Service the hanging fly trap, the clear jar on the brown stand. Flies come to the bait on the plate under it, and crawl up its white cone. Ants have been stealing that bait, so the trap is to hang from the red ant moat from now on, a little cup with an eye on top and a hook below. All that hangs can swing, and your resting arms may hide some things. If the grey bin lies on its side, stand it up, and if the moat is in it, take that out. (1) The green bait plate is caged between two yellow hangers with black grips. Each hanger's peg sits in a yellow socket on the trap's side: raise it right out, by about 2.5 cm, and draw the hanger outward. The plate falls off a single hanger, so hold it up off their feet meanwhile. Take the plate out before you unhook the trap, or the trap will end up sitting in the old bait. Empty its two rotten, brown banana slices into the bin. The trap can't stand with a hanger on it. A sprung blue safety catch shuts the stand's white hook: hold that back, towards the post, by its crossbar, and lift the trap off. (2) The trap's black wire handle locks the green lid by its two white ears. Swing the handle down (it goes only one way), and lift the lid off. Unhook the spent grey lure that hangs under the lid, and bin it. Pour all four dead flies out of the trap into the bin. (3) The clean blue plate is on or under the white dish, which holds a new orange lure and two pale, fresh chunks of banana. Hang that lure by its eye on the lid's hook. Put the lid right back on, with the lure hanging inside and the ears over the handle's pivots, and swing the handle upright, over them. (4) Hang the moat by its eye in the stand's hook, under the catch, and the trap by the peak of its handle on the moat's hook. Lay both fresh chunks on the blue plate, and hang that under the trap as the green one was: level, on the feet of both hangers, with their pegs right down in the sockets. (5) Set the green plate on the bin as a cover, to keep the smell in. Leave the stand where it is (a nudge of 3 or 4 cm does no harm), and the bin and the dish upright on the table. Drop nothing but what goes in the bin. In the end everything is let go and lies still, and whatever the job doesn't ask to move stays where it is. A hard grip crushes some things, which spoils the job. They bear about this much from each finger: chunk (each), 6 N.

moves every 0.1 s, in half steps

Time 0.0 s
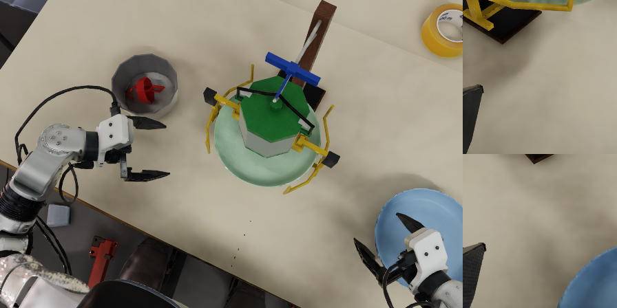C575 R564683266460556572589505545084e551660200 L473680300589545509512496401084e411666259

R508504485496496484493 L486508525501496515500
R514506470493490468493 L474514551502490530500
R520506463492486457489 L461520569501486542500
R522502464493486454492 L455526570497484544500
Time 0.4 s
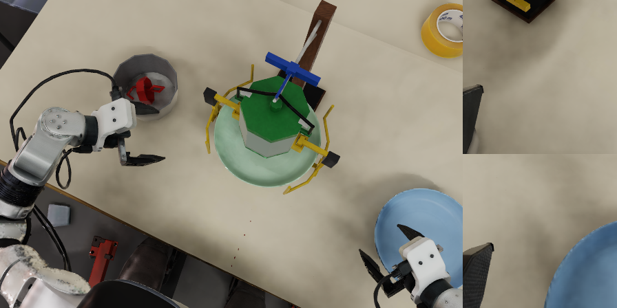C575 R566686260466566567586494550072e551658196 L469681309579559515518501402084e412662265

R516498479498492470500 L466522544496488529500
R516498479497490468492 L466522544496488529481
R518500473495490464492 L463518555497488535481
R523502461491488455489e497470463 L455518570500486545491
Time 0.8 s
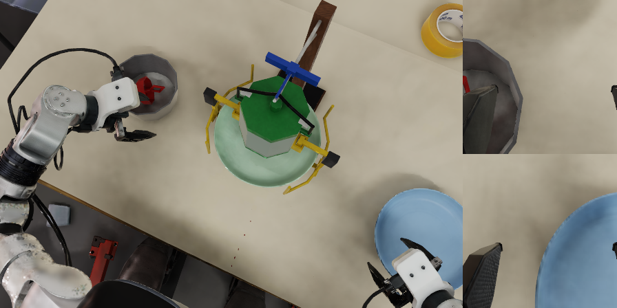C575 R569687255477575562580479556062e550656191 L464683319565573519523504403066e415656271

R525498465495486453492e495470462 L448526566499484547500
R524498468495484453489 L448528562497482548500
R522498469495484453492 L449526559497482548500
R526496467494486452489 L454526552497482547500
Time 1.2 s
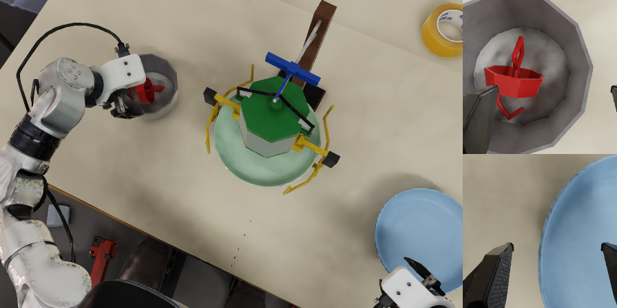C575 R572689247493583555568463564048e549651185 L458686330542588524529512405066e422651279

R526496467495486453492 L460526545498484546500
R520492481499490467500 L470518529498488532500
R519492484498490470492 L480508514500492518500
R518496482498492470493 L489500505501496506500
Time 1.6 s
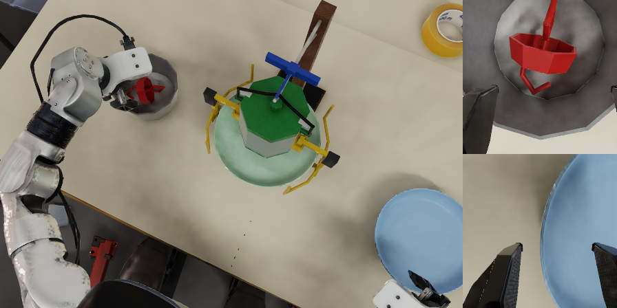C575 R575689242506585552554453570037e547650181 L453689334525594524533516407066e427649282

R518500478496492470500 L498494505
R513496487499496480500 L500492504
R513494489499496485492 L500492504
R512498487499496485492 L502494504
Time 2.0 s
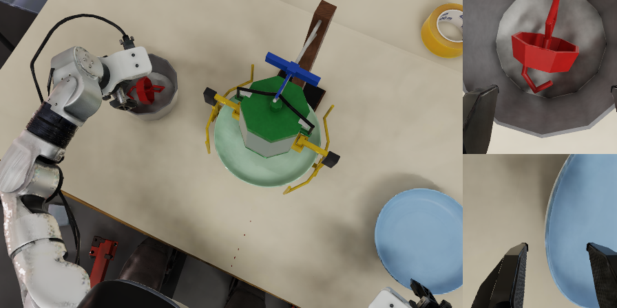C575 R577689240514585551546449572030e545649178 L453689334525594525533516407066e427649282

R512500485497496481500 L501496502
R512500483497496481500
R512498485497496481500
R512498487499498485500
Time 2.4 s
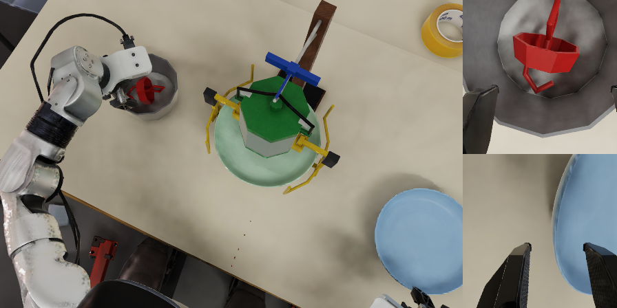C575 R578690237521584550539446575028e544649176 L453689334525594525533516407066e427649282

R508498494500498491500
R504498496
R504498496
R504498496
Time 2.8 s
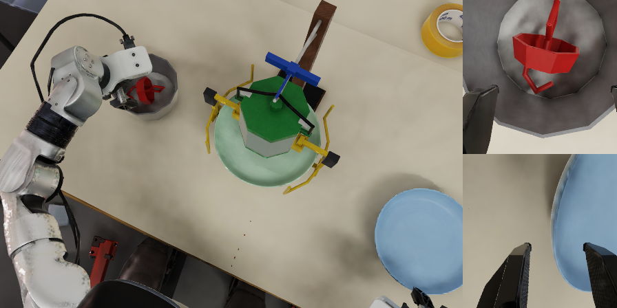C575 R579690237523583550536445575028e543649176 L453689334525594525533516407066e427649282

R504500496
R504500496
R504500498
hold
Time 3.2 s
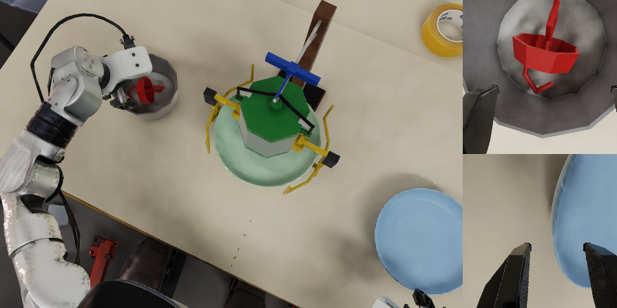C575 R579690236524583550536445575028e543649175 L453689334525594525533516407066e428649282

hold
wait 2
L509512509499504512500
L517526516499508525500
R504512507 L513542518498506523500
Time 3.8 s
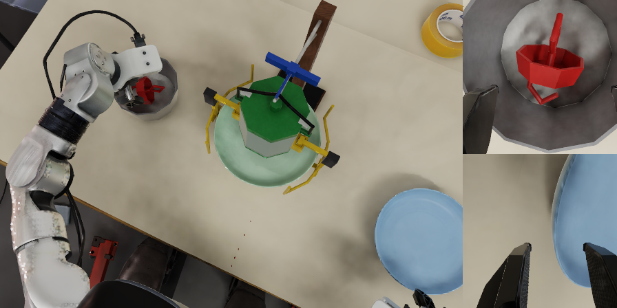C575 R579690237524583550537444575028e543649176 L456690336519595525529519406066e432649284

R507526514 L502552513497502517500
R505524511 L495534507500500509500
R504526509 L499528507
R503524510 L501528506
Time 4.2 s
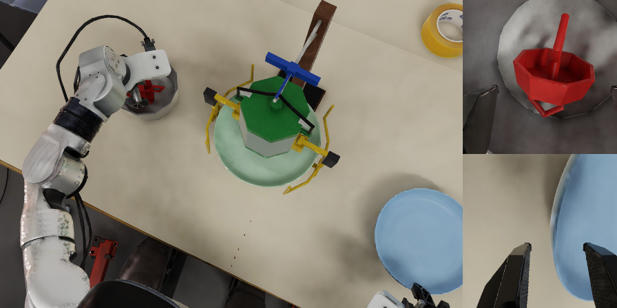C575 R580693239523583551537444574028e544650177 L457695338515596525527520406066e436650285

R504524512 L501534506
R503518505 L499524503
R504516504 L501520502
R505514506 L501518502
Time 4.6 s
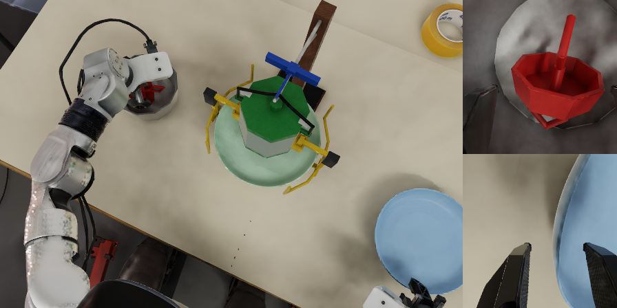C575 R581697241523583551537444575028e546652179 L457700339515596525527520406066e438652285

R505514506 L501522502
R504514507 L504522503
R504514507 L504522503
R503512505 L502516504
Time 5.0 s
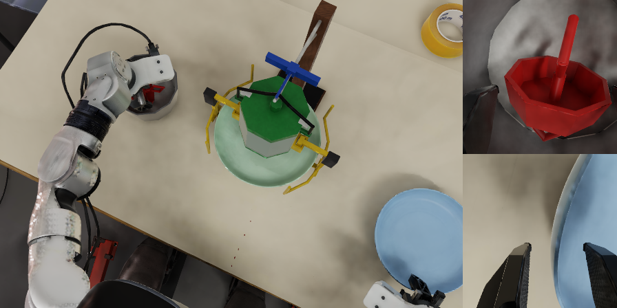C575 R582699242524583550537444575028e546652181 L457703339514596524528519406066e440653285

R501508502 L502506504
R498504501 L503502501
R496502502500500500471 L504502498500502500460
R497500504500500500471 L504502498500502500460
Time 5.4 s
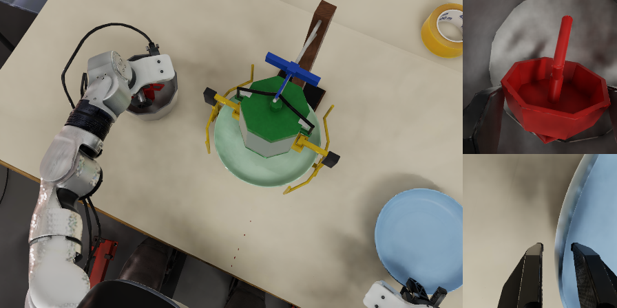C575 R582699242524583550537445575014e546653181 L457703339515596524527520406057e441653285

R497500504500500500486 L502504499498502501460
L499504498499500503460
L499504498499500503460
hold
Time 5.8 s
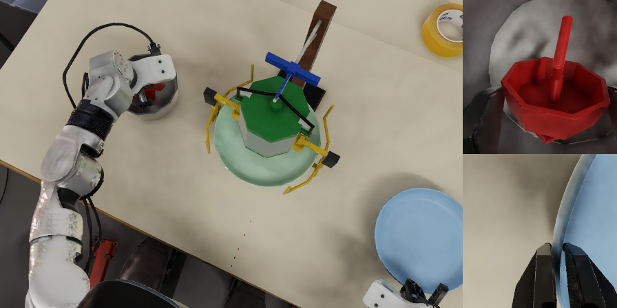C575 R582699242524583550537444574004e546653181 L458703339515596524527520406057e441652285

hold
hold
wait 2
R499480498 L499478498
R499458498 L499456498
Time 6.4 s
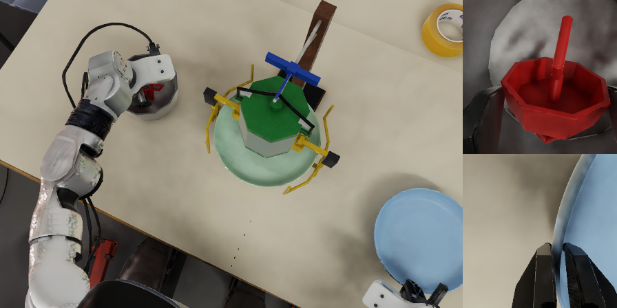C575 R582699242524583550536445575004e546653181 L457703339513596524527520406057e441652285

R477456485503488501497 L503438501
R454462476506478499497 L506430504
R459470485508478498497 L504450503
R454472489509478496497 L501454502
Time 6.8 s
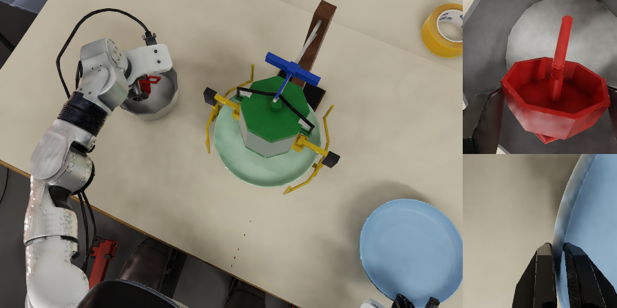C575 R575695236518585550529447580004e543649175 L457693339513596523527519406057e439648286

R447482480507476496497 L499450503504504498490
R445488474505476497497 L498446505504504498490
R444492481506472495497 L482458509508514498490
R438500480506470495497 L465468515511524499490
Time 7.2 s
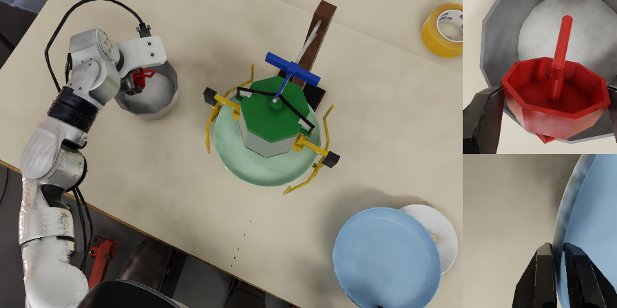C575 R566694231512585552519447582004e537649169 L456687339514596524525520405057e437645286

R440506479504472496497 L463472516513528498490
R442518487505470497497 L475472508514530493490
R441532494504468500497 L474472502516532487490
R448536495504472503497 L485472501516528487490
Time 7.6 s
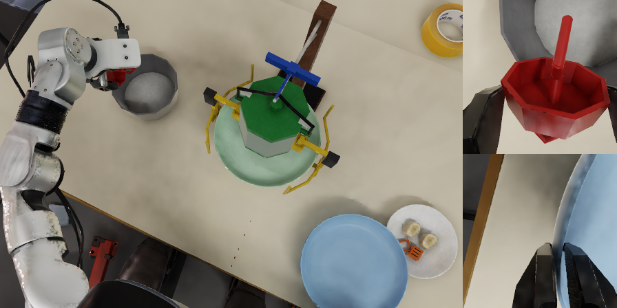C575 R555698228503584554501446584004e532650166 L446683341519594529508528404057e428644283

R459542498502480504497 L508462485519526475490
R470546504504484503497 L518456469521522465490e427488458
R481546503502492504497 L537452450519512457490e419484446
R487540497 L563456437512502452490
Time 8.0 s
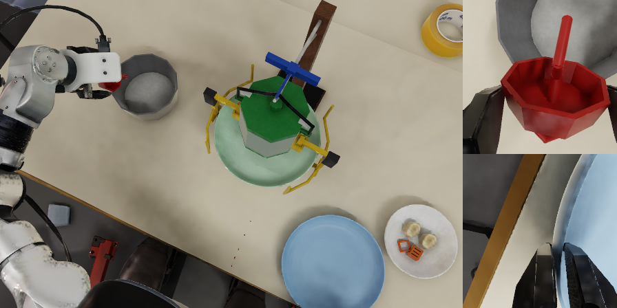C575 R550706229497583555493445583004e532654167 L446680334535587535505535407057e416643276

R492526497 L556468452506498463490
R494514496 L551470454504486467490
R496510493 L546482450501476466490
R496506493 L537500439494466470490
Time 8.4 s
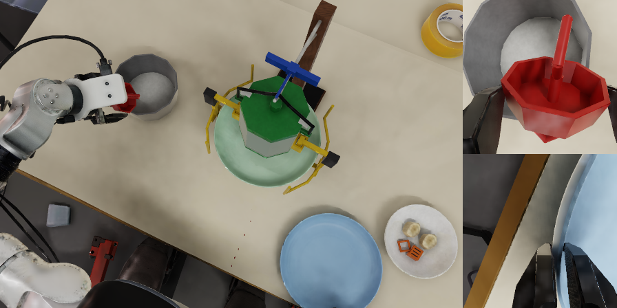C575 R550707230497582557493443582004e532655167 L452681324546581538521531407057e409641269

R496506493 L537504445493462472490
R496506493 L529512454493460481490
R496506493 L519522457491458487490
R496506493 L506530463489458492490
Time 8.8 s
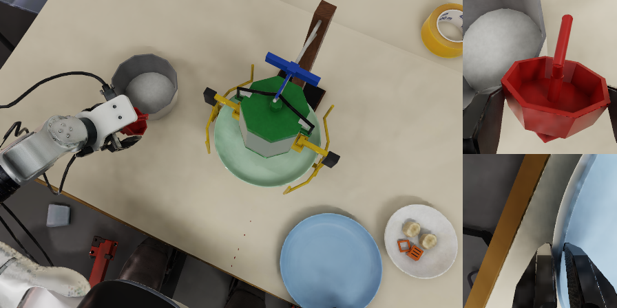C575 R550707230497582557493443582004e532655167 L456686316543579543544523413057e407640265

R496504493 L501540466487458493490
R497504495 L495542471487460497490
R497504495 L491540478488464499490
R497504495 L492530484489472501490
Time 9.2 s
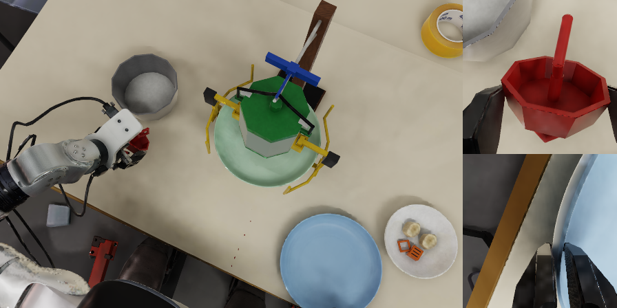C575 R550707230497582557494443582004e532655167 L455695310533583546564515425057e406646264

R497504495 L492528488494482501490
R498502496 L494526492496488500490
R498504496 L495520498497492499490
R498502496 L499514503499494498490
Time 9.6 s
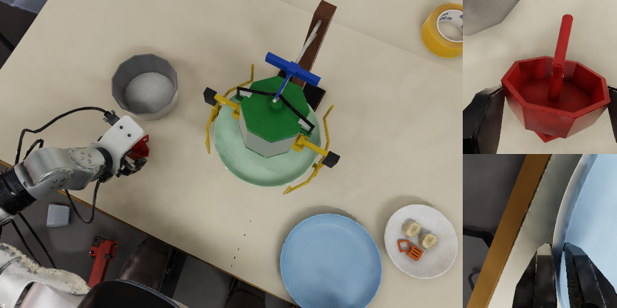C575 R550707229497582557494443582004e532655167 L454701307529585544570512430057e407650264

R498504496 L497512504
R498502496 L501510506
R498502496 L499508507
R498502496 L500510504
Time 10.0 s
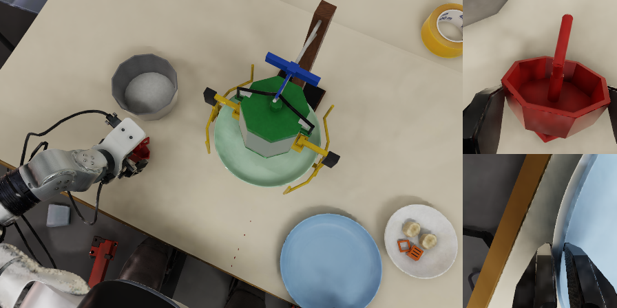C575 R550707229497582557494443582004e532655167 L454704307528585544571512431057e407652264

R497504495 L499506507
R499504494 L500504504
R498504496 L497504499
R498502496 L496502497
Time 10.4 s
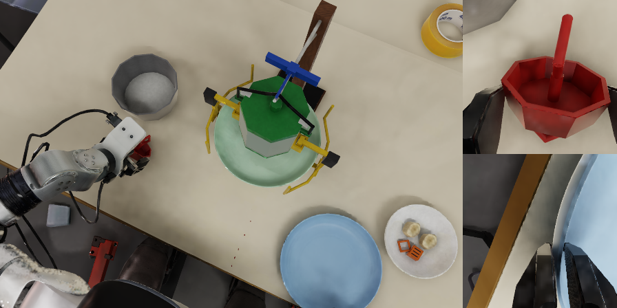C575 R550707229497582557494443582004e532655167 L454704308529584546571513431057e407653264

R498502496 L496502497
R498502496 L496502497
R498504496 L496502497
R497504495 L496502497
R500504496 L496502497
R498502496 L496502497
R498502496 L496502497
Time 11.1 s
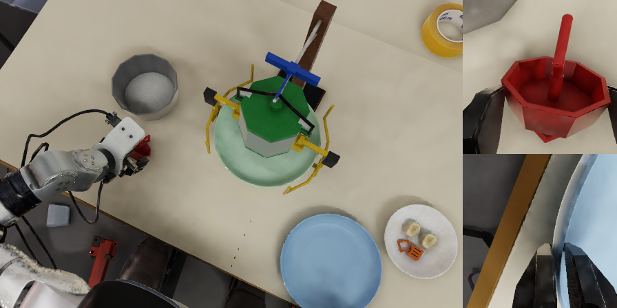C575 R550707229497582557494443582004e531655167 L454704308529584546571513431057e407653264

R498502496 L498502496
R498504496 L499502498
R500504496498500501523 L499502498501500502516
R498502496498500501523 L499502498500500500516
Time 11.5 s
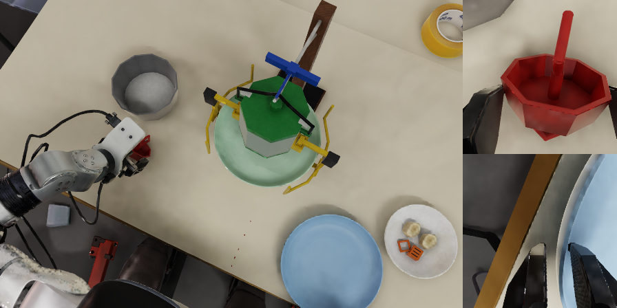C575 R550708229496583556494444583016e531655167 L453705307528585544571513431064e407653264

R500498500502500499515 L500500500500500500512
L509490509
L506490508
L505494506
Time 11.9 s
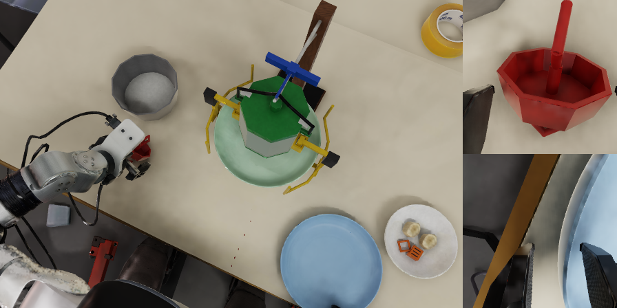C575 R550708229496583556494444582024e531655167 L454705307528585544571513431071e407653263

L503496505
L501496502
hold
R502480490 L491476487
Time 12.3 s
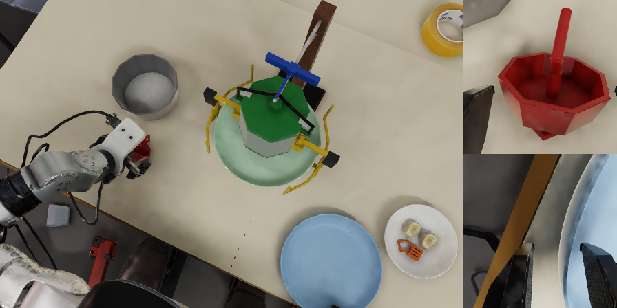C575 R550708228497583555494444583024e531654166 L454705307528585545571513431071e407652263

R503460479 L483452475
R503442479 L500436464504506500500
R504432489507498501500 L526430462508512498500
R501436515512506510500 L554446464513520503500
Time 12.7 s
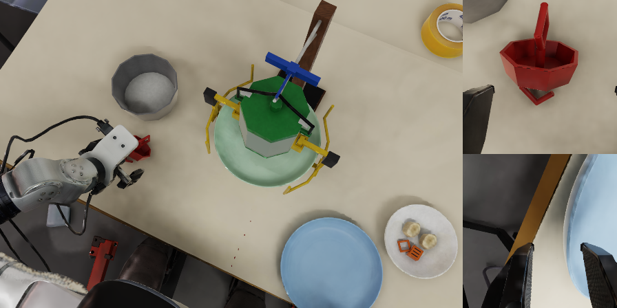C575 R550701222496585553496447585025e529648163 L454694302529584547568516429071e404644261

R497442539515514517500 L568466466514526506500
R496454545514516520500 L556492465507524510500
R495460552514520524500 L546508453503526519500
R494462559514524529500 L546504454508530521500
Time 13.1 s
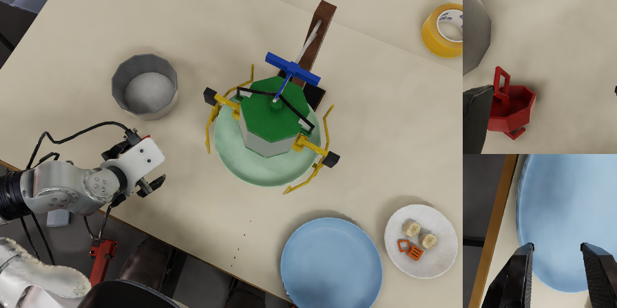C575 R549694227492582557507443582025e531646164 L465689299534580551557525422071e408645267

R493462566516528532500 L551502450510536524481
R493464566515530535500 L543506452511536526481
R493466566515530535506 L537504454509536527467
R495470565513530536506 L531508455507534528475e557410543
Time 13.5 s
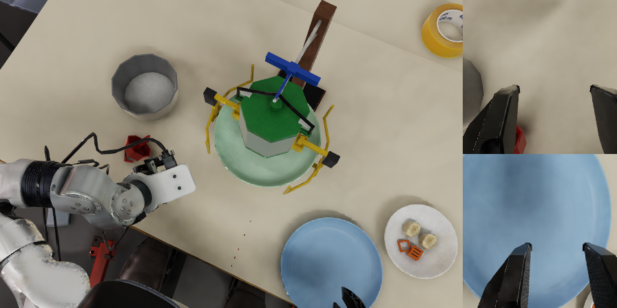C575 R548688239487574566535441573029e536647168 L478683292539575553531543415036e420640278

R494472564513530536517 L521516458505532529487
R496472563513530536514 L515524459502532530500
R496472563513530536510 L517518467505532527500
R497474562512530537500 L524504477509534522500
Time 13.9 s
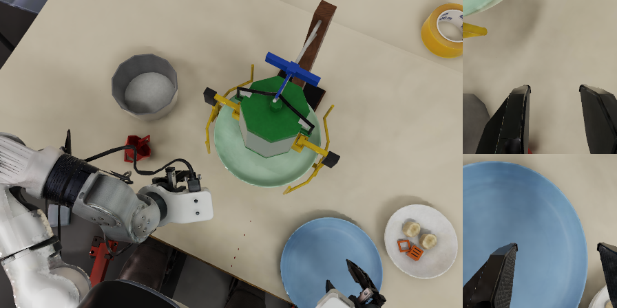C575 R547684249484566573558447561046e540648172 L485682286541577549505552415028e431627283

R497474560511530535500 L526500485511534521500
R498474559511530535500 L530490492514536520500
R498472559509530536500 L531486500515536517500e541466497
R498472559508530534500 L537480506517538512500e533468495
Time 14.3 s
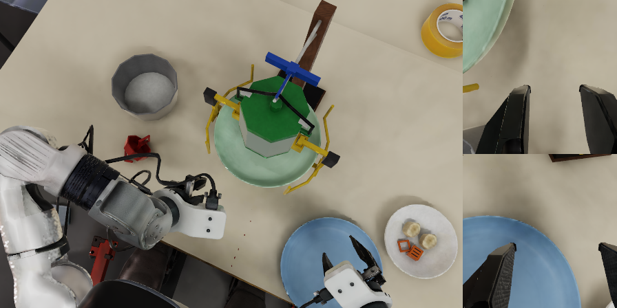C575 R546680260484558580578458546046e545651178 L490680284544578545480557420028e439623284

R497472557506530535500 L539480512519538511500
R497472555506530535500 L541482515519540511500
R497468555505530533500 L547476521520540508500
R497466555504530534500 L549470527522540504500
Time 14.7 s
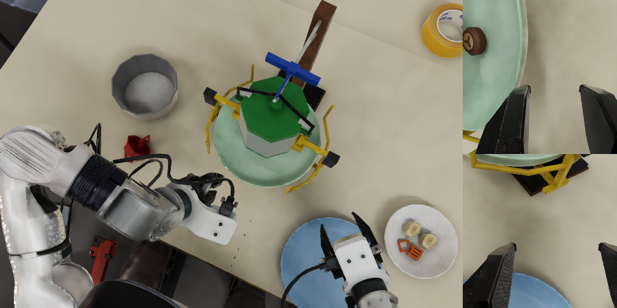C575 R545674270487551585592474530047e549653186 L497678285550577539458561433028e442620283

R497468551503528532500 L534476523516526501500
R497472544501526529500 L520486517511512499500
R500476536500522522500 L507494510
R501478529499516516500 L504496509
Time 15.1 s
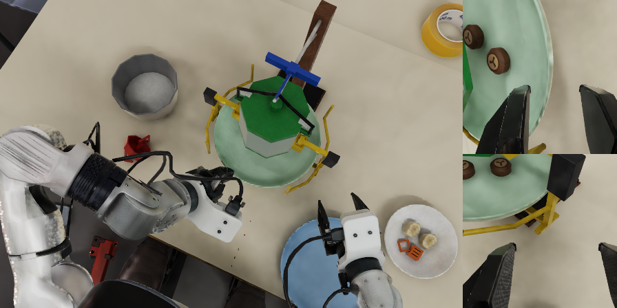C575 R544670278490549587598490517047e551655194 L500675286553575538453564440028e442619283

R503480523499514512500 L504498507
R504480521500512509500 L504498507
R503480519502510508500 L501498506
R502478517504508507500e502508526 L500498504
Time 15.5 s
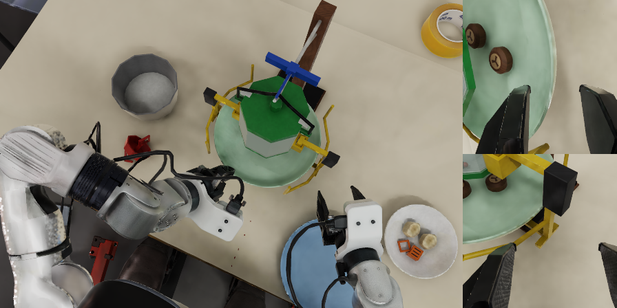C575 R543668280492550587599497511047e552656199 L500675287553575539453565440028e442619283

R503478519504508507500
R505476518504508504500
R507476514505508502500
R504482509503506501500
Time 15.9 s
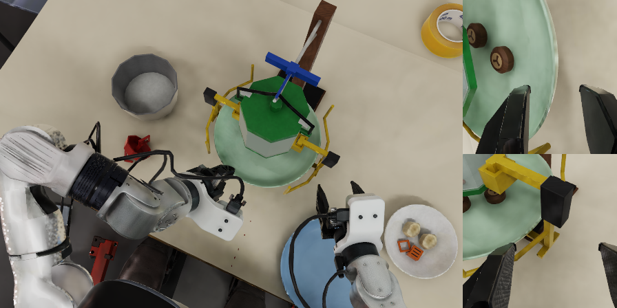C575 R543667282493549587600501507047e552658202 L500675287553575539453565440028e442619283

R504482507
R504482507
R504484507
R504482507505500497500
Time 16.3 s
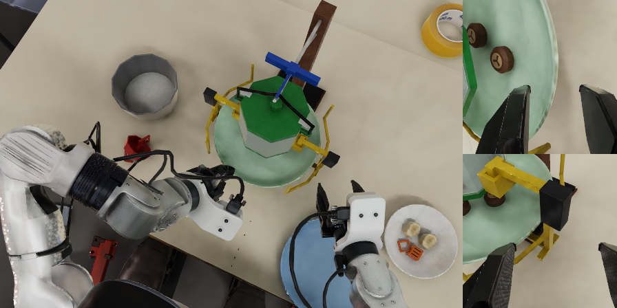C575 R543666283494549587600502506047e552657203 L500675287553575539453565440028e442619283

R503488505
R504492503
R504494503
R503494501
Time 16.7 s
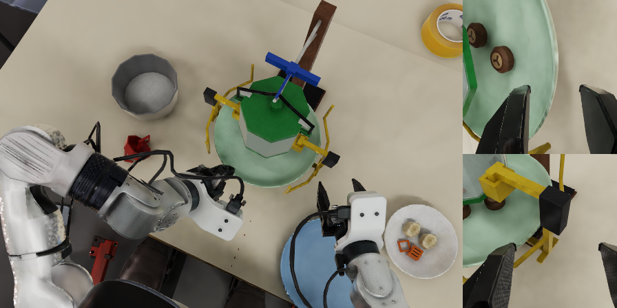C575 R543665283494548587600501506047e552657203 L500675287553575539453565440028e442619283

R503496501
hold
hold
hold
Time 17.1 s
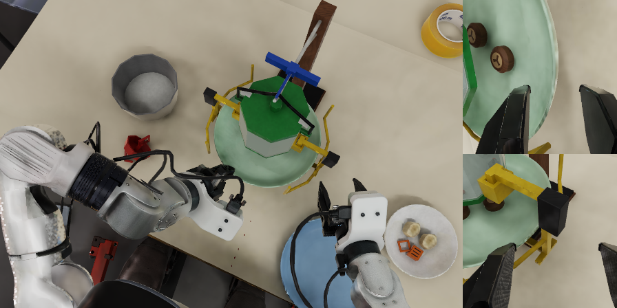C575 R543665283494548588600501506047e552657203 L500675287553575539453565440028e443619283

R499506516 L511514508488500508500
R497516530500502500500 L520528517479500517500
R496518524 L519522515484500513500
R497522521 L515524512492500506500
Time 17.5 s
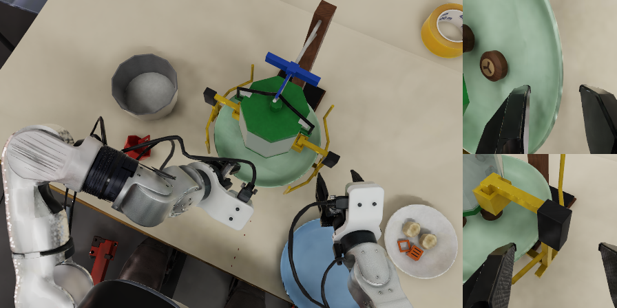C575 R543666287494547588600501506047e552658206 L503678290547582533449556435028e445620284

R497518521 L513528509
R496518524499502498500 L517528507
R497516517 L514520506
R496514515 L508510503
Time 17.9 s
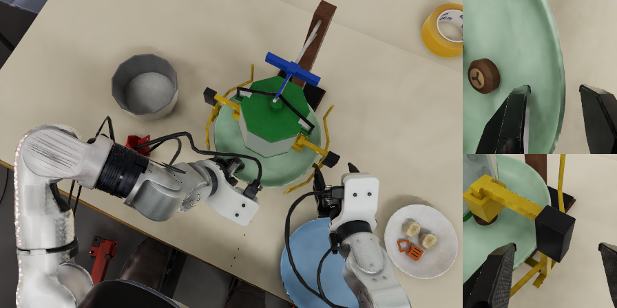C575 R543668290495548588600500505047e552659209 L504683291546582532448555435028e447623285

R496512515 L504504500
R496510515 L504502498
R496510515 L503502496
R495510516 L503502496
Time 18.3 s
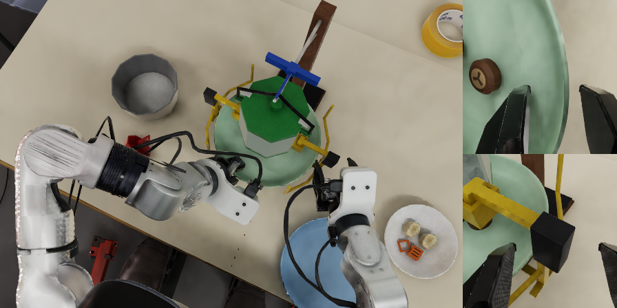C575 R543670293497548588600500504047e551660211 L505683292547582533448555435028e447623285

R494510514 L503502496
R496506509 L503502496497502499471
R496502504 L503500496499500498471
R495500503 L502500499500500500486
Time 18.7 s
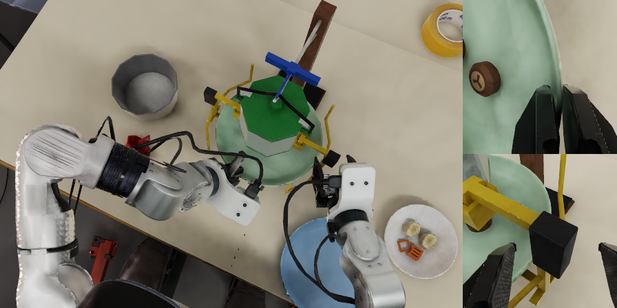C575 R543671294497548588600500504047e551660213 L506683291548582532448556435006e448623285

R494500501 L497502499499500503495
R494500501 L498502496498500501495
R494500501 L498502496498500501495
R494500501 L496502497
R494498501
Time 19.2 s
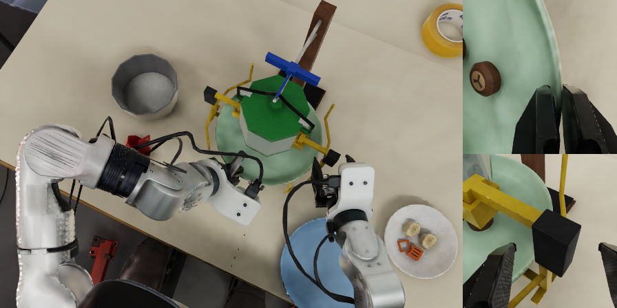C575 R543671295496548588600500504047e551661213 L506683291548581533449556435005e448623285

R496498502
hold
hold
hold
hold
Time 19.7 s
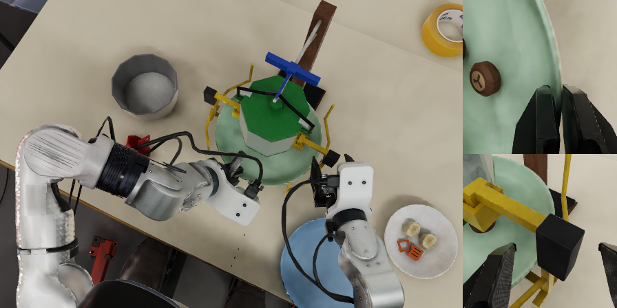C575 R542671295496548588600500505047e551661213 L505683291548582532448556435005e447623285

R500502500500502500460
R500502500500502500460
R500500500500500500468
R499500498500500500478
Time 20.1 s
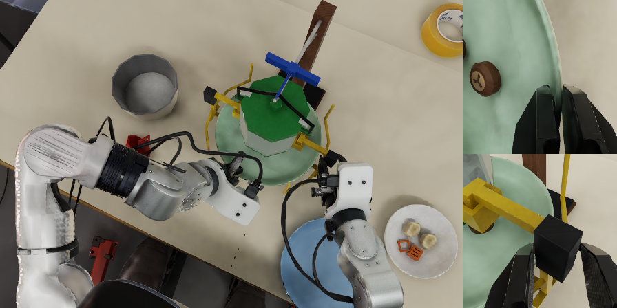C575 R542671295496548588600500504023e551661213 L505683291548582532449556435005e447623285

R501500497500500500478
R501500497500500500478
hold
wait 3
R500492500 L502492499
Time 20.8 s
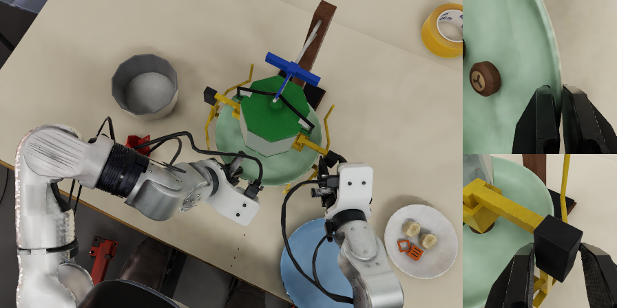C575 R542671295496548588600500504023e551661213 L505683291548582532448556435005e447623285

R500482500 L504482498
R501474502 L504474498
R502466504 L507470501
R503462505 L511466504
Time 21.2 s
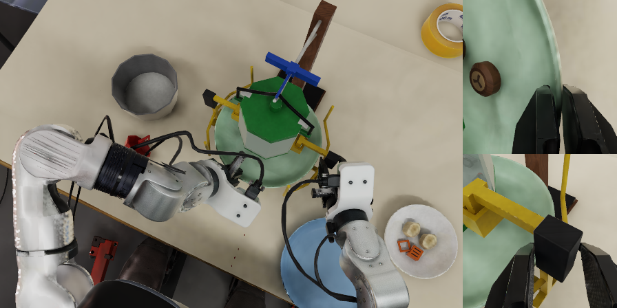C575 R542669294496550587600500505023e552659214 L505680290546583531447554434005e447621284

R503460505 L511464504
R501468506 L509472504
R501476506 L509480504
R501484506 L509488504
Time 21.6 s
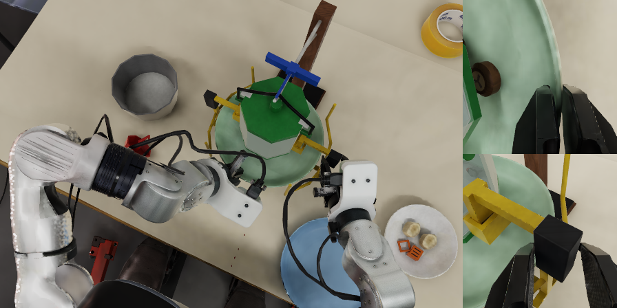C575 R542666294496550586600500505023e552658215 L505678290546583531447553434005e447619283

R502484508 L508488507
R502482508506502499490 L508488507
R501484506 L507488505
R500488504 L506490504
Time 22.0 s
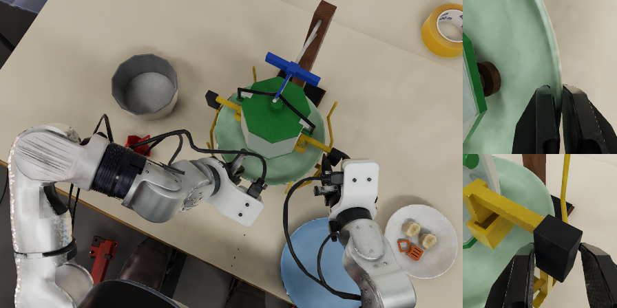C575 R543665294497549587600499504023e552657215 L506677290547583532448555434005e447619283

R499494503 L505494502
R499496503 L504496503
R499496503 L503498501
hold
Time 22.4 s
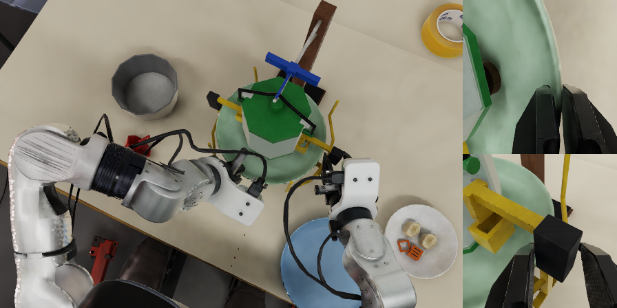C575 R543664294497548588600499504023e552657215 L506676291547582532448555435005e447619283

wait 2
R520498486
R542496472
R562496462
R570496461 L496502504
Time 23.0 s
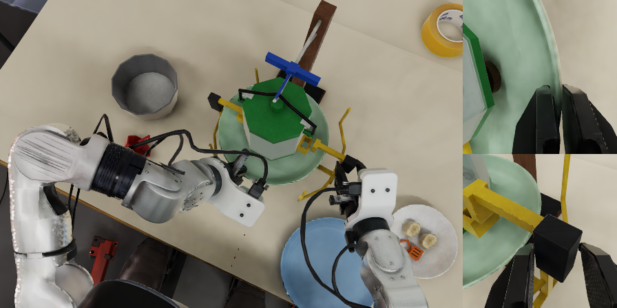C575 R549663290495548588600500505023e553655209 L507676290548582532448556435005e447619283

R573500463 L497502504
R574504465
R571530489498512501490 L501506493499512498495
R564556511496520500490 L501512484498524496495
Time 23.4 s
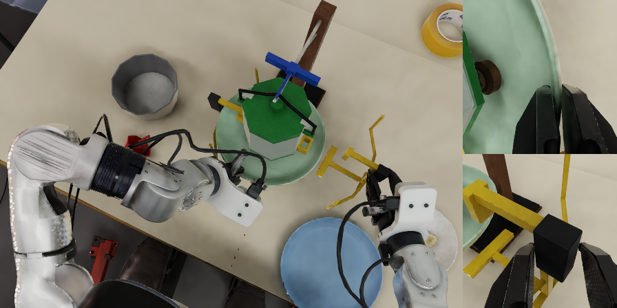C575 R560663288498544590600500502023e554654204 L505678290547583529446554436005e447619283

R550566520494520501490 L501516479498528496495
R547574523493522499490 L503510483498530496495
R547576528493524499490 L504504485497530495495
R545578527493522499490 L503500487497528495495
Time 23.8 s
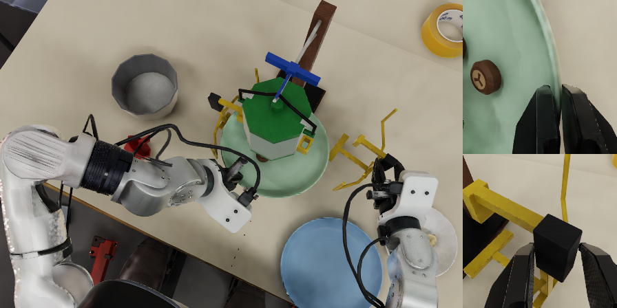C575 R567672294507542590600502491023e552659210 L505680287553583519436554444005e442621284

R545578527492522497490 L504502485496530496495
R546580529492522497490 L504502485496532496495
R543578528492522497490 L505502488496530496495
R539578521490520498490 L506502486497534495495
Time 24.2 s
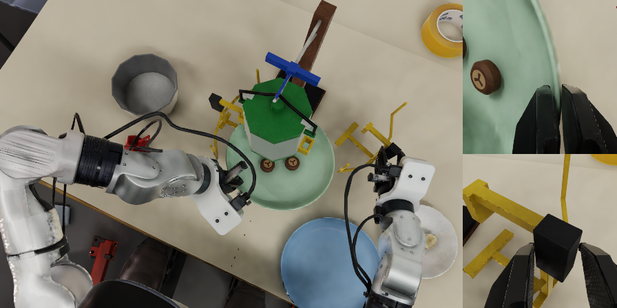C575 R572681301517541590598502480023e549663217 L505680285556582508429553453005e439622284

R535578516490518498490 L508502485499540494495
R525572505492510497490 L510500484501544493495
R513564496492504497490 L512500483501546493495
R504544491492502497490 L506500481502544495495e496522506
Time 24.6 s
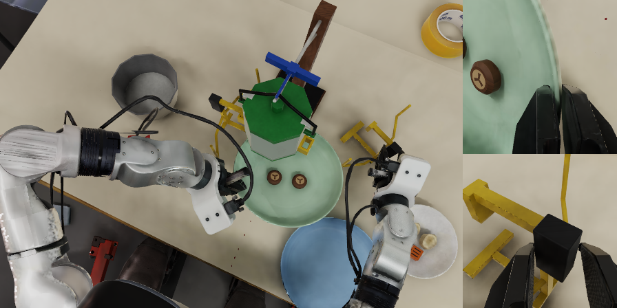C575 R577691304524541588596502473023e546666222 L507681283559581494422555471005e438625284

R500528491491500500490 L503500479504544494495e498522505
R497520490491500500526 L488490477506544495495
R499522489491500500526 L474486479509544496495
R493510472491500500520 L460488478507540501495
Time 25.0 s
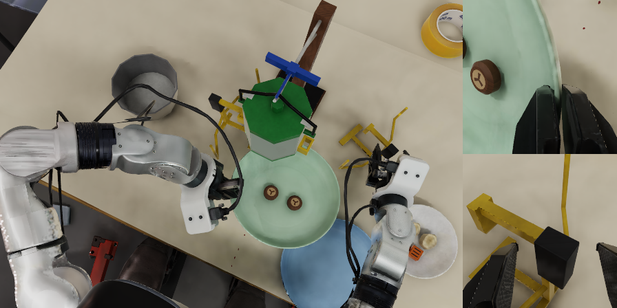C575 R577692304525542587596501472045e546666222 L503682280555581480417556497005e436627285

R488504459491498500500 L458490479507534501495
R484496459495498503500 L462492481505528502495
R488494477 L478494487503518501495
R489496479 L492494488499510498495
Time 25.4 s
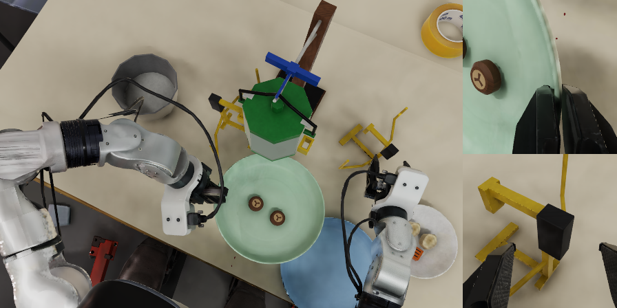C575 R576690299524542587596500473047e547667216 L497682278551583476417554511005e433627284

R493500477 L500494496
R494502474 L501492497
R495502478 L503492496
R495504478 L503494496
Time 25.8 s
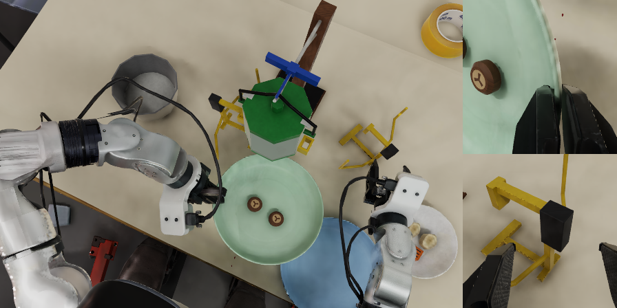C575 R574688296524542588596500473047e547667212 L497682277551583475417554512005e433627283

R497504477 L504494496
R496504475 L503494496
R496506479 L502496499
R497510486
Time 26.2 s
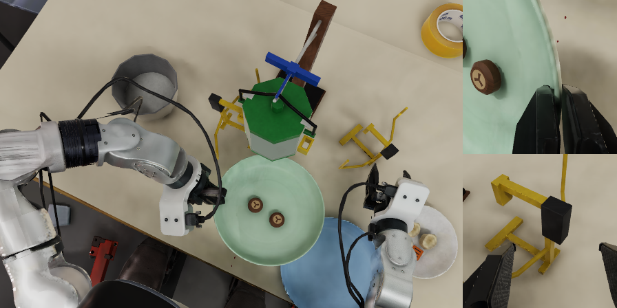C575 R573687293524542588596501474047e548667209 L497681277551582474417555511005e432626283

R502512490494502501500
R504514489494502501500
R504514489494502501500
R502514490494502501500
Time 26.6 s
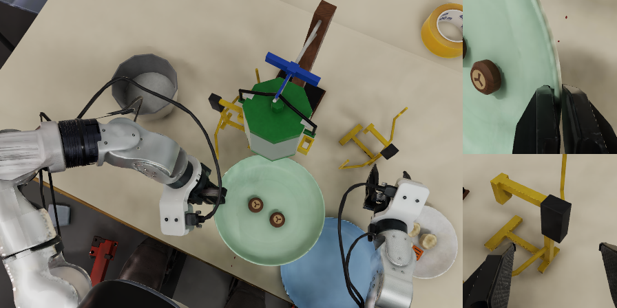C575 R574688293524543587596500473047e548667209 L497681277551582475418555511005e432626283

R501510493
R500506496
R501504497
hold
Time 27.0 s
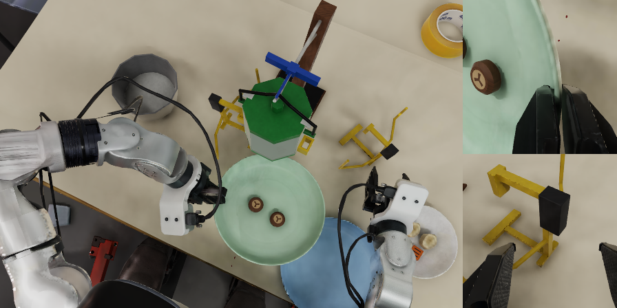C575 R574689292524544586596500473047e548667209 L497681277552582475418555511005e432627283

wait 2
Le490526503
Le482556505
Le479574504
L507486505507500496495e487576500
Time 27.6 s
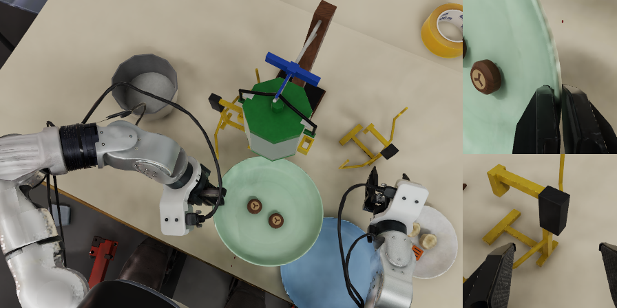C575 R574689292524544586596500473047e548667209 L497682277551582473417555510005e430636284

L505486506505500497495e492580497
L501490506e496586493
L496496511e503592487
L493498513503494501495e507596483
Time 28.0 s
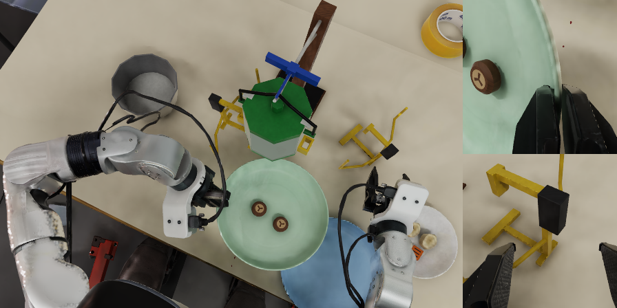C575 R574689292525544586596500473047e548667209 L499681276551582473418556513005e431648284

L491500513501492502495e513596478
L490500512500492500495e512576479
L488502508498494501495
L489506505496494502495
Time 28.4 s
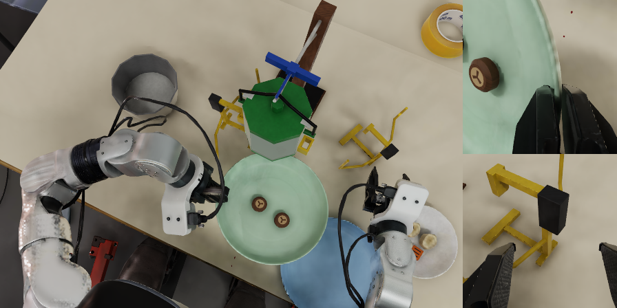C575 R574689292525544586596500473047e548667209 L498680278552582476418556513005e432657282

L494508496
L496508496
L498504496
hold
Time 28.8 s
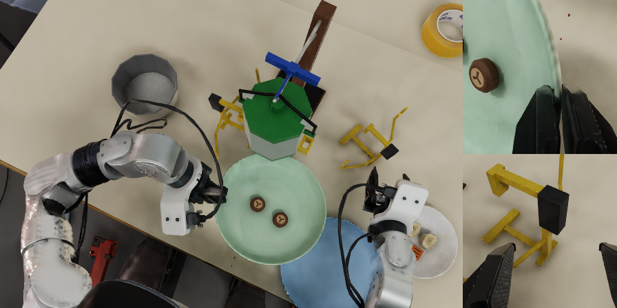C575 R574689292525544586596500473047e548667209 L498680277552582475418556511005e432659281

hold
hold
hold
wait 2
L479516499498512496495
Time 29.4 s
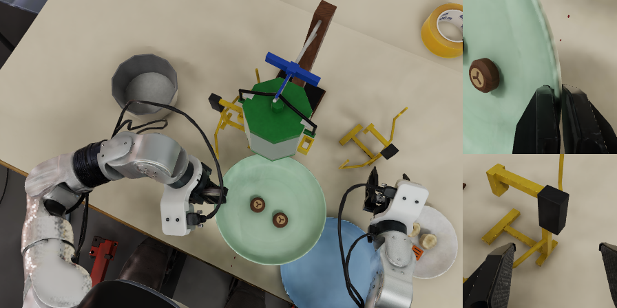C575 R574689292525544586596500473047e548667209 L497681277552582474418556511005e432660280

L460530496498522492495
L446536496496528488495
L445530494497528486495e458484488
L442526496496520488495e455478487
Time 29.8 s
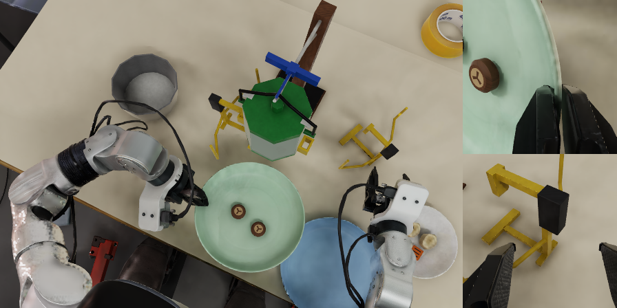C575 R574689292525544586596500473047e548667209 L488687277552579467423560521005e425660277

L436526492496514493495
L437522491495506494495
L435514499498498496495
L434506506500490496495
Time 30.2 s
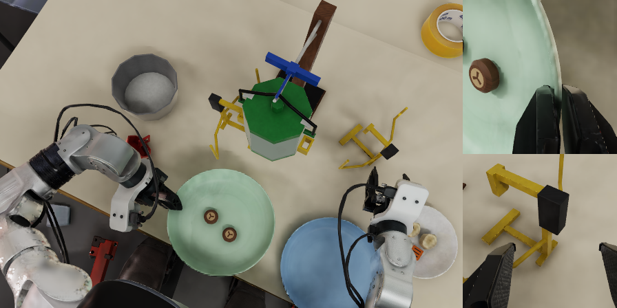C575 R574689292525544586596500473047e548667209 L476692276553577463425562521005e417658272

L435504508503486496495
L437500512504482496495
L437496516507480496495
L437490521511476495495
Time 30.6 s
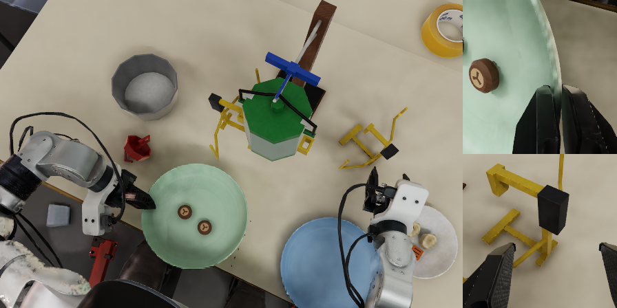C575 R574689292525544586596500473047e548667209 L463694277557576471423563512005e408655264

L437488525513472496495
L436482532516468496495
L437474540518466495495
L437462548520464495495
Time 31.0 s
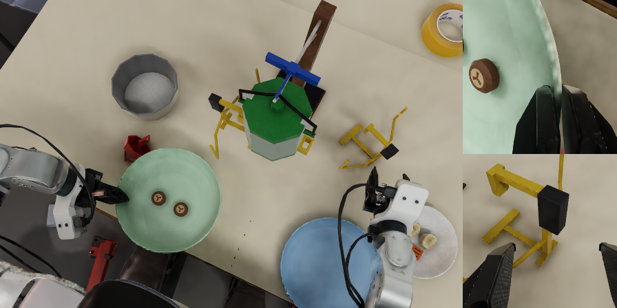C575 R574689292525544586596500473047e548667209 L453693280562577485422563502005e402652256

L440454550520464495495
L459462539514474497495
L469462540511470495495
L470464542509464496495
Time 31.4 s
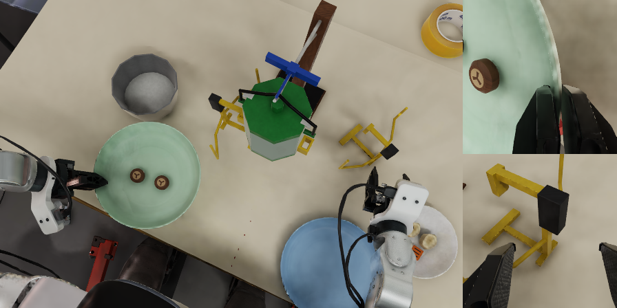C575 R574689292525544586596500473047e548667209 L444687287564577504423564494005e400650250

L476468550504454496495
L486472552502454495495
L498480550499454494495
L504486547496454493495
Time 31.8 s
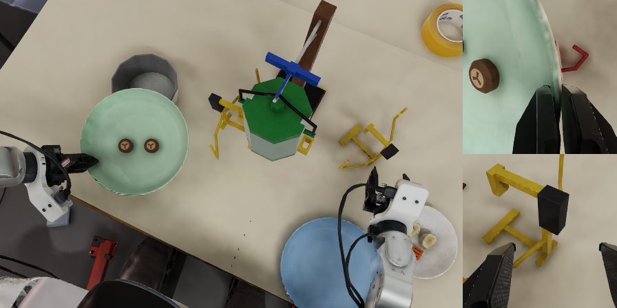C575 R574689292525544586596500473047e548667209 L441682297561575526430566473005e399650247

L514490546494454492495
L520492548492454488495
L537498551486456485495
L548502552482458482495
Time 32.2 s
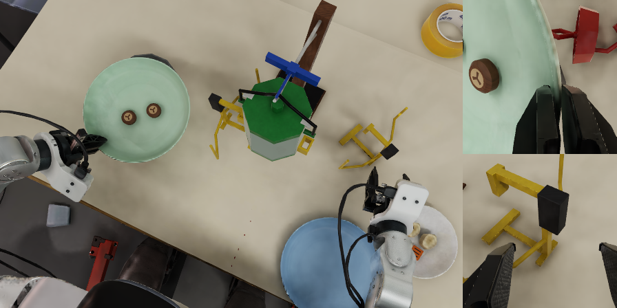C575 R574689292525544586596500473047e548667209 L446680306558572539445569454005e400651249

L556506553480460479495
L555510551478462478495
L554512549478462478495e522490554
L553516547476464479495
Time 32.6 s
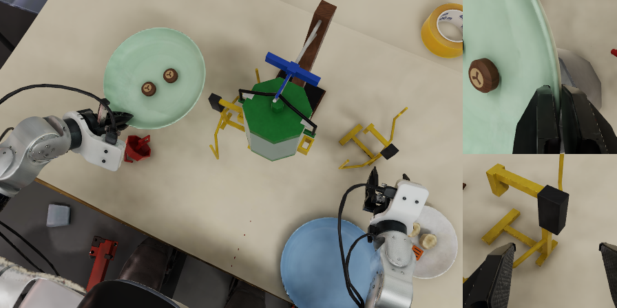C575 R574689292525544586596500473047e548667209 L458678316560566545468571438005e403651258

L541516533476470474495
L533514521478478466495
L521510512483486462495
L521494510492492457495
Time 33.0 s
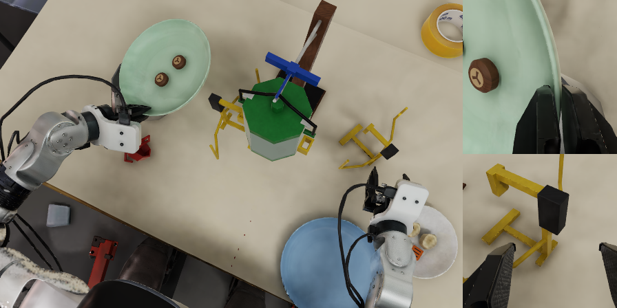C575 R574689292525544586596500473047e548667209 L465681320568558545492567426005e407656262

L519486506496498457495
L517480503498500456495
L514478502498500456495
L510480502497500454495
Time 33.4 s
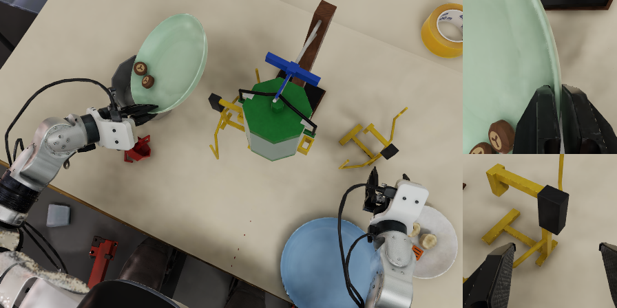C575 R574689292525544586596500473047e548667209 L469679320581539544511564424005e409663260

L505480502499500453495
L503480501499500453495
L498480501500500455495
L496480500500500455495
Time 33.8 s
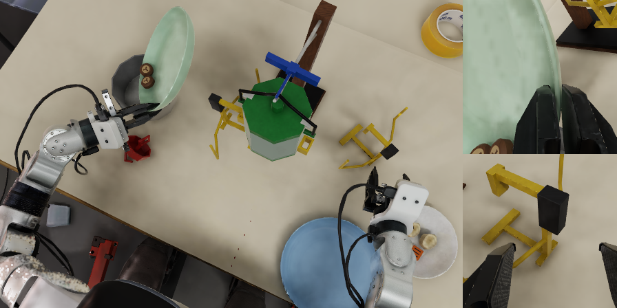C575 R574689292525544586596500473047e548667209 L469677320588516545529556423005e413670257

L494480501500500455495
L493480499499500453495
L488482499499502453495
L487482500500502455495
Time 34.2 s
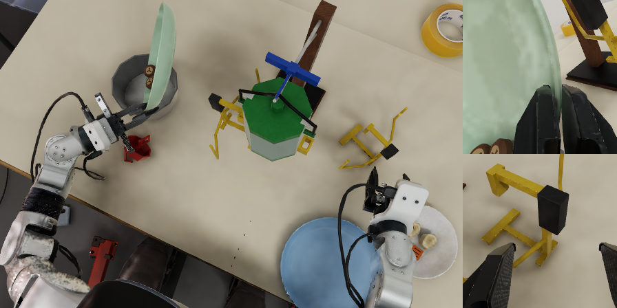C575 R574689292525544586596500473047e548667209 L468675320589491545544543422005e418676256

L482484500501502457495
L481486498500500460495
L484490499501500470495
L486490498501502470495
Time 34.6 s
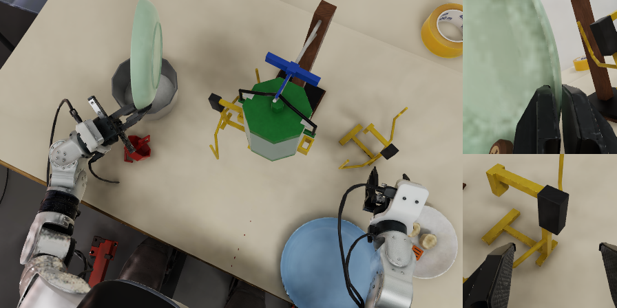C575 R574689292525544586596500473047e548667209 L466674321584472546554531421005e424679257

L486490498500502469495
L487492497500502473495
L494494496502502486495
L500494496
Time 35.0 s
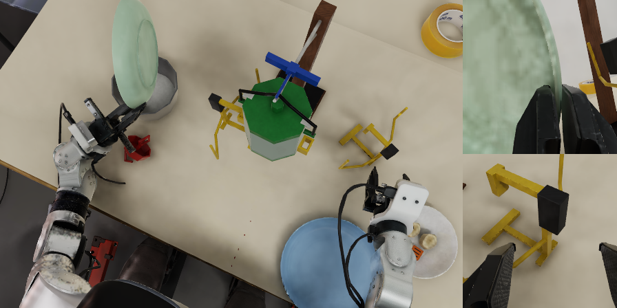C575 R574689292525544586596500473047e548667209 L463673321579461547558522421005e428681258

L504496496
L507496496
L507498496
L506498495
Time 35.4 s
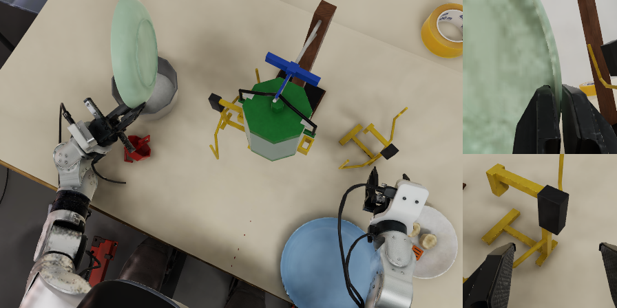C575 R574689292525544586596500473047e548667209 L463672321579460547558522421005e428681258

L506498495
L505498497
hold
hold
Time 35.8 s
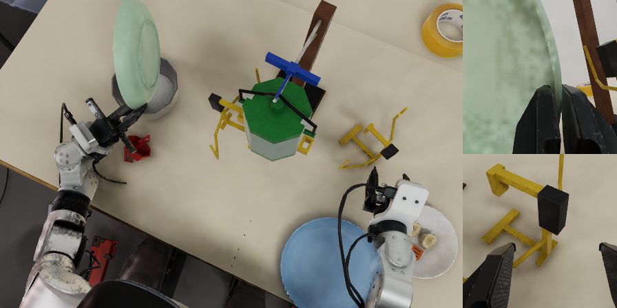C575 R574689292525544586596500473047e548667209 L464672321580460545557523421005e428681258

hold
hold
hold
hold
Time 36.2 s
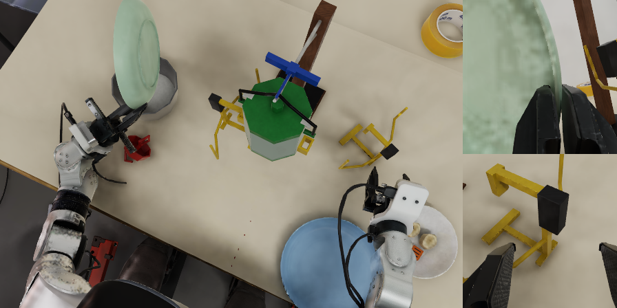C575 R574689292525544586596500473047e548667209 L464672321580460545557523421005e428681258

hold
hold
hold
hold
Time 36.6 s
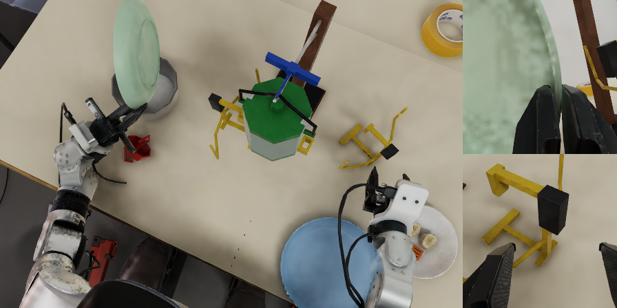C575 R574689292525544586596500473047e548667209 L464672321580460545557523421005e428681258

hold
hold
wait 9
L508500498501500515495
L514500497503500532495
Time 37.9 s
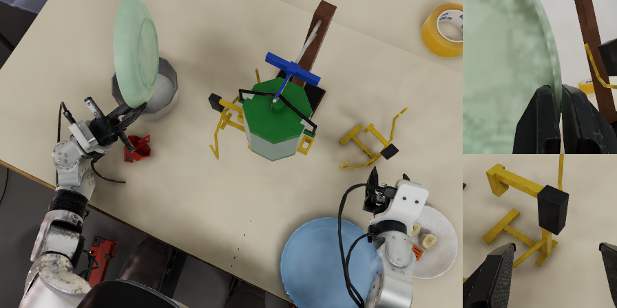C575 R574689292525544586596500473047e548667209 L464672321581464546556526421005e426680258

L522500495504502543495
L525500496504500543495
L519500497504500543495
L511500499504498543495
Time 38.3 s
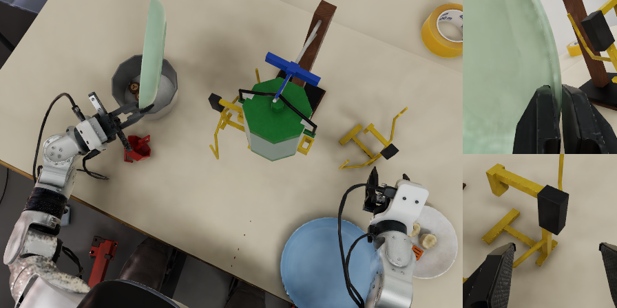C575 R574689292525544586596500473047e548667209 L467672320589487544545543422005e418675256

L485502501501496542495
L462504501501494542495
L437508503500490540495
L421506504503488537495
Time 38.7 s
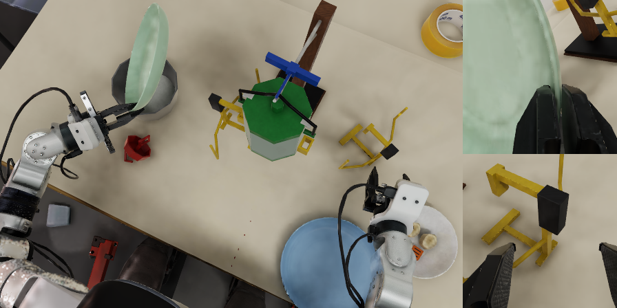C575 R574689292525544586596500473047e548667209 L461675319588512546533553422005e410668255

L440502505503492523495
L439504504505492522495
L428512503504490530495
L434512502502490526495
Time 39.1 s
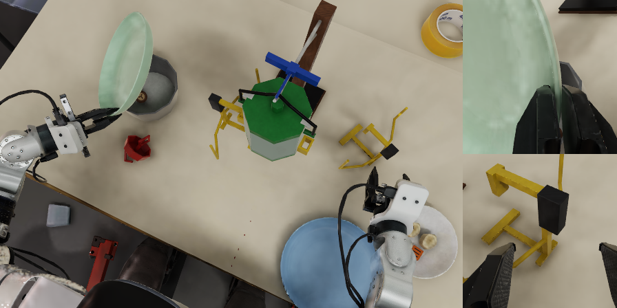C575 R574689292525544586596500473047e548667209 L450678318583528548526558423005e405663252

L434512502504492525495
L428518498505492527495
L430516499505492527495
L430518495505492527495
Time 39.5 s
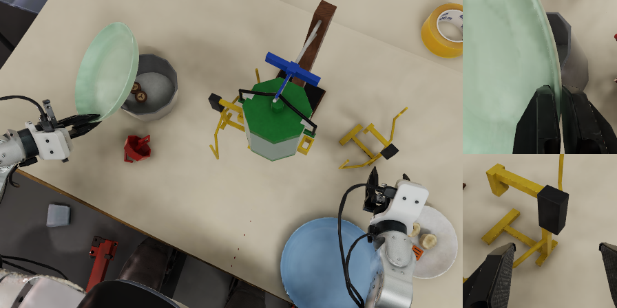C575 R574689292525544586596500473047e548667209 L440683316577541550517562423005e403660249

L425522493504490530495
L429522493503490528495
L430520490503490528495
L424524487504490530495
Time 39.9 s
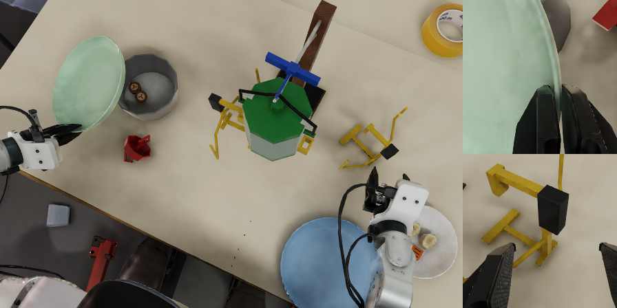C575 R574689292525544586596500473047e548667209 L429689313567554552508563423005e401657246

L428522487505490527495
L428520487505490527495
L425522480504490530495
L427522479503490528495
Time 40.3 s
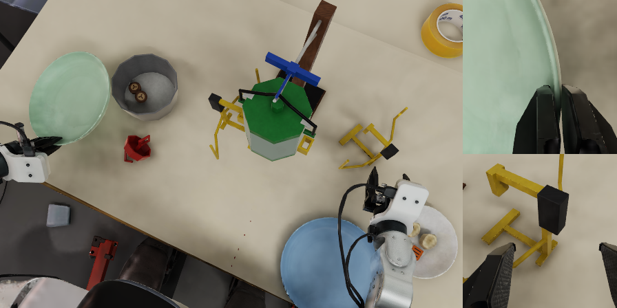C575 R574689292525544586596500473047e548667209 L418694309555565553498564423005e399655243

L428520476503490528495
L423520472504488530495
L425520471503488528495
L429514471503488528495
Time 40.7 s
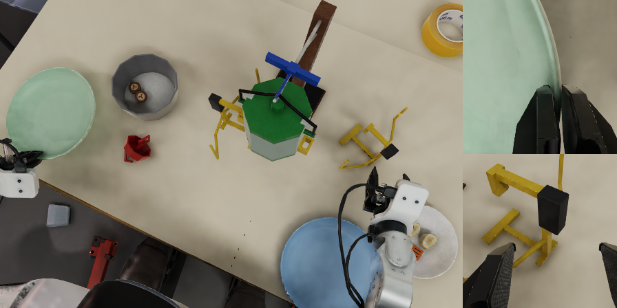C575 R574689292525544586596500473047e548667209 L408699303541573555490563423005e398653238

L436510470504490525495
L437508469502488526495
L448504477504490521495
L457508486503492514495
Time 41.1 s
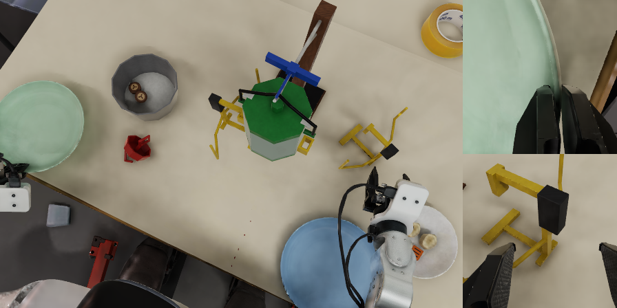C575 R574689292525544586596500473047e548667209 L401701298531577555484561423005e398652233

L463512489503492510495
L468516489502492508495
L474516488500492504495
L479514493499492503495
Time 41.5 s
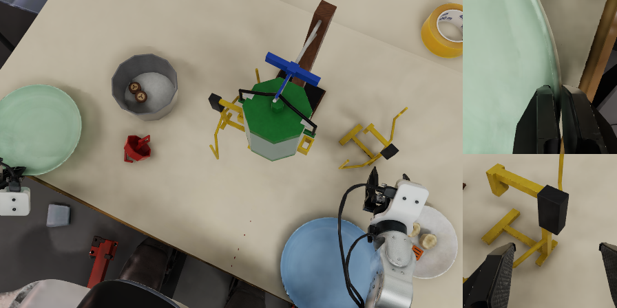C575 R574689292525544586596500473047e548667209 L398704297527578556481562423005e398653233

L479514495501492502495
L481516494501492502495
L481516494501492502495
L481512494499494503495
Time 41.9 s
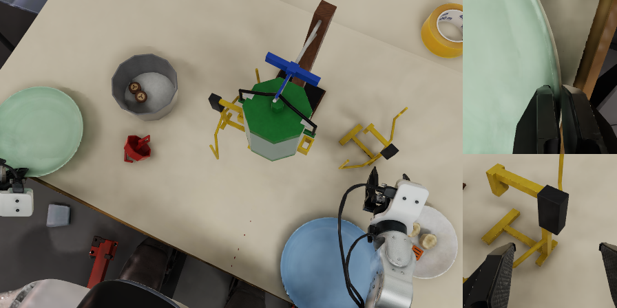C575 R574689292525544586596500473047e548667209 L398707297527578557482562424005e399654233

L481506494498494501495
L481502494498494501495
L482498496501492502495
L483496497501494502495
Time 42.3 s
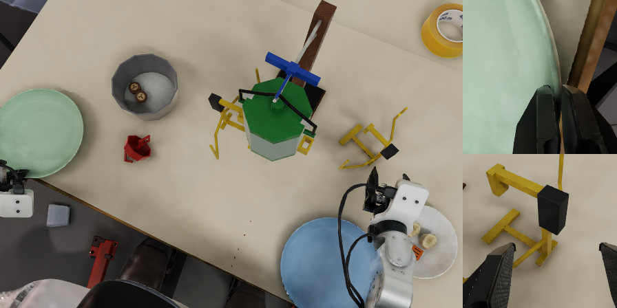C575 R574689292525544586596500473047e548667209 L398708297527578556482561423005e399654233

L483496497501494502495
L483498497501494502495
L491496500
L496498500
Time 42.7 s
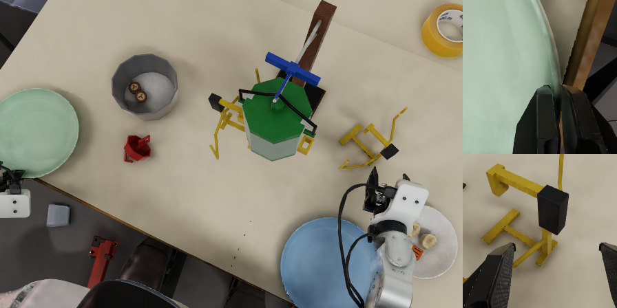C575 R574689292525544586596500473047e548667209 L396707296525578557483562423005e399654233

hold
hold
hold
L500500500500500500521
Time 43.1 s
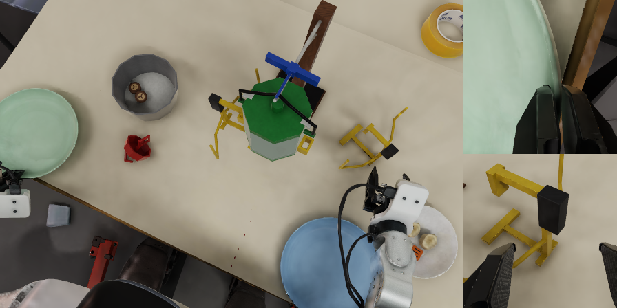C575 R574689292525544586596500473047e548667209 L396707296524578557483562423005e399654233

L500500500500500500521
L499502498499500498515
hold
hold
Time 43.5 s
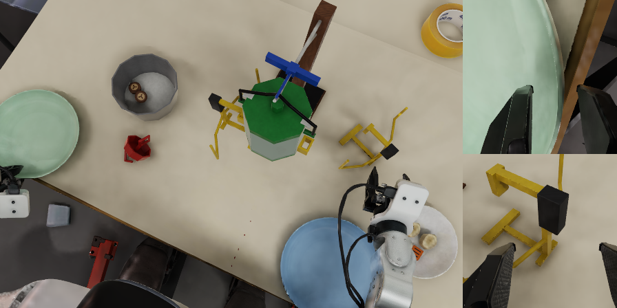C575 R574689292525544586596500473047e548667209 L396707296525578558484562423025e399654233

hold
hold
L496482488
L491462478
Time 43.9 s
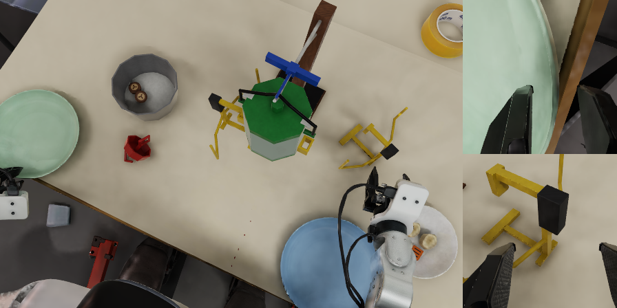C575 R574689292525544586596500473047e548667209 L395706294525579557484561422025e398653232

L488446472
L492442475
L525454492499500489500
L556464510496498479500
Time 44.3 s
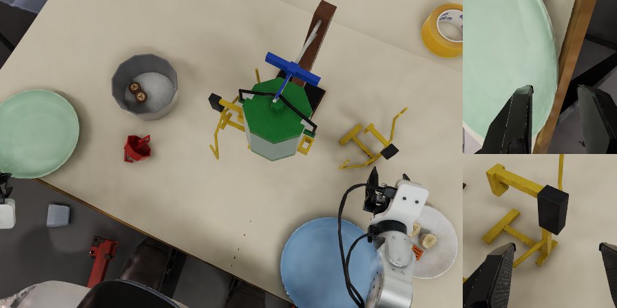C575 R574689292525544586596500473047e548667209 L397698291527578556485561422025e398648228

L560476517495498478500
L563482518494496479500
L568488520490496476500
L570490519490496476500
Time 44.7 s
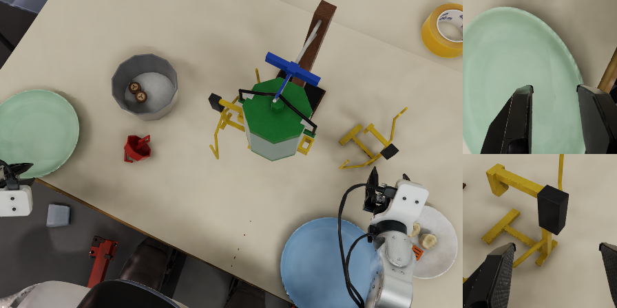C575 R574689292525544586596500473047e548667209 L409694295538576554495559420025e398647229

L571490520489496474500
L573488521487496475500
L569488521487496475500
L569486521486494476515
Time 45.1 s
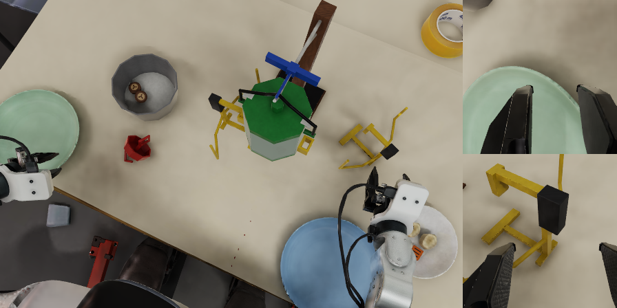C575 R574689292525544586596500473047e548667209 L421692299548572549505554416029e397647233

L572486522485494474515
L569486521486494476508e502514530
L568486520486494476508e503514532
L571484520484492477507
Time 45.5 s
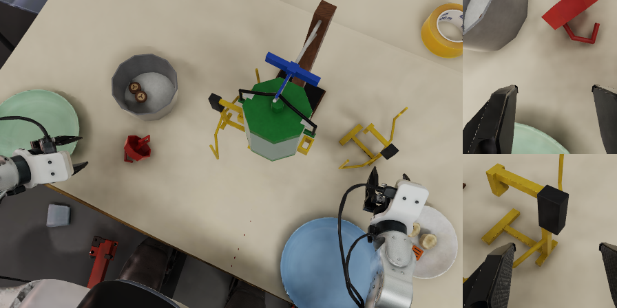C575 R574689292525544586596500473047e548667209 L434689304557568546516546412045e398649239

L565484519482494478500
L566482520484492477500
L569480521484492477500
L567482518483492479500
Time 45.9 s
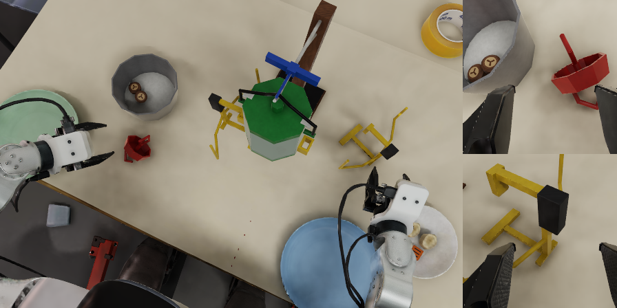C575 R574689292525544586596500473047e548667209 L447685308565563542525535410047e399649247

L566480516480492479500
L569480517480492479500
L564480515481492480500
L564482512479492481500
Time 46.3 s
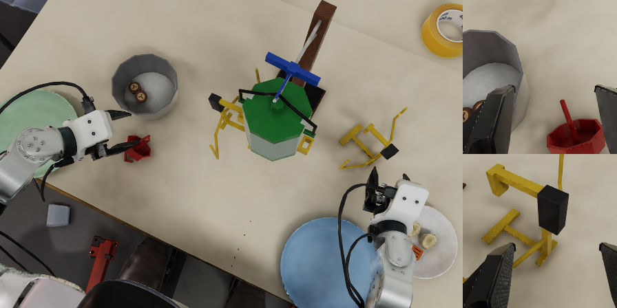C575 R574689292525544586596500473047e548667209 L459680311572558539533521408047e402649256

L566480512479490481500
L564480511480492483500
L563480509479492486500
L564478508479490486500
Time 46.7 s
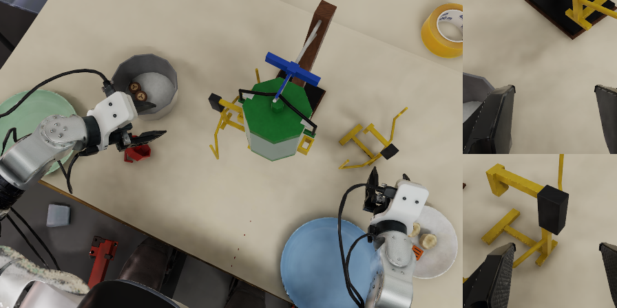C575 R574689292525544586596500473047e548667209 L470675314576553537538509408047e406650263

L560480508479490488500
L536492504486494494500
L529492504488496495500
L528486506492496493500
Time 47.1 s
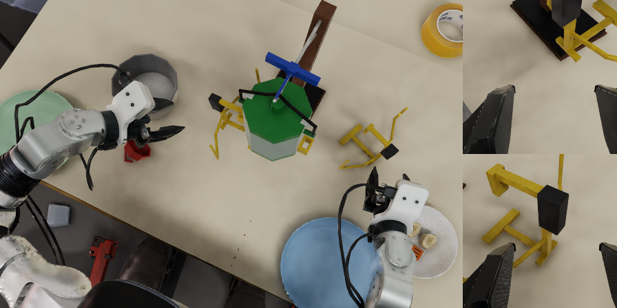C575 R574689292525544586596500473047e548667209 L479673314578552535543496410047e411653269

L532478506494496492500
L526482507496496496500
L522484504496496496500
L521484505
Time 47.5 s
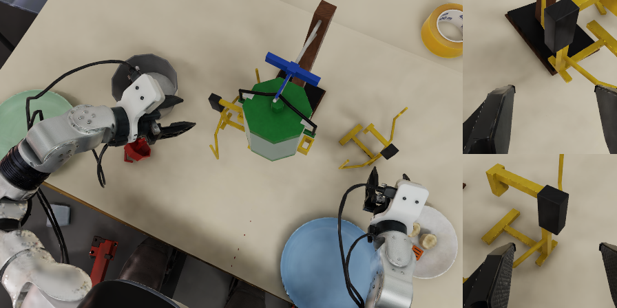C575 R574689292525544586596500473047e548667209 L483671315578552534545490411047e415654272

L518484504498498496500
L519482506500498496500
L518482504500498496500
L516482505
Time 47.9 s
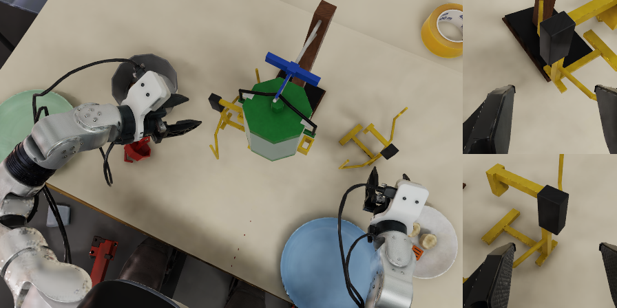C575 R574689292525544586596500473047e548667209 L486670315579552534546488412047e417654274

L511484504
L508488503
L506488504
L506486504
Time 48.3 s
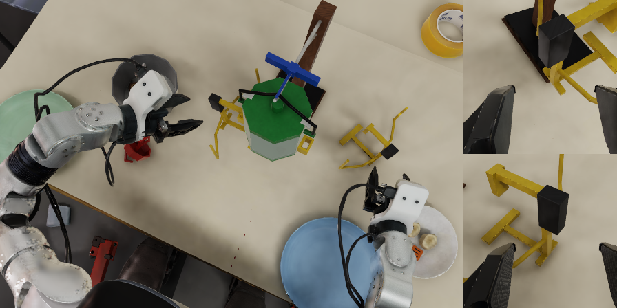C575 R574689292525544586596500473047e548667209 L486670315578552534547487413047e417654274

L506486504
L506486504
L504490504
L502494504
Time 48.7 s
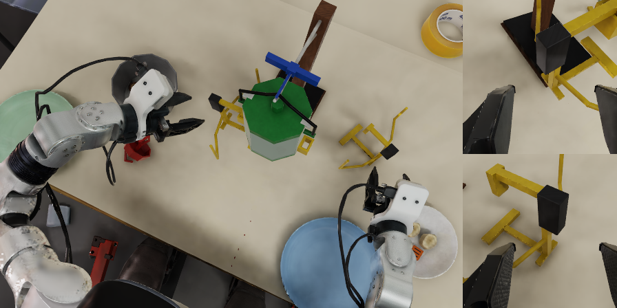C575 R574689292525544586596500473047e548667209 L487669316579551535546488412047e418654275

L501496502
hold
hold
L517504507500500496500
L530508512499500494500
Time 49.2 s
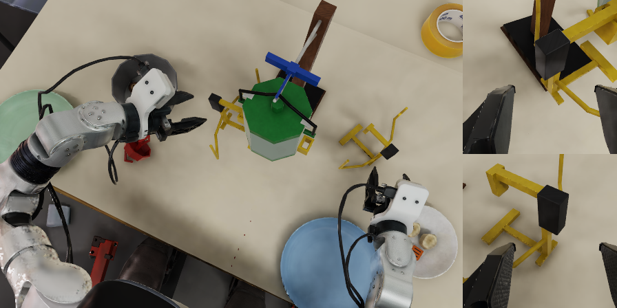C575 R574689292525544586596500473047e548667209 L489669316580549534546487412047e419655275

L533514517500498496500
L521514514
L516514510
L515512508
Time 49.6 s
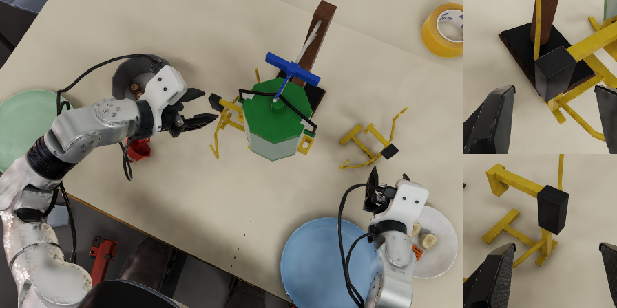C575 R574689292525544586596500473047e548667209 L493670318580548535546487412047e422657277

L515512508
L513510509
L513510507
L513508504
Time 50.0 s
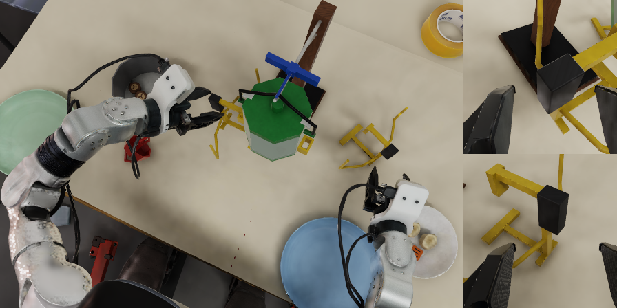C575 R574689292525544586596500473047e548667209 L496672320580548535547487413047e425658278

L513508504
L508504503
L504502500
L504500498501502497460
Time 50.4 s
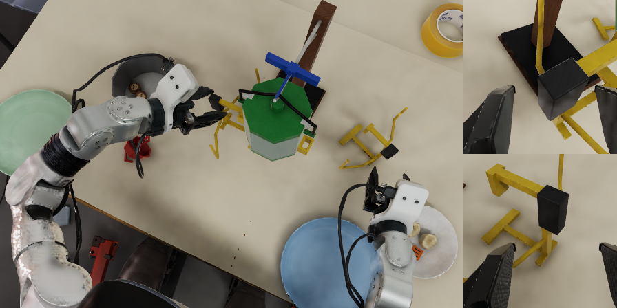C575 R574689292525544586596500473047e548667209 L497673320580548536547487413039e426658279

L504500498501502497460
L502500499499502498468
L501504497498500501478
L501504497500500500478
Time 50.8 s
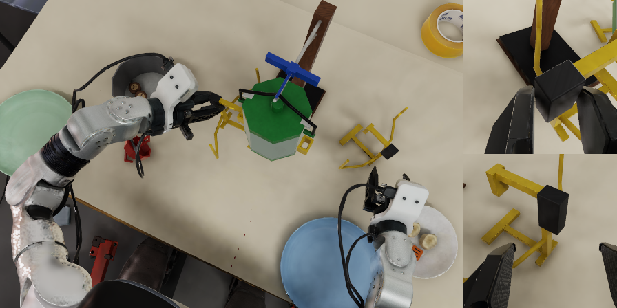C575 R574689292525544586596500473047e548667209 L497673320581547535546487412023e426658278

L501502497500500500478
hold
hold
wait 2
L494496501504500507490
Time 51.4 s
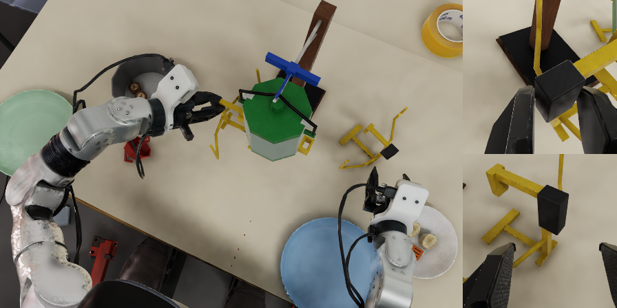C575 R574689292525544586596500473047e548667209 L497673320581547535546487412023e426658279

L488490504507498514490
L484484504510496520490
L484482504510496520490
L487480502508498516490
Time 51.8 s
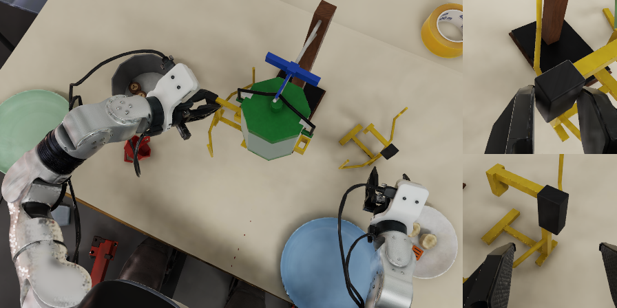C575 R574689292525544586596500473047e548667209 L495670320575554539548497413023e426655280

L490476503506498513490
L495472503504498507490
L497470504
L497468504
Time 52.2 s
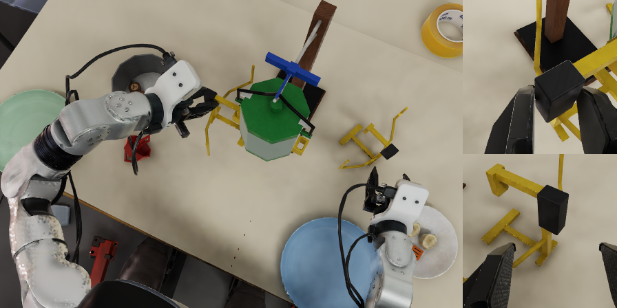C575 R574689292525544586596500473047e548667209 L494667320572557540548500412023e427652281

L496466506
L496474506
L496484506
L496490506
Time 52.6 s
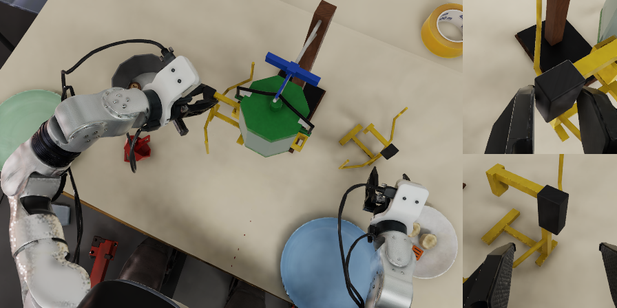C575 R574689292525544586596500473047e548667209 L494664320572557540548500413023e428650282

L498488505
L498488505
L498492505
L499494503
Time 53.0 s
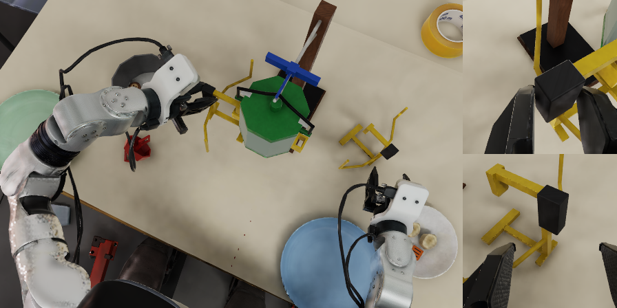C575 R574689292525544586596500473047e548667209 L494663321572557541549500413023e428650282

L501496502
hold
hold
hold
R483474506503490501500 L485500510
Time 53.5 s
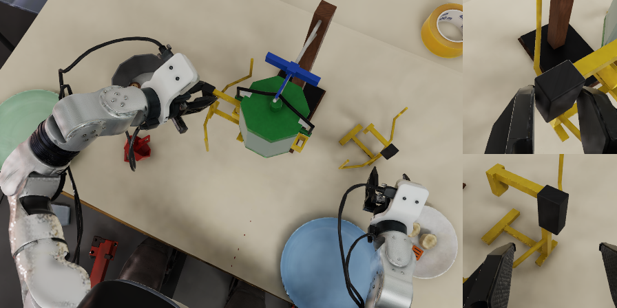C575 R574688292524544586596500473047e548666209 L494663321572556541549500413023e427650282

R468448512505480502500 L467498519
R459436516506476504500 L459500525
R456430515509474504500 L469518531500492500490
R454428512509474504500 L481532538500484500490
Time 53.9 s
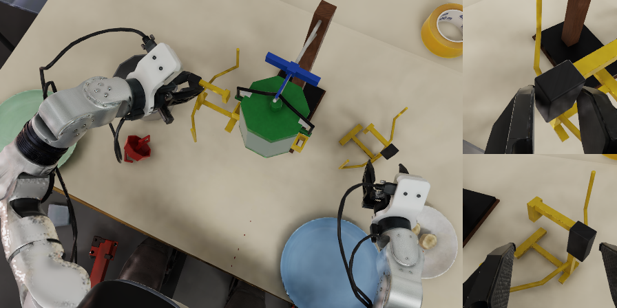C575 R568678294512541590599501486047e550663209 L488663326571555543552501414023e425649281

R455430509511474504500 L487536540498480501490
R453430508511474504461 L498542541498474501490
R452428506511474504461 L505550542499470503490
R454430503511476504476 L510552538499472503490
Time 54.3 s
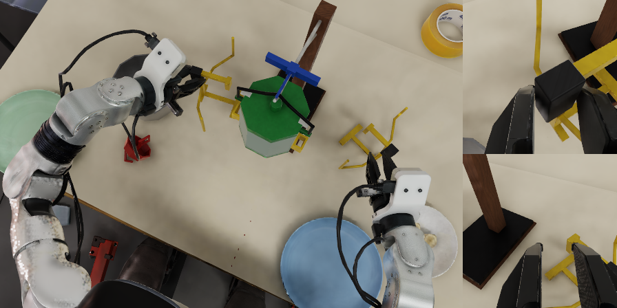C575 R561668295499536593600503500014e552659209 L488669332565556552562500422023e427653281

R453432501511476504485 L507550541501470502490
R451430500511474504491 L508554543501470502490
R453432501511474504500 L509550540501472502490
R452434502511474504500 L507550541502470504490
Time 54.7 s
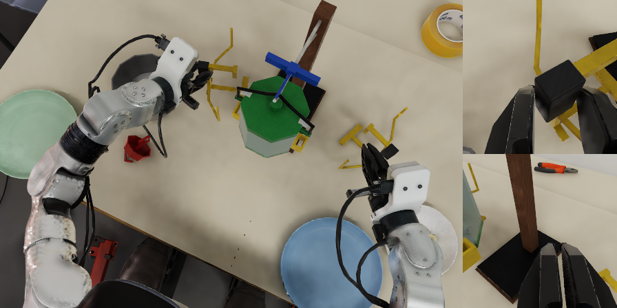C575 R552654296483530594598503517000e554654211 L491678340554555564577499436023e435659282

R449434501511474504500 L507552541502470504490
R451438500511476504500 L511546539502472504490
R449440501511476504500 L508540534504476503490
R445440503511476504500 L506536526504482503490
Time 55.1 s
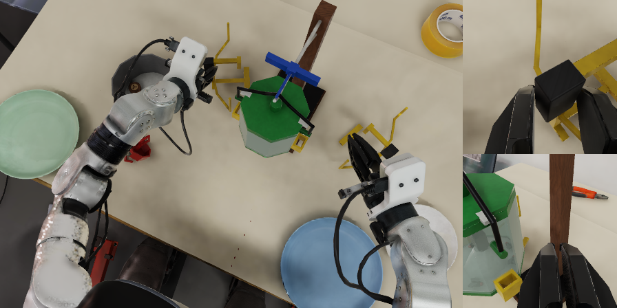C575 R543643296469523592595502532000e554651214 L492687346542556572587499450023e442662281

R448446504508476503500 L507532519504488503490
R465470502504484503500 L505520511502494504490
R470480504502486504500 L506512504
R471480505503488505500 L508508498
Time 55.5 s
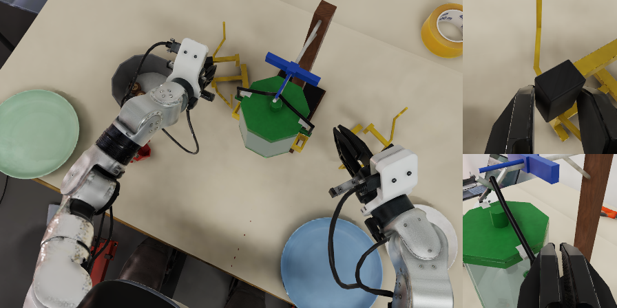C575 R536636297459519589591500542000e555649217 L491691349537556574589500455023e445663281

R472478507504488504500 L512508496
R478482505502490504500 L511510495
R482486505502492504500 L509510496
R484488504502492504500 L510510493
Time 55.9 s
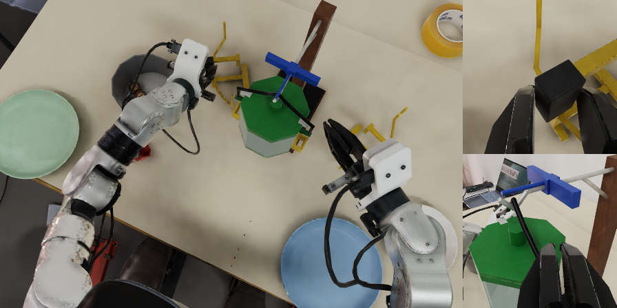C575 R533633297454516587589500547000e554647220 L492692349537556574589500455023e445663281

R485490505502492504500 L510510493
R487488504501494502500 L510508493
R487488504501494502500 L508510494
R488490504 L510508493
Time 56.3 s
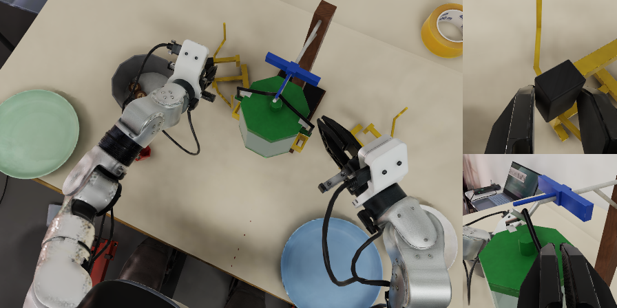C575 R530631298451515586587500550000e554647221 L492692349537556574589500455023e445664281

R493494504 L510508493
R496498502 L510506493
L510504493
L510504493
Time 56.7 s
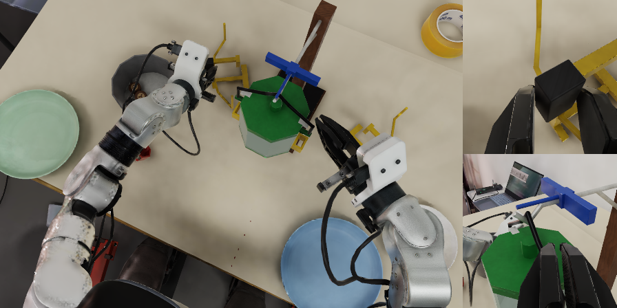C575 R530631298450515585587500550000e554646222 L492693349537556574589500455023e445664281

L510504493
L506502495
L504502496
L503502496
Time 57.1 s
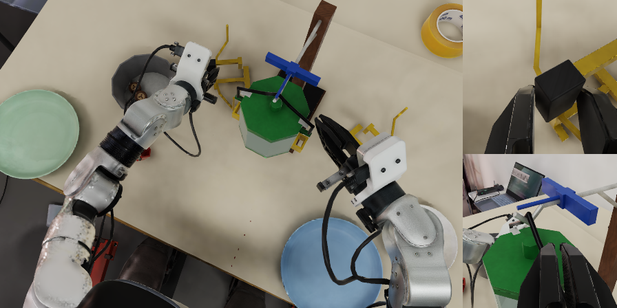C575 R530631298450515585586501551000e554647222 L493693348538555574589501454023e446664281

hold
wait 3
L500502500500498500526
L500502500500498500526
L498500501500500500520
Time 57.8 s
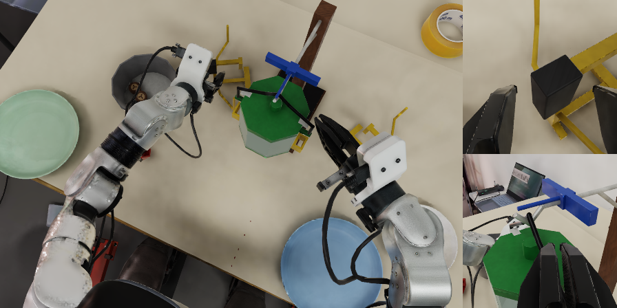C575 R530631298450515585586501551000e554646222 L493694348538556574589501454046e446664280

L497498504
L499498503
L497498504
L499496503
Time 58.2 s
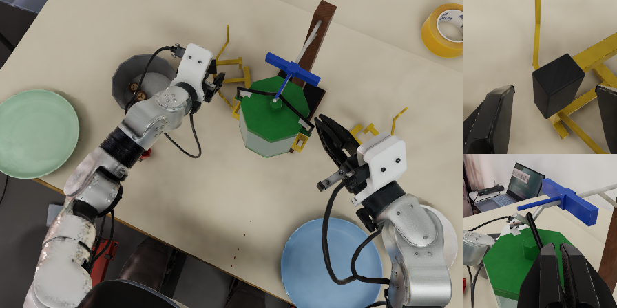C575 R530631298450515585586501551000e554646222 L493694348538556574589501453047e445664280

L488480481
L478466460
L482446442502506495500
L492432439503512492500
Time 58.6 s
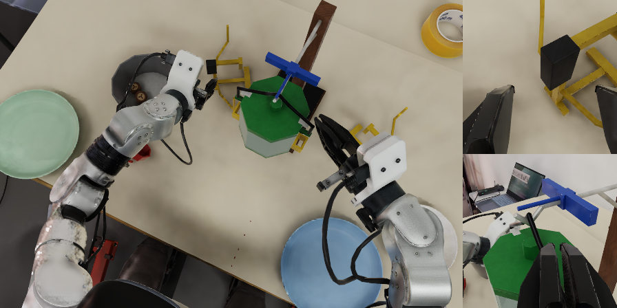C575 R530631298450515585586501551000e554646222 L489688341538555574588502453047e438666279

L506422450503526487500
L517418458504536485500
L519424462504542485500
L521426462504542482500
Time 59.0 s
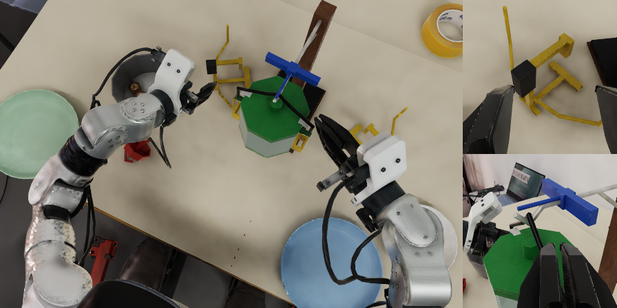C575 R530631298450515585586501551000e554646222 L490675335556550566577498436047e432662279

L516434465504542482500
L513438464504542482500
L508440467506542481491
L506440468508542480491
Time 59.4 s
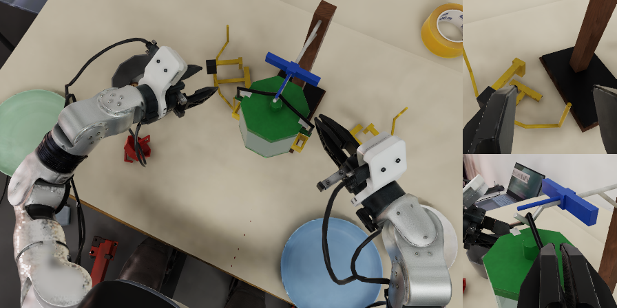C575 R530631298450515585586501551000e554646222 L493665328576542549557494418042e426658279

L505442470509540482494
L505446470507540483500
L505448470507540483500
L506448468507540483500
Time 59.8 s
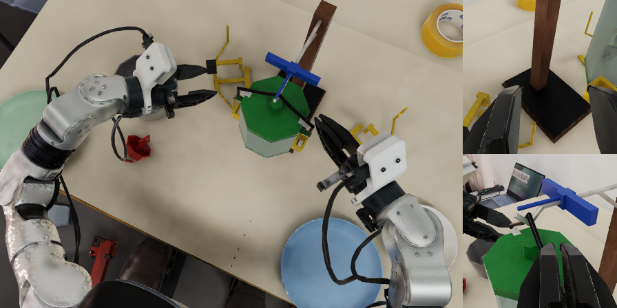C575 R530631298450515585586501551000e554646222 L494656322590532529532493406038e424654279

L510446466505540484500
L512444467505540484500
L518440464506538486500
L524438463506538486500
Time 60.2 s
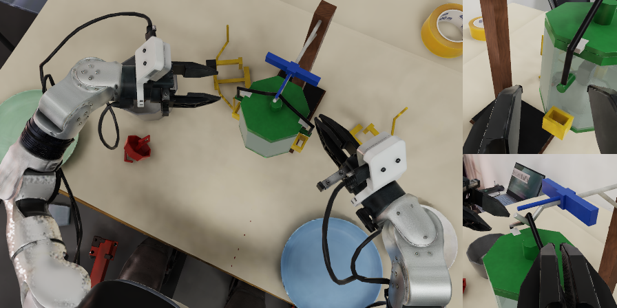C575 R530631298450515585586501551000e554646222 L498645315597523506507496400038e427650281

L533432459504540485500
L537430459504540485500
L523458475500524491500
L507486492498510496500
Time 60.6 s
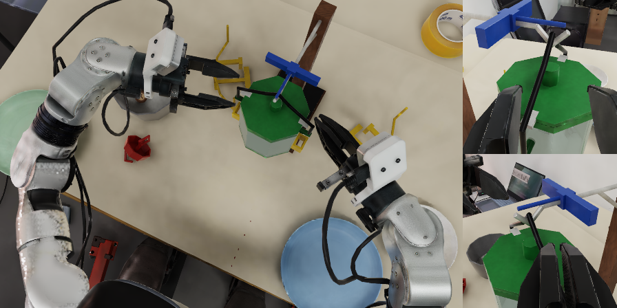C575 R530631298450515585586501551000e554646222 L503635309598516487487500401038e433646285

hold
hold
L498496501
L498496501
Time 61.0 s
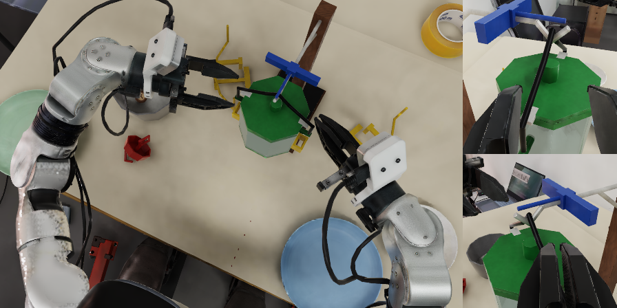C575 R530631298450515585586501551000e554646222 L503635309598516486486499401038e433646285

L500496500
L500496500
L500496500
hold
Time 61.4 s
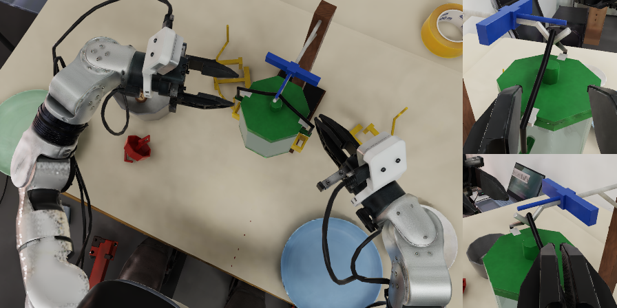C575 R530631298450515585586501551000e554646223 L503635309598515486486499401038e433646285

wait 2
R491502527 L516502496
R481506552 L533504495502502499500
R485510564499504498500 L544506494
R494512559498508496500 L541510497
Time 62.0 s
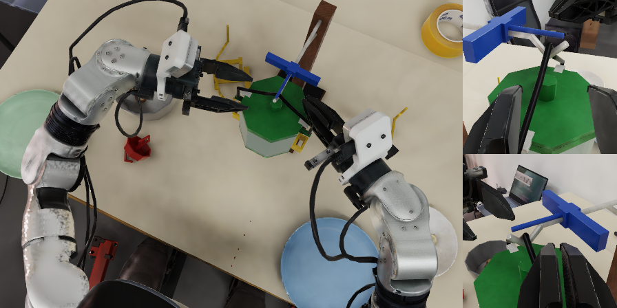C575 R526631306449515585586502552000e551646229 L509635308598514484484499401038e437647286

R499510543500506496500 L529510499
R509508531 L526510498503498501500
R514502524 L528508497
R513498522 L528506497
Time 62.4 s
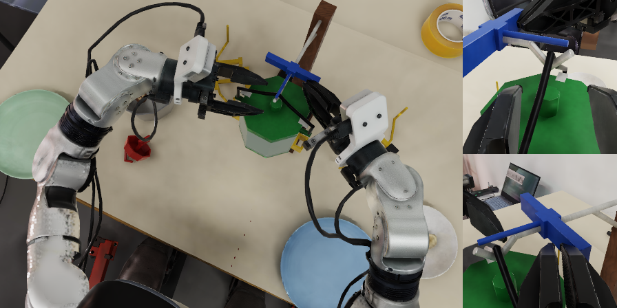C575 R527632311450516585587501550000e550645233 L514636307598513484484499401038e440648286

R508498516 L520506499
R510500515 L510506502
R510500515 L505504502
R511500517 L503504501
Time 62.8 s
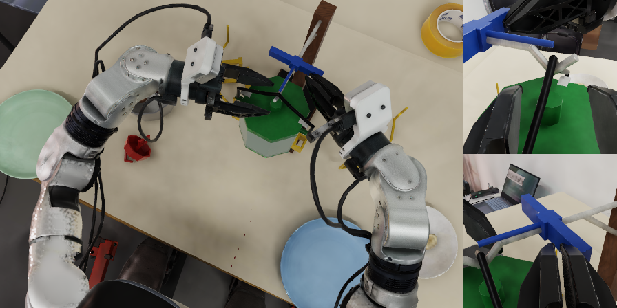C575 R528632314450516585586501550000e549644235 L515636307598513485485499401038e441648286

R513500516
R512500514
R507498510 L503502501503500501462
R505498506 L502502499503502501462
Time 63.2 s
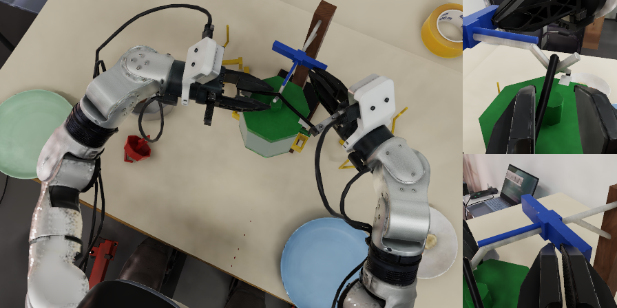C575 R529632316450515585586501551000e548643236 L516636307598514485485500401014e441648286

R504498503 L500500500501502502478
L500502496498502501495
hold
hold
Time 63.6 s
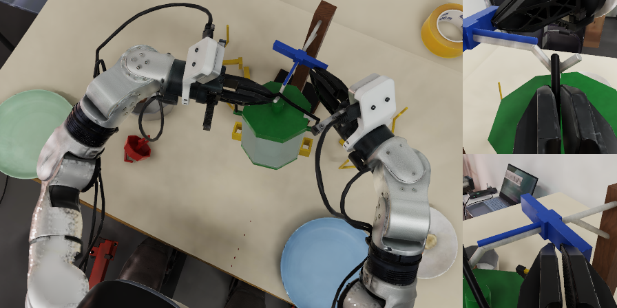C575 R529632316450516585586501550000e548643236 L516636307598514485485501401005e441648286

hold
hold
hold
hold
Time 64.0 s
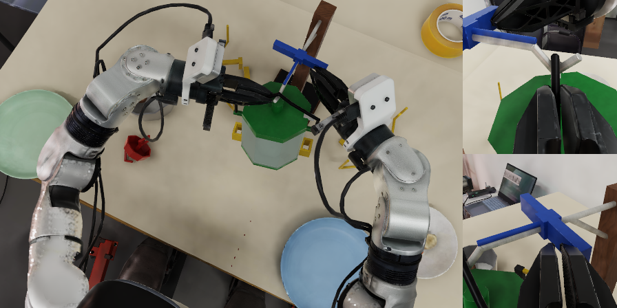C575 R529632316451516586587500550000e548643236 L516636307598514485485500401005e441648286

hold
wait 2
L498488496503498501496
L495478494507496501496
L487468488510494502496
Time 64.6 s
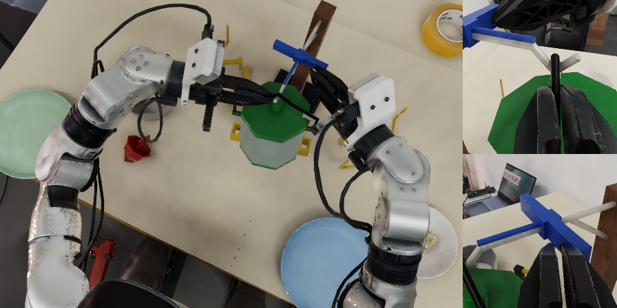C575 R529632316451516586587500550000e548643236 L515636307598516487487501401005e441648286

L484458486513494500496
L480454479514494497496
L479456477516492496496
L476468465516492496496
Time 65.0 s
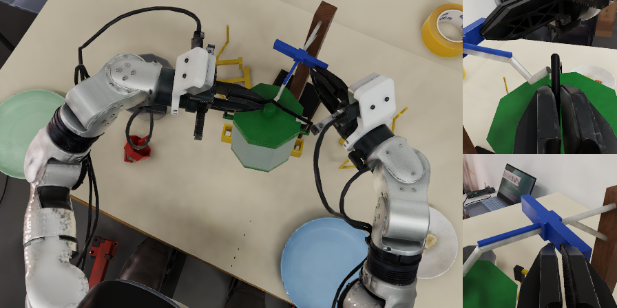C575 R529632316451516586587500550000e548643236 L512632303598520492491507401005e437646286

L473478460515490495496
R494500487 L486508462513486494496
R487500478 L500532469513484494496
R484502472 L508536480512484492496
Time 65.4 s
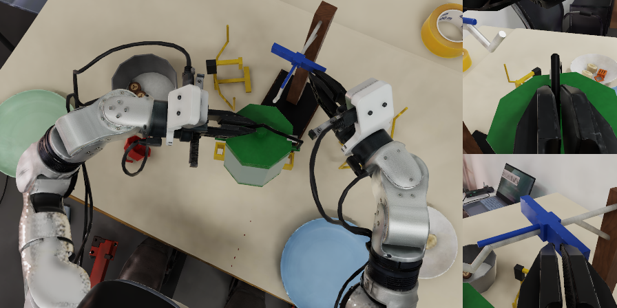C575 R528631314452515586587498549000e549644235 L510640296597522500498510401005e432652283

R483504471 L512536483512484492496
R484502468 L515538486513480491496
R484502468 L514538488513480491496
R501504462497504504500 L514542488513482491496
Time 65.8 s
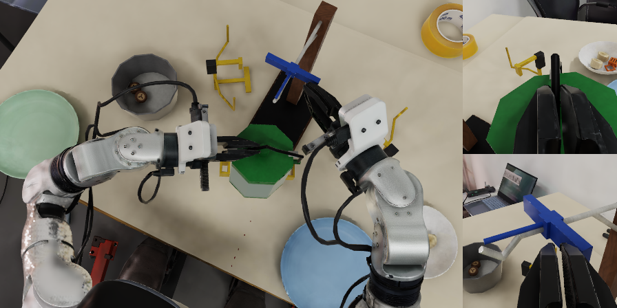C575 R527631309453515587588498548000e551646231 L512651292597522510507513401005e431661279

R517504453496506506500 L516546487513480491496
R524504454496506506500 L516542487513482491496
R537508470495514507500 L516544487514482493496
R553516485494522510500 L516548487514480493496
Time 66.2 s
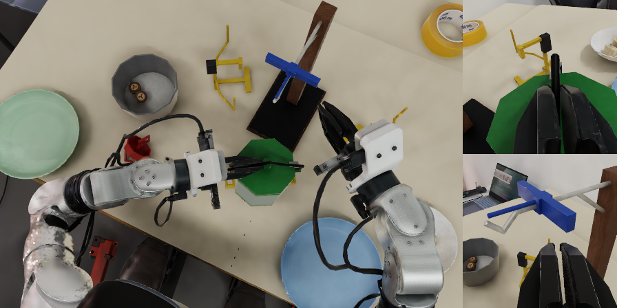C575 R533632303459516590591501541000e553647224 L514664289595522521517517403005e430669273

R558522491494524510500 L516546487513482494496
R562532494492528511500 L514538488512486492496
R564542495487534511500 L512532492512490492496
R547536495489524510500 L509518496509492491496
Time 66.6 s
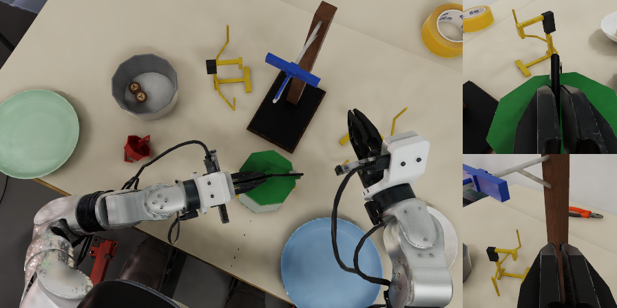C575 R544637302476518595597507523000e553650220 L516674286593522529525520405005e430675268

R544544494488524508514 L507512501507496492496
R549556495485530510505 L505508502507498492496
R536546495487524509500 L504506500506500495496
R531550495485524510509 L502504499
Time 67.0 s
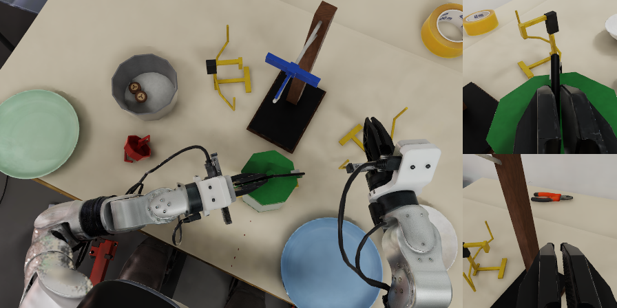C575 R552644302492524597599511506004e553653219 L517676287594518530526522406005e430676266

R536564495483528511514
R526556494485520510508
R525556492485522510521 L502502495509500500496
R530566489481528512521 L502504490517500503496
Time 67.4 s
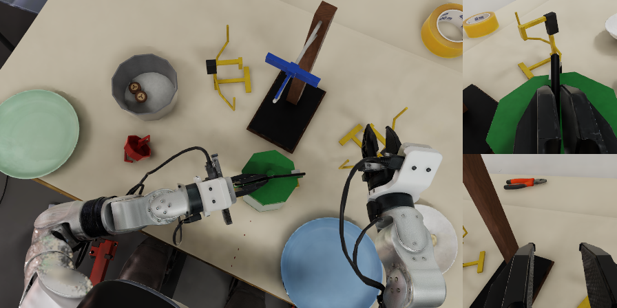C575 R557653301506532595598516489028e552656218 L517676286594517530526524407005e430676266

R521556492485522510511 L500504491514498502496
R520556490484522508505 L499504489515498504496
R524568486480528510500 L501504488520500504496
R528582479475534513500 L502504486522500504496
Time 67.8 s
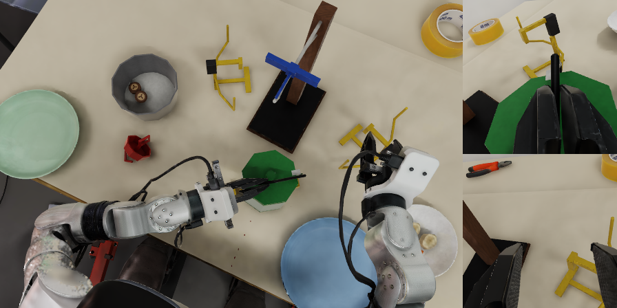C575 R562662300520541589594518470037e550661219 L517676284593515533526534409005e429677266

R529582477476536514500 L502504486524500504496
R529580472476536514500 L500504491517500503496
R527578469476534514500 L499502494510500502496
R525572465476534514500
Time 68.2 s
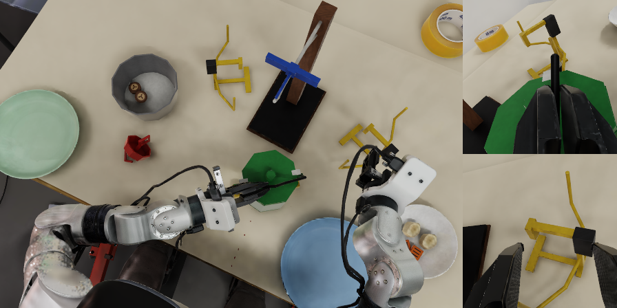C575 R568675296536554576583519447037e547665220 L517677283593514534526541413005e429677266

R524570463474536515500
R524566459474536515500
R522564455477536516500
R521558449477534516500
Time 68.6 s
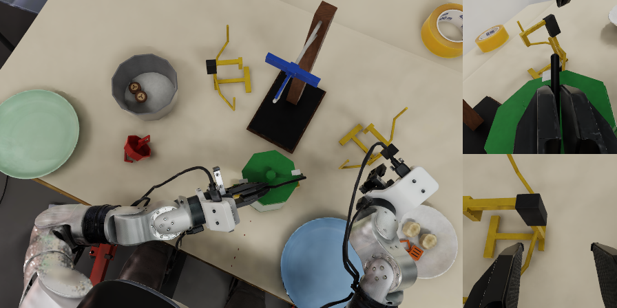C575 R573684289547567558566516427037e545668221 L517677283593514534526542413005e429677266

R522554446478536518500
R522548442478536518500
R521546440478534518500
R520538438479532517500
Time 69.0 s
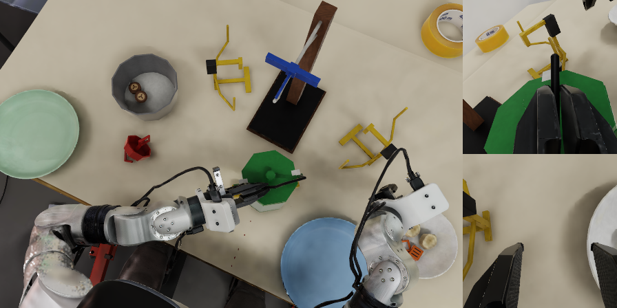C575 R579691280552577537546511412037e543669221 L517677283593514534526542413005e429676266

R516530443484528517500
R512524452488522515500
R504518471491512509500
R502516477490508507500
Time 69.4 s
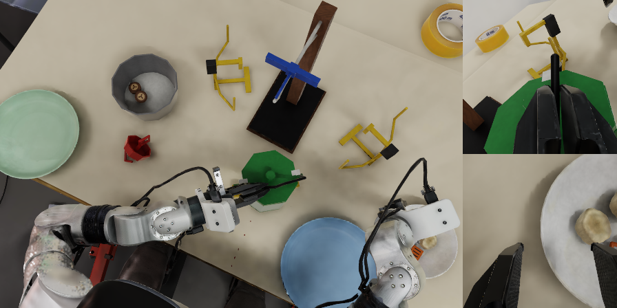C575 R582693273551583525533508406037e544670220 L517677283593514534526542413005e429676266

R503514474492508506500
R504514476493508508500
R503510479495506507500
R501512479494506505500
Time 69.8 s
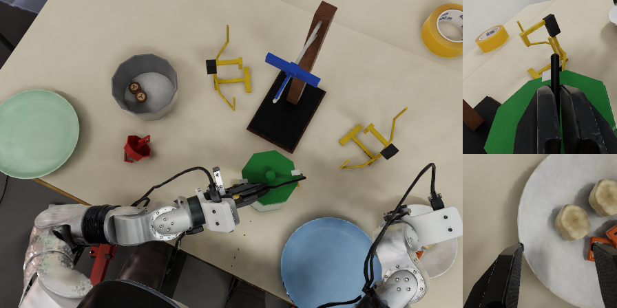C575 R583694269549585519528506404037e544669220 L517677283593514534526542413005e429676266

R500510482494506505500e495504503
R502510481494506505500e496504504
R503512483493504504500
R501508488
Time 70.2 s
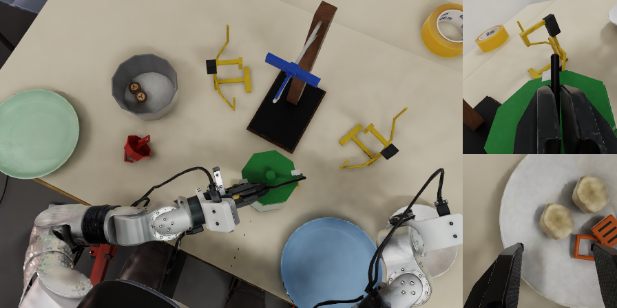C575 R584695266548587515522505403037e543670221 L517677283593514534526542413005e429676266

R497508495
R495506498
R494506501
R496506500
R494508501
R496506500
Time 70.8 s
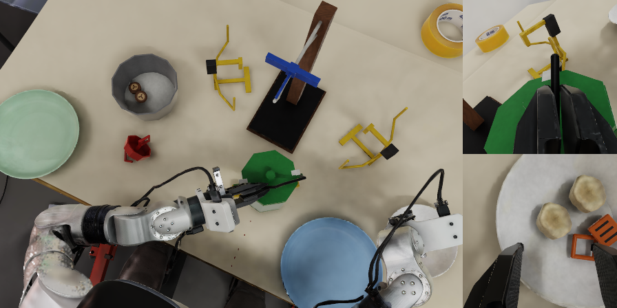C575 R584695266548587514522504403037e543670221 L517677283593514534526542413005e429676266

R497506499
R497504499
hold
hold
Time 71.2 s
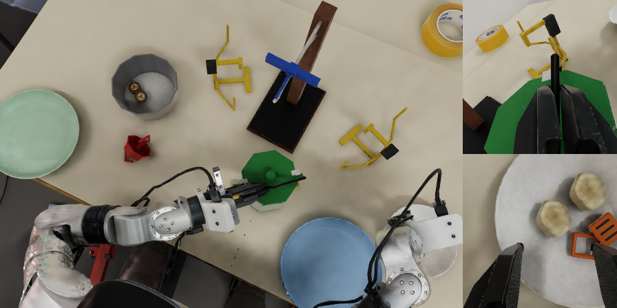C575 R584695266547587514523503403037e543670220 L517677283593514534526542413005e429676266

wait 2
R507518501507504496500 L503504492515500504496
R513538504513506491500 L503506483530500505496
R521542507513508491500 L504510478542500508496
R527536509510506493500 L504512478547500508496
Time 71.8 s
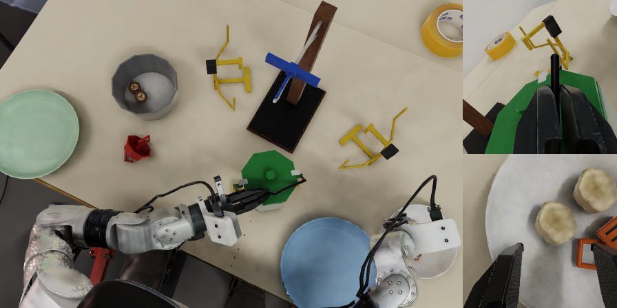C575 R585701266550585518522507403037e542673218 L518678281593511536525554420005e429676266

R529536508504504496500 L504514478547502508496
R528538506 L504514478545502509496
R521524503 L504510487530500505496
R513508503 L503512487531500504496
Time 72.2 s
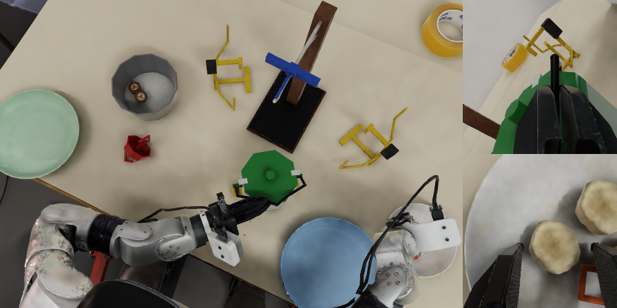C575 R589707267552584518520509402037e542672219 L518680277593506537521574436005e430676267

R504502500 L504514485537500506496
R503500501 L504512489530500505496
L504512489527500504496
L504512491527500504496
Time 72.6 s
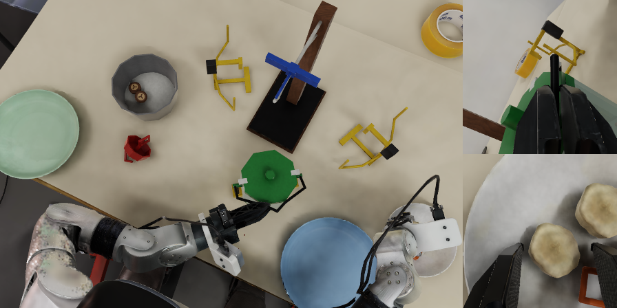C575 R589707268552584518520509402037e542672219 L518682275593502538518585451005e431676267

L504512491530500505496
R500500500501500502488 L503512492530500505496
R500500500500500500488 L503514492529500504496
R500500500500500500493 L503514492529500504496
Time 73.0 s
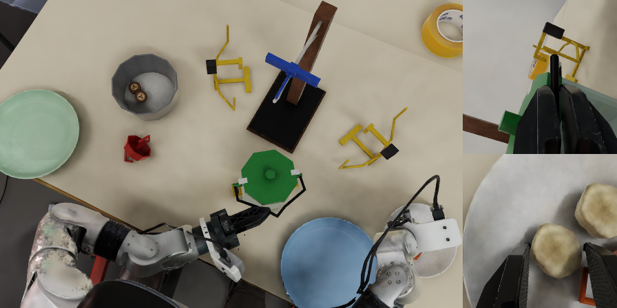C575 R589708268552584518520509402028e542672219 L518685274593498538516593466005e432677267

L504510494521500503496
L503504496513500503496
hold
hold
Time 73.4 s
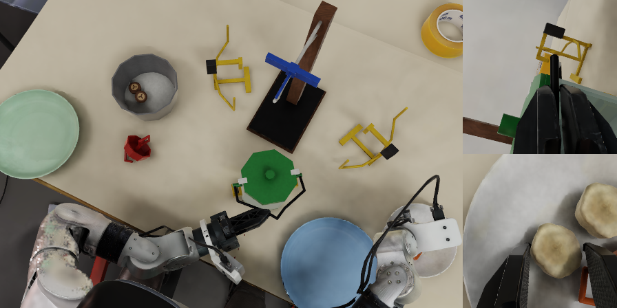C575 R589708268552584518520509402028e542672219 L518686273593496537515595473005e433677267

hold
hold
hold
hold
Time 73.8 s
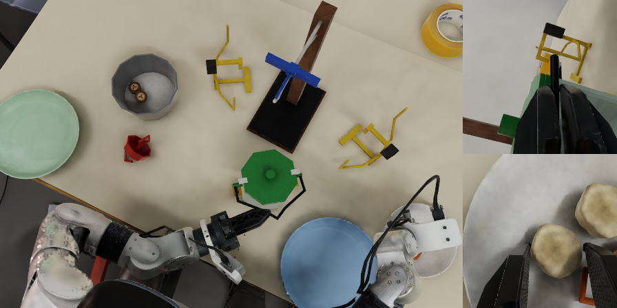C575 R589708268552584518520509402028e542671219 L519686273593497538514595473005e433677267

R500476500 L502498499500500500522
R500452500 L502498499500500500522
R499436503 L501498497499500498514
R499432503
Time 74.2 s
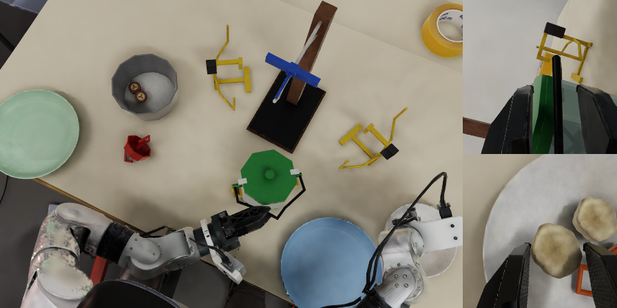C575 R590700268552583518520508402028e543670219 L519686273593497538514595473025e433677267

R499446503506486495500 L474500488
R502460504510474488500 L447502480497502499500
R500478504510464484500 L443496484481502498500
R497490508510460484500 L455488491466504495500
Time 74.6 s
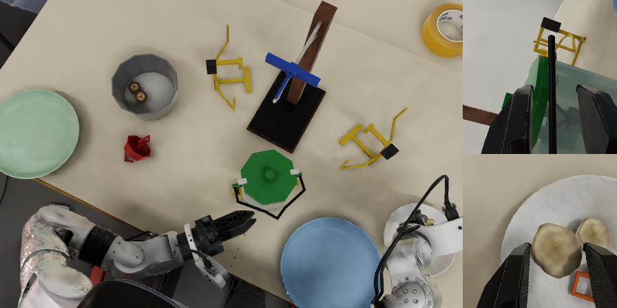C575 R590693268554578530535511407028e545669215 L511686271593499537514594468025e426675265

R493496504510458484500 L468484503456506493500
R493496499507458483500 L472484507454506494500
R487494496505456484500 L477482512453506497500
R482494496504456485500 L479482513453508499500
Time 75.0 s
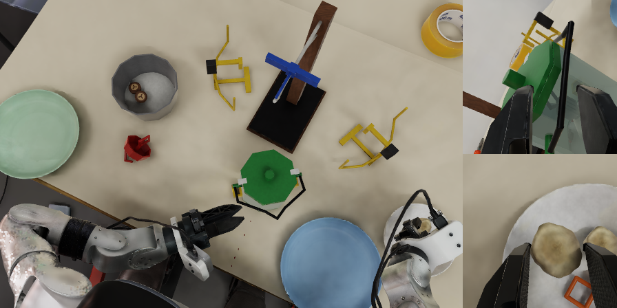C575 R588693267551572547560510420028e547668206 L506684273594506534514582445025e419669266

R477496489502456486500 L483480515453508504507
R474494484501458488500 L486480516453506504507
R470492479499458489500 L489480519453504508507
R465490479497458490500 L493480521455504509500
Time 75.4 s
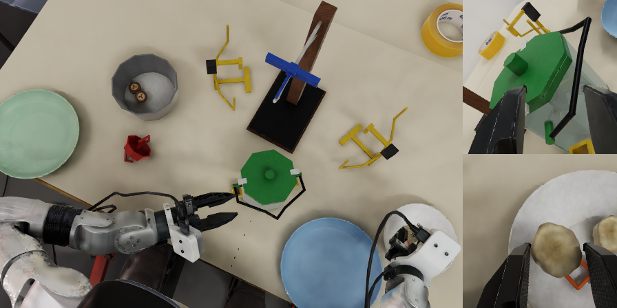C575 R582694264541570559580505440028e547664196 L503681276594519527509565425034e415662268

R461490475496458491500 L499480525454502512500
R459490471495458494500 L504482525454500512500
R454490467494458496500 L507486528455494513500
R454488467494460496500 L507492528456492515500
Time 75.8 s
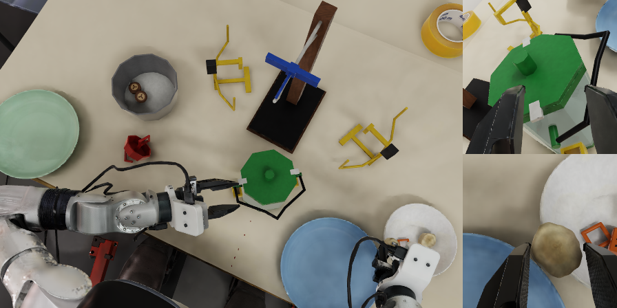C575 R572694258524573564593500464028e547658187 L505677280593531520505544410035e416659271

R450490467492460497500 L512498528456488515500
R450490467490460498500 L513500527454486516500
R447496466489460501500 L516504528455484513500e535488529
R448500468489460501500 L514504529455482513500e534488528
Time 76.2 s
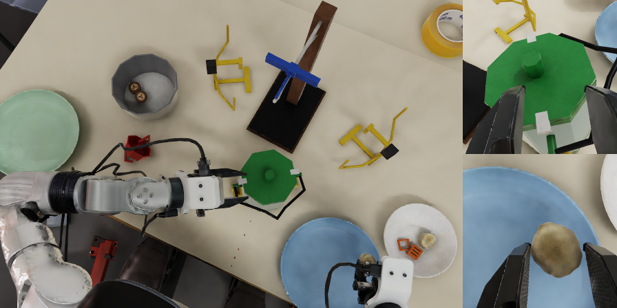C575 R561695251506579562600500490028e547652181 L508676284589542517508521403035e423658277

R449506470489460501500 L515508526454482512500
R452510471490462498500 L516510523456482511500
R473506482495476498500 L509502522471484505500
R480516488495482498500 L502498517486490503500
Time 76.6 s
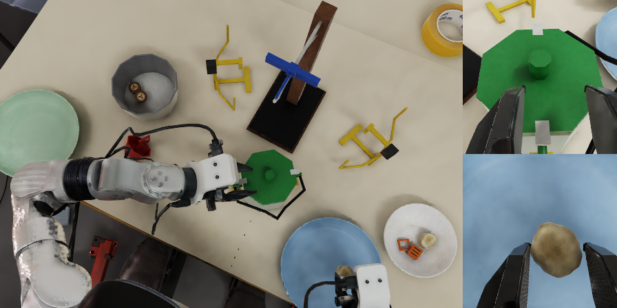C575 R552697247492582557599501512028e546648179 L511678286585551514515501401035e428658280

R485524488495484498500 L499496512496494500500
R487524488495488498500 L500492509
R498524492496494497500 L500492509
R504526494 L500492509
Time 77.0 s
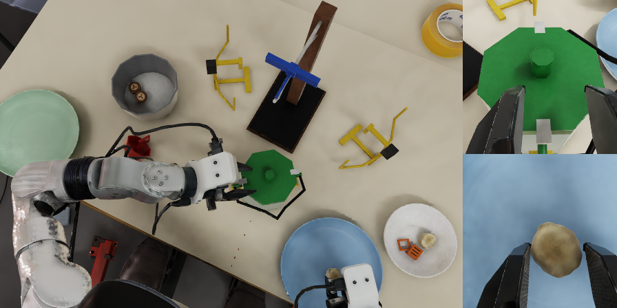C575 R548701245488583554598501520028e546648179 L511677286585551514517500401035e428658280

R509524496 L500494509
R512518496 L498496505
R513514496
R513514496
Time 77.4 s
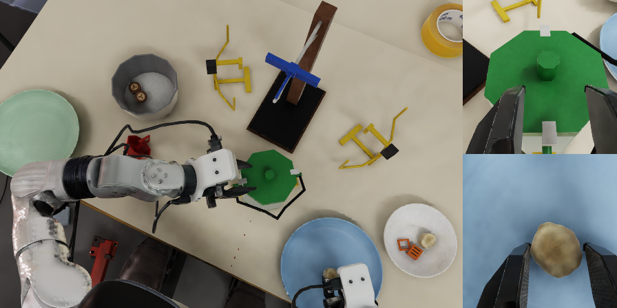C575 R548704245487583554598502521028e546650180 L511677287585551515518500402035e428658280

R513518496
R513518498
R514516497
R513510496
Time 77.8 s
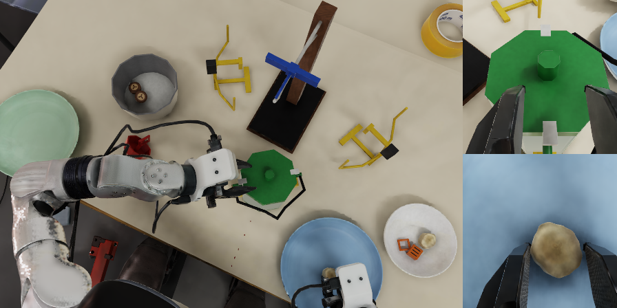C575 R548706245487583554598502521028e546651180 L511677287585551515518500402035e428658280

R513504496
R512502496
R512502496
R512502496
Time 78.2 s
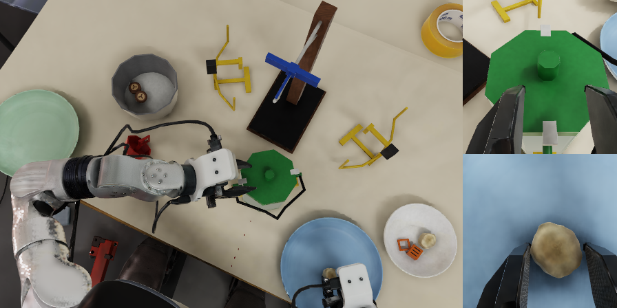C575 R548707245488583554598502520028e546651180 L511677287585551515518500402035e428658280

R510500497
R506500499
R504500500
hold
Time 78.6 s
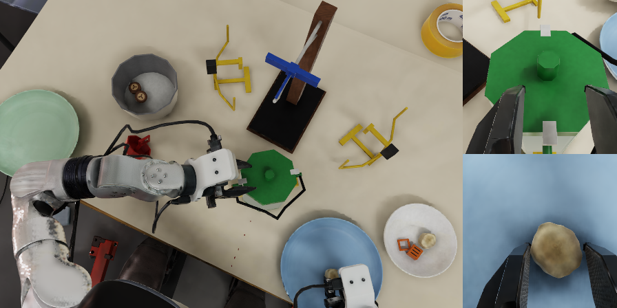C575 R549707245489584554598501519028e546651180 L511677287585551515518500402035e428658280

hold
hold
hold
R500500500500500500511 L513508503
R500500500500500500511 L526516507
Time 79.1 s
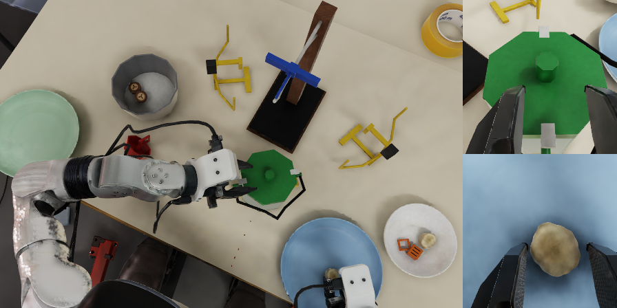C575 R550707245489584554598501519035e546651180 L512677287585550515517499402035e429658280

R500500500500500500506 L535524512
L535526512501498502500
R503476483 L535526512
R506452468 L535526512
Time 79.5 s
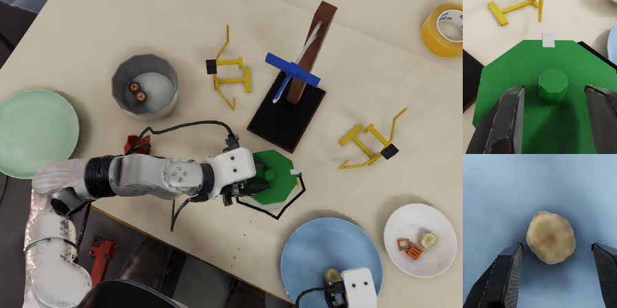C575 R551706242490585552598501518038e545650178 L518681289585551515518499402035e435661281

R518428482504508500500 L524516508
R533418508508516498500 L511508504
R552434528507530496500 L504502500502500499465
R560452535504540498500 L504500498502500499465
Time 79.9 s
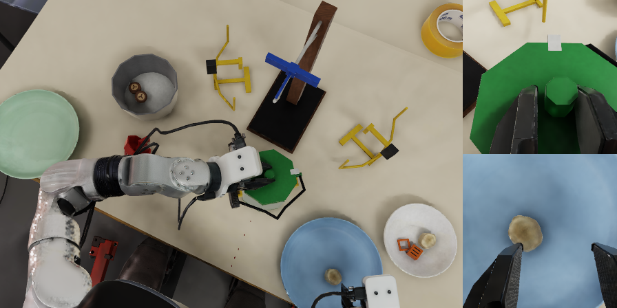C575 R557694243498583556600498506038e545645177 L520683290584551516519500402018e437662281

R542476521503530501500 L503500496500500500480
R541492515500530504500 L502500499500500500485
R551496521501536502500 L501500497500500500485
R561502528501544502500 L501500497500500500485
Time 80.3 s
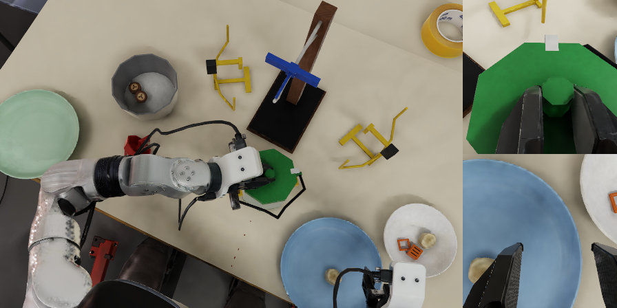C575 R567690249511580558599497485038e548646182 L520683290584551516519500402016e437662281

R558514522500548504500
R556522519500548504500
R555526515499546507500
R553528512498546505500
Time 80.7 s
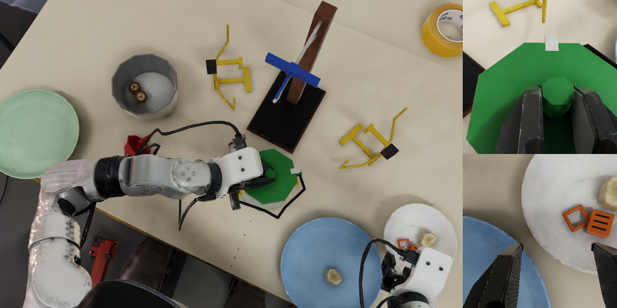C575 R577692254527579555591499458038e550651188 L520683290584551516519500402016e437662281

R549526509498542505500
R529520504497528504500
R525514501498526501500
R522512504498524501500
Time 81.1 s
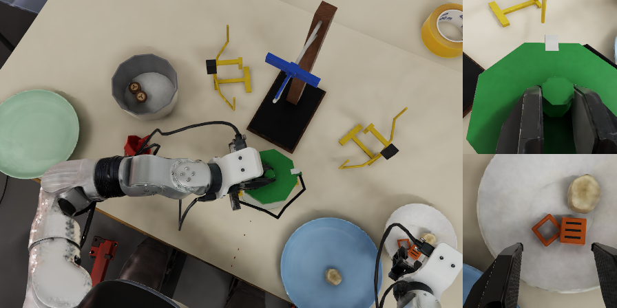C575 R584696255536580548580500440038e551656193 L520683289584551516519500402016e437662281

R524508508501524502500
R519504506501518502500
R514502506500516500500
R513498509502516499500
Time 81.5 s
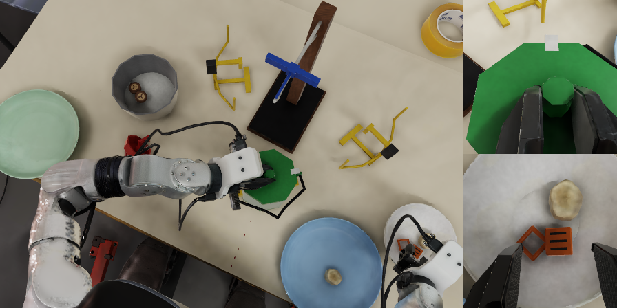C575 R587698256542580543572499431038e551658196 L520683289584551516519500402016e437662281

R513498509502516499500
R515498508503516501500
R515498508503516501500
R508498507503510501500
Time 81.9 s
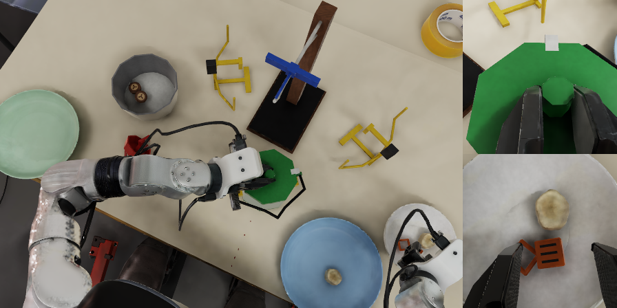C575 R590698256546580538564500424038e551660198 L520683289584551516519500402016e437662281

R502496508
R500492509
R498492510
R498492510
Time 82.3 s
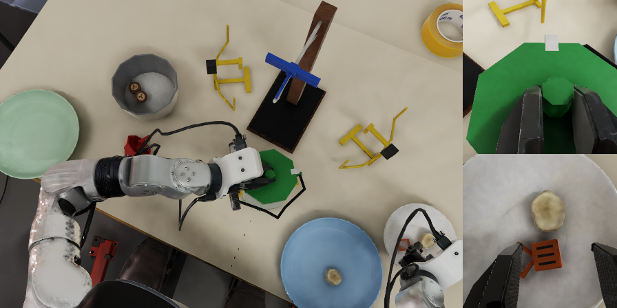C575 R591698256546580538563500423038e551660199 L520683289584551516519500402016e437662281

R497492508
R498494505
R498496505
R499496503
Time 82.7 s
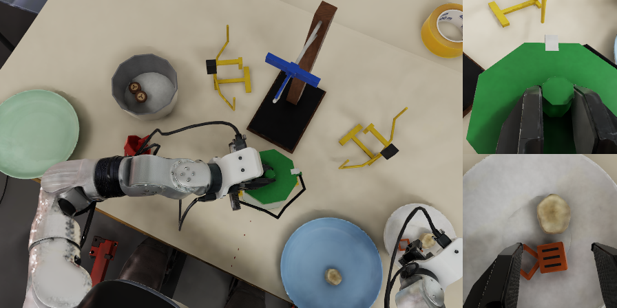C575 R590698257546580539564501423038e551660199 L520683289584551516519500402016e437662281

hold
hold
hold
hold
R510514506 L500482500
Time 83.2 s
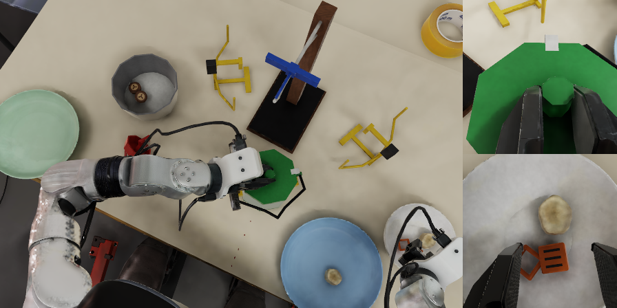C575 R590698257546580539564501423038e551660199 L520683289584551516519500402016e437661281

R518528513 L500464500
R527538518 L501442502
R526544516 L500432504
R525542514 L496426506
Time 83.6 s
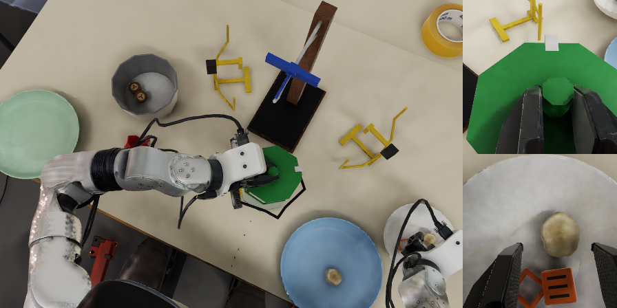C575 R593702261546579540564502423038e551660203 L521675289585551516518500402016e439658283

R523540511 L496420504
R517532507 L496436506
R510520502 L479454529496492496490
R504510500 L462466553490484489490
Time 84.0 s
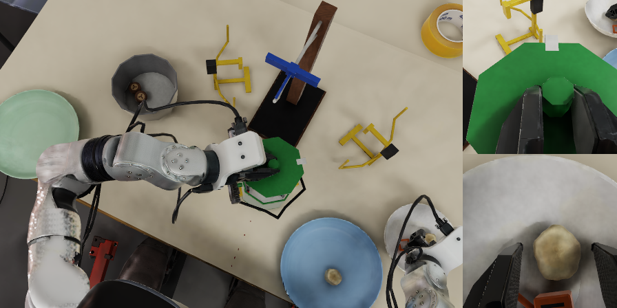C575 R597707262546580539564501423038e551661208 L519663291585550517520499402016e439651285

R501504502 L456466560489482487490
R500504500 L457472557487484484490
R498504501 L451478563487482482490
R498504501 L448482566488480481490
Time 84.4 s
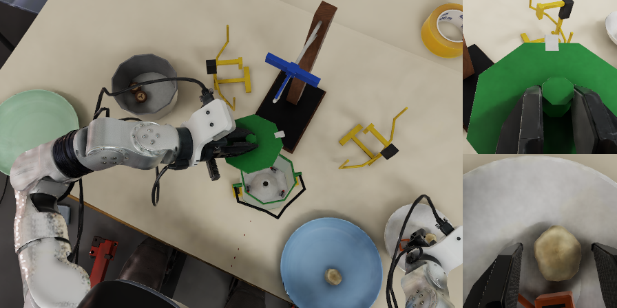C575 R597707262546580539564501423038e551661208 L510661300586546521529488405016e430651283

R498504501497500499487 L446484567490480480490
R500504500497500499487 L444488566490480480490
R500502500500500500493 L443490564489480483490
L440492564489480483490
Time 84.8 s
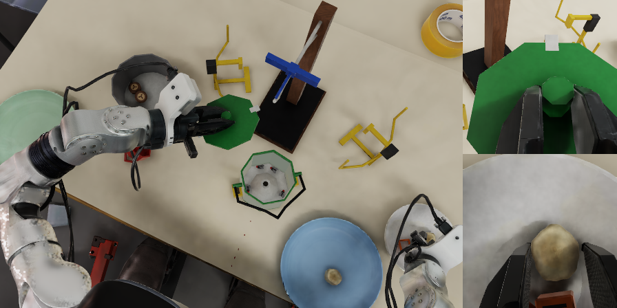C575 R597708262546580538564500423026e551661208 L501662310588540526538476410016e422652279

L437498563489480483490
L435500562489480483490
L436498559489480483490
L431500559489478483490
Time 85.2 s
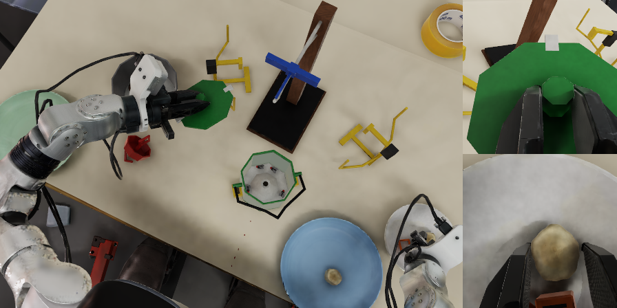C575 R597708262546580539564500423026e551661208 L490664319588535533545464418016e417653275

L432504556490478485490
L429502556490480485490
L427502555487480484490
L426502553487480484490
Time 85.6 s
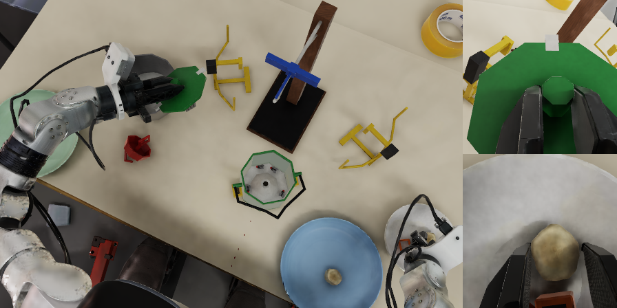C575 R597708262546580539564500423026e551661208 L479667327587531539550453427016e415654272

L424502549487480484490
L423500548487480484490
L424500545488480486490
L445498532491486491490
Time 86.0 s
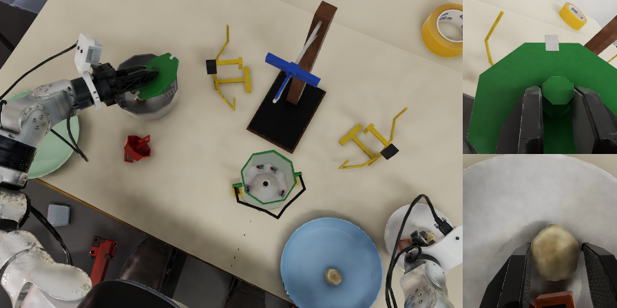C575 R597708262546580539564500423026e551661208 L467669334585527546552443437016e414654272

L452496524492488493490
L457494522494490492490
L459494521495490494490
L464494518495490494490
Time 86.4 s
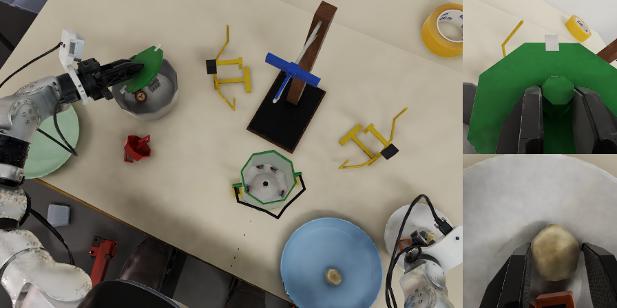C575 R597708262546580539564500423026e551661208 L461669338583525549553438442016e414653272

L469496513496492496490
L473494513496494497490
L475492513498496496490
L474496511497496499490
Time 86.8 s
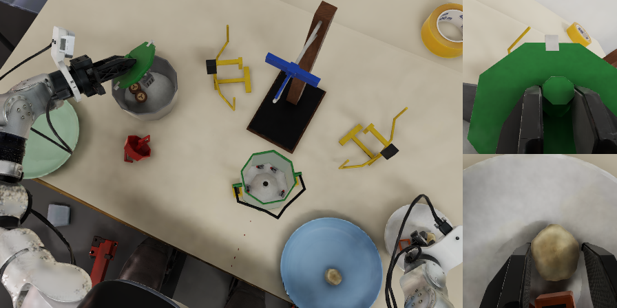C575 R597708262546580539564500423026e551661208 L458669340583524551552435445016e415652273

L474500511497494499490
L478498509497494499490
L483496506
L490496503
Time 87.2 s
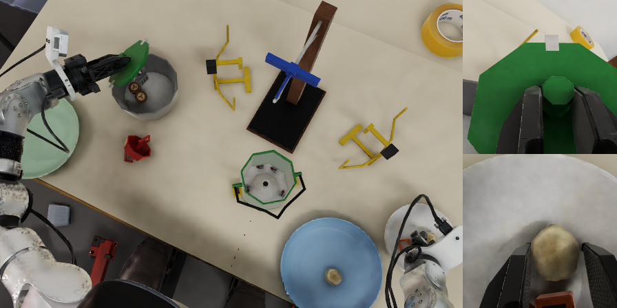C575 R597708262546580539564500423026e551661208 L456669341582524552553433448016e415652273

L493494504
L493494504
L492496502
L494498501
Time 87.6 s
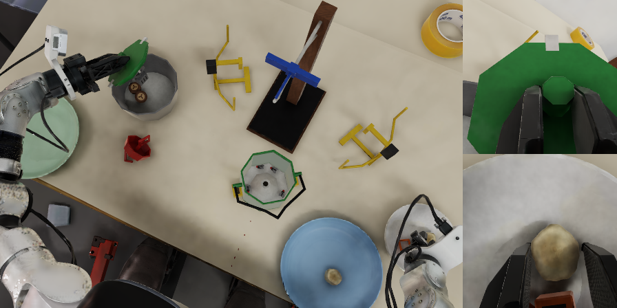C575 R597708262546580539564500423026e551661208 L455669341582524553553433448016e415652274

L496496500
L496498500
hold
hold
R500476500 L501498497513504509490
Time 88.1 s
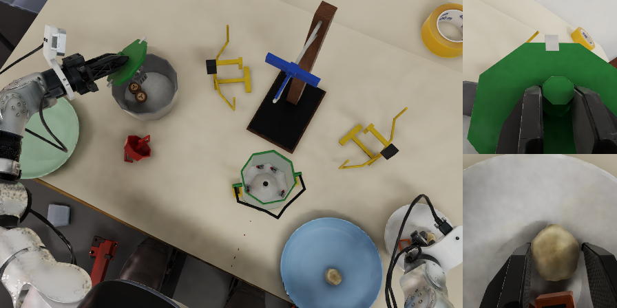C575 R597707262546580539564500423026e551661208 L455669341582524553554434447016e415652273

R500452500 L504498494527508518490
R498438501 L507496492537512524490
R496434504 L510494493539514525490
R482444505504486500500 L511492495539514525490
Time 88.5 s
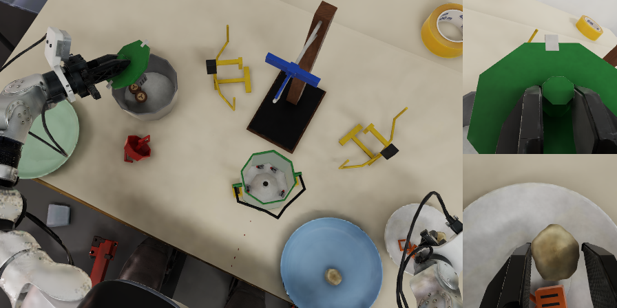C575 R597697262547579539564500423026e553657206 L456669339582524552556453432016e413652271

R468454503508474498500 L510494493538514526490
R453470504509462496500 L507494492538512526490
R441478507510456497500 L507494492540512527490
R434484506510454497500 L507494492540514527490
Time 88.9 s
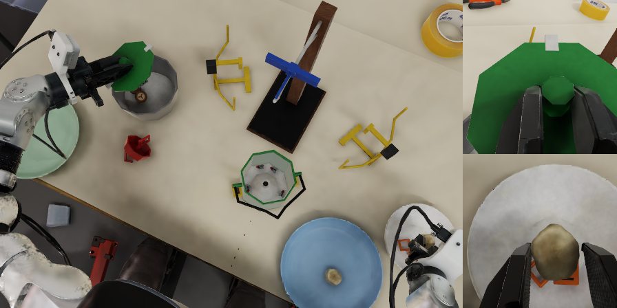C575 R588694261537578550580501439026e552655198 L457668338582526550556478420016e412652270

R434482506509454496500 L510494493539514525490
R428484503506454495500 L507498492539514525490
R424486500504454496500 L507500492539512525490
R419492496503456496500 L504500491539512525490
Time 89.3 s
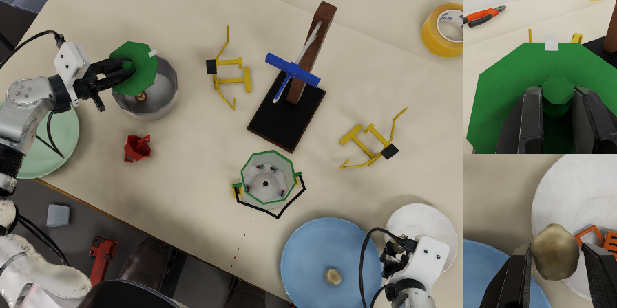C575 R574694259522577560593501464026e551653191 L459669336583526549550504413016e411652269

R421494495501458497500 L505500493539512525490
R448492499501470497500 L503498496529508517490
R449496497499470498500 L504500496527508518490
R440506488497468499500 L504502494530508519490
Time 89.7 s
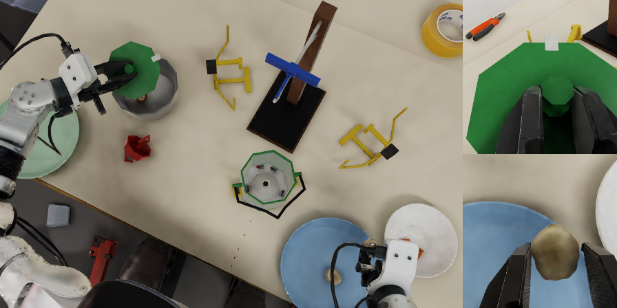C575 R562694258509578562599501485026e550651187 L459669335583527548542525413016e410652268

R451506487497474499500 L502502495526506516490
R451506491499472498500 L502500495529508517490
R443512488499466498500 L504500494532510520490
R454514489497474499500 L503500496524508517490
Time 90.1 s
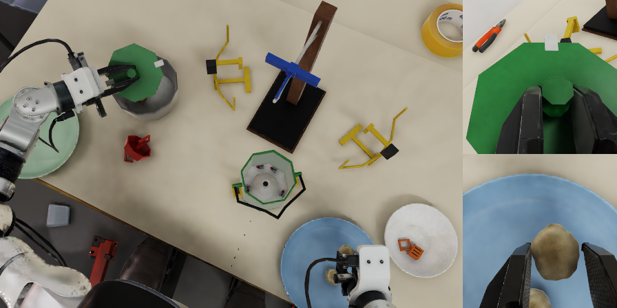C575 R552696256497578562600501504026e549650184 L460670333583528548534543416016e410652268

R462522492497476499500 L501502497527506518490
R465532493497478499500 L500504496530508521490
R475540495497484499500 L502504495539512523490
R487542497500492500500 L502508495539512523490
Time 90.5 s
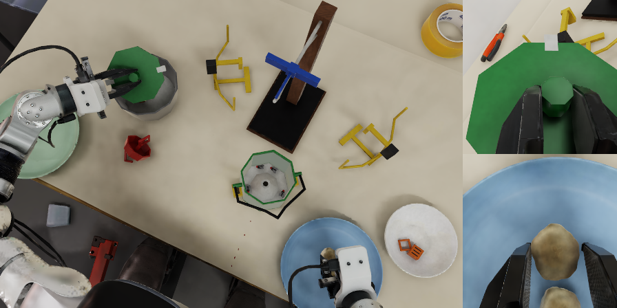C575 R546701255490579561599501516026e549651184 L461671332582530548522561424016e410652268

R498542496 L500510496539512525490
R504544496 L503510492539512523490
R503528496 L501512493539512523490
R503516496 L501512493539512523490
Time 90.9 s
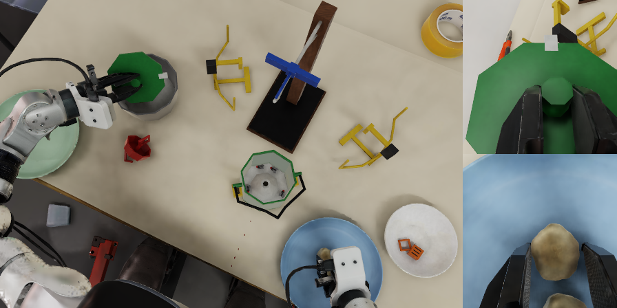C575 R546706255489578561599501517026e548654185 L461672331582531548508577437016e410652267

R503506496 L500512496539512525490
R503506496 L500512496539510525490
R504504498 L498512496542508521490
R504504498 L498512496543508519490
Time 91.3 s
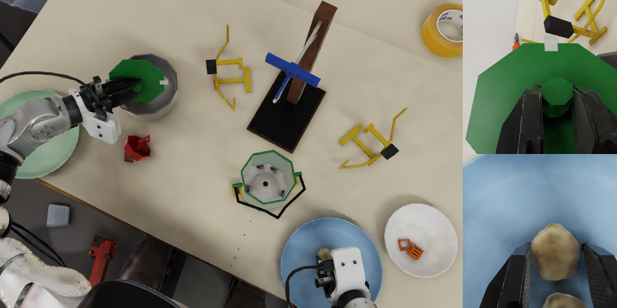C575 R546706255489579561599500517026e548654185 L461675330581532550492590456016e409651267

R501504497 L501510497545506513490
L500508500546504511490
L501510502548502507490
L502510504549500504490
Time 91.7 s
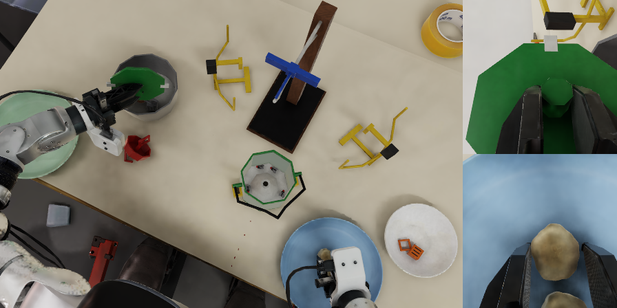C575 R546707255489579561599501516026e548654185 L461678329580523555483597485016e408653265

L502504504532500502490
L500502504532500502490
L499504503538500499490e504530489
L499504503531500500490e504528489
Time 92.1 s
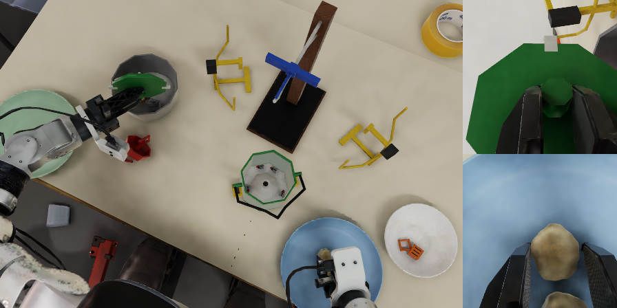C575 R546707255489579561599501516026e548654185 L461680329581513558482598504016e409657264

L499502503532500502490
L497502504538498501490
L496508502530498501490
L496502502516498501490
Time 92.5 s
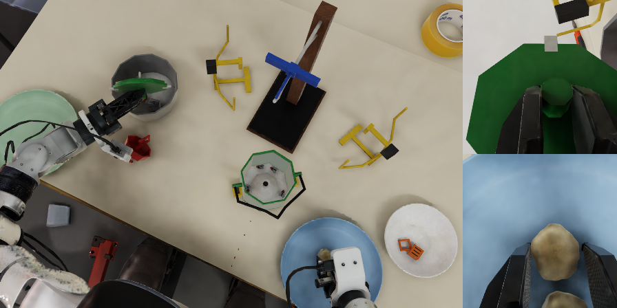C575 R546707254489579561599501516026e548654185 L461681329581503559481596521016e409660263

L496500502507498501490
hold
hold
hold
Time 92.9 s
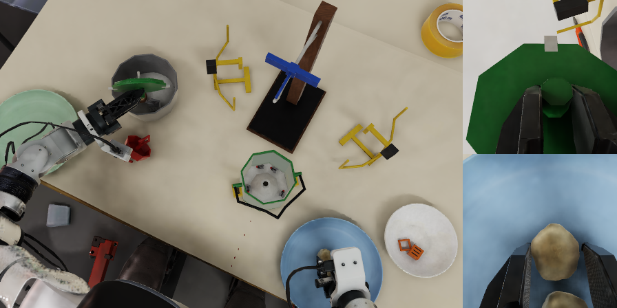C575 R546707254489579561599501516026e548654185 L461681329580503560480595523016e409661263

hold
hold
hold
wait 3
R500500500500500500512 L507488487484496499490
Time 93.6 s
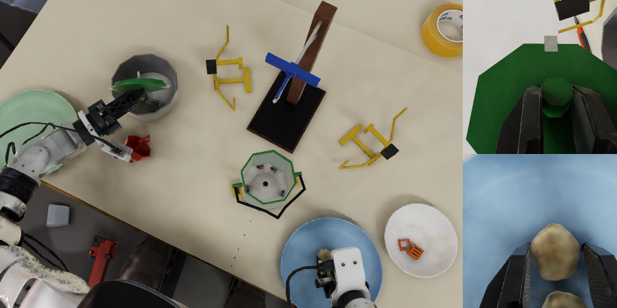C575 R546707254489579561599501516029e548654185 L461681329580503560480596522016e409660262

R500500500500500500512 L513478473468490498490
R500500500500500500507 L519466466459488494490
L520458468458486492490
R503478483 L516466470459486494490
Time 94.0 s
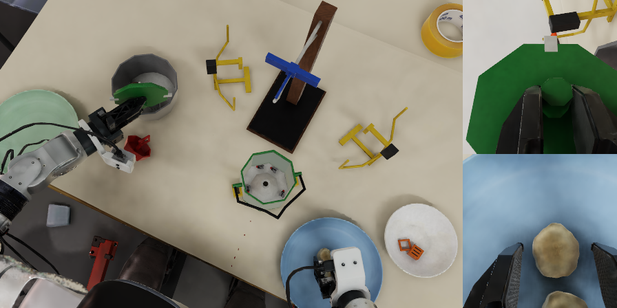C575 R547707254490579560599501516038e548653184 L463678323575518564480598496016e404656257

R507456465 L514474466457486495490
R525442483498492496500 L512482467457488495490
R545436513501482493500 L510488466455488496490
R564456533496476488500 L506496468459488498490
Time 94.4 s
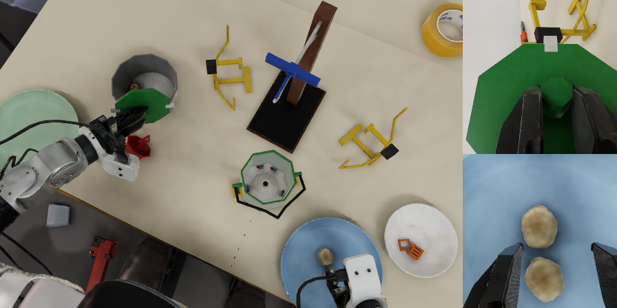C575 R551699251488581558597498523038e549646184 L464676317570533563483594469016e402652254

R573478535490476485500 L503502470462490499490
R562496525487482487500 L502504477470492499490
R563506509477484485500 L501508475469492500490
R571504507472482480500 L503514470462490501490
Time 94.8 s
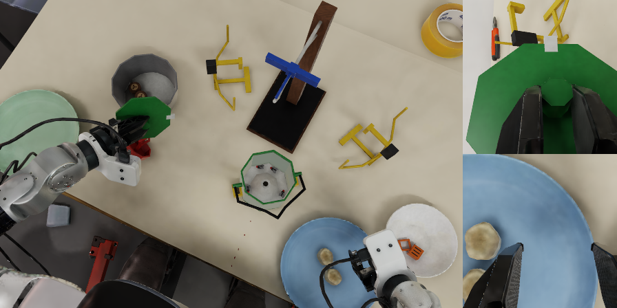C575 R560695258487584553593492536038e553644192 L465677313567544560486587452016e401650253

R581500504467482474500 L502520463456490502490
R577504493464484473500 L501526462453488501490
R572502484463486471500 L498530461452488502490
R566498485465484471500 L500532460453488504490
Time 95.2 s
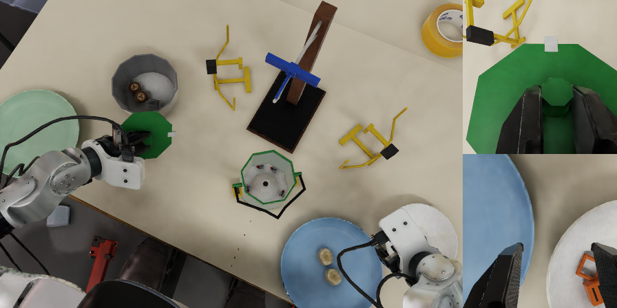C575 R573694261496594535584485552038e556644205 L465681306563561549491568427016e401648254

R561498483467484470500 L500532460454490503490
R555498481467484470500 L501538457453490504490
R550500479470484471500 L502542454451488505490
R546500481470482471500 L503542453451488505490
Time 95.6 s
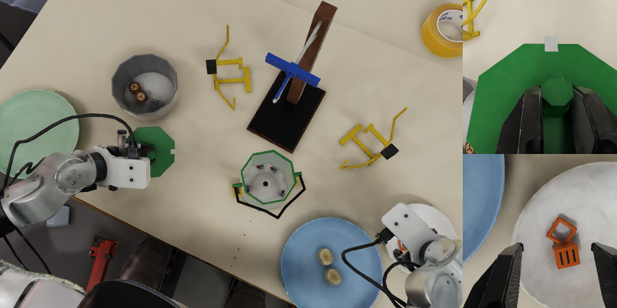C575 R580694259508598519575482563038e556644210 L466685300560571537495550413016e402648257

R539506480472480471500 L503546452450488507490
R535508480472478471500 L503546452450488507490
R522504487484486481500 L505546448450486507490
R514496497495494489500 L507546447450486507490
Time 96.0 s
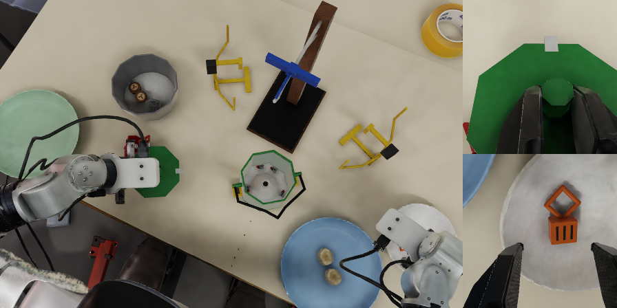C575 R585697255521598505564483575038e556644213 L468691292556581519503521402016e405650262

R508490503 L503534461465490506490
R510490502 L500532469472494507490
R508490503 L500530478478494505490
R510490502 L505528479479494504490
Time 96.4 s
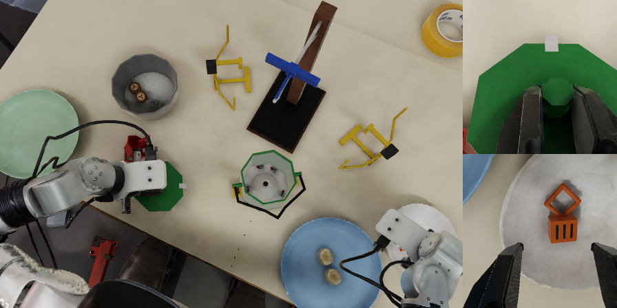C575 R585697255521598505563483576038e556644213 L469695287554584509506507400016e407653264

R508490503 L503524483484494504490
R505494502 L501522488490498503490
R503496501 L497522495494500501490
L499520498
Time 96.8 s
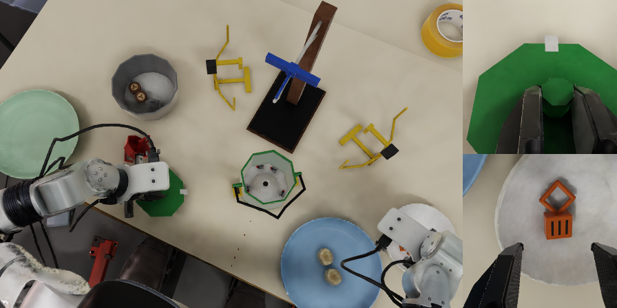C575 R586696255522597505563482575038e556643213 L470699285552585505509500400016e408655264

L502520499
L501518497
L499512498
L499506498
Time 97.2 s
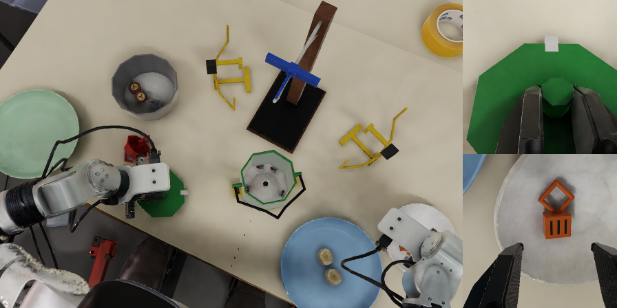C575 R586695255522597505563481575038e556643213 L470701285553585504509500400016e408656264

L501504497
L501504497
L501504497
hold
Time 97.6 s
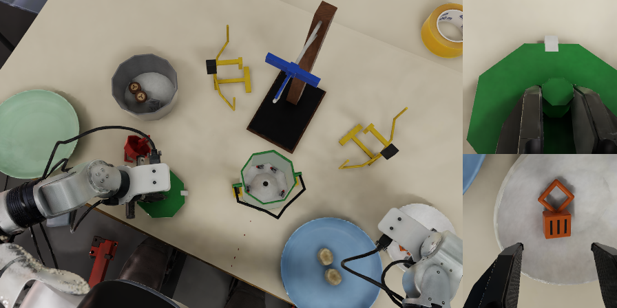C575 R586695255522597505563481575038e556643213 L470701285553585504508500400016e408656264

hold
hold
hold
R512516501496496500495 L500500500500500500521
R525532501494494501495 L500500500500500500521
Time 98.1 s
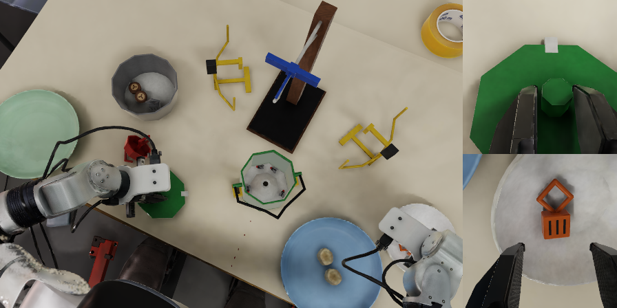C575 R587697256522597505563482576035e556644214 L470702285553585504508500400027e408656264

R527542500494492501500 L500500500500498500515
R521544498496494500500
R515544499 L486478498
R512544501 L472456498
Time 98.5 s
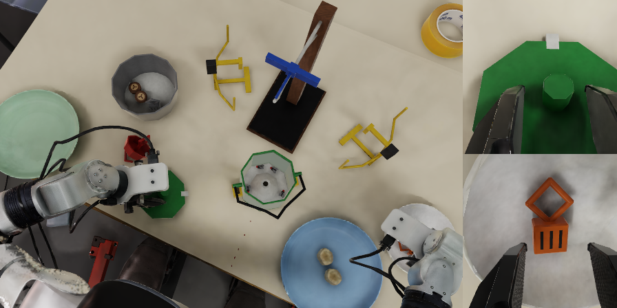C575 R591704256522597503561484578033e554648219 L468700285552585504509499400035e408656264

R508530498 L493452499501498493500
R504514498 L526456503504498482500
R500504500 L556480501504494476510
R496504502 L571500503505492475510
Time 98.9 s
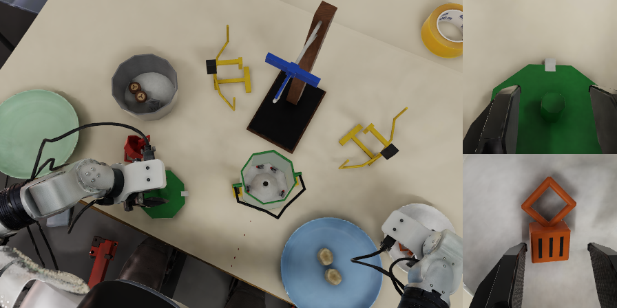C575 R592706256523597503561483577033e554649220 L473694285561579508512501401042e408656263

R496504502 L563512500504494480505
R496504502500498500466 L557520498501494488500
R496504502500498500466 L557520503502494490500
R498502501500500500479 L555518499500494491500
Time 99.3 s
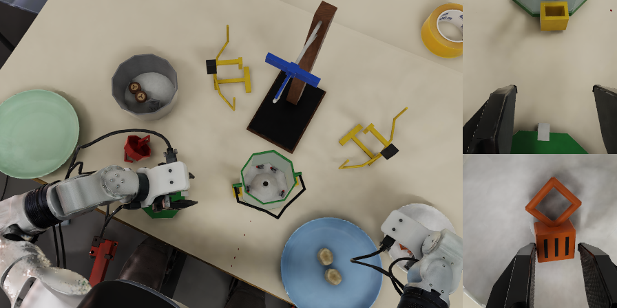C575 R592707256523597503561483578022e554649220 L485696285569571510515500401044e414665265

R497502499498500501479 L530516498
R497502499498500501479 L525512501
L528508502501498502500
L529508499
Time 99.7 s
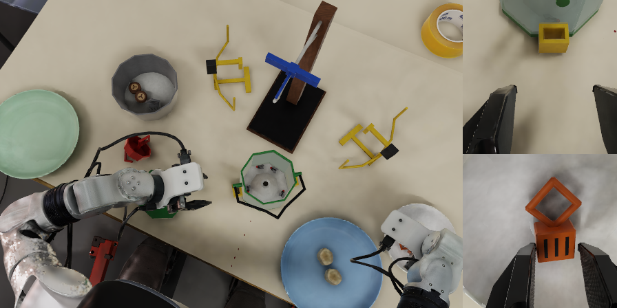C575 R592707256523597503560483578022e554649220 L491697285570570512517500401044e420669267

L521508498499498503500
L517506498
L517504498499498503500
L518504495
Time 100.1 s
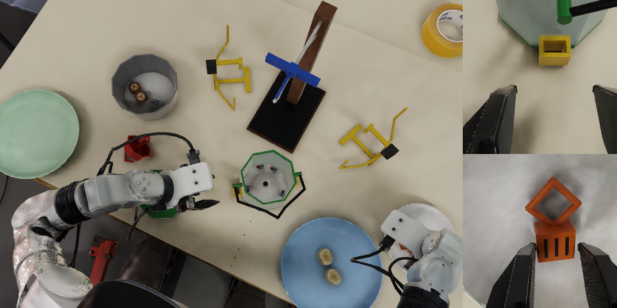C575 R592707256523597503561483578022e554649220 L495698285569571513519500402044e424671269

L518504495
L516504496
L512502496
L505502497
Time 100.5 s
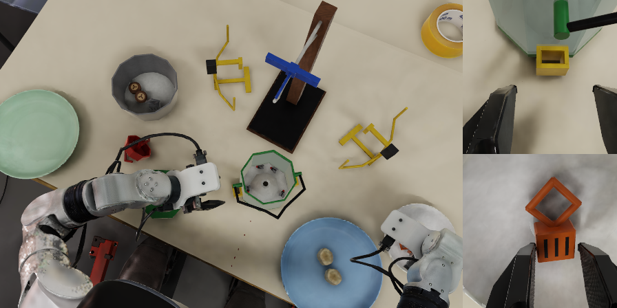C575 R592707256523597503561483578022e554649220 L497699285569571513519500402044e426672269

L503500496
L503498496
L503498496
L503498496
L503498496
L503498496
hold
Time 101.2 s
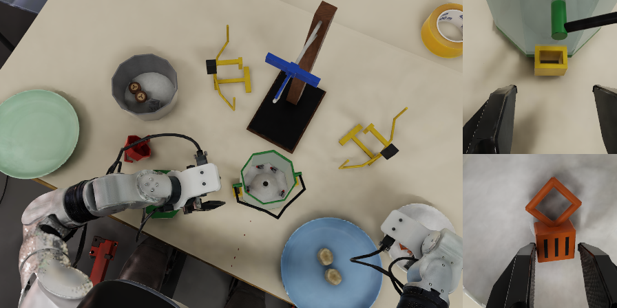C575 R592707256523597503561484578022e554649220 L497699285569571513519500402044e427672269

hold
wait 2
R500476500 L513512503500498500500
R500454500 L521522505
R503454501 L518522509
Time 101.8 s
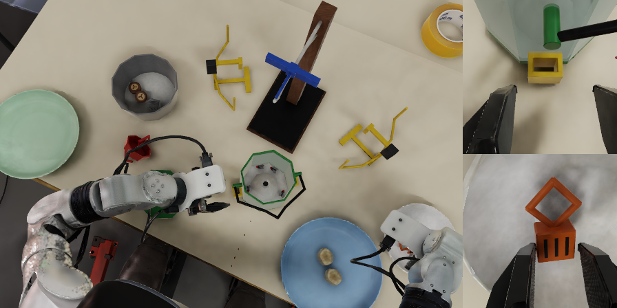C575 R591705255522598501560486579022e554648220 L499700284569571512518499402044e428673269

R506454504 L514520511
R506454504 L515518508
R508452503505502497490 L515518508
R507458501505502497490 L512516505
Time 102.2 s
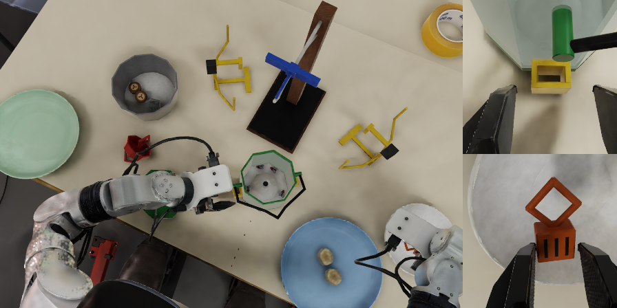C575 R591698255522598501559486579022e555645218 L502704286569572513519500402044e431674269

R506470504505502497490 L507510505
R507478505505504497490 L507508505502498499500
R508484503504504498490 L510510506
R508486503504504498490 L512512505
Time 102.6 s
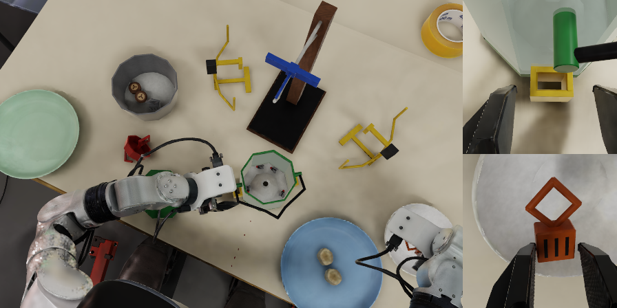C575 R591696255522598501559486579022e555644218 L504706286569571513519500402044e432675269

R508486503 L512512505
R508488503 L512512505
R506490504 L510510506501498502500
R505494502 L504506504
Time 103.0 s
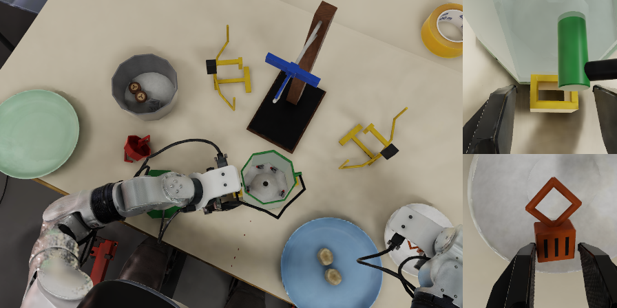C575 R591695256523597502560484578022e555643218 L506707286569571514520500402044e433675269

R503496501 L502502504
L497502504
hold
L499500503502500499460
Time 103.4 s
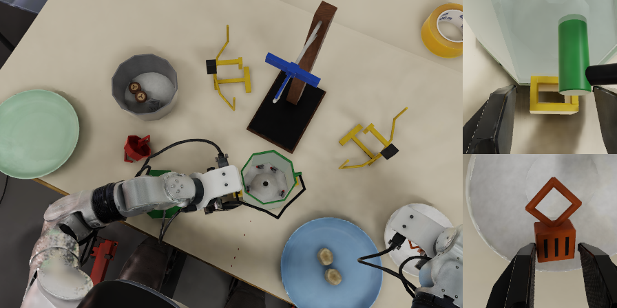C575 R592695256523597502560484578022e555643218 L506708286568572514520500402037e434675269

L499500503502500499460
L499500503502498499470
L500500500500498500476
L500500500500500500476
L500500500500500500475
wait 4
L499476503
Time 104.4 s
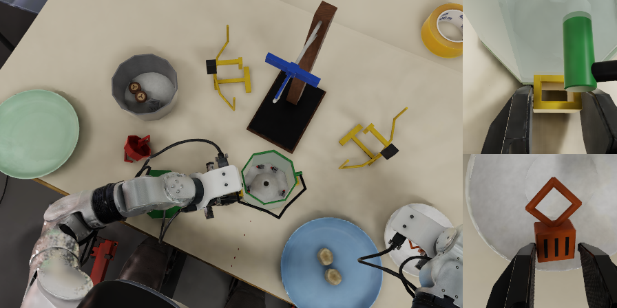C575 R592694256523597502560484578022e555643218 L506707287568572514520500402025e433675270

L497450504
L488424524512500492490
L483406547525502483490
L468408570538500481490
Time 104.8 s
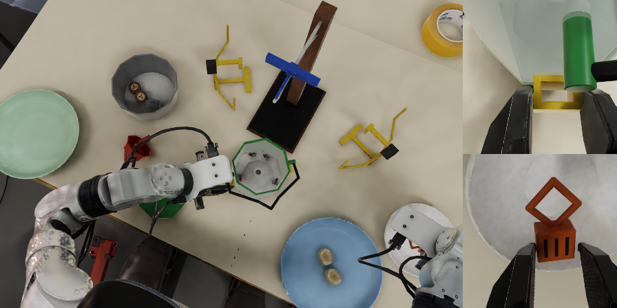C575 R592694256523597502560484578022e555643218 L501700291568571519522506403025e431672272

L464410576542500481490
L462422575542498486490
L463436568538498490490
L464446563534498492490
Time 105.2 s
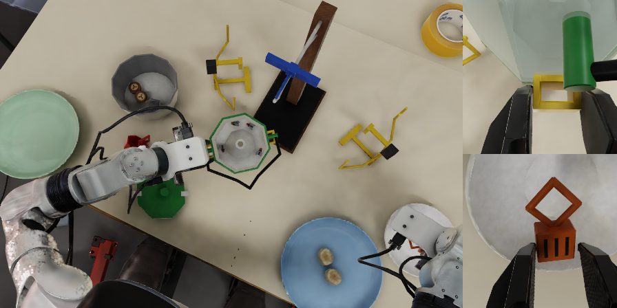C575 R592694256523597502560484578022e555643218 L492688304571562535523527406025e421664272

L459450565534496496490
L454454568536492500490
L453456566535492503490
L450460565533492504490
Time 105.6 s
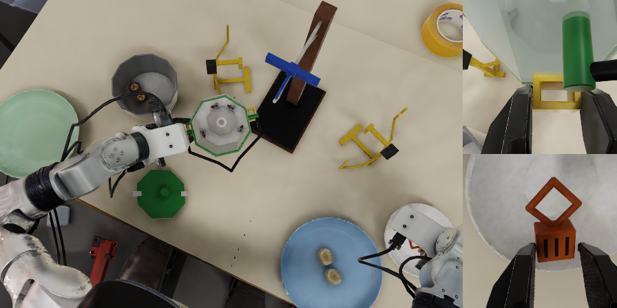C575 R592694256523597502560484578022e555643218 L483684313567557547525543413025e415660269

L445460568534492505490
L444462566534490505490
L442462567535490507490
L442462567534490510490
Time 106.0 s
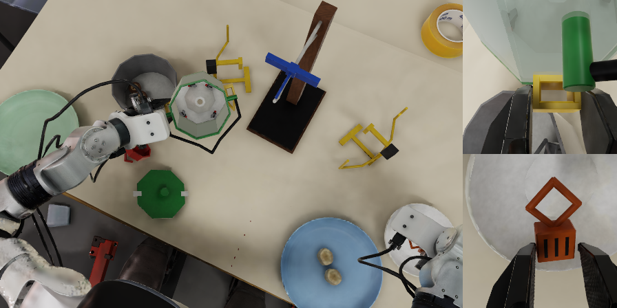C575 R592694256523597502560484578022e555643218 L473682323561553559525558423025e411656267

L439462566535490512490
L437464565533490512490
L434466565533488512490
L434464565531488513490
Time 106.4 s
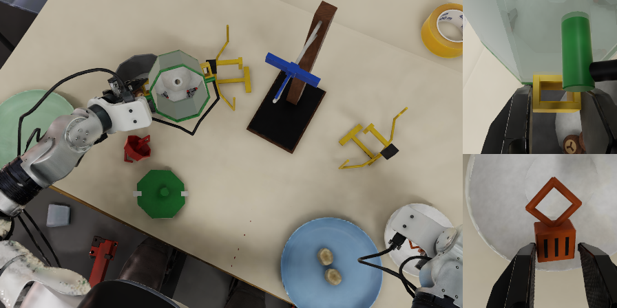C575 R592694256523597502560484578022e555643218 L462680332553548570523571433025e409654266

L431466564532488515490
L427464564532488515490
L428466561530486516490
L426464562530486516490
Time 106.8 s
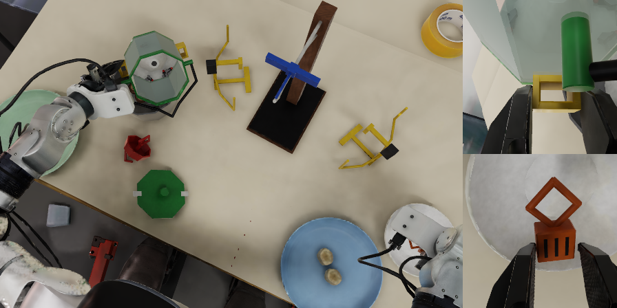C575 R592694256523597502560484578022e555643218 L451679341544543579519582445025e408653266

L426466562531486518490
L427466559530486519490
L429466554533486521490
L431466550539486523490
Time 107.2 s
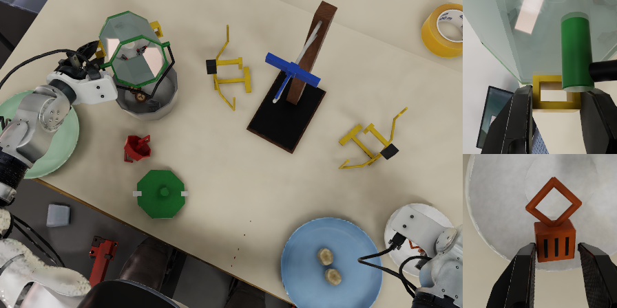C575 R592694256523597502560484578022e555643218 L441677349535536586512590457025e409652267

L451464536543490523490
L471462522547494523490
L489460510549498522490
L495462503549498522490
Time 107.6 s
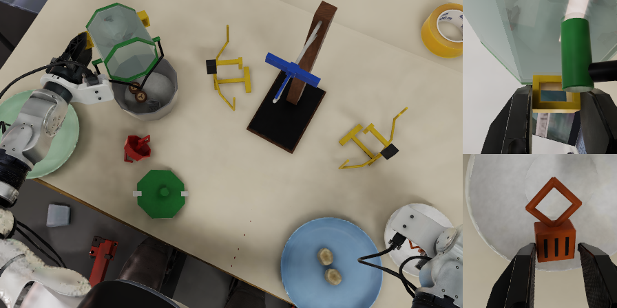C575 R592694256523597502560484578022e555643218 L435674353528517595497599483025e409654266

L499460498549498522490
L500458496549498522490
L502458490549498522490
L501458488549498522490
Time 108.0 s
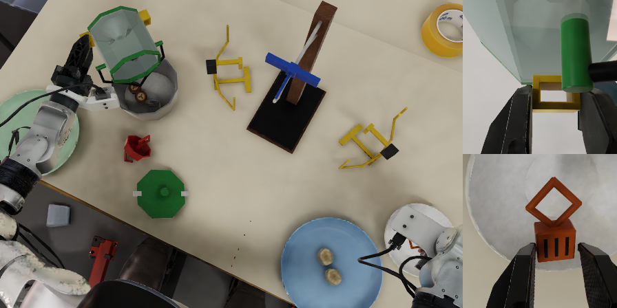C575 R592694256523597502560484578022e555643218 L437671351528497596484598508025e410657265

L504458485550498524490
L506458481550496524490
L508460476550496524490
L509460473550498524490
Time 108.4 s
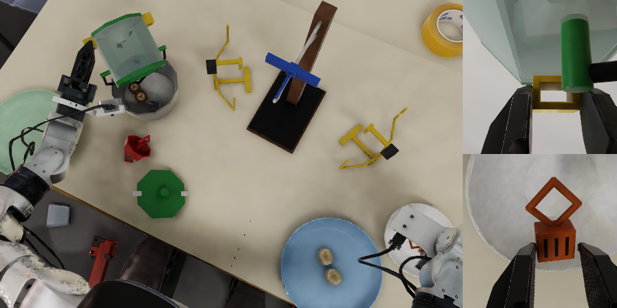C575 R592694256523597502560484578022e555643218 L440668347530476592471590533025e411661264

L510460470547498523490
L508464471542498521490
L505468475536496518490
L505472479530498514490
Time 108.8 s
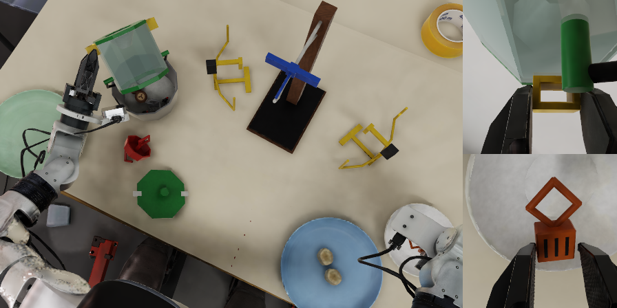C575 R592694256523597502560484578022e555643218 L442665343534463587462579548025e412663263

L504474482526498512490
L504476485523498511490
L502478486521498510490
L500480487521498510490
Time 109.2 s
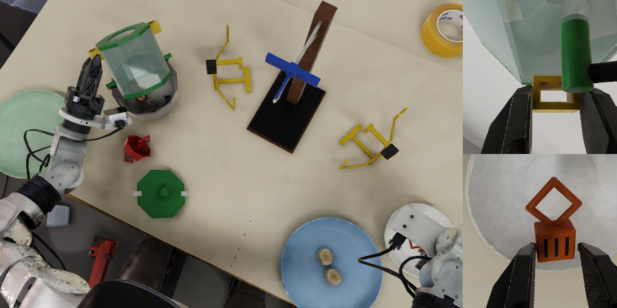C575 R592694256523597502560484578022e555643218 L444663339537455582458570557025e412665263

L499480489520498508490
L496484493514496506490
L495484498511496504490
L496482500508498503490
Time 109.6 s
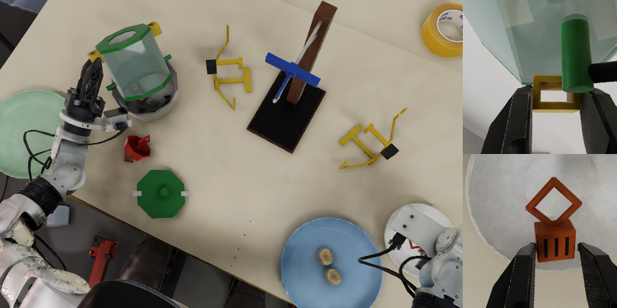C575 R592694256523597502560484578022e555643218 L444663338537453580456567560025e413666263

L496484500507498501490
L496484500507498501490
L496484500507498501490
L496488502
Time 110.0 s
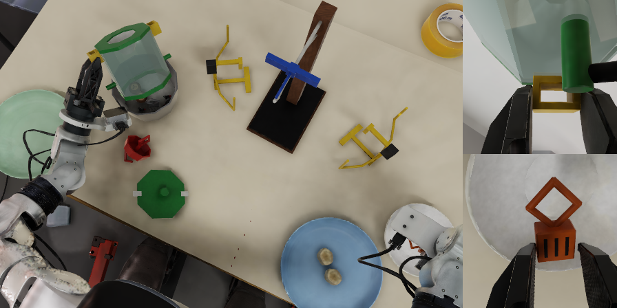C575 R592694256523597502560484578022e555643218 L444662338537451579456565561025e413666263

L496492502
L496496502
hold
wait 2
L492500515485500492490
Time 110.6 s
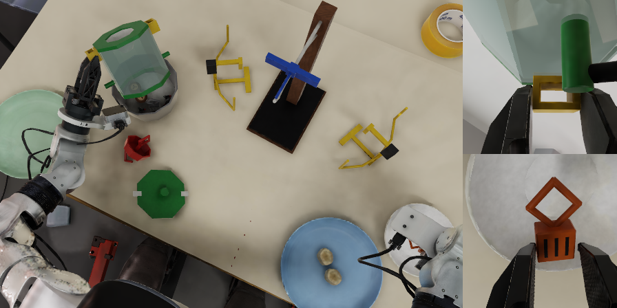C575 R592694256523597502560484578022e555643218 L444661338537450579455565562025e413666263

L483502529471500483490
L479506538461500477490
L479512538458502474490
L480514537456502475490
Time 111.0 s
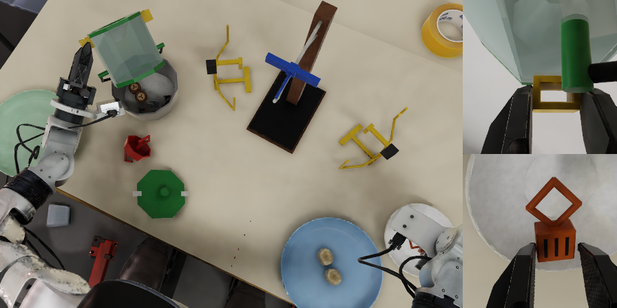C575 R592694256523597502560484578022e555643218 L440662345532464588463581546025e410661264

L483514533456500475490
L486516530458500474490
L487516527459502471490
L489514523459502471490
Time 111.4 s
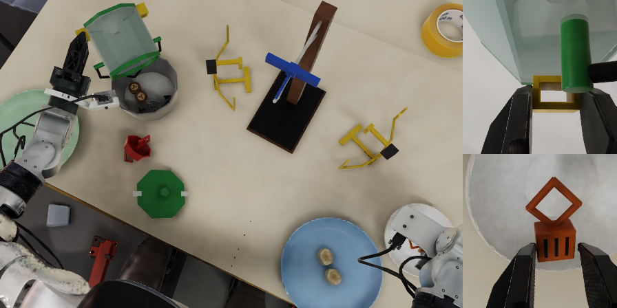C575 R592694256523597502560484578022e555643218 L437665350528484595475594523025e409657264

L492514520458502474490
L506508508460504473490
L517504498461504471490
L540496478464508469490
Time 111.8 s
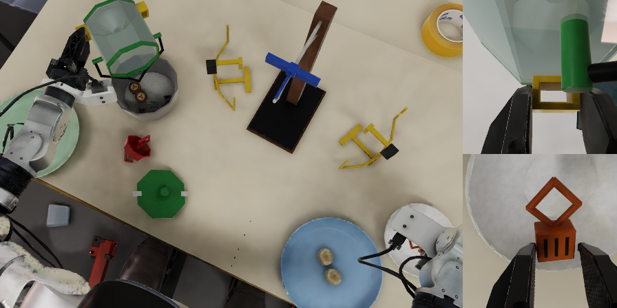C575 R592694256523597502560484578022e555643218 L438666351527503596490599500025e408654265

L558494460466512468490
L546494468478510478490
L547496465478510478490
L550502457473510478490
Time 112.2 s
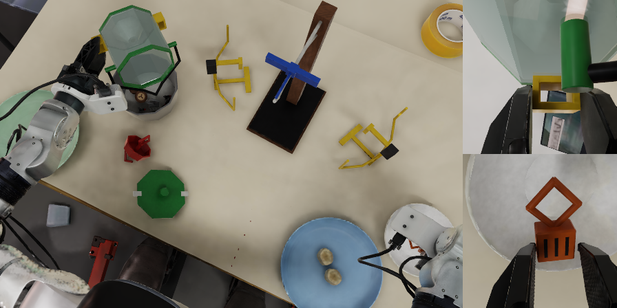C575 R592694256523597502560484578022e555643218 L446666345533514593503599484025e407652263

L563510442465516475490
L565512438463518476490
L562520440462516479490
L559526439461516479490
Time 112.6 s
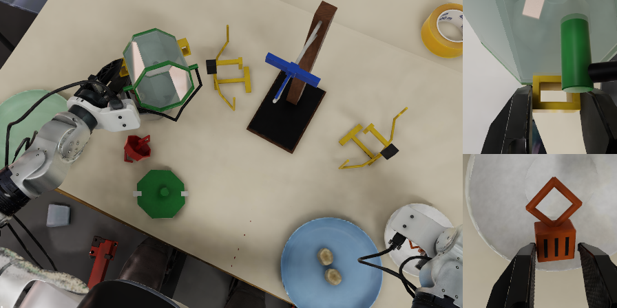C575 R592694256523597502560484578022e555643218 L455669336542528586512593464025e405651262

L539520458473512487490
L538526456471512488490
L544532449467512488490
L540528455471512488490
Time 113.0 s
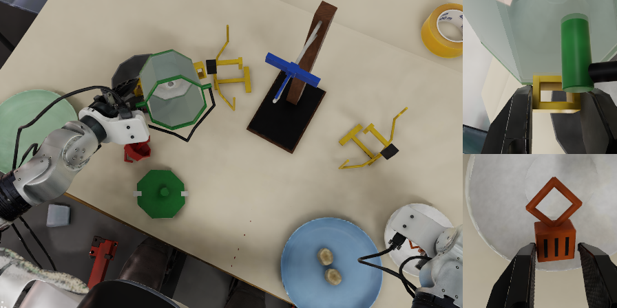C575 R592694256523597502560484578022e555643218 L462673327550541576516582446025e406652262

L542530454471512488490
L546540448467512488490
L543536452470512490490
L544538449469510491490
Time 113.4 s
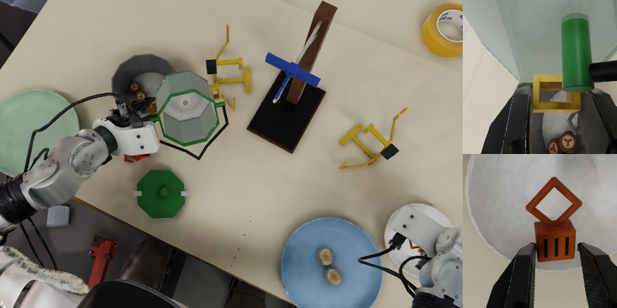C575 R592694256523597502560484578021e555643218 L468678320556550567517572432025e407654263

L546542445467510492490
L546538448469510491490
L545542446467510492490
L550544444465510493490
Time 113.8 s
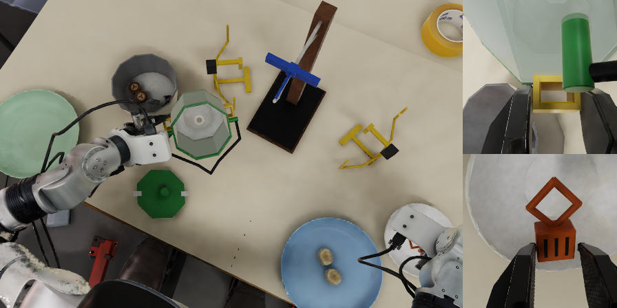C575 R592694256523597502560484578021e555643218 L475684313559558556518558421025e410658265

L549540446468510494490
L550542444468508494490
L553544440463508494490
L554538442467508492490
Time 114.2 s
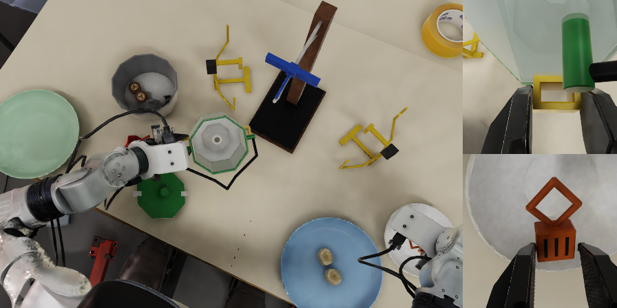C575 R592694256523597502560484578021e555643218 L483691305563565543517542411025e415663268

L554536444467506492490
L559540444465504493490
L559536444467506492490
L559534444468504494490
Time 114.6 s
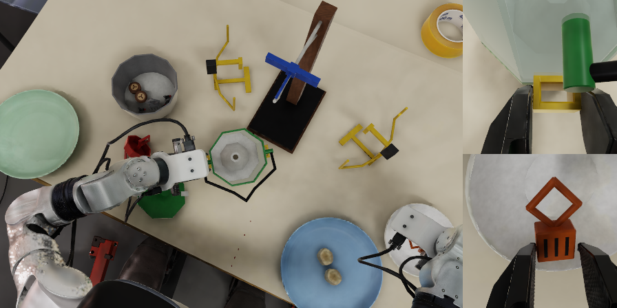C575 R592694256523597502560484578021e555643218 L491697298564570531519524405025e423669270

L563530444467502492490
L566526444469502491490
L545518460479504493490
L538516465484504495490
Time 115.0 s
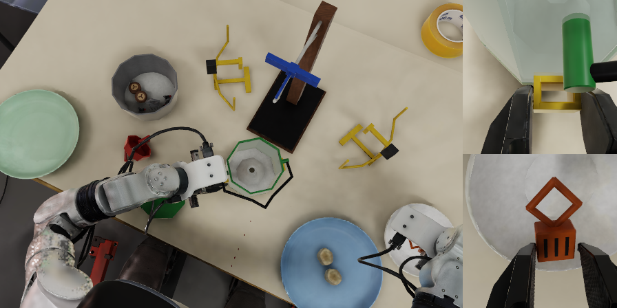C575 R592694256523597502560484578021e555643218 L498701292565572522521510403025e430674270

L539514467486504494490
L544514462485506492490
L536512469487506491490
L534506470489506492490
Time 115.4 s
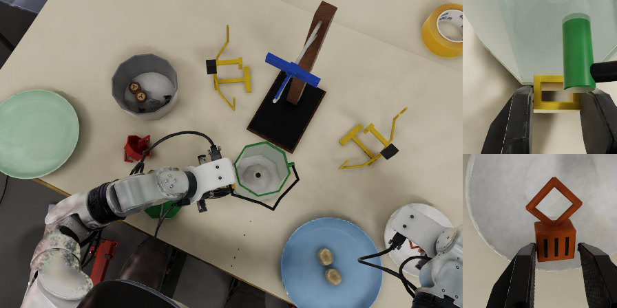C575 R592694256523597502560484578021e555643218 L502705290565574518524504403025e434676269

L531504473493506490490
L523506475496508491490
L521510478496508493490
L521510478496508493490
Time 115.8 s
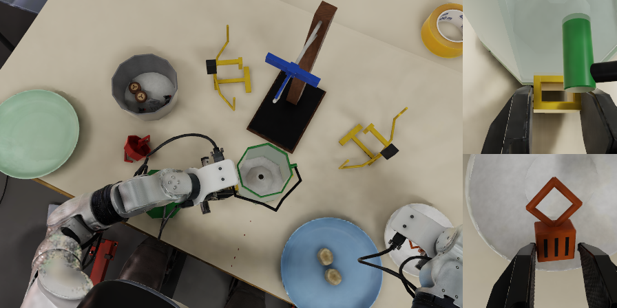C575 R592694256523597502560484578021e555643218 L503707289565573518524503403025e435677268

L518510478496508493490
L515508477495508494490
L514506475496508496490
L511506477495506498490
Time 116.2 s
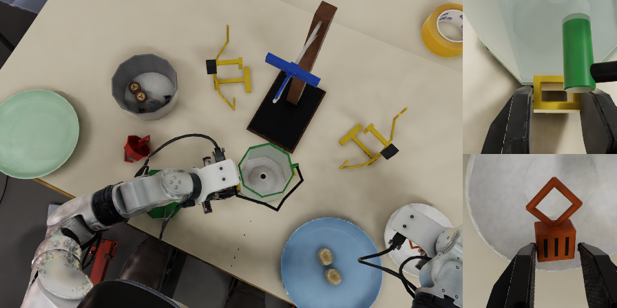C575 R592694256523597502560484578021e555643218 L504707290567572518523502403025e435677268

L510504475495506498490
L510504475495506498490
L509504478495506498490
L506504481495506498490
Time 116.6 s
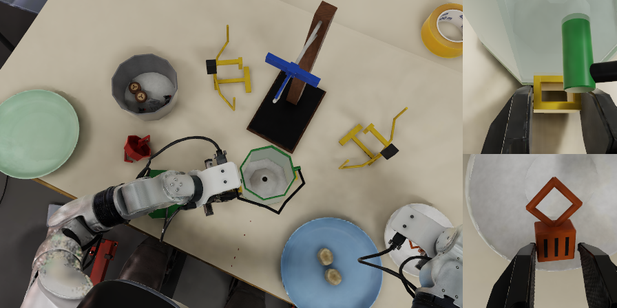C575 R592694256523597502560484578021e555643218 L505707288568571517522502402025e435677267

L504502487
L501502493
hold
hold
L501502497500500500520
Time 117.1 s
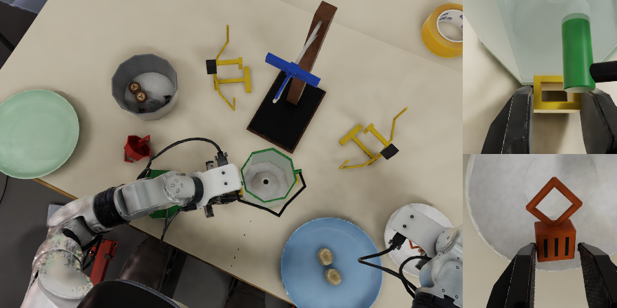C575 R592694256523597502560484578021e555643218 L506707287568571515521501402026e435678267

L501502497500500500520
L500500500500500500515
L502494508
L502494508
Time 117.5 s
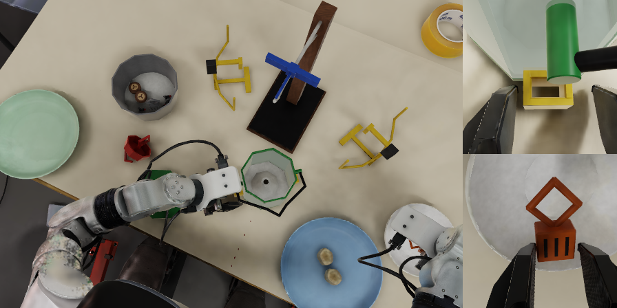C575 R592694256523597502560484578021e555643218 L506708286568572513520499402043e435678267

L500494509
L499496507
L480478501
L462460496
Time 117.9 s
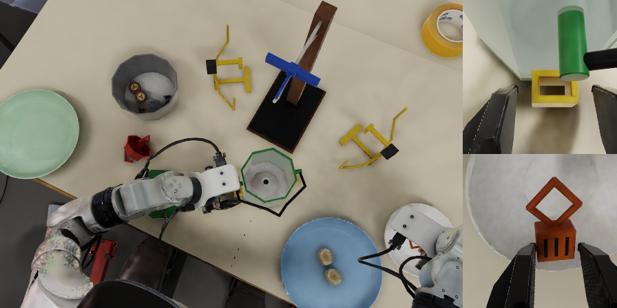C575 R592694256523597502560484578021e555643218 L504706287568571515521500402043e433677267

L442456496497506499500
L430464499494510496500
L446476500494510496500
L451476496494512496495
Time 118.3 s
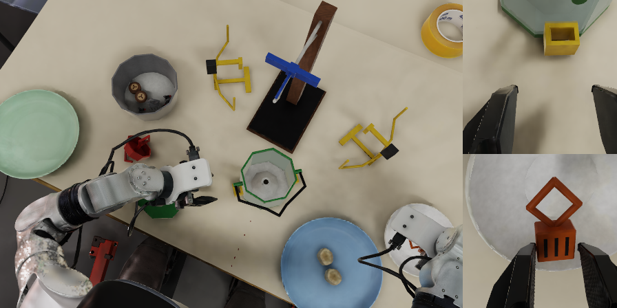C575 R592694256523597502560484578021e555643218 L493700287569572510516498401042e423672267

L440478497496512500495
L432482498497510504500
L436478494499508507500
L437476491503506510500
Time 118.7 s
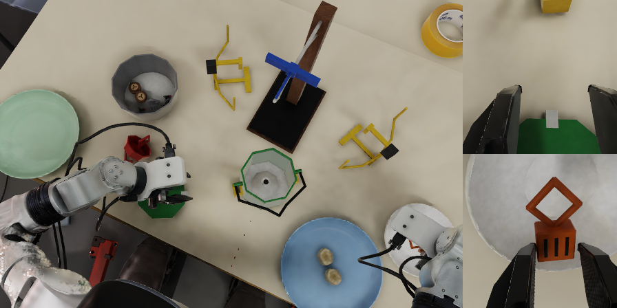C575 R592694256523597502560484578021e555643218 L480697286566575505510497401039e413664265

L436478489504504512500
L461484493501502506500
L468486498501500506500
L467492501500500509500
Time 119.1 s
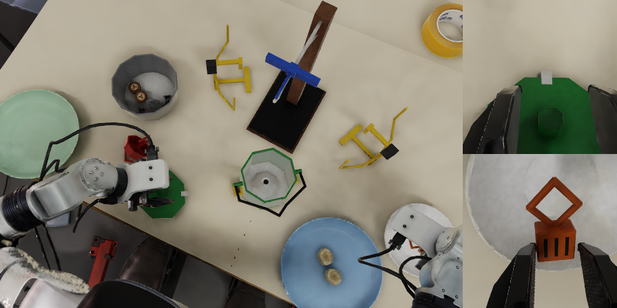C575 R592694256523597502560484578021e555643218 L473695285562578504509499400039e408659262

L462496499502500513500
L469496500501498511500
L473496500500498509500
L477498503499498507500
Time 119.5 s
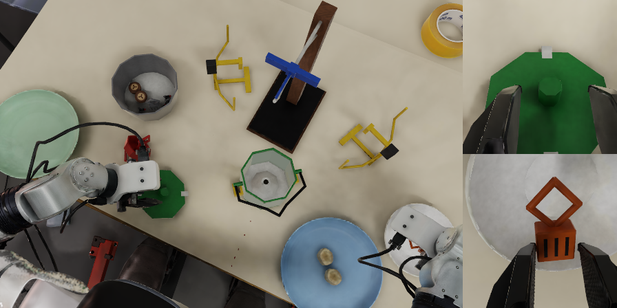C575 R592694256523597502560484578021e555643218 L468694284558582505508500400039e406655260

L477500503499498507500
L479500502499498507500
L477500503502498508500
L481500503501498506500
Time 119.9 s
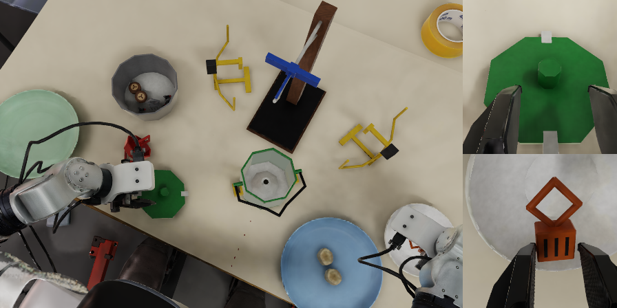C575 R592694256523597502560484578021e555643218 L465694284555583504508500400039e405653260

L486500503
L491500504
L493502504
L493502504
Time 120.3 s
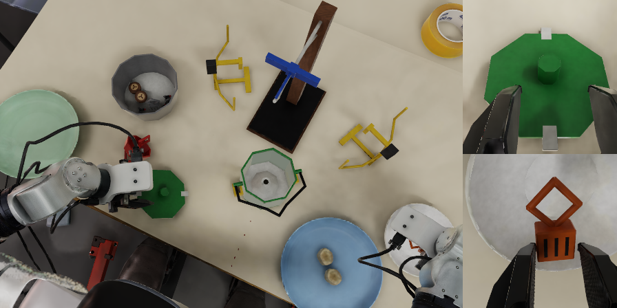C575 R592694256523597502560484578021e555643218 L464693284555584504508500400039e404652259

L493502504
L495502503
L495502503
L496502502
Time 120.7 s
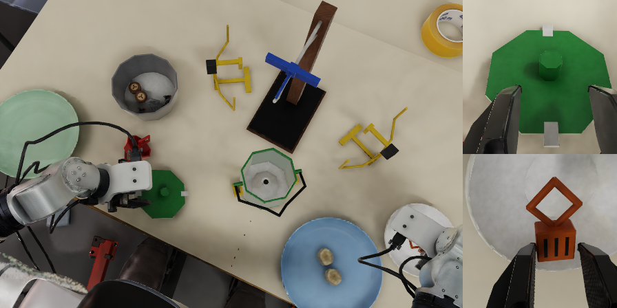C575 R592694256523597502560484578021e555643218 L464694284554584505509500400039e404652259

hold
hold
hold
L508512503
L517524503
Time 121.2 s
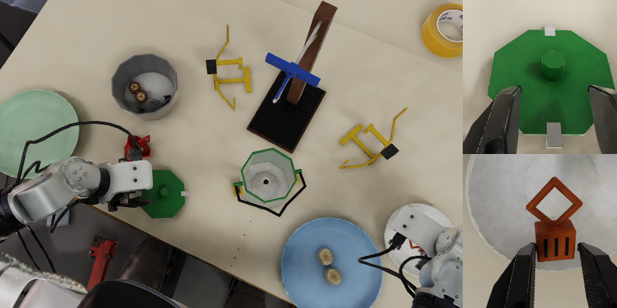C575 R592694256523597502560484578021e555643218 L465694285554584505509501400039e405653260

L520532499
L515534495499500503500
L513528496
L510518497
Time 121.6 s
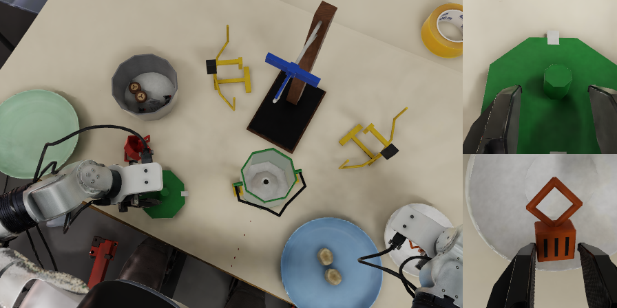C575 R592694256523597502560484578021e555643218 L467699285553584506509501400039e407656261

L507516496
L507514496
L513514498
L513514498
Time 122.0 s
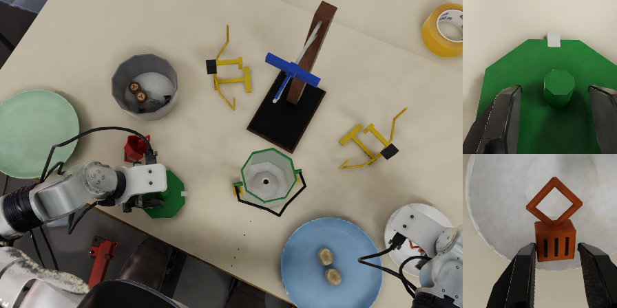C575 R592694256523597502560484578021e555643218 L469701285553585506509501400039e408658262

L512516496
L507512496
L505506497
L504502498500502500461
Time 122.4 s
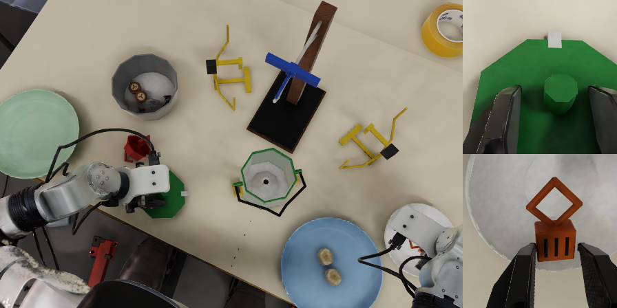C575 R592694256523597502560484578021e555643218 L469703285552585506509501400031e409659262

L505500497499502498461
L505500497499502498477
L505500497499502498485
L504500496500502500485
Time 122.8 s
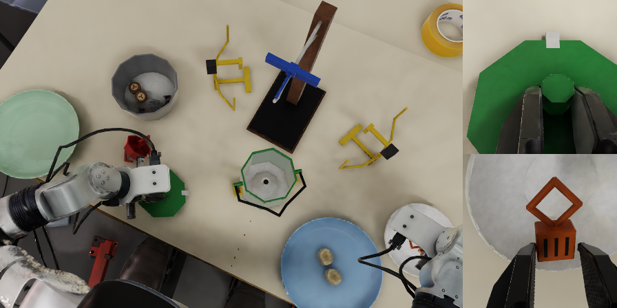C575 R592694256523597502560484578021e555643218 L469703285553585506509501400016e409659263

L503500496500502500485
hold
hold
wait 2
R480496523513502507490 L501476502
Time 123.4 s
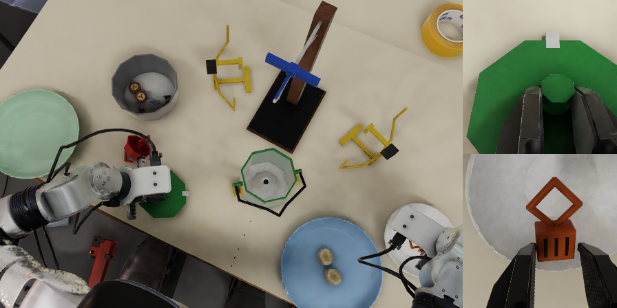C575 R592694256522597503561484578021e555643218 L470703285553585505508501400016e409659263

R461490547525504514490 L501452502
R461490547525504514490 L501450502
R460490545523504515490 L511452521502498490490
R456488547526504516490 L519450542504498480490
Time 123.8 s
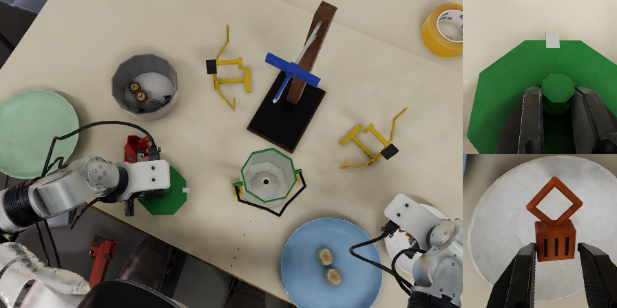C575 R585692264515598516564478574021e555643217 L471695286555583505507501400016e410657265

R455490545524504517490 L521450550507498479490
R452488547524504517490 L523448555509496478490
R450486547526504516490 L526444561509494478490
R447488547526504516490 L527446563509494478490
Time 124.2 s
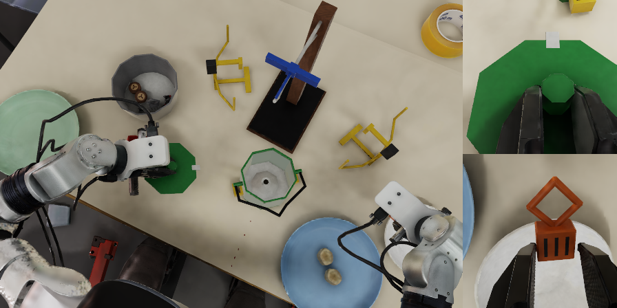C575 R577690272506595530568474568021e555644217 L476686295566575509509504401016e411656268

R445486546526504516490 L526446561508492476490
R443484547527504518490 L526446561506490477490
R445484546525502519490 L524448557506490477490
R444484544525504519490 L526446556506488477490
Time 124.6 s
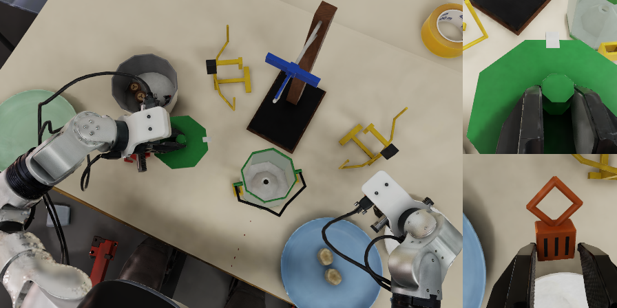C575 R568688279498590543573471562021e555646216 L481677305575564515515506401016e415657272

R441482543527504518490 L526444556504486478490
R444482539527504518490 L526444556504486478490
R441478539527504518490 L523446555502486477490
R439476539527504518490 L523442555502484477490
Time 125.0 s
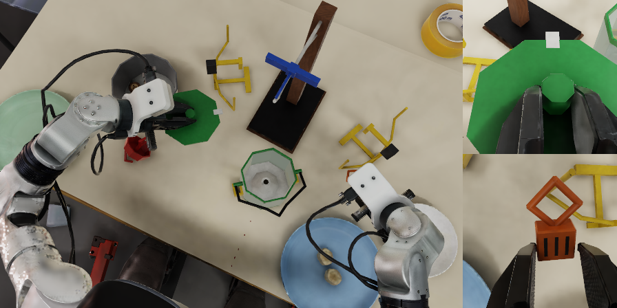C575 R559685285491582556578470556021e555649216 L486668314582553522523506403016e420657276

R440476537526502516490 L523440555502484477490
R439474535527504518490 L522440554500484478490
R437474531527504518490 L524438553499482476490
R438474529527504518490e487540504 L523440551497482477490
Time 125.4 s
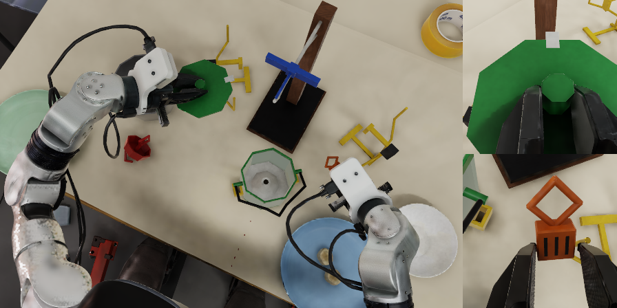C575 R548682291485572568582471549021e553653216 L492659323585542530532502405016e426656280

R434470529527504518490e483546506 L512460532498488483490
R431466532531506518490 L502478517500494491490
R447468524527506513490 L500484504
R443470520526504516490 L501486502
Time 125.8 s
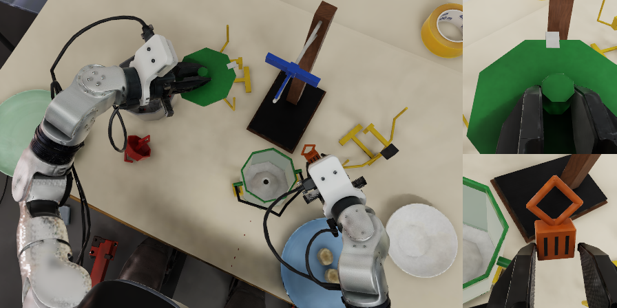C575 R537678296480558579586473542021e550661218 L492657326586539533536500407016e429656281

R434468520527504518490 L503486501
R437472518524504517490 L503486501
R437470514525504514490 L503488501
R434470511528504515490 L502492499
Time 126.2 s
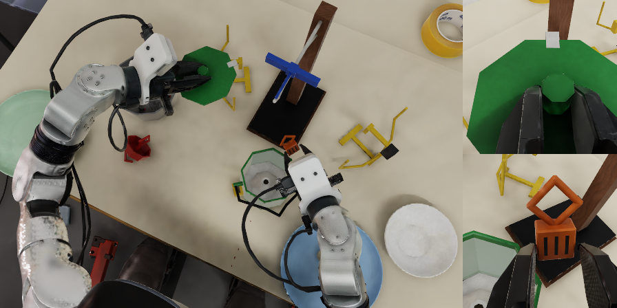C575 R526674299477544587590476536021e545668219 L492655326586538534536500407016e429655281

R437472509525502514490 L500494500
R437468507526504516490
R434468506526504516490
R432470503525502514490
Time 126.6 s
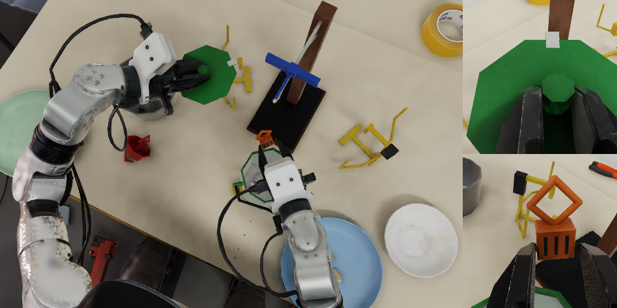C575 R516670301476529593594481530021e538675221 L493655326586538534536500407016e429655281

R456478502517502507490
R462482499514500506490
R461484497514500506490
R458482496515500508490
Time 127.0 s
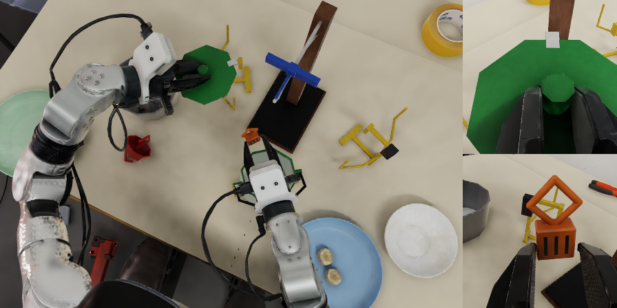C575 R511667302477522595595482527021e534678221 L493655326586538534536500407016e429655281

R462482496513500507490
R469484496510498506490
R470488495509498504490
R473488496509498504490
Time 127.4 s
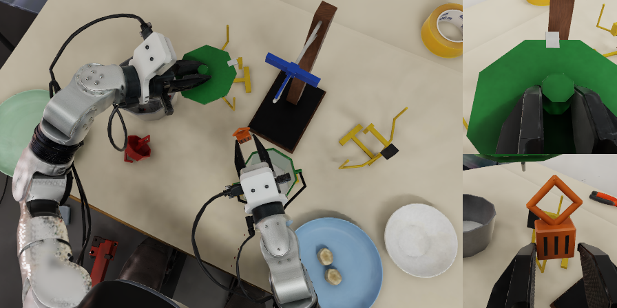C575 R507665302478516596596484525021e531679221 L493655326586538534536500407016e429655281

R471488496509498504490
R471488496510498506490
R475490495507498505490
R481492494506498504490
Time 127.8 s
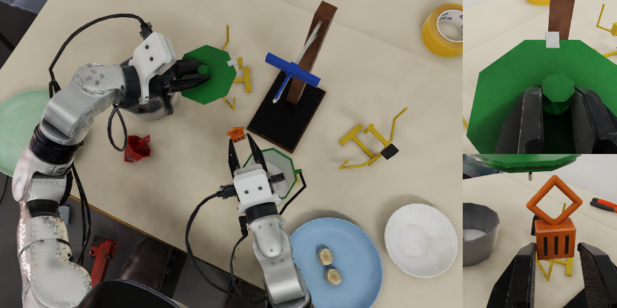C575 R505665302478513597596485523021e530680221 L492655326586538534536500407016e429655281

R486494494
R486494494
R487494496
R487494496
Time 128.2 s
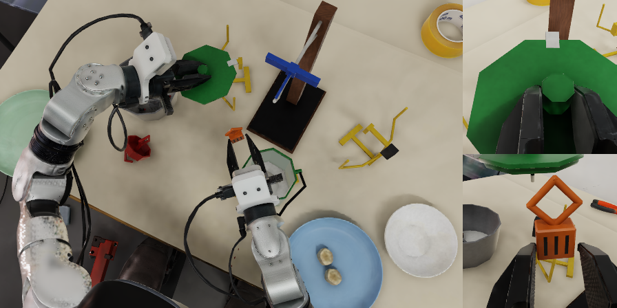C575 R504664302478512597596485524021e529680221 L492655326586538534536500407016e429655281

R491494496
R494496496
R496498497
hold
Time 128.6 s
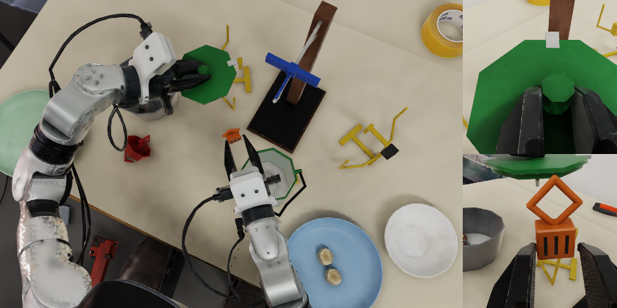C575 R503664301477511597596485524021e529681221 L492655326586538534536500407016e429655281

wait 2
R495516521
R488532539
R487546554497498499490
R486544556
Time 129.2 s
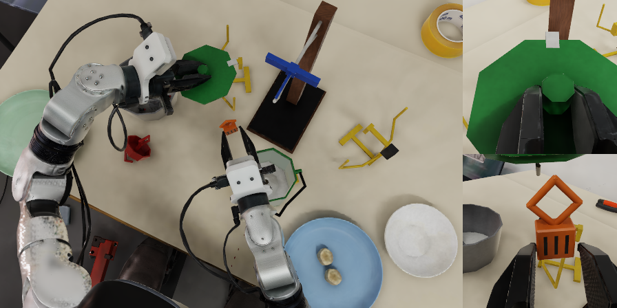C575 R501669308477511597596486524021e527681223 L492655326586538534536500407016e429655281

R483530560
R480516559
R480498553
R482490545
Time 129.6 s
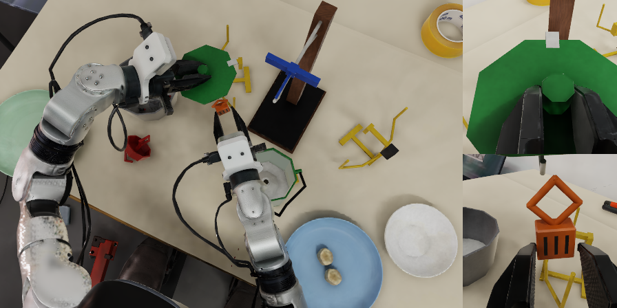C575 R498672316477511597596486525021e524679230 L492655326586538534536500407016e429655281

R486484534
R490480525
R496486522
R497492521
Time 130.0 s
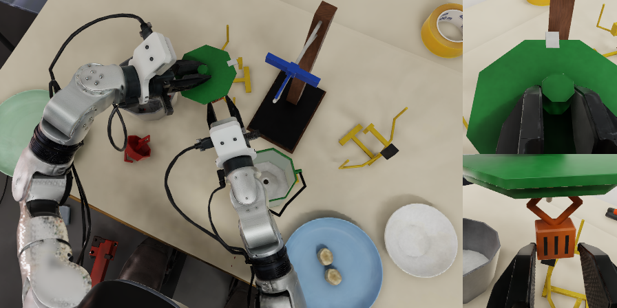C575 R495670322476512596596485525021e522676235 L492655326586538534536500407016e429655281

R497498521
R496496522
R498502519
R498506514
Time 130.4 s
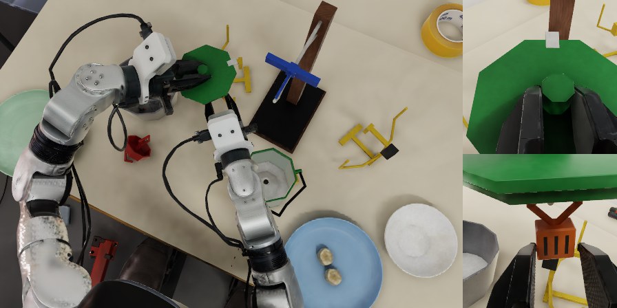C575 R495670324476512596596486525021e521675237 L492655326586538534537500407016e429655281

R504510512
R503512510
R503512510
R504514512
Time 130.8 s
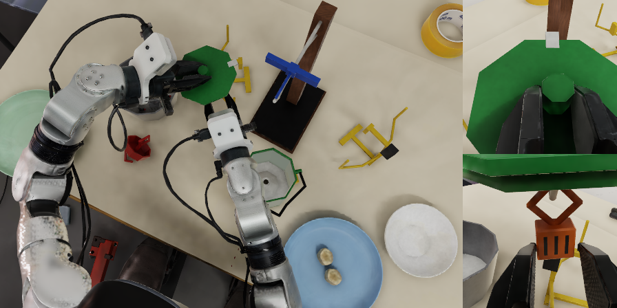C575 R494672326476511596596486525021e520675238 L493655326586538533536500407016e429655281

R504512509
R507508505
R506506504
R505506502
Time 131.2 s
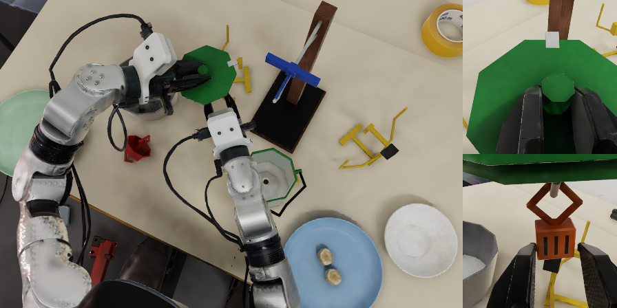C575 R494673327476510596596486526021e519675238 L493655326586538534536500407016e429655281

R505506502
R505506502
R505506502
R505504502
R503504501
hold
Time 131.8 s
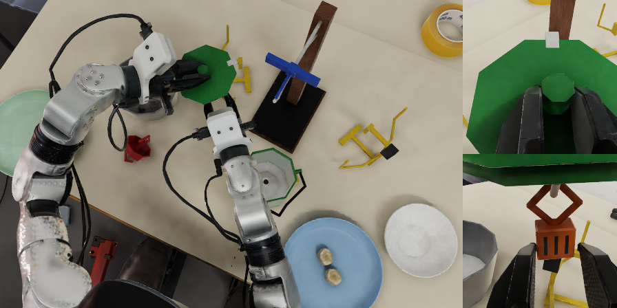C575 R494673327476510596596486526021e519675238 L492655326586538534537500407016e429655281

hold
hold
R500496500
R500490500
R500490500498500501525
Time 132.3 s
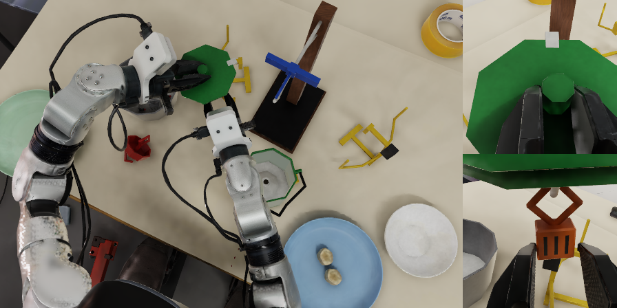C575 R494673327477512596596485525024e519675238 L492655326586538534537500407016e429655281

R500492500501500502525
R497488499504498503519
R490480498506496504500
R490480498506496504500
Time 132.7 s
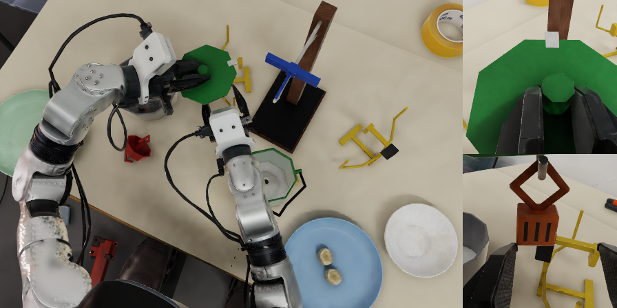C575 R496674327479515597596484524045e520675238 L493655326587537533536500407016e429655281

R490480498506496504500
R491484500506496504500
R498486479
R506488459
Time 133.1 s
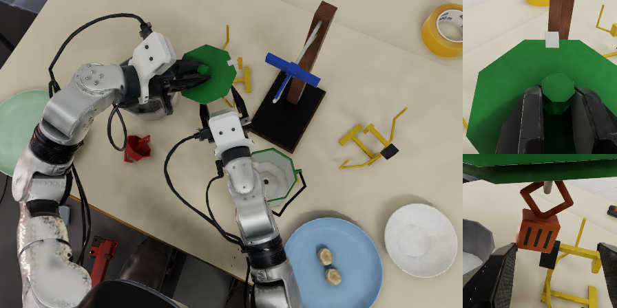C575 R496672325477511597596486525045e520676237 L492655326586537534536500407016e429655281

R507490447
R505492453
R501492462
R500496478
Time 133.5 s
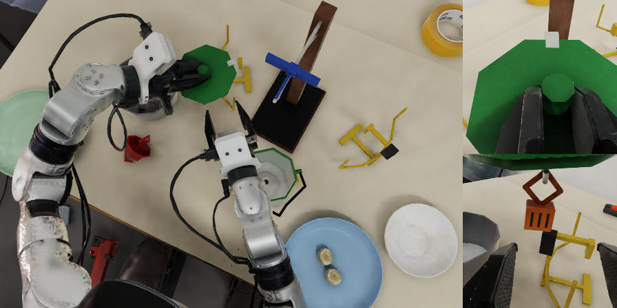C575 R497670317477511597596485525045e523679231 L492655326586537534536500407016e429655281

R500500482
R502502481
R503504479
R504504480
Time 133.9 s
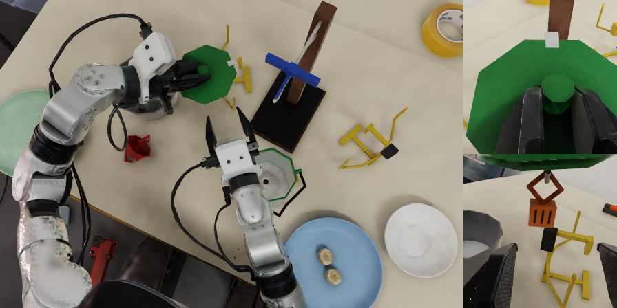C575 R498670314476510597596485525045e524679229 L492655326586538534536500407016e429655281

R503504483
R503504483
R504504485
R502504490
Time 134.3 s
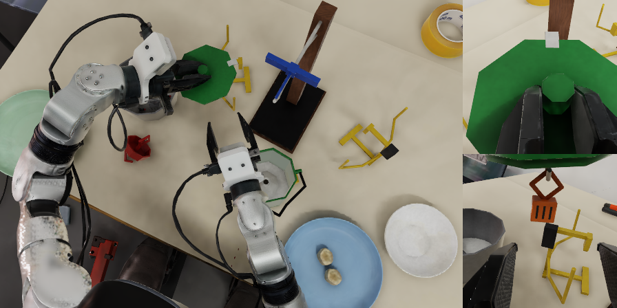C575 R498669312476510597596485525045e525680227 L492655326586538534536500407016e429655281

R502506495
R501508497
R502508499
R502506499
R502508499
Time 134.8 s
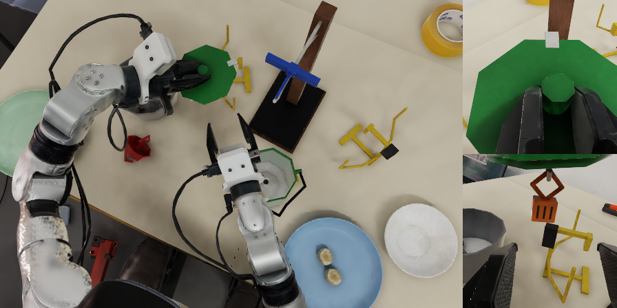C575 R498669311476510597596485525045e525680227 L492655326586538534536500407016e429655281

R502506499
R502504499
hold
hold
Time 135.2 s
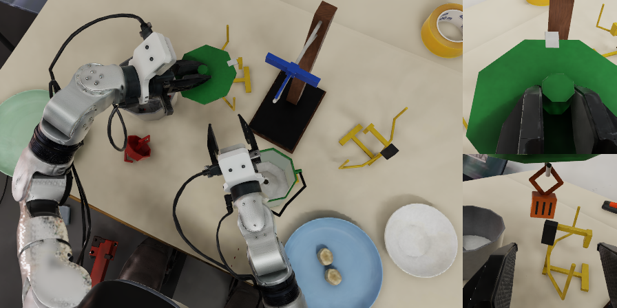C575 R498670311477511597596485525045e526680226 L492655326586538534536500407016e429655281

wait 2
R518478491499496503491
R537456484501492506491
R545442482502490508495
R545434482504488509490
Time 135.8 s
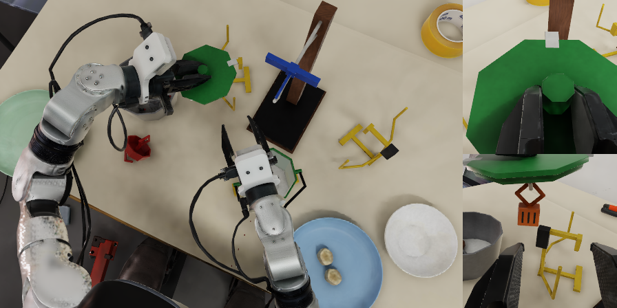C575 R504664309472511595595488529035e530678226 L492655326586538534536500407016e429655281

R546432479504486509490
R546436481504488509495
R548434480503488510490 L493500472501508493490
R550434479503488510490 L484500445501518484490
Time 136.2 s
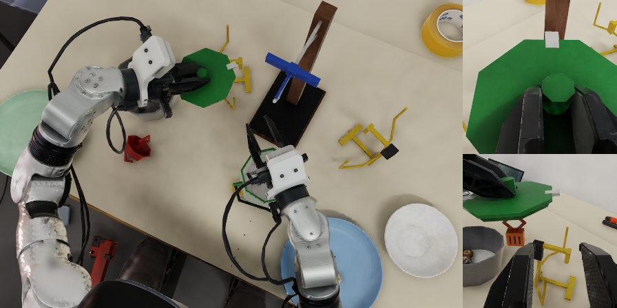C575 R512654305464508593593492537021e536674226 L492656324588537531534499406016e427657280

R548436480503488510495 L482494433503522479490
R550438479503488510490 L494482429506524477490
R555438479503488510491 L502484423506524477490
R553438480503490510495 L503488425505522479490
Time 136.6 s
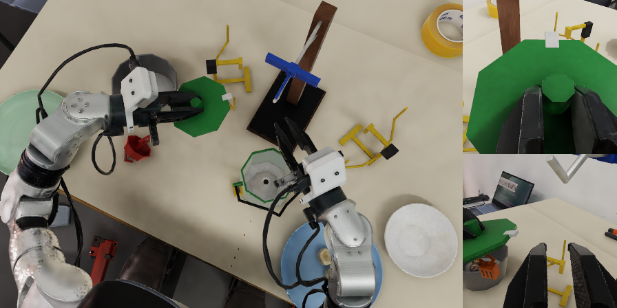C575 R519644302457506590590495543010e542669226 L490656313594527521522497403016e422662274

R551438481504490512490 L528496435504518489490
R553436480502490513490 L549500446504512498490
R553438480501490511500 L560514454500508504490
R537460488502494508500 L565524456498506510490
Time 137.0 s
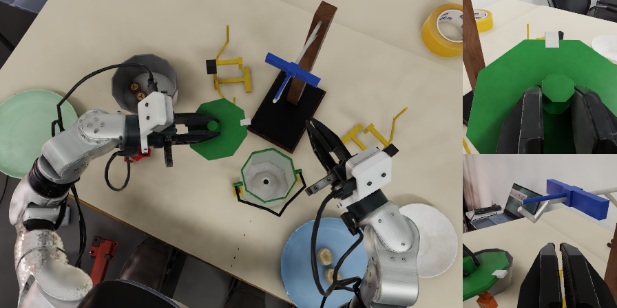C575 R527634298451503587587499549000e547662226 L497655303597522513514499401016e423666273

R518482495501496506500 L570526461497504513490
R508490498 L568526461496504515490
R506490499 L567530464496504515490
R506488499 L569532463496504515490
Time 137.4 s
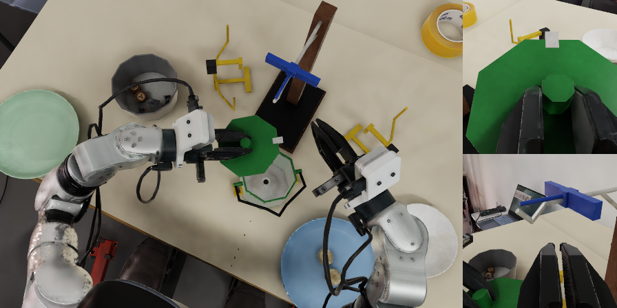C575 R529633298449502586586502551000e548660226 L509658296595529511511500401016e433666277

R506488499 L567532464496504515490
R504490500 L554552473495496521490
R503494501 L541570479496490527490
R502496499 L521580489496486527490
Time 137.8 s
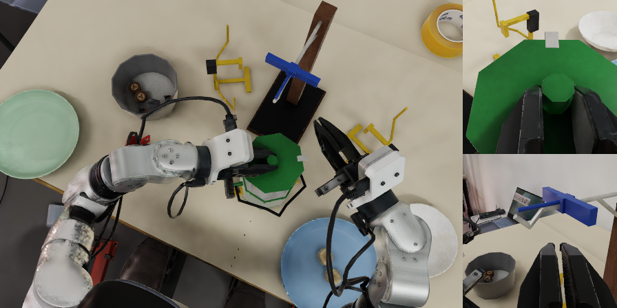C575 R530632298450501586586501550000e548660226 L520666290591540512513500401016e444668278

L509574496496486524490
L501560502496488520490
L500552500496492515490
L499544498497494513490
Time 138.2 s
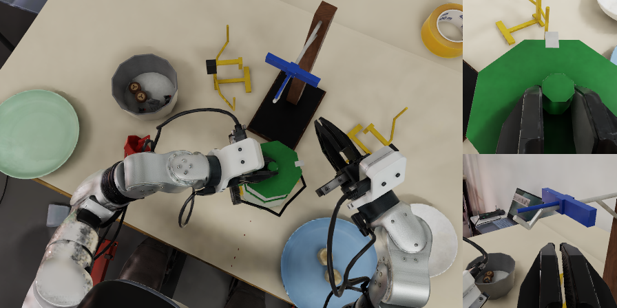C575 R530632298450501586586501550000e548660226 L520675291585550517520500402016e446670277

L501538497497494508490
L503528496498496505490
L501524497
L503520496
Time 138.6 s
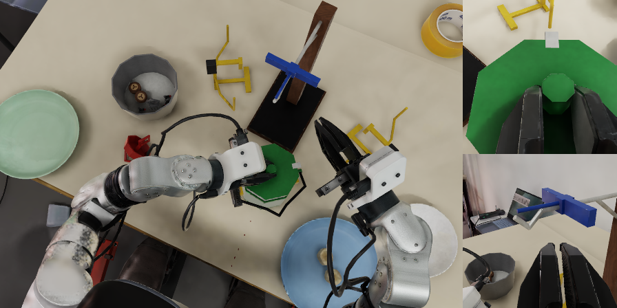C575 R530632298450501586586501550000e548660226 L520680291583553519522501402016e446671275

L503518496
L503520496
L503520496
L501520497
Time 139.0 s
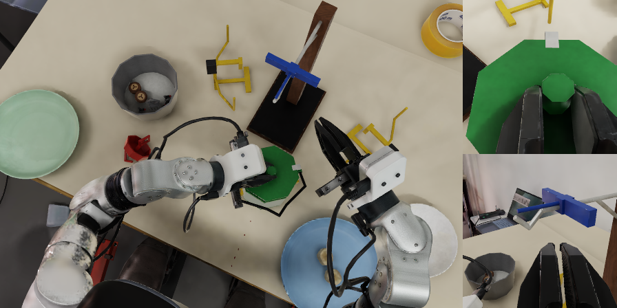C575 R530632297450501586586501550000e548660226 L521682291583553519522500402016e445672275

L501514497
L498512496
L498512496
L498512496
L498512496
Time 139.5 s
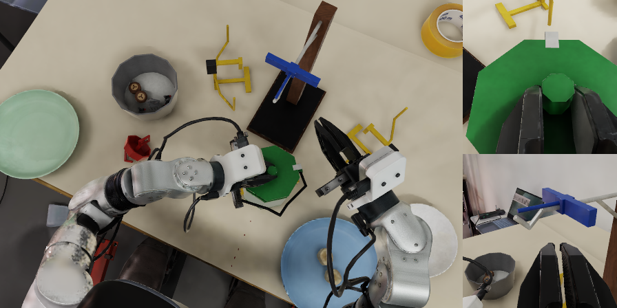C575 R530632297450501586586501550000e548660226 L521682291583552519522501402016e445672274

L498512496
L498512496
L498512496
L498508496
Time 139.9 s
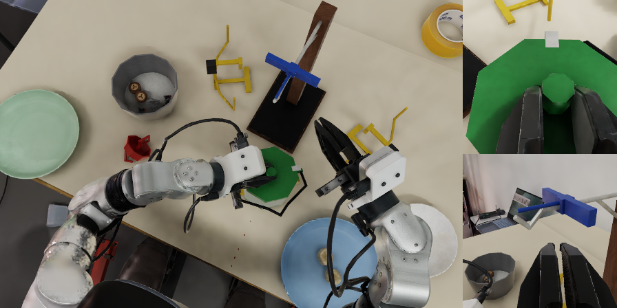C575 R530632297450501586586501550000e548660226 L521683290583553519522500402016e445673274

hold
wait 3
L499502498500500500521
L499502498500500500521
L502498499500500500515
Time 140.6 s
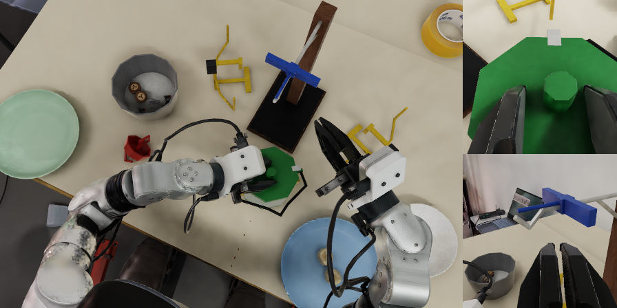C575 R530632297450501586586501550000e548660226 L521684291583553519523500403034e444673274

hold
hold
hold
hold
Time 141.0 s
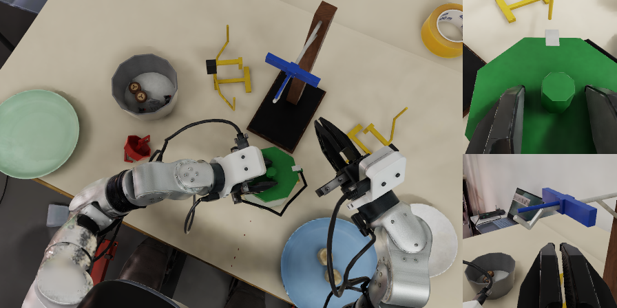C575 R530632297450501586586501550000e548660226 L521684290583553519522500403035e444673274

L478484496
L453470492
L433462500502498490500
L429460511501496479500
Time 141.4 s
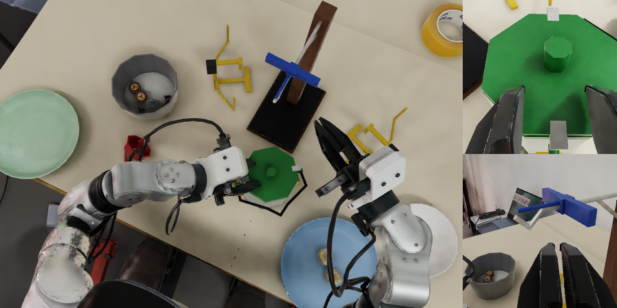C575 R530632297450501586586501550000e548660226 L511682290582554519523499403035e438673273

L446464514503496479500
L451462518504496476500
L443468524505496475500
L438472529506494477500
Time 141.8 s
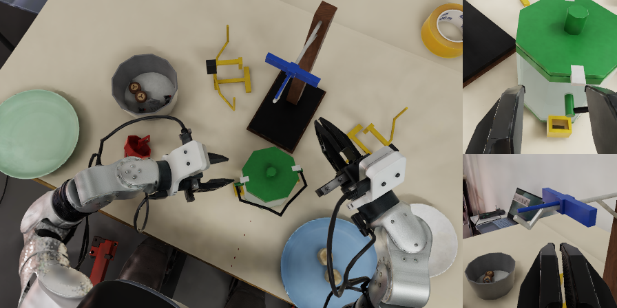C575 R530632297450501586586501550000e548660226 L500680292586547520525494403035e424673267

L439470531509492478500
L435474531508492480500
L437480530508490485500
L433484531510490488514
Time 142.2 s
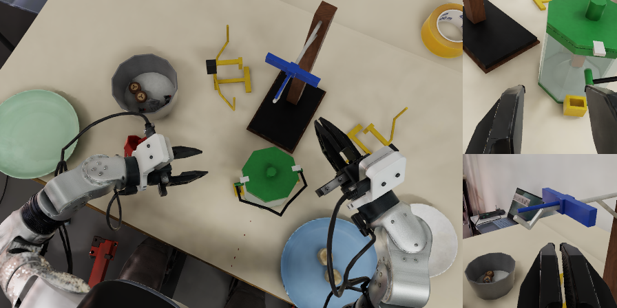C575 R530632297450501586586501550000e548660226 L488680295589539524529492405038e414671258

L429492531509490491514
L432494530511490495507
L432498530510488497520
L427506528510488502519
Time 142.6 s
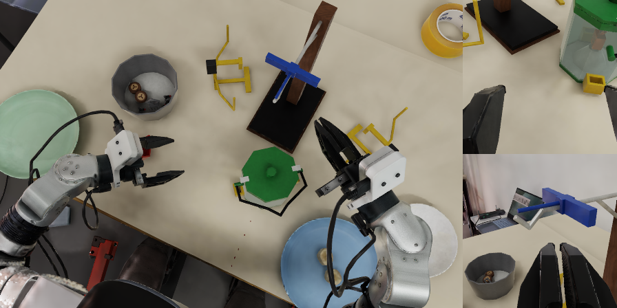C575 R530632297450501586586501550000e548660226 L476682298588537529535491407062e409669250

L430510526508488503509
L431514523510488506500
L428520521509486509500
L433520518509486509500
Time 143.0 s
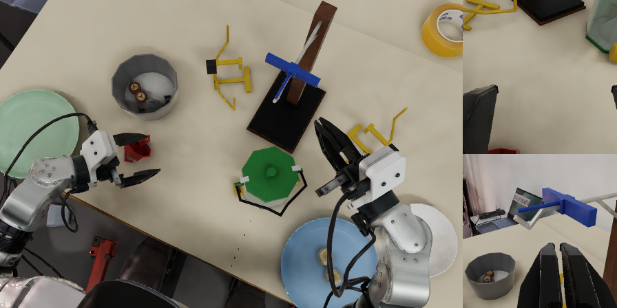C575 R530632297450501586586501550000e548660226 L464687301584541536542494409067e406667244

L435526517509486509500
L436530514507486510500
L439532513505484511500
L460518509506490508500
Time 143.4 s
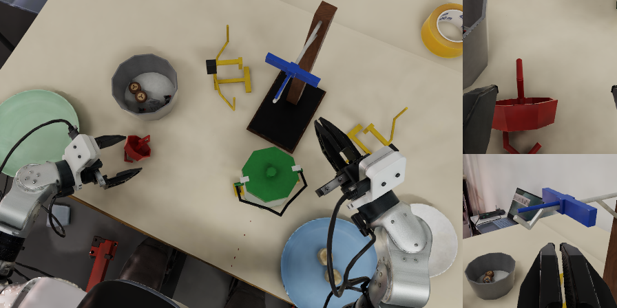C575 R530632297450501586586501550000e548660226 L454693302578545543550497413067e405667239

L469516505506490504500
L471520501505490502500
L473522500504490503500
L476516501504492503500
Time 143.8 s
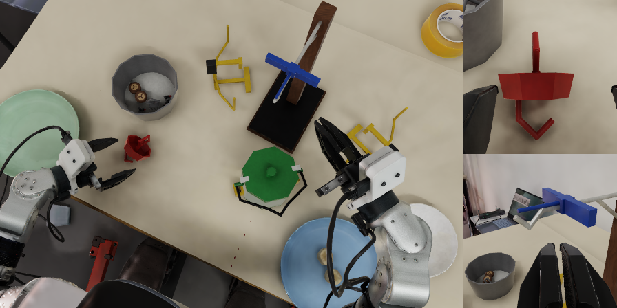C575 R530632297450501586586501550000e548660226 L450697303575545548555498416067e405668237

L481514498502494504500
L483512497502494504500
L484512499504494503500
L484512499504494503500
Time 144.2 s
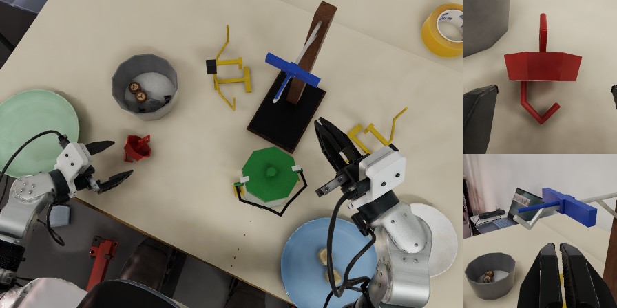C575 R530632297450501586586501550000e548660226 L448699302574545550557498418067e406669235

L484512499504494503500
L486508498
L490504498
L493500499
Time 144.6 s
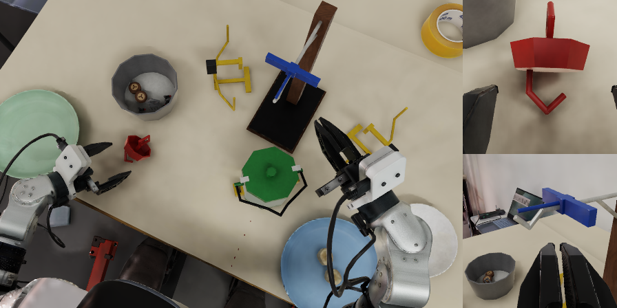C575 R530632297450501586586501550000e548660226 L447701302572545552559498420067e406670234

L495500498
L495500498
L495498498
L496498500
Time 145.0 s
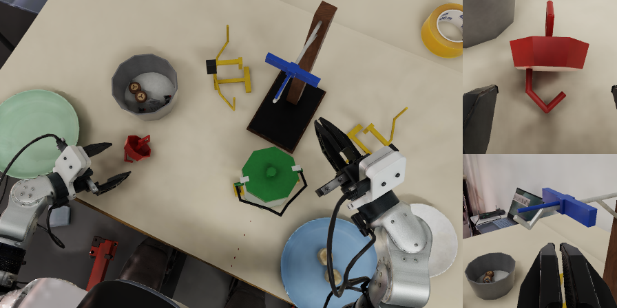C575 R530632297450501586586501550000e548660226 L447701302572545553559499419067e406669234

L496498502
L496498502
hold
hold
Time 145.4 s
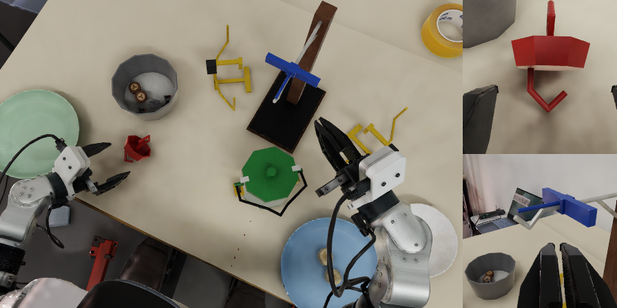C575 R530632297450501586586501550000e548660226 L446701302572545553559500420067e406669234

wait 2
L514504511
L523506520503502501500
L529510521
L520512512
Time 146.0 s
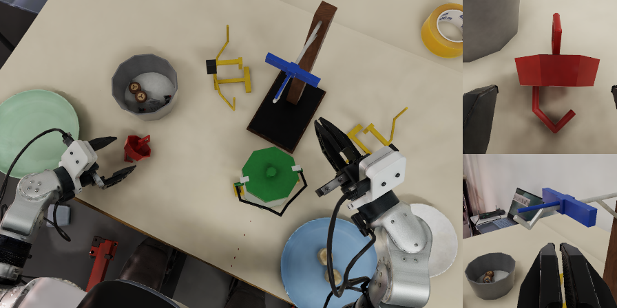C575 R530632297450501586586501550000e548660226 L449701305572544553559501419067e407671237

L518512509
L517512507
L518512509
L517512507
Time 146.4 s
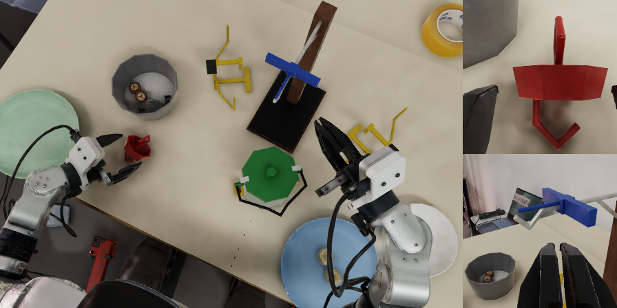C575 R530632297450501586586501550000e548660226 L452702307572545553559502419067e408672239

L516510505
L516510505
L515508504
L512506501
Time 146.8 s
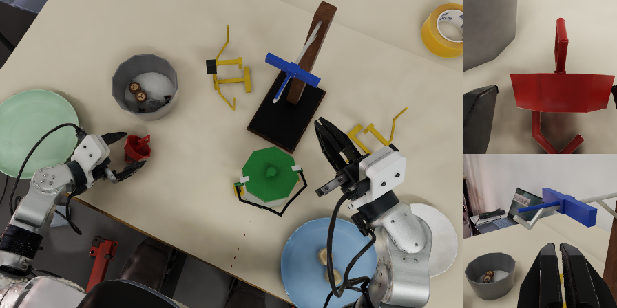C575 R530632297450501586586501550000e548660226 L453704308572545553559502419067e409673241

L509504500
L506502499501502497460
L506502499501502497460
L506500499501502497460
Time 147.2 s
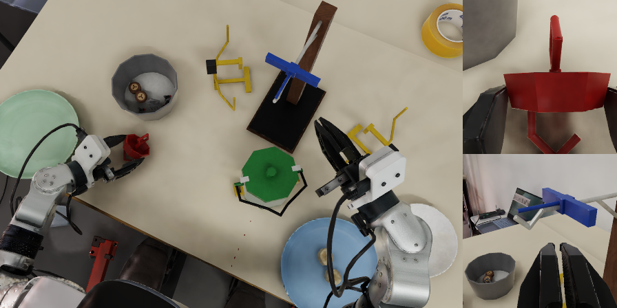C575 R530632297450501586586501550000e548660226 L453704309572545553559502419053e410673241

L508500498499502498460
L506500499499502498460
L504500498
hold
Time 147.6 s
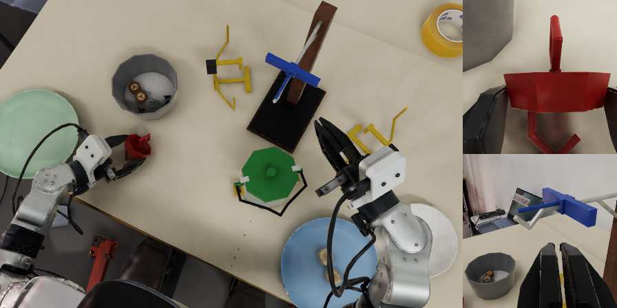C575 R530632297450501586586501550000e548660226 L454704308572544553558501419053e410673241

hold
hold
L500474500
L500448500
L519424497499504494490
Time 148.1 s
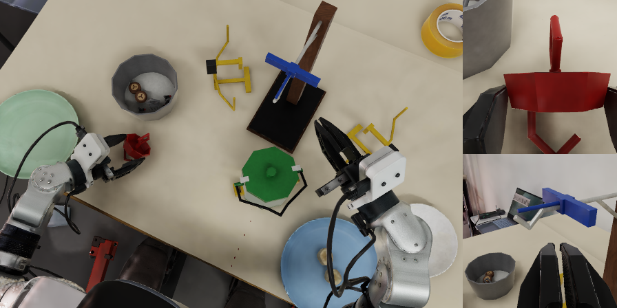C575 R530632297450501586586501550000e548660226 L454701308573545552558501418053e409672241

L537414497497510486490
L558416491493518477490
L570420487490524471490
L577424484488526468490
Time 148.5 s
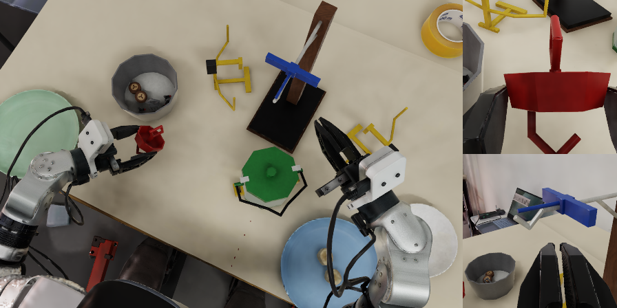C575 R530632297450501586586501550000e548660226 L465685307584535542548490413053e408670247

L578426481486526467490
L577430479484526468490
L574430478482526469490
L572430479482526469490
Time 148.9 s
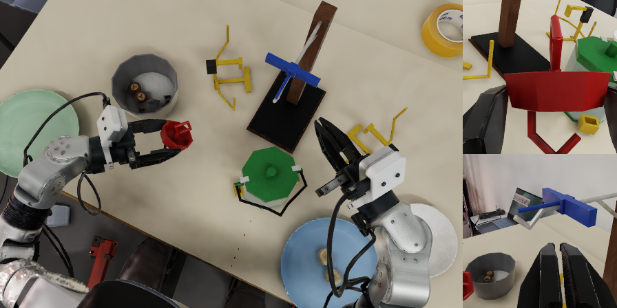C575 R530632297450501586586501550000e548660226 L478673304594522527532477408053e412671255

L571430480482526469490
L570432478481524467490
L570430478481524467490
L569428477482524469490
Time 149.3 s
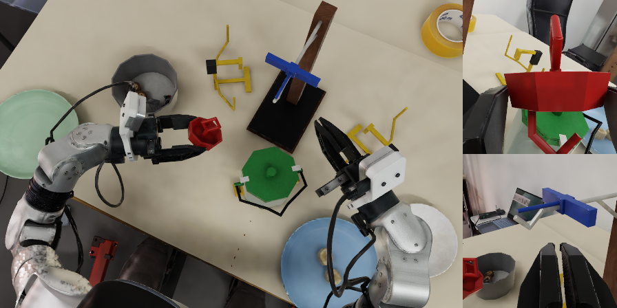C575 R530632297450501586586501550000e548660226 L491660301599503511511463408053e420672264

L569426477482526469490
L567426473482526469490
L567426473482526469490
L568424470483526471490
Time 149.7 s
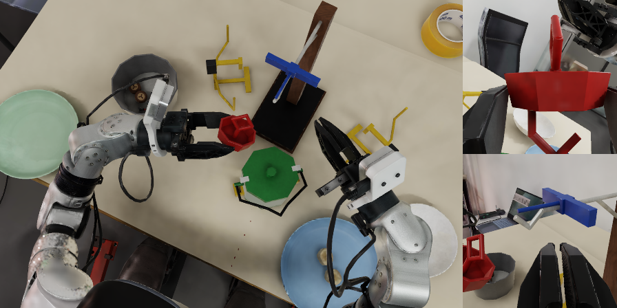C575 R530632297450501586586501550000e548660226 L505644296598481495486454412053e432673271

L568422470485526470490
L544450480490518480490
L521478492496508491490
L504494498
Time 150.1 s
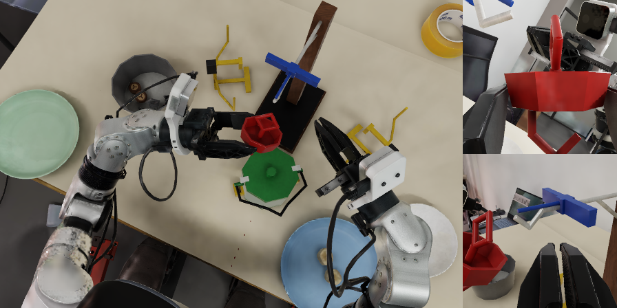C575 R530632297450501586586501550000e548660226 L512638294595470488474451417053e440672274

L502490495
L502490495
L502490495
L503492496
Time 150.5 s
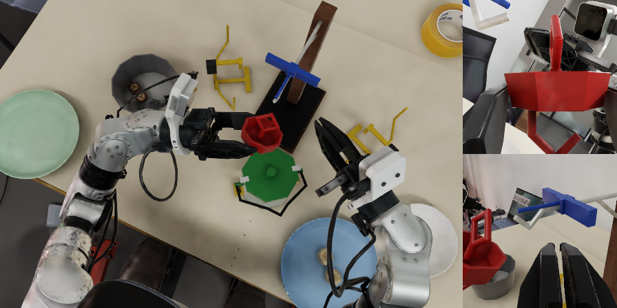C575 R530632297450501586586501550000e548660226 L512637293594470487473451417053e440672274

L501494497
hold
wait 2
R491500527500502500500
R481500552
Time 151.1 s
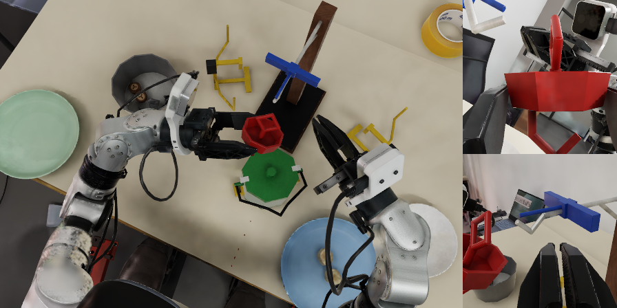C575 R528631300449500586586501551000e547659228 L512636293594469487473451417053e440672274

R480504568499504498500
R485510568496504497500
R501510555 L505498515496498497490
R513510547 L508496530494496492490
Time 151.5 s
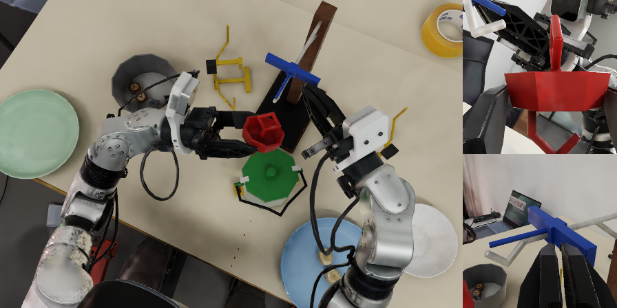C575 R526631310450501587587501550000e544656235 L512636294594468487472451417053e441672275

R520508539 L512502537494496492490
R519504538 L513508534496496497490
R515506526 L513512529502498499490
R507506514 L513514525505498497490
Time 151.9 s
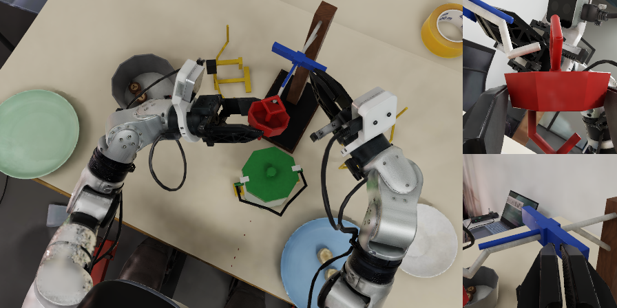C575 R529631315450501587587501550000e544653238 L514636299593464489471451418053e444671276

R503504505 L511520521513498494490
R500502504 L509522518518498491490
L508524516520498490490
L508520512519498493490
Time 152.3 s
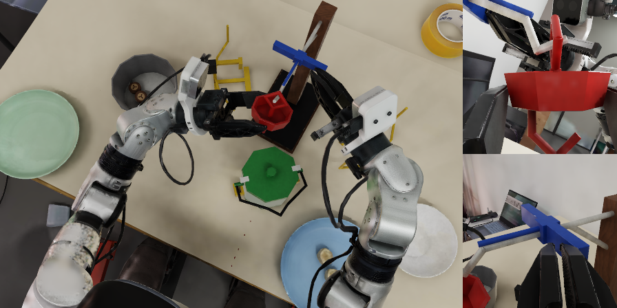C575 R529632316450501587587501550000e544653238 L516639302590460486469460414053e446670276

L507518510517500494490
L506516508517500494490
L506516508515500495490
L506518508515498495490
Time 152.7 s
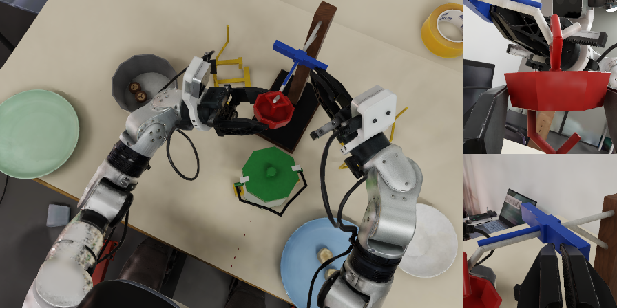C575 R529632316450502587587501550000e544653238 L517641304588457482467470410053e449670277

L505512506512500496490
L504508503506500499490
L503506501
L503506501
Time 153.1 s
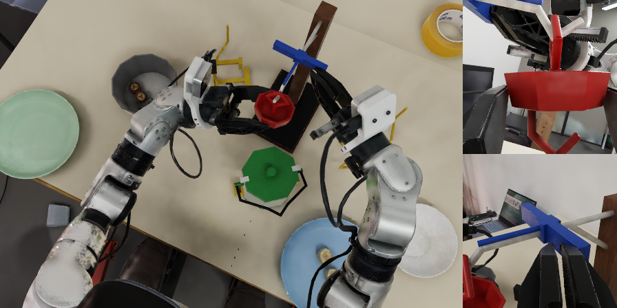C575 R529632316450502587587501550000e544653238 L517642304587455480466474410053e450669277

L502506499
L502506499
L502506499
L502506499
L502504499
L502504499
L500504500
L500504500
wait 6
L501498502
L501494502
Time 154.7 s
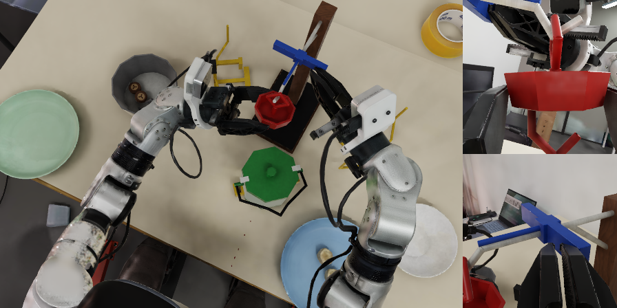C575 R529632316450502587587501550000e544653238 L517642304587456480466474409053e450669277

L501494502500500500528
L501494502500500500528
L498490501503500496522
L495484498504500494500
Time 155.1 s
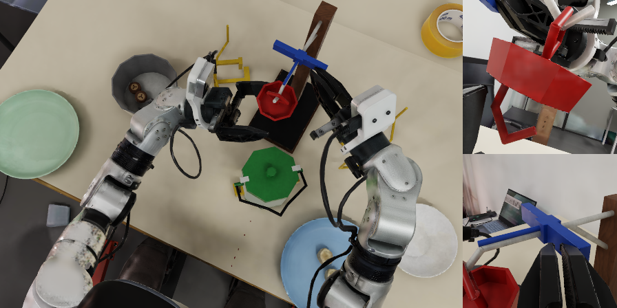C575 R529632316450502587587501550000e544653238 L518644305589458481468472410079e450669277

L495484498504500494500
L495482498504500494500
L496486500502500495500
L473498505
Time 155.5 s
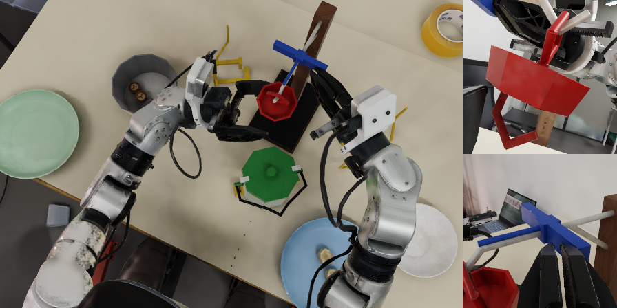C575 R529632316450502587587501550000e544653238 L517643305588457481467473409079e449669277

L452512511
R492500484 L437526507503498501500
R483500471 L434530502504496503500
R478500457 L439528477509490513500
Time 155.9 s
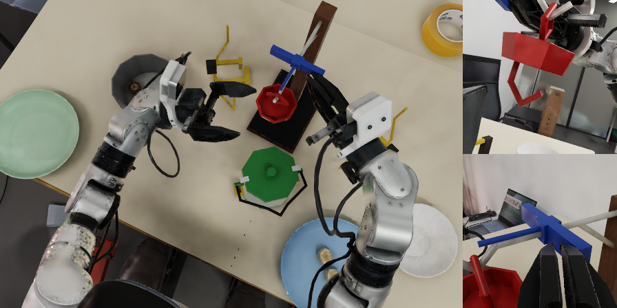C575 R527632313451502587587500549000e544655237 L506648306590460483471473408079e442671275

R478500453 L444524456513486522500
R487500466 L467510461511490517500
R505508457498502501500 L473498460512490519500
R526516445496506502500 L468500458511486526500
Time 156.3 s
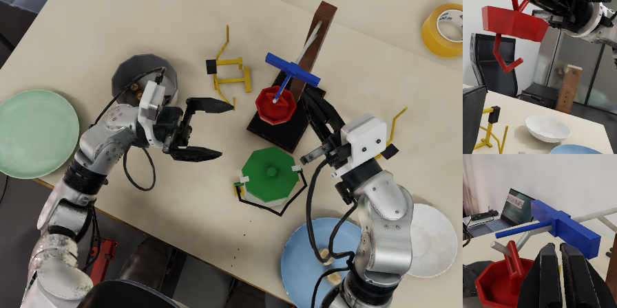C575 R527632306452502588588500548000e545658233 L499651299596474488482477405079e430674269

R546532453492514502500 L466502454512486532486
R555540470490518503500 L474494457510488529486
R557544485489520501500 L479494468507490523492
R560550486489520501500 L481496471505490524472
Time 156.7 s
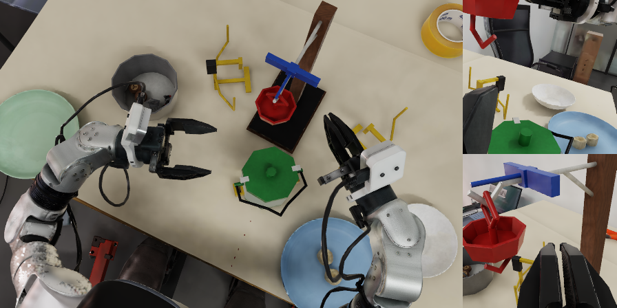C575 R536639301462506592592504538000e547662225 L494651292599492493491481402059e420670266

R563554488488524499500 L483496475506488526473
R562552489490522498500 L484498477506488526486
R560556490488524499537 L487502478506490526500
R562560489488526499537 L487504479506488526500
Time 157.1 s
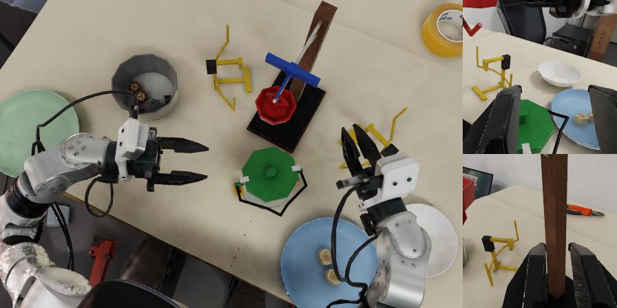C575 R544647300473512595596505527010e547665221 L493650287600506497498486401039e415666265

R557560489488524499526 L489506483506488526500
R555560488490524498518 L495510485506488526500
R556566487488524499512 L497512486507488528500
R552564487488524499506 L498512487508490525500
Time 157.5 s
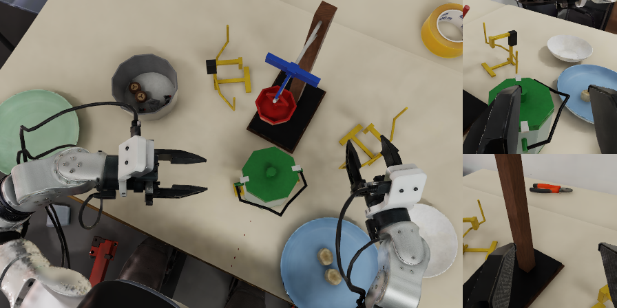C575 R555659299489519598599505510047e546668216 L492651282597525504506494400039e412658267

R552566487489524496500 L503520492510488524500
R549570486487526497500 L509526496512486523500
R546568486487524497500 L511532495512488523500
R543570483487524497500 L517542498511486521500
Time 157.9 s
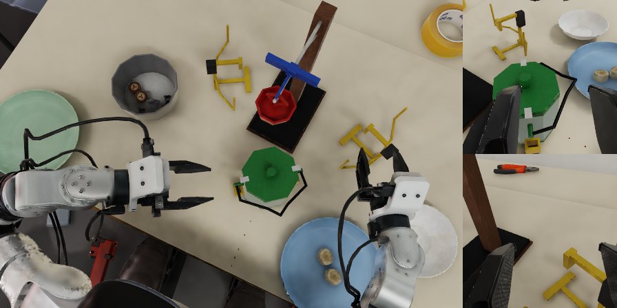C575 R563670297504525597600504495047e543671214 L494654279592536512511505401039e413653270

R543574483487526497500 L520550504513486521500
R538570483488524499500 L521552505512486519500
R527548487492516497500 L513538507507488514500
R521542487492512497500 L512538510507488510500
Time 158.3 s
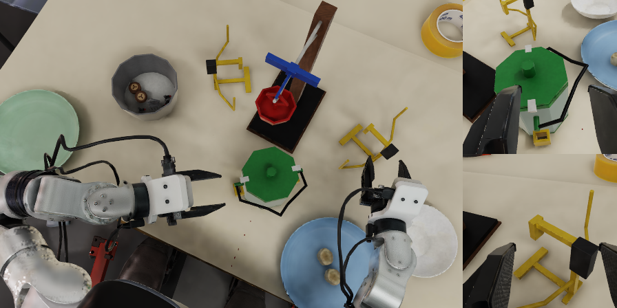C575 R569679296517530594598503482047e541674213 L498660278588543520515515402039e417652275

R518540487493512499500 L513538512506488508500
R517542485491512500500 L515536512508490507500
R515536486493510499500 L511530517510490506500
R512532487493508499500 L508526516507490505500
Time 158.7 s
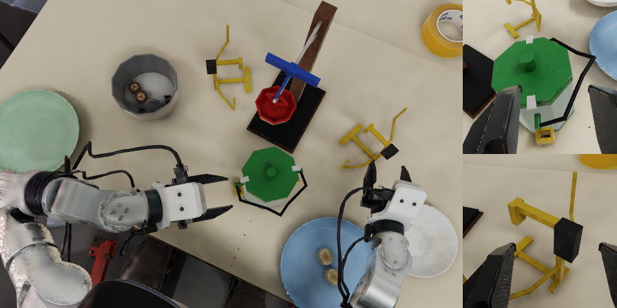C575 R572684295523532592597502475047e540675213 L501665278586545525517520404039e421655277

R508530489494506501500 L507520514507492505500
R508526489496506500500 L506518513506492504500
R508526489496504500500 L506518513506492504500
R508526489496504500500 L506516513506492504500
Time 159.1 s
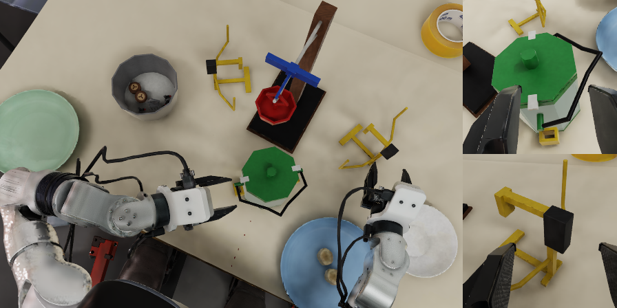C575 R573687294526533591596502472047e539676213 L502668279585545528519524405039e423657278

R505524488494504501500 L504516513504494504500
R502518490 L502510513501494502500
R498514492 L500506513500494500500
R498514492 L500502513
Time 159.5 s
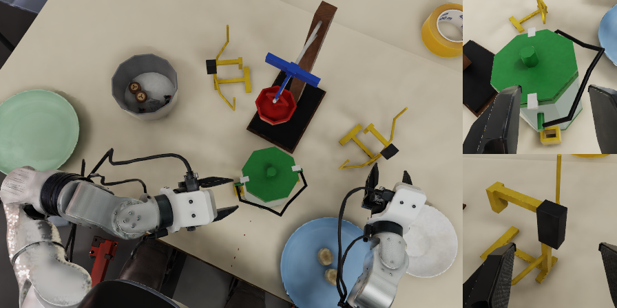C575 R574688294528534590595501470047e539676213 L503669279584546529519526405039e425657278

R496514493 L499502512
R496512493 L499504512
R497508495 L499504512
R498504496 L500502509
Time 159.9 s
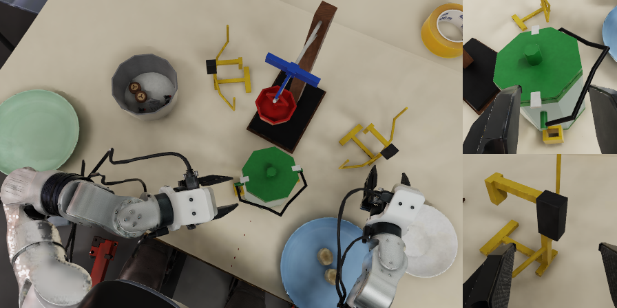C575 R574689293528535589595501470047e539676212 L503670280583546530520526405039e425658278

L500500504
hold
hold
hold
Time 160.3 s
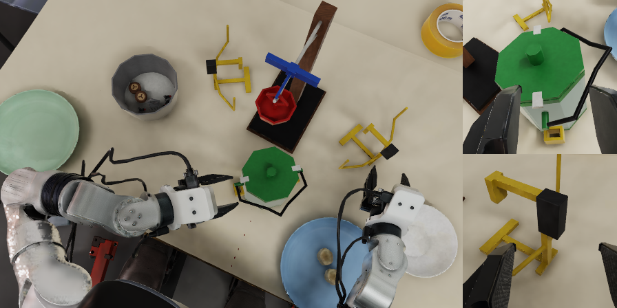C575 R574690293528536589595501470047e539676212 L503670280583546531521525406039e425659278

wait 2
L506508495517504498500
L511518490532508497500
L514526484544512498500
L515526486548512498500
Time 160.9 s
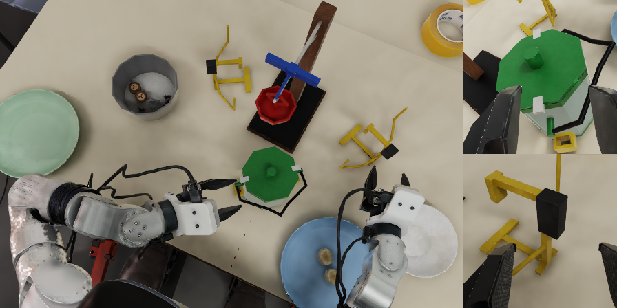C575 R574690293528536589595501470047e539676212 L505673279585539535518542411039e425662276

L517526485548512498500
L517524480547514496500
L517526476545516495500
L517528476545516495500
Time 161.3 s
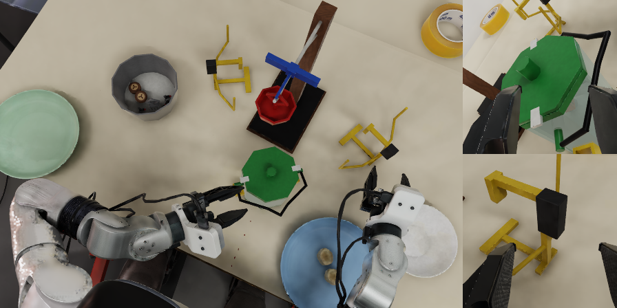C575 R574690293528536589595501470047e539676212 L507678277588526539514565425039e426665275

L515528477546514497500
L515526477547514496500
L517524476545514495500
L520526477545516495500
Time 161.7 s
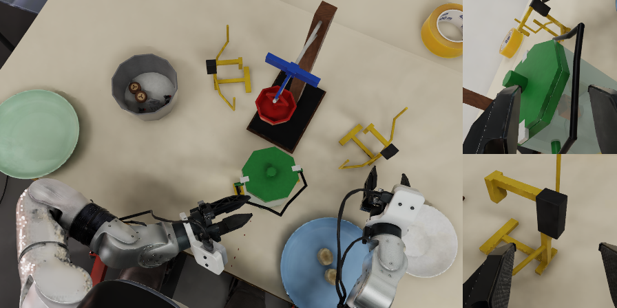C575 R574690293528536589595501470047e539676212 L510683275591514538510583445039e428666275

L527522482537514497500
L530516489528510497500
L529512495519508497500
L516506496513504498500
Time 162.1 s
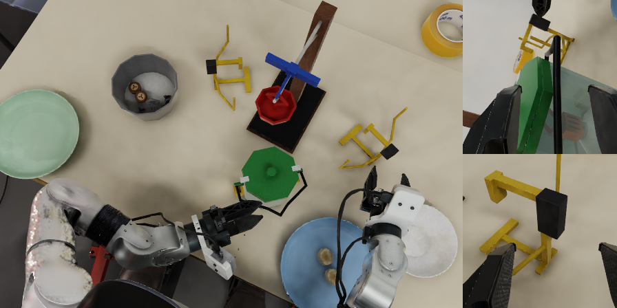C575 R574690293528536589595501470047e539676212 L515686274593507536509591459039e433668276

L514502497506504499500
L516496496
L518496500
L518496500
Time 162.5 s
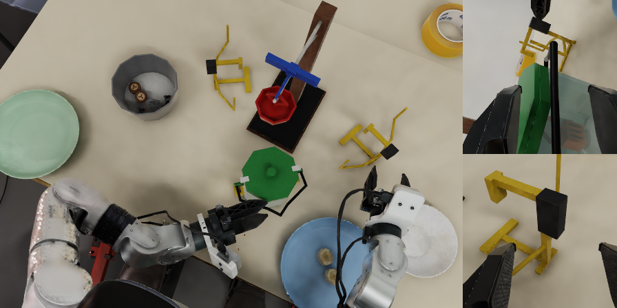C575 R574690293528536589595501470047e539676212 L518686275593506535509592461039e435669276

L518496500
L518496500
L513496500
L508496498
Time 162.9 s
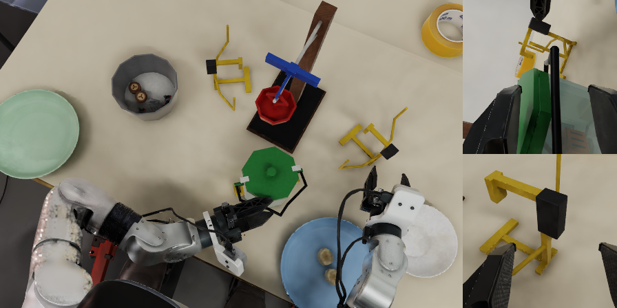C575 R574690293528536589595501470047e539676212 L520687276593506535509592461039e437669276

L504496496
L502494495499502498461
L504494494499502498461
L504494494499502498477
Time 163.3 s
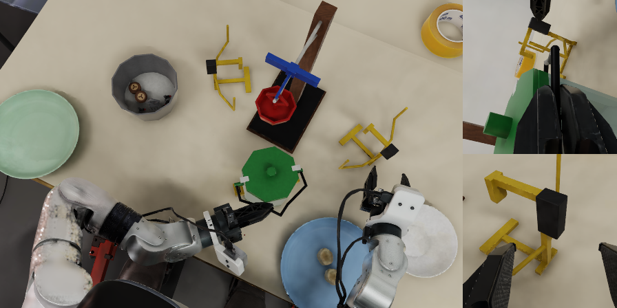C575 R574690293528536589595501470047e539676212 L520687276593506535509592461005e437669276

L502494495
L502496495
L503496496
L501496497
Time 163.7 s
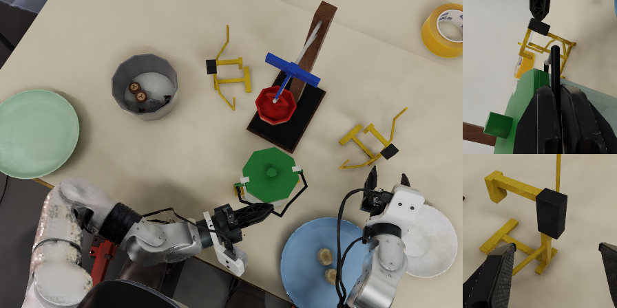C575 R574690293528536589595501470047e539676212 L520687275593507535508591460005e437669276

L501496497
hold
hold
hold
L498490505484500495496
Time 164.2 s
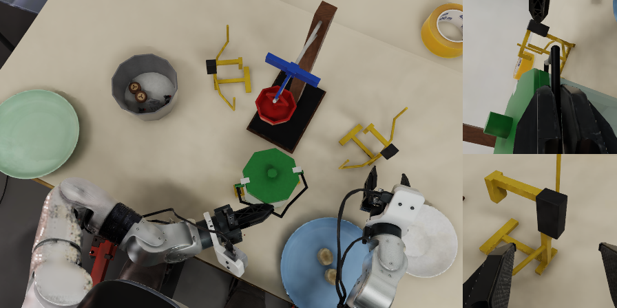C575 R574690293528536589595501470047e539676212 L520686275594507534508591459005e437669276

L498484510469500491496
L498478514457500490496
L497480517454500489496
L496482518454500489496
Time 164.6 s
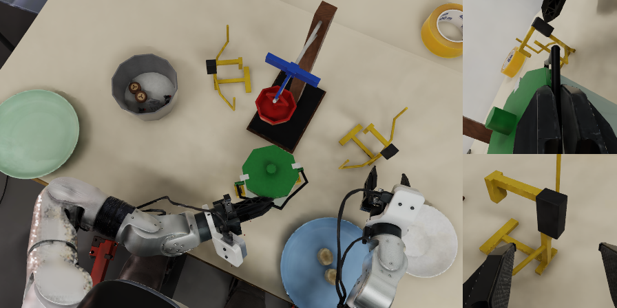C575 R574690293528536589595501470047e539676212 L520683278594509533514579440005e434668276

L496484513453502490496
L496486518453500490496
L495486521451500491496
L494492519451502491496
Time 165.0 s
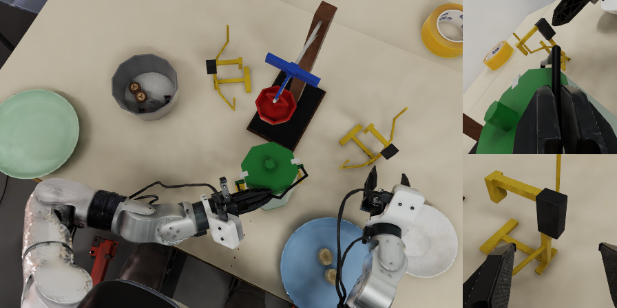C575 R574690293528536589595501470047e539676212 L519679281595510531519560422005e430667275

L494494519451502491495
L494496519449502492495
L493498521449502492495
L492500524449500492495
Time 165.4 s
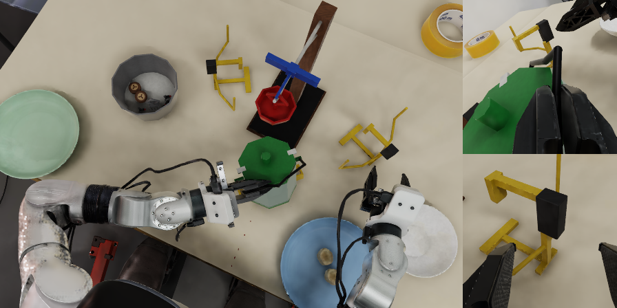C575 R574690293528536589595501470047e539676212 L519677285595512527522535409005e428667275

L490502525450500494495
L490504525454500494495
L491508522460500496495
L489508528467496496495
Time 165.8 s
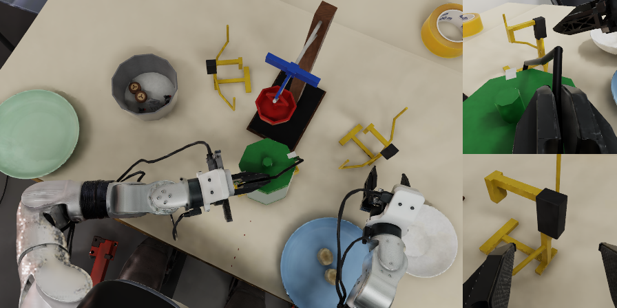C575 R574690293528536589595501470047e539676212 L518677287596514523521512403005e427667274

L491502527469498496495
L493496521470500493495
L492498524470498493495
L492498520477498494495
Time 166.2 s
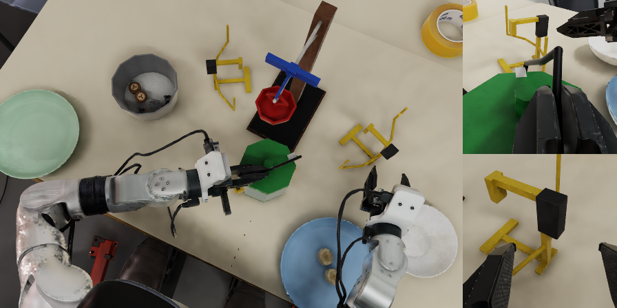C575 R574690293528536589595501470047e539676212 L517677290597515520522493403005e427667274

L494500514487498497495
L494502510495498498495
L495502507
L495502507
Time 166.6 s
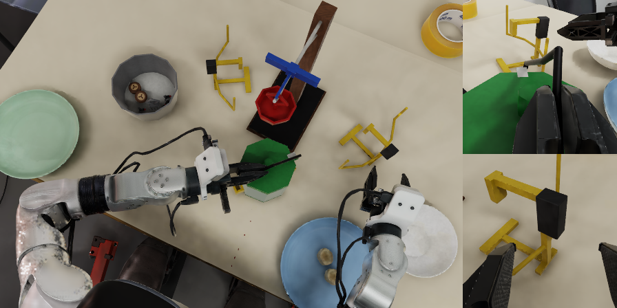C575 R574690293528536589595501470047e539676212 L517677290597515520522490403005e427667273

L495502507
L496502506
L496502506
L497502504
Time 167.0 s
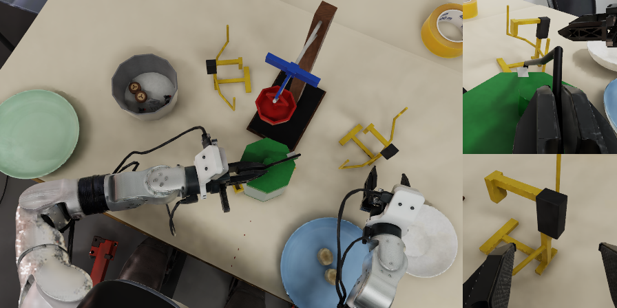C575 R574690293528536589595501470047e539676212 L517677291597515520522489403005e427667273

L497502504
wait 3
L499504503497500499495
L499508503493500499495
L498506505487500497495
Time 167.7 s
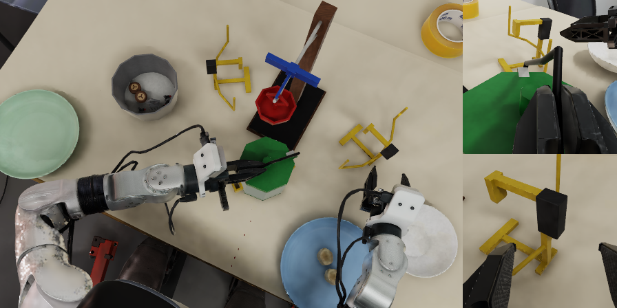C575 R574690293528536589595501470047e539676212 L516677292597514520522487403005e426667273

L497506508484500495495
L497506508481500494495
L497506508479500495495
L497506508479500495495
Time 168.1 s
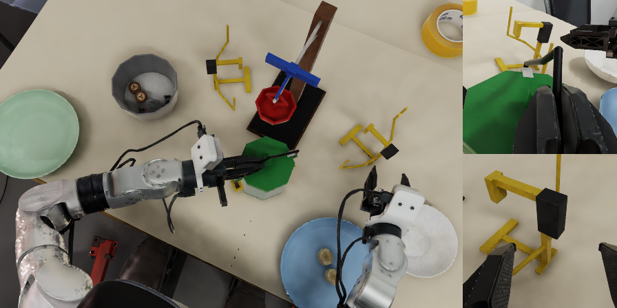C575 R574690293528536589595501470047e539676212 L516677294597511519521477405005e426668273

L497506508479500495495
L497508504485500496495
L501510497491502500495
L501512493
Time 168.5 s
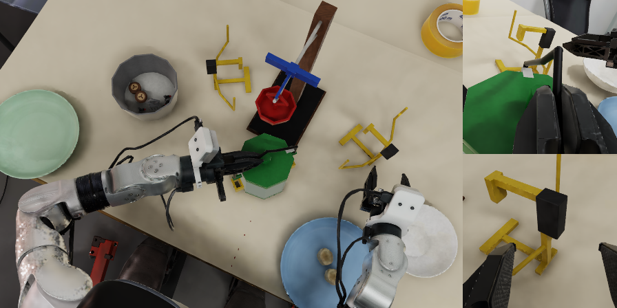C575 R574690293528536589595501470047e539676212 L515676295598510519521470407005e426668272

L503512492
L503512492
L501512493
L501512493
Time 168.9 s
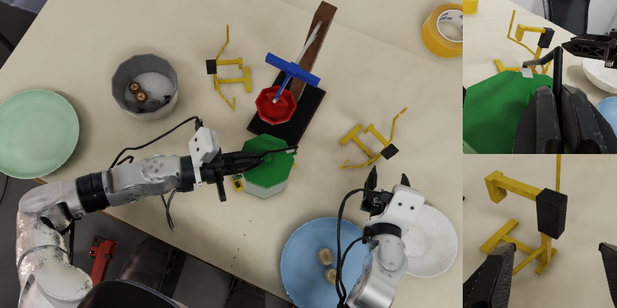C575 R574690293528536589595501470047e539676212 L515676295598509519521470407005e426668272

L501510493
L500510496
L500508496
L501508497
L499506498
L499506498
L498506501
L498506501
L498506501
L496488502504500503495
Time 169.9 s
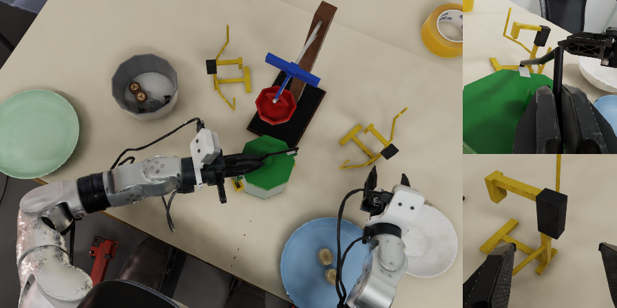C575 R574690293528536589595501470047e539676212 L516677294598510518520469407005e426668273

L496468502506500504495
L491448504505514502495
L486426507505524497495
L484408508506534490495
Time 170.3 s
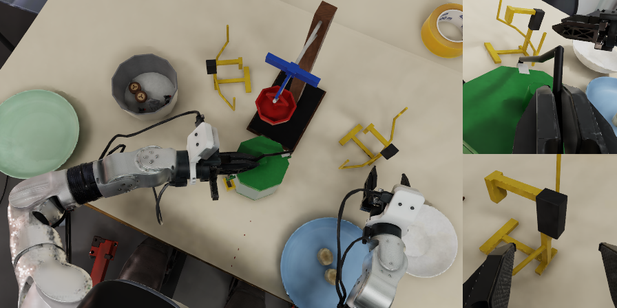C575 R574690293528536589595501470047e539676212 L513675294598519507513469406005e425663275

L486394507505538484495
L487392509505540484495
L483396511505540484495
L482398509505540484495
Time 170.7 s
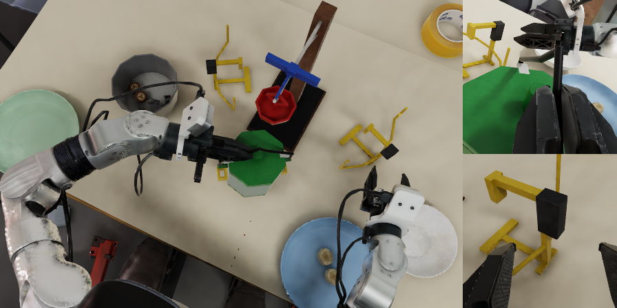C575 R574690293528536589595501470047e539676212 L510663294597517482488467406005e426655280

L480400510506540486495
L487422509507524487495
L493450508507510487495
L499466503507504487495
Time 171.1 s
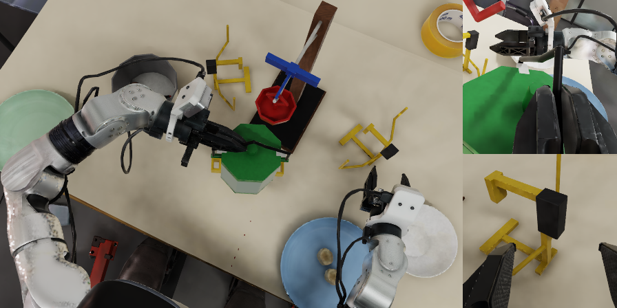C575 R574690293528536589595501470047e539676212 L507656295594516469476466409005e428650282

L503462505509502487495
L504462504509500487495
L505462502511500486495
L503466501510500488495
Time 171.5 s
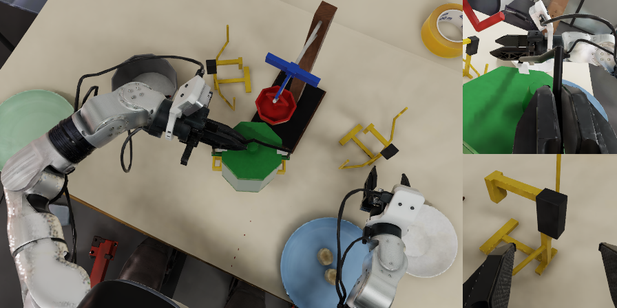C575 R574690293528536589595501470047e539676212 L508654295594513469475468409005e428650282

L503474501507500492495
L501486502
L499494503
hold
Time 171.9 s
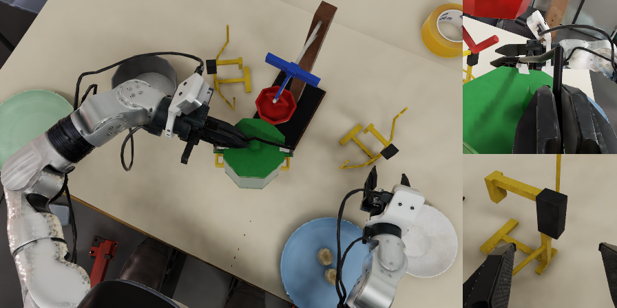C575 R574690293528536589595501470047e539676212 L508652295594512469474471408005e429650283

hold
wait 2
L509500509499504503495
L520500517499506507495
L522506525499504507495
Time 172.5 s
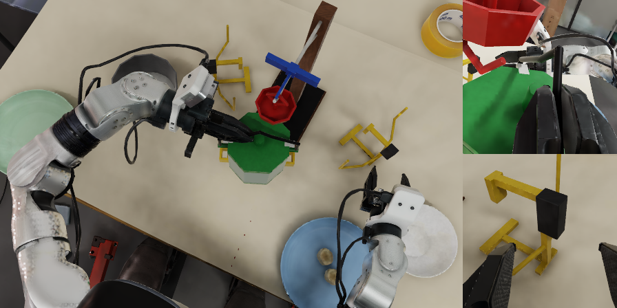C575 R574690293528536589595501470047e539676212 L510650297594511468472472408005e431649284

L517518529497502508495
L515516530496500506495
L517510529
L513510525
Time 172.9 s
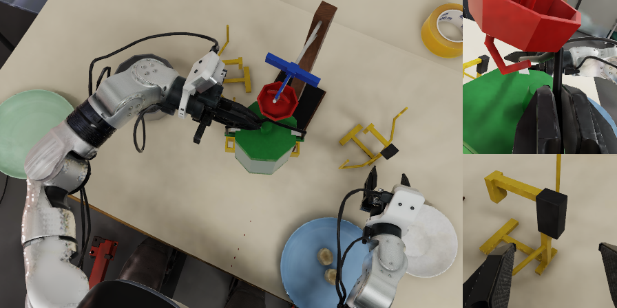C575 R574690293528536589595501470047e539676212 L513650302594512467472470409005e438648286

L511512521
L508514516
L510516511
L507520505
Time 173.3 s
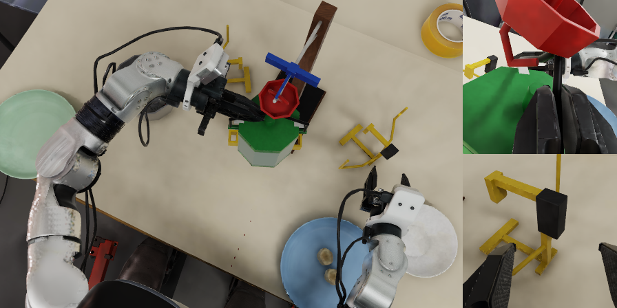C575 R574690293528536589595501470047e539676212 L514652306594512468473469409005e442647286

L504522500
L503520496
L503524496
L503526496
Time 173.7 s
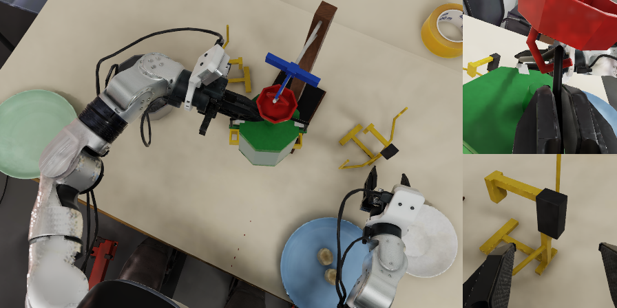C575 R574690293528536589595501470047e539676212 L515654306594512468473470409005e443648286

L502524495
L502518495
L504514494
L504512494
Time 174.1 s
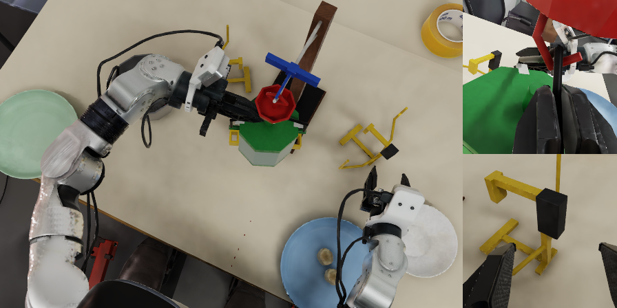C575 R574690293528536589595501470047e539676212 L515655306594512468473470409005e443649286

L502512495
L502510495
L503510492
L502508495
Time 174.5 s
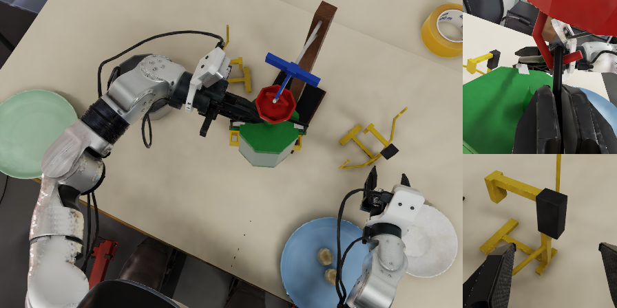C575 R574690293528536589595501470047e539676212 L515655306594512467472470409005e443649286

L500508496
L500508500
L500508500
L500508500
L500506500
L500506500
L500506500
L500506500
L500506500
L500504500
L498504501
L498504501
L498504501
L498504501
L498504501
L498500501501500502514
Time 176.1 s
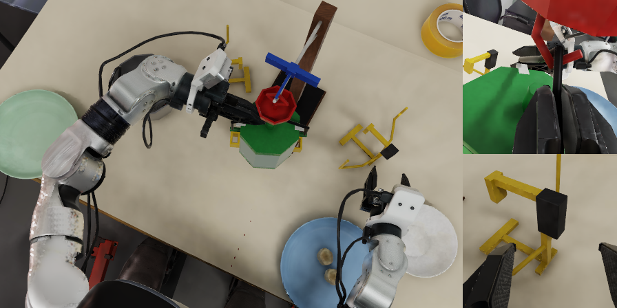C575 R574690293528536589595501470047e539676212 L515655305593513466471470409005e443649286

L498498501501500502508
L500492500501500497529
L501482502501500493524
L501482502501500493513
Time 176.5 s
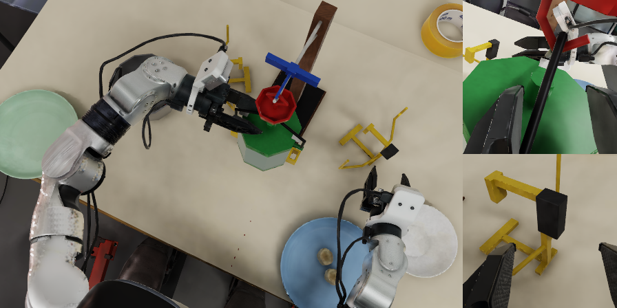C575 R574690293528536589595501470047e539676212 L515658305593516467473468409037e443649286

L501482502501500493500
L500482500503500492500
L500482500503500492500
L500486500
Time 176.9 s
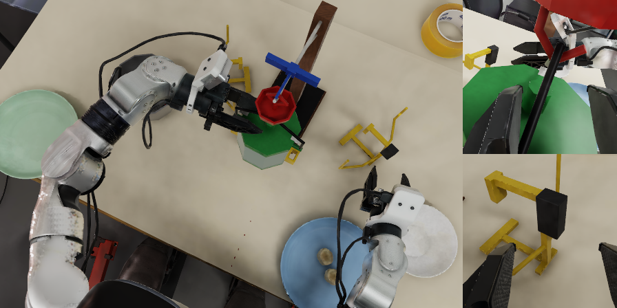C575 R574690293528536589595501470047e539676212 L515656305593514467472470409037e442649286

L478490509
L455492518
L437492527500492504500
L434496533501484506500
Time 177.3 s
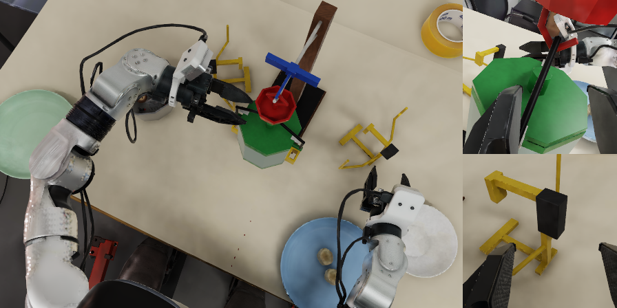C575 R574690293528536589595501470047e539676212 L507654309594515470476470408037e438648286

L440506537502472513500
L452510538503464514500
L459520539502460517500
L465526538502460517500
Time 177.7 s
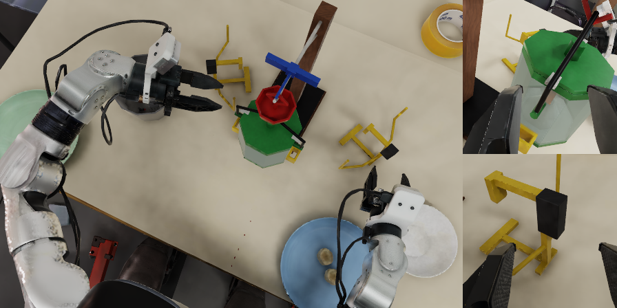C575 R574690293528536589595501470047e539676212 L497657317597525493500471404037e428647283

L469536540502458517500
L470540542502458517500
L472546543502458517510
L475550544503458519510
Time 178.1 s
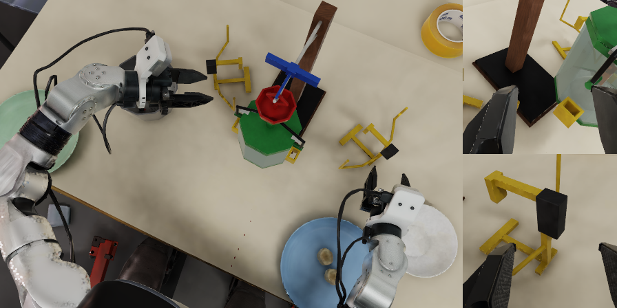C575 R574690293528536589595501470047e539676212 L492665324592536517528473408044e423648280

L477554543503458519505
L479556542504456521500
L482556540505456520500
L490554534505458518500
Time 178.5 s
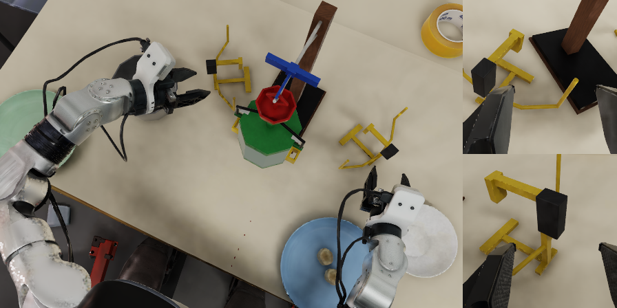C575 R574690293528536589595501470047e539676212 L489675331581545539551479417047e422651279

L494534523502472513500
L495528521504474512500
L493530521503472514500
L497530517502474513500
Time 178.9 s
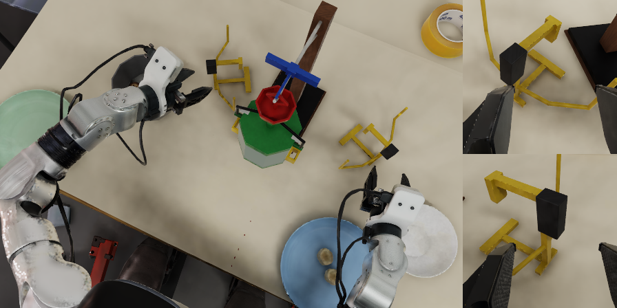C575 R574690293528536589595501470047e539676212 L488681335567551555569486429047e425654279

L494528514502476513500
L496524511502476513500
L497522508502478513500
L497522508502480513500
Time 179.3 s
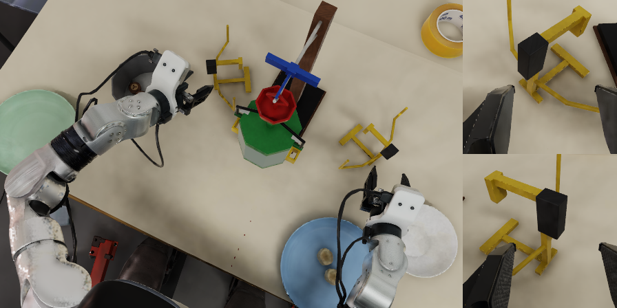C575 R574690293528536589595501470047e539676212 L488685337555554564579492439047e428656280

L496518511503478514500
L499516512504474516500
L496512511504472516500
L496508506503482510500
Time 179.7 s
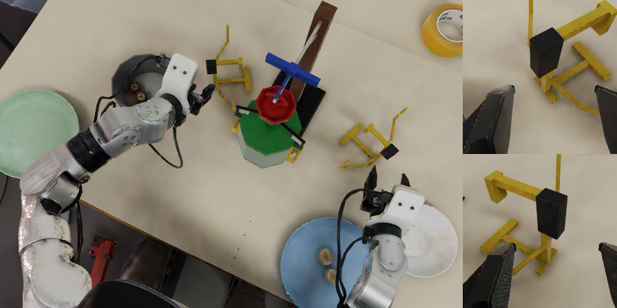C575 R574690293528536589595501470047e539676212 L488687339541557572587499451047e431658281

L495504503503492505500
L496502502
hold
hold
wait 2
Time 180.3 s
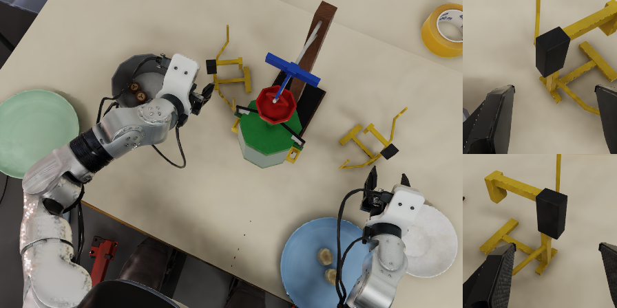C575 R574690293528536589595501470047e539676212 L488688339538557573588500453047e432659281

hold
hold
hold
hold
L508506516
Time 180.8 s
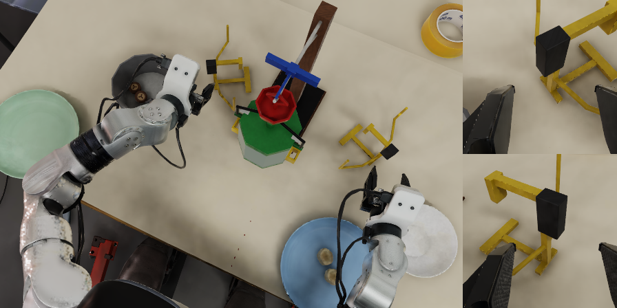C575 R574690293528536589595501470047e539676212 L488688339538557573588501453047e433659281

L514512529502502499500
L510510529
L505508527
L507508523
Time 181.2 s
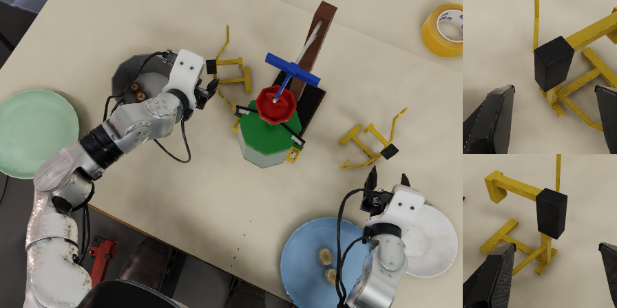C575 R574690293528536589595501470047e539676212 L490690343539556573588501452047e436659282

L509508522
L505504518
L503504514
L505504515
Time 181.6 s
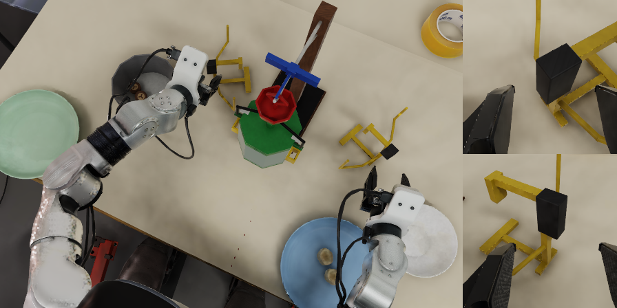C575 R574690293528536589595501470047e539676212 L491692346539557573588501453047e440659282

L507504514
L506502517
L505502515
L504500512
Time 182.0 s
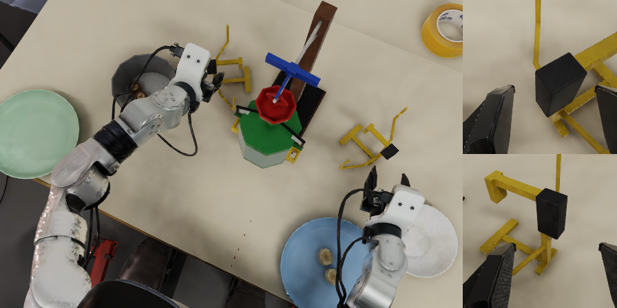C575 R574690293528536589595501470047e539676212 L493694348539557573588501453047e442659283

L501498506
L502496504503500501460
L504494503503500501460
L504494503503500501468
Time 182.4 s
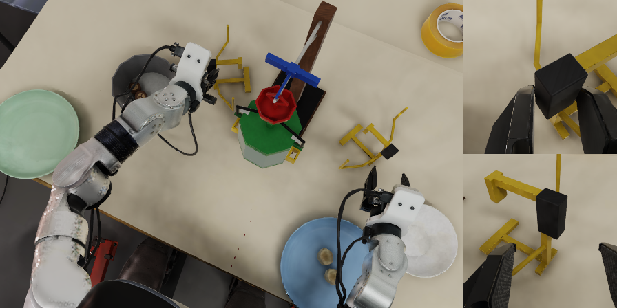C575 R574690293528536589595501470047e539676212 L493694348538556573588501453023e443659283

L503496501501500502478
L501496502500500500478
L501496502500500500478
hold
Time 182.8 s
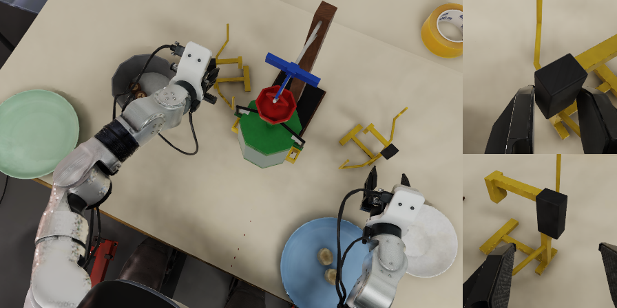C575 R574690293528536589595501470047e539676212 L493694349538556574588502453023e443659283

hold
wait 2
L499480498
L499462498500502500490
L492462484499518498490
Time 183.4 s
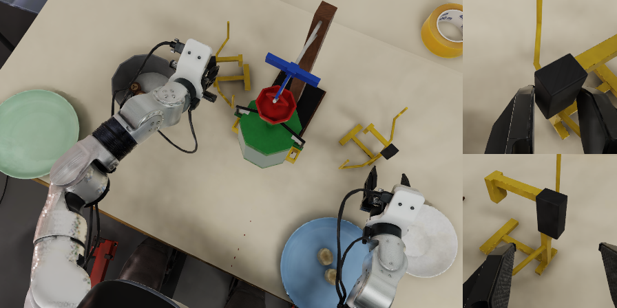C575 R574690293528536589595501470047e539676212 L492690348539556573587502451023e441657283

L481474471499534498490
L471484456499542498490
L473490446499546498490
L471490443499548498490
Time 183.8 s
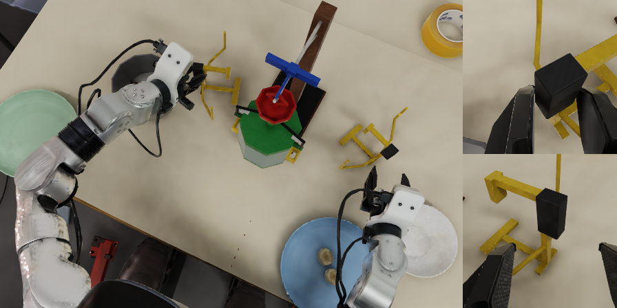C575 R574690293528536589595501470047e539676212 L486687341555557561573501432023e430654282

L469486442499548498490
L463482440499546498490
L464482442499544498490
L478486460501530497490
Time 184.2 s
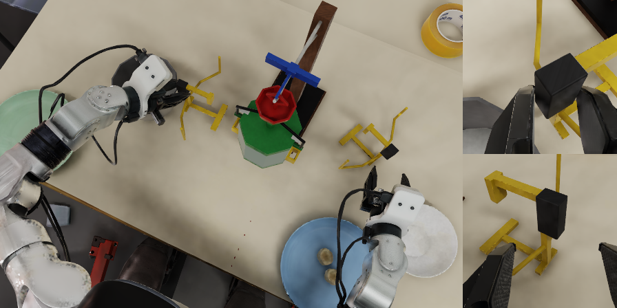C575 R574690293528536589595501470047e539676212 L480685331570558543552500415023e420650278

L505488470503516496490
L522490478501506497490
L524492481
L513496489
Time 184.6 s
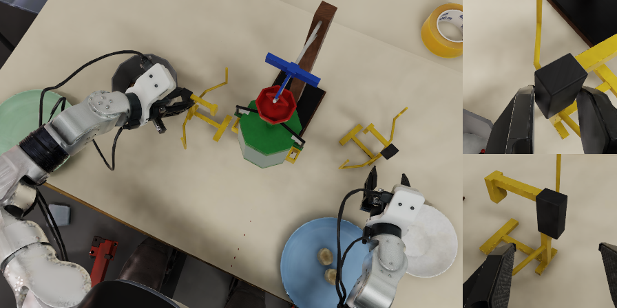C575 R574690293528536589595501470047e539676212 L483684327572557539547500412023e419650277

L513494491
L514492493
L517492494
L515492495
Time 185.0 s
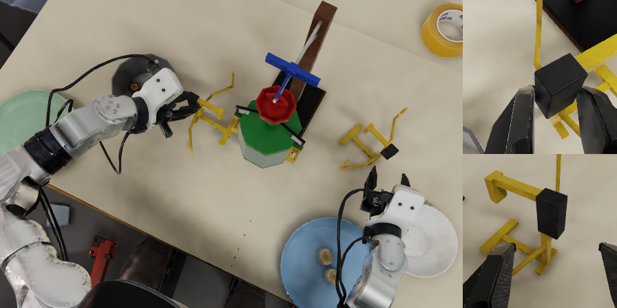C575 R574690293528536589595501470047e539676212 L486684325572557539547500412023e420650277

L512494496
L511494495
L513494496
L508492498
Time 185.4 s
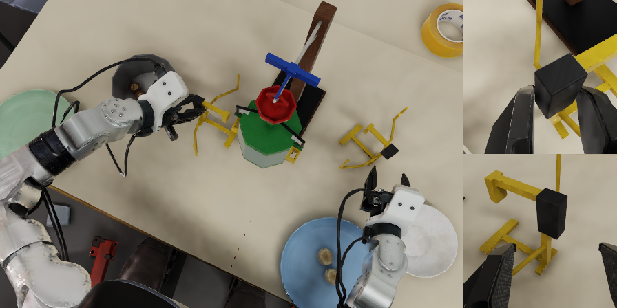C575 R574690293528536589595501470047e539676212 L488684324572557539547500412023e420650278

L503494501
L497494504
L497494504
L497494504
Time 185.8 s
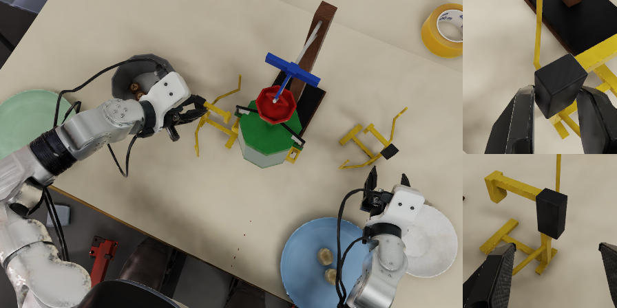C575 R574690293528536589595501470047e539676212 L489683323572557539547500412023e421651278

L497494504
L496498504
L495500503
L496502502
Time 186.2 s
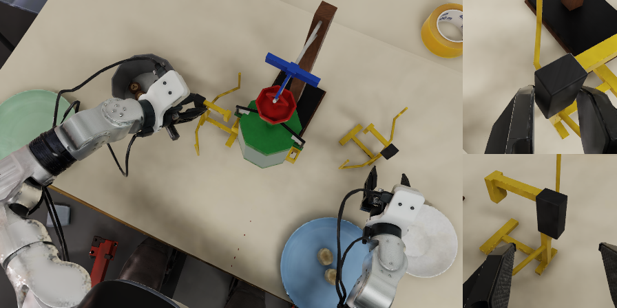C575 R574690293528536589595501470047e539676212 L488683324572557539548500412023e420651278

hold
hold
hold
L510500497
L517500494502502499490
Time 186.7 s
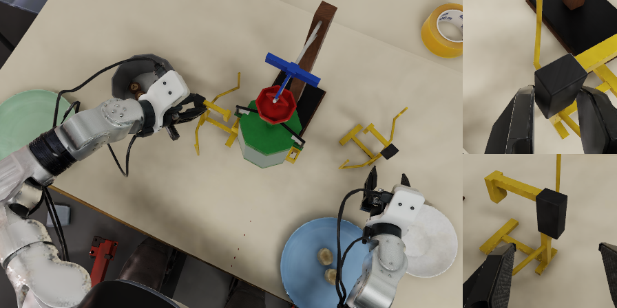C575 R574690293528536589595501470047e539676212 L488683324572557540548500412023e420651278

L522498491
L519496493
L517498494
L516500492
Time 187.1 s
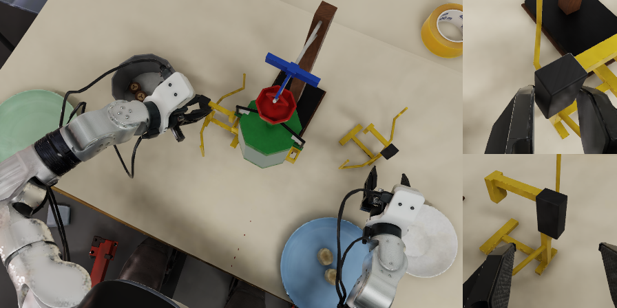C575 R574690293528536589595501470047e539676212 L491683323573556540548500412023e422652279

L520500490
L521500489500504500490
L518500491
L511500495
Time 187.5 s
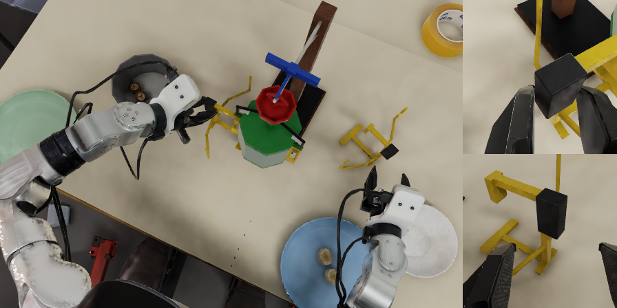C575 R574690293528536589595501470047e539676212 L494683322573556539547500412023e423652279

L507500496
L505500497
L505500497
L505500497
hold
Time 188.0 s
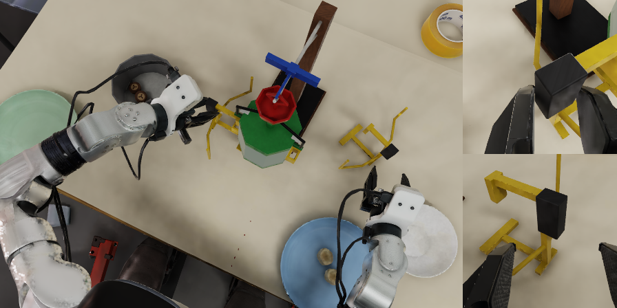C575 R574690293528536589595501470047e539676212 L494683322573556539547500412023e423652279

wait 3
L500504500
L499510498501498502490
L501514497
L500518496
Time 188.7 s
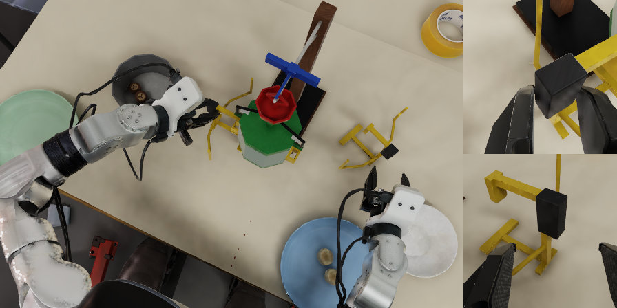C575 R574690293528536589595501470047e539676212 L494684321573556539547501412023e424653279

L503520496
L503520496
L502516499
L496516502
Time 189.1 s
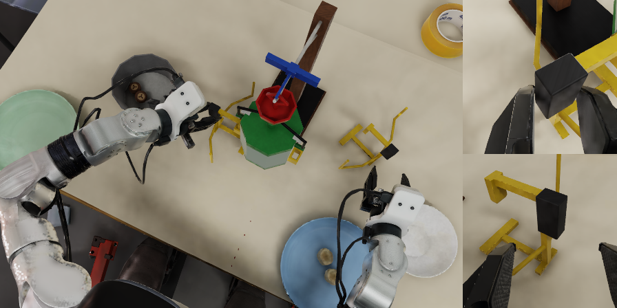C575 R574690293528536589595501470047e539676212 L495687321573556539547501412023e424654279

L495516503
L494514501
L497508499
L497506499
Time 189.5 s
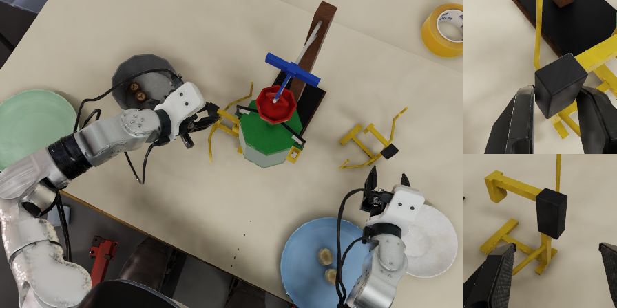C575 R574690293528536589595501470047e539676212 L495688322572556540547501412023e424655279

L497506499
L499504498
L499504498
L499504498
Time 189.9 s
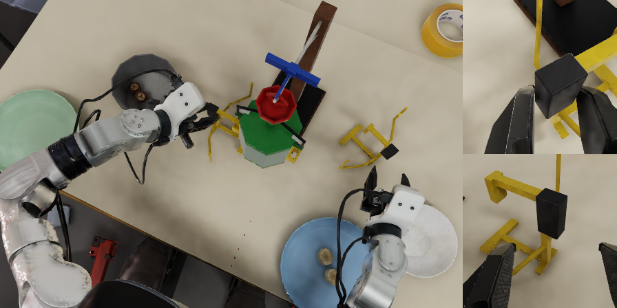C575 R574690293528536589595501470047e539676212 L494689321572556540547501412023e424655279

hold
hold
hold
hold
L500500500498498501526
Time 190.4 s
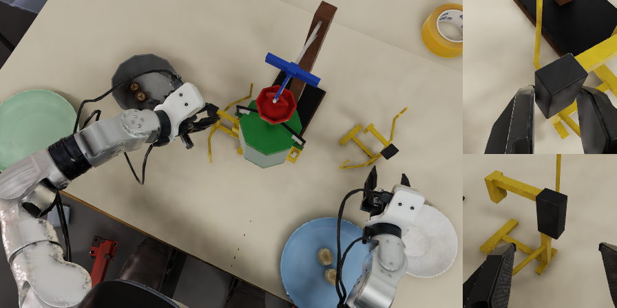C575 R574690293528536589595501470047e539676212 L494689321573556540547501412025e424655279

L500500500500498500526
L499500498500500500519
hold
hold
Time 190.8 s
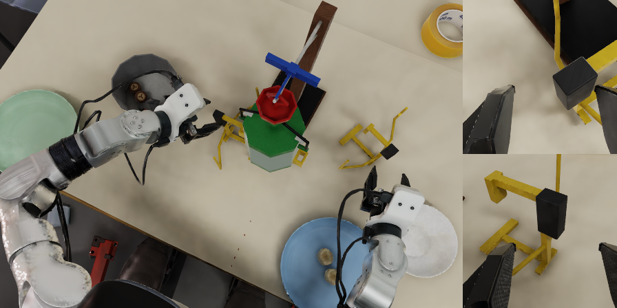C575 R574690293528536589595501470047e539676212 L494689321572556540547501412047e424655278

hold
hold
L482486491
L464474482
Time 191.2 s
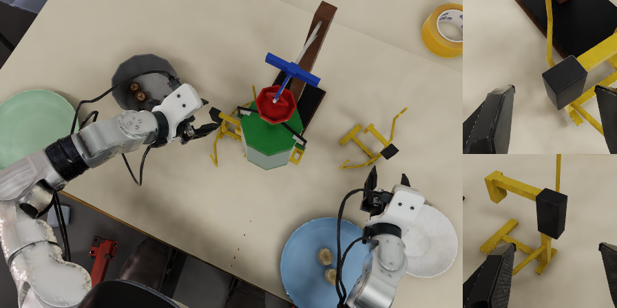C575 R574690293528536589595501470047e539676212 L492688320572557540548501412047e422654278

L456464471501502502500
L459464463502504499500
L475488445507518501500
L492508430514528502500
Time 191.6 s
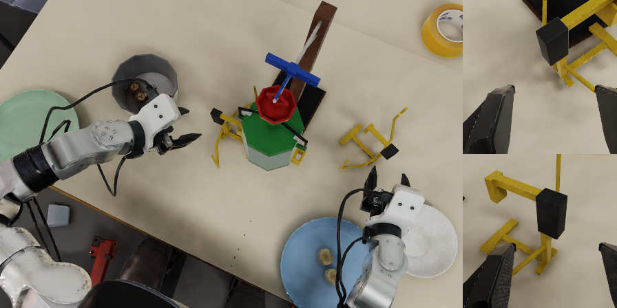C575 R574690293528536589595501470047e539676212 L484685313573557537543503410047e414649273

L503510445516526501500
L503514445518530504500
L504524437521534505500
L503532427522540509500
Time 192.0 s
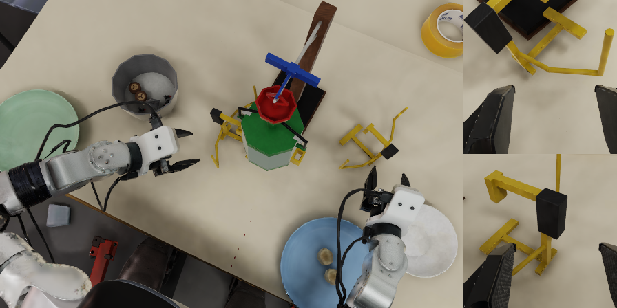C575 R574690293528536589595501470047e539676212 L485687304577555530528513405047e410648270

L506530428524542508500
L509524433525542510500
L512524436524540512500
L514524439522540513494
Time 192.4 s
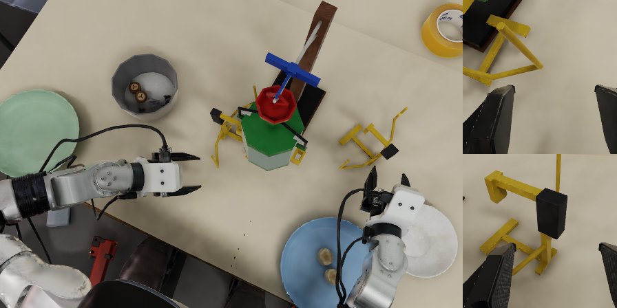C575 R574690293528536589595501470047e539676212 L487691291581556517500530404046e410649268

L518524442522540513494
L521520445522540513485
L523518448523540515488
L526518449521540516492
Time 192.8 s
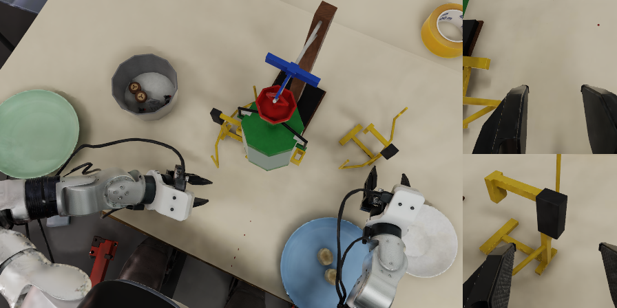C575 R574690293528536589595501470047e539676212 L492693283580559506475543413030e413652271

L527518451521538516500
L529516452521538516500
L532516453522538518500
L535516453524538517500
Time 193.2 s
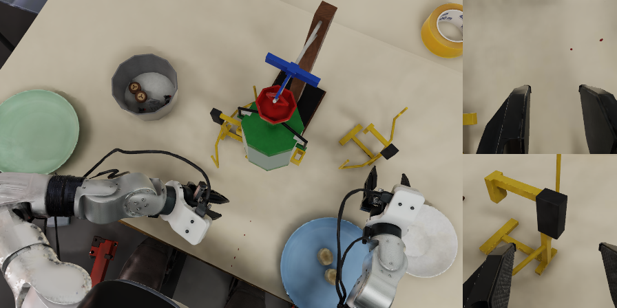C575 R574690293528536589595501470047e539676212 L499693275576565496452552429028e420655276

L535518453524536517500
L537518453524536517500
L539518449524536517500
L540520446524536517500
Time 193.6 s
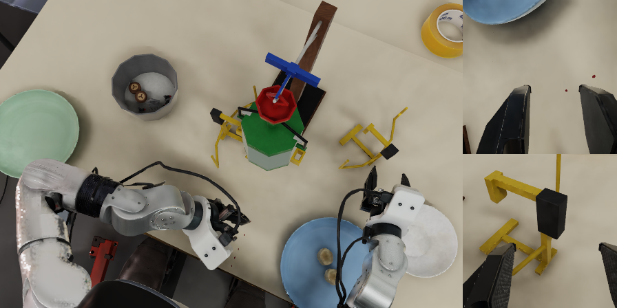C575 R574690293528536589595501470047e539676212 L507694267570570490436556448028e431657281

L540522446526536516500
L539526449525532514500
L533526454524528512500
L527522464519522511500
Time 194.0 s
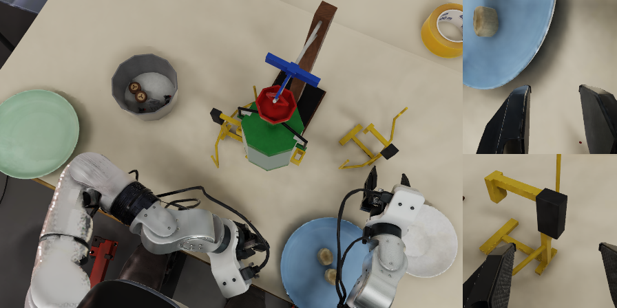C575 R574690293528536589595501470047e539676212 L515696256562577486422557474028e448658283

L521518471516516510500
L517516476513514507500
L514514479512512505500
L512510485511510504500
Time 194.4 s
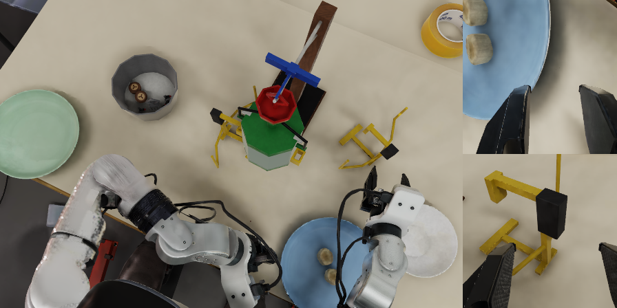C575 R574690293528536589595501470047e539676212 L519698252558580486418556484028e456657283

L511508486508508503500
L510508488507506501500
L510506488507506501500
L512506487507508501500
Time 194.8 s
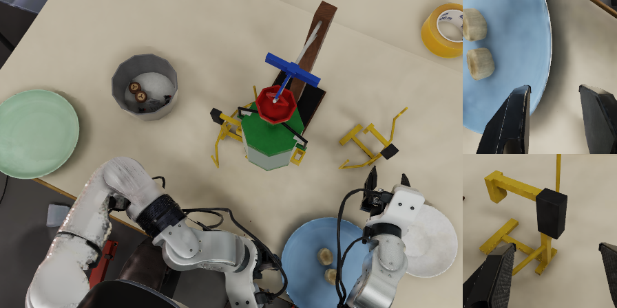C575 R574690293528536589595501470047e539676212 L520699250556581486417555489028e460657282

L510506488507506501500
L505504493505504502500
L503502496
hold
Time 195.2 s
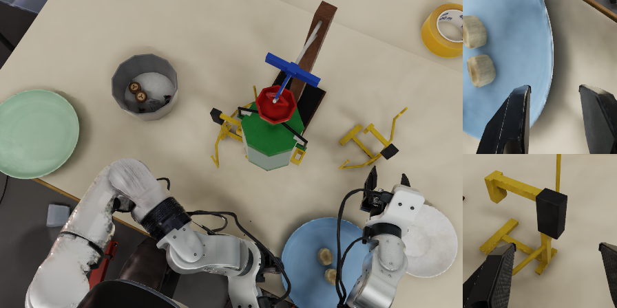C575 R574690293528536589595501470047e539676212 L521699249555582487417555492028e462657281

hold
hold
hold
hold
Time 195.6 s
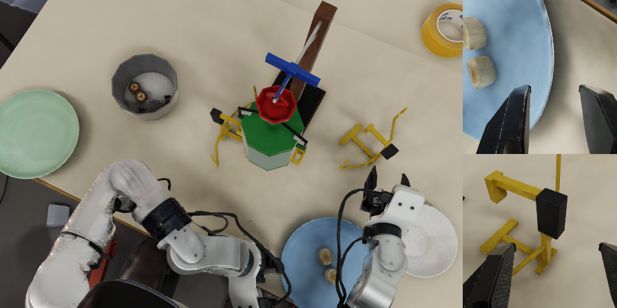C575 R574690293528536589595501470047e539676212 L521699249555582487417555492028e462657281

hold
hold
hold
R504506516 L512516496
R508510530499500498500 L522530491
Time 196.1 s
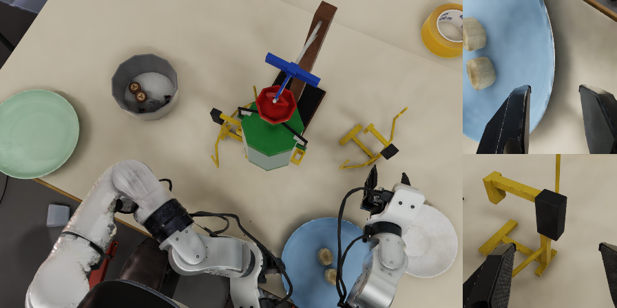C575 R575690294528536589595501470047e539676213 L523701248555582488417555493028e463657280

R506510526 L519528493
R505512522 L516526496
R503510523 L516526496
R505510527 L517526494
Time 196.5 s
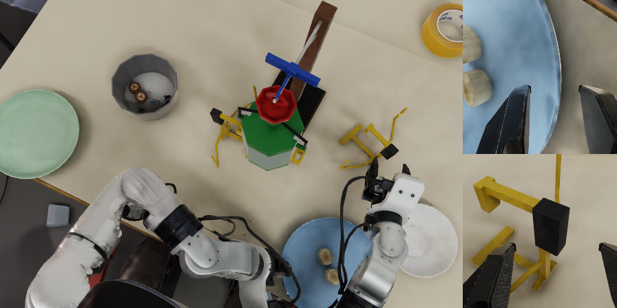C575 R576691298528536589595500469047e539675217 L526705247555582488417555493028e465659278

R501508520 L513520494
R500508518499498498500 L507512496
R500504518 L501506497
R501504520
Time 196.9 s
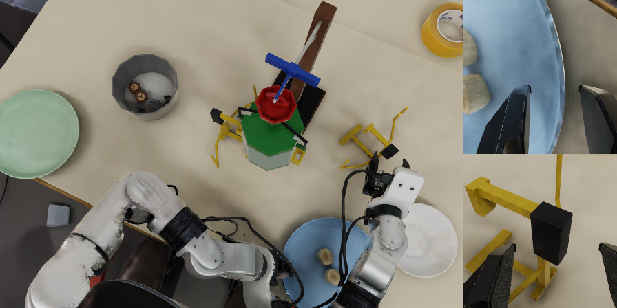C575 R577693301528536589595500470047e539674220 L527707247555583488417555493028e466661277

R501504520 L500502496
R499504521499500498500 L498502496
R500502518 L498500496
R497500513
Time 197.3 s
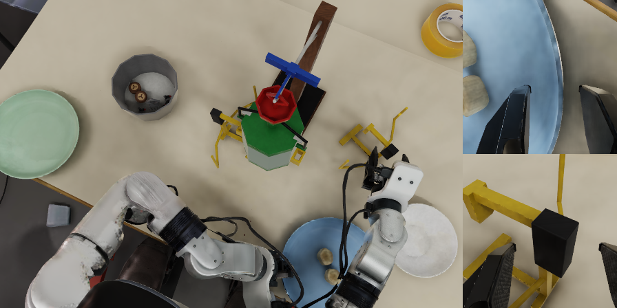C575 R577694303529537588595500469047e539673224 L527707247555582488417555493028e466661277

R499498507
R496496506501498497460 L500500500499500498472
R496496506501498497460 L500500500499500498472
R496494506501498497467 L500500500500500500487
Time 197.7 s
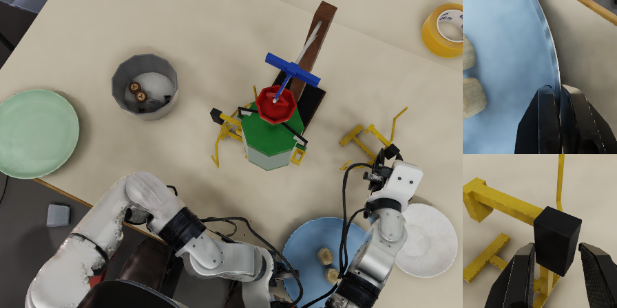C575 R577695303529537588595499469023e539673224 L527707247556582487417555493004e466661277

R496494506502498499478
R496494506502498499478
R497496504502498499478
R499498503
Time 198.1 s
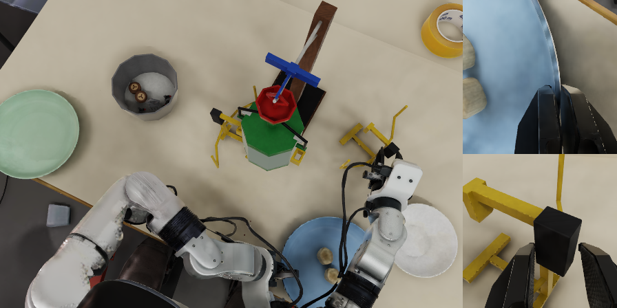C575 R577694304529536589595499470022e539672224 L527707247555582487417555493004e466661277

hold
hold
hold
hold
R500482500 L502482499
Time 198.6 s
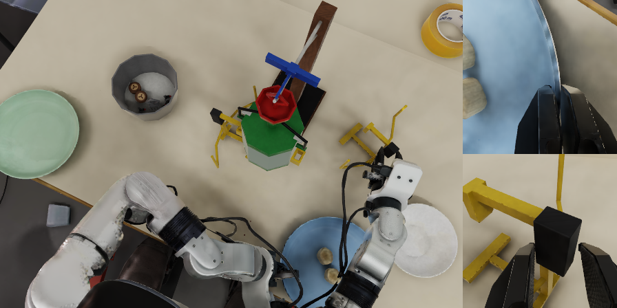C575 R577694304528536589595499470022e540672224 L527707247555583488417555493004e466661277

R500466500 L502466499
R513466494 L486458516496492500497
R529474486 L469464536495482503497
R525486487 L459470547495474507497
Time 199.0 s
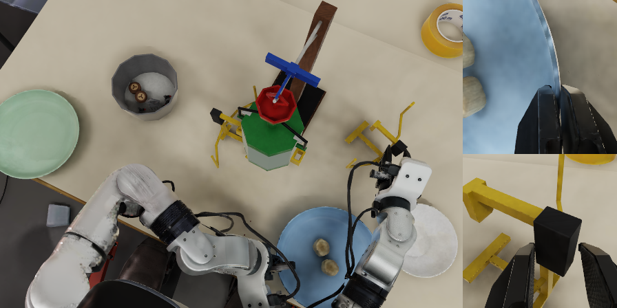C575 R579689303528536589596497471022e541671224 L524702250555583490417554489004e464658279

R513494491 L462474539495478507497
R504500496 L468478534497480508497
R504500496 L482486522498488505497
R504500496 L487486518500490500497
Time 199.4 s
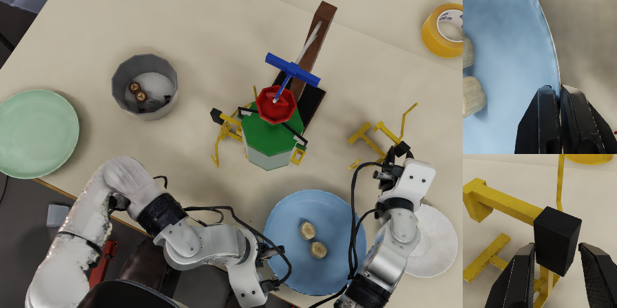C575 R580688303528536589596498471022e542670223 L519698256552585494416550478004e460656282

R505498497 L486488521502490495497
R503500496 L486486521504490494497
L490486516503492492497
L492488515502492495497
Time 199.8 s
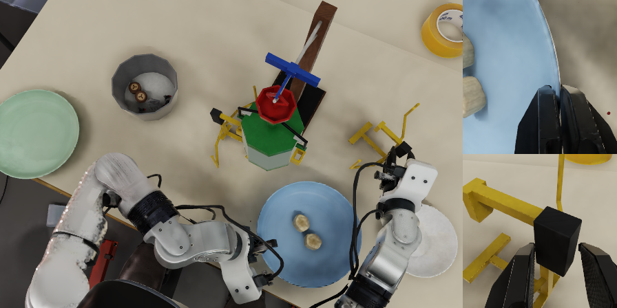C575 R580688303528536589596499470022e542670223 L516696258554584498418552475004e457656283

L493490517502492495497
L492492515502494495497
L492492515502494495497
L496494511502494495497
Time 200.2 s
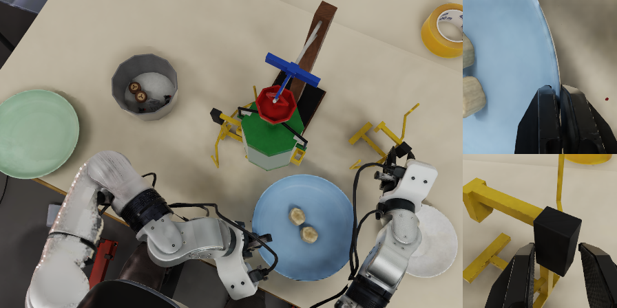C575 R580688303528536589596499470022e542670223 L514695260556583500420554473004e455655284

L499496507
L500498504
hold
L500500504
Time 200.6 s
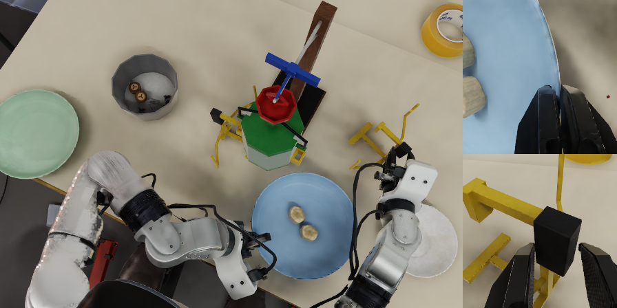C575 R580688302528536589596499470023e542670223 L514694261557582502421555472004e454655284

hold
hold
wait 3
L495502525500490500497
L489504550502478499497
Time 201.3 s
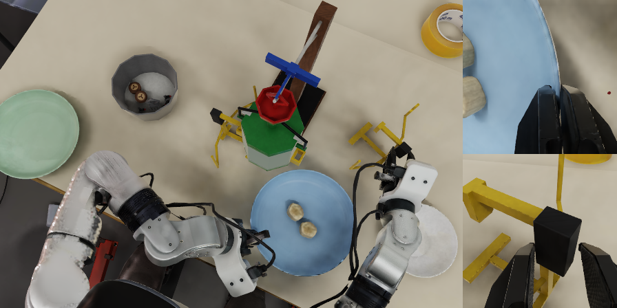C575 R580688302528536589596499470023e542670223 L514695263557582504422555469004e453656284

L485506568502470499497
L485506568502468499497
L488504569502466499497
L490502565502464499497
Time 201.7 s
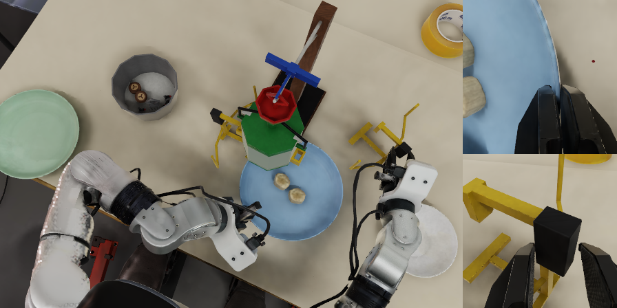C575 R580688302528536589596499470023e542670223 L511696275555582516430556456004e448657284

L491502563502460499497
L492502560502458499497
L491496554500464500497
L493490548500470500497
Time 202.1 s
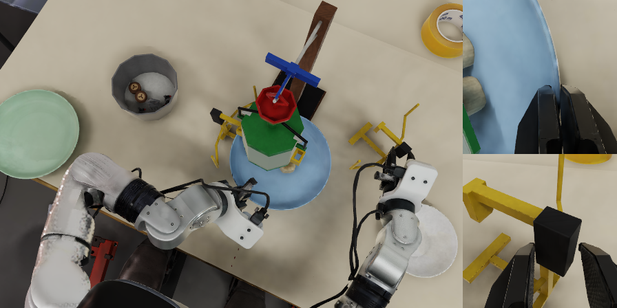C575 R580688302528536589596499470023e542671222 L510696285551581528442557442004e448658284

R479494481499490498490 L491486536501482502497
R456488462497480499490 L489484528499490503497
R449480461499476498490 L493482517
R442472464500474500490 L496488511
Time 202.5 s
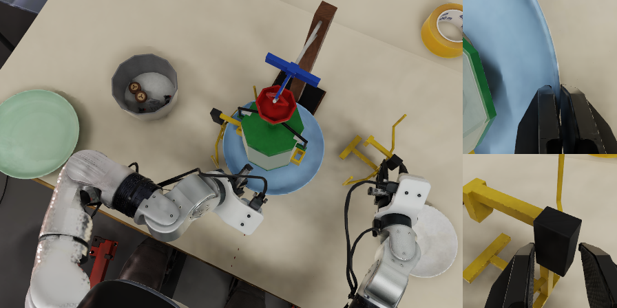C575 R574687296519538591598497480023e542672215 L508694289548582531445556438004e447656284

R441474458499472498490 L500494504
R446478460499476498490 L501496502
R443476462500476500490 L501496502
R442476464500476500490 L501496502
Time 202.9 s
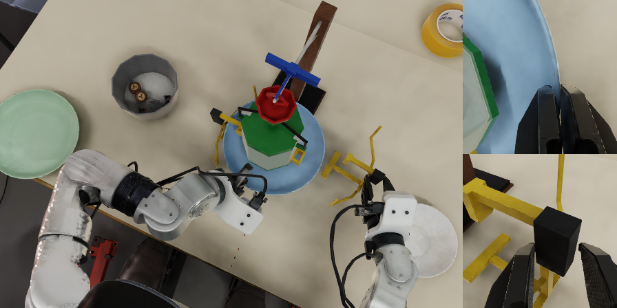C575 R566685289507539592600496494023e543673207 L508694289548582531445556438004e447656284

R453482468500480500490 L501496502
R459488489502488499490
R467492505
R470498511
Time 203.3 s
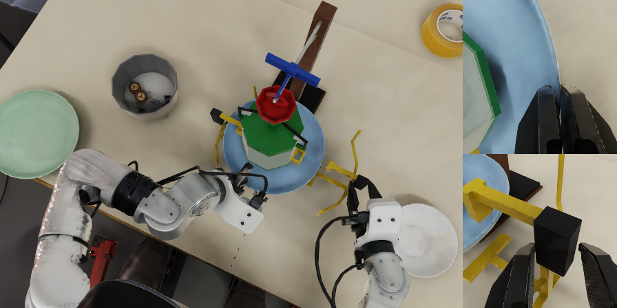C575 R557682286499538592600495504023e542673203 L508693289548582531445556438004e447656284

R479504508
R484502508
R487502509
R485502510
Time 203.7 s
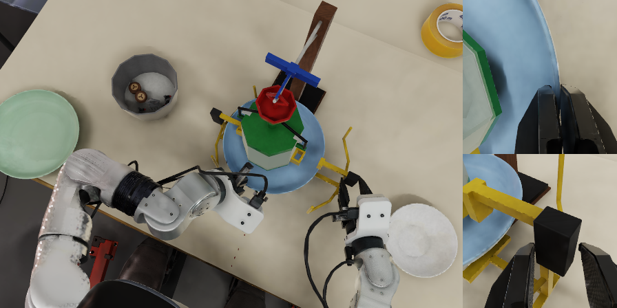C575 R553682288499539592600495504023e541674204 L508693289548582531445556438004e447656284

R487502509
R487502509
R487502509
R487502506
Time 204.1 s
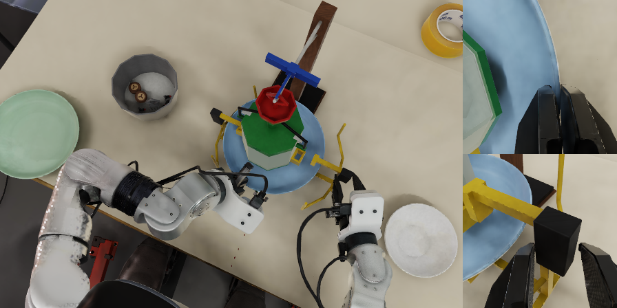C575 R551682289499539592600495504023e541675205 L508693289548582531445556438004e447656284

R495504503
hold
hold
hold
hold
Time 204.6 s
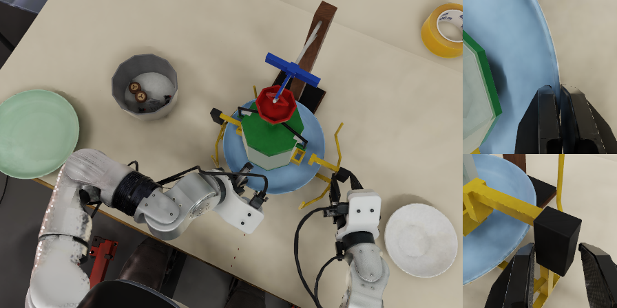C575 R550682290498539592600495504023e541675205 L508693289548582531445556438004e447656284

hold
hold
hold
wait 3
R494492501501504497490
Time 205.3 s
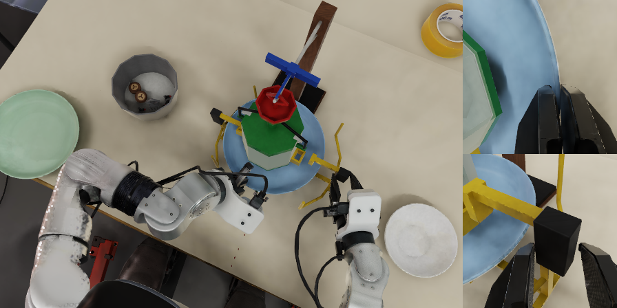C575 R550682290499539592600495503023e540675206 L508693289548582531445556438004e447656284

R488486499500508496490
R479488504501506497490
R480496505
R480500510
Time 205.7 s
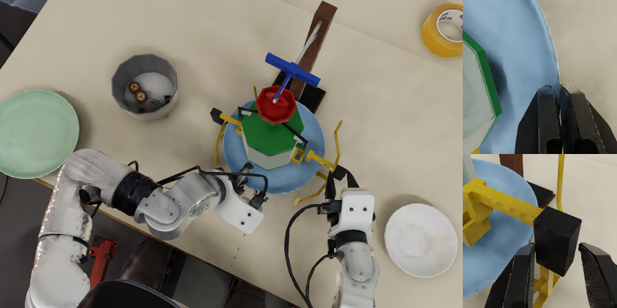C575 R548680290503538593600494499023e539676207 L508693289548582531445556438004e447656284

R480504510
R482502509
R481504507
R485502505
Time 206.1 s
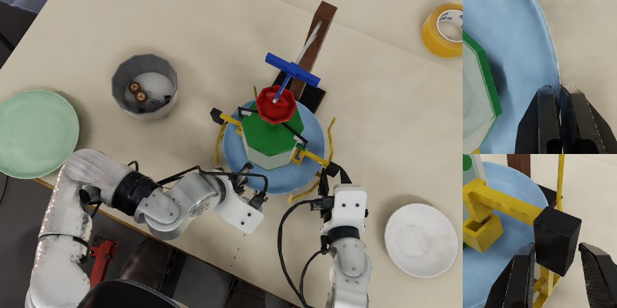C575 R545681292503538593600494499023e538677208 L508693289548582531445556438004e447656284

R490502503
R495500503
R496500502
R496502500
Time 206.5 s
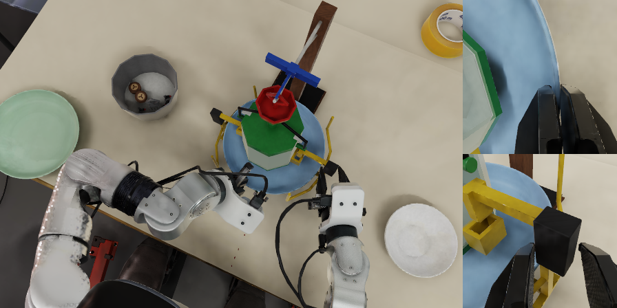C575 R545681292503538593600494499023e538677208 L508693289548582531445556438004e447656284

R496502500
hold
hold
hold
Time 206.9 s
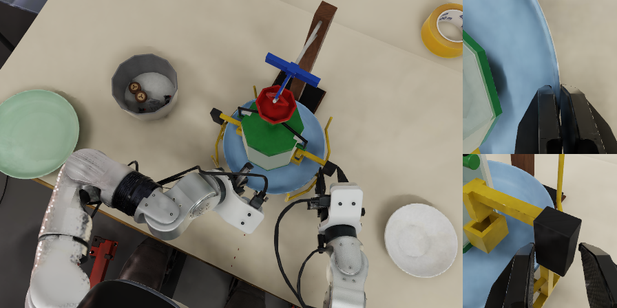C575 R544681292503538592600494500023e538677208 L508693289548582531445556438004e447656284

hold
R500504500
R500512500498500501490
R500516500
R499520498
R499520498
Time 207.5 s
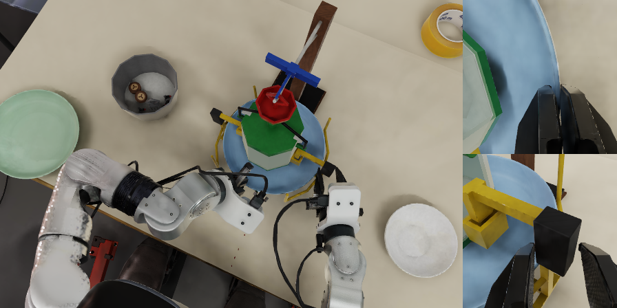C575 R544683292503539592600493500023e537678208 L508693289548582531445556438004e447656284

R498520501
R498518501
R502518499
R504518496
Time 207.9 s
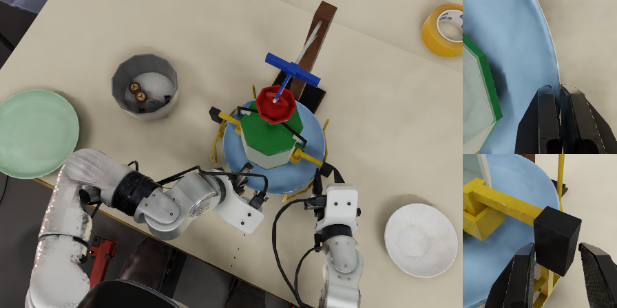C575 R544686293503539592600493499023e537678207 L508693289548582531445556438004e447656284

R504518496
R503512496
R501506497
R499504498
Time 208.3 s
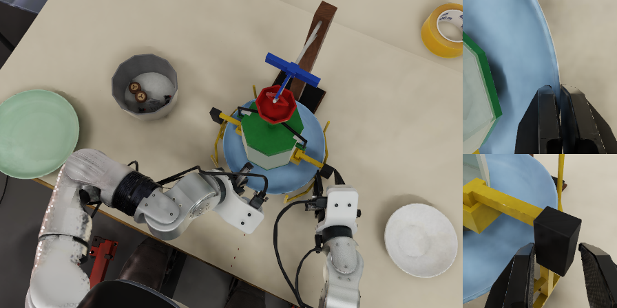C575 R544687292503539592600493499023e536678207 L508693289548582531445556438004e447656284

R499504498
R501504497
R501504497
hold
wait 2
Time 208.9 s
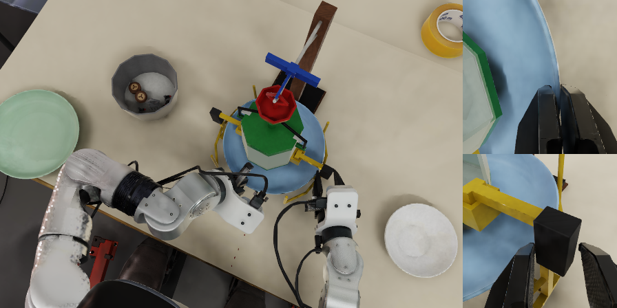C575 R544687292503539592600494500023e536679206 L508693289548582531445556438004e447656284

R496504502501500506490 L491504504
R493510504503500510490 L484510508499500503497
R491512504504500513490 L482514509
R491512504504502513490 L484516508497500504497
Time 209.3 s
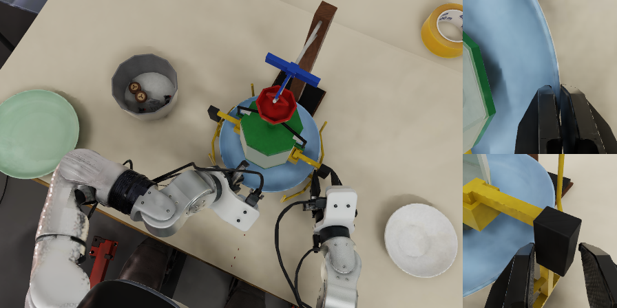C575 R543689293501537593600499500023e535679206 L506694291547583531444555438004e445656284

R495508503502502508490 L487520506
R498504501 L491522504
L495516503
L496514504
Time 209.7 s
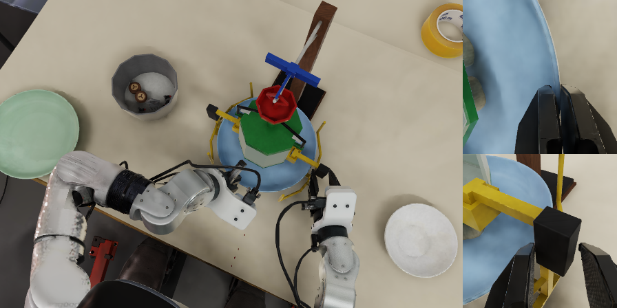C575 R543689293500536593600501499023e534680207 L505697291547583530444554437004e443657284

L496516504
L495518503
L496518502
L498520501
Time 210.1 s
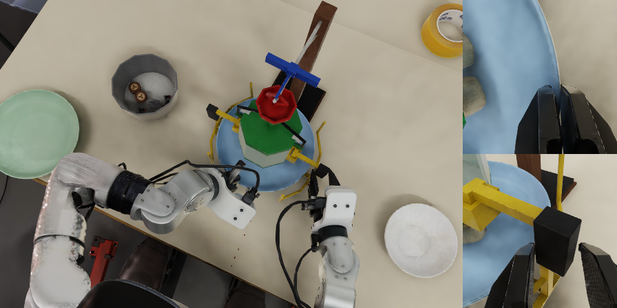C575 R543690293500536593600502499023e534680207 L504699292546583530444554437004e443658283

L497518499
L497512499
L497508499
L498506496
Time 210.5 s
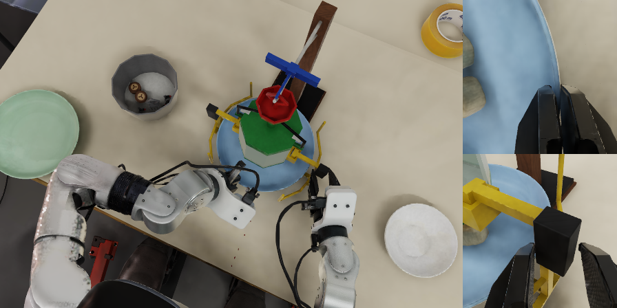C575 R543690293500536593600502499023e534680207 L505700292547583531445555437004e443659283

L496506497
L496506497
L496506497
L496506497
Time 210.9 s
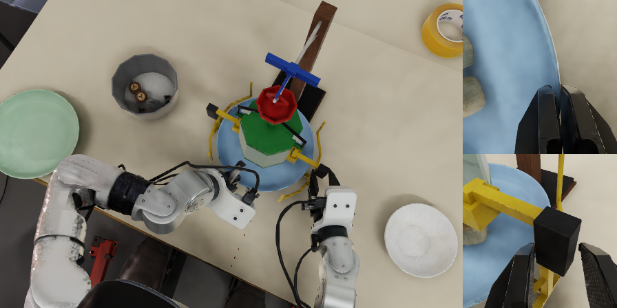C575 R543690293500537593600502499023e534680207 L505701292547583531445555437004e443659283

L496506497
L496504497
L496504497
L496504497
L496504497
L497502499
L499502498
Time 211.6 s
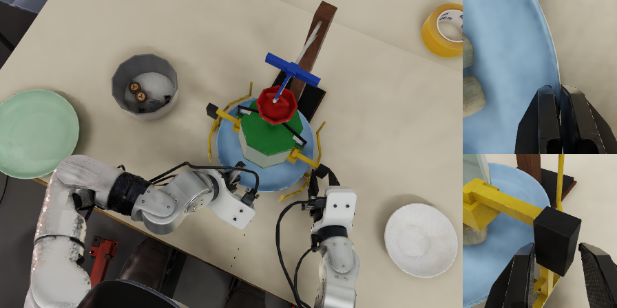C575 R543690293500537593600502499023e534680207 L505701292547583531445555438004e442659283

R498498501502500499526 L499502498498500501523
R498498501502500499526 L499502498498500501523
R500498500502500499520 L501498502500500500515
L502496504
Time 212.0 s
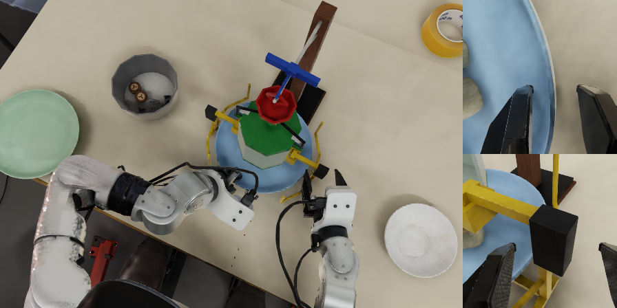C575 R543690293500537593600502499047e534680207 L504702291546584530444553437025e442659283

L504496503
L504496503
L502496504
hold
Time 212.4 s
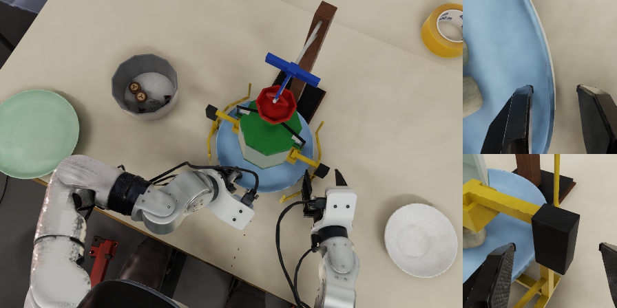C575 R543690293501536593600502499047e534680206 L504702291546584530444553437025e442659283

hold
R499494480 L491478496
R499486462 L481458489
R500478451 L473446482
R499474449 L470446477499498498500
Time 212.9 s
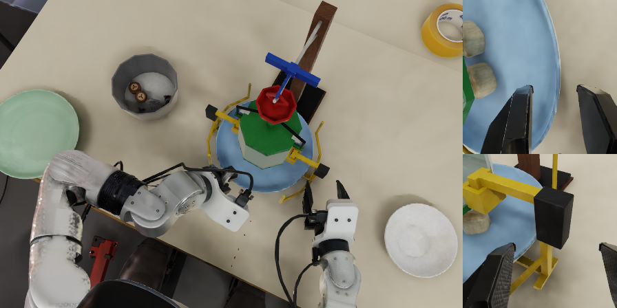C575 R543688288501536593600501498047e533680201 L502695290546583531444554438025e441656284

R504474446 L454458485494488487500
R508472445 L438472493488480477500
R526474440 L434482502488474472500
R541478439 L445478505491476469500
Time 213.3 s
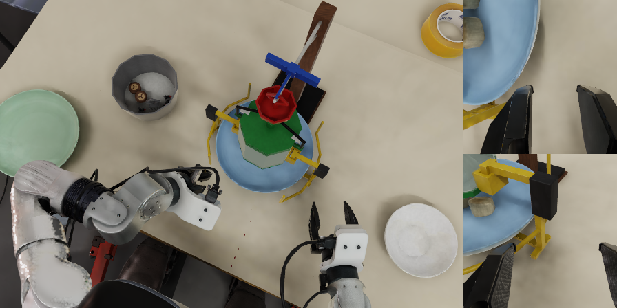C575 R545685276501537593600501499047e533678192 L489691289551580532459554427025e427657279

R541482453 L462478505495484473500
R526484476 L453480513495482476500
R513492489 L444482517493478477500
R506498495 L450486516495480480500
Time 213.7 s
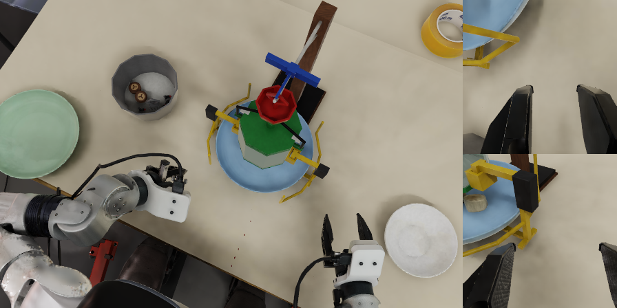C575 R549682272501535594600501499047e534676188 L479691290556576534477553418025e413660267

R504502496 L454480521497482481500
R504502498 L442486522495480485500
R504502498 L437490521493480490500
R504502498 L437488521496480493500
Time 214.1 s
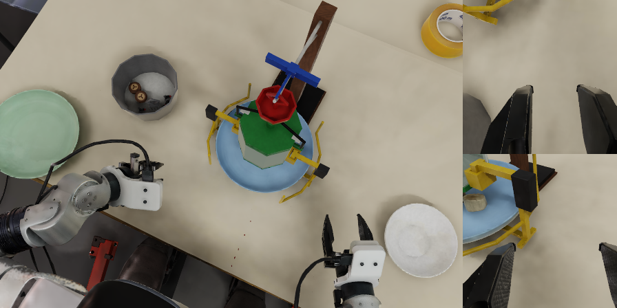C575 R549682271501536593600501499047e534675188 L468690293557573538493550414025e404659255

R504502498 L430492517496480496500
L432498512495482498500
L430498508495484503500
L425504502495484507500
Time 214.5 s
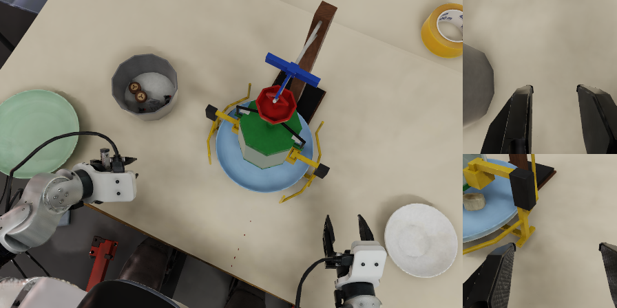C575 R549682271501536593600501499047e534675187 L456690295552575541503547412025e401657245

L417508499494482510500
L415508496498484514500
L413510492498484519500
L414510489499486521500
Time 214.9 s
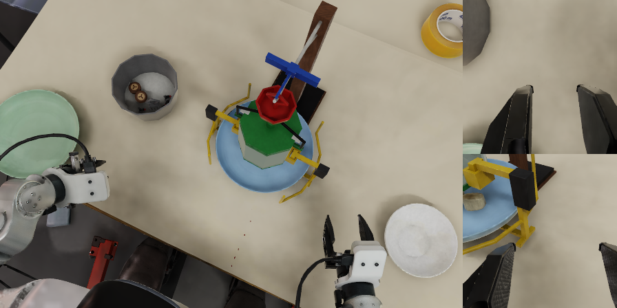C575 R549682271501536593600501499047e534675187 L441691294541579545509546412025e399655235

L438508493498490514500
L438510488499490516500
L428514485499488521500
L413518479499486525500
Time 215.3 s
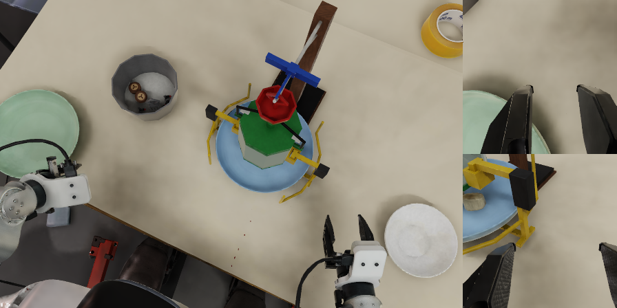C575 R549682271501536593600501499047e534675187 L429693293530582548511548413025e399653229

L437512487500490518500
L437514487501490520500
L430516486501490524500
L421518481500488527500
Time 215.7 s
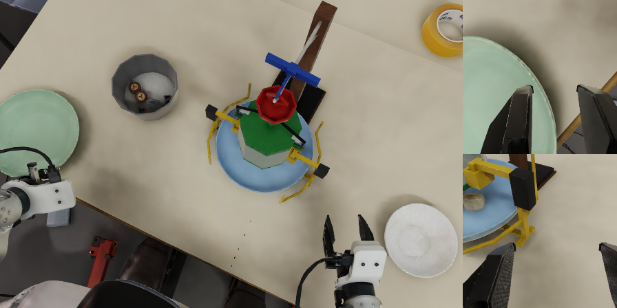C575 R549682271501536593600501499047e534675187 L418694291517584552510551414025e399651224

L441512485501492520500e506496477
L452512488502492517500e506498481
L456512488500492518500
L458512488499494516500
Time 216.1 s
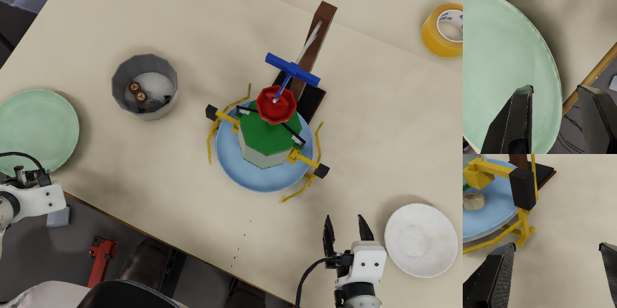C575 R549682271501536593600501499047e534675187 L412695291508583555508555417025e400651221

L462514486497494513500
L468512485496494511500
L472512485496494511500
L474512484496494509500
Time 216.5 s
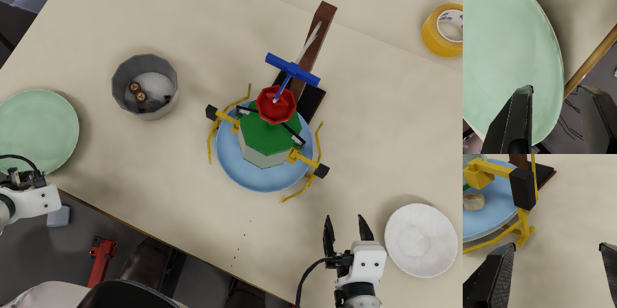C575 R549682271501536593600501499047e534675187 L407696291501582557507557418025e400650220

L472512485496496509500
L472512485496496509500
L479510484495496507500
L485510483494496505500
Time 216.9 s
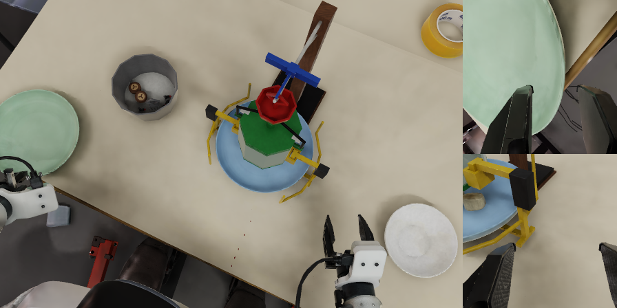C575 R549682271501536593600501499047e534675187 L404697291497582558507558419025e400650220

L487508484495498503500
L490508485495498503500
L491506487495498503500
L491506487495498503500
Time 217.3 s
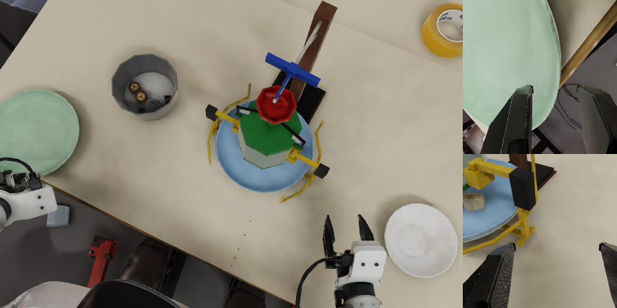C575 R549682271501536593600501499047e534675187 L403697290497582557507557418025e400650220

L495504489
L497502495
hold
hold
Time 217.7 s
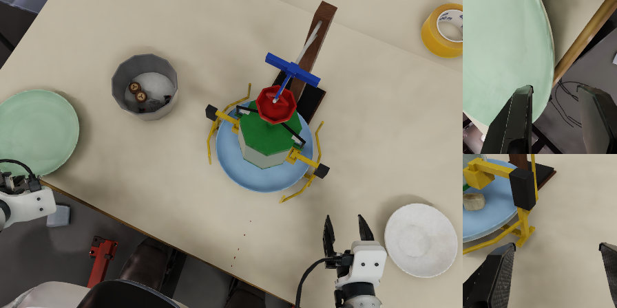C575 R549682271501536593600501499047e534675187 L403697289496583556507556417025e400649219

hold
L497514508
L497526517
L498524514
L496524511
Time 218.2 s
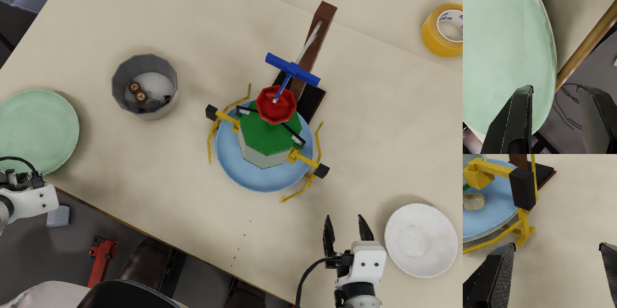C575 R549682271501536593600501499047e534675187 L403701291496583556507556417025e400651222

L497522513
L499522516
L498516510
L497514508
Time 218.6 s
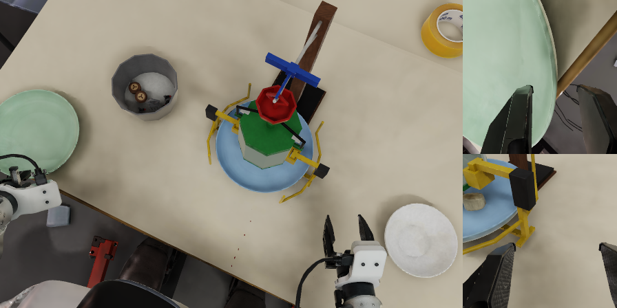C575 R549682271501536593600501499047e534675187 L402704293496583556507556417025e400653224

L498512510
L499514512
L501514511
L501514511
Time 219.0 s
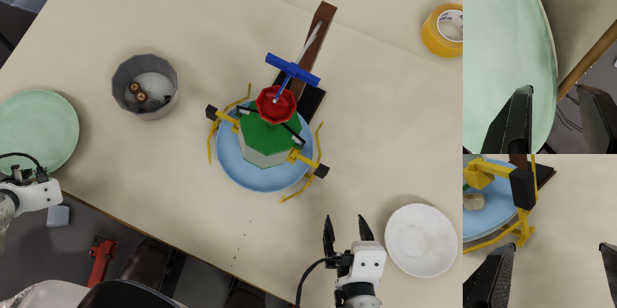C575 R549682271501536593600501499047e534675187 L402706294496583555508556417025e400654226

L501508511
L501504506
L502500504
L504500504500502500474
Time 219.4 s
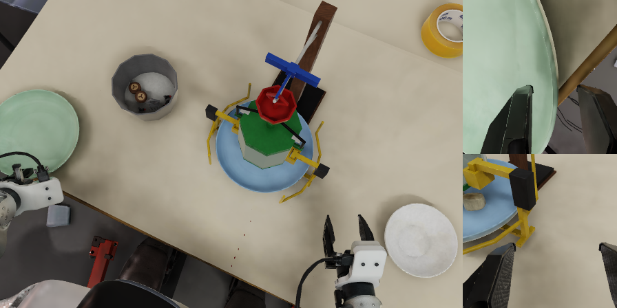C575 R549682271501536593600501499047e534675187 L401707295495583555508555417018e400654226

L503498505500502500474
L503498505500502500489
L502498504
hold
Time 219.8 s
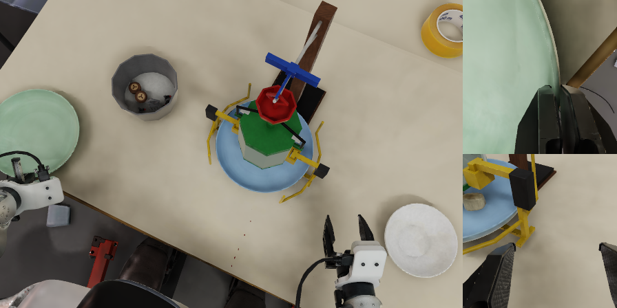C575 R550682271501536593600501499047e534675187 L402707295496583555507555417004e400654227

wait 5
L503472501
L504444500503498501497
L532422511516498505497
L557414520527496509497
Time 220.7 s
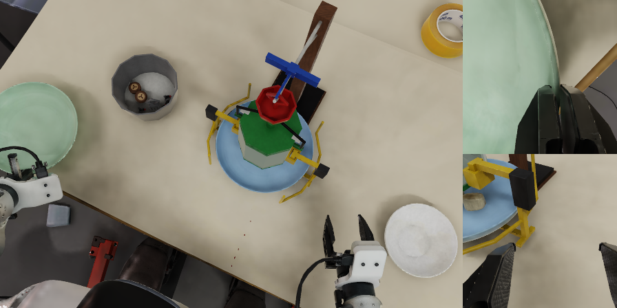C575 R550682271501536593600501499047e534675187 L405698296495581558506559419004e399652227

L570430523525500510497
L567446522518502509497
L563464518510504506497
L562474520504506504497
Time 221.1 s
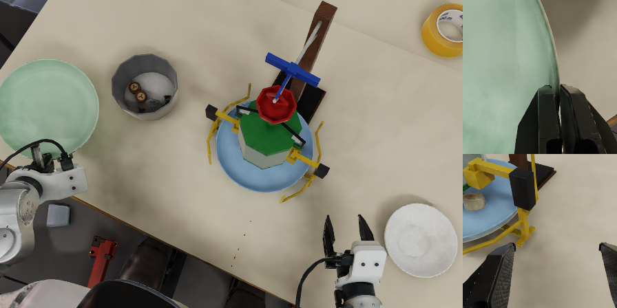C575 R550682271501536593600501499047e534675187 L418689301493574567501567426004e399653234

L564482521500508504497
L563486522497508504497
L560494521492510502497e518504580
L562502525489512501497e525506577
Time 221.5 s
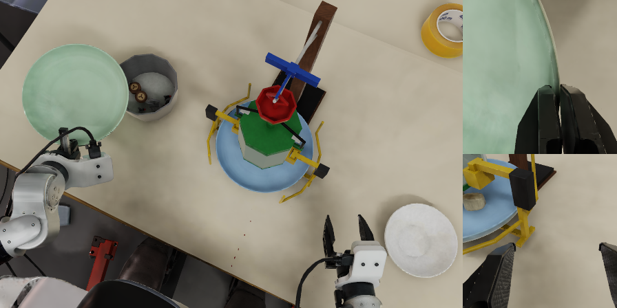C575 R550682271501536593600501499047e534675187 L431685307499574567495567426004e400652249

L558504527487512502497
L556510528486514503497
L556518528480516501497
L538518519483514502497
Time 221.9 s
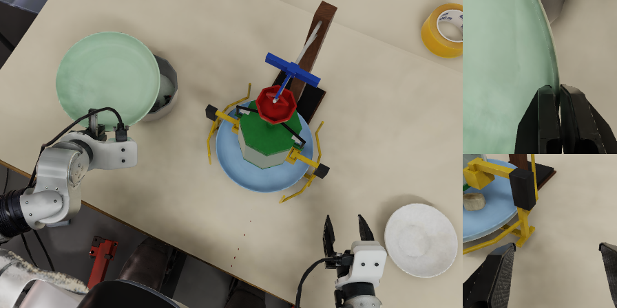C575 R550682271501536593600501499047e534675187 L443684313506578562488562423004e406653262

L534518519486512503497
L537514520487512500497
L542506526490514498497
L523508515493508499497
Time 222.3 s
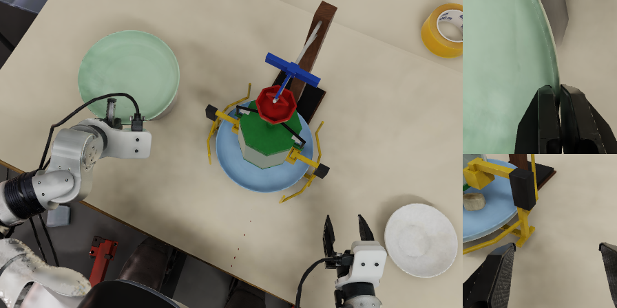C575 R550682271501536593600501499047e534675187 L449686316510582556482557419004e410653267

L518510513496506500497
L518510513497506499497
L521510514499506498497
L515508512
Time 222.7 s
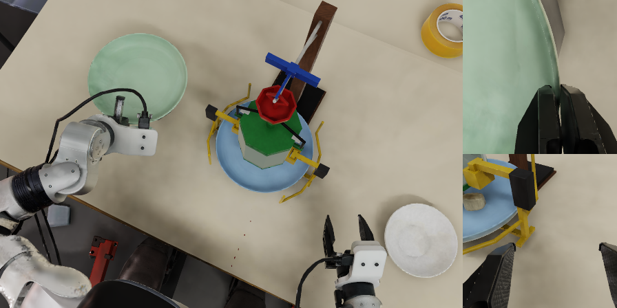C575 R550682271501536593600501499047e534675187 L452689317512585551480553418004e412655269

L512506510
L507504510
L504506509
L504508507
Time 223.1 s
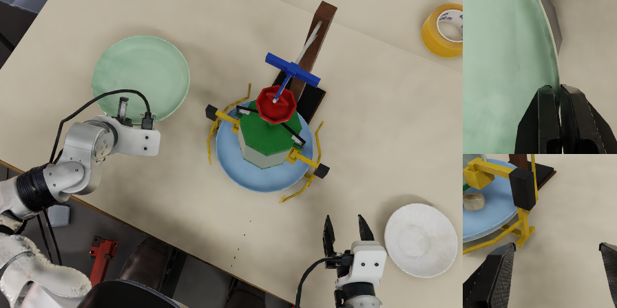C575 R550682271501536593600501499047e534675187 L452691318513585551479553418004e412656269

L504502507
L504498504
L504498503
L504498503
L504498503
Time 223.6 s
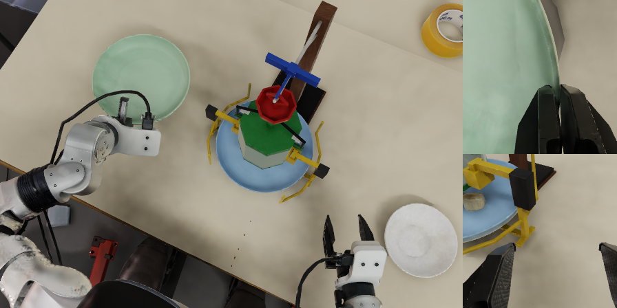C575 R550682271501536593600501499047e534675187 L452692318513584552479554418004e412657269

L504498503
L504498503
hold
hold
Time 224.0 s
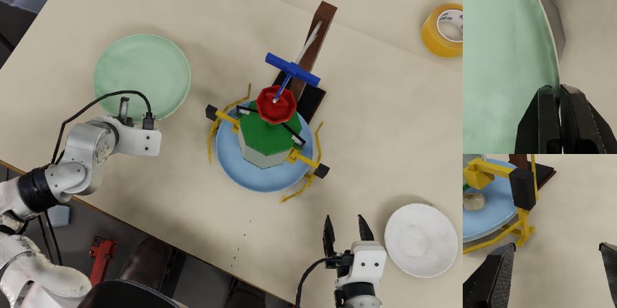C575 R550682271501536593600501499047e534675187 L453692318513584553479554419004e413657269

hold
hold
L501498502500502500523
L501498502500502500523
L500500500500500500515
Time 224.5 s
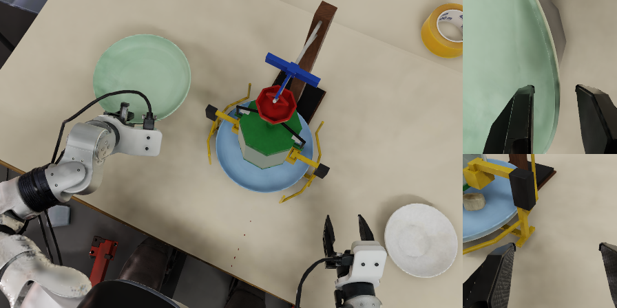C575 R550682271501536593600501499047e534675187 L453692319513584552478554419024e413657269

hold
hold
hold
hold
L497478490
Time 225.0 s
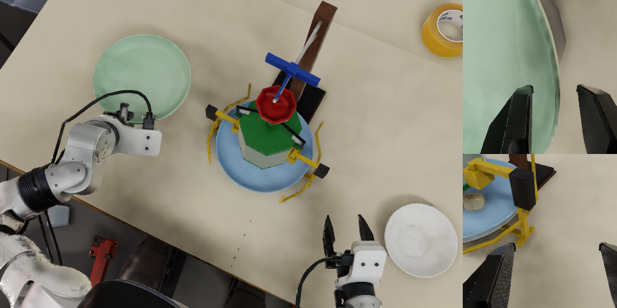C575 R550682271501536593600501499047e534675187 L453691318513584553479554419025e412656269

L494460479
L492446470
L492446466
L486442458497500499522
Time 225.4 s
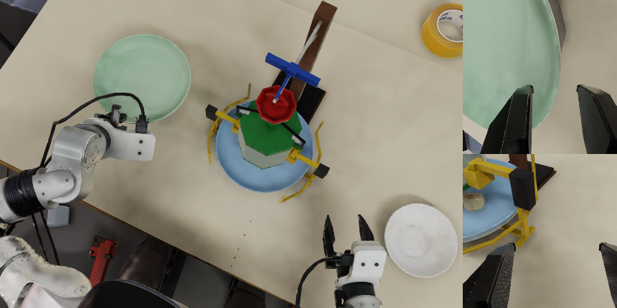C575 R550682271501536593600501499047e534675187 L451682314513584553478555419031e410651268

L478440448497500499522
L485458465499500498511
L497478486e491476491
L499494498e497486499
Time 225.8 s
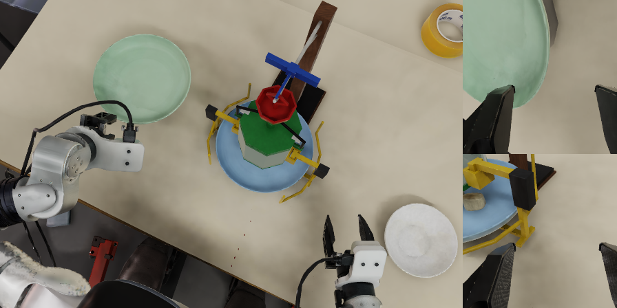C575 R550682271501536593600501499047e534675187 L450675308514584553478555419047e407647265

L497502499
L497504499
L496504500
L496504500
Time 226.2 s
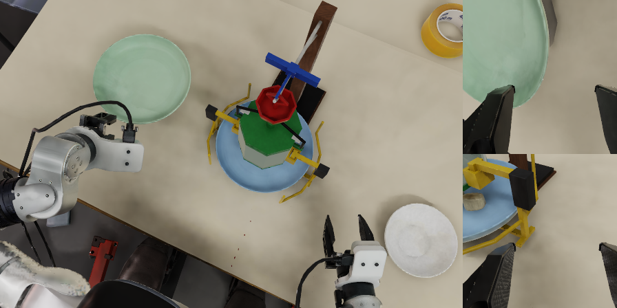C575 R550682271501536593600501499047e534675187 L449675308514584553479554419047e407646265

L496502502
L498502501
hold
hold
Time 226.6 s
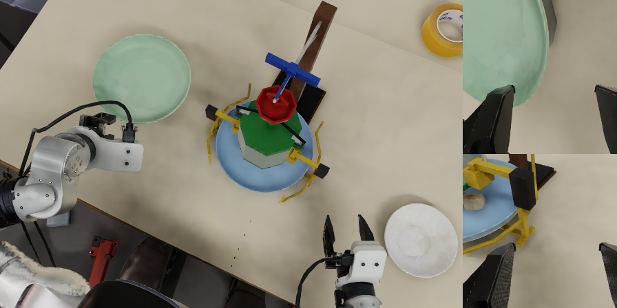C575 R550682271501536593600501499047e534675187 L449675308514584553479555419047e407646265

hold
hold
hold
hold
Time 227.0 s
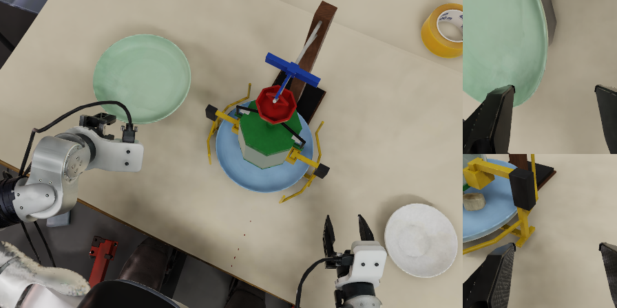C575 R550682271501536593600501499047e534675187 L449675308514584553479554419047e407646265

hold
hold
hold
hold
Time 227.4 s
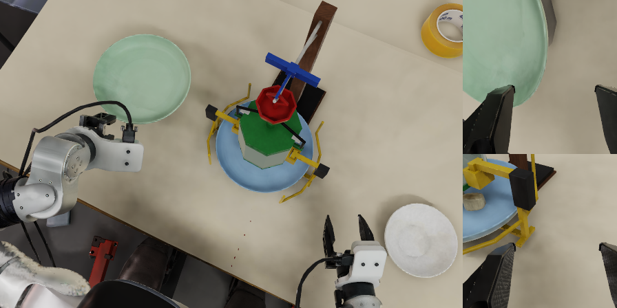C575 R550682271501536593600501499047e534675187 L449675308514584553479554419047e407646265

hold
hold
hold
hold
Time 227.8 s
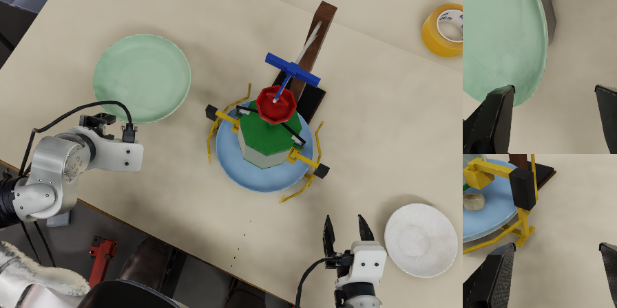C575 R550682271501536593600501499047e534675187 L449675308514584553479554419047e407646265

done
